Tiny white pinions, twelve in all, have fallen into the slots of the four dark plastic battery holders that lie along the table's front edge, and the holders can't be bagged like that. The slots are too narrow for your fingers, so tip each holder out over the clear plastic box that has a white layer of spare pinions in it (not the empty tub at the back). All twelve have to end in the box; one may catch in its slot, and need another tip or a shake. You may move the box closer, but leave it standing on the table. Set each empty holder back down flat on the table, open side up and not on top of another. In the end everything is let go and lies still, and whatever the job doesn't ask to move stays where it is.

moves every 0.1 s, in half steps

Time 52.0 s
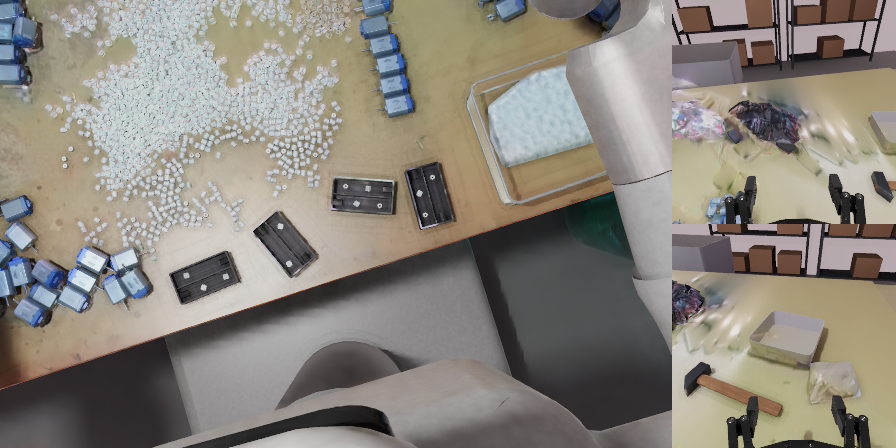C586 R509675364457527587589497545070e572669235 L402646330485525595599501516070e423672202

R501500477496488499500
R502500452491476495500
R512502439490470491500
R512502433488466490500
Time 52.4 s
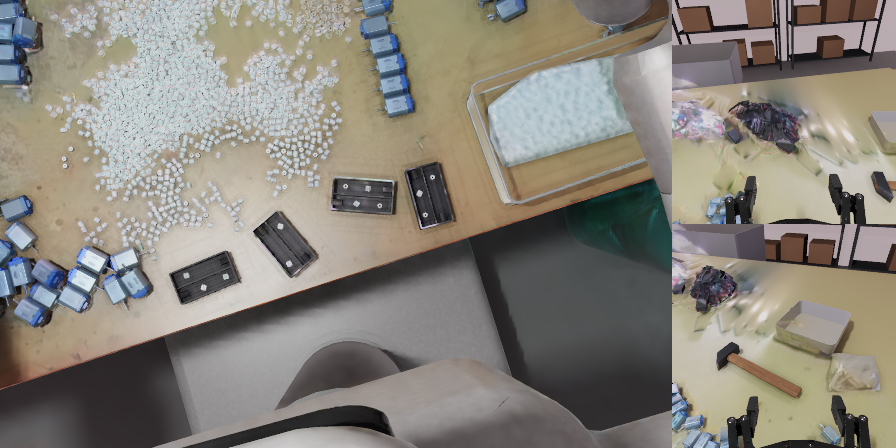C586 R509675354443533575579499561070e581666234 L402646330485525595599501516070e423672202

R512508431489466488500
R512506431491466489500
R513510429491468489500
R515510429491468487500
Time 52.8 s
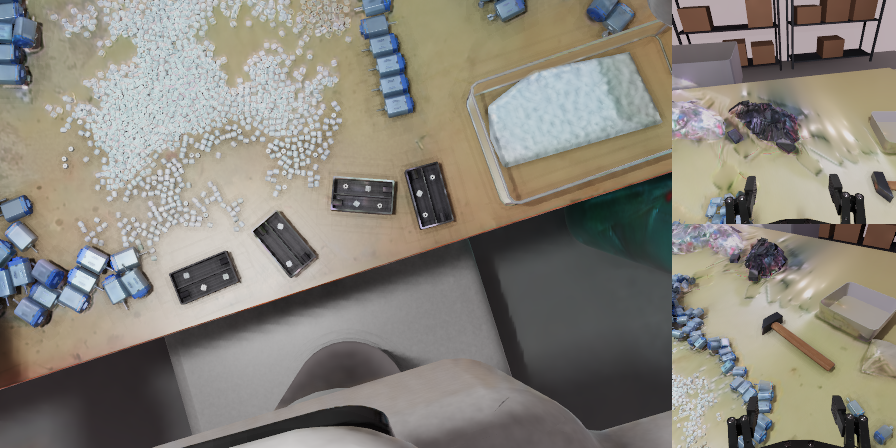C586 R510676339429542556561499579070e594659233 L402646330485525595599501516070e423672202

R511512428491468487500
R512512431493470488500
R510512430493470488500
R510514430493470488500
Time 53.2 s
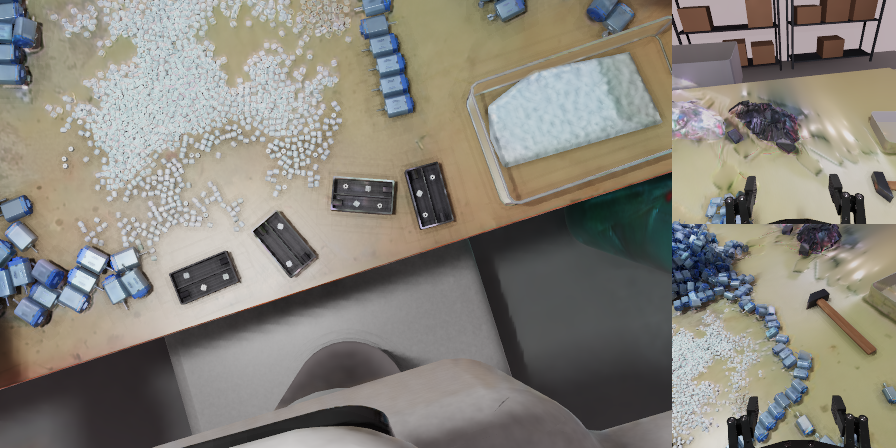C586 R511678324422551536542499591070e604651233 L402646330485525595599501516070e423672202

R510514430495472488500
R510516430495472488500
R509516428497472489500
R509516429498472487500
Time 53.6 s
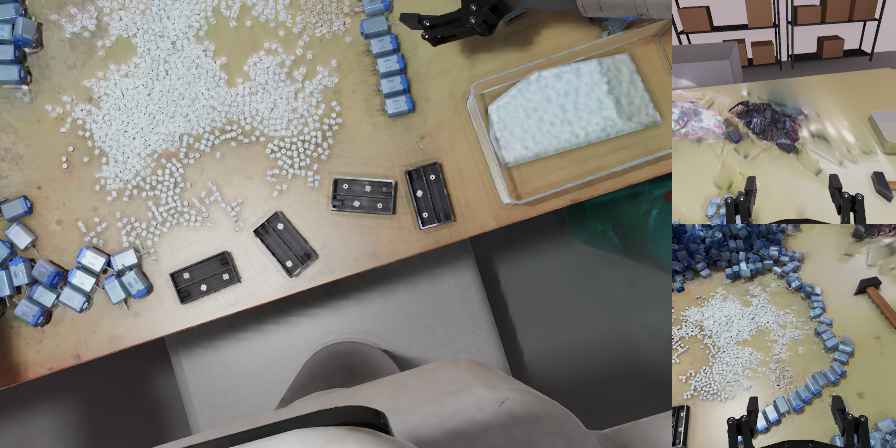C586 R513680309420558518522499598070e611643233 L402646330485525595599501516070e423672202

R509520429498474487500
R509520429497474489500
R509522428497474489500
R509522428499474489500
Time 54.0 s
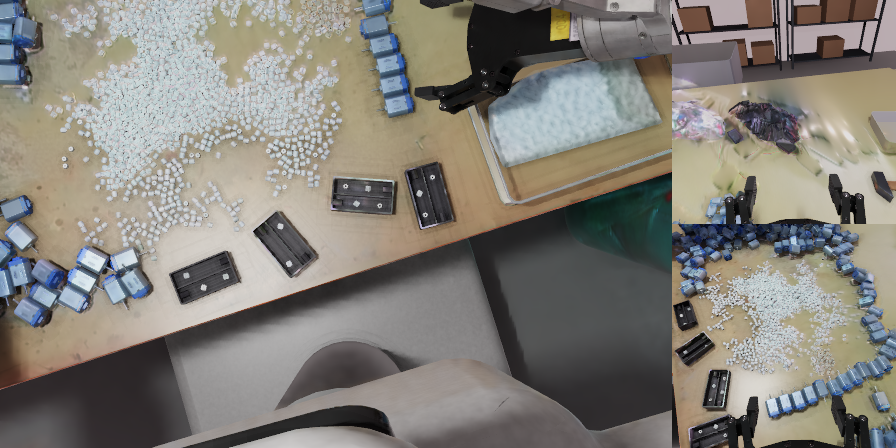C586 R514684295423564503503499600070e616636233 L402646330485525595599501516070e423672202

R509520429499476489500
R507520433499478489500
R506520439498482491500
R506518445498484493500
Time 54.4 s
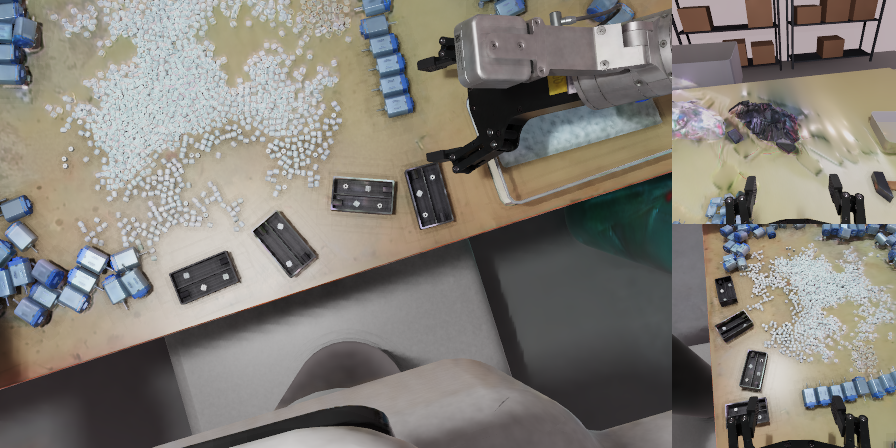C586 R516688283428569492489499599070e618631232 L402646330485525595599501516070e423672202

R506516452500484494500
R506514458500486494500
R504508472499492498500
R503508476501494498500
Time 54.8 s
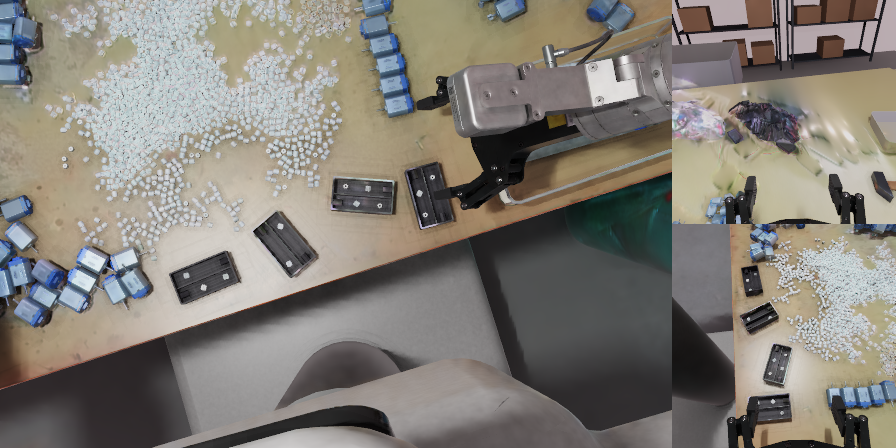C586 R517690276431571487481500598070e619629232 L402646330485525595599501516070e423672202

R503510476501494496500
R502506480499494498500
R501506484499494498500
R503506484
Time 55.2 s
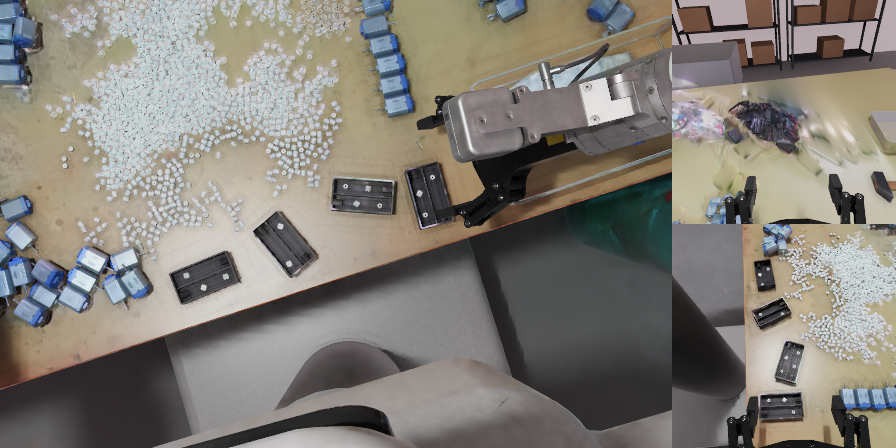C586 R517691272433572484477500597070e620627232 L402646330485525595599501516070e423672202

R502504486501496498500
R501504490
R502504488500496500500
R502504486500494500500
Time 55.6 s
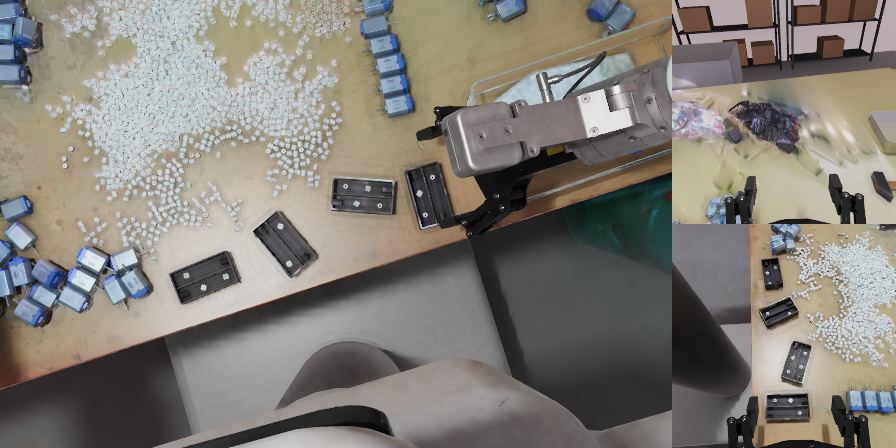C586 R517692270433573483475500597070e620627232 L402646330485525595599501516070e423672202

R502506486
R500504492
R499502496
hold
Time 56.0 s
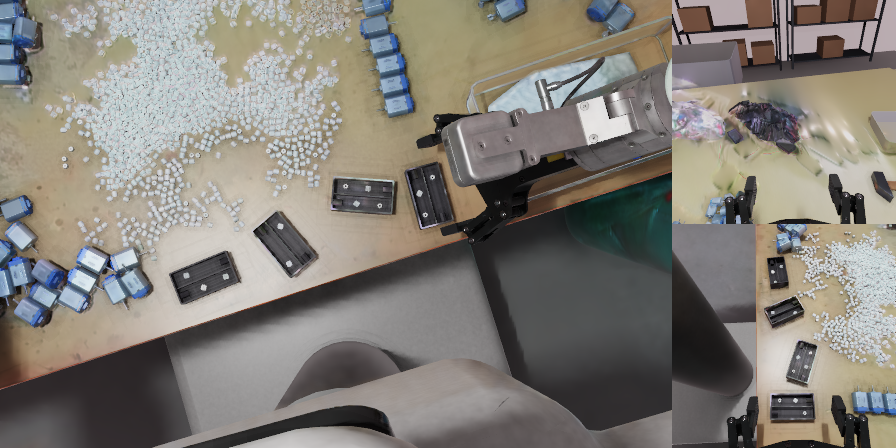C586 R517692269434573482473500596070e620627232 L402646330485525595599501516070e423672202

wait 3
R498516499
R496532499
R496538501
R493536502
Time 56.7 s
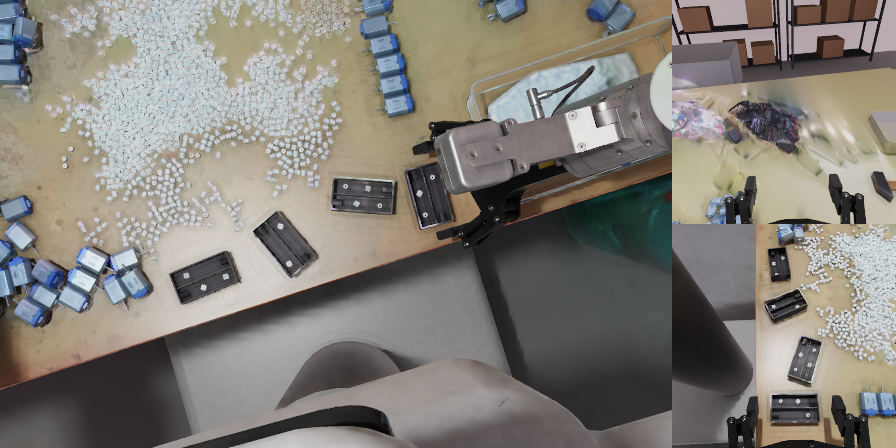C586 R517699268434573481473500596070e619629232 L402646330485525595599501516070e423672202

R493532502
R496530501
R496528501
R496524501
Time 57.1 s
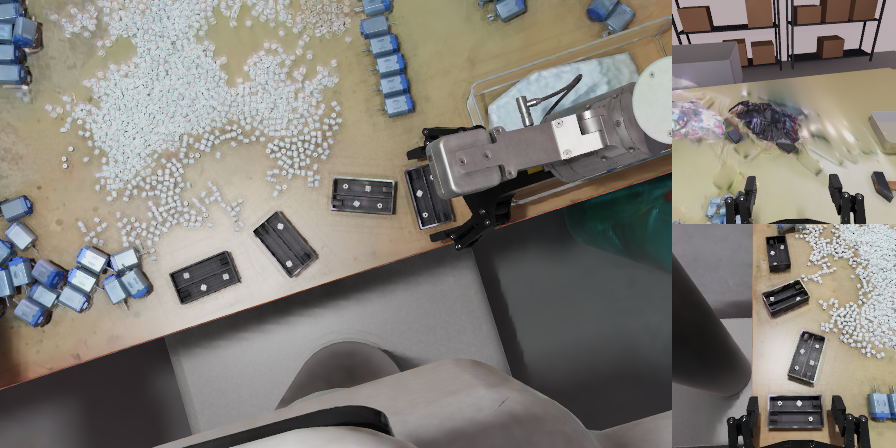C586 R516705268434573481473500596070e617633232 L402646330485525595599501516070e423672202

R497514503
R498512501
R498514501
R498512499
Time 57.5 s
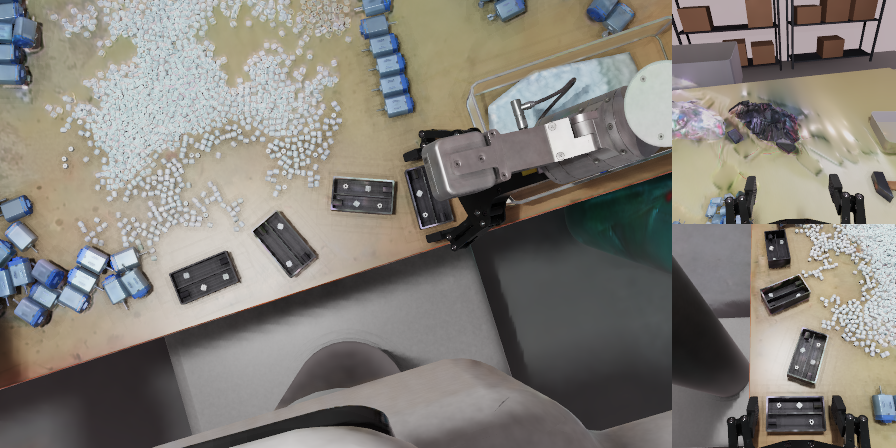C586 R515707268434573481473500596070e616635231 L402646330485525595599501516070e423672202

R499512502
R499514502
R499512502
R498506501501500498475
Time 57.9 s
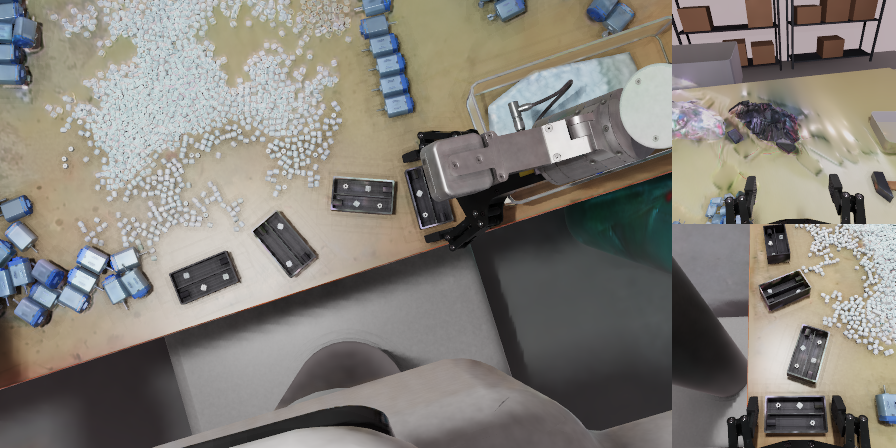C586 R515710268434573482473500596066e616636231 L402646330485525595599501516070e423672202

R500504500501500498475
R498500499500500500484
R500500500500500500489
R500500500500500500489
R500500500500500500489
R499476502499502502490
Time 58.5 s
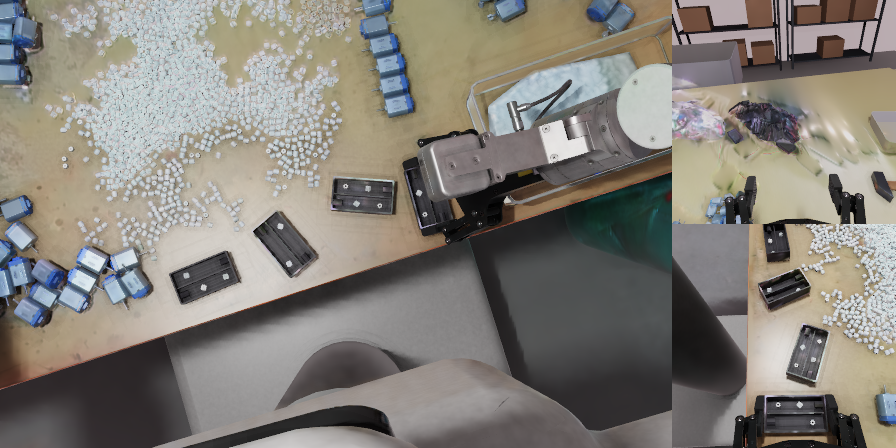C586 R515709268434573482473500596057e616636231 L402646330485525595599501516070e423672202

R497454503499504504490
R498440512500514508490
R499436516497522510490
R506448516497528511490
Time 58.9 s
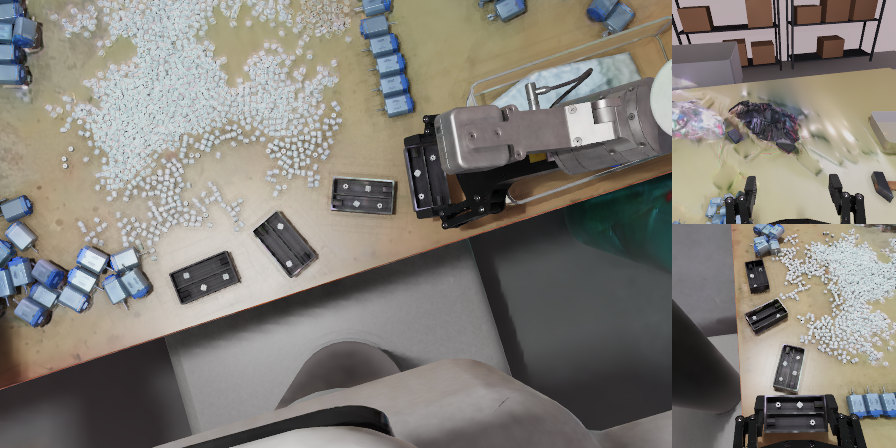C586 R514696272428568490485499599057e618631227 L402646330485525595599501516070e423672202

R506456521497532516490
R511466520497534516490
R514470523501534517490
R518476524507532517490
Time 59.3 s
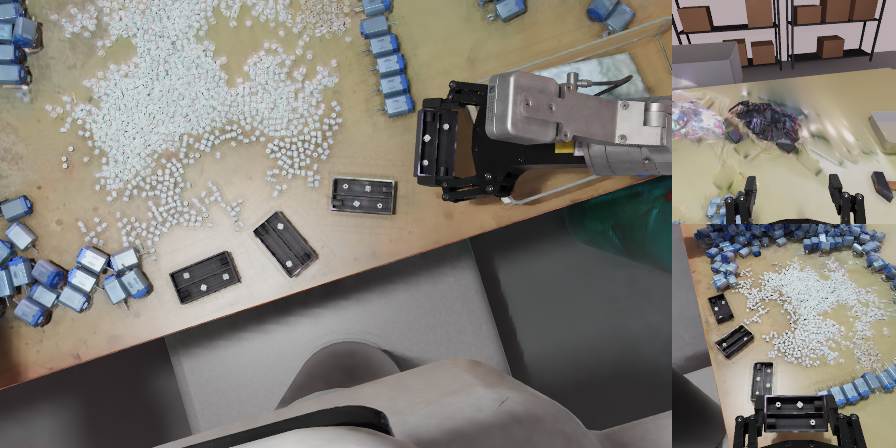C586 R516688279419558510509496600057e618629214 L402646330485525595599501516070e423672202

R523482528512532514490
R527486527517532511490
R530488524521530508490
R535494521524528505490
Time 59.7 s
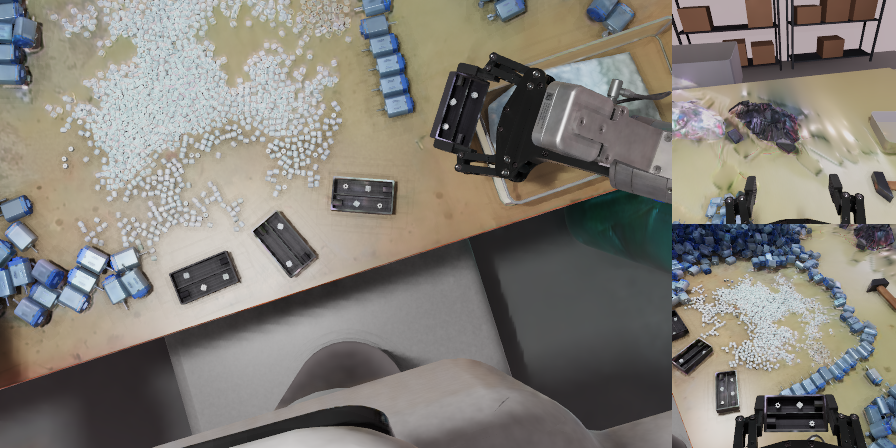C586 R521685285420549536531482593057e613628198 L402646330485525595599501516070e423672202

R538496520527526502490
R539498516528524498490
R542500515526522495490
R542502513527522493490
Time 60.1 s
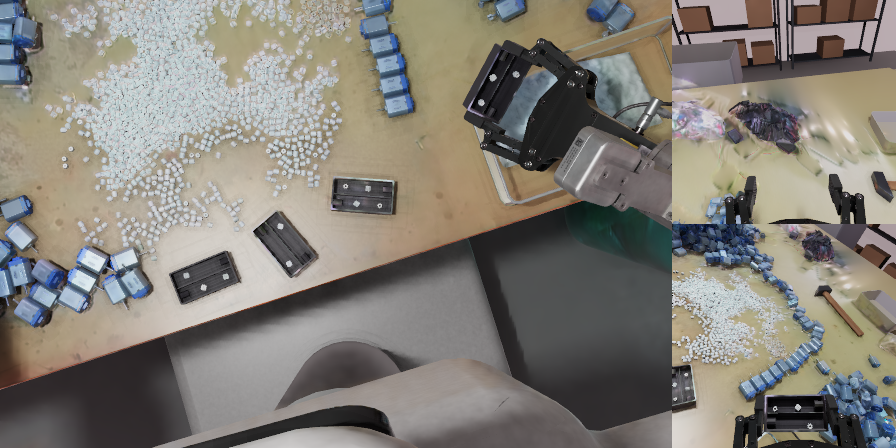C586 R529683290429539558544461581057e606626185 L402646330485525595599501516070e423672202

R543504511528522492490
R544504507528522492490
R546506505528520492490
R546508501523520492490
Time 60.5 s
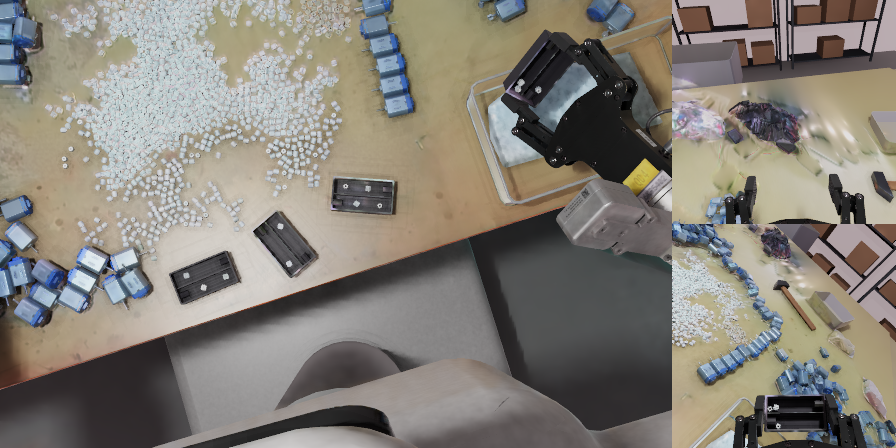C586 R538683292441529575551441563057e599626177 L402646330485525595599501516070e423672202

R544508501521518494490
R525506499511510497490
R523508499509508498490
R525502501513508500490
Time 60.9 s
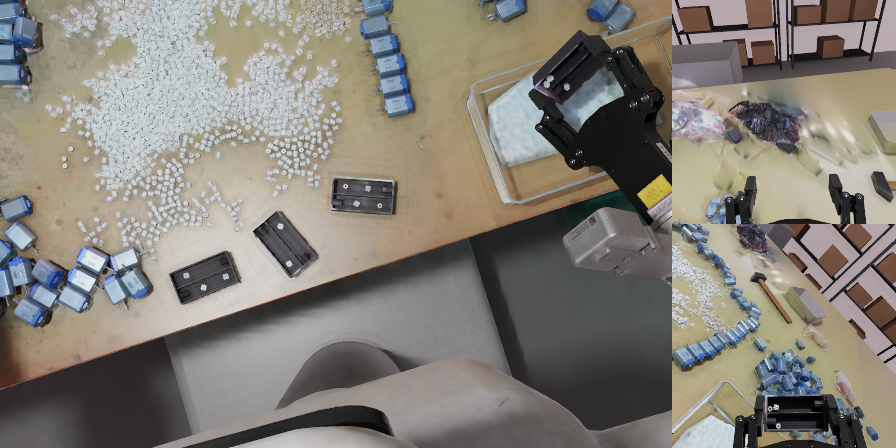C586 R544683293448521582554434551057e593627173 L402646330485525595599501516070e423672202

R521506500508508500490
R515504498506506500490e480510490
R515502498508506500490
R518502501508506500490
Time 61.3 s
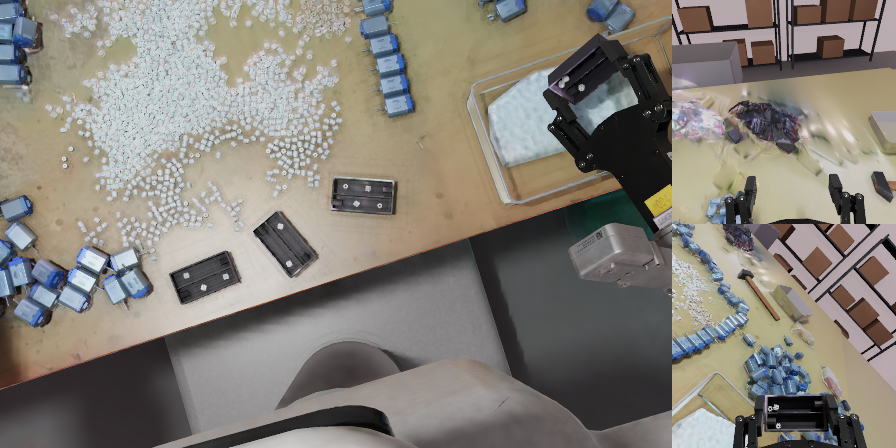C586 R547684292451516586556431545057e590629171 L402646330485525595599501516070e423672202

R514502502
R512502502506504502490
R515502500507504504490
R515504500505504504490
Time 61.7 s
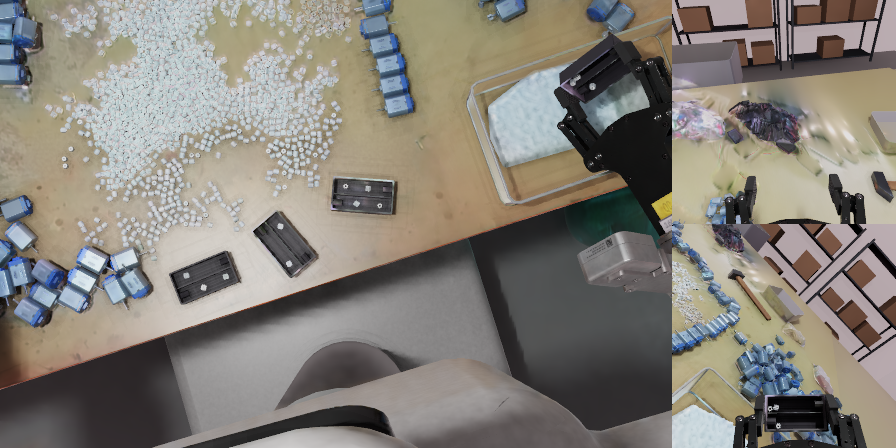C586 R549684292453511587559430541057e588630171 L402646330485525595599501516070e423672202

R508502500
R504502499
hold
hold
R502500501518496468490
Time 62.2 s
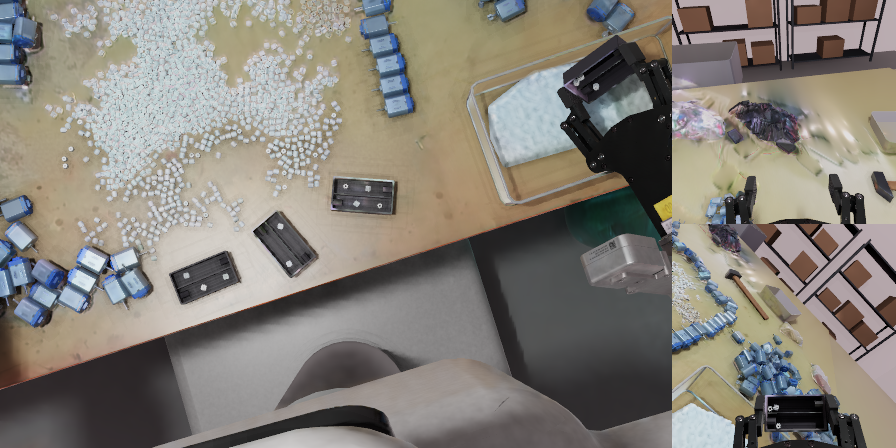C586 R549684292453510588555426538057e587631171 L402646330485525595599501516070e423672202

R502500501533492437490
R507500504541494425490
R505496504546492416490
R505494506549492414490e512492502
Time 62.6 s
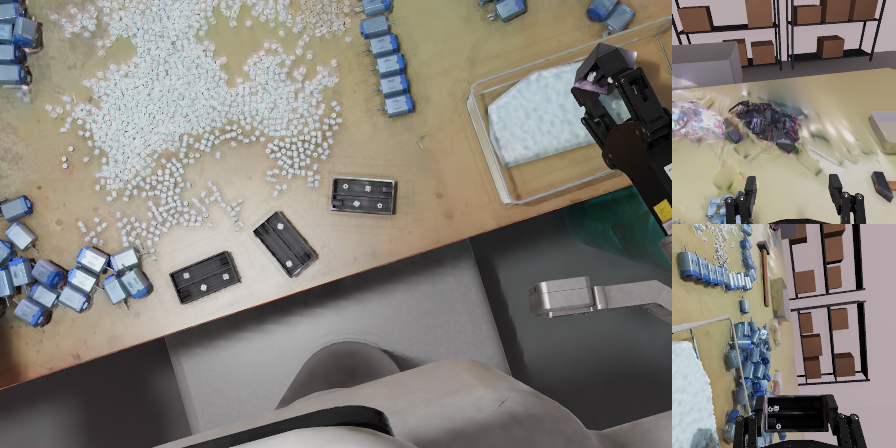C586 R550684292453511588498401512057e582632169 L402646330485525595599501516070e423672202

R503494503549492414490e527488508
R495492496533490437490
R499484498520494462490
R500480500519496466490
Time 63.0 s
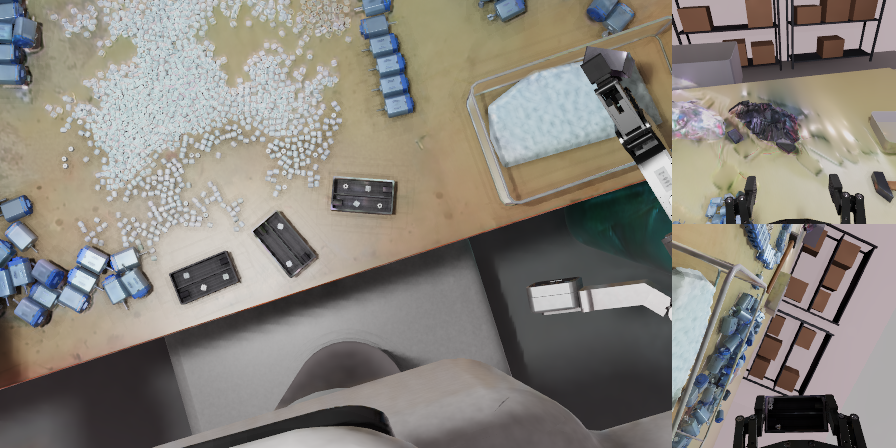C586 R550682293453510588456411487057e586630169 L402646330485525595599501516070e423672202

R500478500519496466490
R502478499516496467490e515480498
R502480499516496467490e515478498
R501482498519496466490
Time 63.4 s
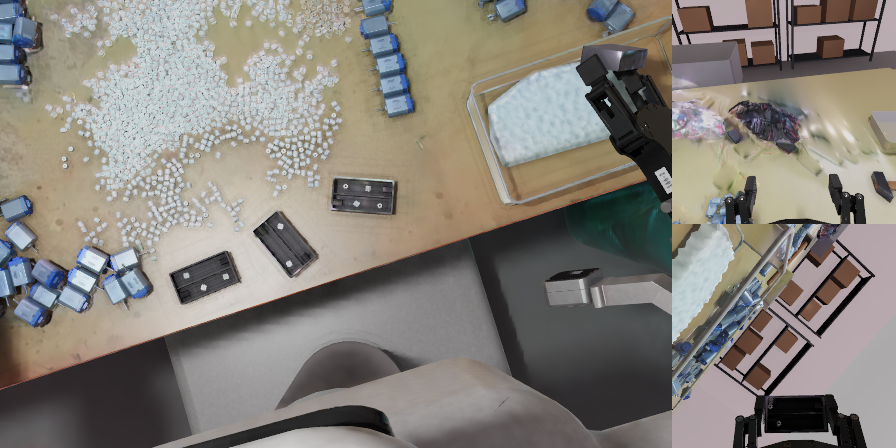C586 R550678293453510588436427474057e587627169 L402646330485525595599501516070e423672202

R502480499519496466490
R502480499517496465490
R502478501517496465490
R502478501518498468490
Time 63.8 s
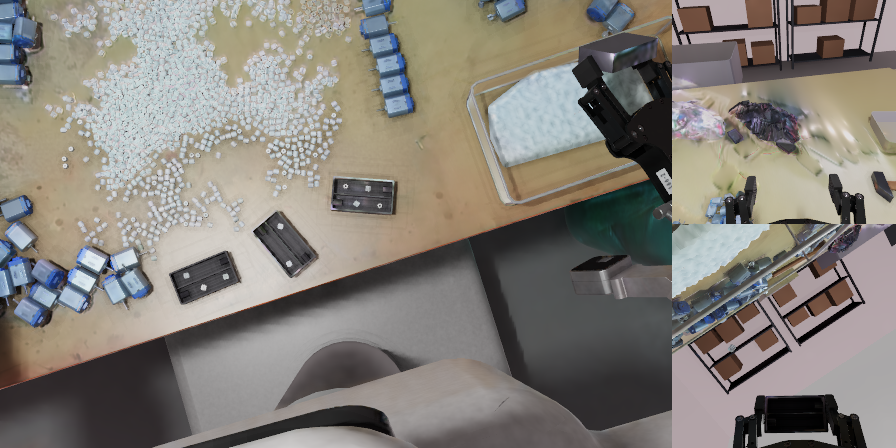C586 R550674293453511588421450464057e587625168 L402646330485525595599501516070e423672202

R502480499518498468490
R502490499510498482490e508488500
R502496501e511492503
hold
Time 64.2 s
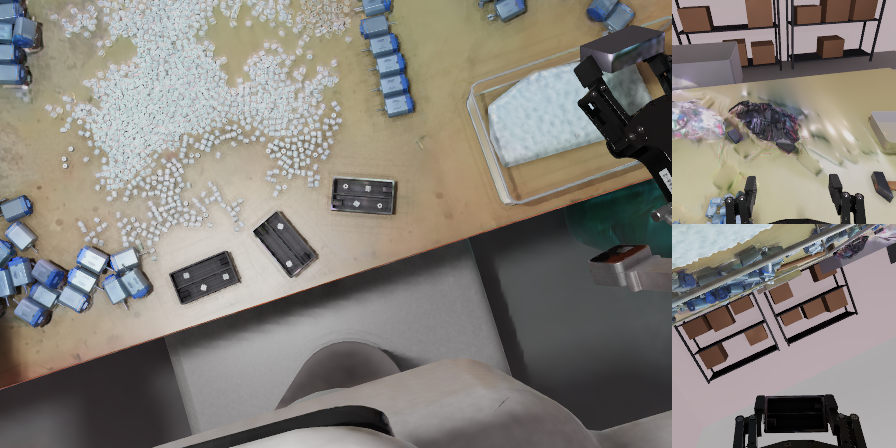C586 R550672293453510588417462460057e588623167 L402646330485525595599501516070e423672202

hold
hold
hold
hold
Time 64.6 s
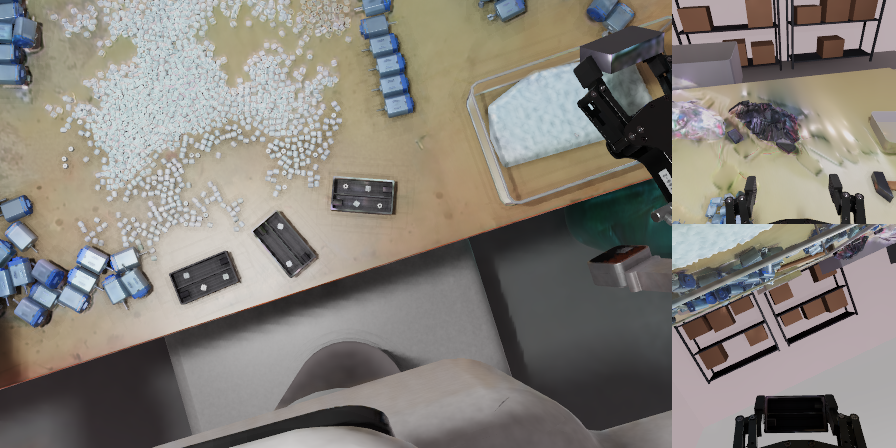C586 R550672293453511588417461460057e588623168 L402646330485525595599501516070e423672202

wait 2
R500500500485504529490
R500500500470508560490
R497502497458508577490
R499502498453508588490
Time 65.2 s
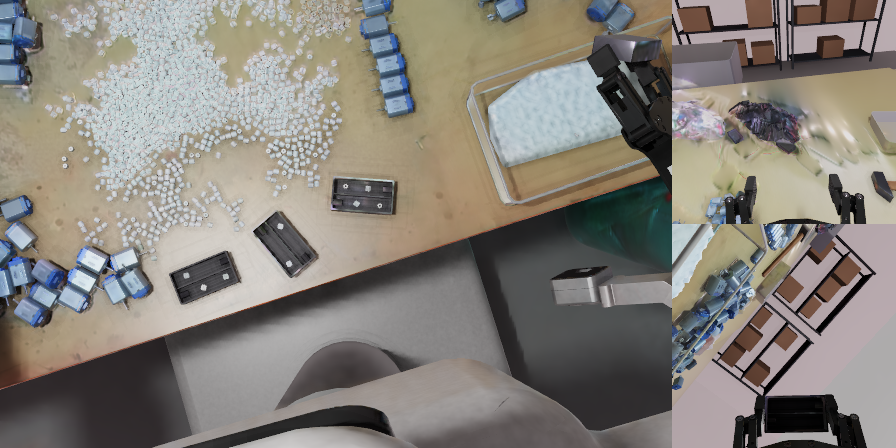C586 R550672293454510588445419481057e589622168 L402646330485525595599501516070e423672202

R497500497452508590490
R498502499453510588490
R484502497466500557490
R468498495479490527490
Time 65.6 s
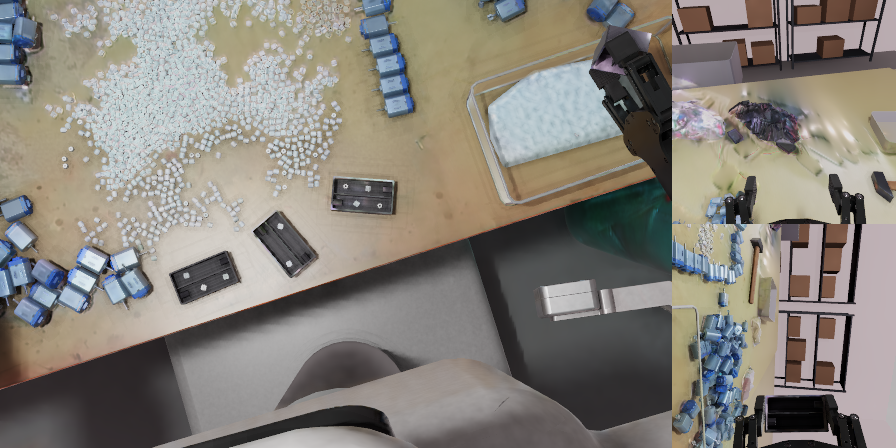C586 R548672292451512586493401510057e591622169 L402646330485525595599501516070e423672202

R459496498480486523490
R452496500478484525490e512514514
R451498504477484522490e511520518
R453494509477486522490
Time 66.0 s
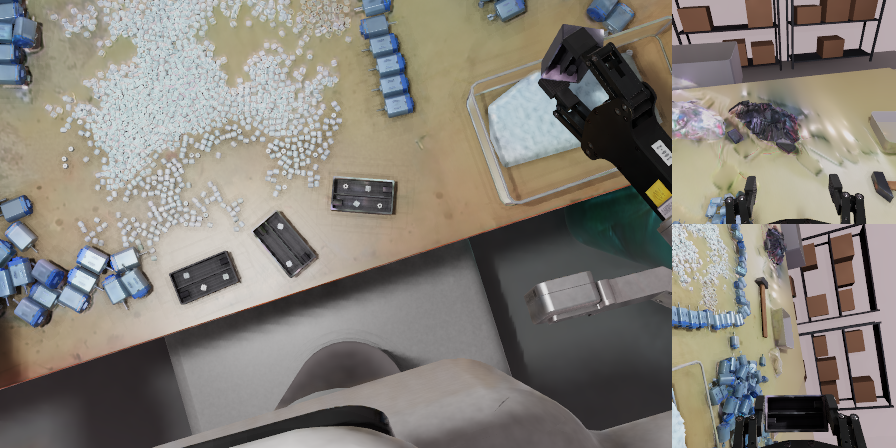C586 R539673292440518578509405528057e594624172 L402646330485525595599501516070e423672202

R454496507475486520490
R453498505475484520490
R451500502474484517490
R451504502473484515490
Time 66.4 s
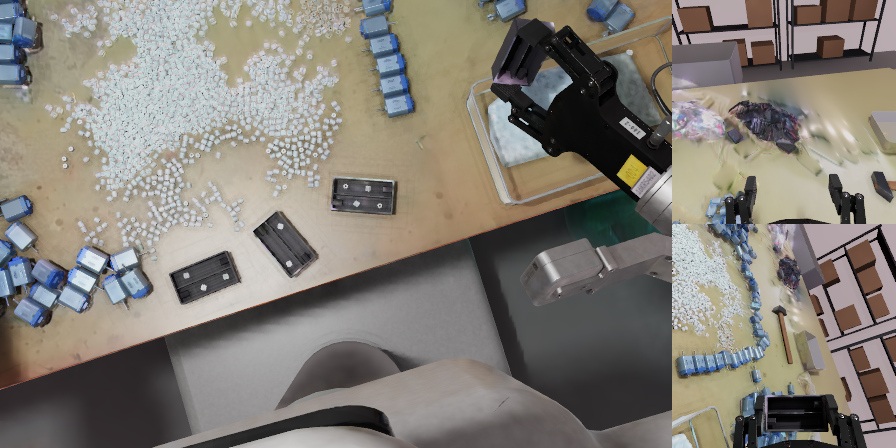C586 R530674292430524567518415550057e601627180 L402646330485525595599501516070e423672202

R454504499471484514490
R457506498469484512490
R458510494471484508490
R457512491471484506490
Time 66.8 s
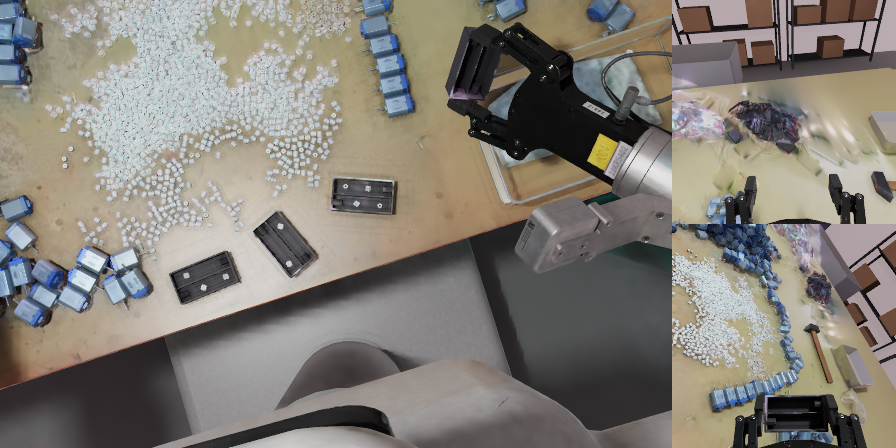C586 R521677291422533552519432571057e608629190 L402646330485525595599501516070e423672202

R462516487469486505490
R465518483468486503490
R473524479467484499490
R476526476470484497490
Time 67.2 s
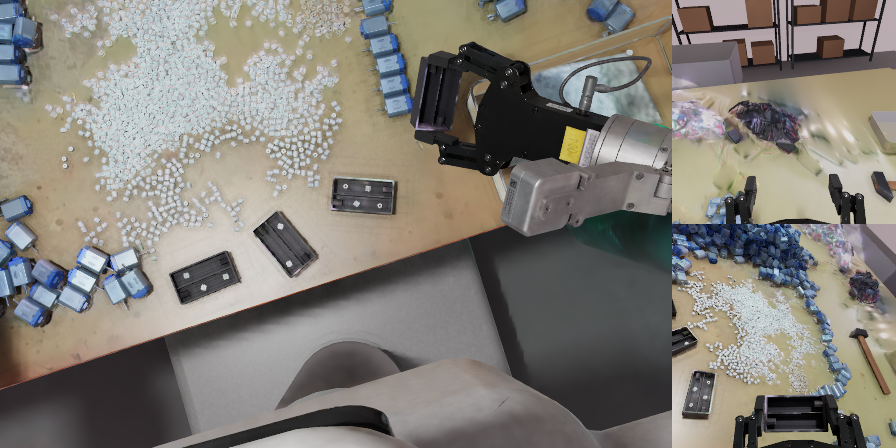C586 R514682285416543534511453587057e613632200 L402646330485525595599501516070e423672202

R483530474468486495490e513512546
R488532471469486493490
R495532475470486489490
R499534475470486487490
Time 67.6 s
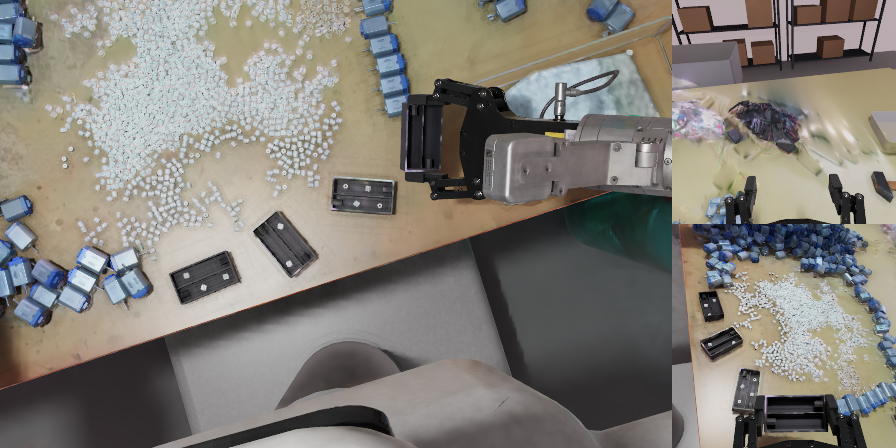C586 R512689278417555513500476597057e615633210 L402646330485525595599501516070e423672202

R501534475471488485490
R503536476470490483490
R506532481478490483490
R506532487484488485490
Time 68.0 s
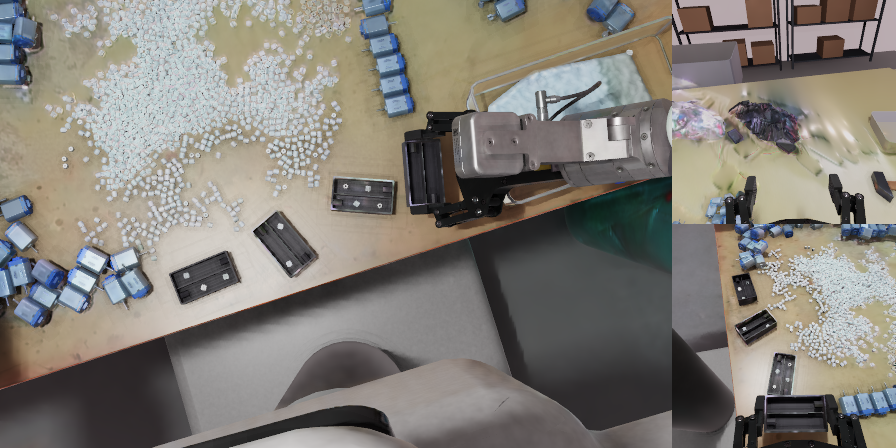C586 R513697272424565494490498599057e616634220 L402646330485525595599501516070e423672202

R506532487492484485490
R506532493502480486490
R504518499504488493490
R503514503503492497490
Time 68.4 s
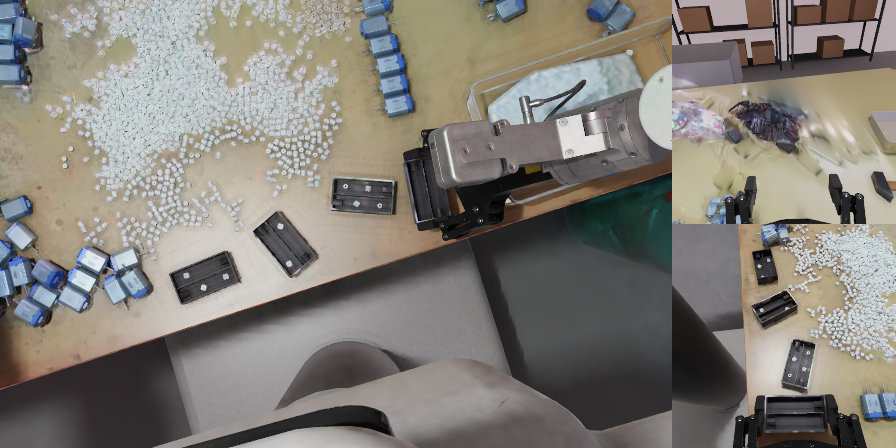C586 R515702269431571485480501598057e616635227 L402646330485525595599501516070e423672202

R504520499502490494490
R502516501502492494490
R501512504503496497490
R501514502502496499490
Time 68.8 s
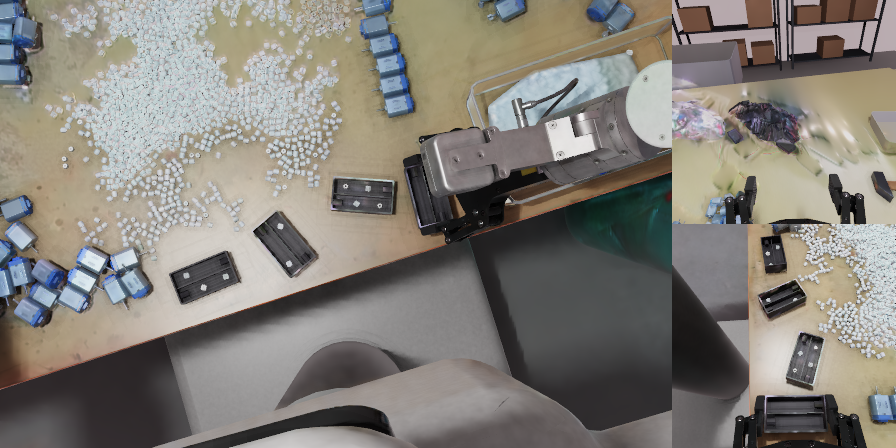C586 R515706268434573482475501597057e616636229 L402646330485525595599501516070e423672202

R501516502
R499508504
R499508504502498499490
R499512504
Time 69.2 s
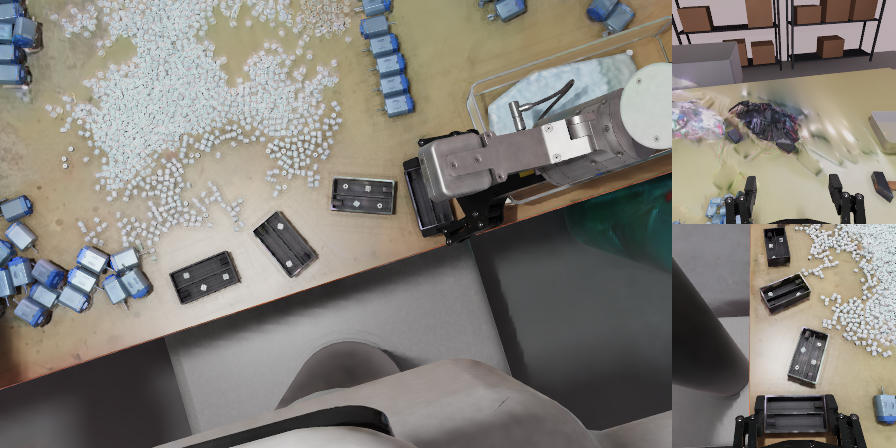C586 R515708268435573482473500596057e615637229 L402646330485525595599501516070e423672202

R499512504
R499508504500500500514
R499504504500500500512
R499500504502500501509
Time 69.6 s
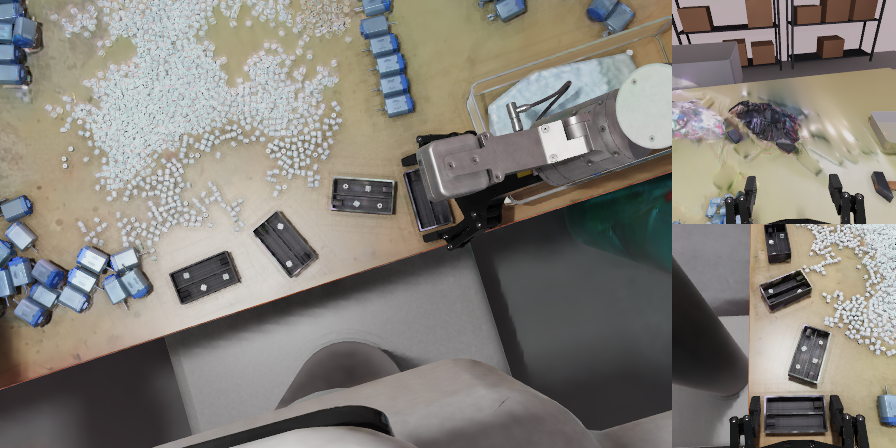C586 R515710268435573481473501596067e615638230 L402646330485525595599501516070e423672202

hold
hold
hold
hold
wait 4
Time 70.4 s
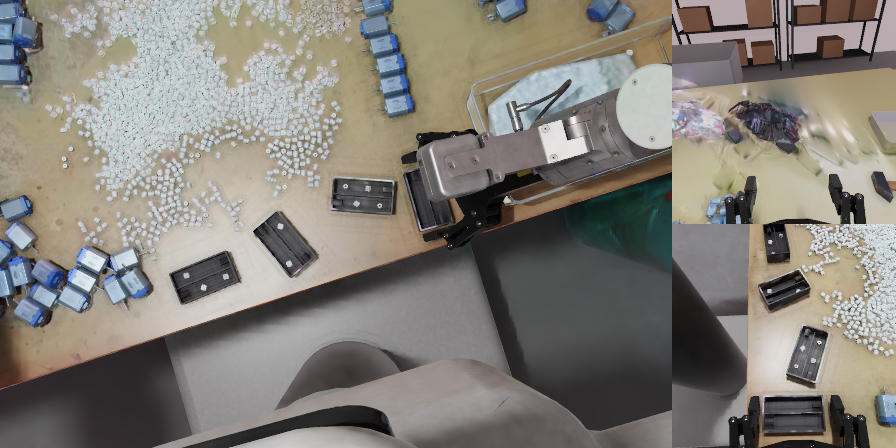C586 R515710268435573482473500596068e615638229 L402646330485525595599501516070e423672202

R500484500500500500489
R500466500500500500489
R496462499499504502480
R492464498499510504486
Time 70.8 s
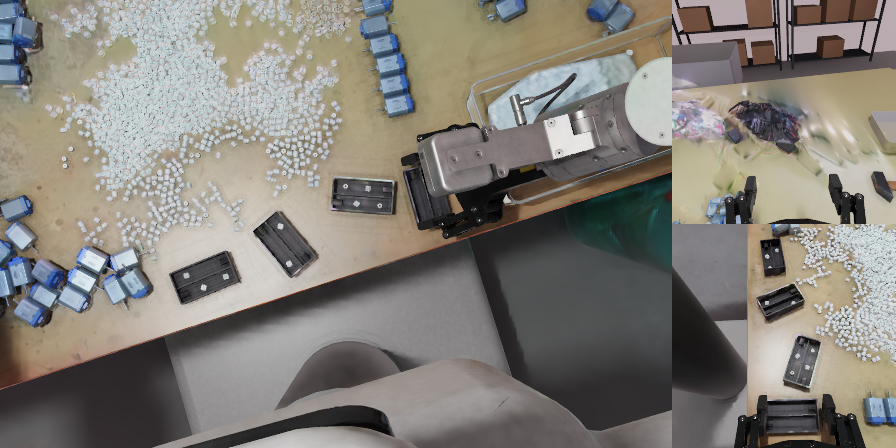C586 R514703269433573484476499597050e616636228 L402646330485525595599501516070e423672202

R485472495496518507492
R481478494495524509500
R477488493497526510500
R478494491497522510500
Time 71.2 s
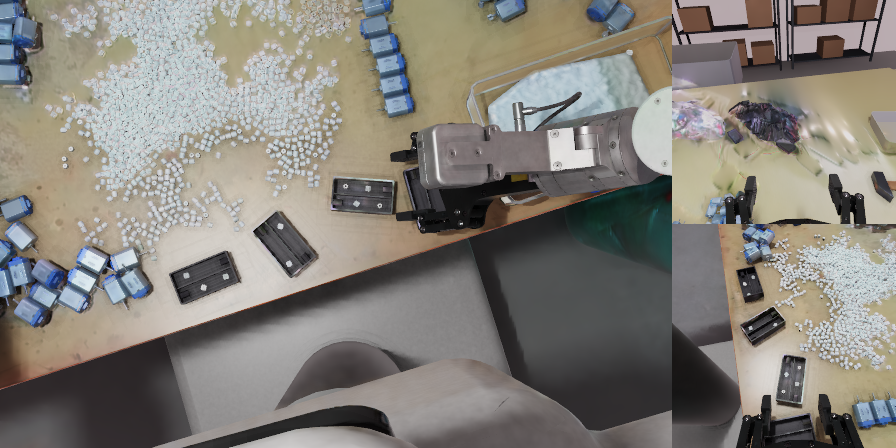C586 R510699269427568495492499600046e616636221 L402646330485525595599501516070e423672202

R486498492496514507500
R489502495496512505500
R488504498498514506500
R487506496498514506500
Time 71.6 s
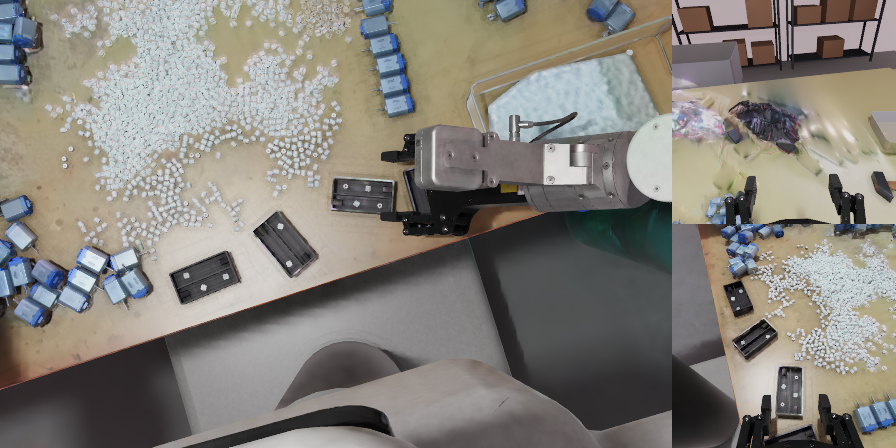C586 R507699270424565502502499600046e614638216 L402646330485525595599501516070e423672202

R490508493499510504500
R490510493499506504500
R493510496
R499508498
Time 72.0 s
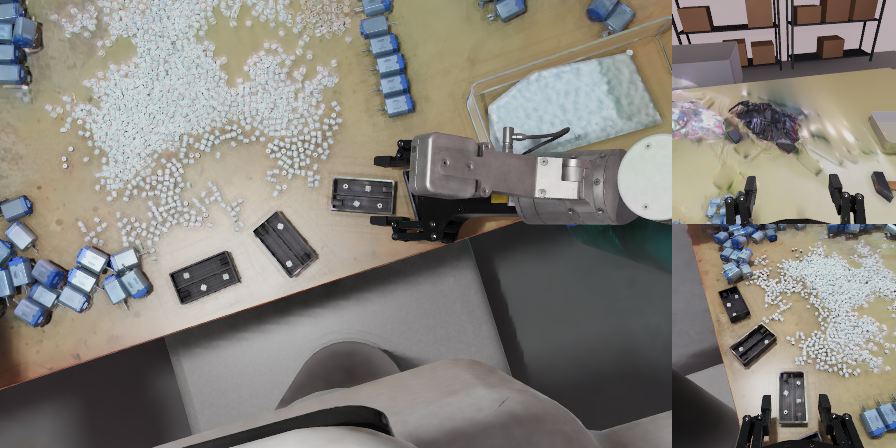C586 R506701269422563505506500600046e612639213 L402646330485525595599501516070e423672202

hold
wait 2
R494512500
R487522500500502500500
R487524500
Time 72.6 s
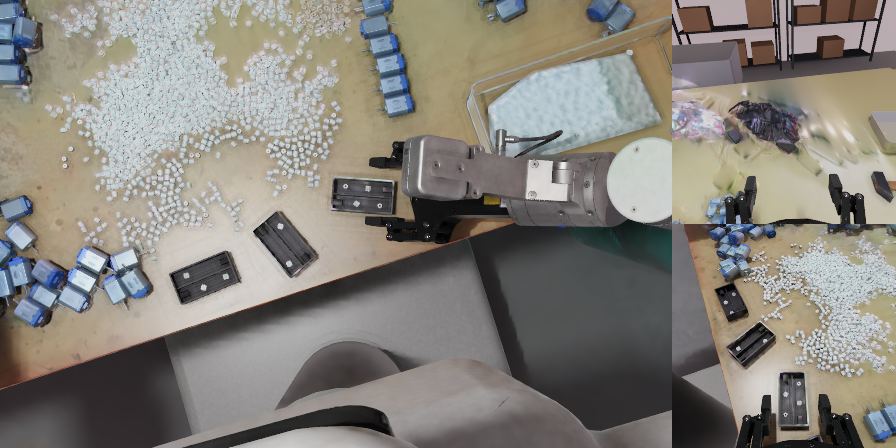C586 R504704269423563505507500600046e611641213 L402646330485525595599501516070e423672202

R490522499
R496514501
R496510501
R496512501
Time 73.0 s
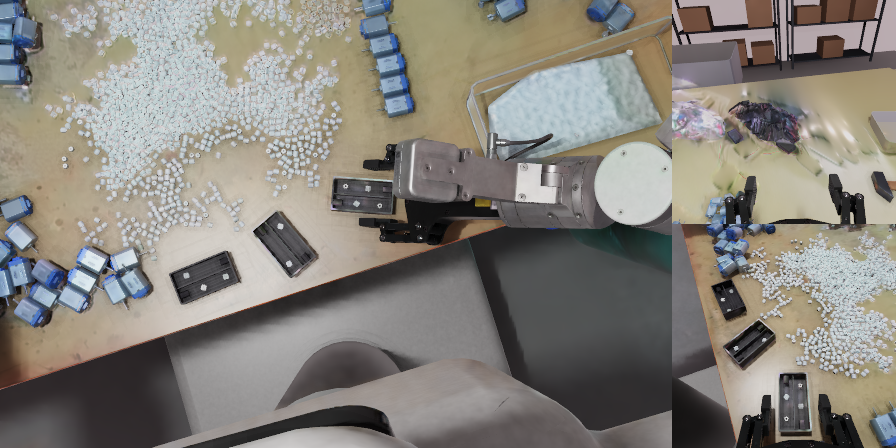C586 R503707269423563506507500600046e610643213 L402646330485525595599501516070e423672202

R496514501
R498514501
R498514501
R498510499
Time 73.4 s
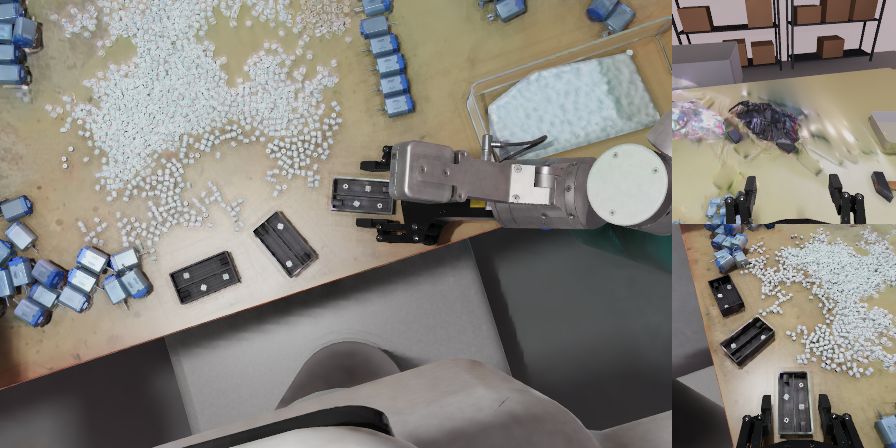C586 R503709269423563506507500600046e609644213 L402646330485525595599501516070e423672202

R498506499500500500474
R498504499500500500474
R500502500500500500484
R500502500500500500489
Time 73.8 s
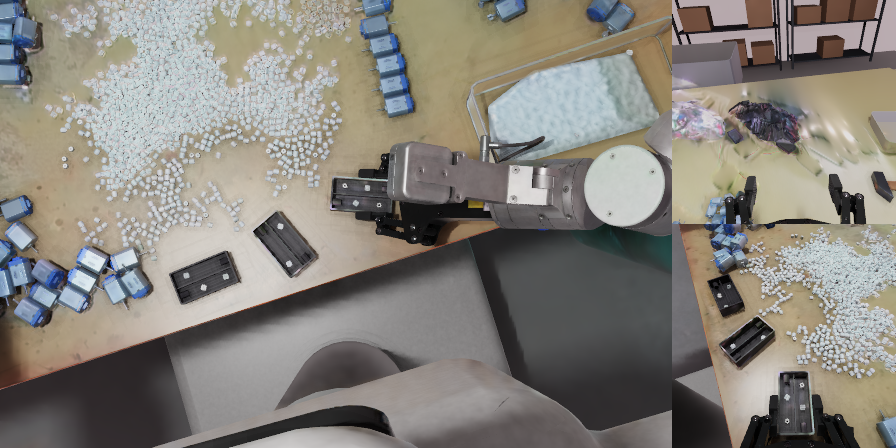C586 R502710269422563506507500600032e609644213 L402646330485525595599501516070e423672202

R500502500498500499489
R502502501498500499489
hold
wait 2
R501478502499502502490
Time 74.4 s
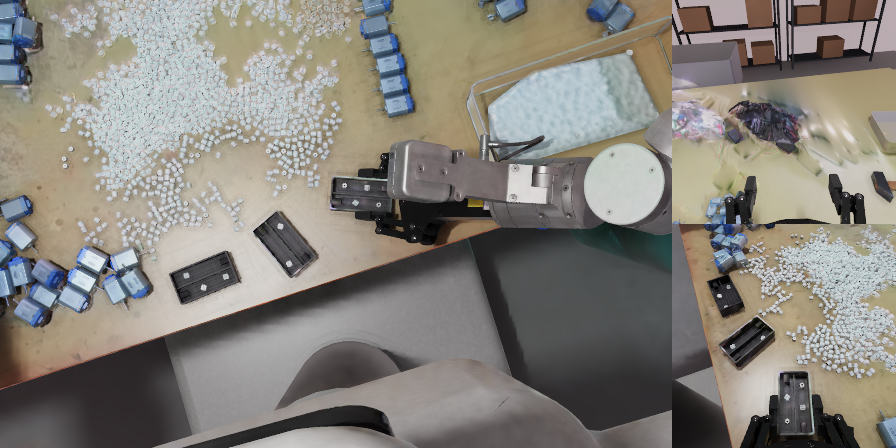C586 R502709269422563506507500600032e609644213 L402646330485525595599501516070e423672202

R500454506501506504490
R498436514503512509490
R499434518502518515490
R507440525503526520490
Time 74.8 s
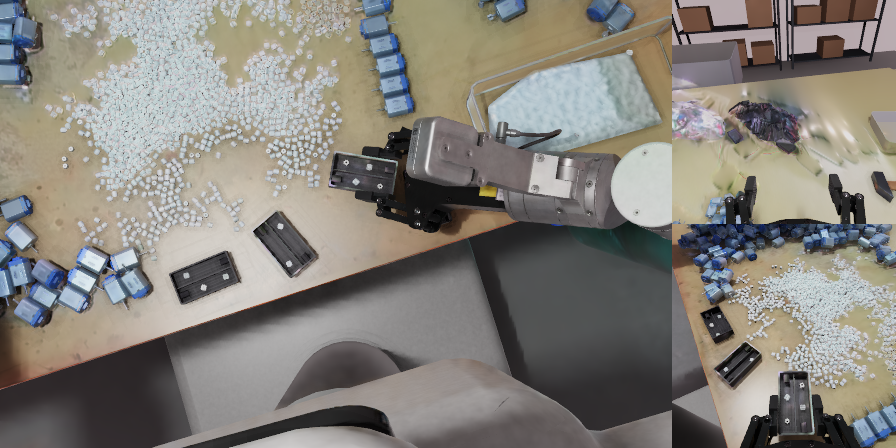C586 R503697273419556515518499598032e609641208 L402646330485525595599501516070e423672202

R514446531504530520490
R522458530504532520490
R526464531504532520490
R535472529503534518490
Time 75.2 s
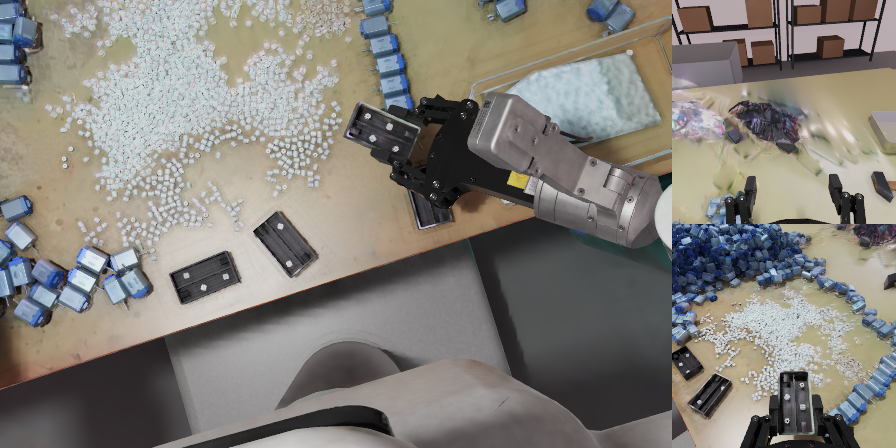C586 R507689281417543536540499592032e606638195 L402646330485525595599501516070e423672202

R541476531506536516490
R552482530507536512490
R558486528505536510490
R563490525511530503490
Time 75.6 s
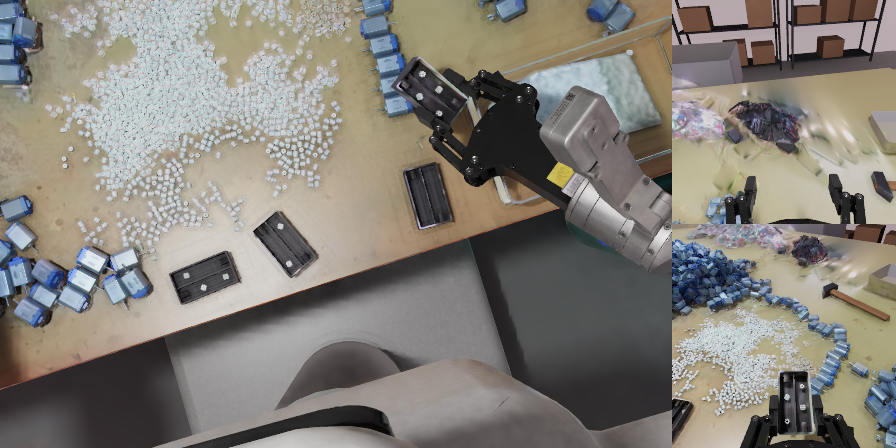C586 R518684288426533559561498579032e600634183 L402646330485525595599501516070e423672202

R566494524516526494490
R566498518522520483490
R563498513525514478490
R560500509524508476490
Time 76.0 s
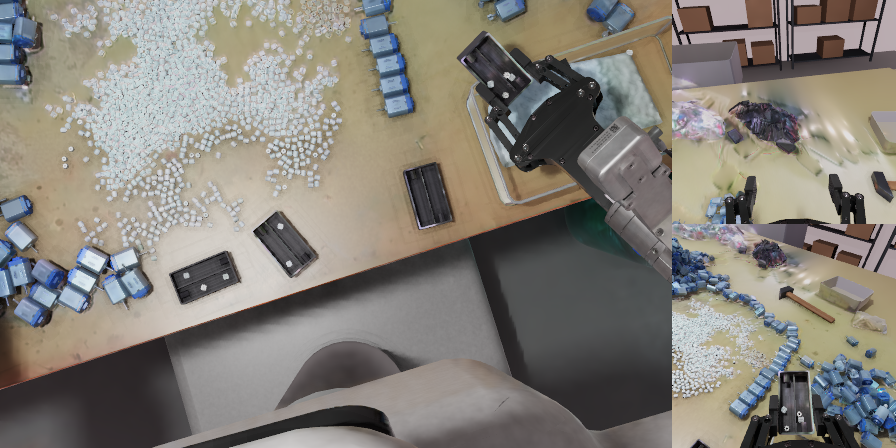C586 R531684292438530573569477569032e597629177 L402646330485525595599501516070e423672202

R556500508523504471490
R553500503523502471490
R554500501521502471490
R553502497519500472490
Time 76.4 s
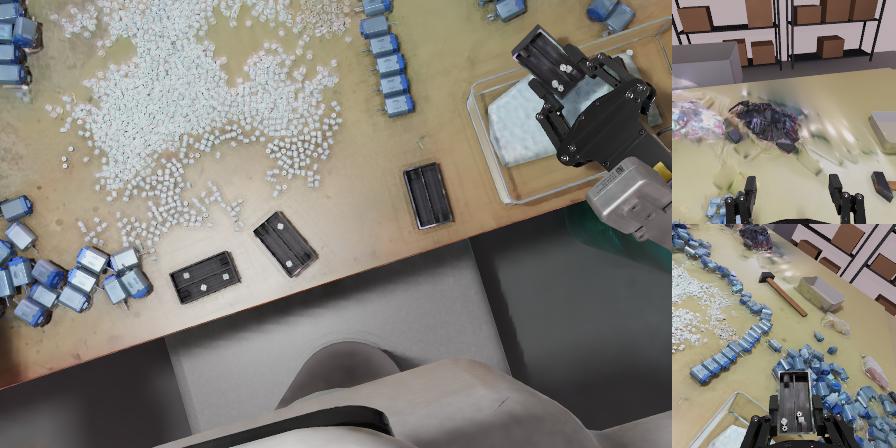C586 R542684293445530578562452562032e596626174 L402646330485525595599501516070e423672202

R549500496520500475490
R546502493516500480490
R540502491513500485490
R525502495507500492490
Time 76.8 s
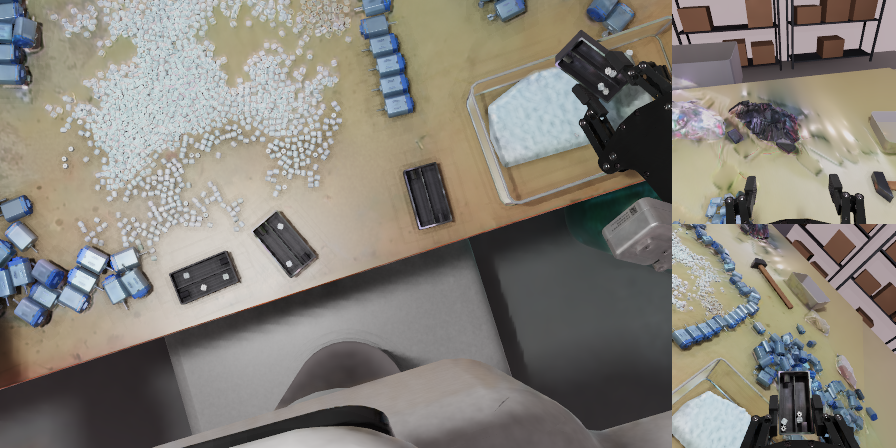C586 R551684292449528581554437556032e594623172 L402646330485525595599501516070e423672202

R520500496504500495490
R521498494506498493490e483504489
R518500495506500495490e479506487
R517498499
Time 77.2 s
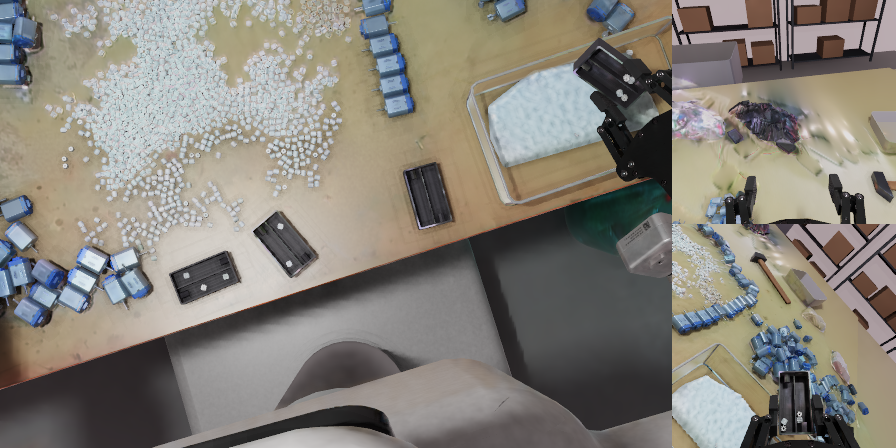C586 R554685290449527582552434554032e592623170 L402646330485525595599501516070e423672202

R513496498504500499490
R514498496505500497490
R509500497e485506494
R509500497502500501490e483508493
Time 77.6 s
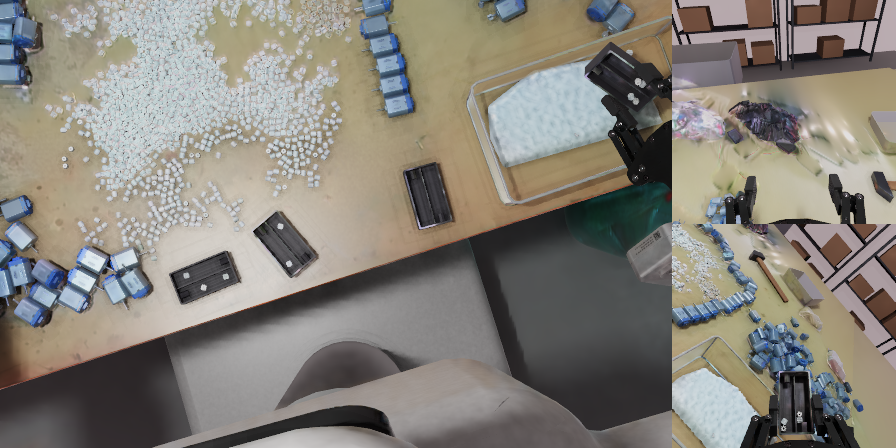C586 R557685289449526582551432553032e591624170 L402646330485525595599501516070e423672202

R511496497
R511498497504502501490
R505498497
hold
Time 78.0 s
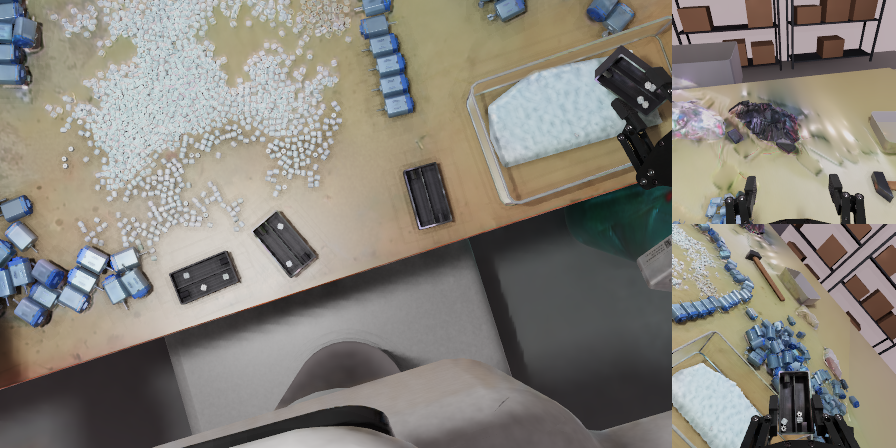C586 R558685289450525583551432552032e589624169 L402646330485525595599501516070e423672202

R498496501
R498496501
R498496501
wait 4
R500500500517490470490
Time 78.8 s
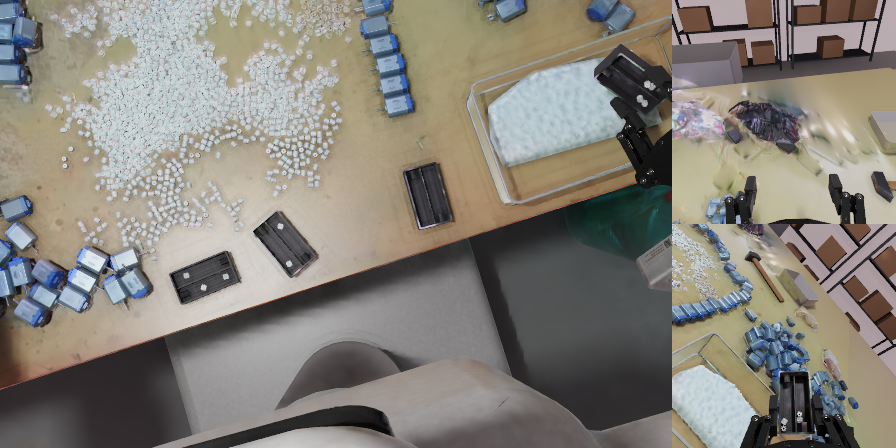C586 R558685289449525582547428551032e588625169 L402646330485525595599501516070e423672202

R500500500536482442490
R505496504546480428490
R507498504551480421490
R505494506554478418490e494502498
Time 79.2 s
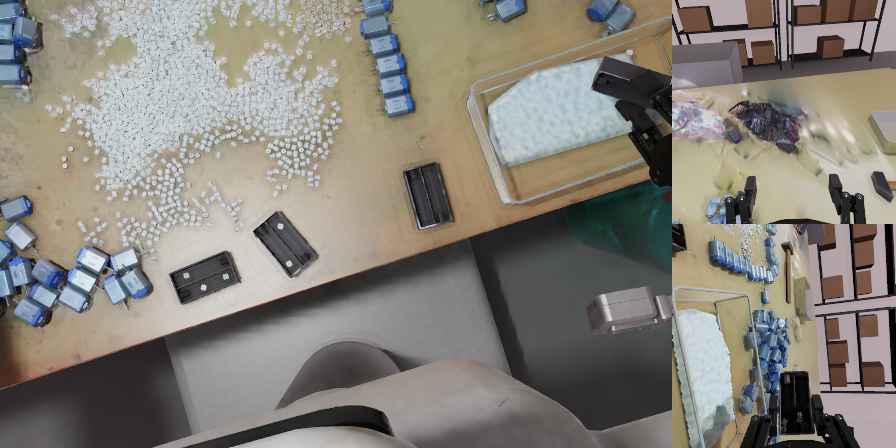C586 R558685289449525583492403524032e581629167 L402646330485525595599501516070e423672202

R505494506555476414490e520486502
R497494497537480438490
R499490498524488463490
R501490498520490468490
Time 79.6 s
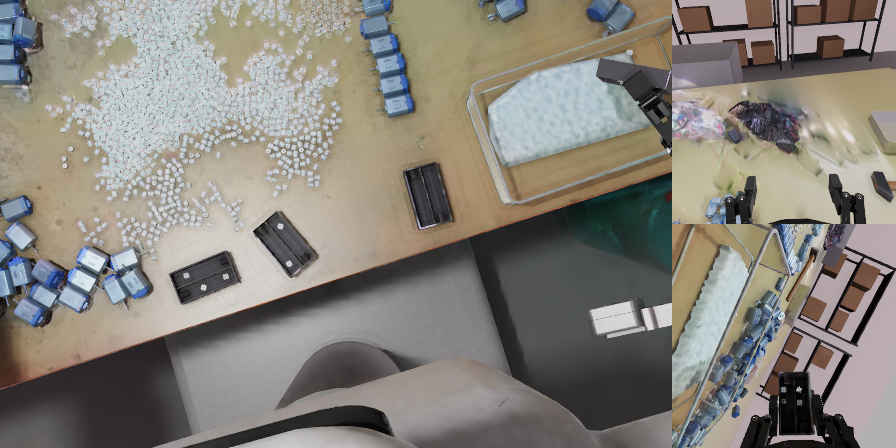C586 R558683289449524583451413495032e584627167 L402646330485525595599501516070e423672202

R501490498518490468490e518480501
R501488498518492468490e518478501
R497490497518490468490
R499490498517490470490
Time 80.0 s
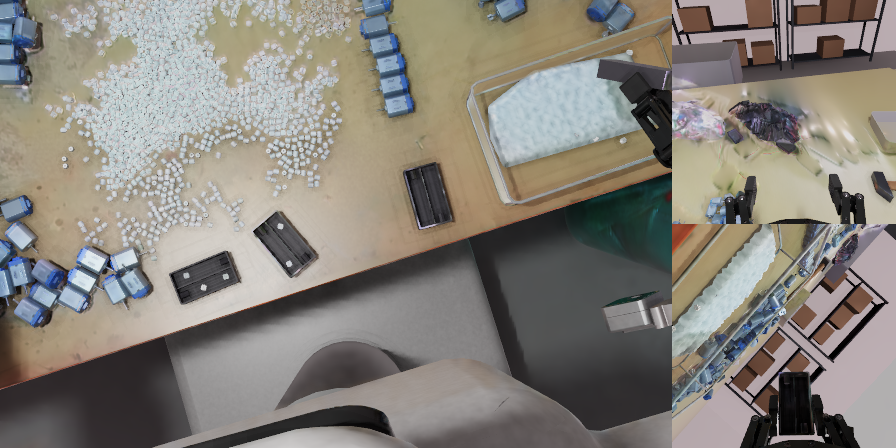C586 R558681289449524583432429480032e586624167 L402646330485525595599501516070e423672202

R501488498519490470490
R502488499520490468490
R502490499520492466490
R502488501520492468490
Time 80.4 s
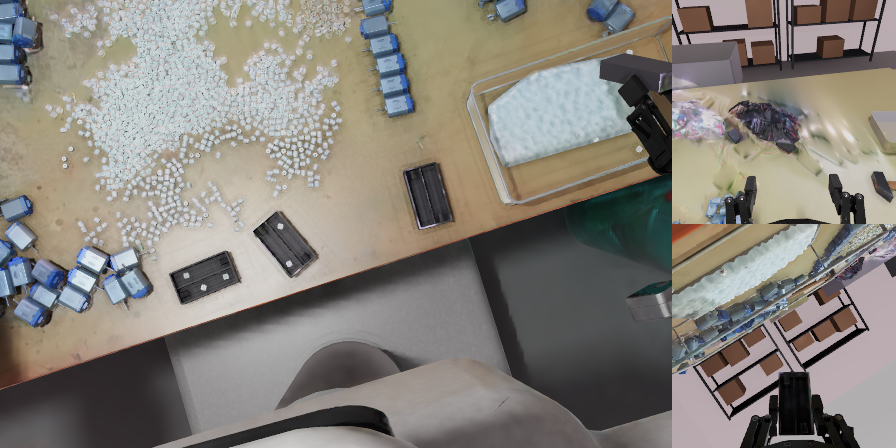C586 R558679289449524583420451465032e586622166 L402646330485525595599501516070e423672202

R502488499517492470490
R504494499510496482490
hold
hold
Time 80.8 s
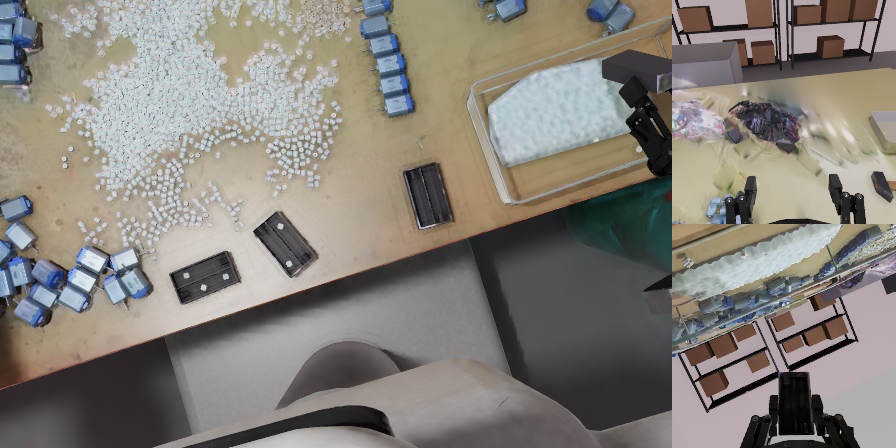C586 R558677289449524583417462460032e586622166 L402646330485525595599501516070e423672202

hold
R502500501484508526490
R502500501467516555490
R501502498455520572490
R501502498448524583490
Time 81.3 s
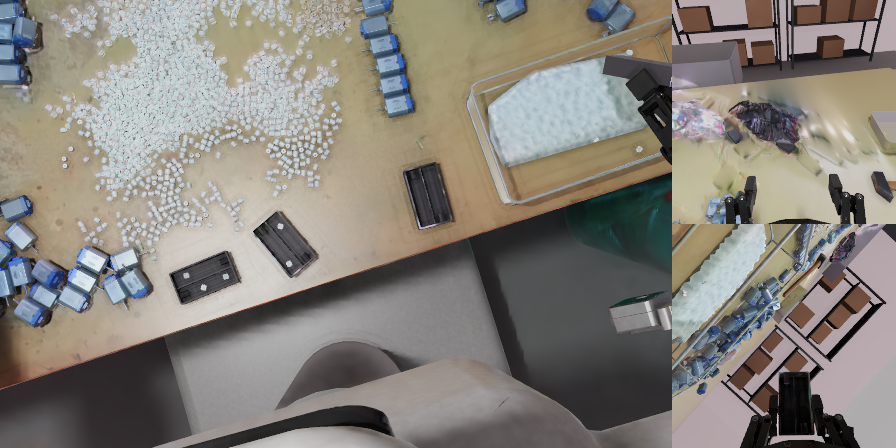C586 R558677289449524583440422486032e586622166 L402646330485525595599501516070e423672202

R500502500447524586490
R499500502448524585490
R479500508463514556490
R456498516479502529490
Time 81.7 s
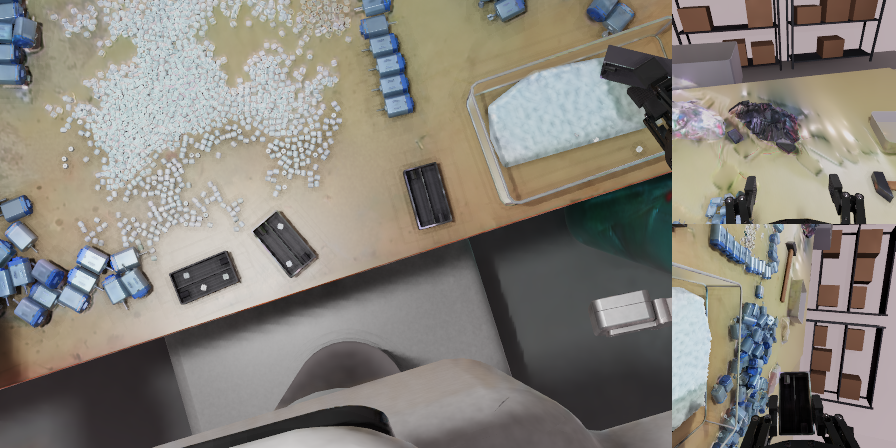C586 R556678290449526582485404522032e585624166 L402646330485525595599501516070e423672202

R435492520481496528490e520520518
R429492521479494529490e526524524
R428494518477494529490
R428494518477494529490
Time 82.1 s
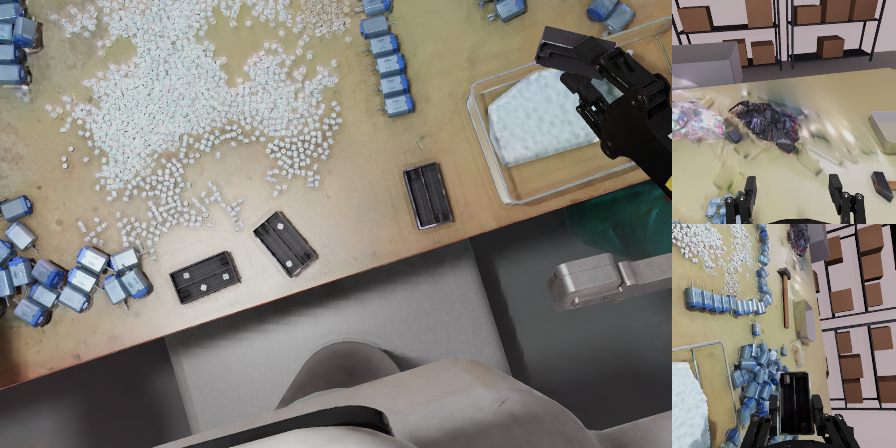C586 R543678293441529576505408539032e589629171 L402646330485525595599501516070e423672202

R429494514476492526490
R430496510476490526490
R431498507474490524490
R432502503473490521490
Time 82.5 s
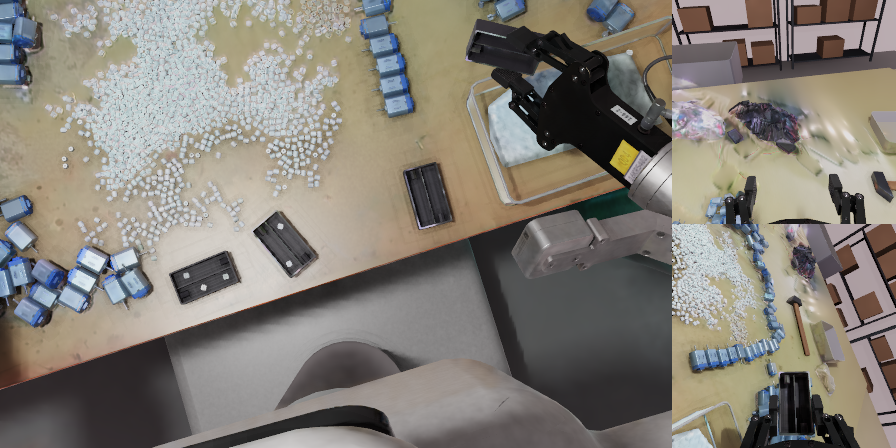C586 R529679294432532566518420558032e594635178 L402646330485525595599501516070e423672202

R434502499471488521490
R435504495470488518490
R438506490470490516490
R439508486468490516490
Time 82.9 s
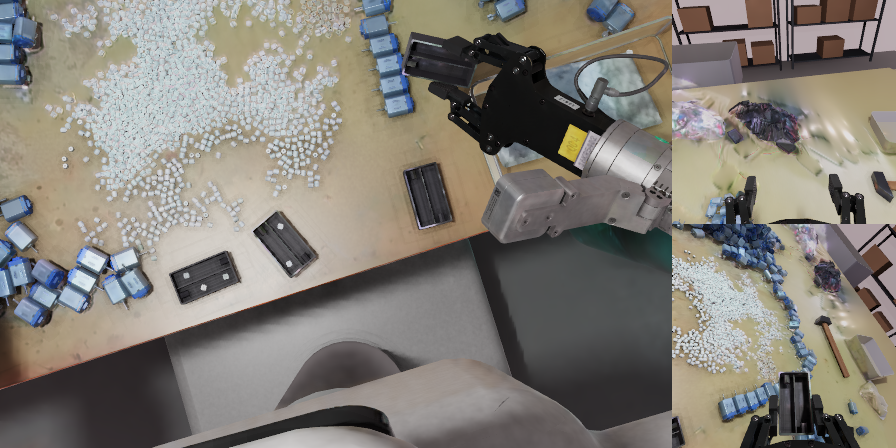C586 R516681292423537552523440577032e597641186 L402646330485525595599501516070e423672202

R446514480467490511490
R449516476468490509490
R455520470464490508490
R460524467465492504490
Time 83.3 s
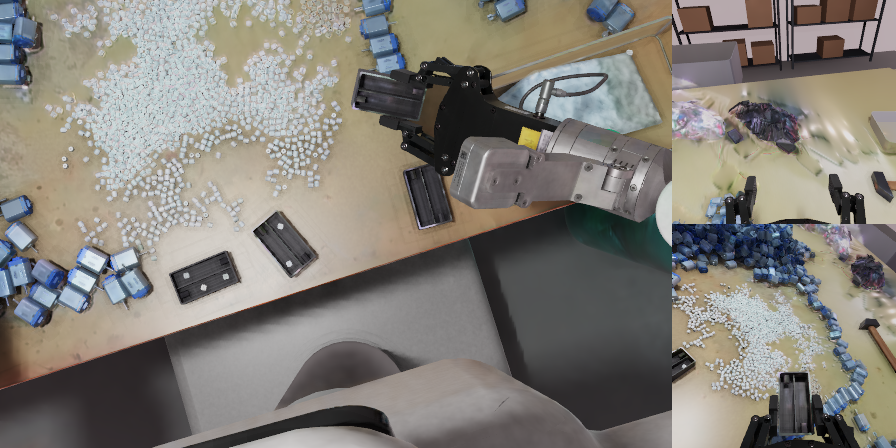C586 R507686286418544536521464591032e598645193 L402646330485525595599501516070e423672202

R469530464465494500490
R473532458463494499490
R482534461465496500490
R486536462463500497490
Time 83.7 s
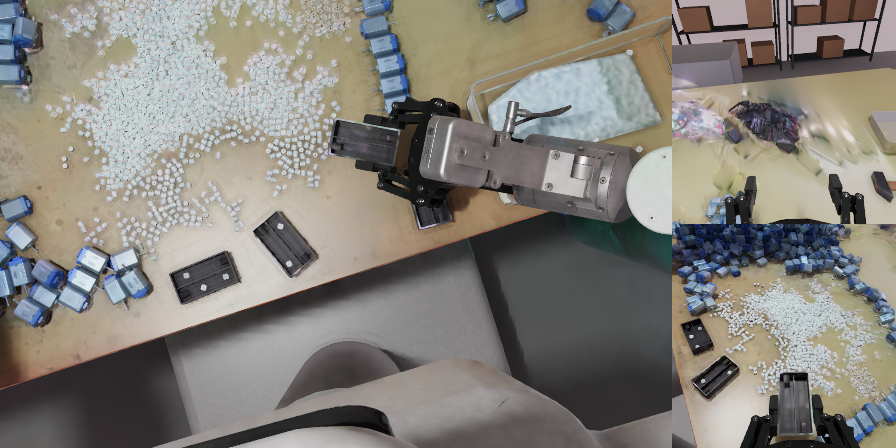C586 R502693277418553521518490598032e597648196 L402646330485525595599501516070e423672202

R493536469473498494490
R493530473485492494490
R499534477492490491490
R502534480497488491490
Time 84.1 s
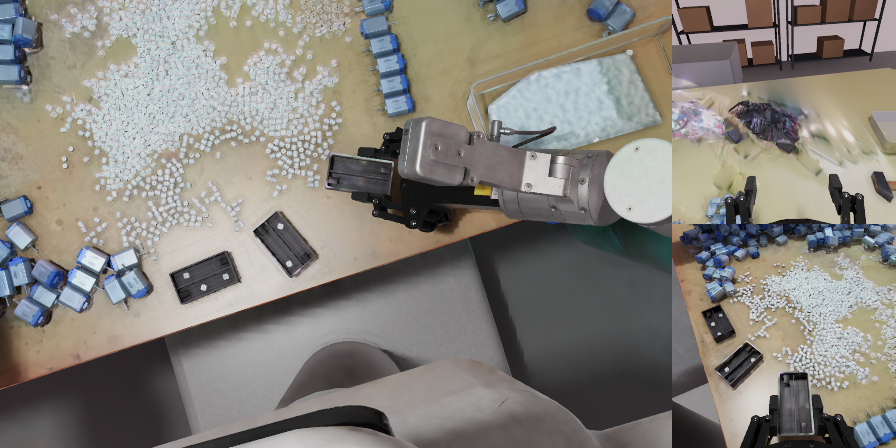C586 R502700272420559510513500599032e598650199 L402646330485525595599501516070e423672202

R502520488499494496490
R500518492501496498490
R501524490499494496490
R502520492499496496490
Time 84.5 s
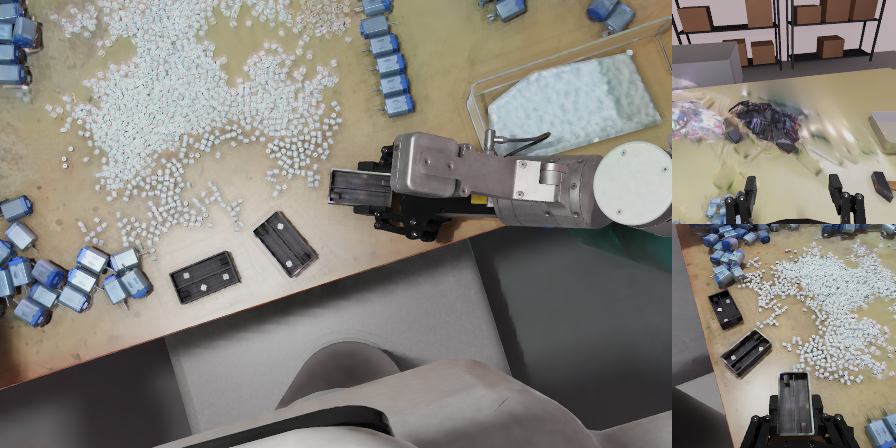C586 R502704270422562507509500600032e599650201 L402646330485525595599501516070e423672202

R501514498
R501516496500498500490
R501516496499496498490
R501510498
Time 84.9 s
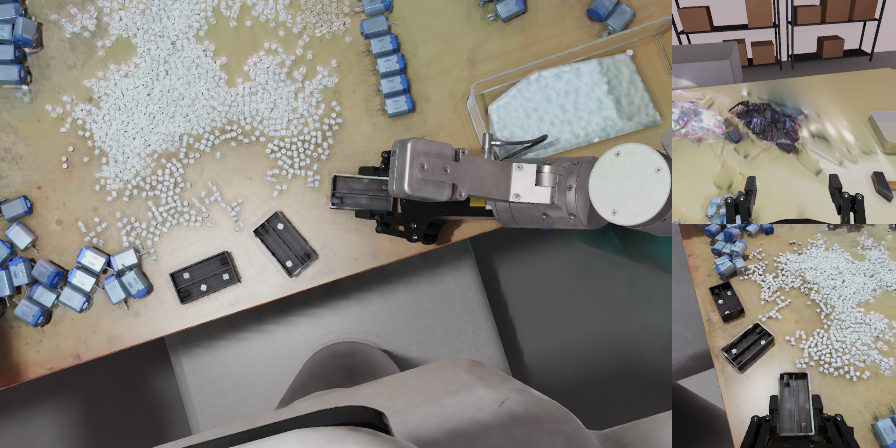C586 R502707269422563506508500600032e599650202 L402646330485525595599501516070e423672202

R498508499
R500514500
R500514500
R500508500500500500514
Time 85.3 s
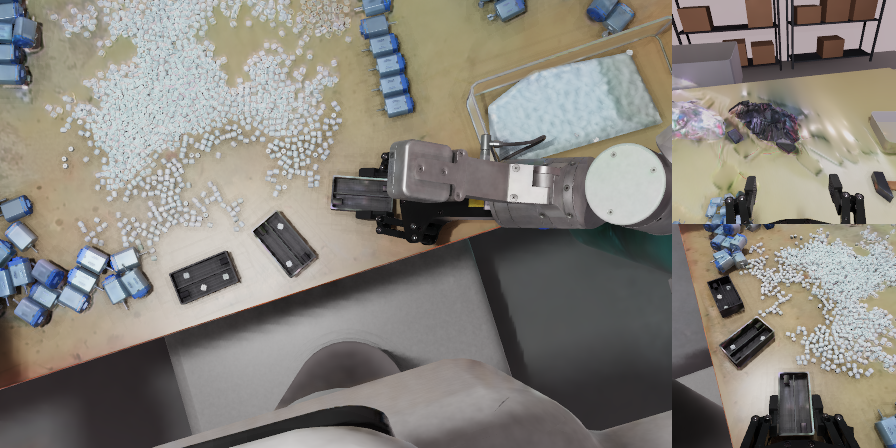C586 R502709269423563506507500600033e598651202 L402646330485525595599501516070e423672202

R498504499500500500513
R498502499500500500509
hold
hold
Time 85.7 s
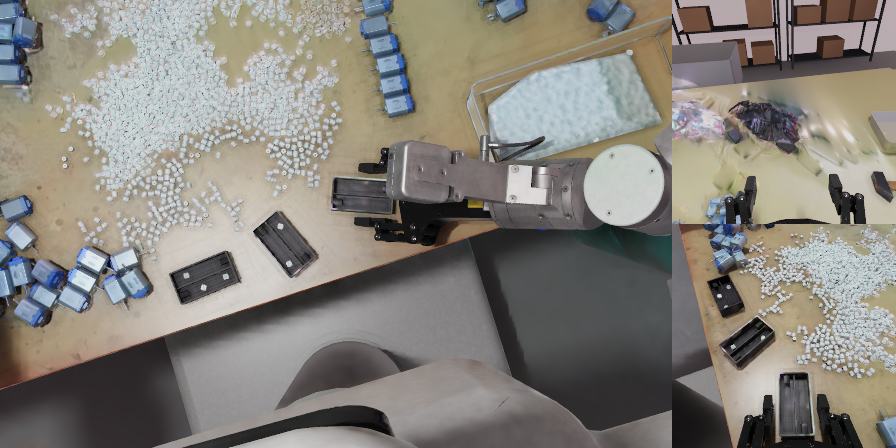C586 R502710269423563506507500600043e598651202 L402646330485525595599501516070e423672202

hold
R496478499499496502513
R492456498499494502513
R488456498501480502520
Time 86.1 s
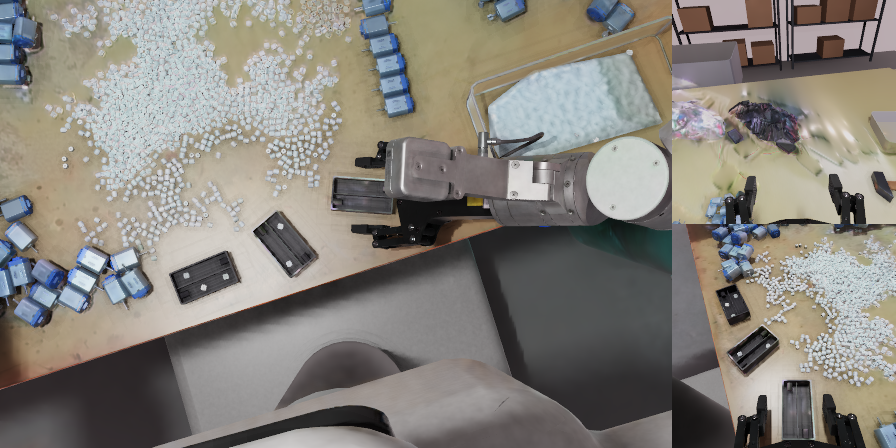C586 R501705268422562501502501600056e599651205 L402646330485525595599501516070e423672202

R485468494503464503514
R484478497503460503510
R482484497501462502500
R475486494501462502500e511504603
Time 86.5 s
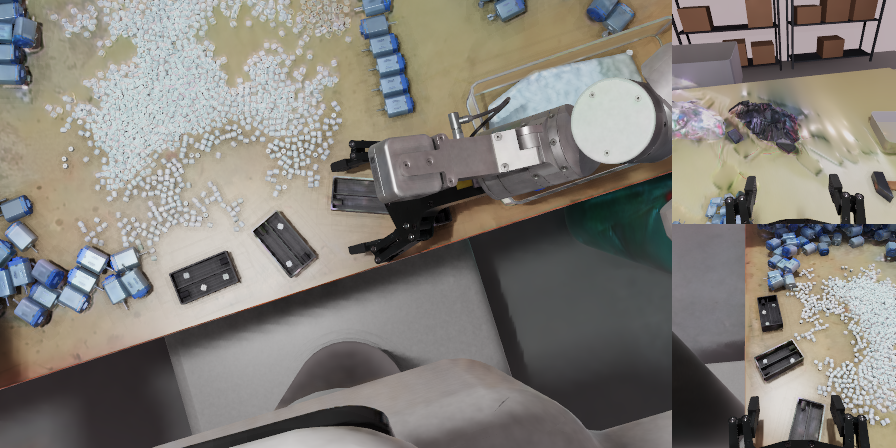C586 R497700264423560479475501597068e600654219 L402646330485525595599501516070e423672202

R469486493501460504500e507500611
R471492491504462501500
R469494493504470501500
R476494497501482502500e495496557
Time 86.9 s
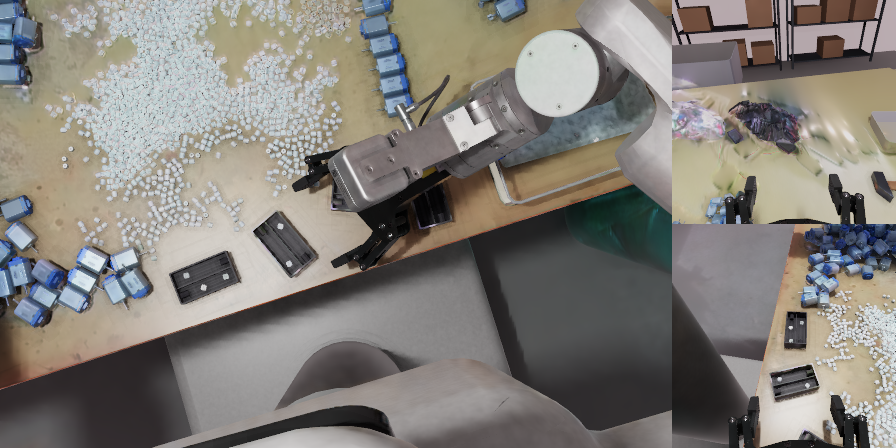C586 R491699261429558461453501588069e598656235 L402646330485525595599501516070e423672202

R478496498501486502500e499488560
R485504495502482499500
R487500496500486500500
R486500498499488502500e493490544
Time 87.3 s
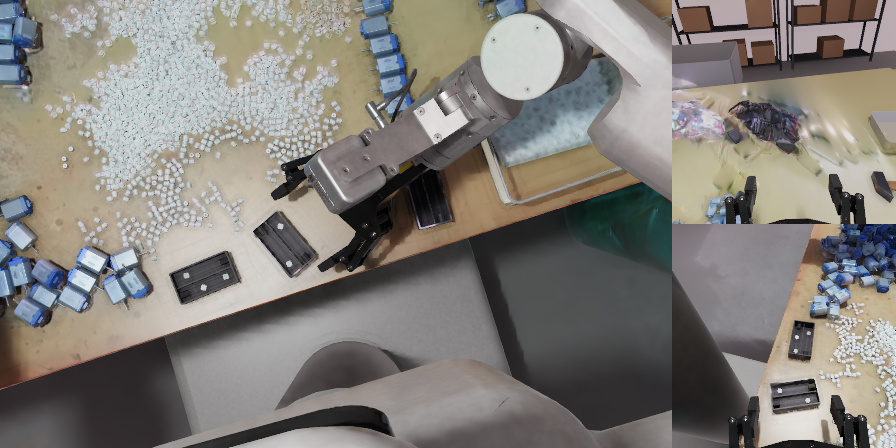C586 R487699260433558454444500583069e596655244 L402646330485525595599501516070e423672202

R487502496499488502500e496486549
R492504500502488499500
R492500500502492501500
R490502497499492502500e496488534
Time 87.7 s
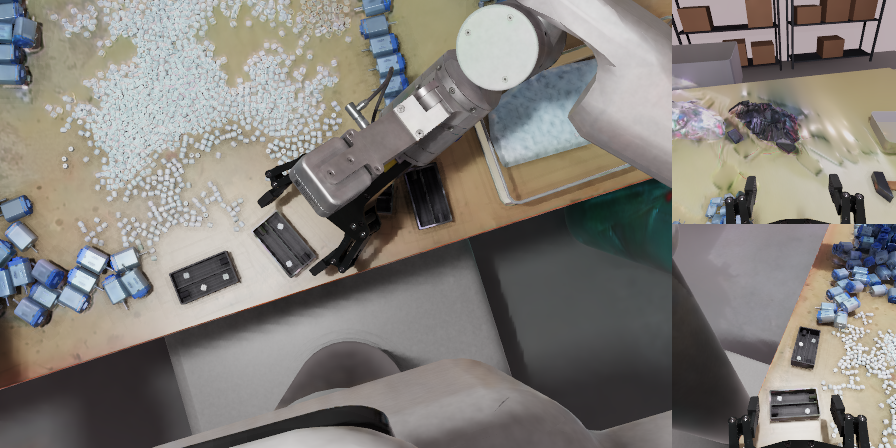C586 R485699258436557449438500578069e595654251 L402646330485525595599501516070e423672202

R491508495500490500500e496484543
R498510501502490499500
R497502503
hold
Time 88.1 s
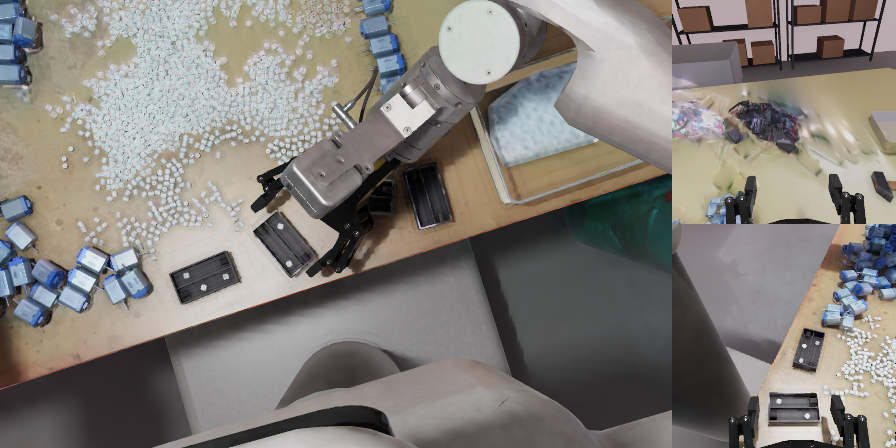C586 R484701258438558446434500575069e594652256 L402646330485525595599501516070e423672202

hold
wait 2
R495510496
R490520493500502500500
R490524493
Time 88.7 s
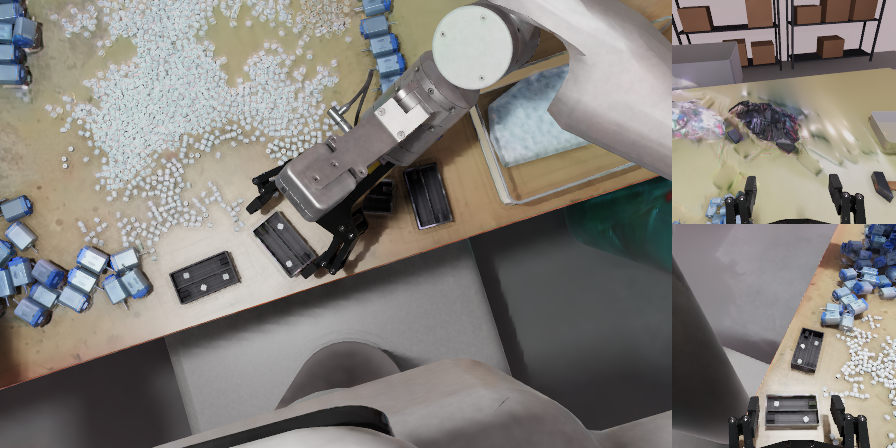C586 R483703258438558447435499576069e593653256 L402646330485525595599501516070e423672202

R494524492e500492515
R497516497e504484522
R503514503
R499512504
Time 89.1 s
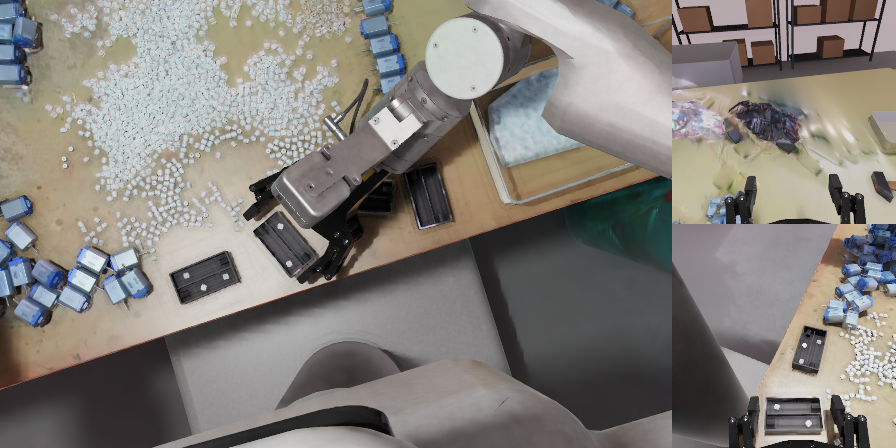C586 R482706257438557447435500576069e593652258 L402646330485525595599501516070e423672202

R498514499
R497514497
R499514498e500492513
R499510498e502490515
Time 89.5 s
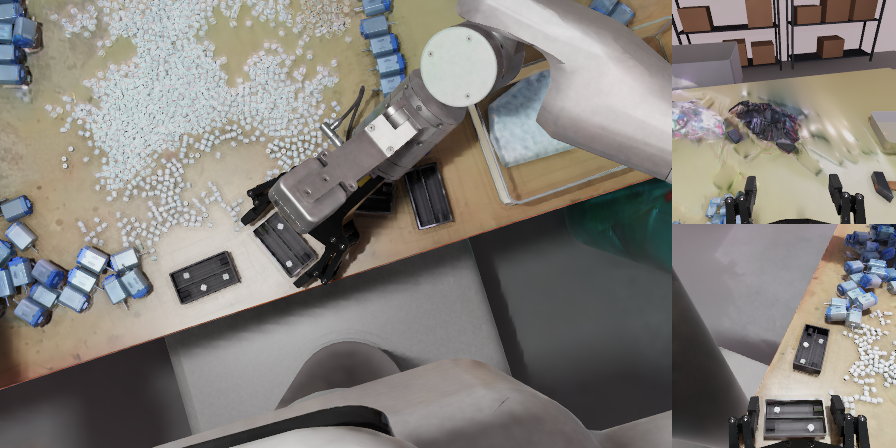C586 R481709256438557447435500576069e592652259 L402646330485525595599501516070e423672202

R503508503501500498477
R501504504500502500477
R501502502500502500485
R502502501500500500489
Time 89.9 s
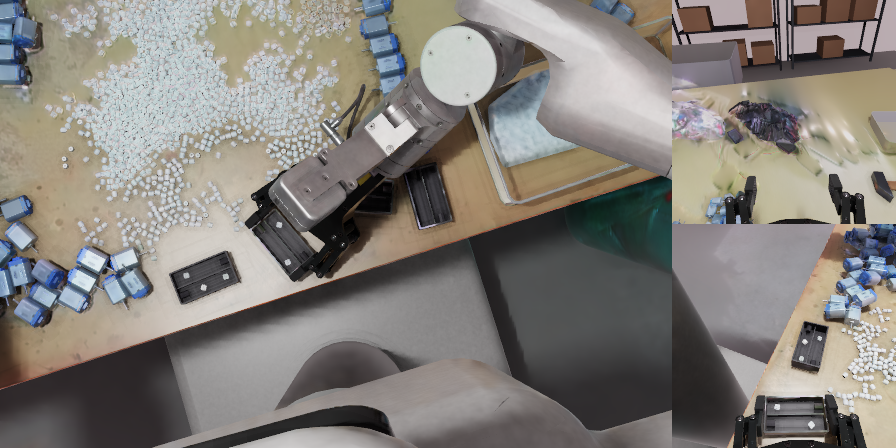C586 R481709256437557447435500576057e592651260 L402646330485525595599501516070e423672202

R502502501500500500489
R502502501500500500489
R500480506501508498490
R496456513501518498490
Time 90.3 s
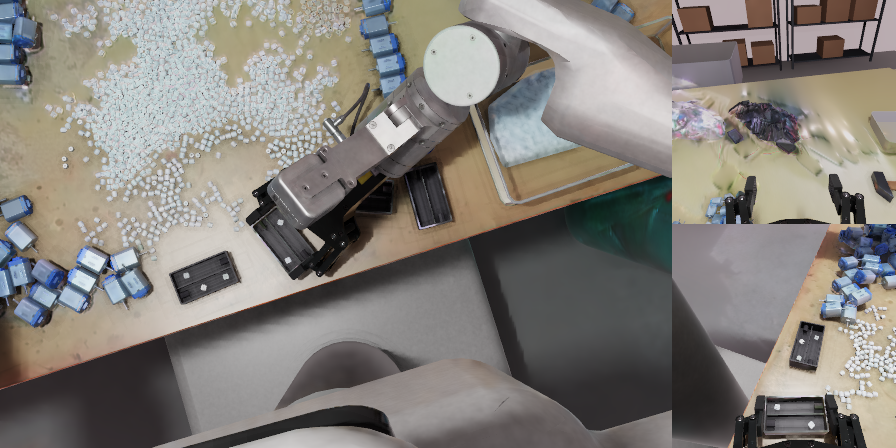C586 R481707258436558450439500579057e594650259 L402646330485525595599501516070e423672202

R491448522502528499490
R491454529502534499490
R495460530501536498490
R497466532501538498490
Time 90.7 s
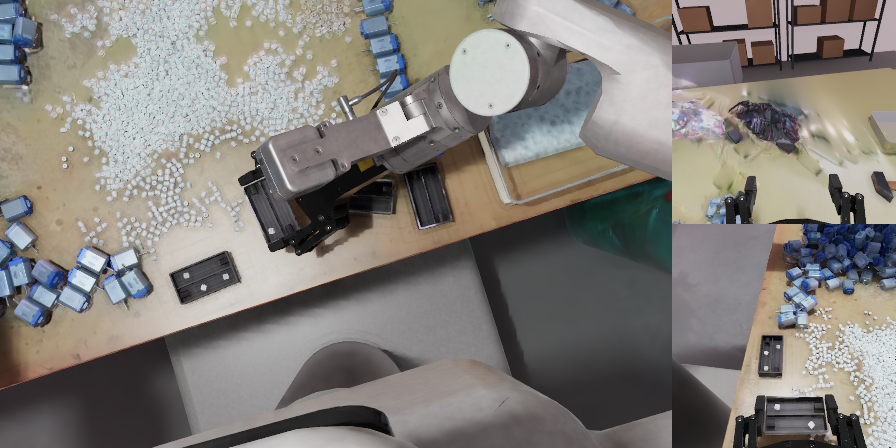C586 R479698265426560469461500592057e600647255 L402646330485525595599501516070e423672202

R498470535501538498490
R500472535501538498490
R504472541501538498490
R506472542498536499490
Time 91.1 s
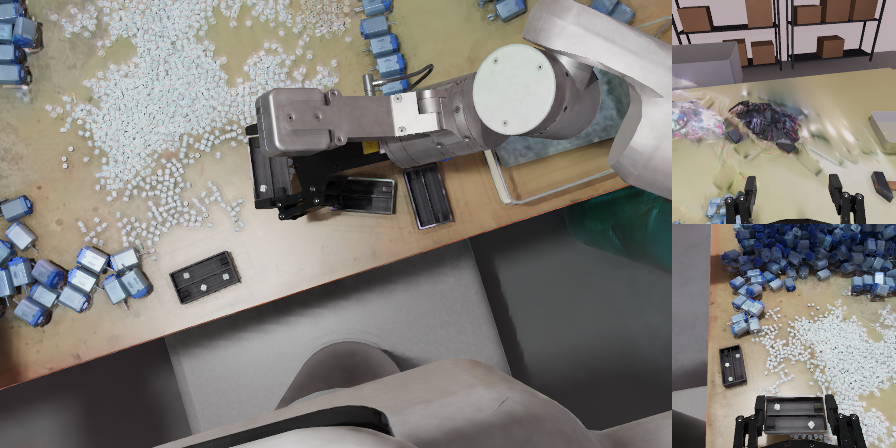C586 R479692274421561492489500599057e604646249 L402646330485525595599501516070e423672202

R515474548500538500490
R519476554499538502490
R531478551499534502490
R539482551499532502490
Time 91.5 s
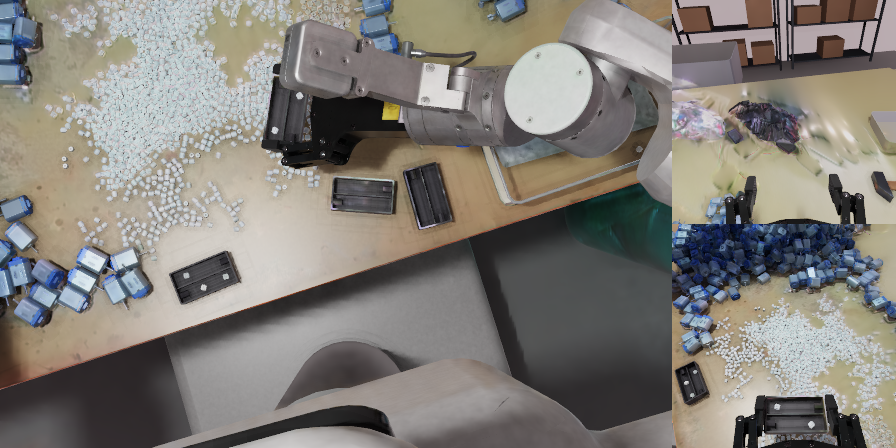C586 R484687287421560513517500599057e607645243 L402646330485525595599501516070e423672202

R549486544499530504490
R557490540501526504490
R564494530501522504490
R568498524500520506490
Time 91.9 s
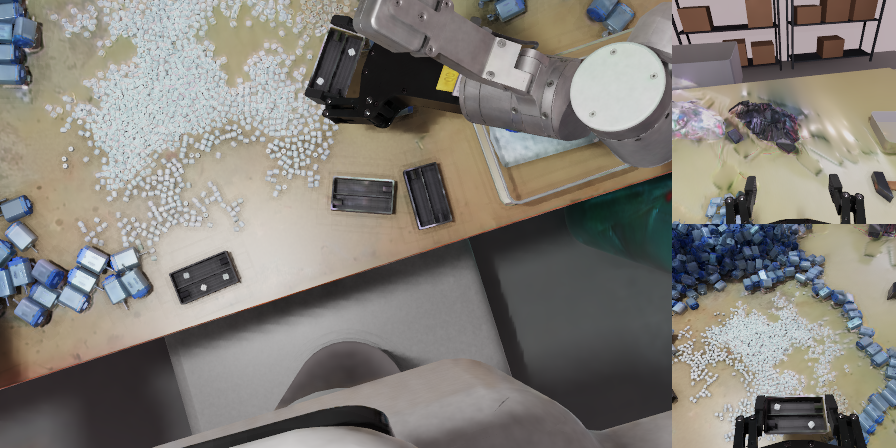C586 R495684295422556529535500594057e613639235 L402646330485525595599501516070e423672202

R571502515502518507490
R573506507503516505490
R575508500505512504490
R576508496508510502490
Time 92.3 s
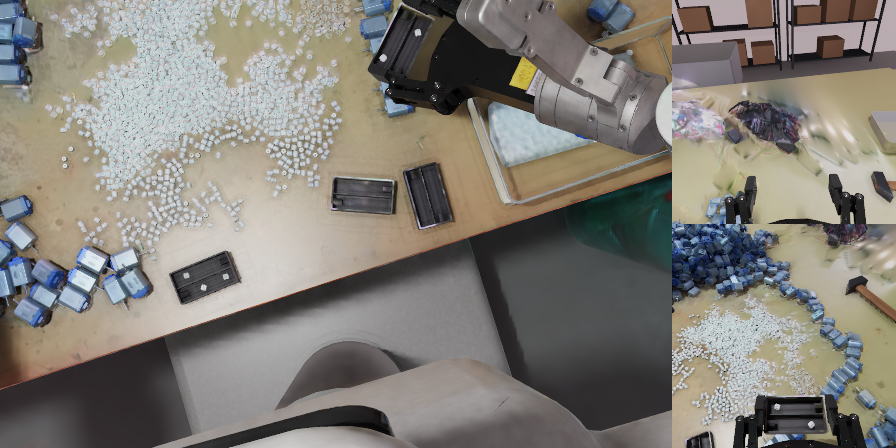C586 R509682299423549540544497590057e620627226 L402646330485525595599501516070e423672202

R576514489518504495490
R577514487528500492490
R571514486529498488490
R567516485529498486490
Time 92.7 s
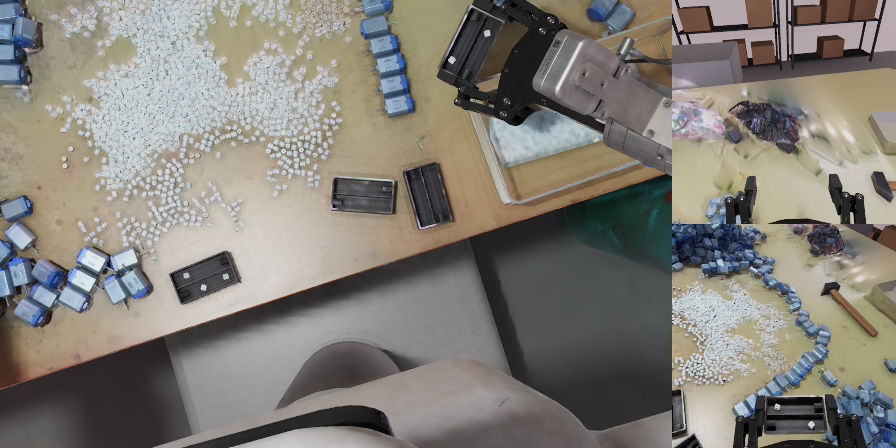C586 R523683298425544550542474587057e622618215 L402646330485525595599501516070e423672202

R561510485531500486490
R560508487532502484490
R558506486531506486490
R556506487529508486490
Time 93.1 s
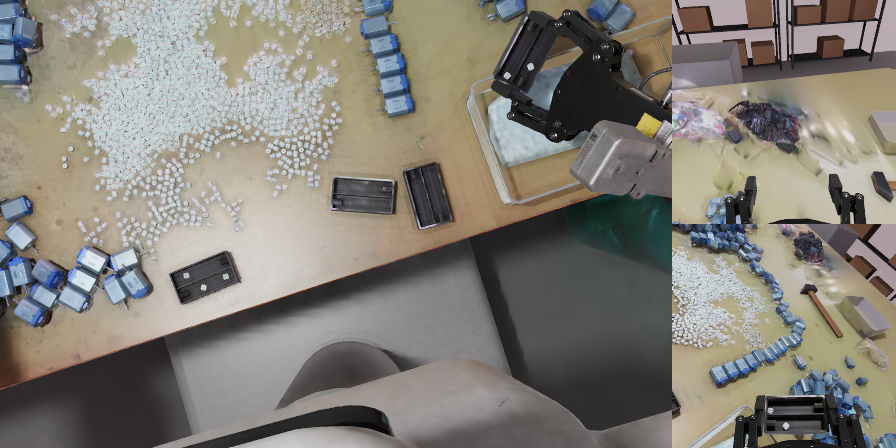C586 R535684296430538561539448577057e620614203 L402646330485525595599501516070e423672202

R550506488522510488490
R545502488517512491490e465508429
R527502493508508494490e469514443
R526500497507512498490
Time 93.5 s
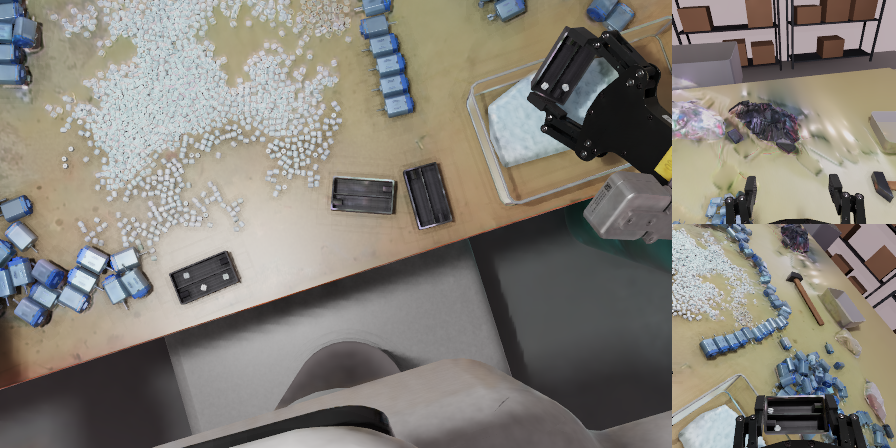C586 R542684294437535569539438568057e615615192 L402646330485525595599501516070e423672202

R525498499511512497490
R519502493505508497490
R514502494502508499490e473510465
R514498496504508499490e468514461
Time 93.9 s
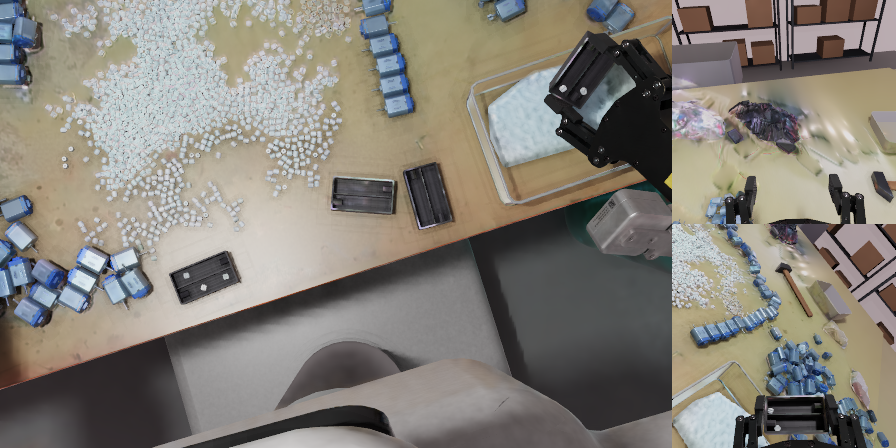C586 R546685293442534574542435563057e611616186 L402646330485525595599501516070e423672202

R517496499506510502490
R510498501504506501490
R509500498502506501490
R511498497502508501490e471510471
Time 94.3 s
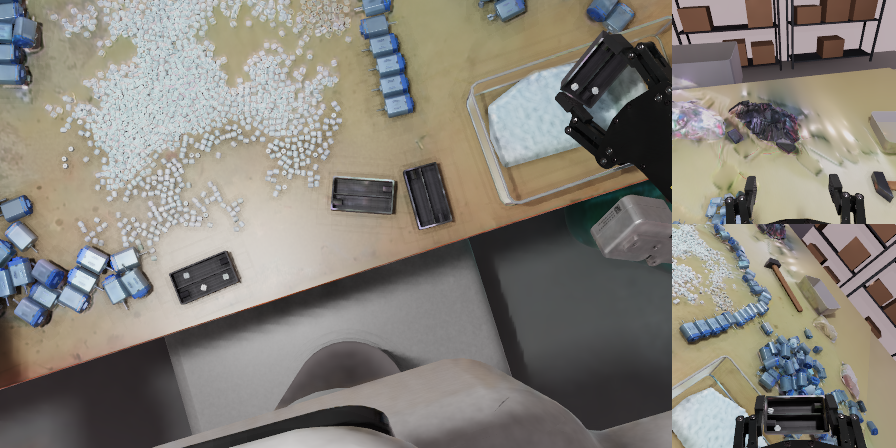C586 R548685292445532577545433559057e607617182 L402646330485525595599501516070e423672202

R512500495502508501490e466512467
R508496502502506501490
R503496503
R499496502
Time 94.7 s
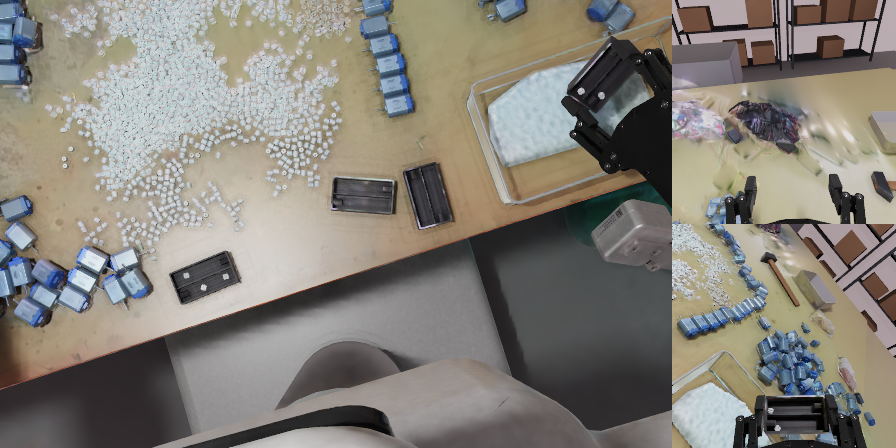C586 R550685292448531579547433558057e604618178 L402646330485525595599501516070e423672202

R499496502
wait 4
R500500500519490472490
R500500500537478444490
R501498502548472431490
R501498502552470424490e479514485
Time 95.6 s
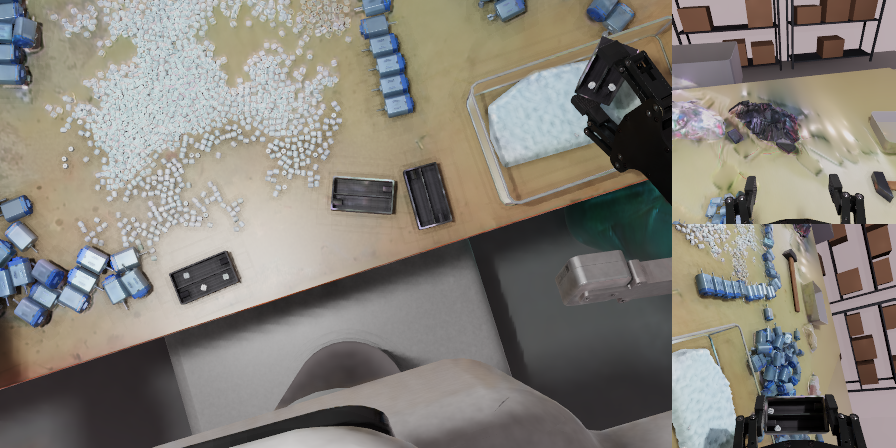C586 R549685291447532579502408539057e603619177 L402646330485525595599501516070e423672202

R501498502553470422490e481512486
R503494505554472422490
R499492504539478445490
R498492499522486467490
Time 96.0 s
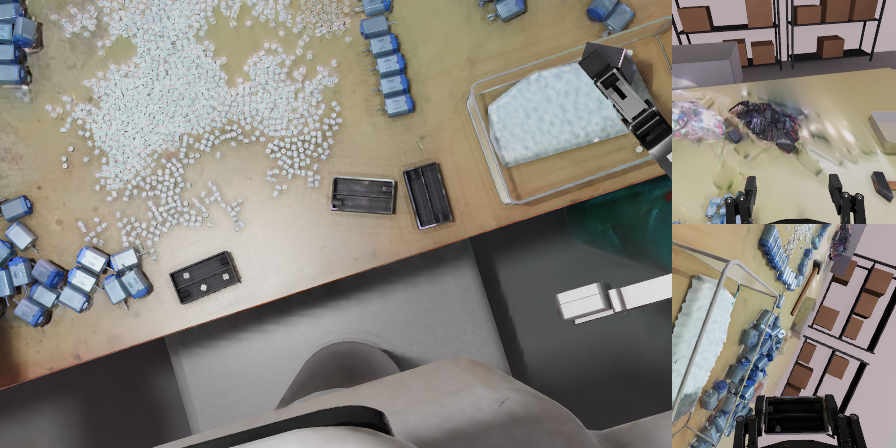C586 R550684292448531580453412503057e601619176 L402646330485525595599501516070e423672202

R499494498519488470490
R499494498520486468490e492500493
R498494499520486468490e490502491
R499490502521490471490
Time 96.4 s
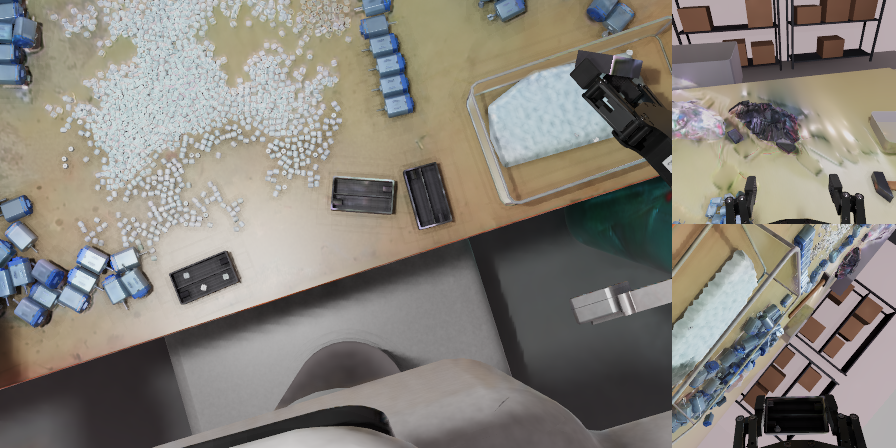C586 R550683292448531579434426486057e600619175 L402646330485525595599501516070e423672202

R499490502521488471490
R499492498519488470490
R499494498519488470490
R499494498519486470490e488502490
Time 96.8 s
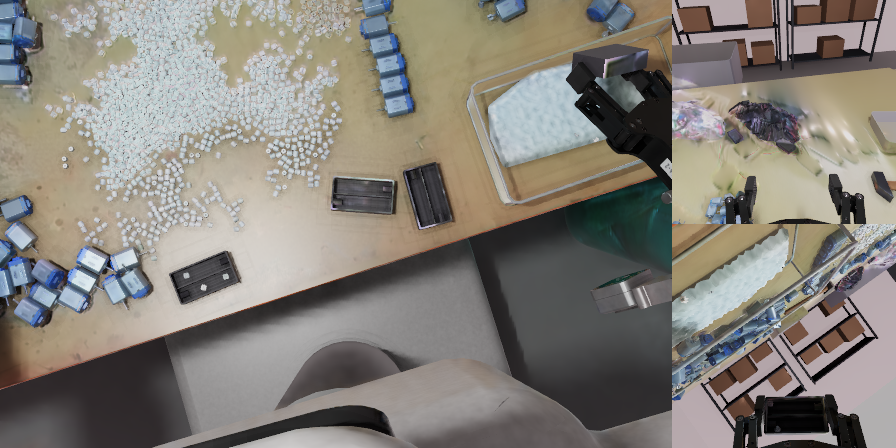C586 R550681292448531579422446469057e601618175 L402646330485525595599501516070e423672202

R499494498520486468490e486504490
R501492502521490471490
R499494502511494484490
hold
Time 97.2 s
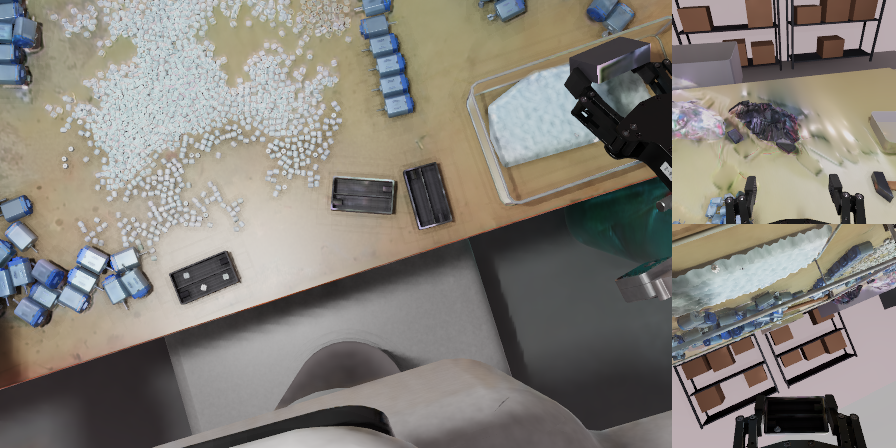C586 R550680292448531579417463459057e599618174 L402646330485525595599501516070e423672202

hold
hold
hold
R499496496510496488490
R498488493521492479490
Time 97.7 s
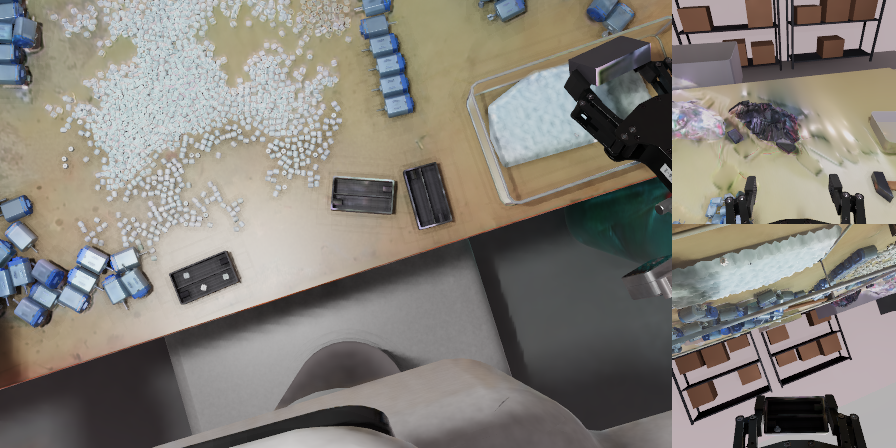C586 R550679292447530580415471455057e599617173 L402646330485525595599501516070e423672202

R496484493523490478490
R497486491522490475490
R498490491522492475490
R498494493523492478490
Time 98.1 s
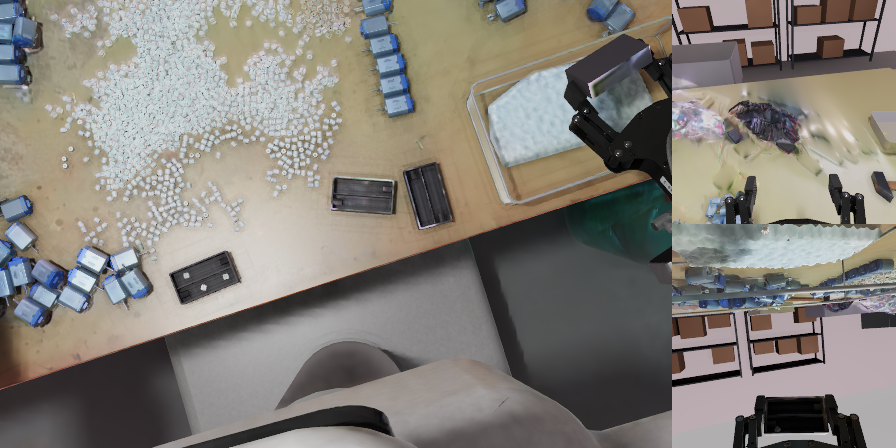C586 R550675292449524582415496448057e600615174 L402646330485525595599501516070e423672202

R499498496488508526490e616422608
R481514480450510571490e567452570
R488510486442518583490
R495502494446522584490
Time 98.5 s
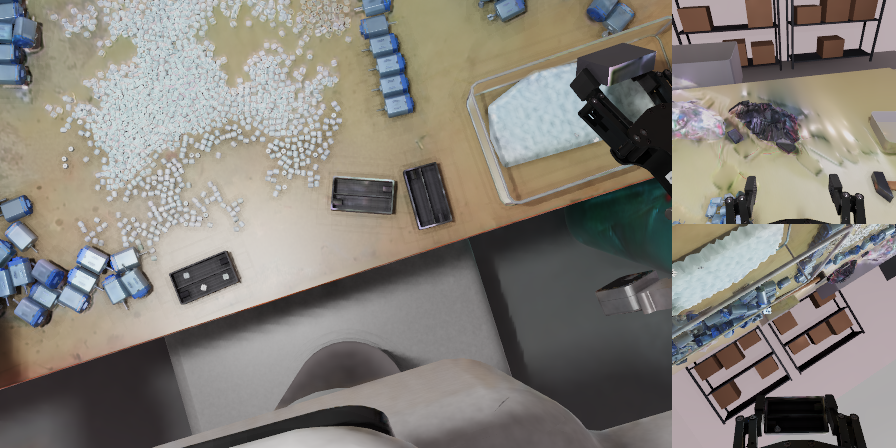C586 R549676290447524581425441469057e612606185 L402646330485525595599501516070e423672202

R495502496495500509490e485512481
R499502498543480433490e476518470
R508496507532490455490
R505496506507500492490
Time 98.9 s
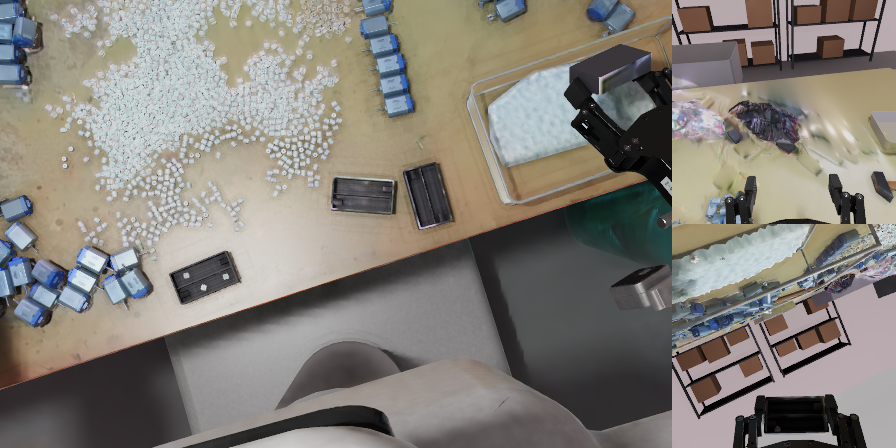C586 R549677290446525581418462457057e610608183 L402646330485525595599501516070e423672202

hold
hold
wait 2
R500498500476510539490
R500498500452522576490
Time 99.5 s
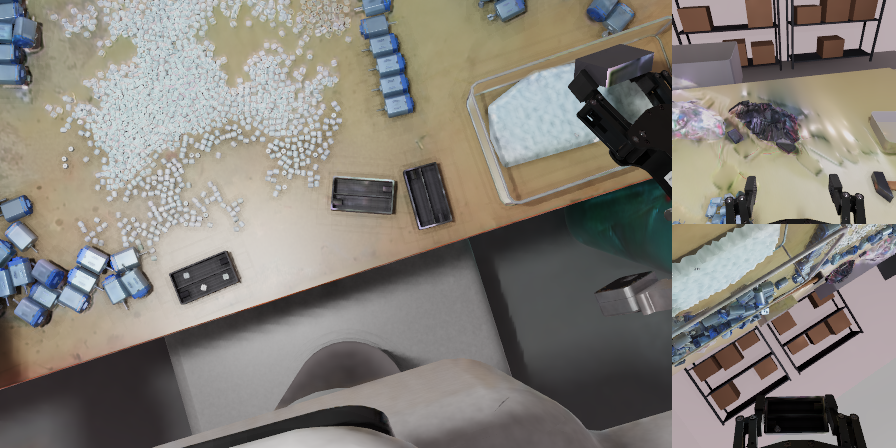C586 R549676290447524581426441469057e610608182 L402646330485525595599501516070e423672202

R499502498446524582490e484512483
R499504498444524583490e475518472
R503496505446528584490
R503496503446526584490
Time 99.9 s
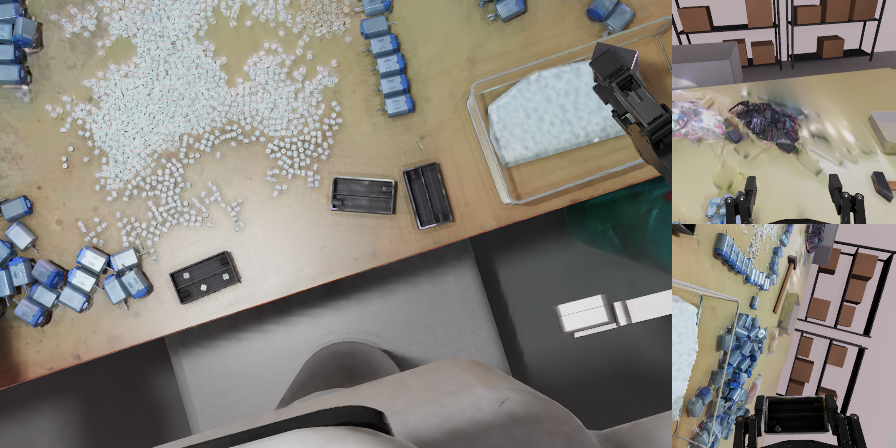C586 R549676290447524581478404514057e607610179 L402646330485525595599501516070e423672202

R500500500446524584490
R502502501446526584490e475520478
R500502500444526583490e474520476
R505498504446528584490
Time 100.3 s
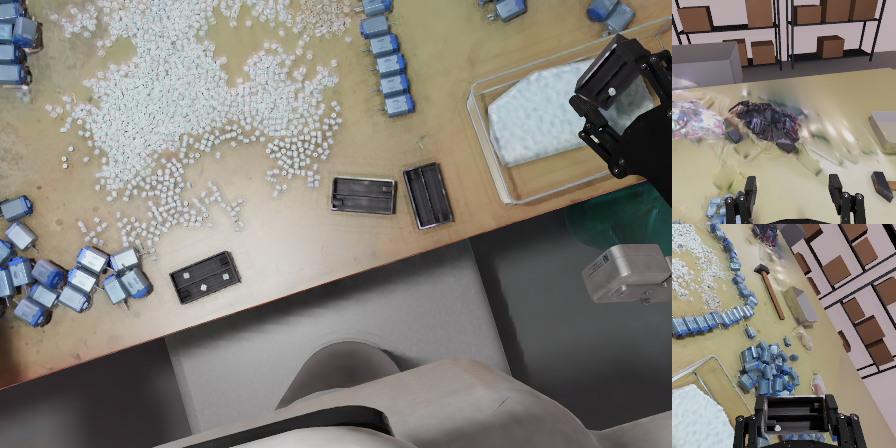C586 R549676290447524581544426551057e604612177 L402646330485525595599501516070e423672202

R502500501446524584490
R497504495444522583490e507496506
R495506494444522583490e500498500
R499500498446526584490
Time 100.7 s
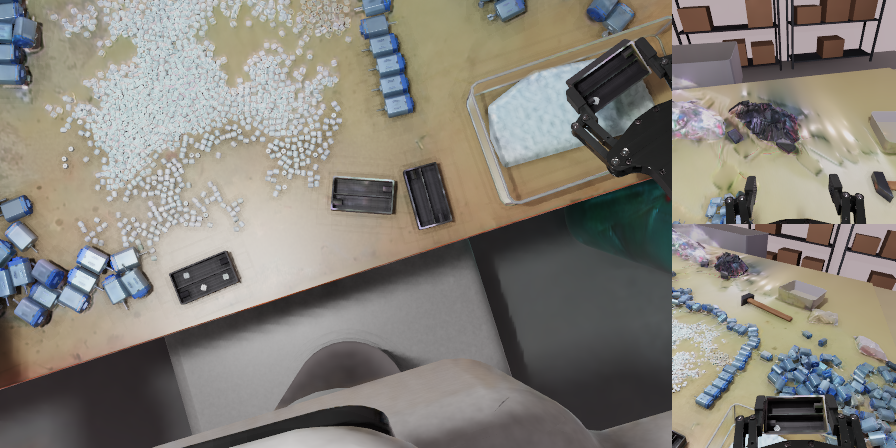C586 R550676290447523582583493556057e606611178 L402646330485525595599501516070e423672202

R497502497444524583490
R493504494444522583490e495500494
R493504494444522583490e480510482
R501498502446526584490
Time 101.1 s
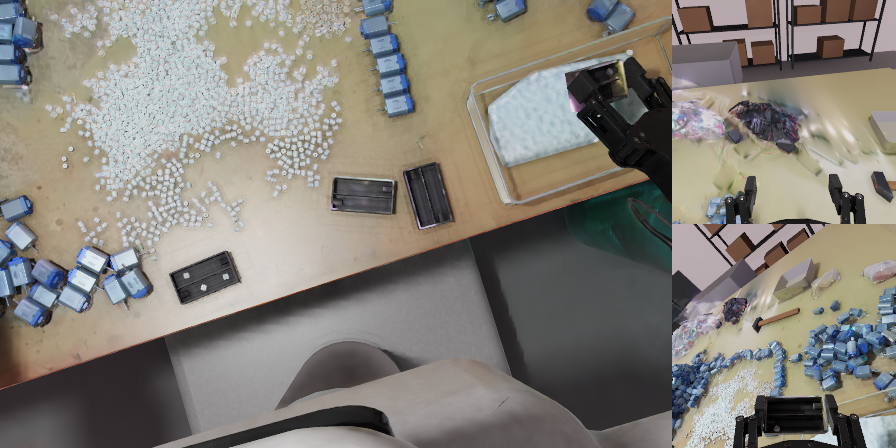C586 R549676290447525581571565527057e605611178 L402646330485525595599501516070e423672202

R499498502446526584490
R498498499446524584490e470518474
R498498499446524584490e462526468
R505496506446528584490
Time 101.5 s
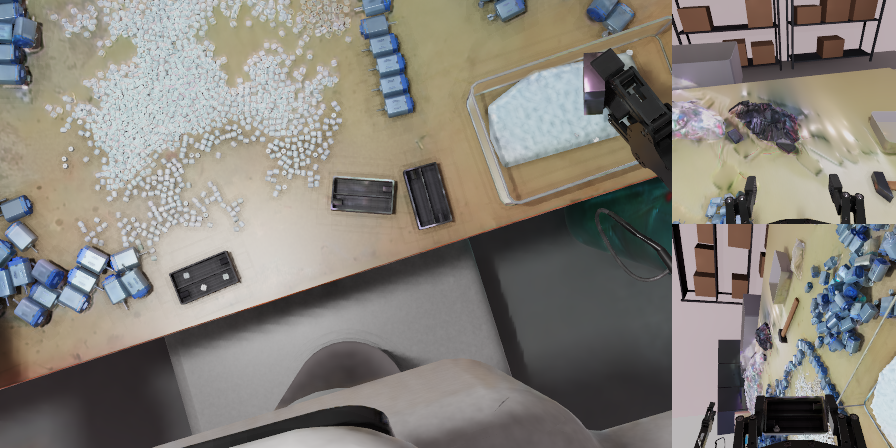C586 R549676290447525581516597481057e601614174 L402646330485525595599501516070e423672202

R501496502446526584490
R500500500446524584490e474518484
R500498500472520558490e452534471
R506490508501520532490
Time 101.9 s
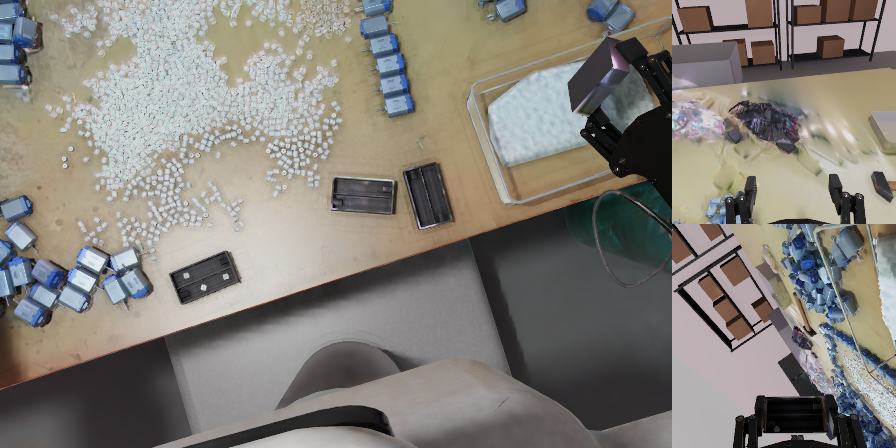C586 R549676290448521583464583457057e595618171 L402646330485525595599501516070e423672202

R505492510507520527490
R504494507505518525490e446536480
R502494507505518525490e446536480
R506492508508520528490
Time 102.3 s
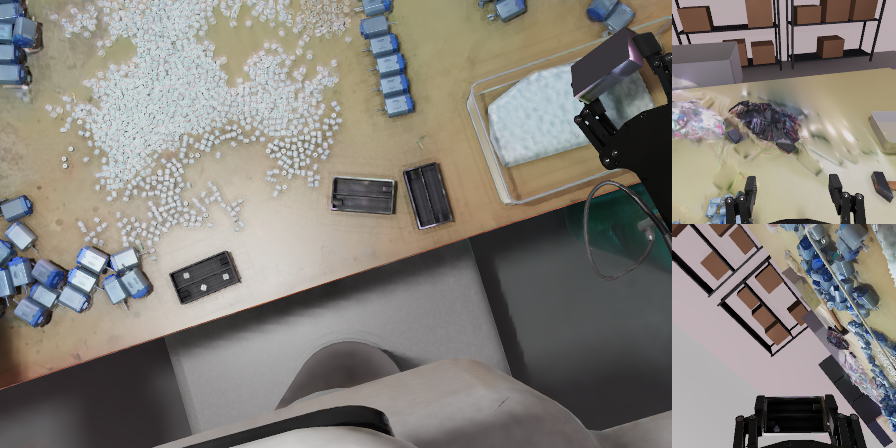C586 R550674292457508590445577467057e586624167 L402646330485525595599501516070e423672202

R504492507509516526490
R504494507507516525490
R503496505506510516490
R499502502503502505490
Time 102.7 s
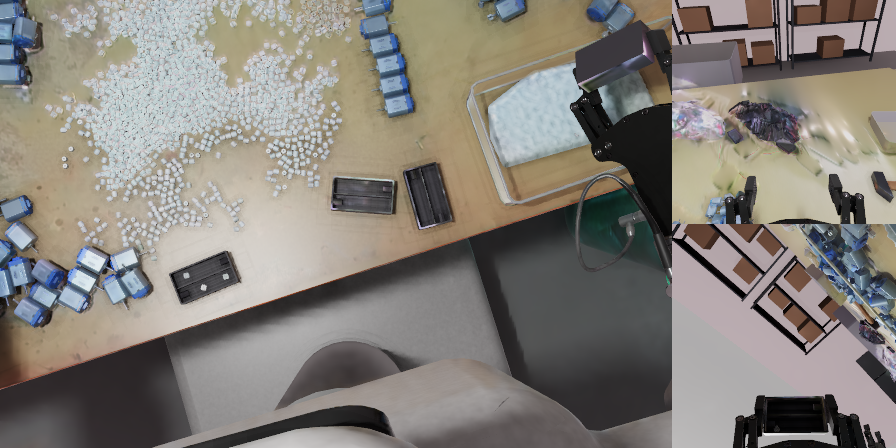C586 R551673293464498593433570476057e582628166 L402646330485525595599501516070e423672202

hold
hold
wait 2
R519468506505500485490
R540438514511500470490
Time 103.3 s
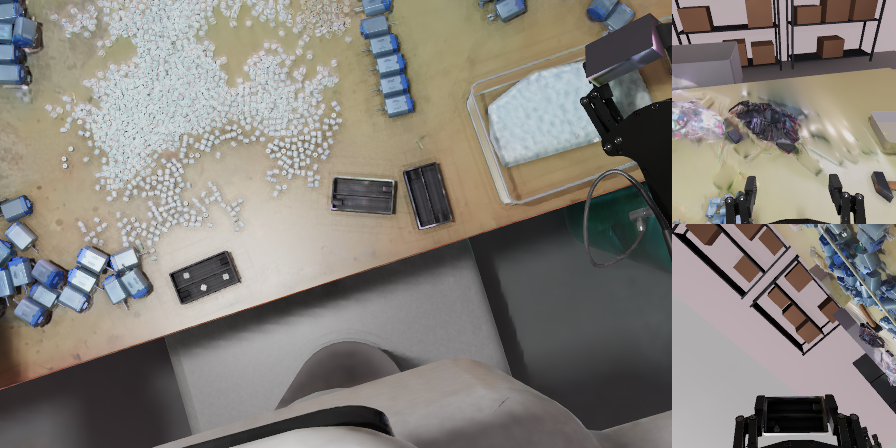C586 R553669294464498593438575478057e582628166 L402646330485525595599501516070e423672202

R529484509511500470490
R508548500507500475490
R504574499506502481490
R501550502505502489490e507528519
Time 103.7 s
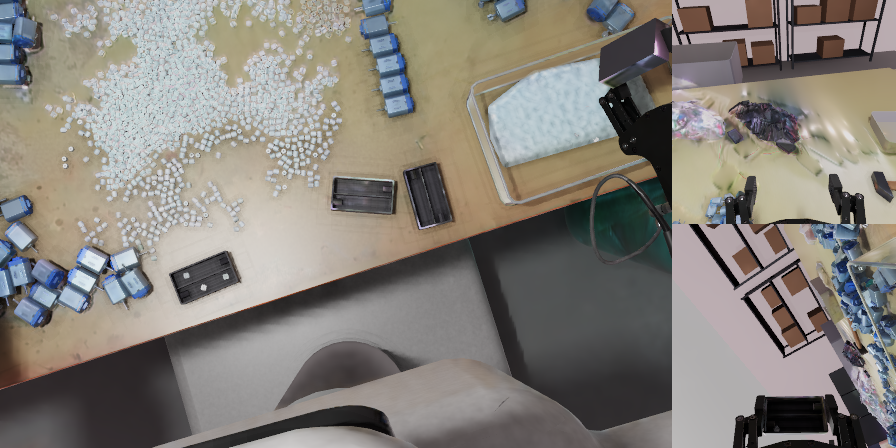C586 R556676294464499593452586483057e581630167 L402646330485525595599501516070e423672202

R501472502507502483490e517480499
R498408501511500470490
R499458498513500470490
R501540496509500476490
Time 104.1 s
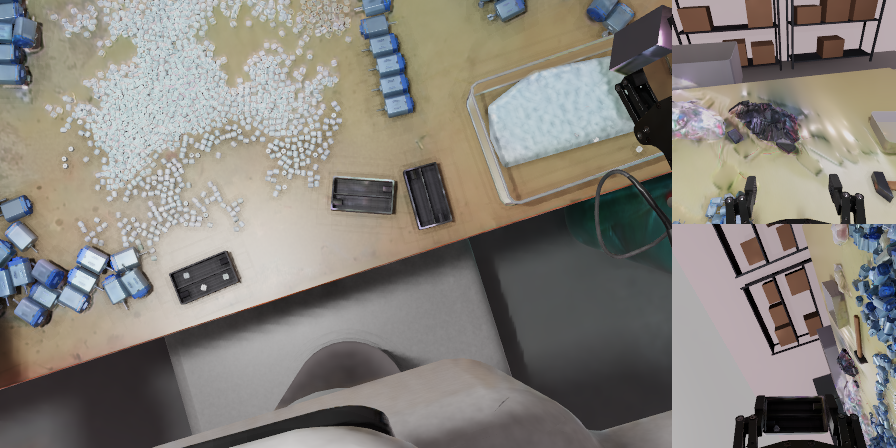C586 R556669294464498593470595490057e583627166 L402646330485525595599501516070e423672202

R504576499506502481490e510536522
R501550502503502489490e519522520
R498472501
R498406501
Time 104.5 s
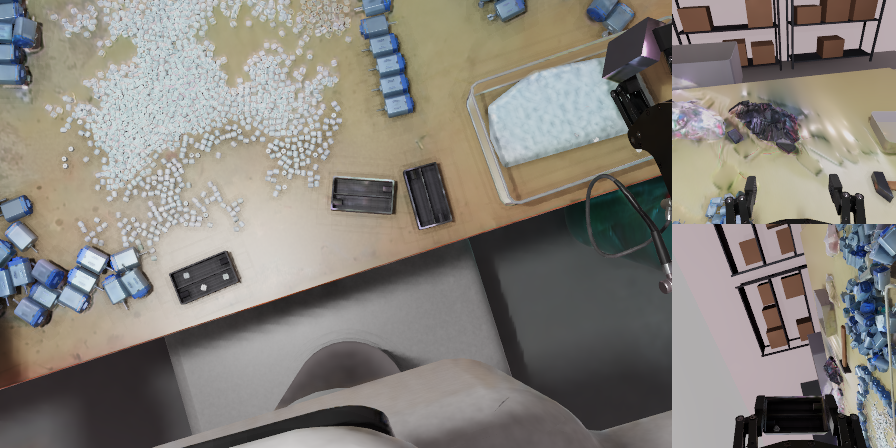C586 R556671295464499593476597492057e584629168 L402646330485525595599501516070e423672202

R499458498498500506490
R501540496495500511490
R502576499493500517490
R499550502497500511490
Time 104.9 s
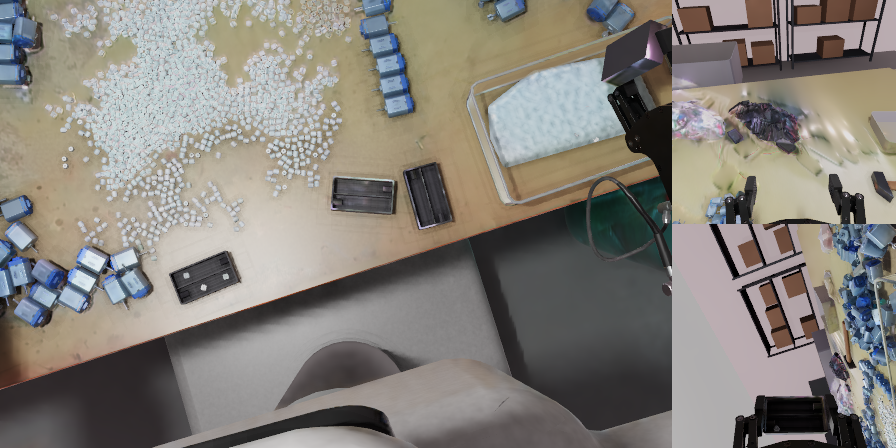C586 R556676294464499593469594490057e585629168 L402646330485525595599501516070e423672202

R499472502493500517490e515480498
R499406502490500528490e514440481
R495458496493496525490
R497532495493498517490
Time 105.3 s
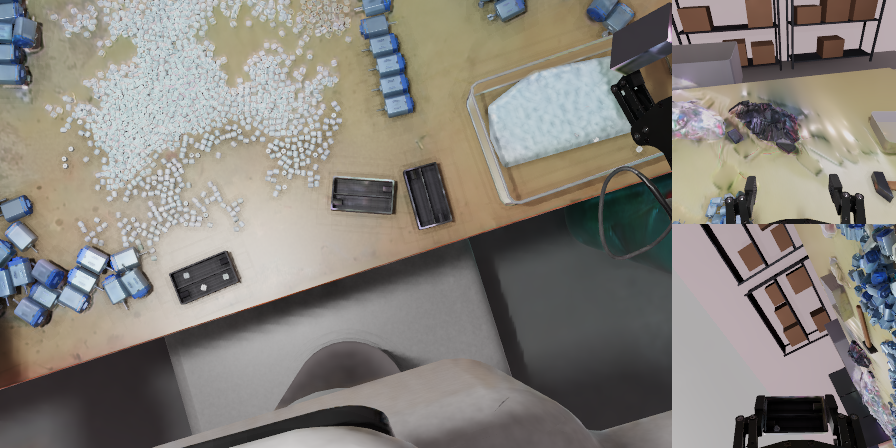C586 R556668295464498593454587484057e587625168 L402646330485525595599501516070e423672202

R501558498492500512490
R498544501497500511490
R499534502497500510490e488528507
R499492502492500519490e493500496
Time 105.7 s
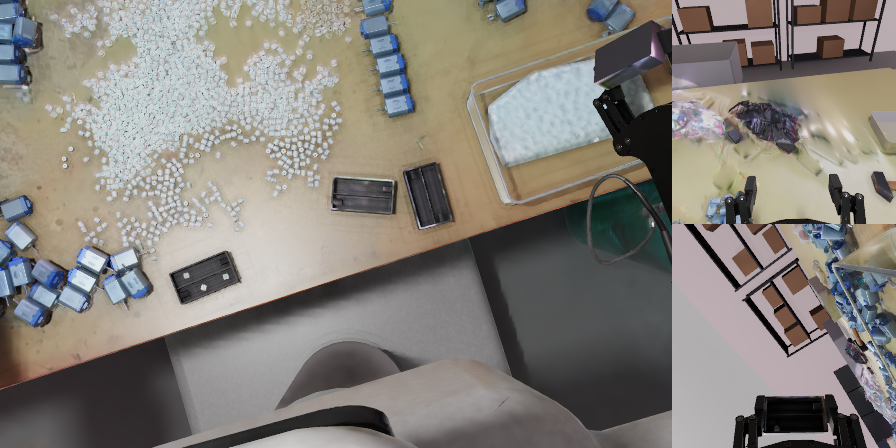C586 R556676295464499593446582480057e586630170 L402646330485525595599501516070e423672202

R503454503490502528490
R501462498495500515490
R499490496
hold
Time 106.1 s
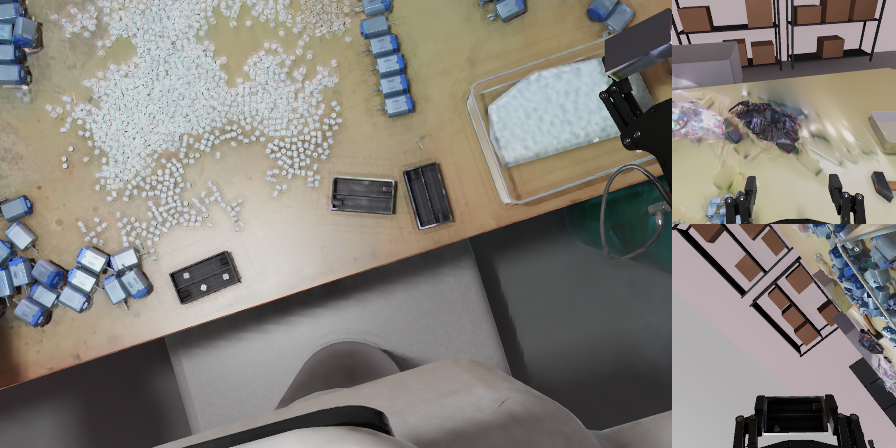C586 R556671295465498594438576478057e586627168 L402646330485525595599501516070e423672202

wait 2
R498500499512500468490
R498500499523500438490
R505496504532504420490
R505496504538504407490
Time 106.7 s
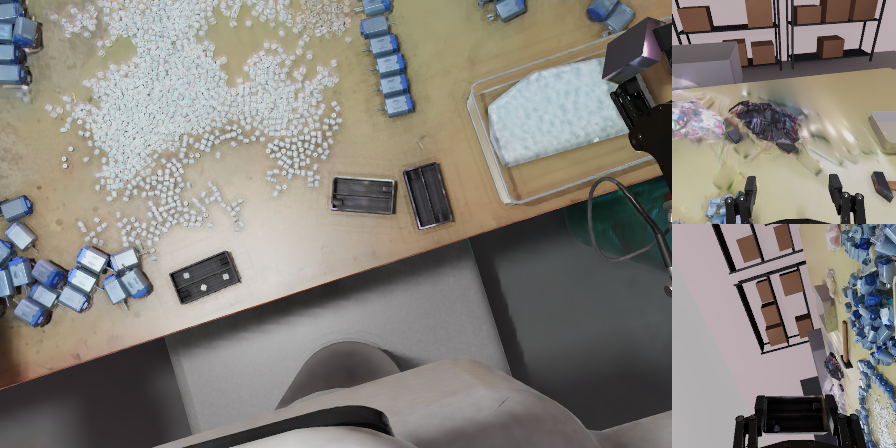C586 R555672294463500593485599494057e582628167 L402646330485525595599501516070e423672202

R505494504541504406490e496502499
R505494504539504405490e510496503
R483498495523488442490
R469498491510476482490
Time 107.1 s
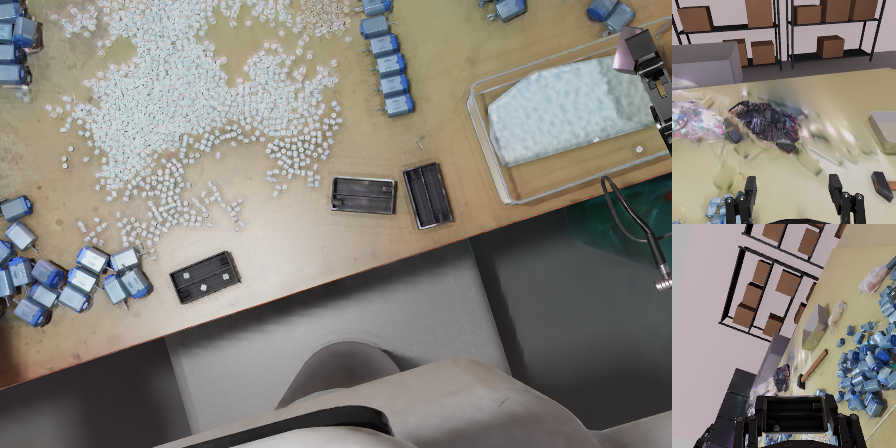C586 R554670294459498591536592518057e584628168 L402646330485525595599501516070e423672202

R462502489506470485490
R455500489508468481490
R450498487510468480490
R444500483512468481490
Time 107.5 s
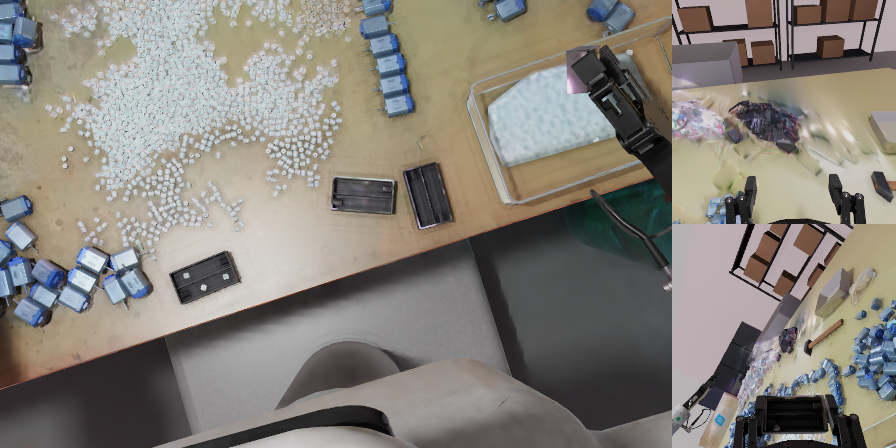C586 R544670291439500579542585533057e592628172 L402646330485525595599501516070e423672202

R439500482515470479490
R435500481516472480490
R431500479518476480490
R430500481519480479490
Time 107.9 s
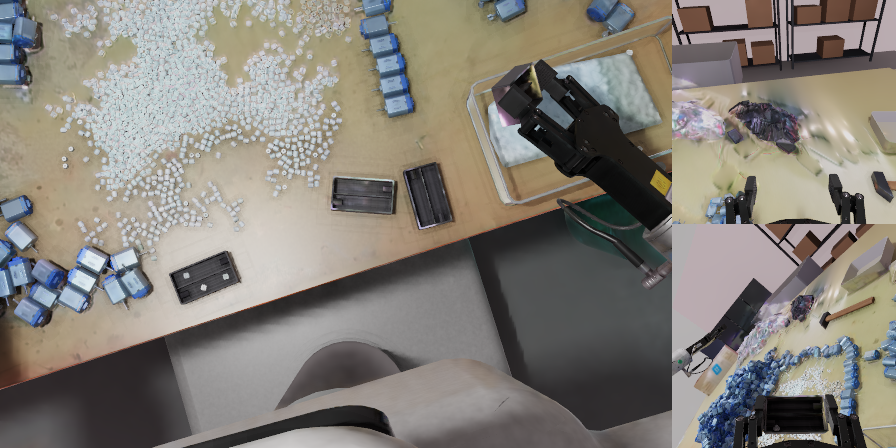C586 R530672286425503566547572550057e597629177 L402646330485525595599501516070e423672202

R430502481519480479490
R430502481518480480490
R432504484518480480490
R430504483519478479490
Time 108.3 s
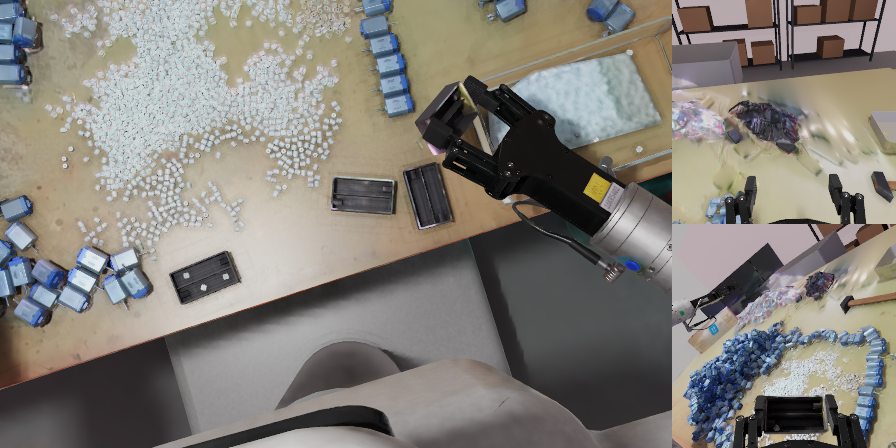C586 R516674282417509555550556566057e599632181 L402646330485525595599501516070e423672202

R434504482519476479490
R436504483518472480490
R442508485516470482490
R446508486516470482490
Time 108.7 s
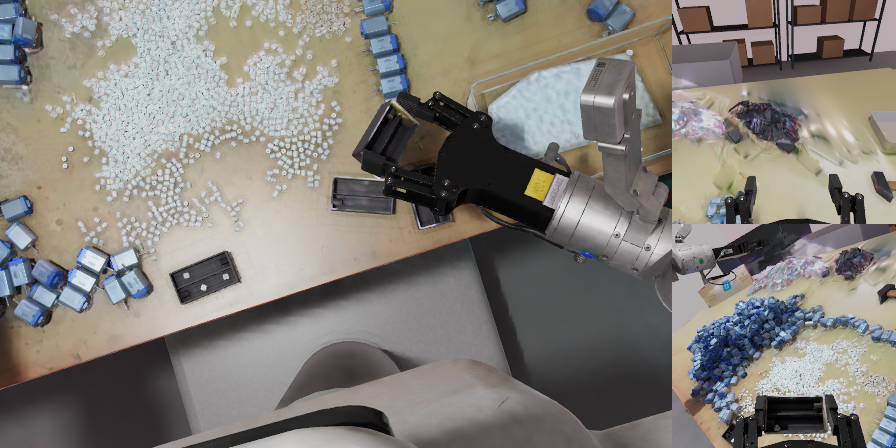C586 R504677278409517539542540581057e603637189 L402646330485525595599501516070e423672202

R452508488517468484490
R455508489517466486490
R461512490515466486490
R464512489514466488490
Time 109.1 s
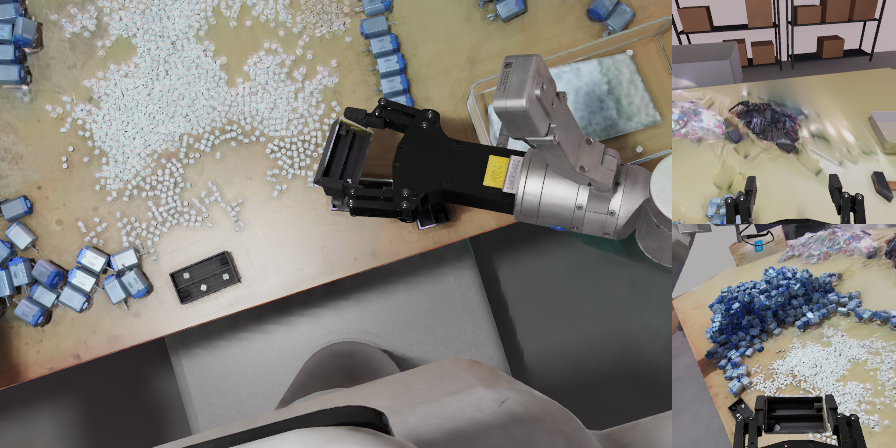C586 R495679274405524518524528593057e606643203 L402646330485525595599501516070e423672202

R466512490514464489490
R469512493514464489490
R472512496516464490490
R473512494516464490490
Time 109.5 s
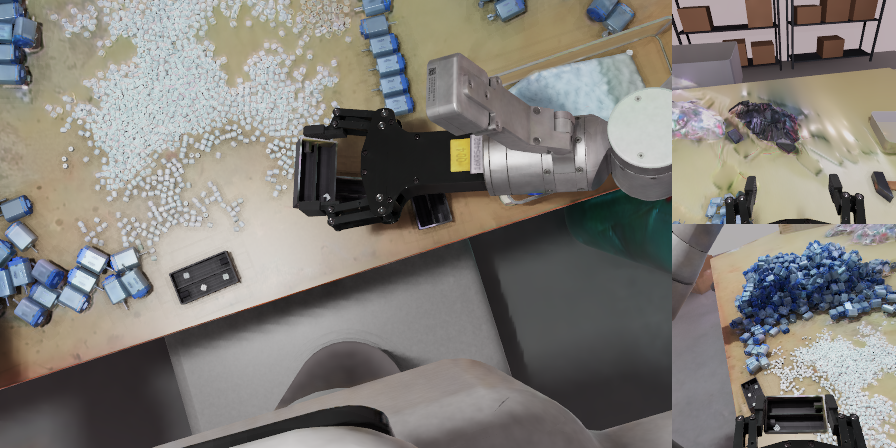C586 R489683271405531495501518598057e607648219 L402646330485525595599501516070e423672202

R475514493515464492490
R477514493514464494490
R478516496514464494490
R478514496514464494490
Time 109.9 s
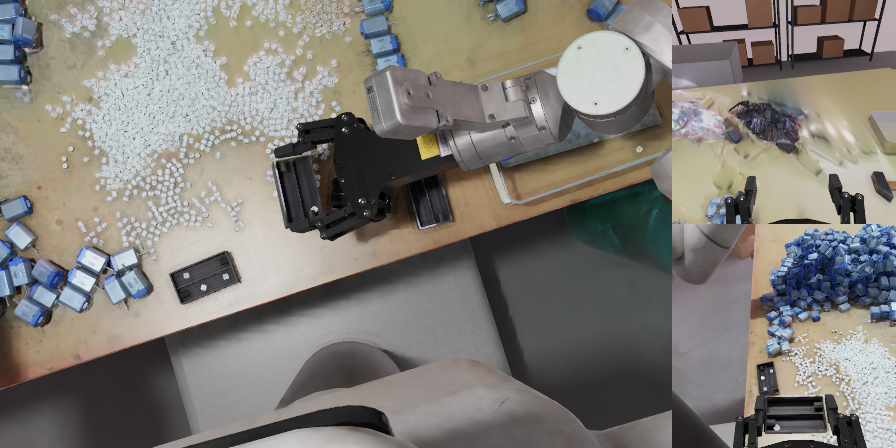C586 R486687267412538473475511596057e603652233 L402646330485525595599501516070e423672202

R479514494514464496490
R479514492515464498490
R484516491515464498490
R484518491513464498490e471496577
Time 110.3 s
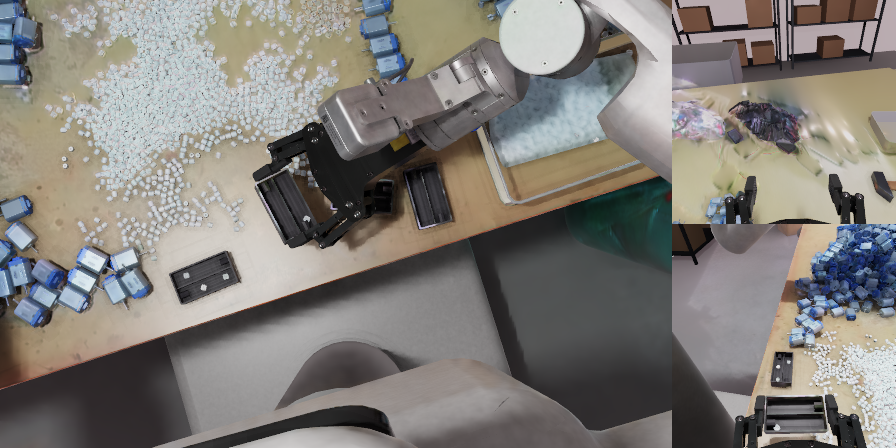C586 R483691263423544454450503587057e596655245 L402646330485525595599501516070e423672202

R486520490511464497490e470490581
R493522489512462495490
R493524489510462495490
R491524487507462496490e453490567
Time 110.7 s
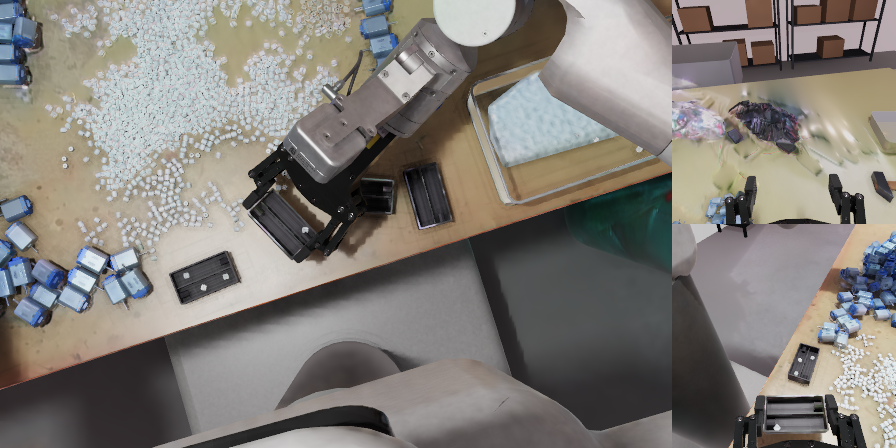C586 R482697259440549437428501570057e588654259 L402646330485525595599501516070e423672202

R493528488507464496490e457484568
R500530492510462495490
R498528491509466497490
R497524495507474498490
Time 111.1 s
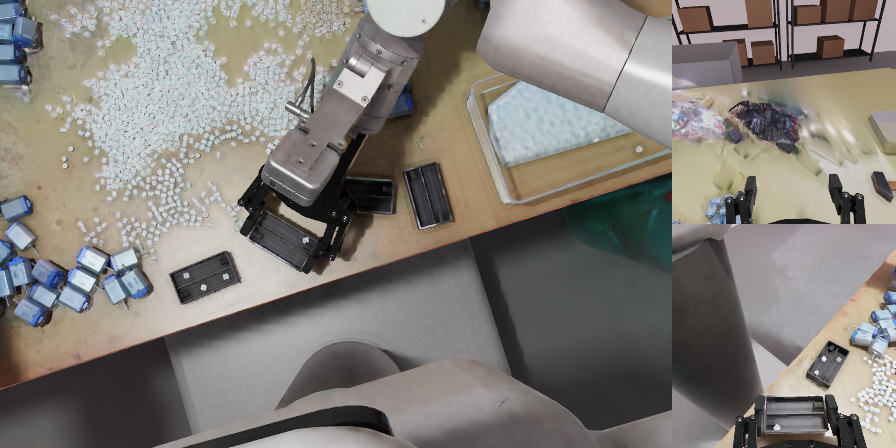C586 R482703256458554427413500550057e580651270 L402646330485525595599501516070e423672202

R501514498505484497490
R500514500504490499490
R501514498502490501490e487478530
R501516496502492499490e486474531
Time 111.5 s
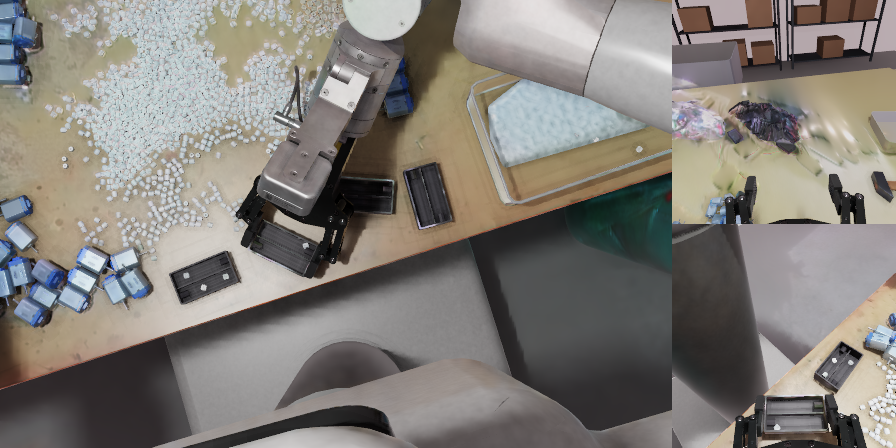C586 R483706255464556425410500543057e577648275 L402646330485525595599501516070e423672202

R502510507505494497490
R501508504
R498510499500496500490
R499512498e491476524
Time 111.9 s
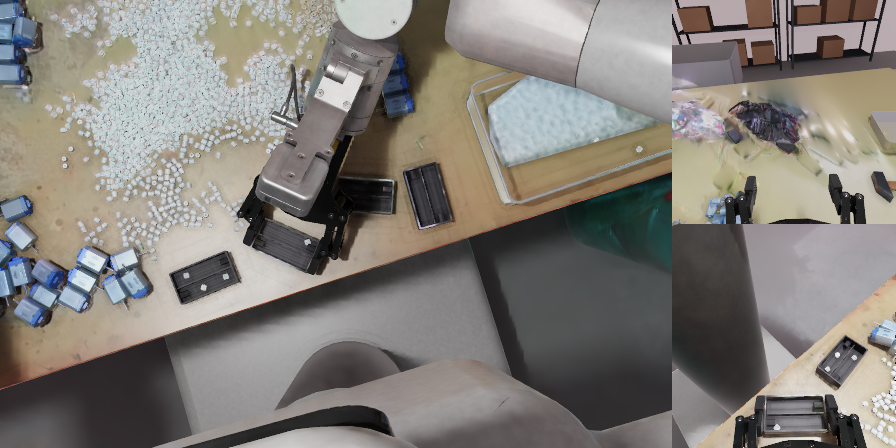C586 R482708255466556424409500540057e575646278 L402646330485525595599501516070e423672202

R500508500500498500514e493468529
R505506510504498499512
R502502507502500501509
hold
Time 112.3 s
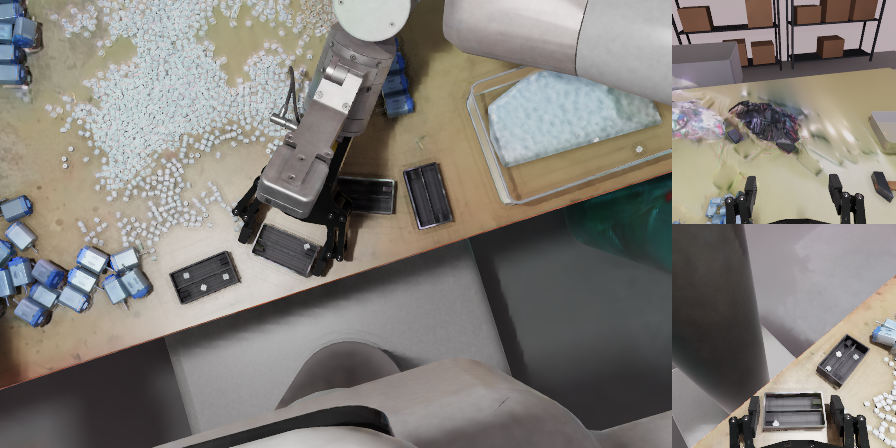C586 R483709255467557425408499540068e574643281 L402646330485525595599501516070e423672202

Re498492508
Re498492508
hold
hold
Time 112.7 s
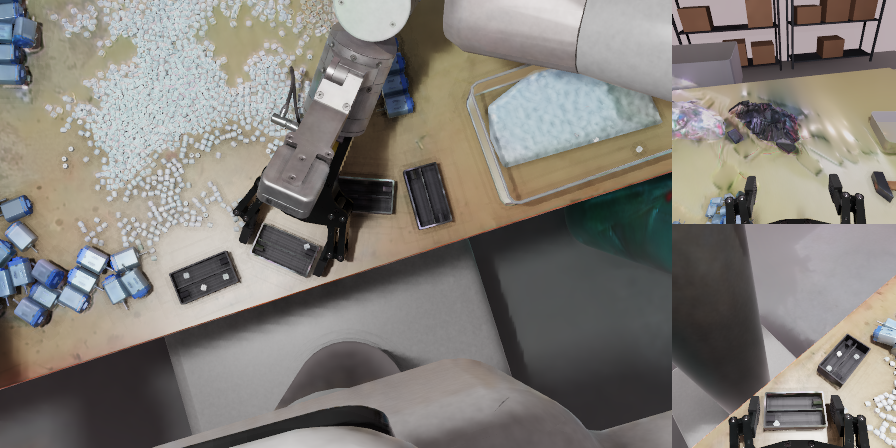C586 R483709255467557425408499540068e574642282 L402646330485525595599501516070e423672202

hold
hold
R498484506500504500489
R494466513500506500489
R494468515502520501480e535468508
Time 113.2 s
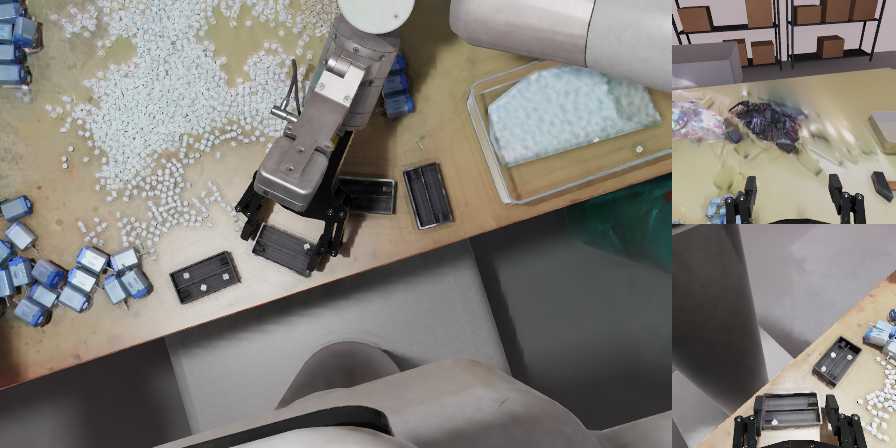C586 R482705257463557426410499545056e577640282 L402646330485525595599501516070e423672202

R494480513502534501486e555468498
R508492509501536498480
R507494504498538499486
R504496501498538499480
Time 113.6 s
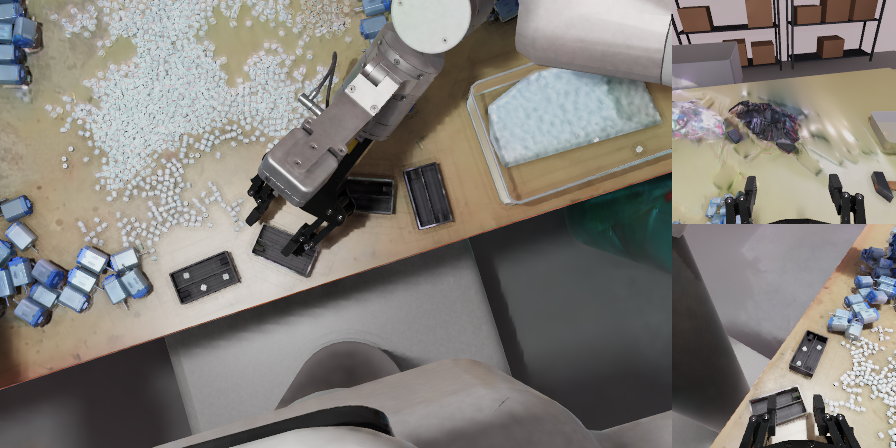C586 R481703260444557440426499567032e588636279 L402646330485525595599501516070e423672202

R504496499499538498486
R504494499498538499482
R504496499498538499489
R504498499498538499494
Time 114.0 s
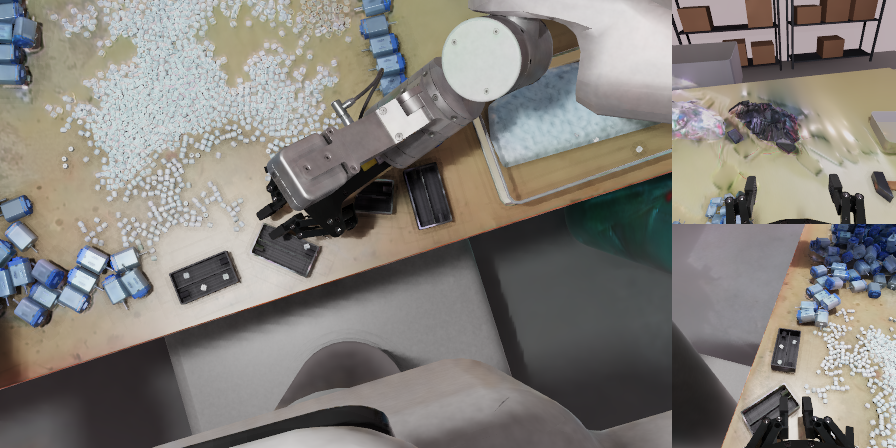C586 R480702262429558459449498586013e598634272 L402646330485525595599501516070e423672202

R505496497498536499500
R506498495497536497500
R503498497499538498500
R503498497499538498500
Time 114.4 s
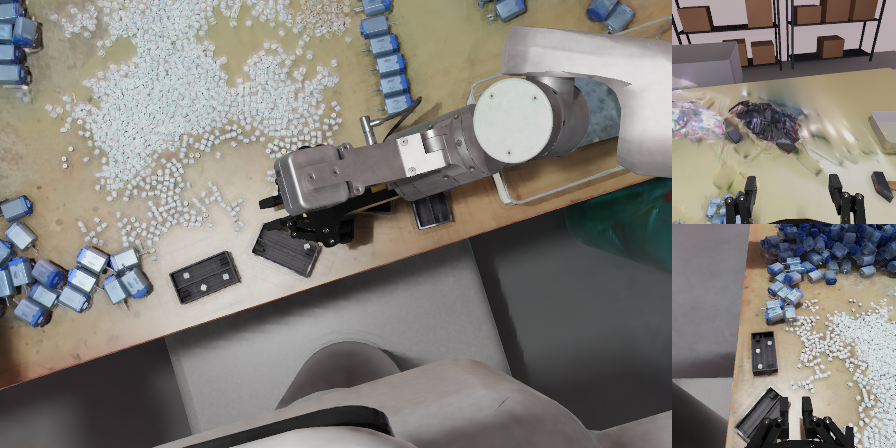C586 R480701264421558481475498597013e605632266 L402646330485525595599501516070e423672202

R504498493497536497500
R504498495497536497500
R504498495497536497500
R504498493497536495500
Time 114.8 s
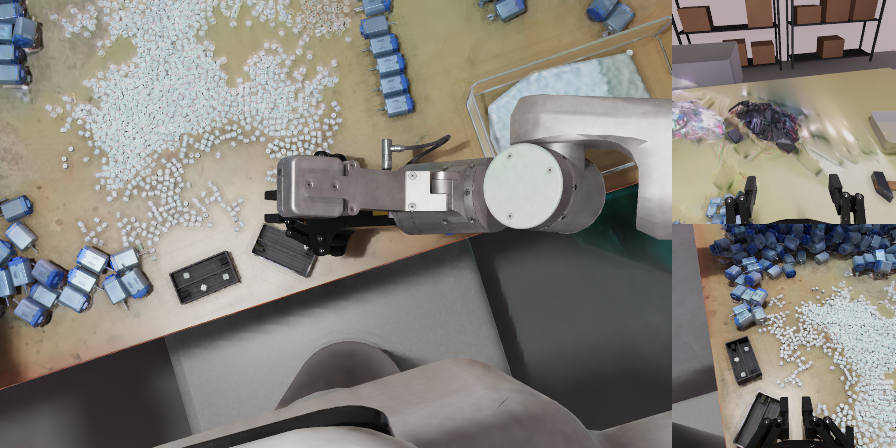C586 R481701266421561504504498600013e608633261 L402646330485525595599501516070e423672202

R504500493496536493500
R501500490495534488500
R500498492494532484500e484546470
R499496489491526481500e474554474
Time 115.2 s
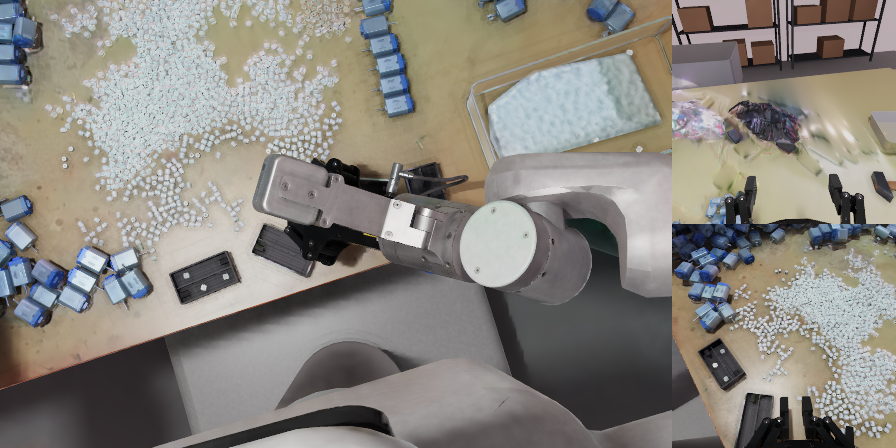C586 R483702267432570522529498596013e605640256 L402646330485525595599501516070e423672202

R500500487487522475500
R497498489485514473500
R495494490487508473500
R497496491488506471500
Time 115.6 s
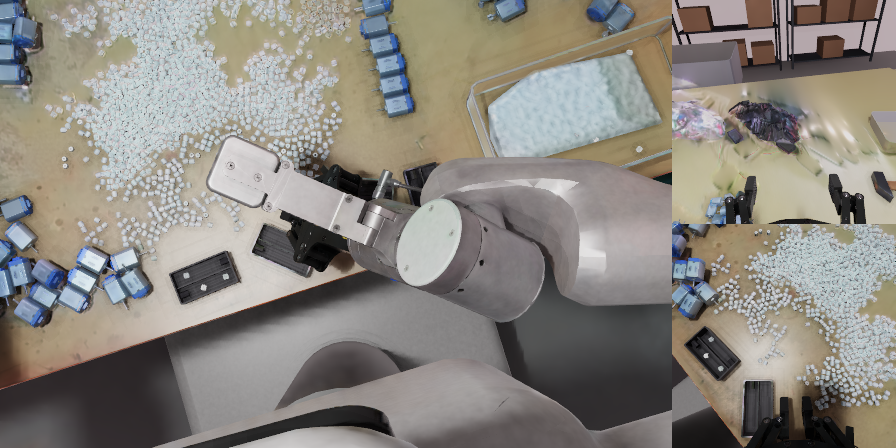C586 R486704265453586521539499592013e595651254 L402646330485525595599501516070e423672202

R496500484484504468500
R493502481487502475500e430536519
R493500488491498481500e451464615
R497498497494498484500
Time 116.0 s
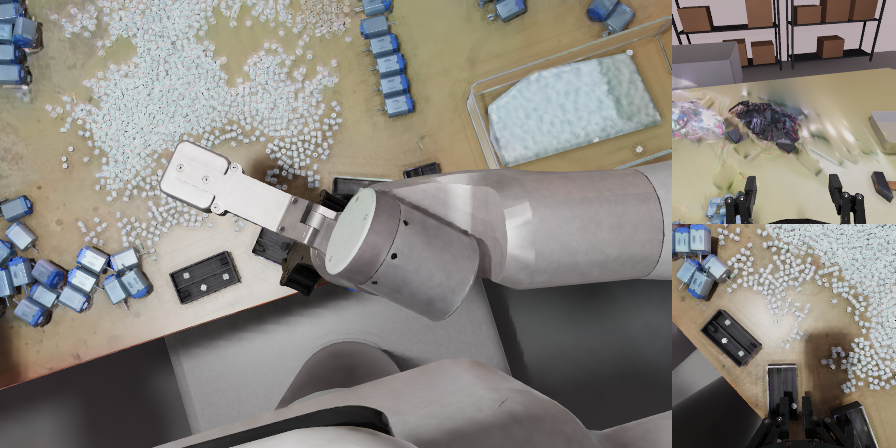C586 R486705258470595509540504591013e583655262 L402646330485525595599501516070e423672202

R505496525505498489500
R501494523510498495500
R504502495501500496500e485470537
R502502492499498496500
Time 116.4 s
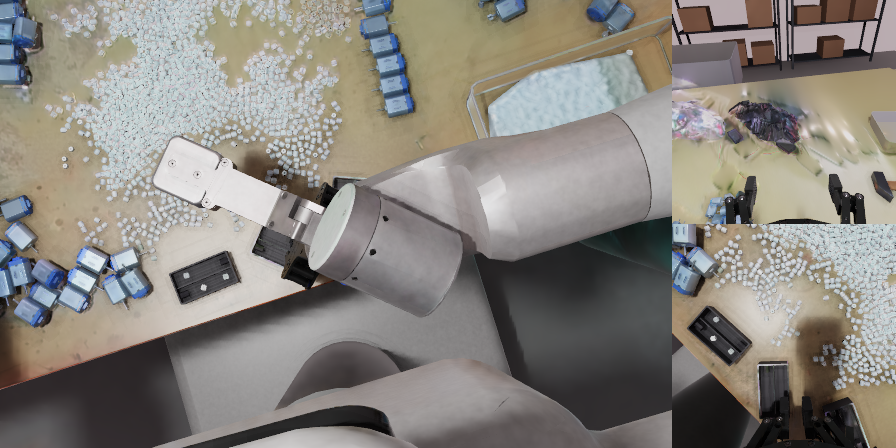C586 R487705260474596511540500591013e579646276 L402646330485525595599501516070e423672202

hold
hold
hold
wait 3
R498506499
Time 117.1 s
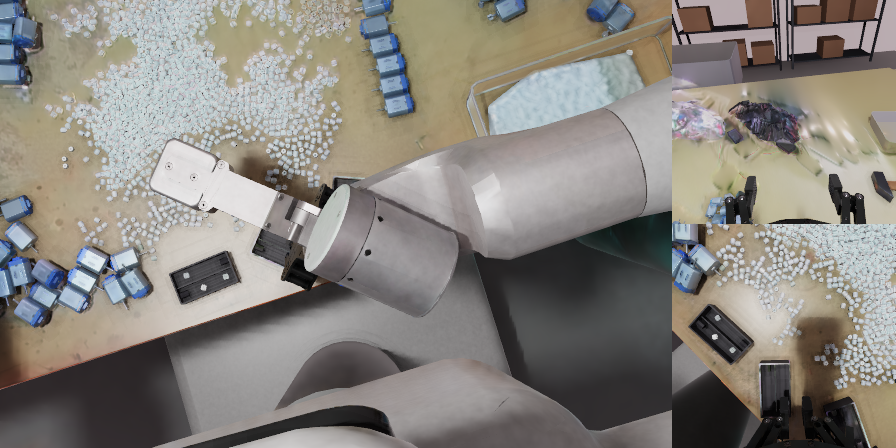C586 R487705260475596511540500592013e578645278 L402646330485525595599501516070e423672202

R498512499
R499512498500498500500e494480521
R499512496e492474527
R497508510
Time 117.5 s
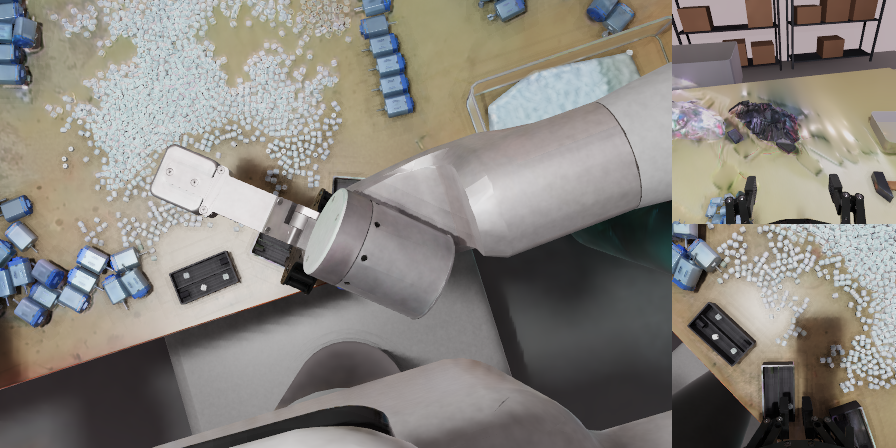C586 R487708259475596510539500592013e577642280 L402646330485525595599501516070e423672202

R498510506
R499510502
R501508498e492480519
R501508498e491474522
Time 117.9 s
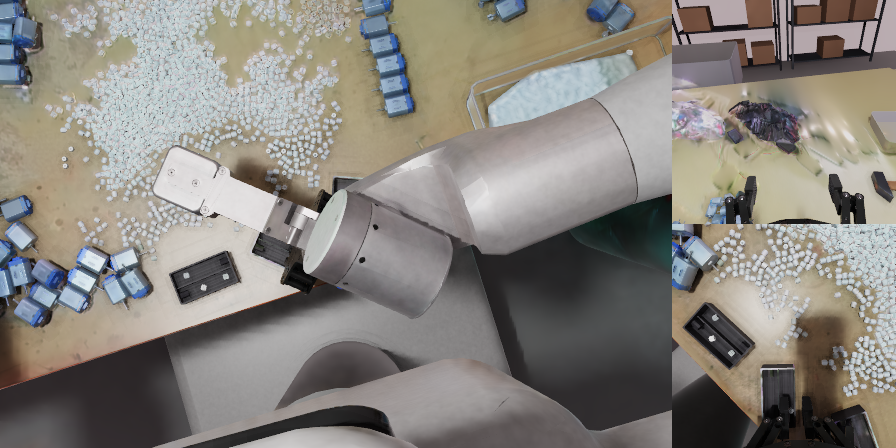C586 R487710259475596510539501592013e576641282 L402646330485525595599501516070e423672202

R503502505
R503500503
R504500499
R505500497e498480514
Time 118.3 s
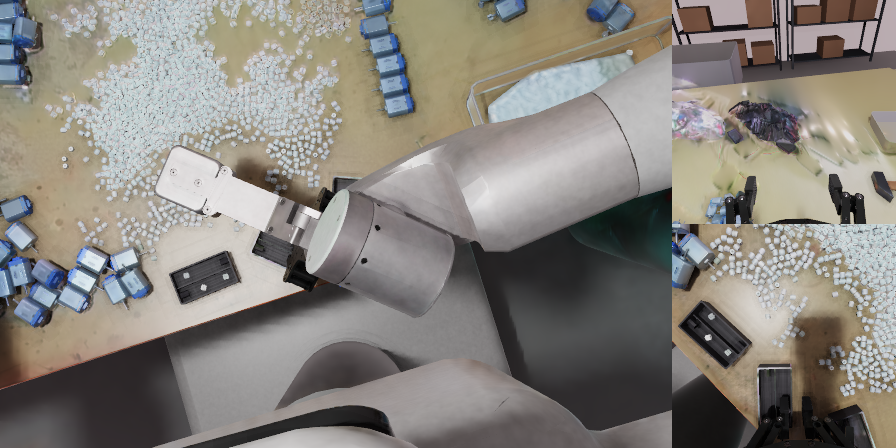C586 R487710259475596510539500592013e576639283 L402646330485525595599501516070e423672202

R503500497e494476519
R501500504
hold
hold
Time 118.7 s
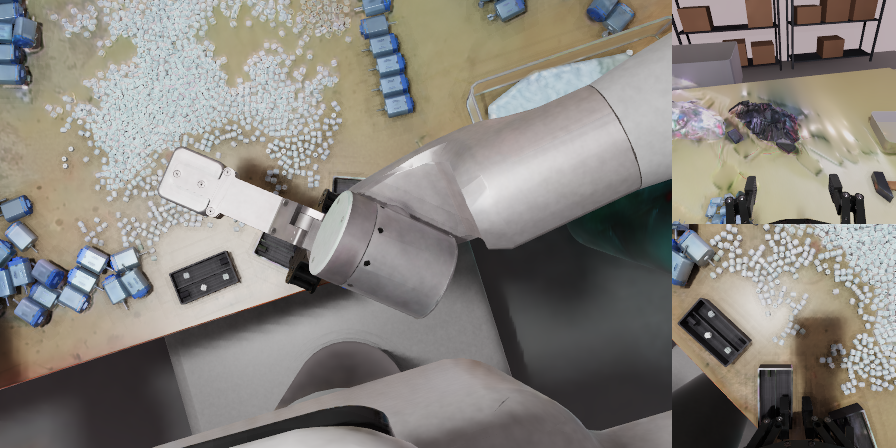C586 R488711259475596510539500592013e575636285 L402646330485525595599501516070e423672202

R500502500e492484512
R498502499e489480516
R499500504
R498502499
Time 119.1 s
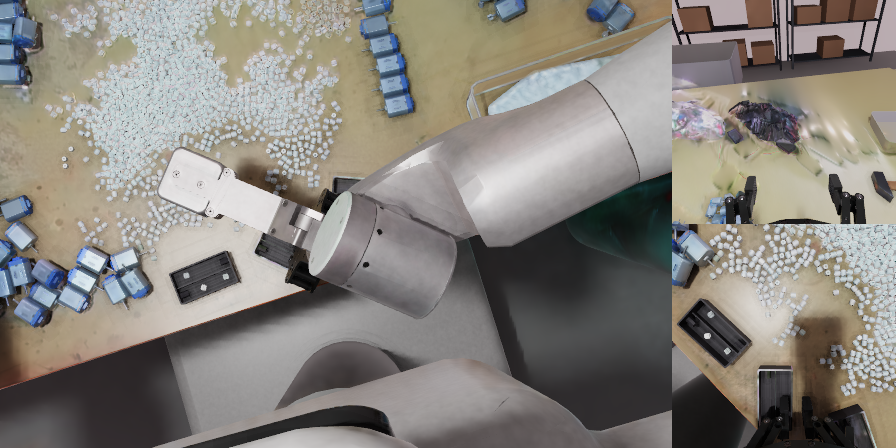C586 R487711259475596511539500592013e574634287 L402646330485525595599501516070e423672202

R500504500
Re490482514
R500504500e487478517
hold
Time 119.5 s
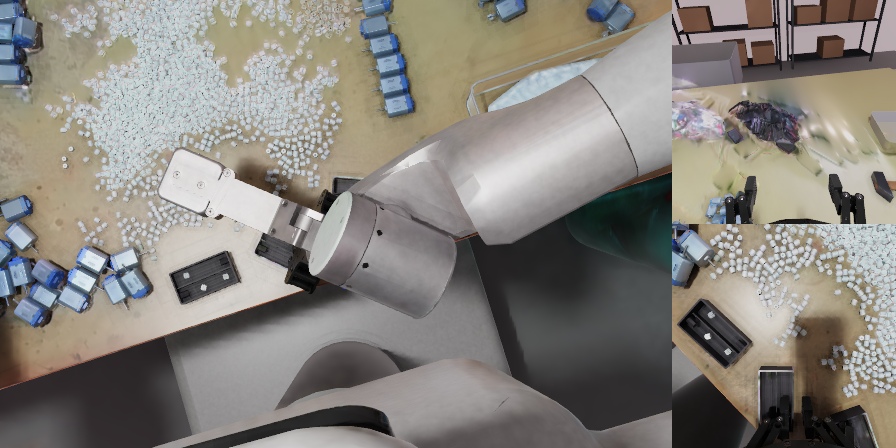C586 R487711259475596511539500592013e573632288 L402646330485525595599501516070e423672202

hold
R500504500
hold
R500500500
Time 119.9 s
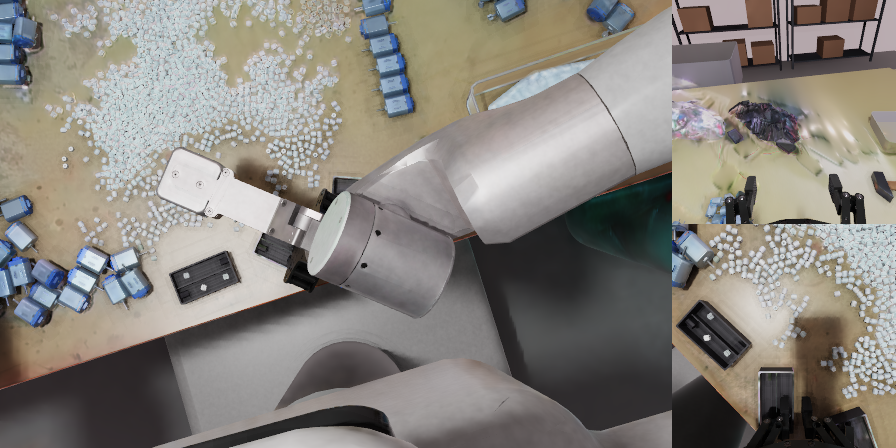C586 R487711259475596511539500592012e572632289 L402646330485525595599501516070e423672202

hold
hold
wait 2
R500496500500504500500
R499492502500506500500
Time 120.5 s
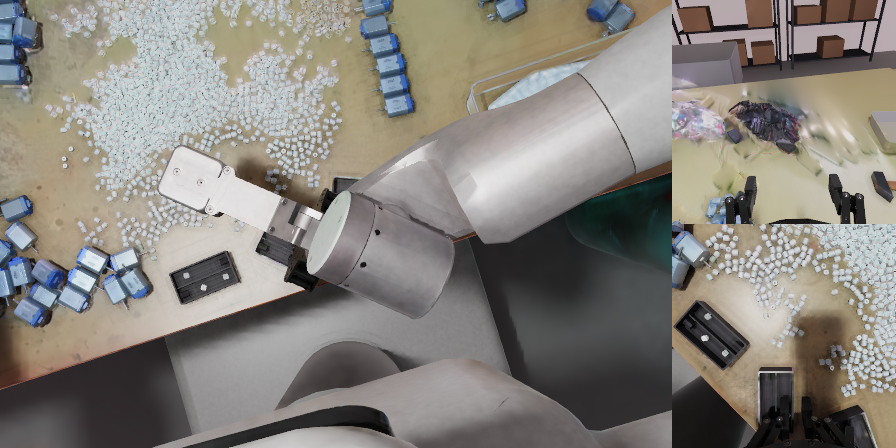C586 R487711260475596511541500591012e572631289 L402646330485525595599501516070e423672202

R498488499
R496488499
R501490498e494478513
R504494499e494474513
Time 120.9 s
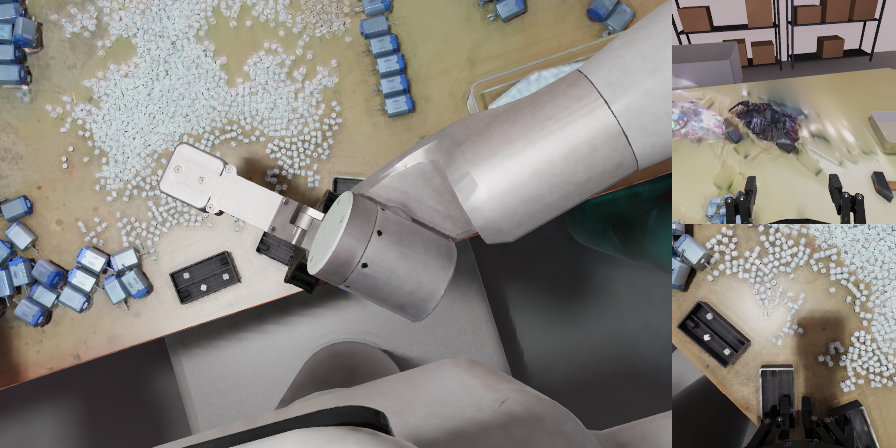C586 R488710259475596511542500591012e572630290 L402646330485525595599501516070e423672202

R506496500
R505498497
hold
Re493484508
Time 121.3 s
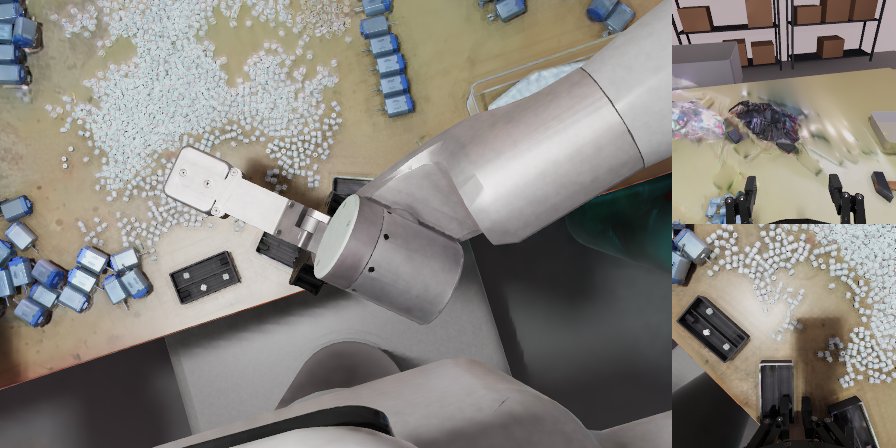C586 R489710259475596511542500591012e571628291 L402646330485525595599501516070e423672202

R500500500e490480512
R497498503
hold
R498502499
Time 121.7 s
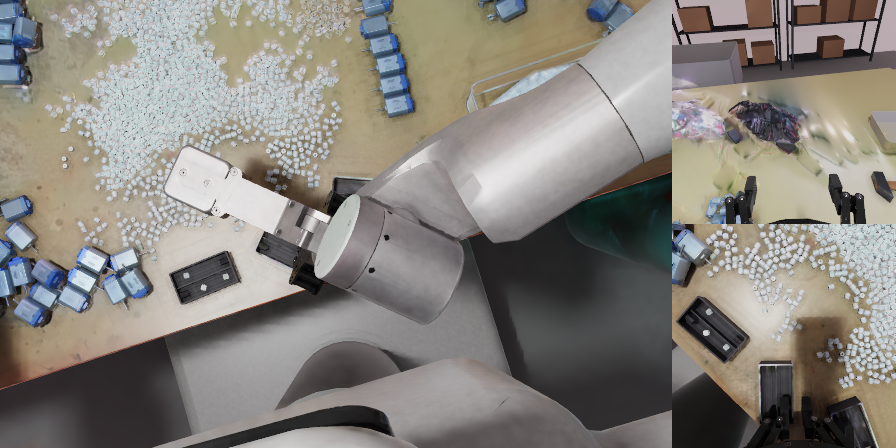C586 R489710259475596511541500591012e570626292 L402646330485525595599501516070e423672202

hold
Re486480511
R499502502e486478512
R499502504
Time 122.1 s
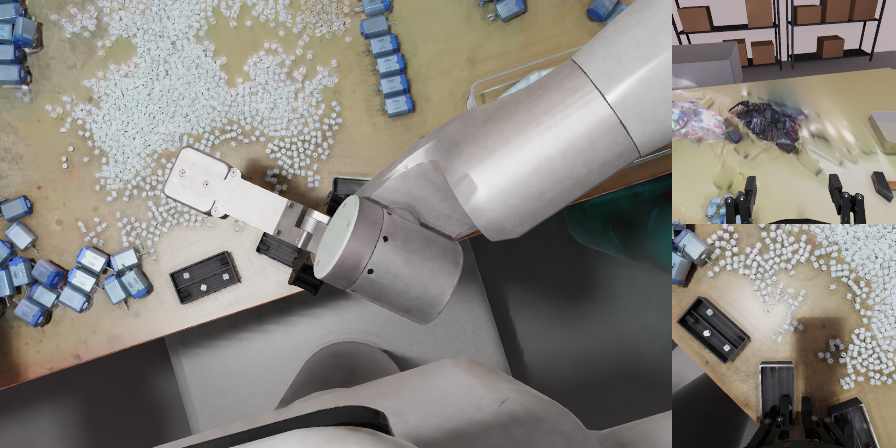C586 R488710259475596511541500591012e569624293 L402646330485525595599501516070e423672202

hold
R500504500
hold
Re489486507
R500500500
hold
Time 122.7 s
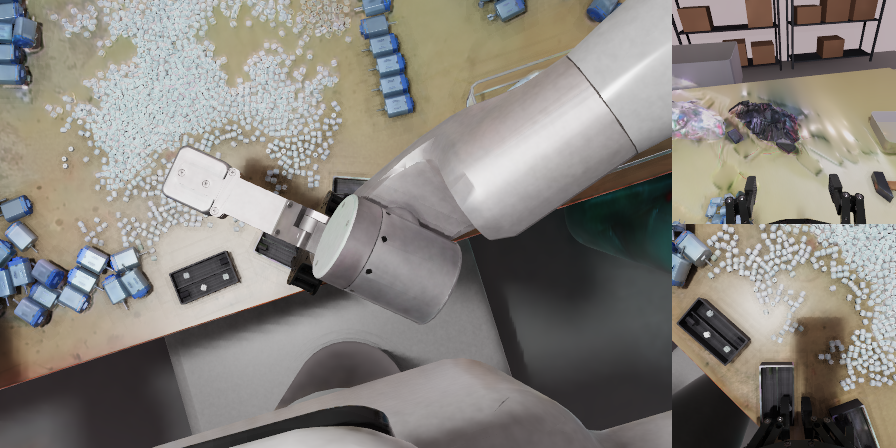C586 R488710259475596511541500591011e568623294 L402646330485525595599501516070e423672202

hold
hold
R500502500
R498502499500502500500
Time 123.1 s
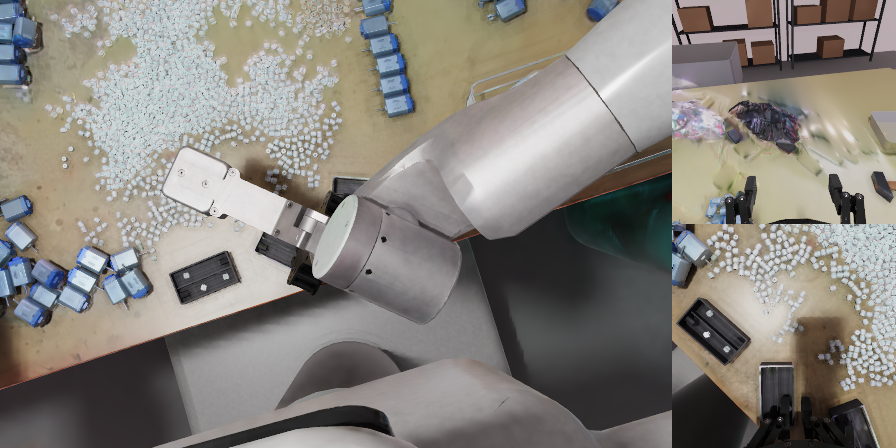C586 R488710259475596511541500591011e567622294 L402646330485525595599501516070e423672202

R498502501
R498502501
R497502503e488484507
R497502503e485482508
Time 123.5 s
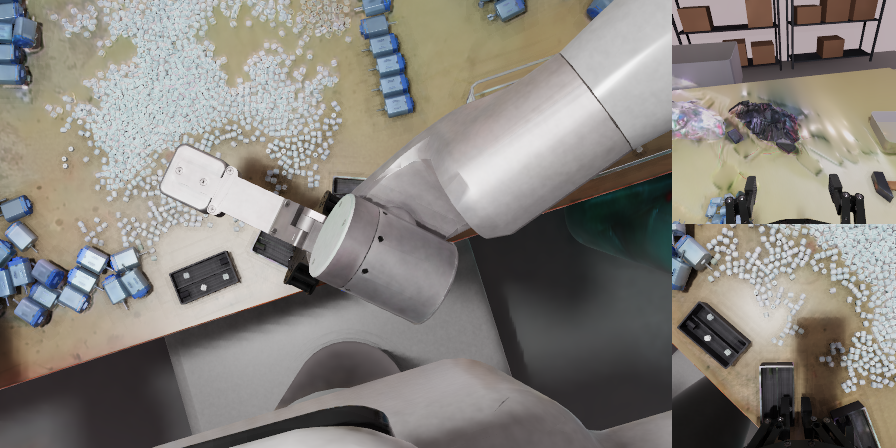C586 R487710259475596511542501591011e566622294 L402646330485525595599501516070e423672202

R499500504
R499500504
R496498505
R496496505
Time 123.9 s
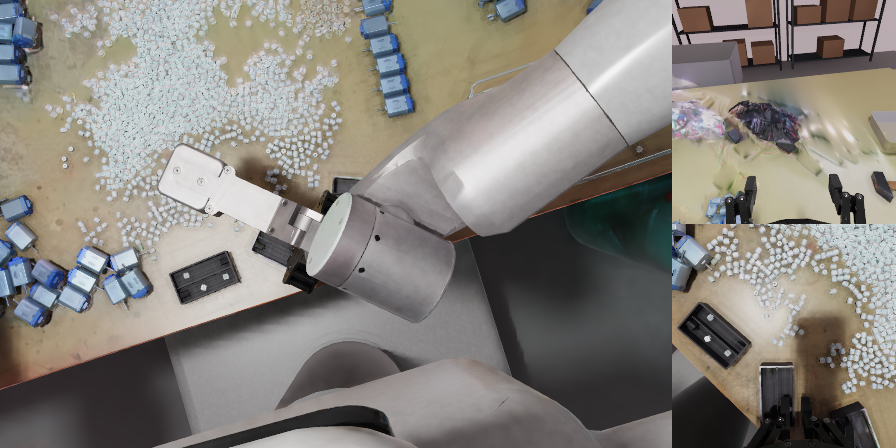C586 R487710259475596511542500591011e565620295 L402646330485525595599501516070e423672202

R496494505
R497492503e488478507
R498492501e488480507
R498494501
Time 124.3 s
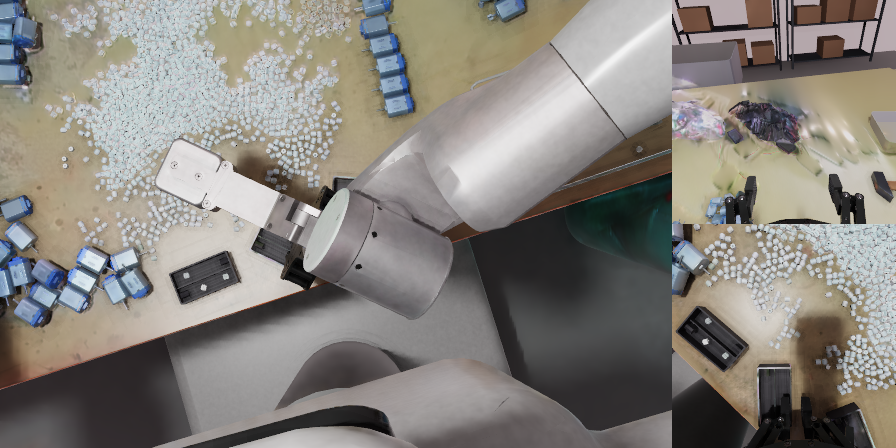C586 R487709260475596512542500591011e563618296 L402646330485525595599501516070e423672202

R499496498
R499498498
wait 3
R501502496499500498500
R505504497496500493500
R504502499497500491500
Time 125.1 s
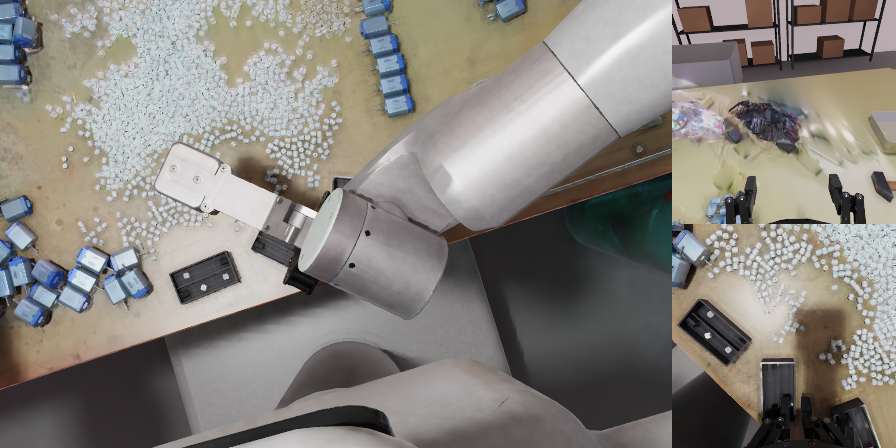C586 R488710259479597509542501591011e562617296 L402646330485525595599501516070e423672202

R501500502498500493500
Re484482506
R498500506e486482506
R498502508
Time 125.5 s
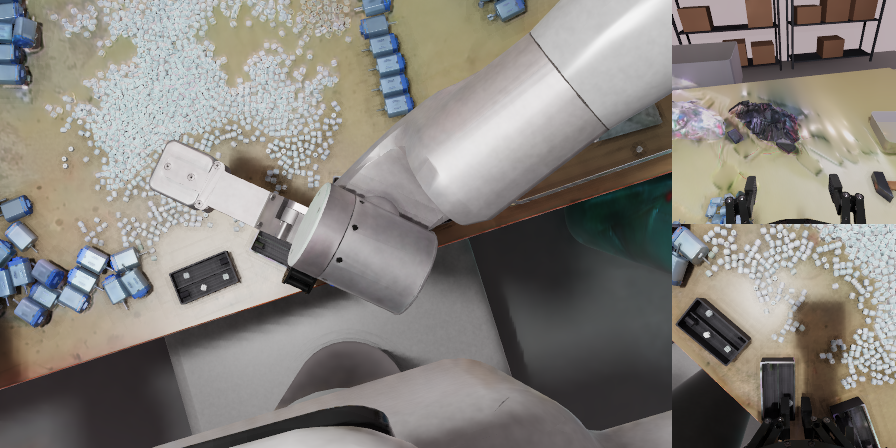C586 R488710259481598508542501591011e560615297 L402646330485525595599501516070e423672202

R499502504
R499502502
R499504502
R499504502e489490503
Re489488503
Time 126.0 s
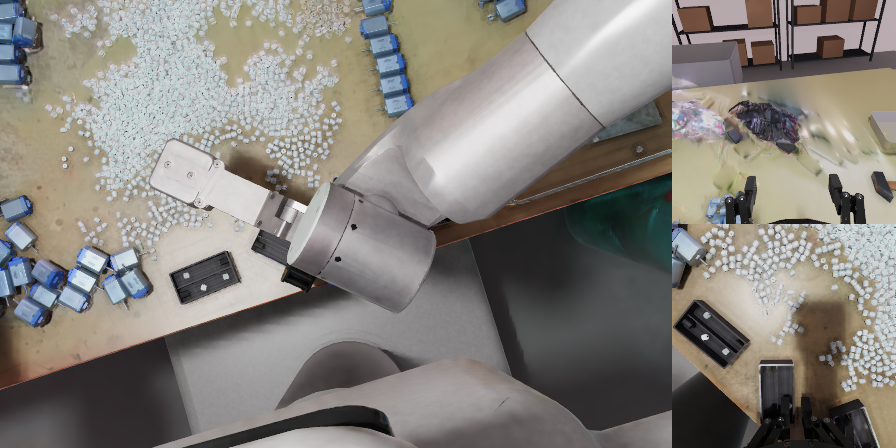C586 R488710259481598508542501591011e559614297 L402646330485525595599501516070e423672202

R499502502
hold
R499504502
R500500500
hold
R500498500
hold
hold
R500500500
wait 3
R498506499503500511500
R498510499506500523500
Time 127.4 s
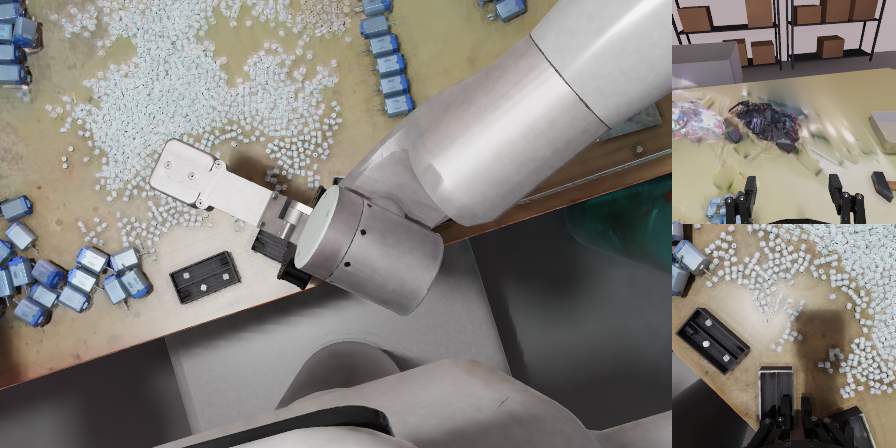C586 R486710260474596511542501591011e560614297 L402646330485525595599501516070e423672202

R508512494506500523500
R508510494506502523500
R508510494504502522500
R510510495504502522500
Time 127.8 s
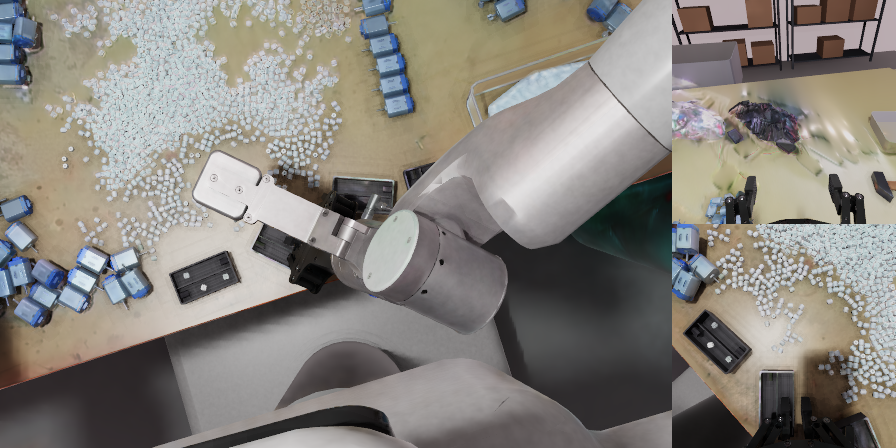C586 R486712260457589516542503591011e569618295 L402646330485525595599501516070e423672202

R507508496508502523500e555534477
R508510494508502521500e555540470
R509516490504504520500
R508516494506502521500
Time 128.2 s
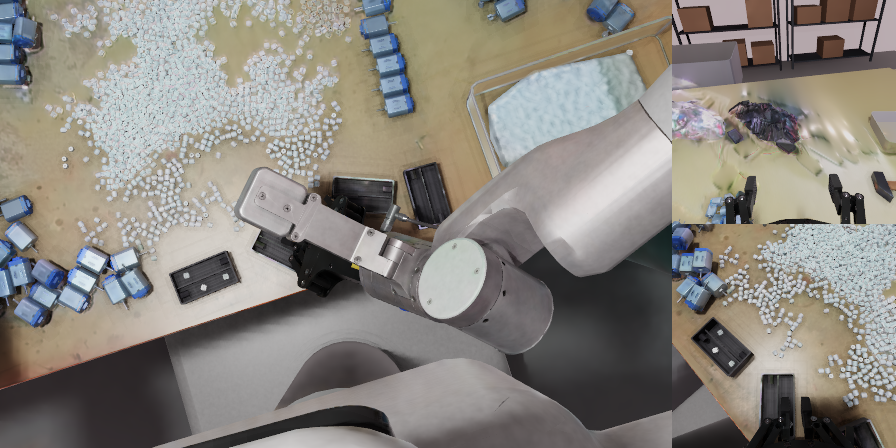C586 R485712260441578523541504591011e577623291 L402646330485525595599501516070e423672202

R509514497505500510500
R512514495e521516485
R512512495e516512488
R514510496
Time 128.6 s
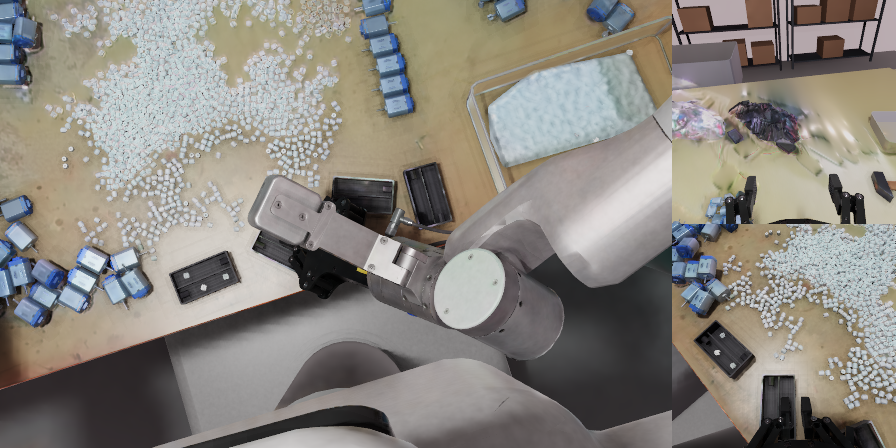C586 R485712260438575525541504591011e580626289 L402646330485525595599501516070e423672202

R500500500500500500500
hold
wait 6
R502498501495502488500
R504496501490504476500
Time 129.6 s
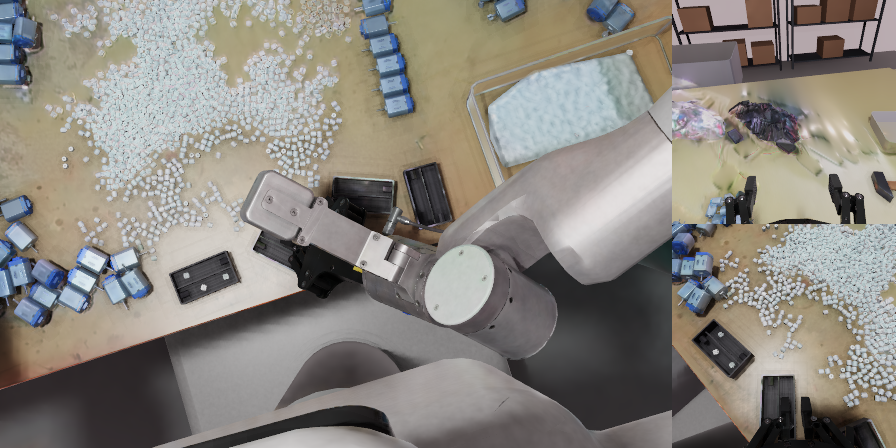C586 R485712260444579523543504590011e579625289 L402646330485525595599501516070e423672202

R501494502490500472500
R499490504488498471500e475488513
R498490506487498473500e473490513
R494490507488498476500
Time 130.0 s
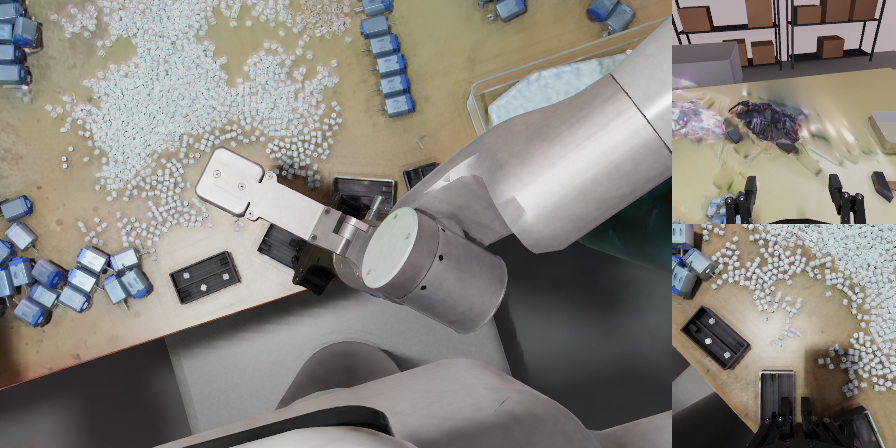C586 R487712259464592513543504590011e573623292 L402646330485525595599501516070e423672202

R493492508489498474500
R491494508489498474500
R489494507496498486500
R489494507
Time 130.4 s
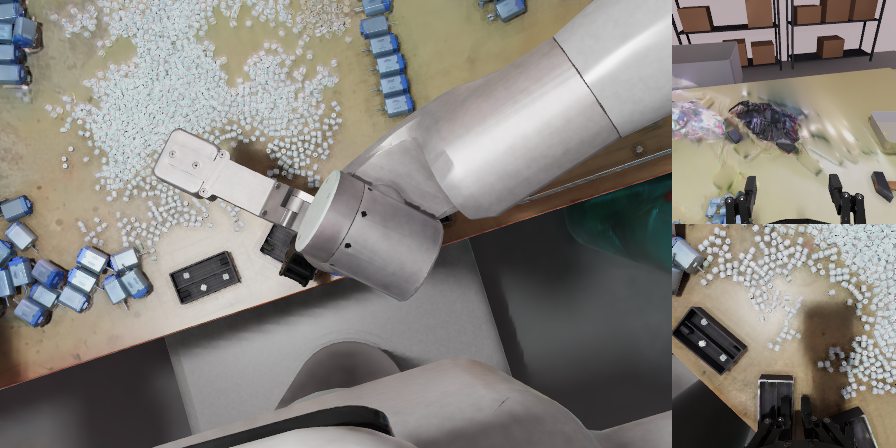C586 R487711260477597507543504590011e565621295 L402646330485525595599501516070e423672202

R498496501
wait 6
R502500499499506496500
R505500497497510489500
R502500499495506488500
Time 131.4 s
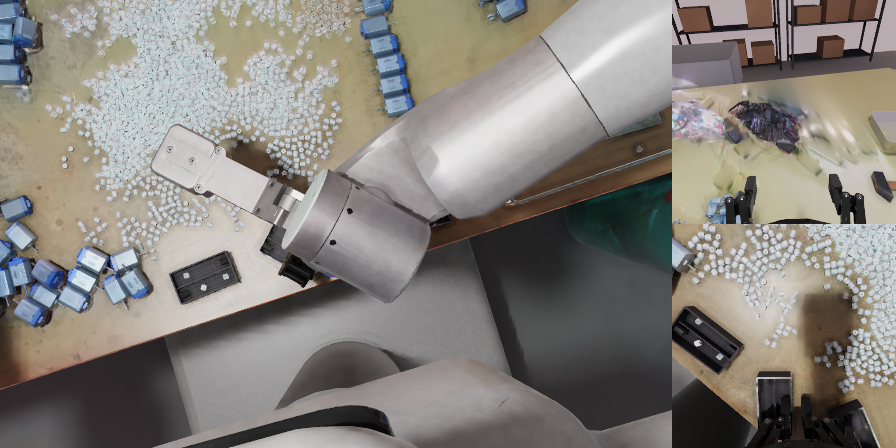C586 R488711259483598506547503588011e563621295 L402646330485525595599501516070e423672202

R500500500495502488500
R501502502497500489500e468480509
R499500502497500491500e468476509
R503500505498500491500
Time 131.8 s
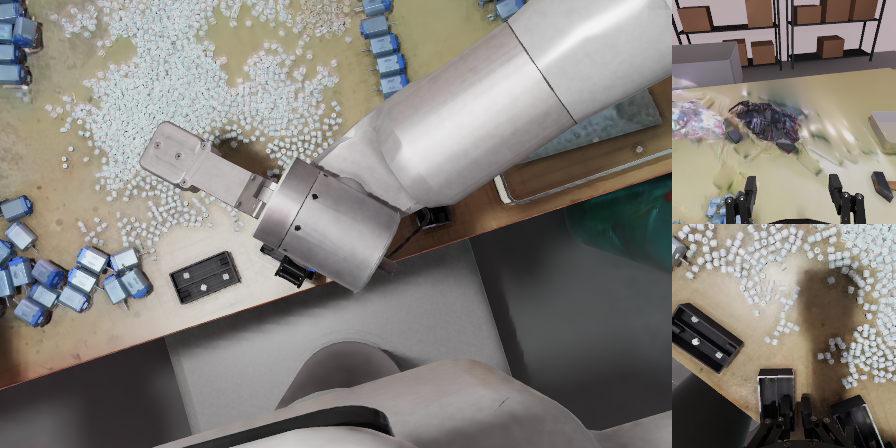C586 R488711259491600503548502588011e558618296 L402646330485525595599501516070e423672202

R503502503498498493500
R504502499
hold
hold
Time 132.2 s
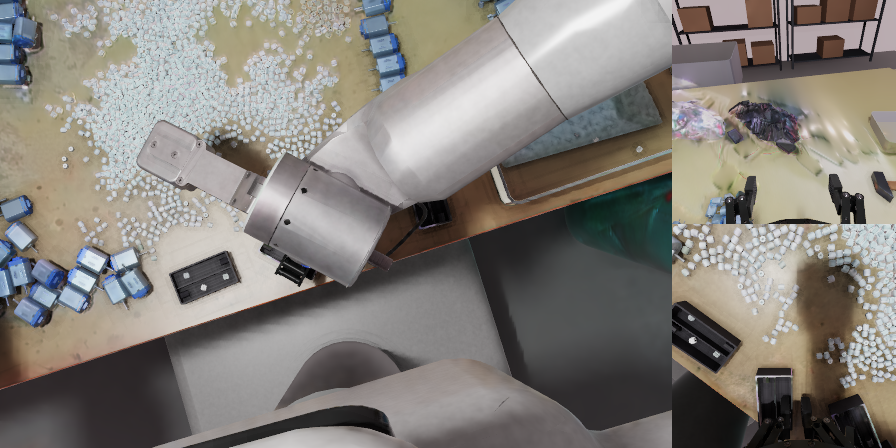C586 R489711259493600502547502588011e557617297 L402646330485525595599501516070e423672202

Re495490503
Re495490503
hold
hold
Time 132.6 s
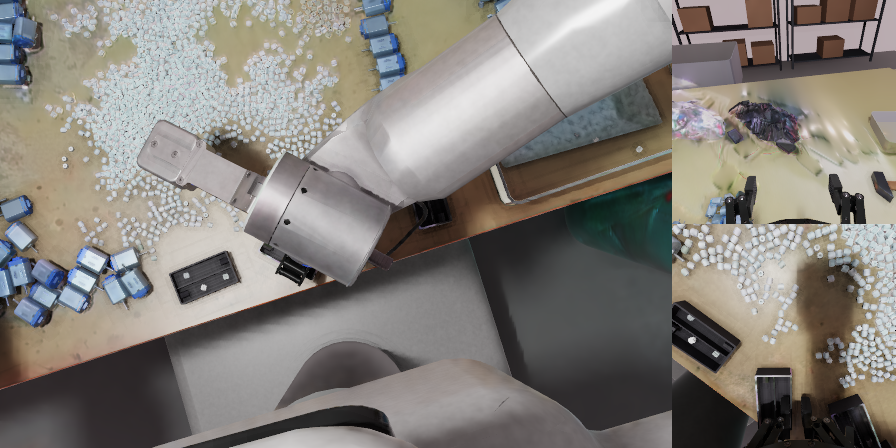C586 R489711259493600502547502588011e556616297 L402646330485525595599501516070e423672202

hold
R503502497
R506502495500498500500
R506500495
R507500498
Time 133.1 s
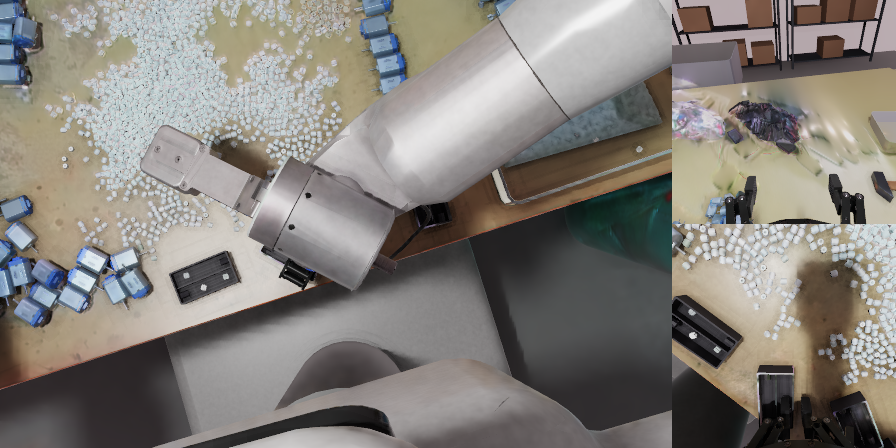C586 R490711258493600502546502589011e556616297 L402646330485525595599501516070e423672202

R504502499
hold
R500502500e493488504
R500504500e491488503
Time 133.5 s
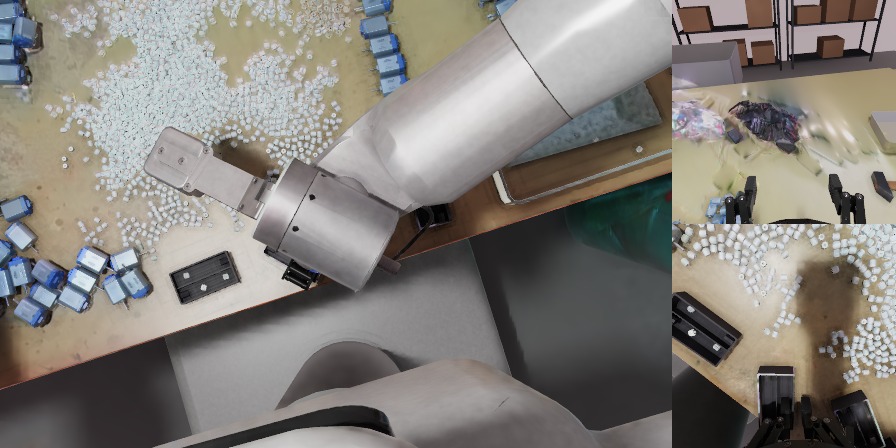C586 R490712258493600501546502589011e556616297 L402646330485525595599501516070e423672202

hold
R500502500
R500504500
R500504500
R500504500
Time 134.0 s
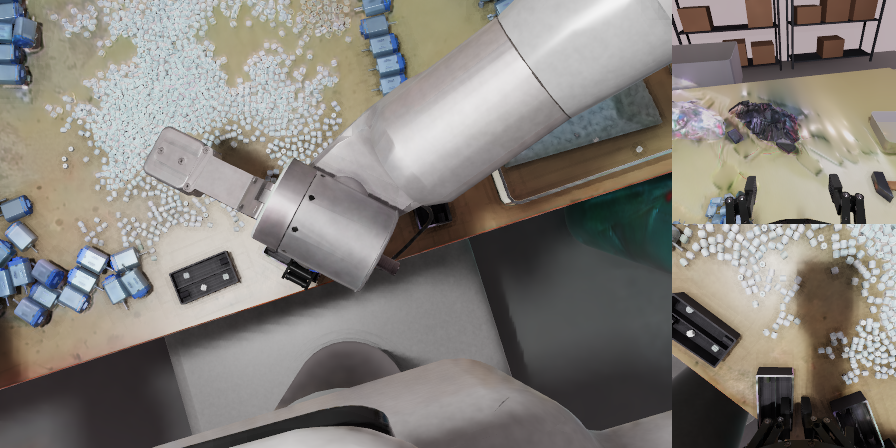C586 R490712258493600502546502589011e556615297 L402646330485525595599501516070e423672202

R500500500
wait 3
R500502500
hold
R498502499
R498502501
R498502501
R498502501
R495502503
R495502503
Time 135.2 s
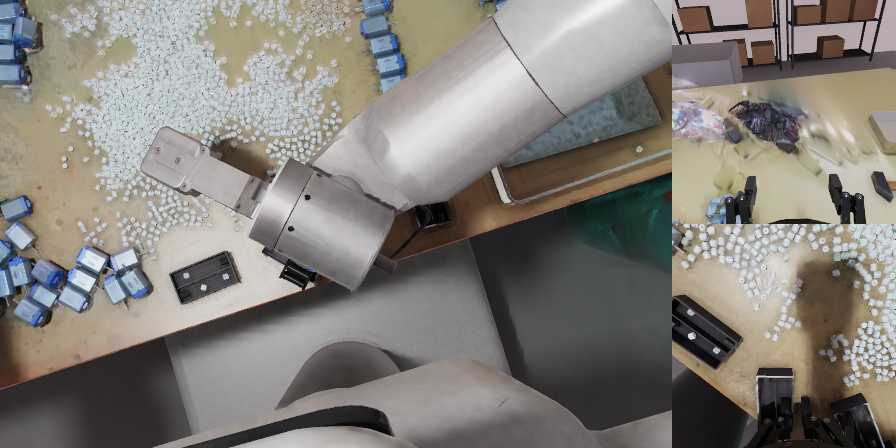C586 R490712258493600502546502589011e555615297 L402646330485525595599501516070e423672202

R495500503
R497500503
R498496501
R496494501
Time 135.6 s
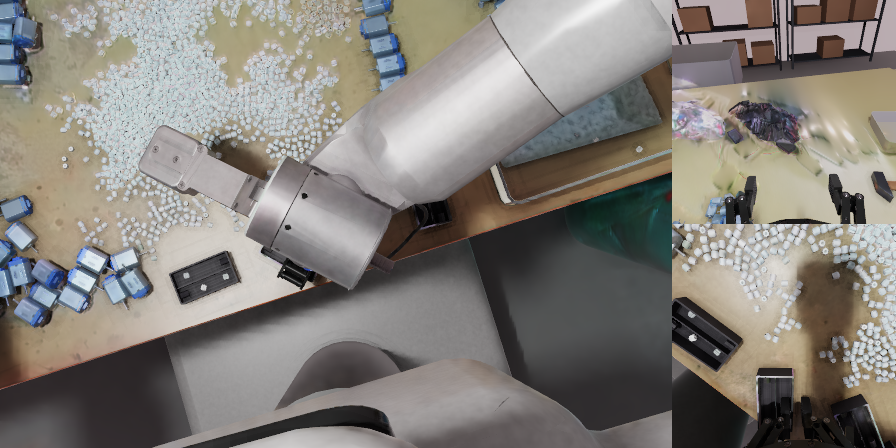C586 R489712258493600502546502589011e555615297 L402646330485525595599501516070e423672202

R496496501
R496498499
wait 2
R502500501500504500500
R504500499500506500500
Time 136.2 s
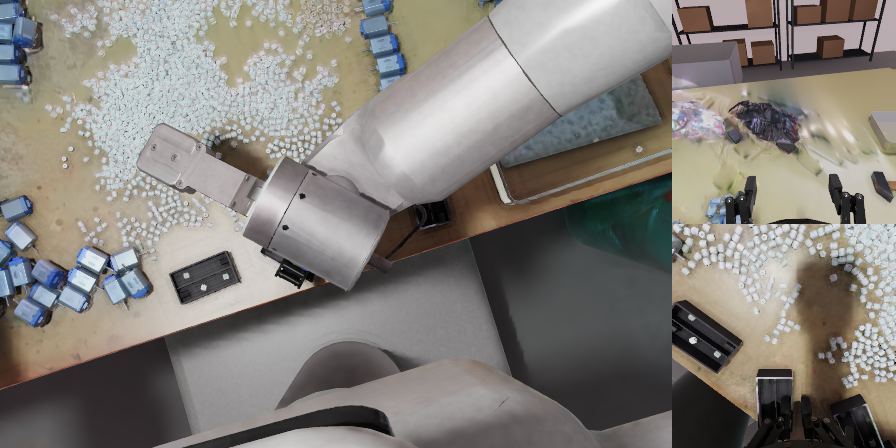C586 R489712259493600502547501588011e554615297 L402646330485525595599501516070e423672202

R506500495
R504500493
R503502497
R502502499
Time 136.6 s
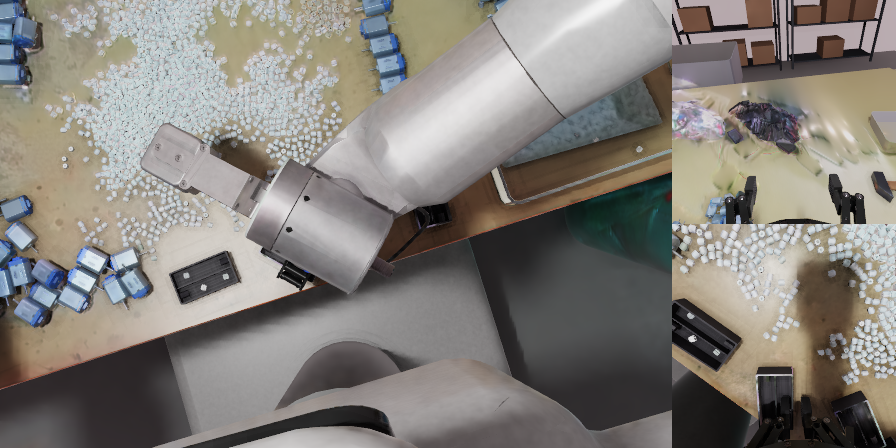C586 R489712258493600502548501588011e555615297 L402646330485525595599501516070e423672202

R502502499
R501504498
R501504498
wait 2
R500504500
R500504500
R500500500
hold
R500498500
hold
R500500500501500502500
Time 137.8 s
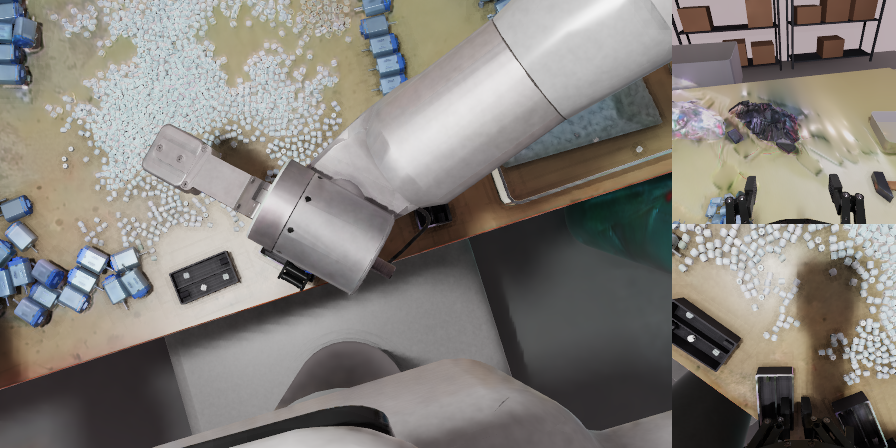C586 R489712258493600502548502588011e555615297 L402646330485525595599501516070e423672202

R500500500502500507500
R500502500504500507500
R502502501504500507500
R502500499502500507500
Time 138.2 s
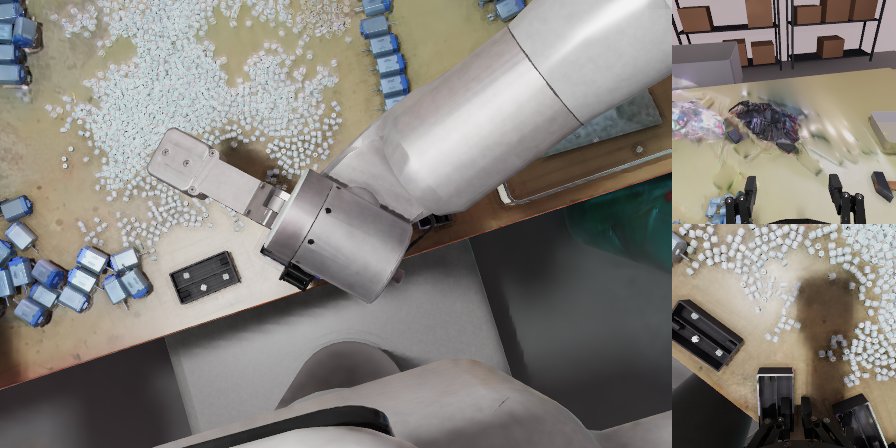C586 R489712258487599505548502588011e557616297 L402646330485525595599501516070e423672202

R502500499502502507500
R502502501504502507500
R502502499503500509500
R502500499502500509500
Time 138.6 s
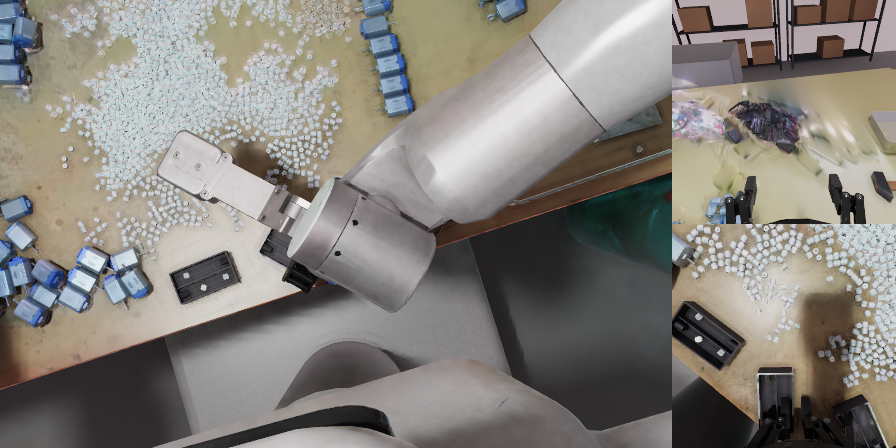C586 R489712258481598507548503588011e560616297 L402646330485525595599501516070e423672202

R504502499502500507500e506492502
R502502499502500507500e504492501
R502500499503500505500
R502500499502500507500
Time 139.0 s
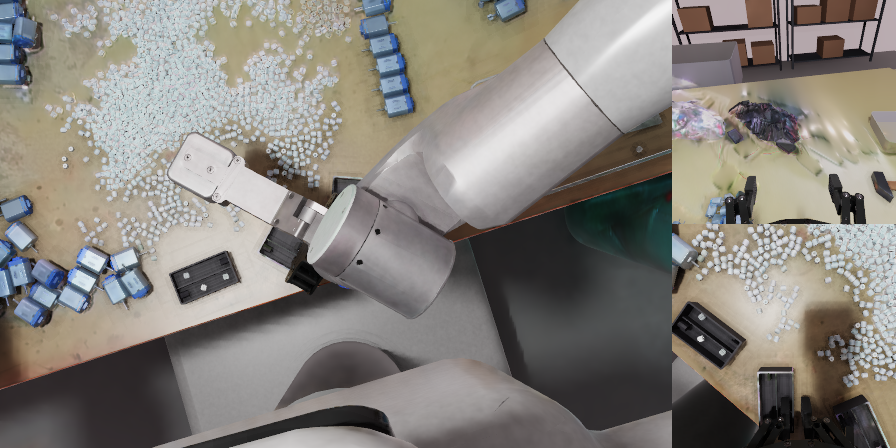C586 R489712258476597509548504588011e562615297 L402646330485525595599501516070e423672202

R502500501504500507500
R504502499504502507500
R502502499502502507500
R504502499502500507500
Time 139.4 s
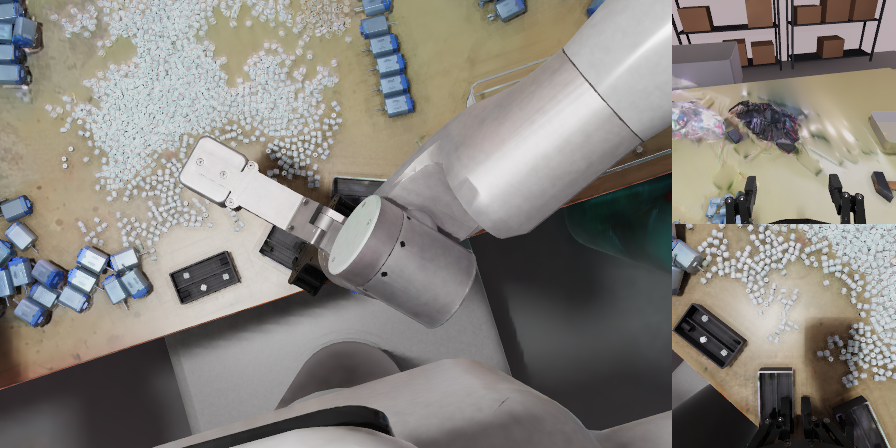C586 R488712258471595511548504588011e564616296 L402646330485525595599501516070e423672202

R502500499502500507500
R504502499502502507500
R502502499504500507500
R502502499504500507500
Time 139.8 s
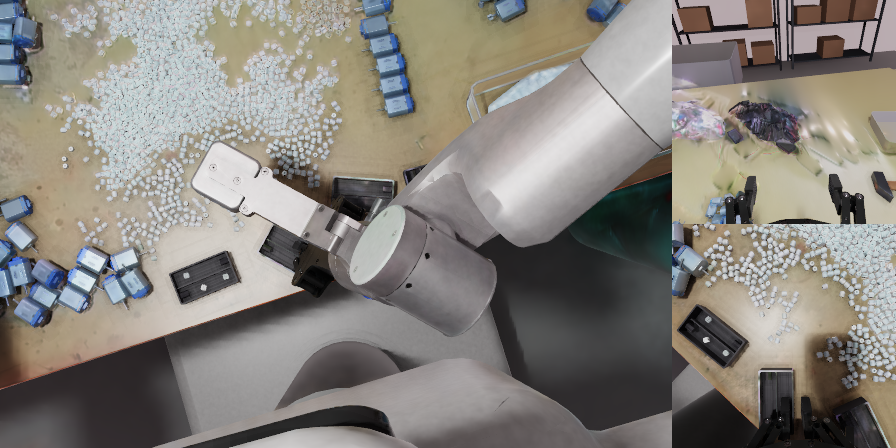C586 R488711258465593514547505588011e567617295 L402646330485525595599501516070e423672202

R504502499502502507500
R504502499502502507500
R504502499502500507500
R504502499502500507500
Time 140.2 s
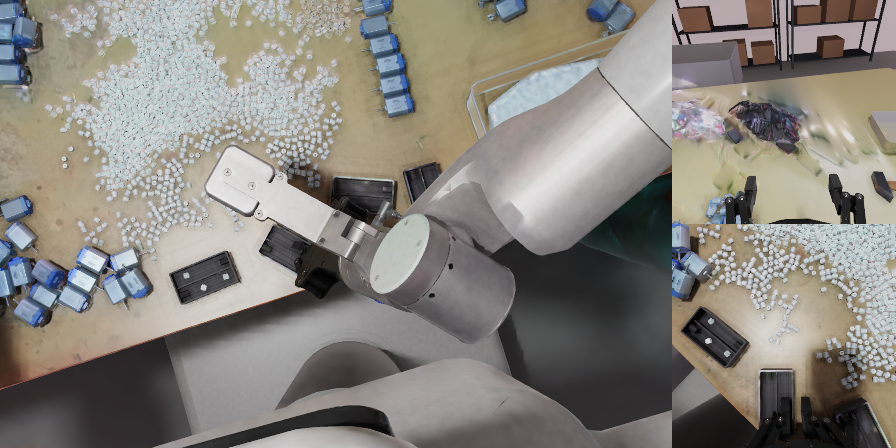C586 R488711259460590516547506588011e570618295 L402646330485525595599501516070e423672202

R504502499502502507500
R502502499503502505500e522518488
R502502499505500506500e525522487
R502502499504502507500
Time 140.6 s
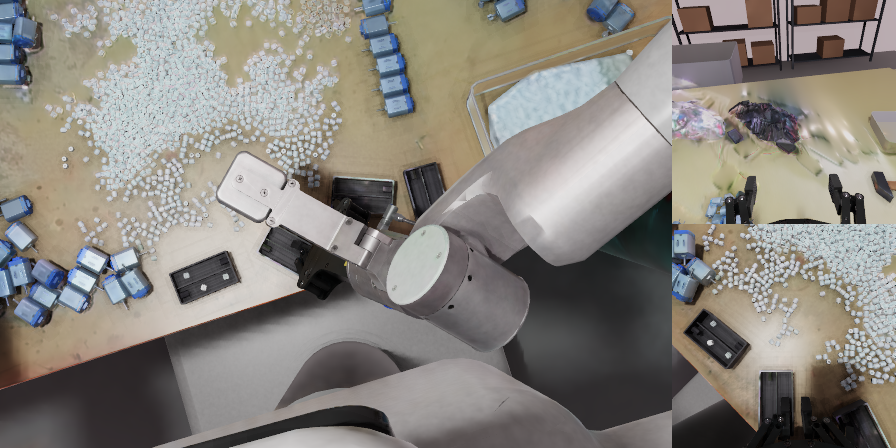C586 R488711259455587519547505588011e573621293 L402646330485525595599501516070e423672202

R505502497502502507500
R505502497503500505500
R504502499503500505500
R504500499e523516486
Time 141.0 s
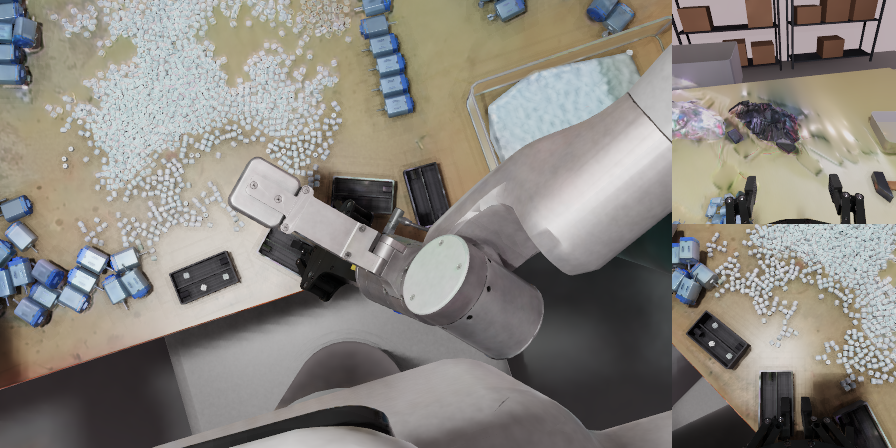C586 R488711259451585521547505588011e575622292 L402646330485525595599501516070e423672202

R502496499e523516486
R501494498
R497490497
R496492499
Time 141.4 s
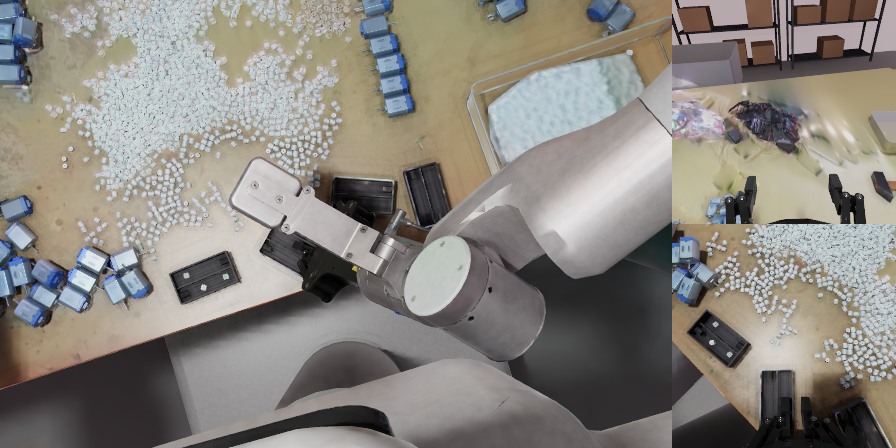C586 R488710259452585521547506588011e577623291 L402646330485525595599501516070e423672202

R496496499
R498496499
R498496499
R498496499
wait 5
R499484504
R499468504
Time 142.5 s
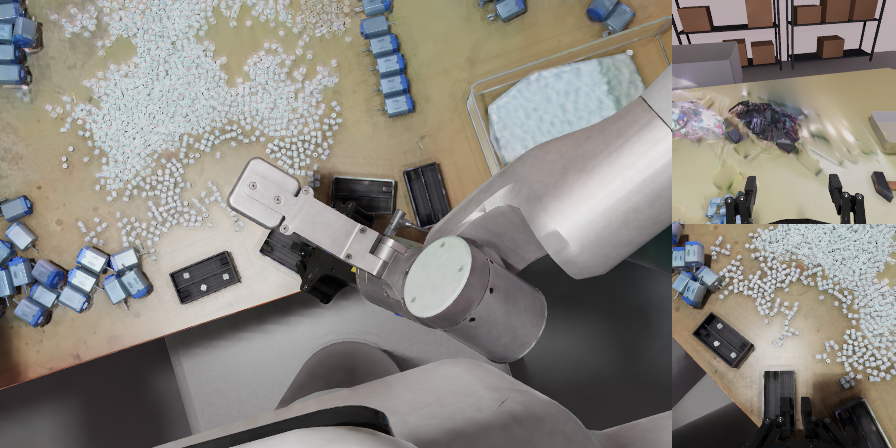C586 R488708258452585520547506588011e579623290 L402646330485525595599501516070e423672202

R496464507507498512512
R496466507512496524512
R506482500513496527520e563512464
R509496497506498514514e547518470
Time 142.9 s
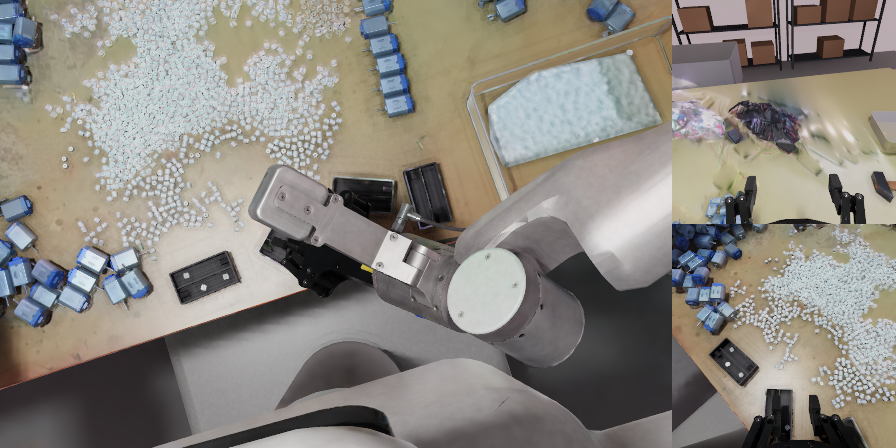C586 R486701260437573526543505590030e586622287 L402646330485525595599501516070e423672202

R516512490496502499508
R503504497
hold
hold
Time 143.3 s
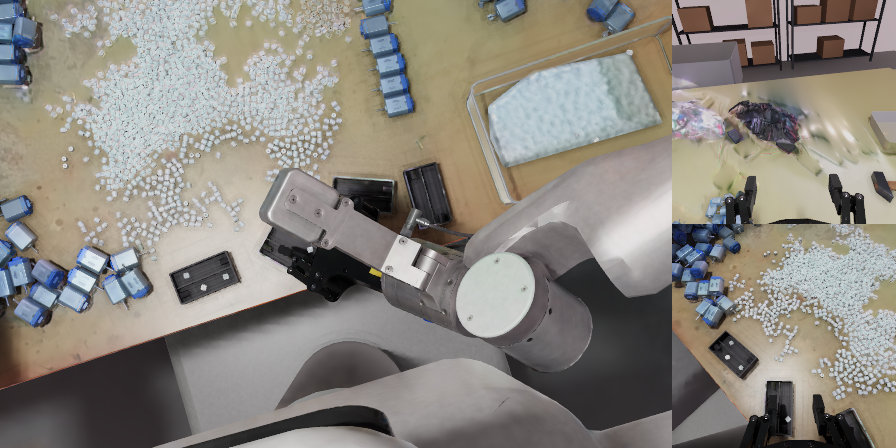C586 R487702260438574526544506590034e588623286 L402646330485525595599501516070e423672202

hold
R492504493508494509512
R481506488513490519512
R494516477513490519508
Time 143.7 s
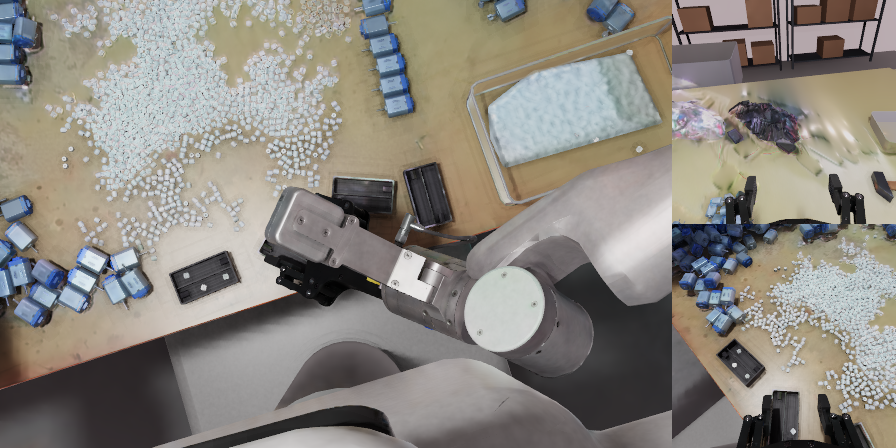C586 R484701259429565528539503592045e588625285 L402646330485525595599501516070e423672202

R504518474514490517500e529536465
R511522478507494511500e537530461
R519524487503498505500
R512520493
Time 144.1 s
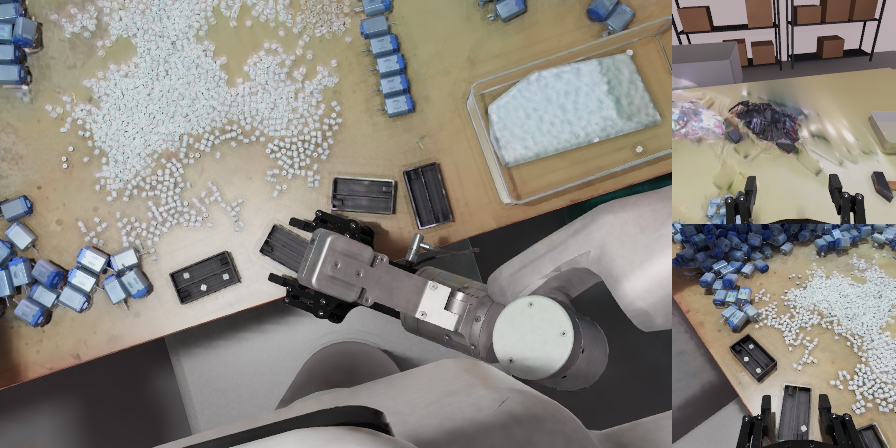C586 R485704255423557528534500594046e592630280 L402646330485525595599501516070e423672202

R509522497
R504516499e517514478
R501514498e518516476
R506518500
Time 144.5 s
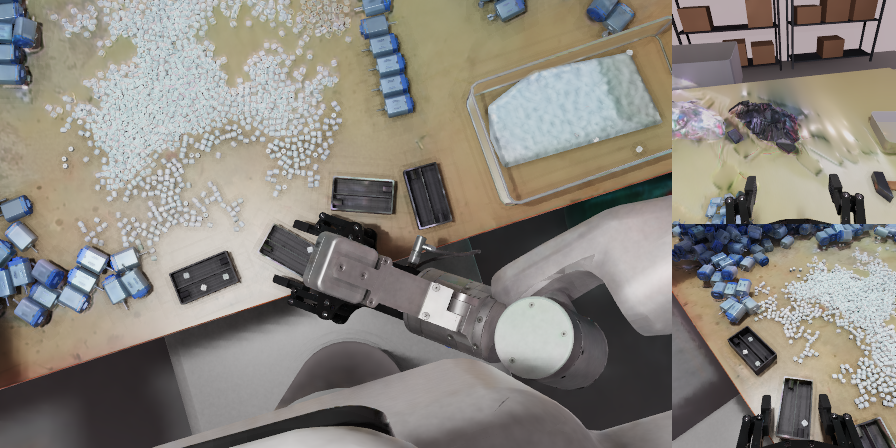C586 R486707255423557528534500594046e594632277 L402646330485525595599501516070e423672202

R502514499
R500508500
R498508499
R500506500500500500474e508508488
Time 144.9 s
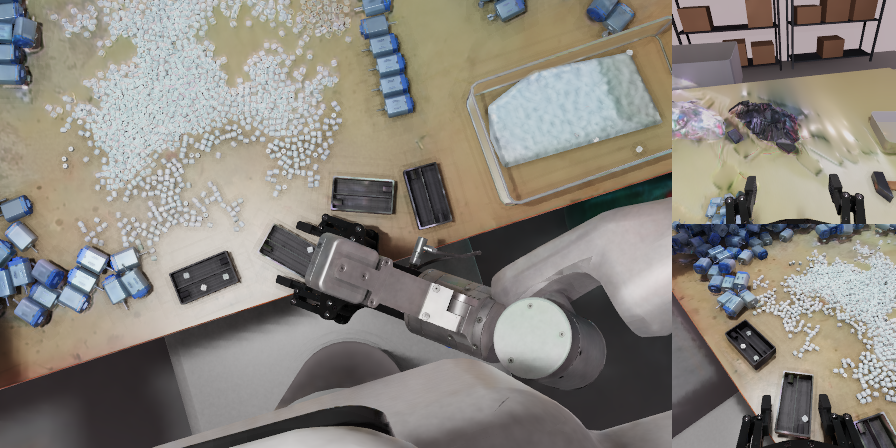C586 R486709255423558528534500594042e594633276 L402646330485525595599501516070e423672202

R500504500500500500474e510508488
R502504501500502500483
R502504499500500500486
R502504499500500500486
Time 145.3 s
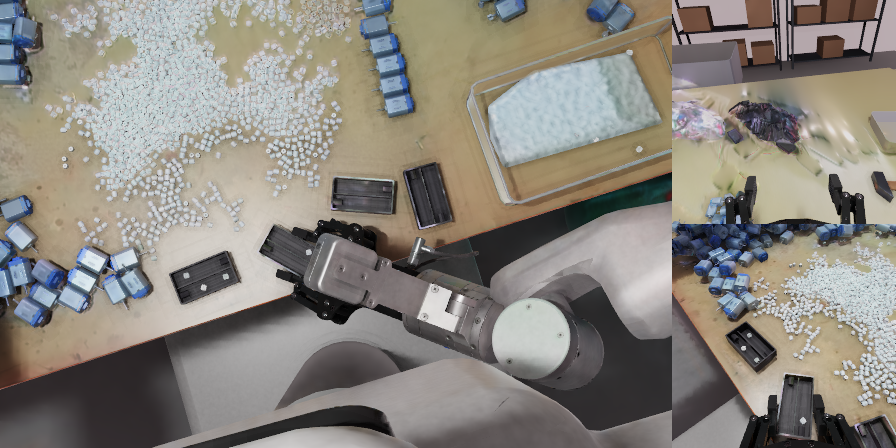C586 R485709255423557528534500594034e595634275 L402646330485525595599501516070e423672202

R502504499500500500486
R504504501
R504504501
R502504501
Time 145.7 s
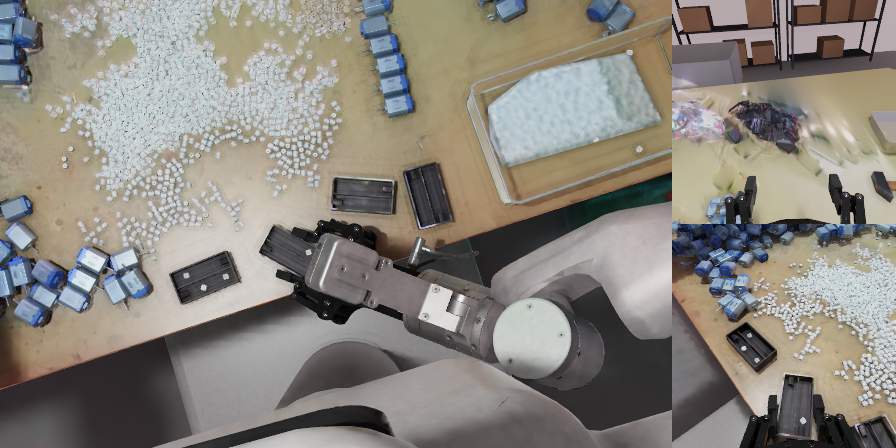C586 R485709255423557528534500594034e595634275 L402646330485525595599501516070e423672202

R502504501
R500488506
R498474512499500498490
R491466522
R484464533500500500490
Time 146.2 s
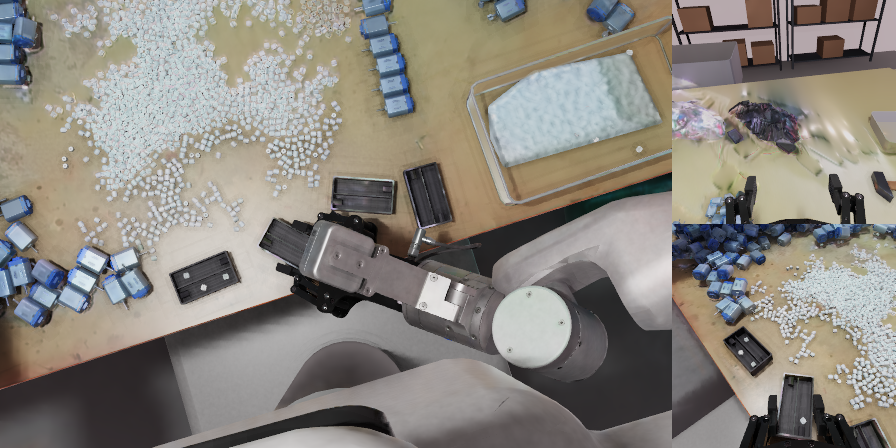C586 R485706257424559527534501594034e596631276 L402646330485525595599501516070e423672202

R487474530
R487478523
R491486516
R491486516
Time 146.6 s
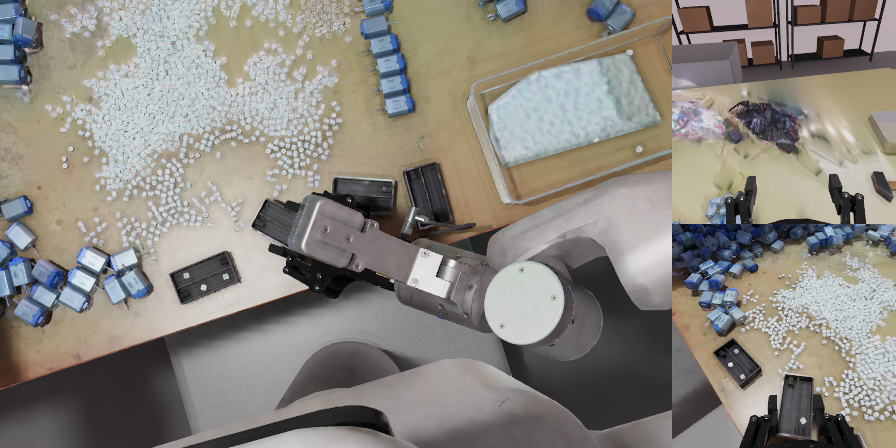C586 R484704261424560527534501594034e596629277 L402646330485525595599501516070e423672202

R492488514
R493490508
R495492503
R496492501
R496492501
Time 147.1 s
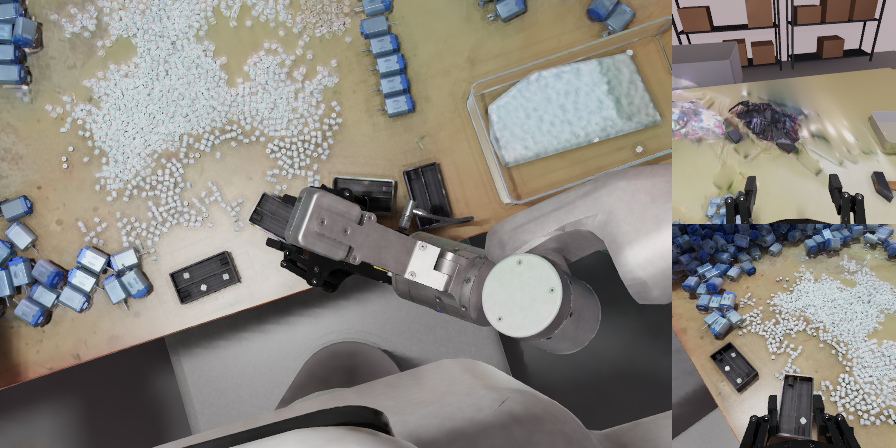C586 R483703262424559527534501594034e596628277 L402646330485525595599501516070e423672202

R495494503
R497496503
hold
hold
Re517512478
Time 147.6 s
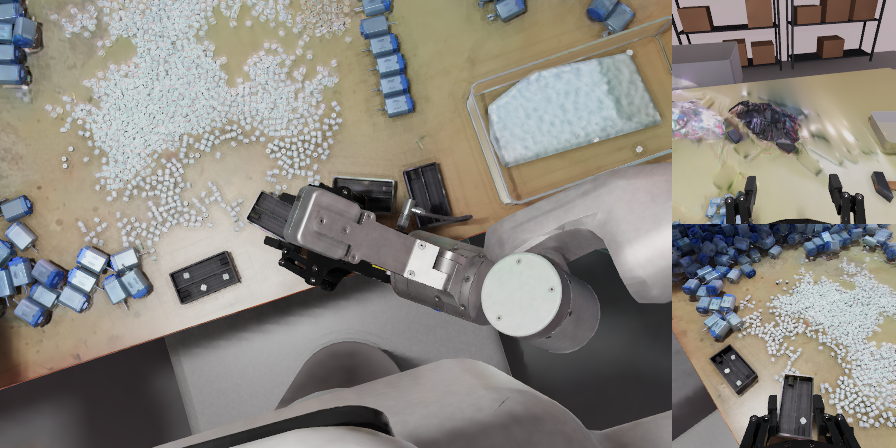C586 R483702263424559527534500594034e597629276 L402646330485525595599501516070e423672202

Re532522455
R506504495e538528442
R506504495e538530436
R507506496e538530430
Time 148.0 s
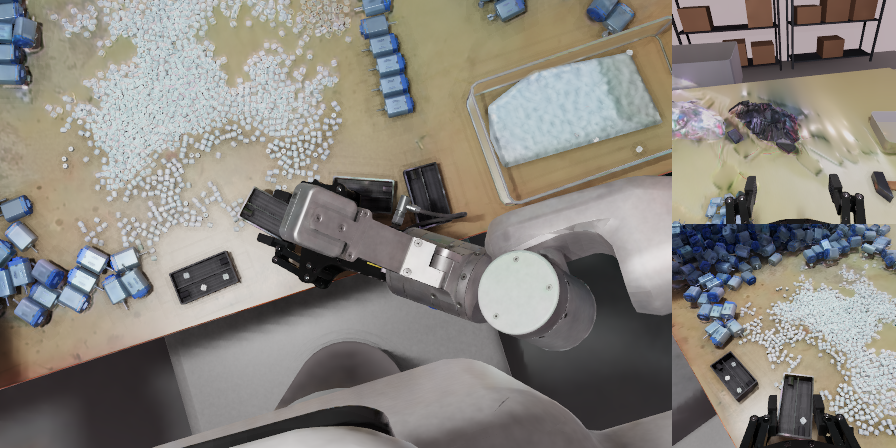C586 R482701263423558527534501594034e602633268 L402646330485525595599501516070e423672202

R509510497e538530422
R511510499e536530415
R514510502e533530410
R513510504e531530403
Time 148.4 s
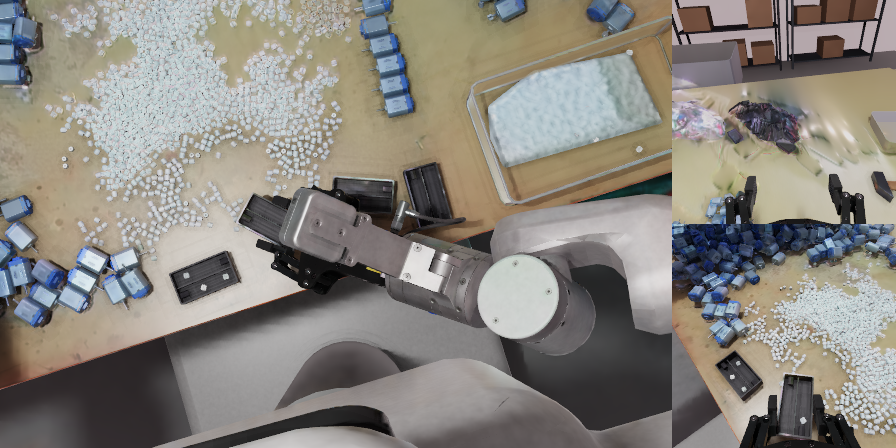C586 R481701261423558527534501594034e606638257 L402646330485525595599501516070e423672202

R513508506e528532393
R513508506e522532383
R513508504e517532380
R513508506e512530376
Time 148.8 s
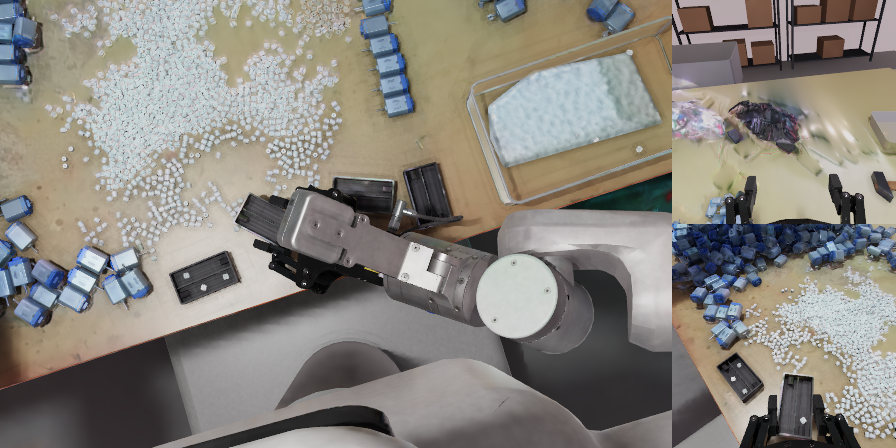C586 R480701261422557526533501595034e609642245 L402646330485525595599501516070e423672202

R519512508500504494490e506528375
R522516509500504494490e500522375
R522514509500504494490e494520375
R522516509500504494490e487518377
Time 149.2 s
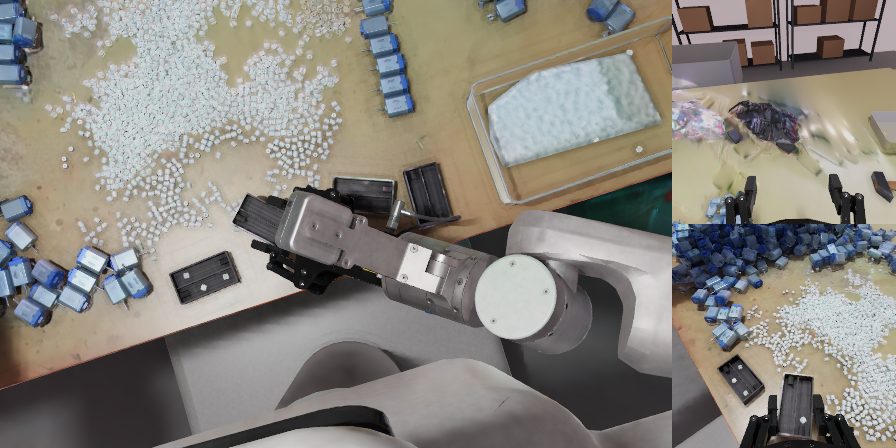C586 R480700261421556526532501595034e608647230 L402646330485525595599501516070e423672202

R522516509500504494490e480516379
R528520510498506491490
R533524510497506489490
R534524512499504489490
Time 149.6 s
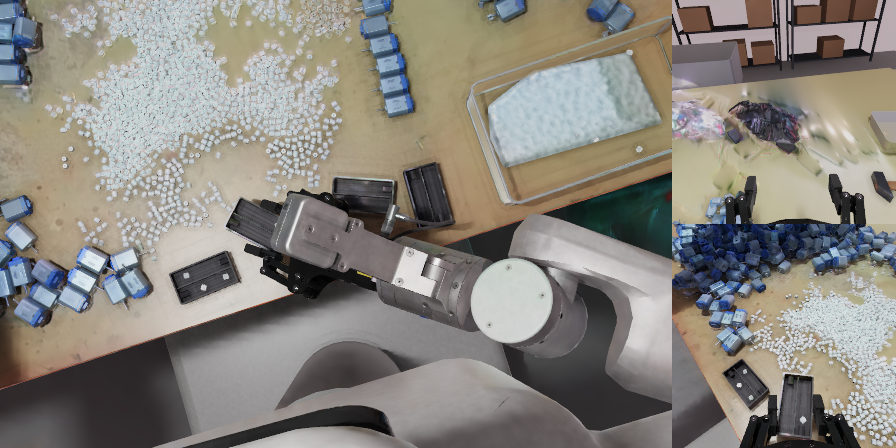C586 R479700260421556526533502595034e606649220 L402646330485525595599501516070e423672202

R533522516501504490490
R526518516500504492490
R521512515502504494490
R514506510
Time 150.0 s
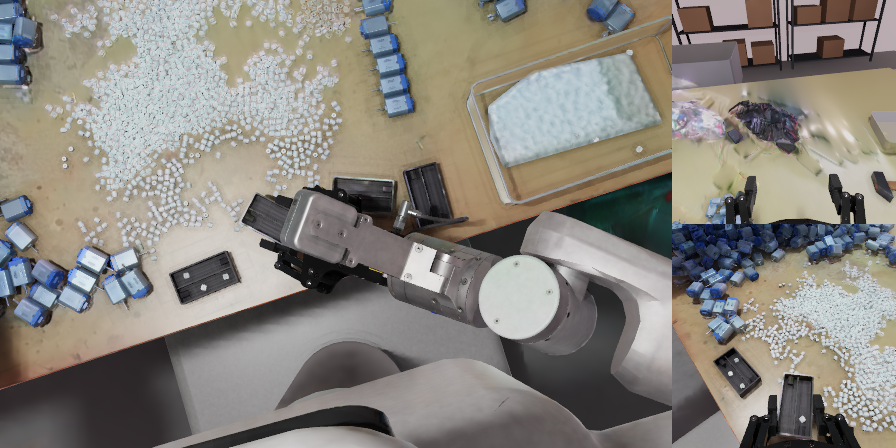C586 R482702262424558527534500594034e606648217 L402646330485525595599501516070e423672202

R507504506
R503502503
R503502503
hold
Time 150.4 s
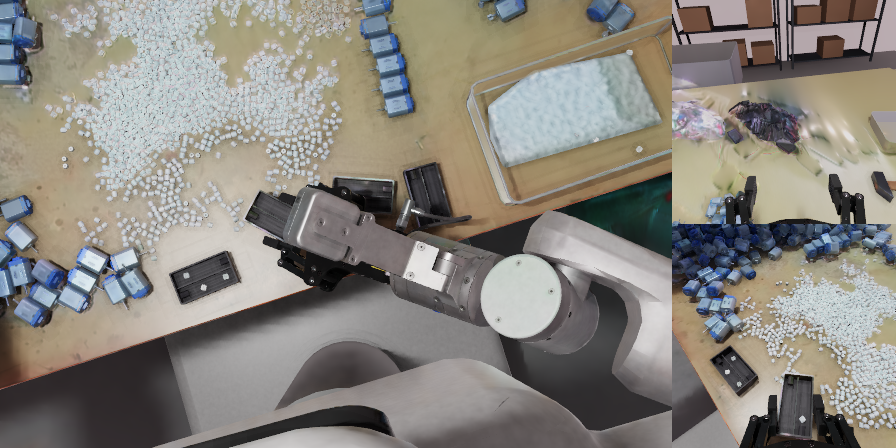C586 R483702262424559528534500594034e606649217 L402646330485525595599501516070e423672202

hold
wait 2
R494488519499500498490
R489474538497500495490
R482456561500502494490
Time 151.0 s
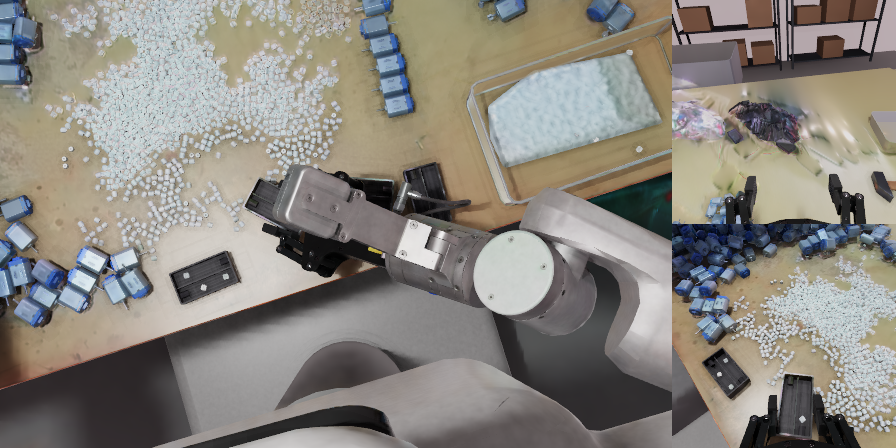C586 R483701266427563526534501594034e604651219 L402646330485525595599501516070e423672202

R484454568498502491490
R489452572501504496490
R497452574
R511460568
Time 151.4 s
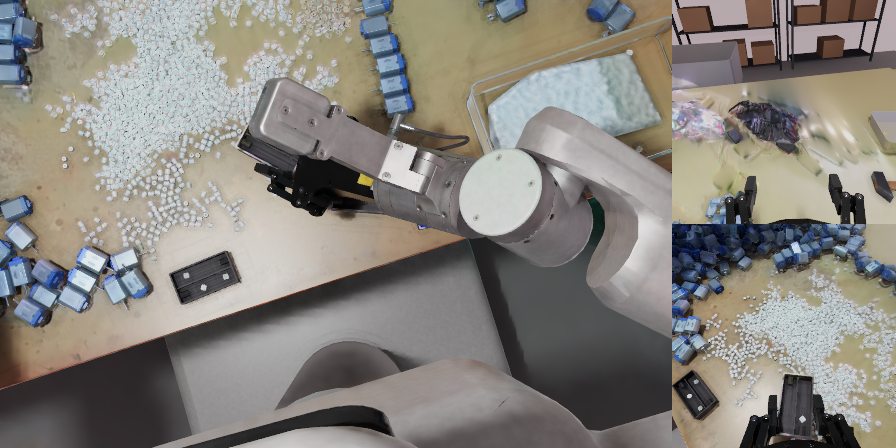C586 R482693279429566526536501593034e599656226 L402646330485525595599501516070e423672202

R523464570504504501490
R537472563
R546474555502504501490
R555480548502506501490
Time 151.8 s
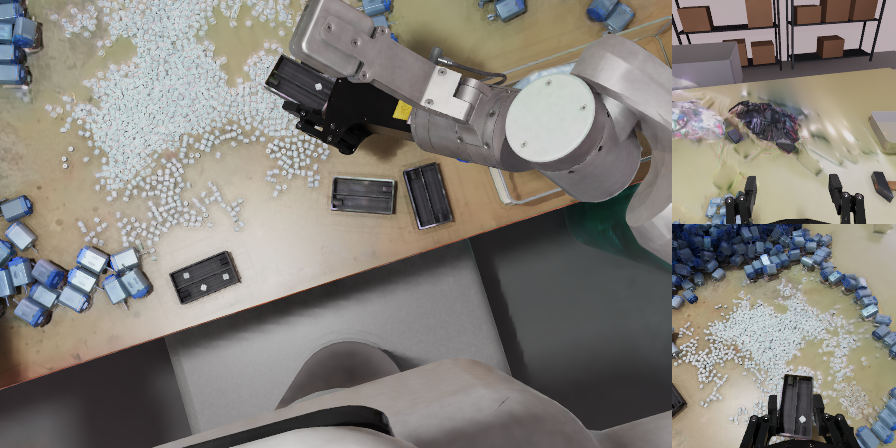C586 R490687291430565529539500592034e603653230 L402646330485525595599501516070e423672202

R561486539502506501490
R564492530501504502490
R567494526502506501490
R573500520500508500490
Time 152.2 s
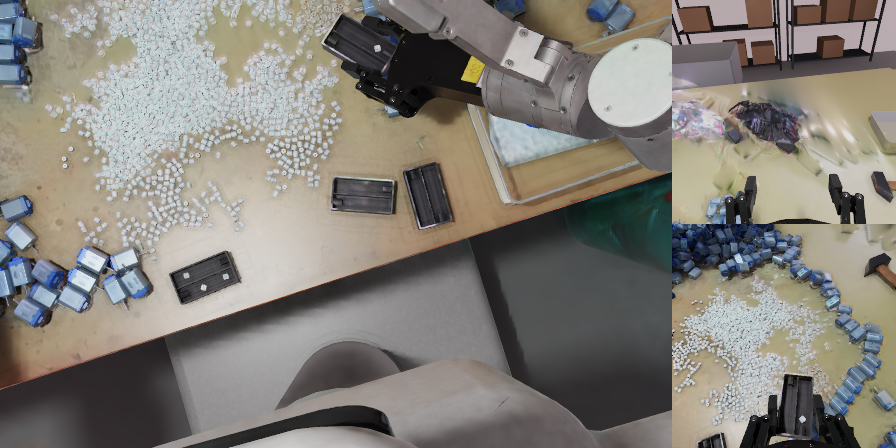C586 R503684298430563533542499591034e610644226 L402646330485525595599501516070e423672202

R573500514500508500490
R575504508498510499490
R574504503498510499490
R573506499500512500490e520452447
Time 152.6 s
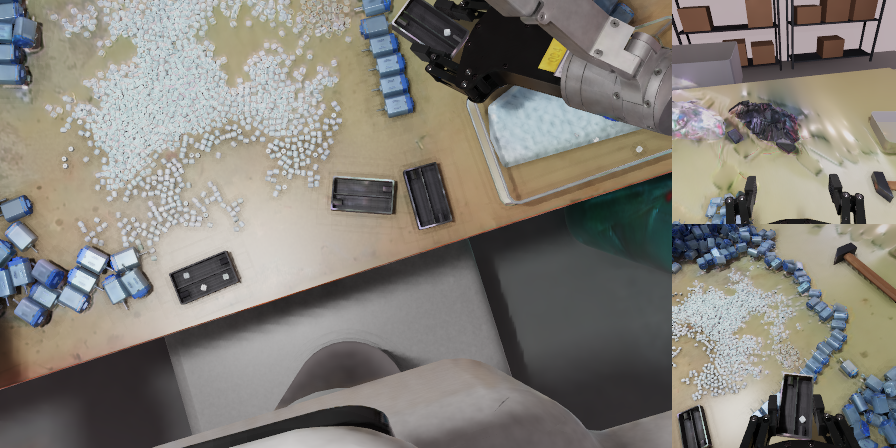C586 R517684301432562539549499587034e615635217 L402646330485525595599501516070e423672202

R572506496499512502490
R574508491507506498490
R576506489514502494490
R570510481522498488490
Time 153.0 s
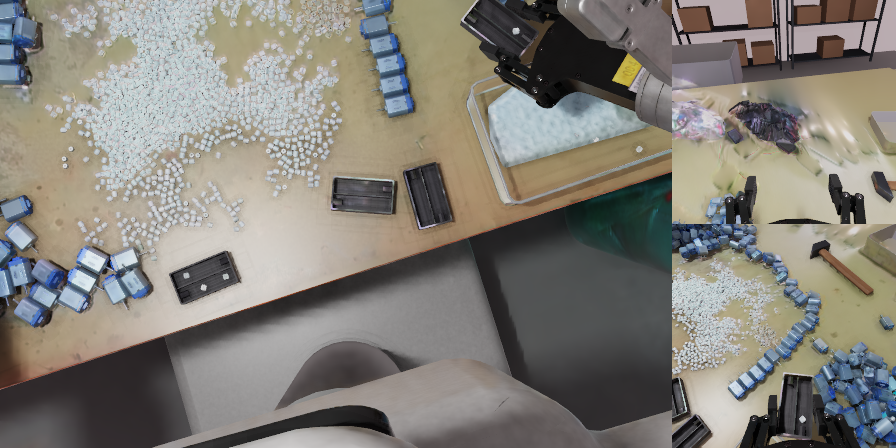C586 R532683301434559547550489586034e617626205 L402646330485525595599501516070e423672202

R566510480529494486490
R559508476528492483490
R557510477529492481490
R551506478528492483490
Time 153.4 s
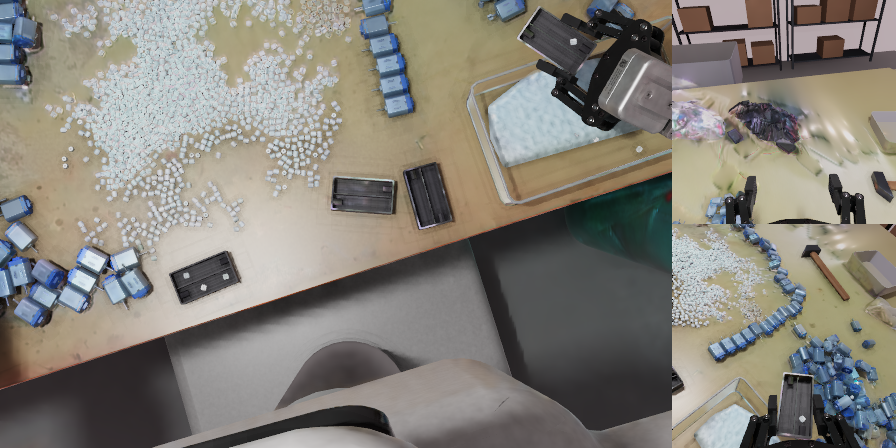C586 R543684297437554556541462583034e614619193 L402646330485525595599501516070e423672202

R549508475526496483490
R545506476522500483490e457494433
R539504474517502486490e451504433
R524498488512504493490
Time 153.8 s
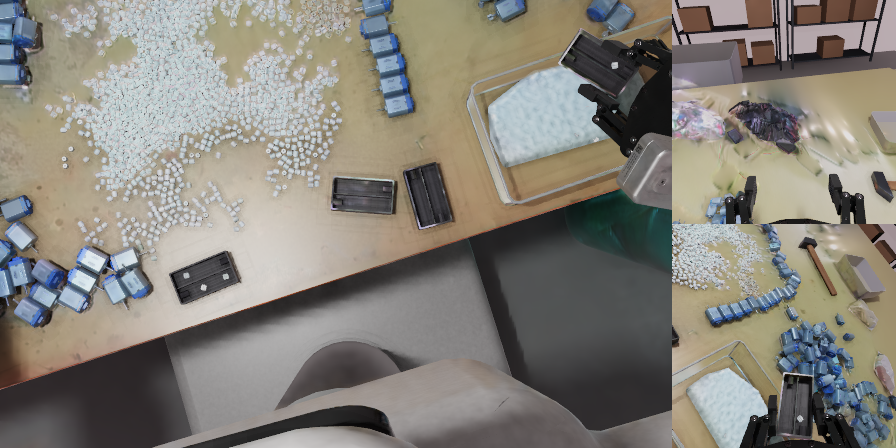C586 R551685293442552563534446577034e608617182 L402646330485525595599501516070e423672202

R520500489507504496490
R520500487507504496490
R518502489506504495490e459516463
R514500489503504497490e453524463
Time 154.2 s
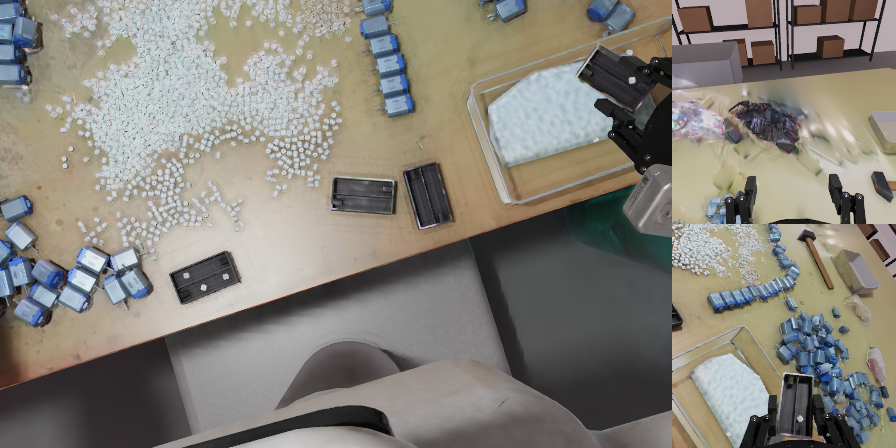C586 R555685290445552566533441574034e602617176 L402646330485525595599501516070e423672202

R513494498506506500490
R511494497504504499490
R507498496
R506498493502504501490e463518476
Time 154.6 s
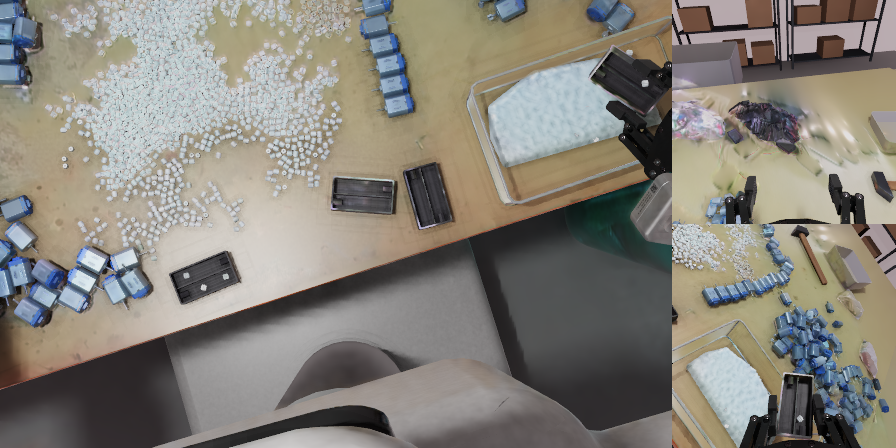C586 R557685289447551568534440572034e598618173 L402646330485525595599501516070e423672202

R509498492502506501490e452522471
R511494499504508501490
R504494501
R499496502
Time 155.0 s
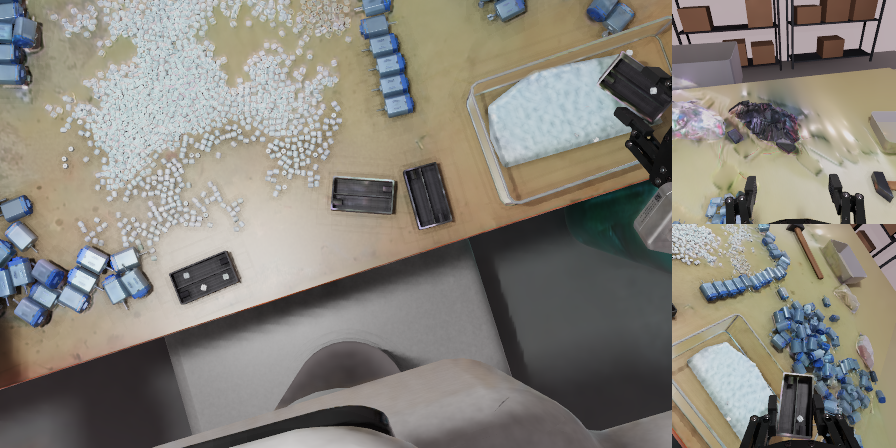C586 R559685288450551570537439570034e592620169 L402646330485525595599501516070e423672202

R498496501
R498496501
R498496501
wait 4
R500500500518482474490
R500500500536464448490
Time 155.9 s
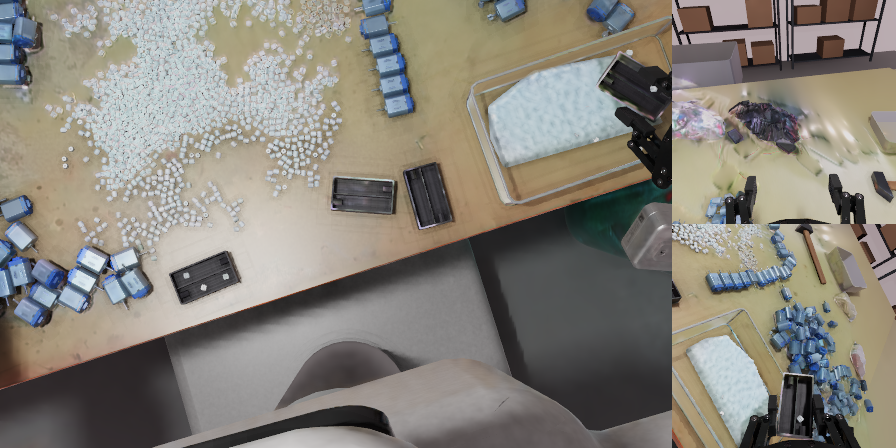C586 R558685288450551570520428566034e591620169 L402646330485525595599501516070e423672202

R499498502546456438490
R499498502549452433490e469530493
R499498502549450433490e469530493
R502494507551452434490
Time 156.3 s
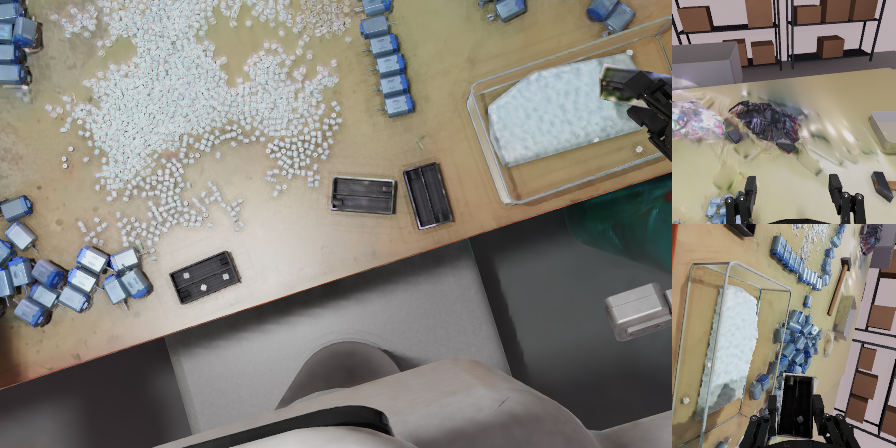C586 R558685287450551570458415532034e588624168 L402646330485525595599501516070e423672202

R500492506540466456490
R499488504528480475490
R500494500525484480490
R499494498524484482490
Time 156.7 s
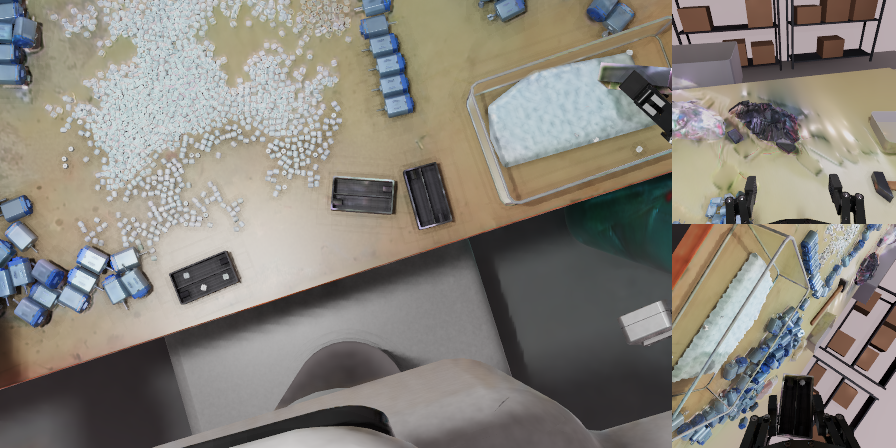C586 R558683288448545573437422503034e588623167 L402646330485525595599501516070e423672202

R501496498524486482490
R501496498525486480490
R501496498525486480490
R501494498525486480490
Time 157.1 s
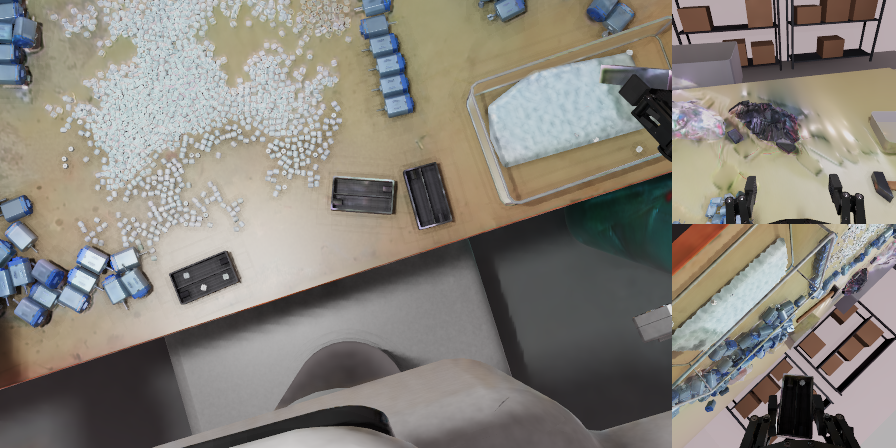C586 R558681288446538575427434481034e588622167 L402646330485525595599501516070e423672202

R501494498525488480490e490506497
R501496498525488480490e487508496
R501494502525490480490
R499492502527490479490
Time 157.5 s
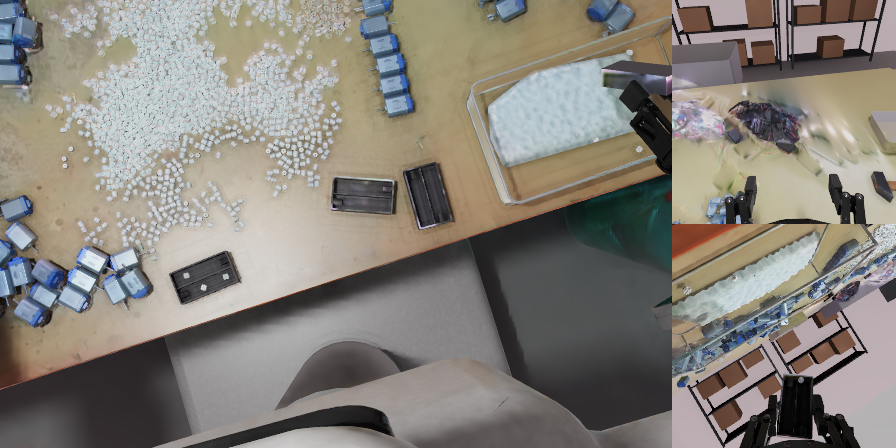C586 R558679288445533577420453463034e587622167 L402646330485525595599501516070e423672202

R498492501527490479490
R500494500527490481490
R500496500516494490490
R501500502e511494503
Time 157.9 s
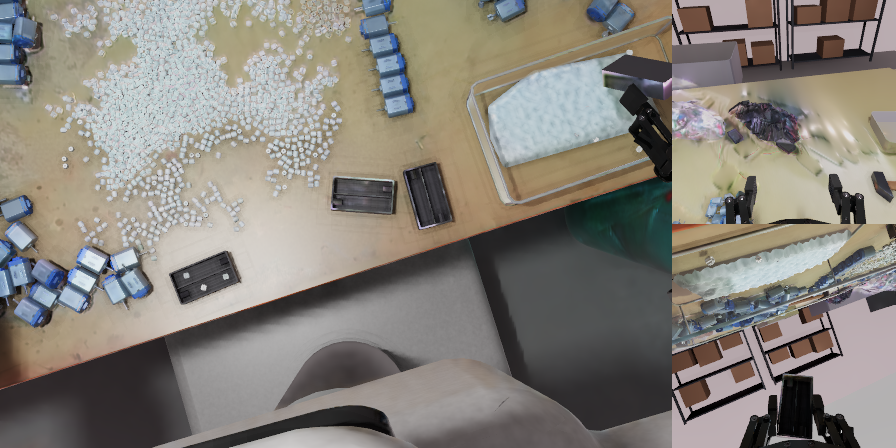C586 R558678288444528578418467453034e586623167 L402646330485525595599501516070e423672202

Re511492503
hold
hold
hold
R500500500479510527490
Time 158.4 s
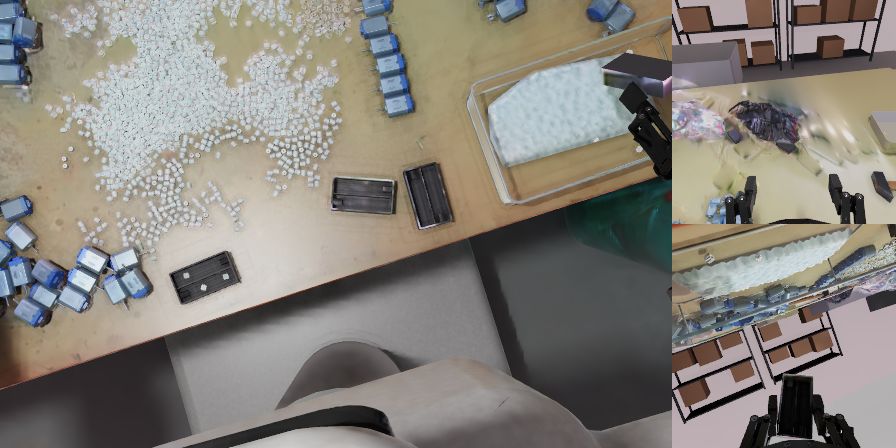C586 R558678288444528578419462455033e588623167 L402646330485525595599501516070e423672202

R500500500461520553490
R499500498451524567490
R500500500444528577490
R500500500442528581490
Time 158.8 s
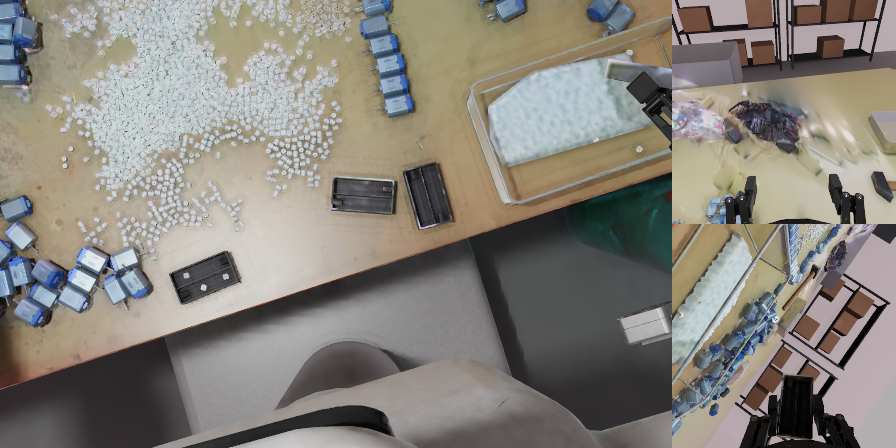C586 R558678288444528578449414494033e587623167 L402646330485525595599501516070e423672202

R501498502444528581490
R478500504464514552490
R453498505482500526490e510508509
R432494505484494525490e515508513
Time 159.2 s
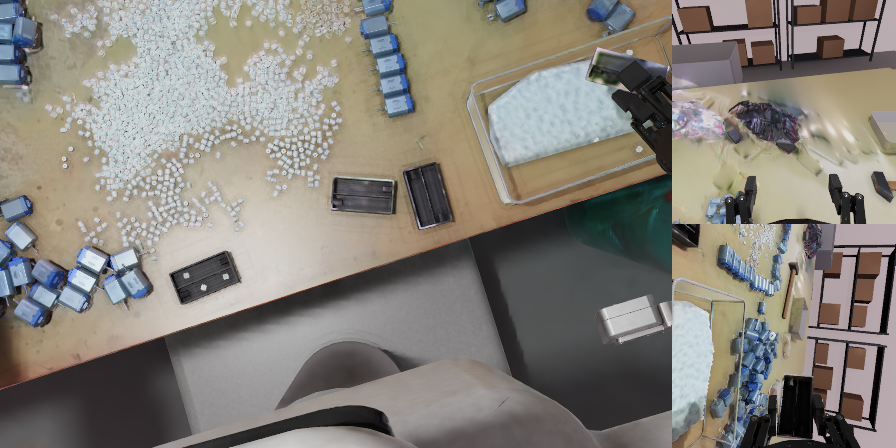C586 R552679288441528576483404522033e586626168 L402646330485525595599501516070e423672202

R426494503484492526490
R422494502482494526490
R422494502480494525490
R425494500480494525490
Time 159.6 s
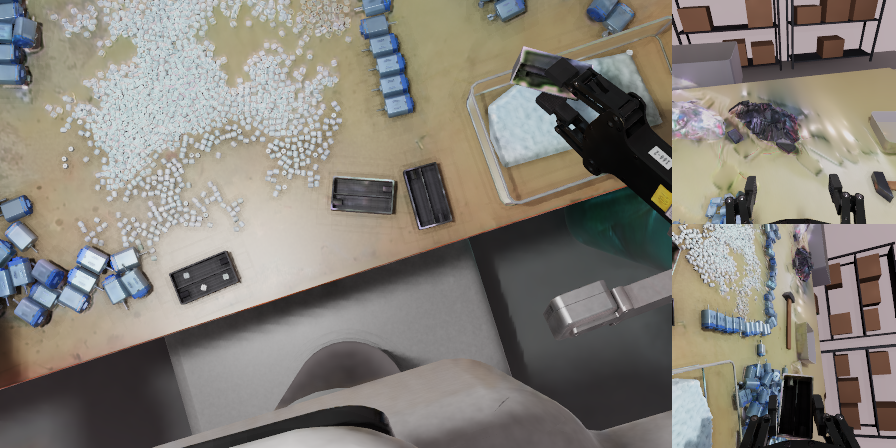C586 R537678288433527569500407536033e589629171 L402646330485525595599501516070e423672202

R425496500480492525490
R423498498478492525490
R424498496476492524490
R425498494473492521490
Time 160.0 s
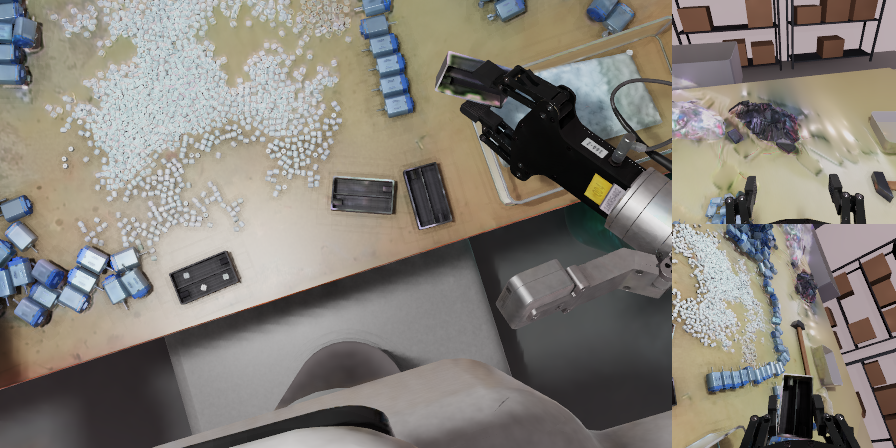C586 R522679287426527561514417554033e591634175 L402646330485525595599501516070e423672202

R425500492473492519490
R426500488471492519490
R427502486470492518490e514530536
R427504485468492516490e512530537
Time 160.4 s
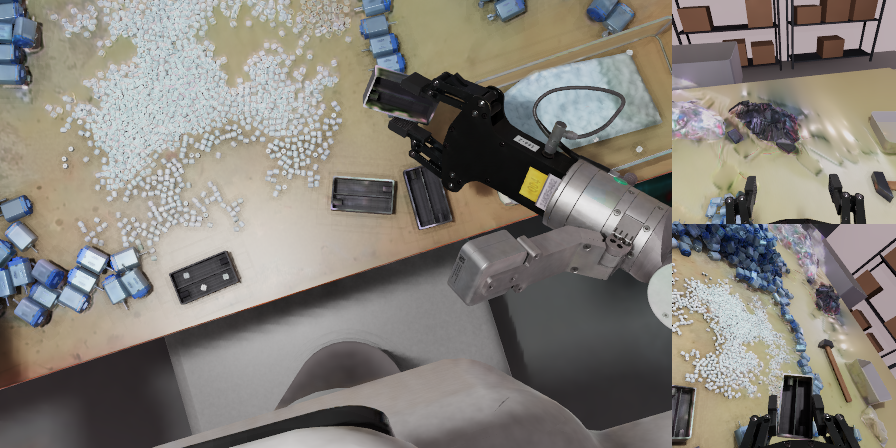C586 R508681284419530551521434572033e593640181 L402646330485525595599501516070e423672202

R431508479467490513490
R434508476467490511490
R438510475466492509490
R444514471465494506490
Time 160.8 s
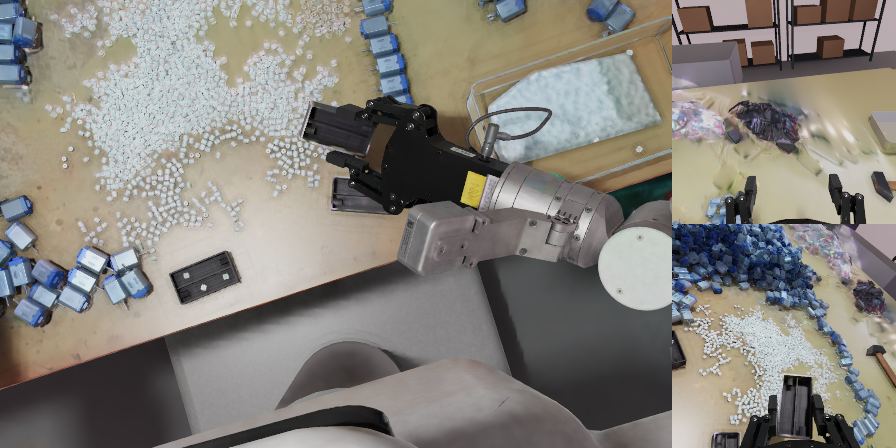C586 R495685278415537537520458588033e591647187 L402646330485525595599501516070e423672202

R447516468463494506490
R455520463463494504490
R463526462465494500490
R472532460463494497490
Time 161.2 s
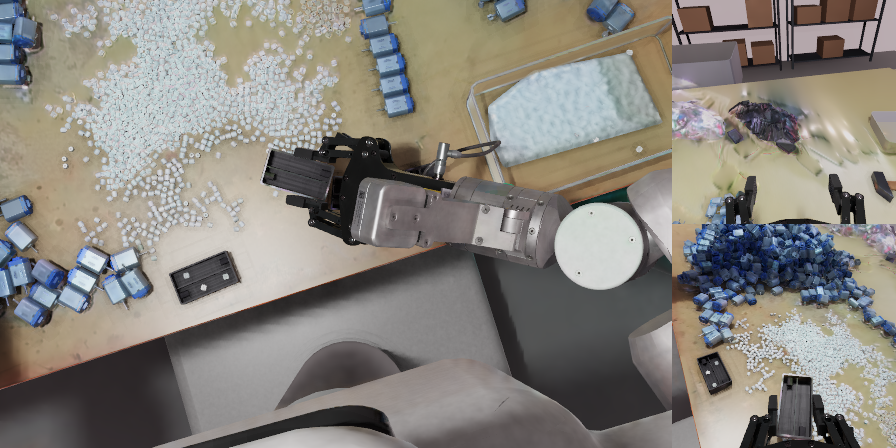C586 R487691270413545522516485597033e588651190 L402646330485525595599501516070e423672202

R480532461464494495490
R489532466475490493490
R492532471488486492490
R497534476496486493490
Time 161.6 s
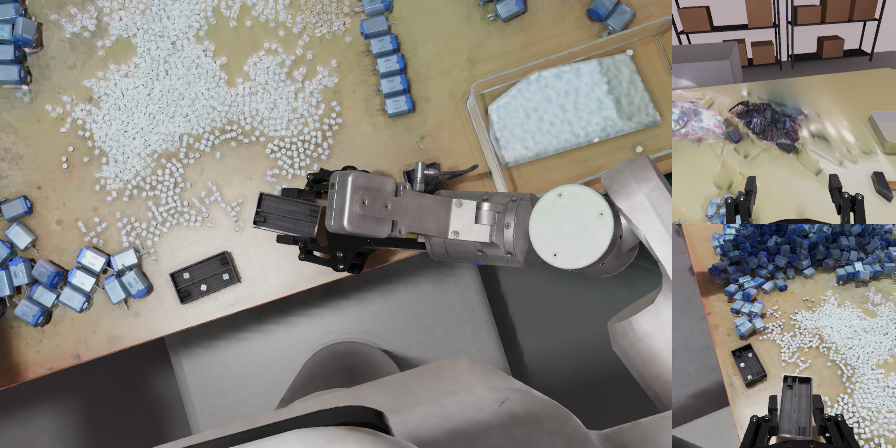C586 R485698262415552507509500600033e587654194 L402646330485525595599501516070e423672202

R502534480498486491490
R502520488500492494490
R502518492501496496490
R503522490501494496490
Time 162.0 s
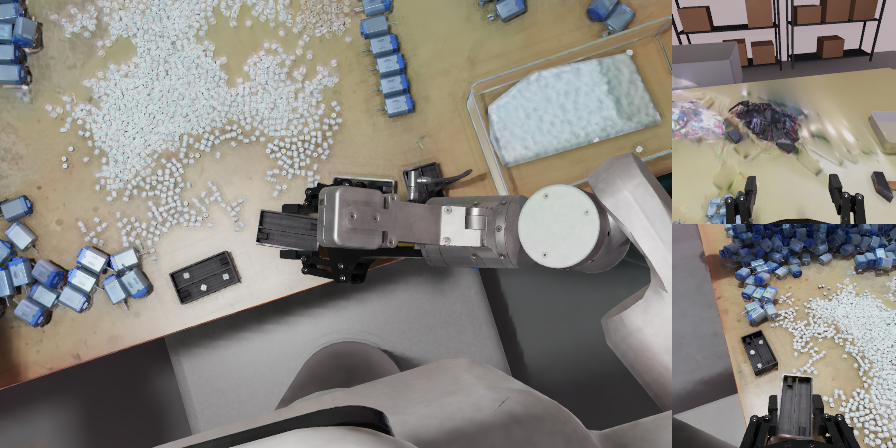C586 R485703259417555502503500600033e589655196 L402646330485525595599501516070e423672202

R502520492499494496490e510500516
R501514496e509502513
R501514498
R501516496501498498490
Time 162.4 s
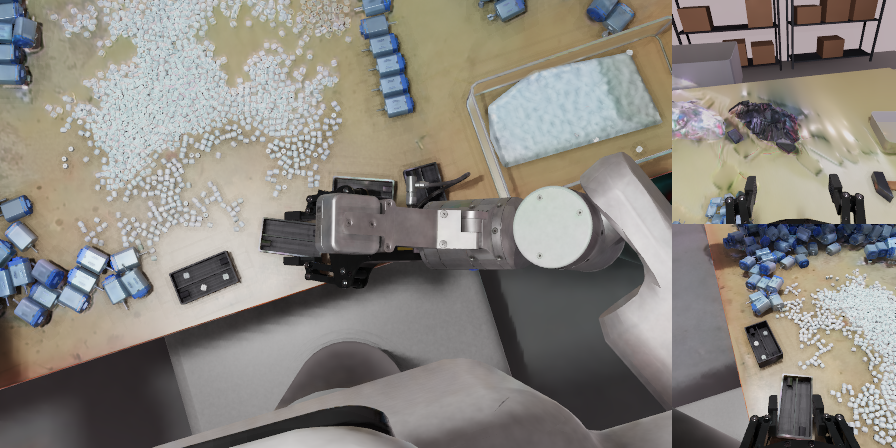C586 R485706258418557500501501600033e590655198 L402646330485525595599501516070e423672202

R501510498
R500508500
R500512500
R502514501
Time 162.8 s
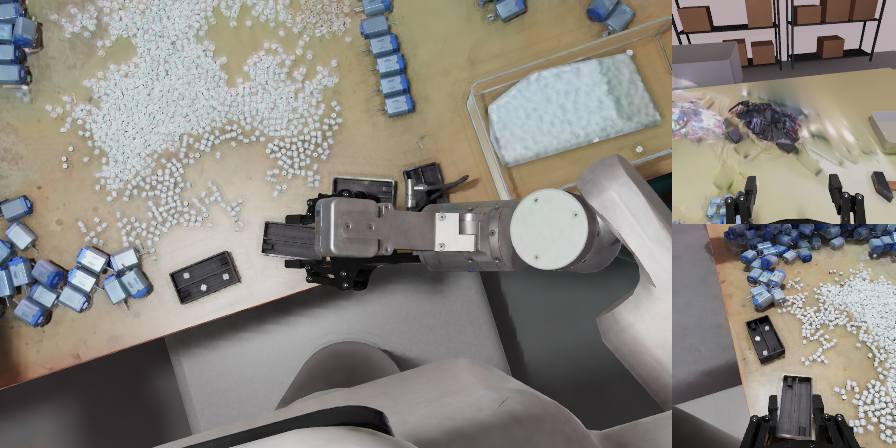C586 R486708258418557500501501600033e590655198 L402646330485525595599501516070e423672202

R500508500500498500514
R499504502500498500512
R499502502502500501509
hold
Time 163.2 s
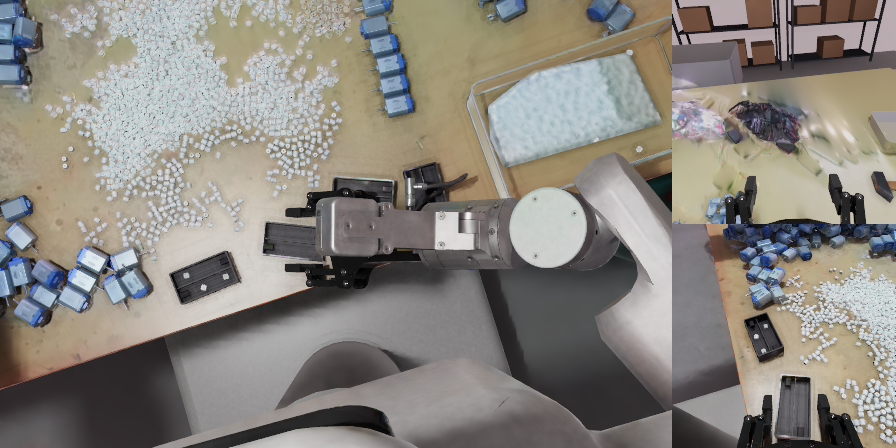C586 R486709258418557500500500600044e589656198 L402646330485525595599501516070e423672202

hold
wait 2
R498480499
R495458496
R481452492500486500500
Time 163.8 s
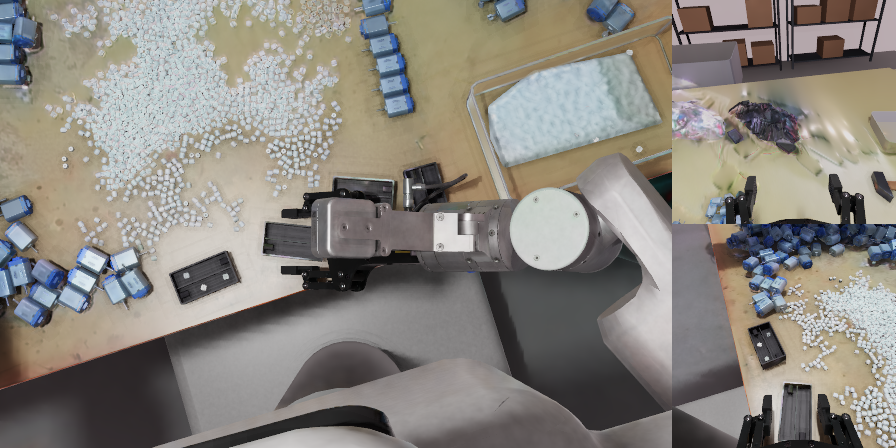C586 R485704257418557498498501600044e590656199 L402646330485525595599501516070e423672202

R472458490500474500500
R463470497504472501500
R461480497504474501500
R464490495502478499500
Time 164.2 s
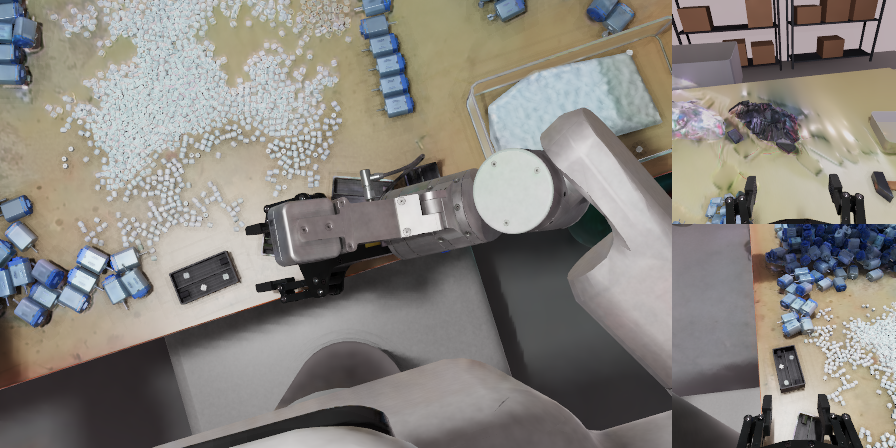C586 R478699253420557482479501598044e588661210 L402646330485525595599501516070e423672202

R466494496504480499500e494518569
R477494499504490501500e505506554
R485500502502490499500
R482502497500488500500
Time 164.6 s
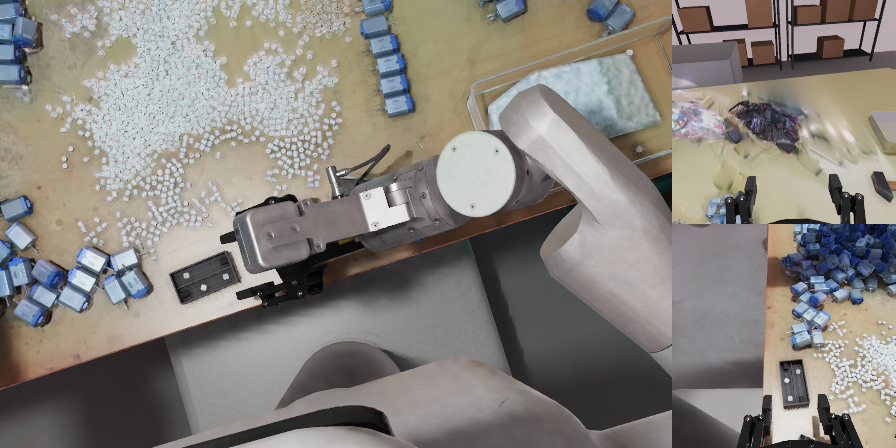C586 R473699252422558475469501595044e587663220 L402646330485525595599501516070e423672202

R483500501502492501500
R485500500502494501500e502502536
R486502498500492500500e505500539
R490506499501492498500
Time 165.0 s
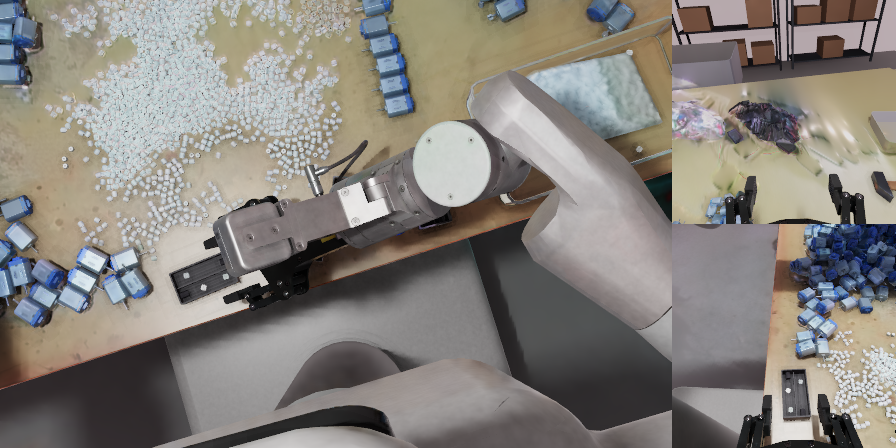C586 R470699251424558470464500593044e586664226 L402646330485525595599501516070e423672202

R489506501500494500500
R488508498500494500500
R492506500e502498528
R495502503e508496523
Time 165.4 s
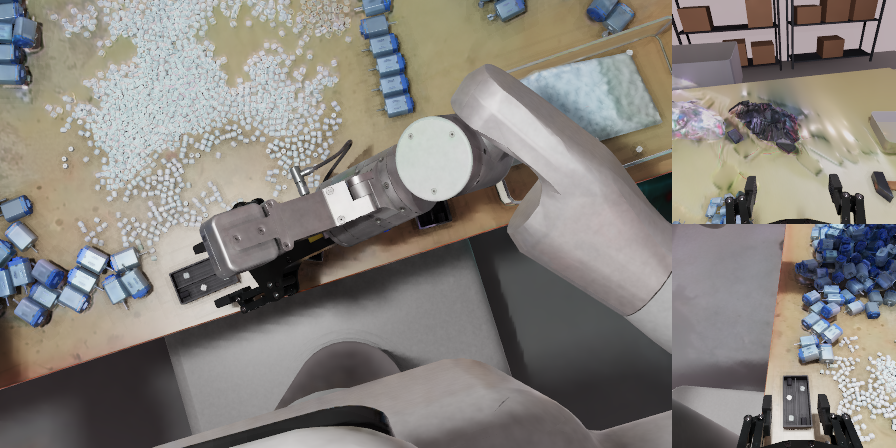C586 R468701250425557468461501592044e585665230 L402646330485525595599501516070e423672202

R503502505
hold
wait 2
R494510500
R488520498
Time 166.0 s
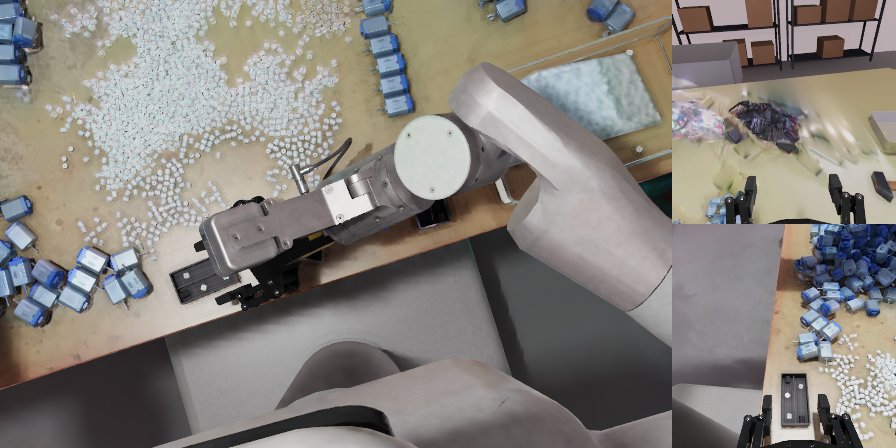C586 R468702251425558468461501592044e585665231 L402646330485525595599501516070e423672202

R488526498
R490522499
R496514501
R496512499
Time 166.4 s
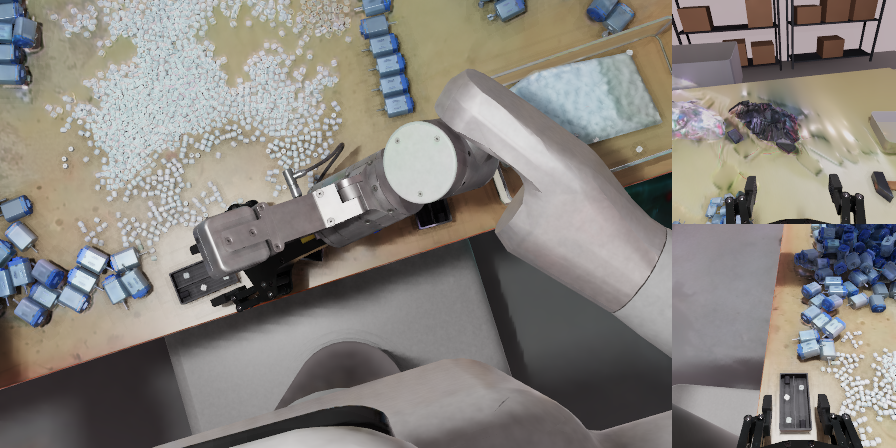C586 R466706250425558468461501592044e584665231 L402646330485525595599501516070e423672202

R496514499
R496512499e503498505
R496512499e505498506
R498516499
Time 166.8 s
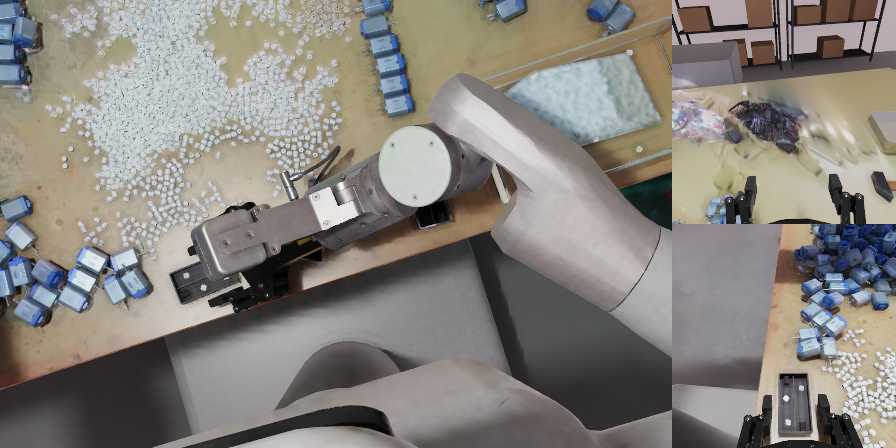C586 R466708250425558468461500592044e583665231 L402646330485525595599501516070e423672202

R498512499
R500506500500502500476
R499502502501502502476
R500502500500500500484
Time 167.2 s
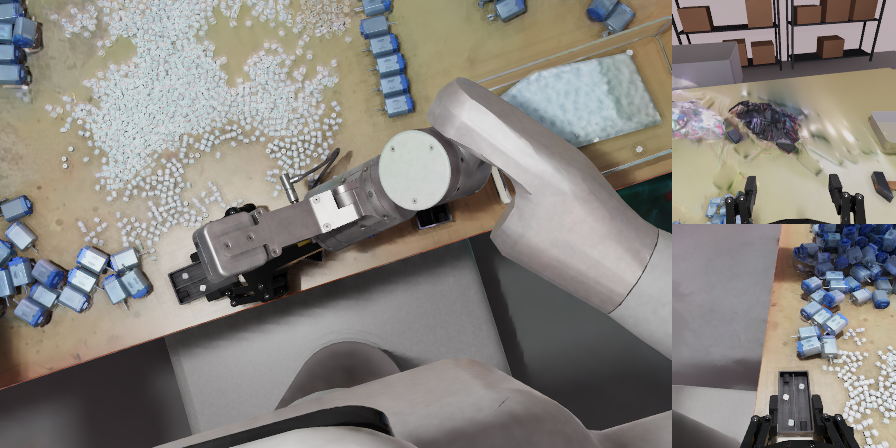C586 R465709250424557468462500592032e583665231 L402646330485525595599501516070e423672202

R502502501500500500489
R500502500500500500489
R500502500500500500489
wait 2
R502478501
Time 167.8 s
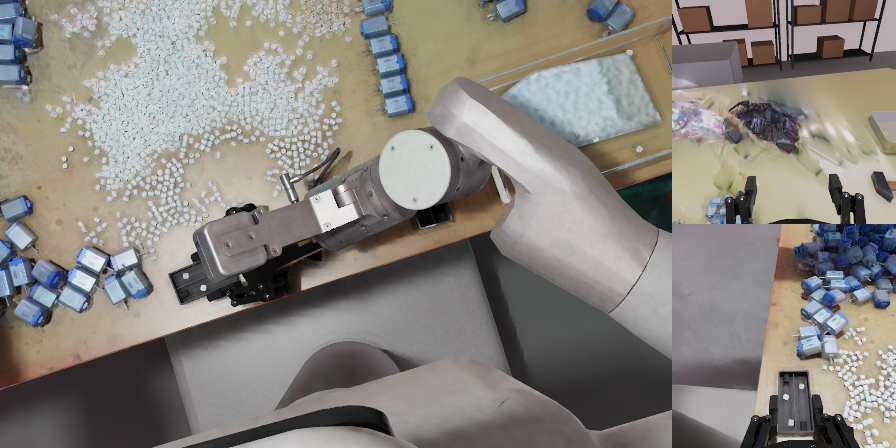C586 R466709250425558468461500592032e584665231 L402646330485525595599501516070e423672202

R502456501
R505436504501506504490
R511430505500512506490
R527440508497522510490
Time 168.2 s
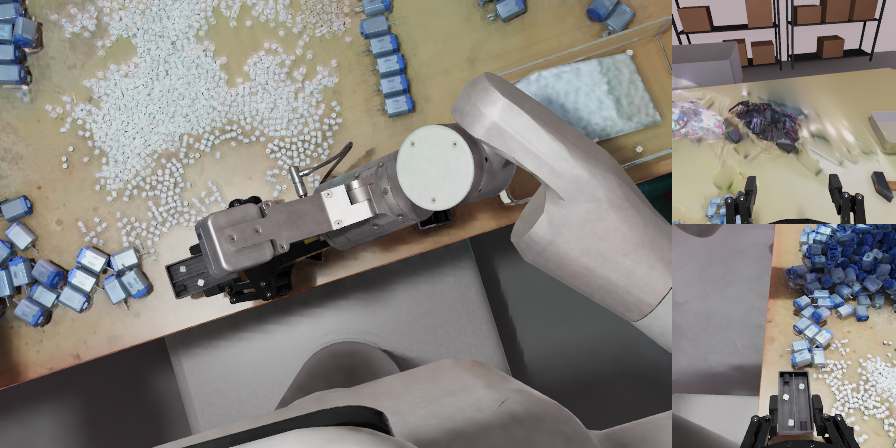C586 R467697252421555474468499595032e587663228 L402646330485525595599501516070e423672202

R538446511497530511490
R551462511495532511490
R553470510494532513490
R558480515496534513490
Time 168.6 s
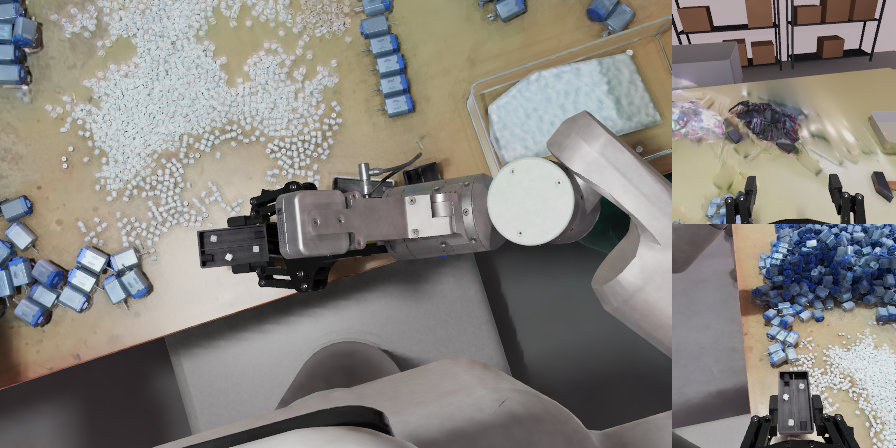C586 R476688257412546494492499600032e597655213 L402646330485525595599501516070e423672202

R562484516496534513490
R563490519497532511490e538432428
R563492521497532510490e530434436
R563494521500532508490
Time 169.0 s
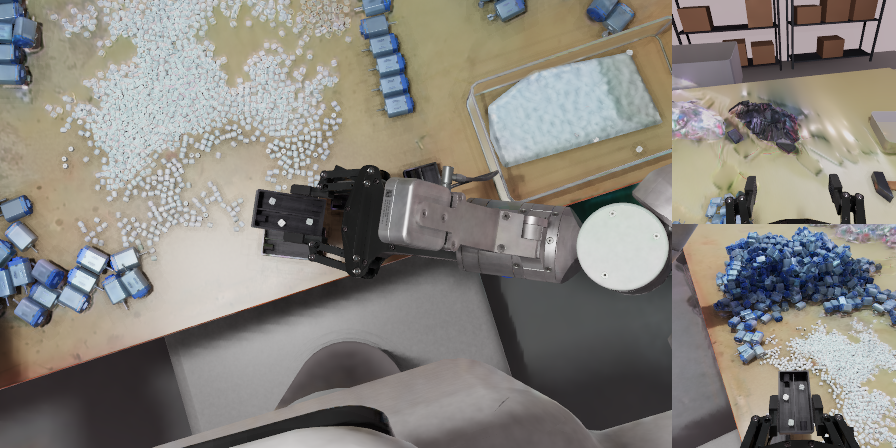C586 R489685263409538516517499599032e603643198 L402646330485525595599501516070e423672202

R562496523500532508490
R561496527498534508490
R560498528498534506490
R560498528500532506490
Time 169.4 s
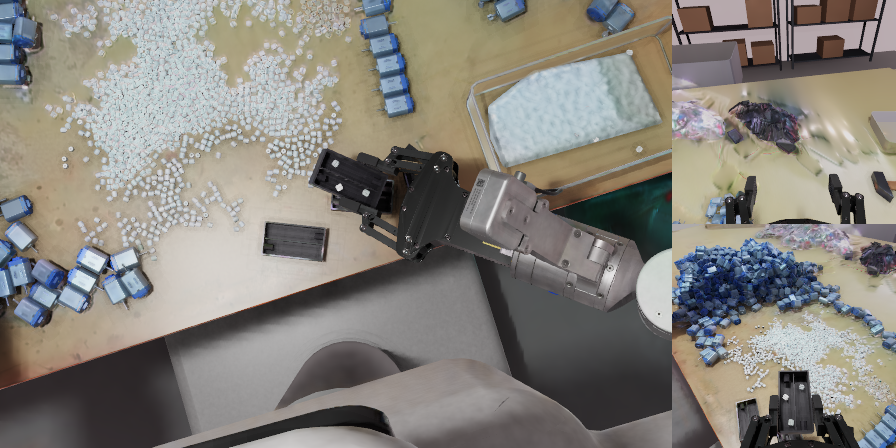C586 R501684270413532538540499592032e603633186 L402646330485525595599501516070e423672202

R560498530501532504490
R561500533499532502490
R561498533499530504490
R561500533501528502490
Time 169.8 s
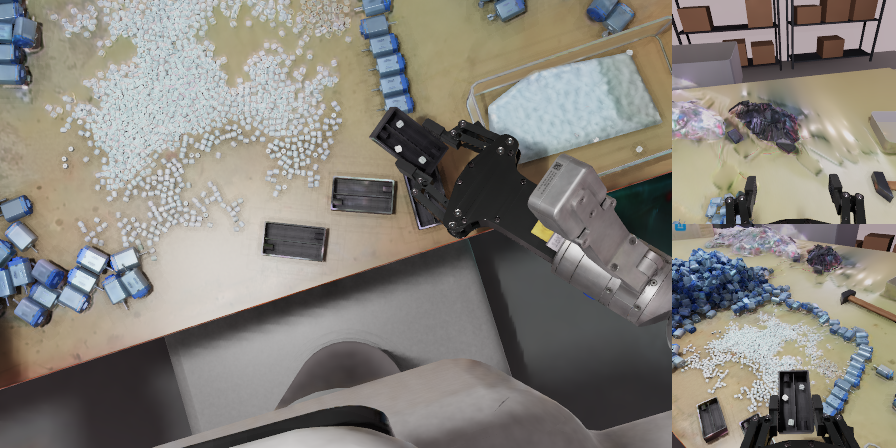C586 R514683277423530556559499581032e599628178 L402646330485525595599501516070e423672202

R561502533502528501490
R561500533508524494490
R562498531514520488490
R558500528521514479490
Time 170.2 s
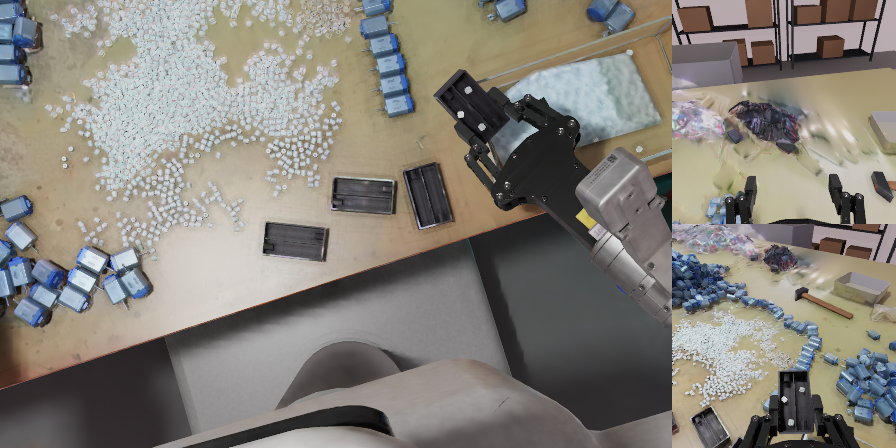C586 R526684284435529570570488570032e596625174 L402646330485525595599501516070e423672202

R555500525523508473490
R552500522523504473490e499492496
R550500521523504473490
R549502517521502471490
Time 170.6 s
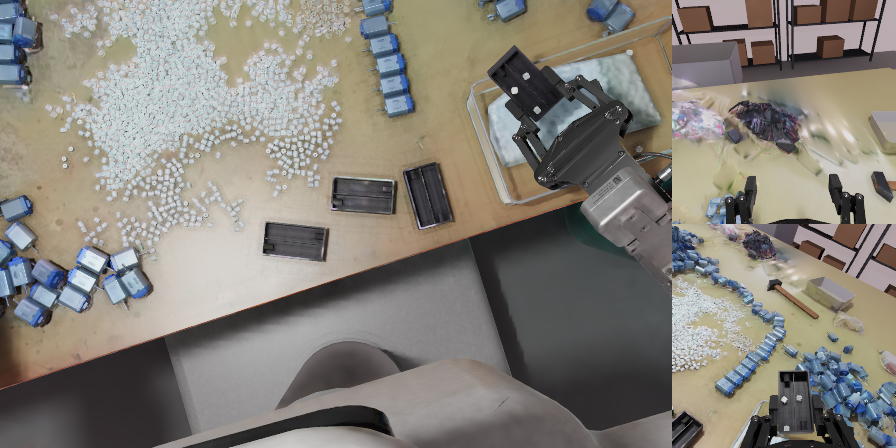C586 R537684289444529577567462564032e595624173 L402646330485525595599501516070e423672202

R550498515519500470490
R549500510517498472490
R548500508516498474490
R543500504513498479490
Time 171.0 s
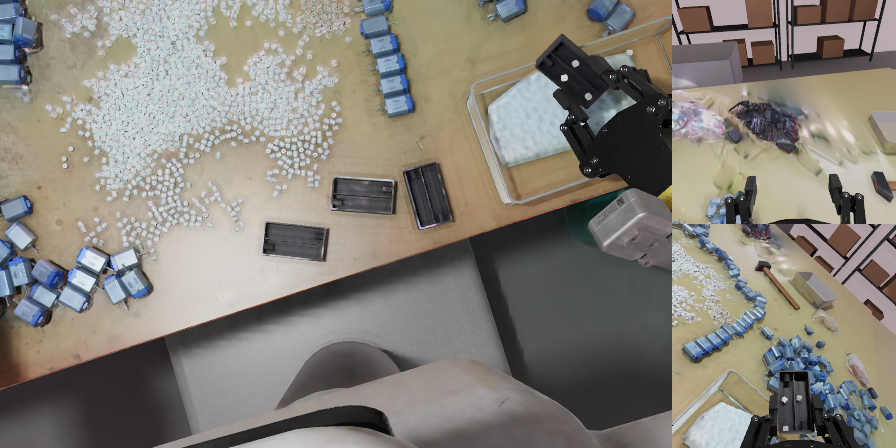C586 R547684291449530580557442558032e594623172 L402646330485525595599501516070e423672202

R539500503509500484490
R523500501505500491490e484504491
R519500499504500495490e482506490
R523498501506500495490
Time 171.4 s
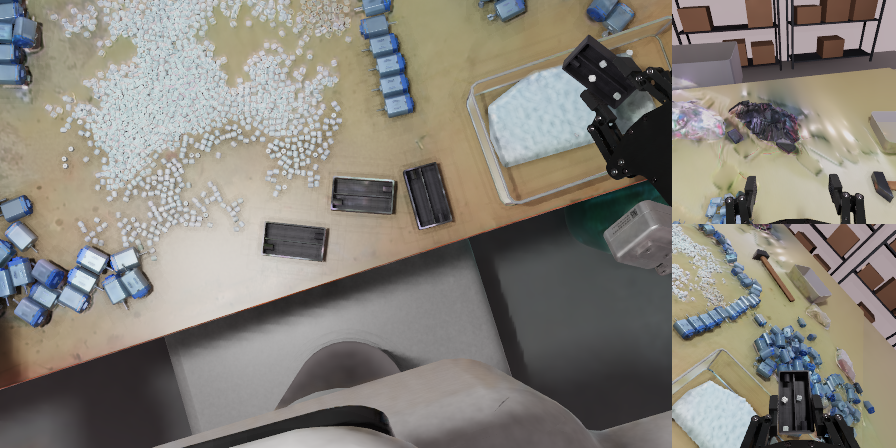C586 R553684291450531581552436556032e593622170 L402646330485525595599501516070e423672202

R516498501504500495490
R513500500
R513498498503500497490
R515498498e484506491
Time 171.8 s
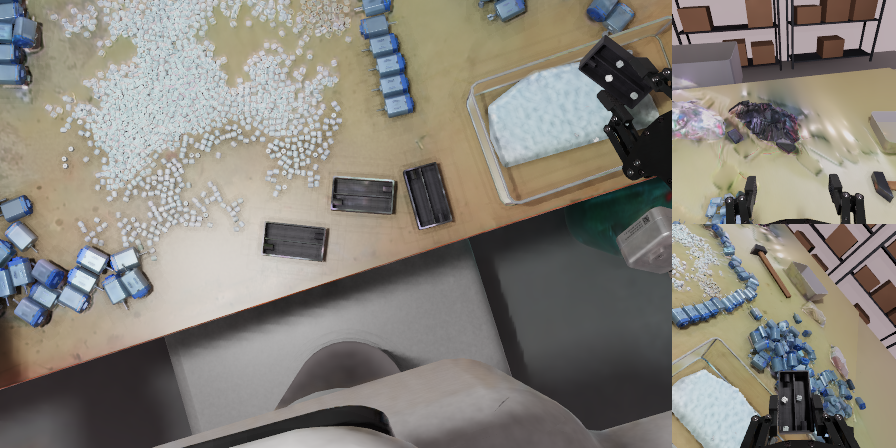C586 R556684290451531581550433555032e592622170 L402646330485525595599501516070e423672202

R509500498e480510490
R510498501
R511496499
R511498499
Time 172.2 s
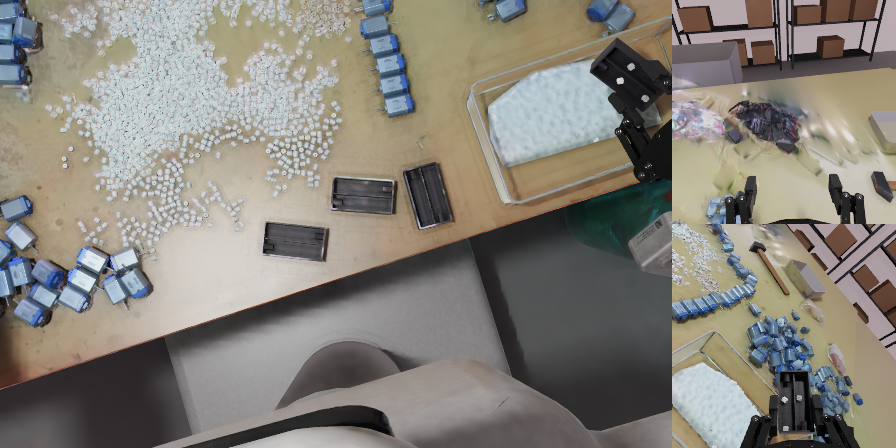C586 R558684290451531582550433555032e590623169 L402646330485525595599501516070e423672202

R504500499
Re490506497
Re490506497
R499496502
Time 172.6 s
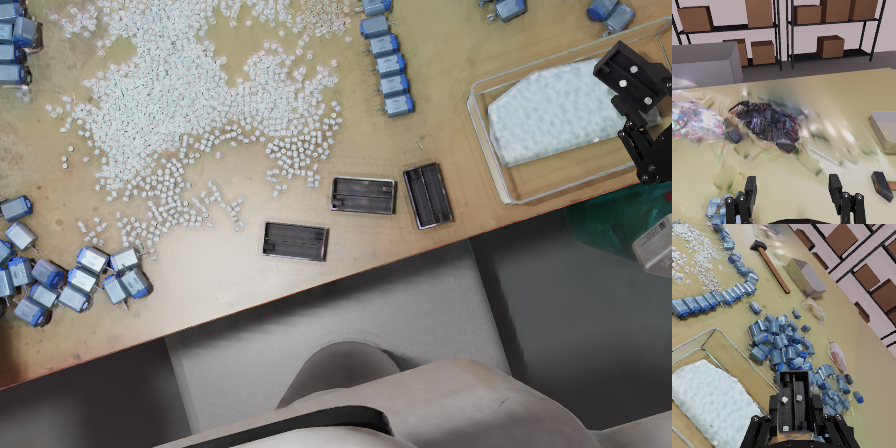C586 R558685290451531582550433555032e589623168 L402646330485525595599501516070e423672202

R499496502
R499496502
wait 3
R498498501517488470490
R498498499534476441490
R501496502544474430490
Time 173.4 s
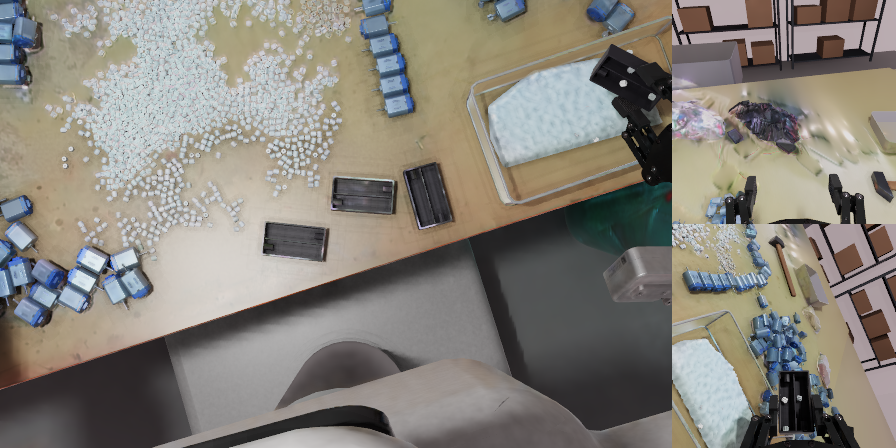C586 R558685289450532581520414546032e587625168 L402646330485525595599501516070e423672202

R503498503549472421490
R503496505551470419490
R503494505552468417490e512492502
R501492502539478441490e524482505
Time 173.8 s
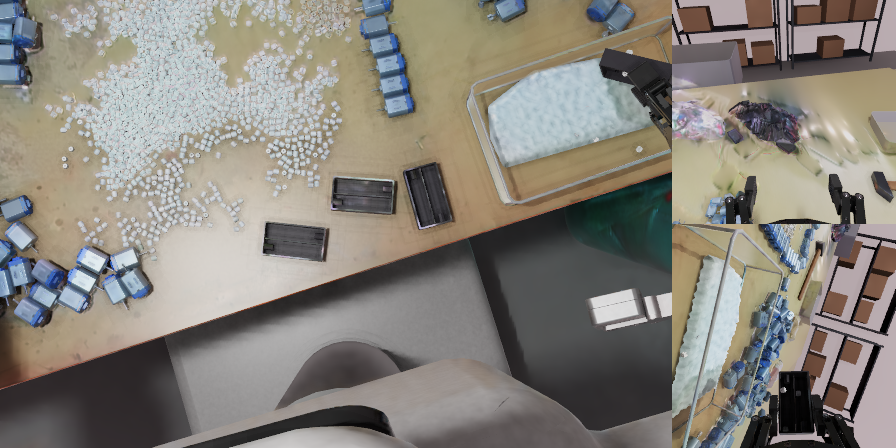C586 R559684290452531582459409510032e584626167 L402646330485525595599501516070e423672202

R495494496521484465490
R497496495518486468490
R499494498520488468490
R499494498517488470490
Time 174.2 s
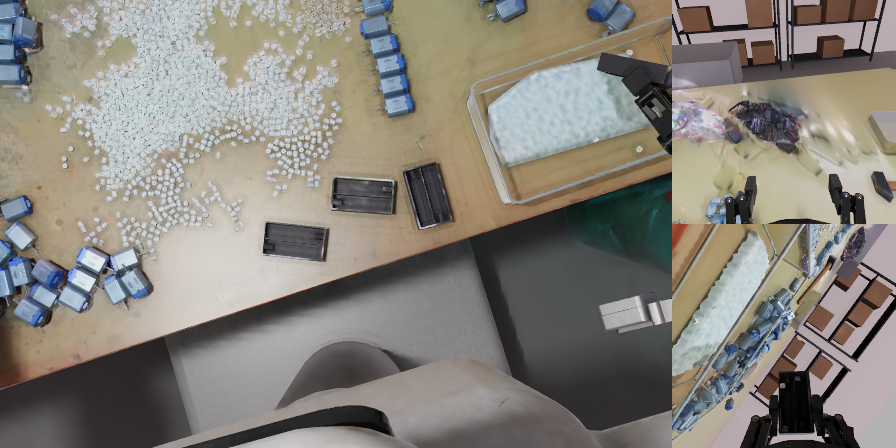C586 R559683290451531582438422492032e587624167 L402646330485525595599501516070e423672202

R497494497517488470490
R499492498518488468490
R499494498517488470490
R499494498519486470490
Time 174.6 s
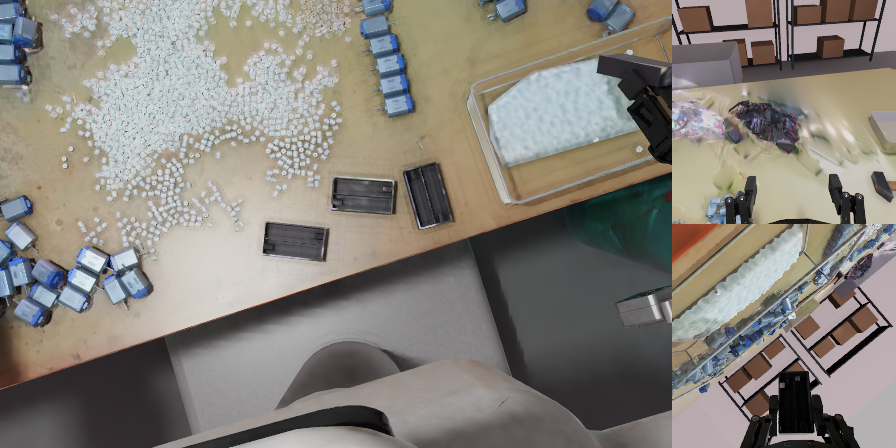C586 R558681290451531582423441476032e588622167 L402646330485525595599501516070e423672202

R501494498520488468490
R501494498518488468490
R499492498518488468490
R501496498510494482490
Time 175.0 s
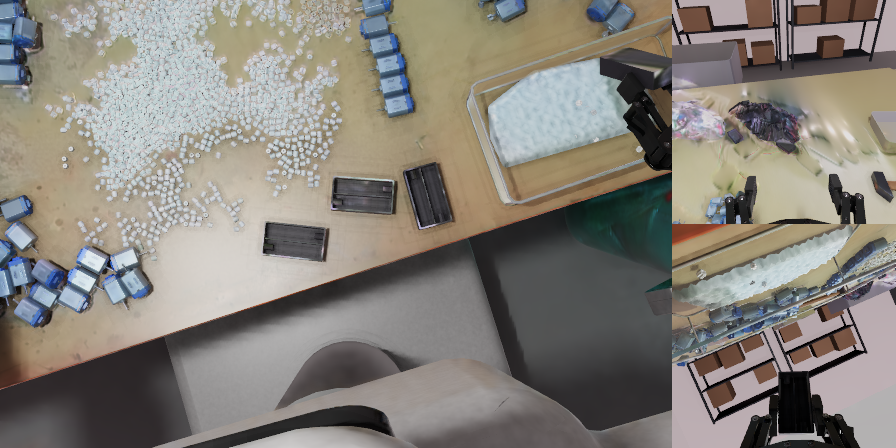C586 R558680290451531582415463463032e588621167 L402646330485525595599501516070e423672202

hold
hold
hold
hold
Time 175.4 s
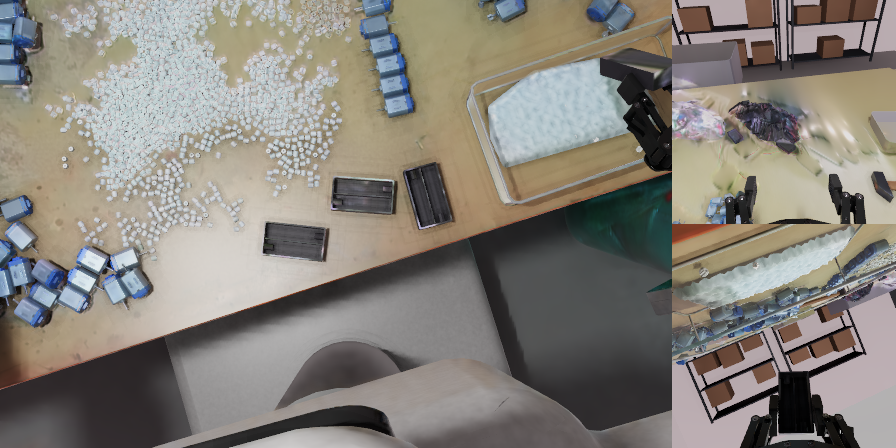C586 R558680290451531582415463463032e588620167 L402646330485525595599501516070e423672202

hold
hold
hold
R500500500483510528490
R500500500467520555490
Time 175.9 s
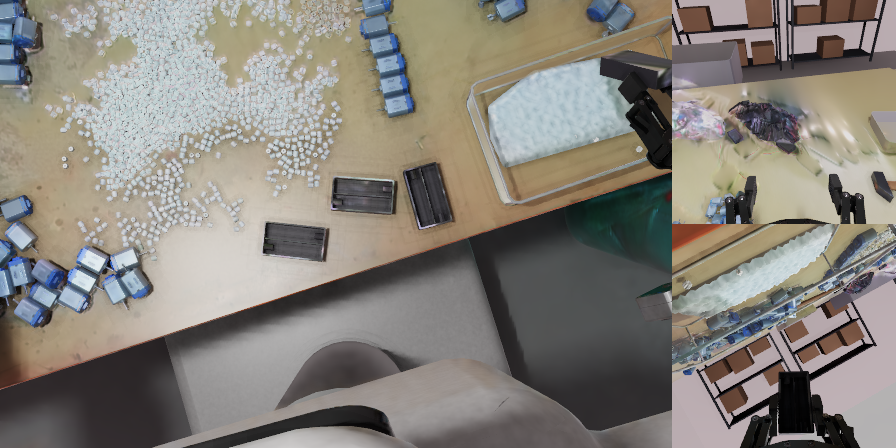C586 R558680290451531581420448472032e588621167 L402646330485525595599501516070e423672202

R500500500458526571490
R501500502453532582490
R501500502450534583490
R500500500450532583490
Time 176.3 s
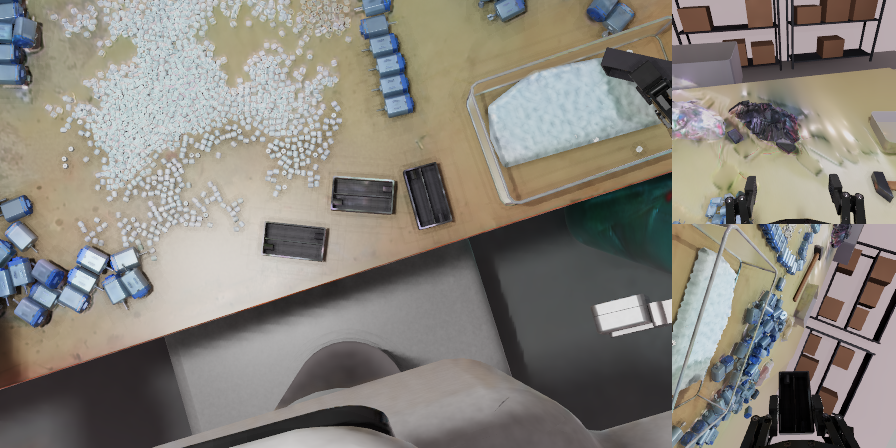C586 R558680290451531581465408515032e586623166 L402646330485525595599501516070e423672202

R475498499465510554490
R452500498482490524490e528506517
R436496498486482519490e537506524
R427496493481480521490
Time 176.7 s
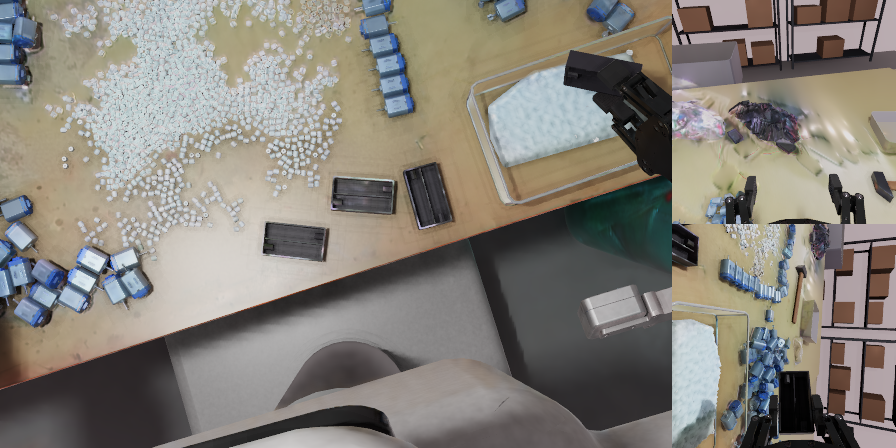C586 R549680289440533573485406531032e590625169 L402646330485525595599501516070e423672202

R425496492482480520490
R423496492482480520490
R424496490478480518490
R427494486478480517490
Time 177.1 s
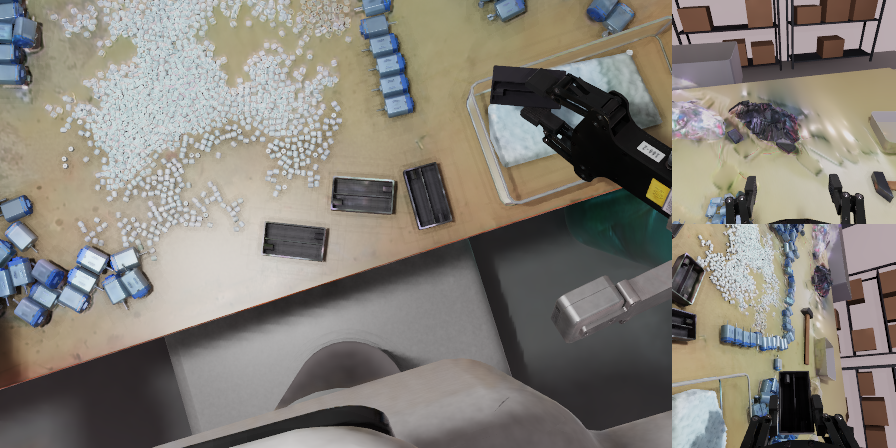C586 R534680286427535559493411545032e597627176 L402646330485525595599501516070e423672202

R427494485479480515490
R427498485477482514490
R428498483475482513490
R429498481475482513490
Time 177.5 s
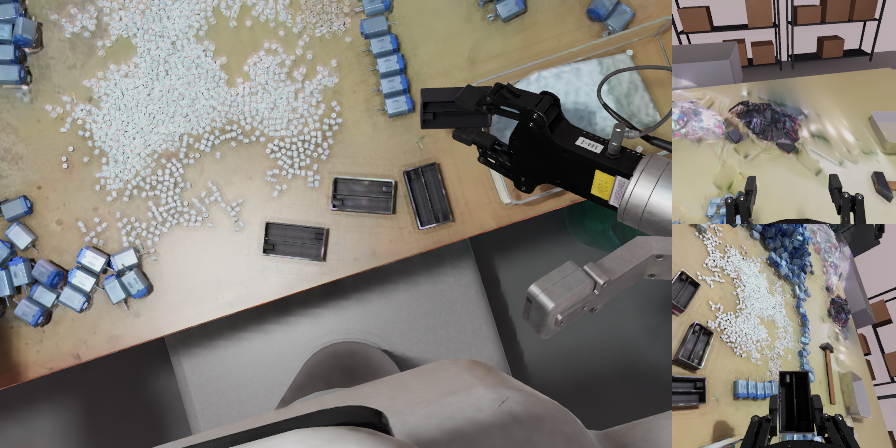C586 R520680282417537542496421561032e604631186 L402646330485525595599501516070e423672202

R429498481474482511490
R429500479472484508490
R430498477475484507490
R430498477474484505490
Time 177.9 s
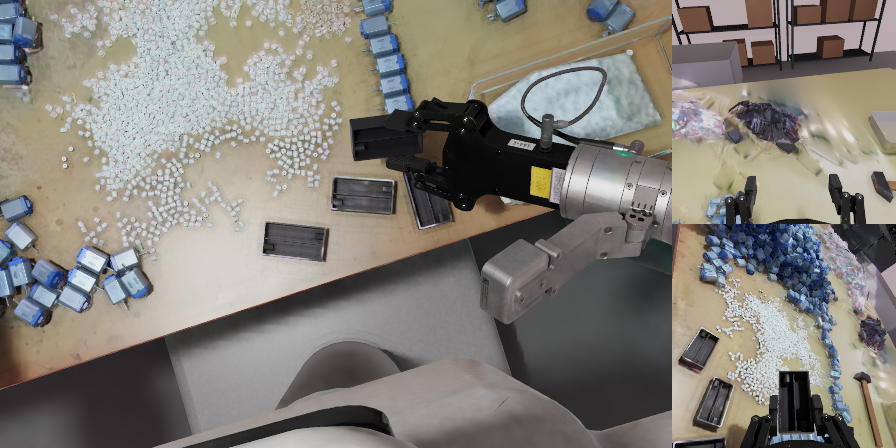C586 R506682277411539525492436576032e608637197 L402646330485525595599501516070e423672202

R432500477472484504490
R432500476472486502490
R434504476473488500490
R433502474471486500490
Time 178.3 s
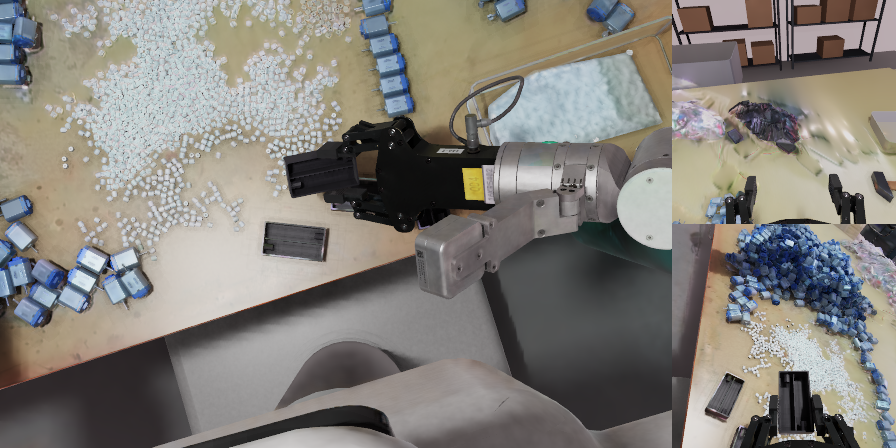C586 R493683270410543506484455588032e606646208 L402646330485525595599501516070e423672202

R435504474470488495490
R437506475473490494490
R436506470471492493490
R438510469469492491490
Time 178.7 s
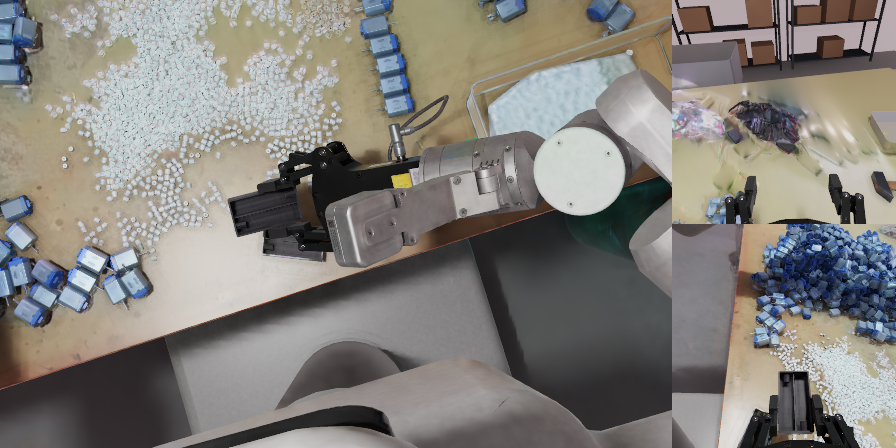C586 R481687262413549489476479595032e598656218 L402646330485525595599501516070e423672202

R440514470470494489490e452542550
R443520468470496487490e450538550
R449526468481492488490
R455528470488488490490
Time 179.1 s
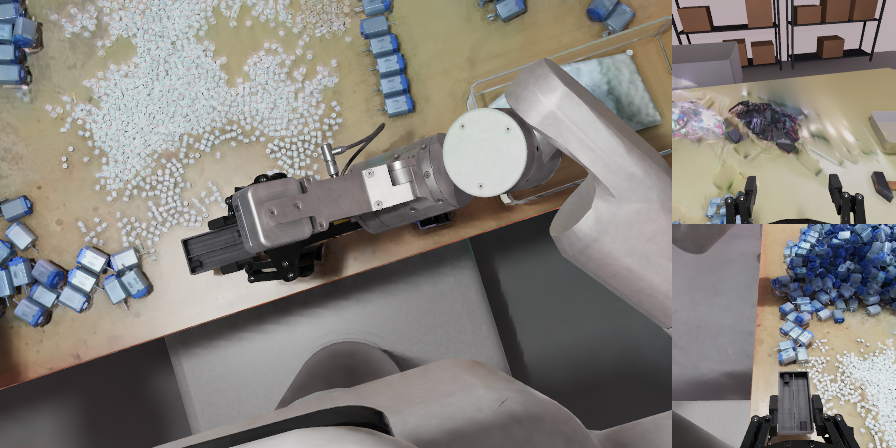C586 R471692255419554475470499595032e589663226 L402646330485525595599501516070e423672202

R468534476496486493490
R474536482502488494490
R483538487503492497490
R489536488502492499490e498500522
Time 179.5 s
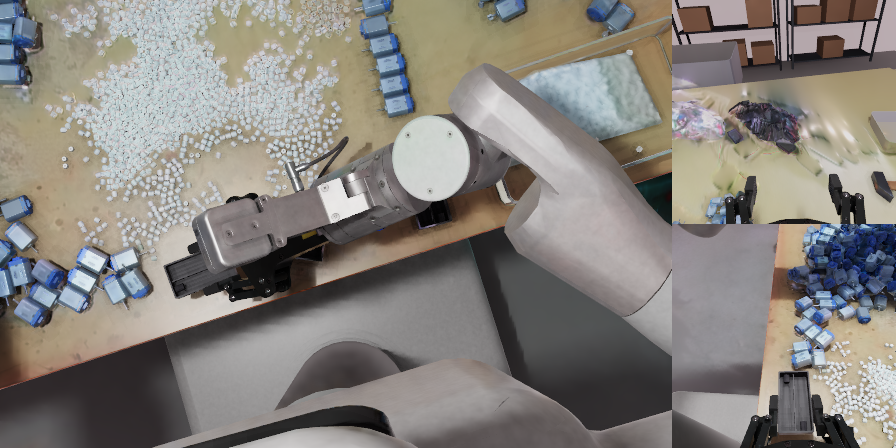C586 R466699251423556469463500593032e584665230 L402646330485525595599501516070e423672202

R495524496e502498521
R500522500
R498524499
R499520496
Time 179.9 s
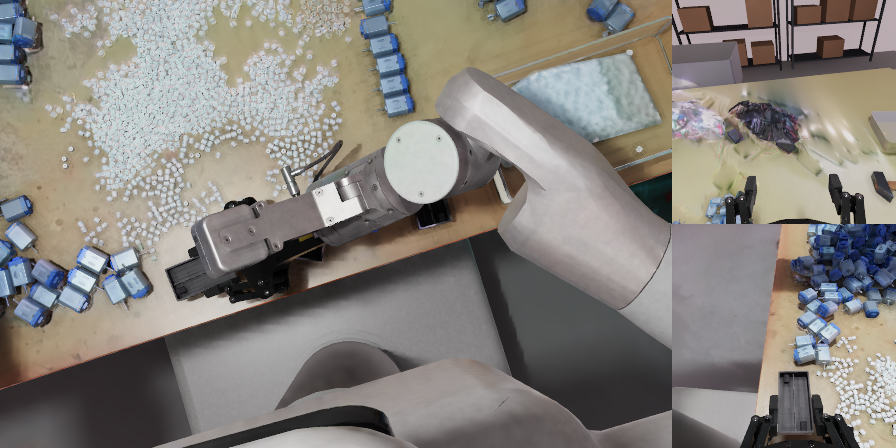C586 R466704251424557469462500592032e585665232 L402646330485525595599501516070e423672202

R499516496
R499516498
R501518498
R501512498
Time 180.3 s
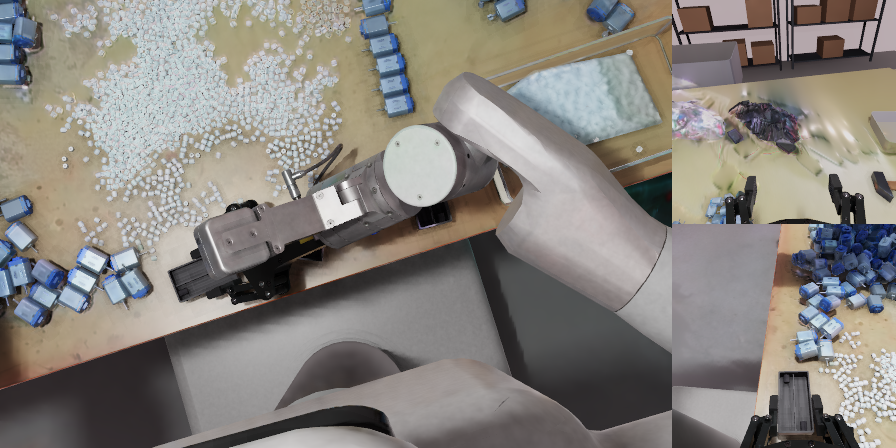C586 R466707250424557469462500592032e584665231 L402646330485525595599501516070e423672202

R501512498
R498514499
R499514498
R499510498501498498514
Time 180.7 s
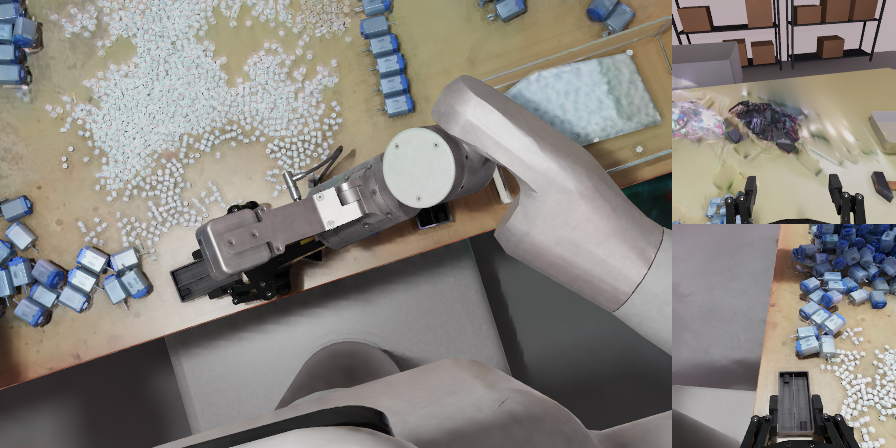C586 R466709250424557469462500592033e584665231 L402646330485525595599501516070e423672202

R501506498501498498513
R499502502500500500509
hold
hold
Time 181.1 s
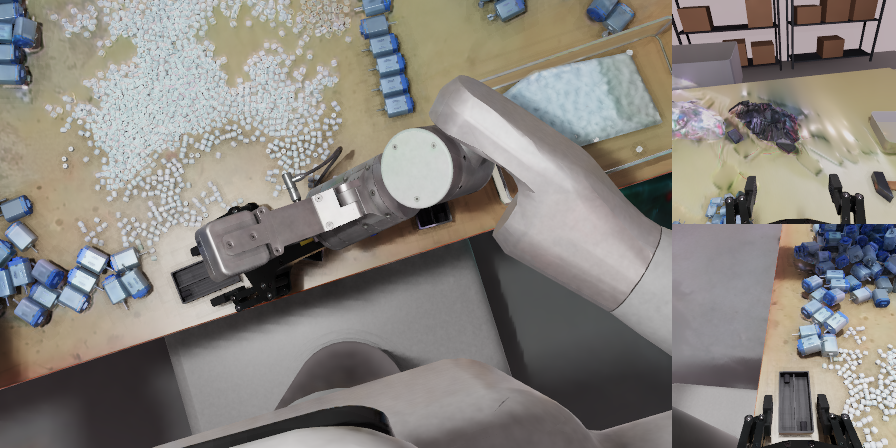C586 R466709250425558468461500592043e584665231 L402646330485525595599501516070e423672202

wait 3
R498478501
R497454503
R495440515500504500500
R492438527502510501500
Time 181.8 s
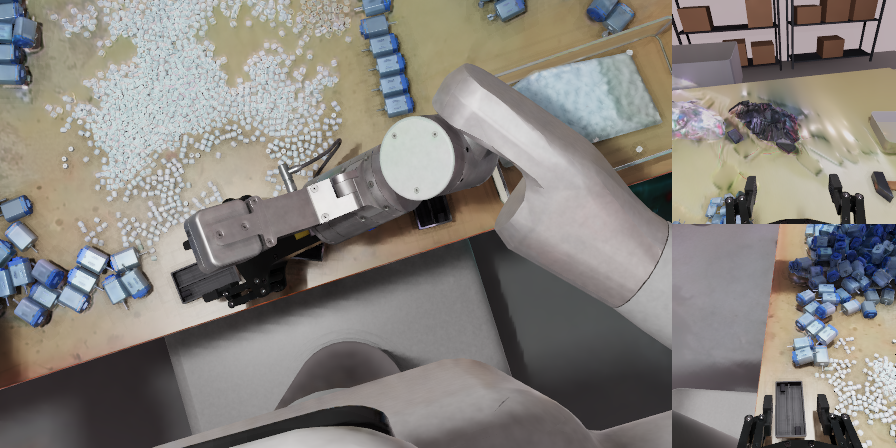C586 R465701252424558470464501593043e584665233 L402646330485525595599501516070e423672202

R488446540502512501500
R483452549501512502500
R483466551501508502500
R484476541502504501500e488500534
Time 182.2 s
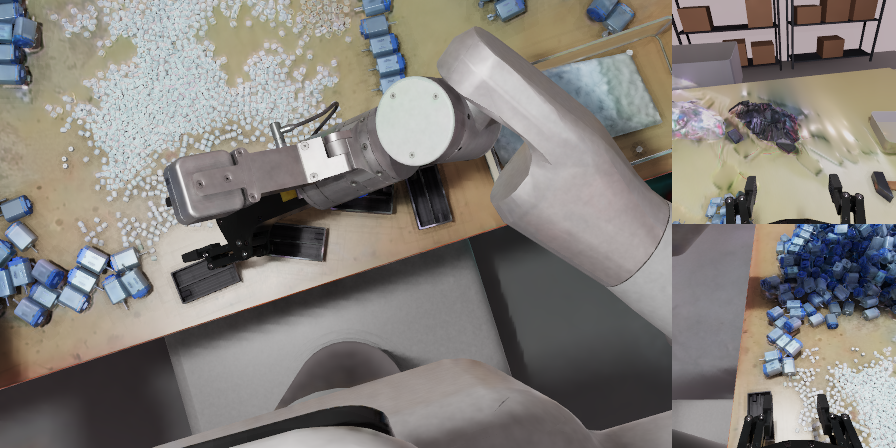C586 R462693261422557475470500596043e581666236 L402646330485525595599501516070e423672202

R488486534501504498500e492498533
R493490525
R496494520
R495494515
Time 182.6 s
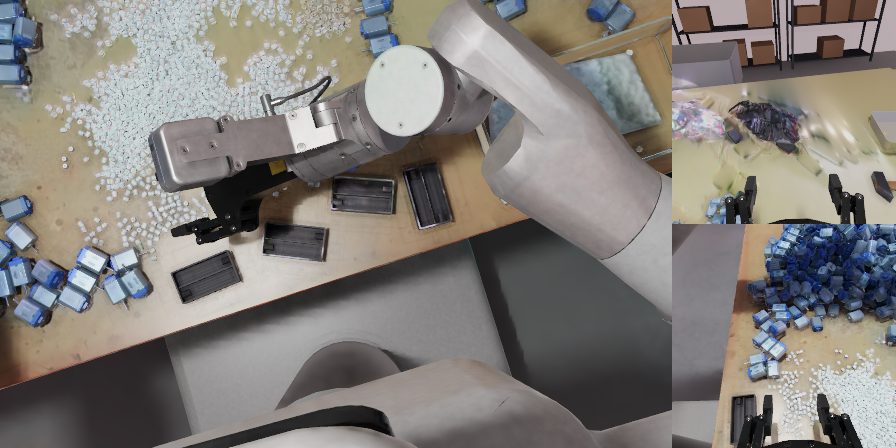C586 R461691266422558477471500596043e579666241 L402646330485525595599501516070e423672202

R495496515
R495496515
R495496515500502500500
R495494515
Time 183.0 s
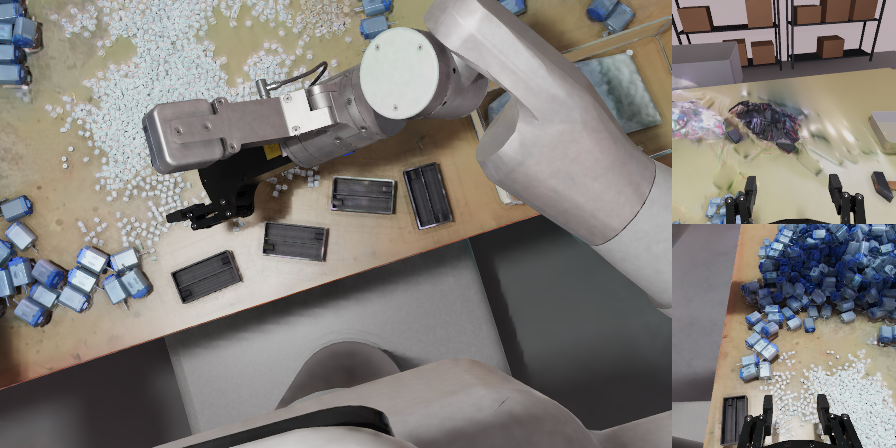C586 R460690268422558477472500596043e578666243 L402646330485525595599501516070e423672202

R497496510e504494516
R498498506e507494512
R503504503
hold
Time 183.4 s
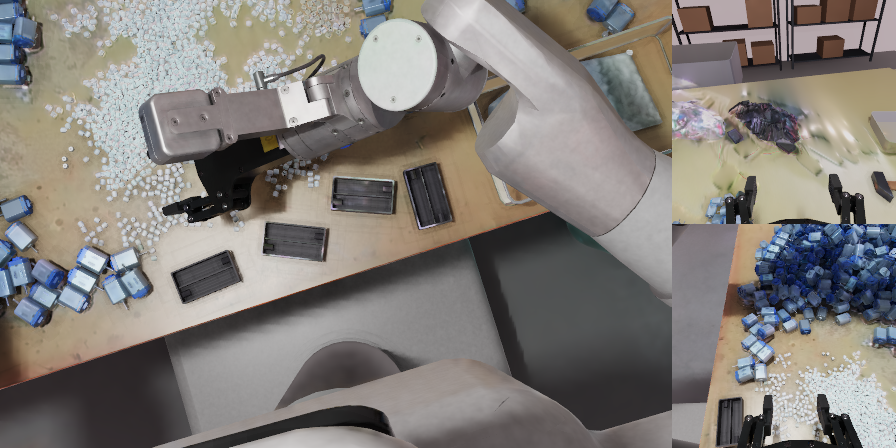C586 R459689270421558477472500596043e578665245 L402646330485525595599501516070e423672202

hold
hold
hold
hold
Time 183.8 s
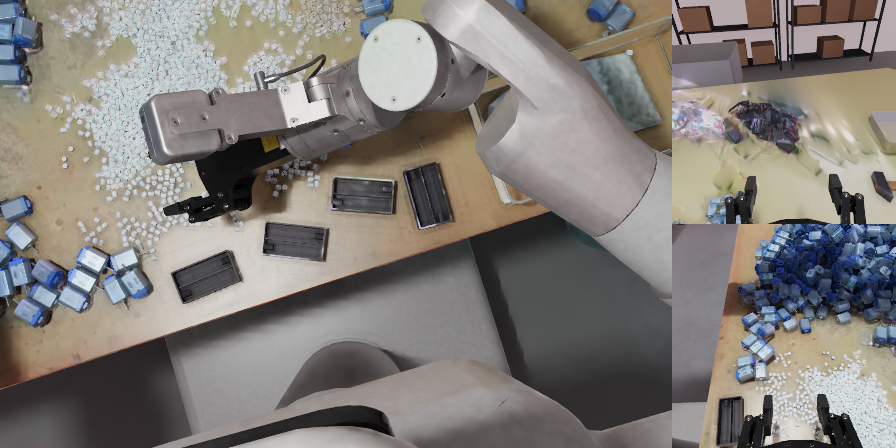C586 R459689270422558477472500596043e578665245 L402646330485525595599501516070e423672202

hold
hold
hold
hold
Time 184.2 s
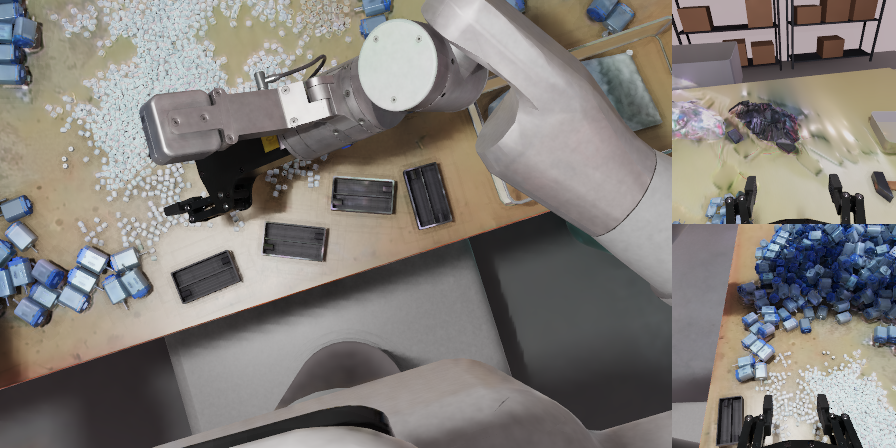C586 R460690270422558477472500596043e578665245 L402646330485525595599501516070e423672202

hold
hold
hold
hold
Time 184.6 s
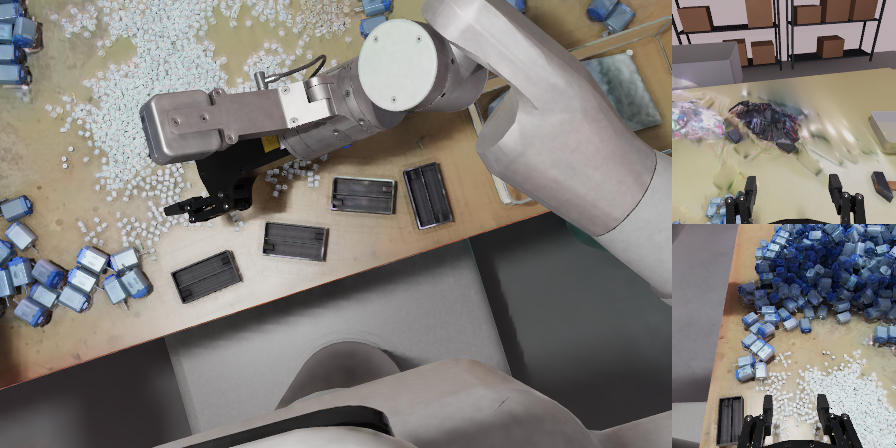C586 R460690270422558477472500596043e578665245 L402646330485525595599501516070e423672202

done
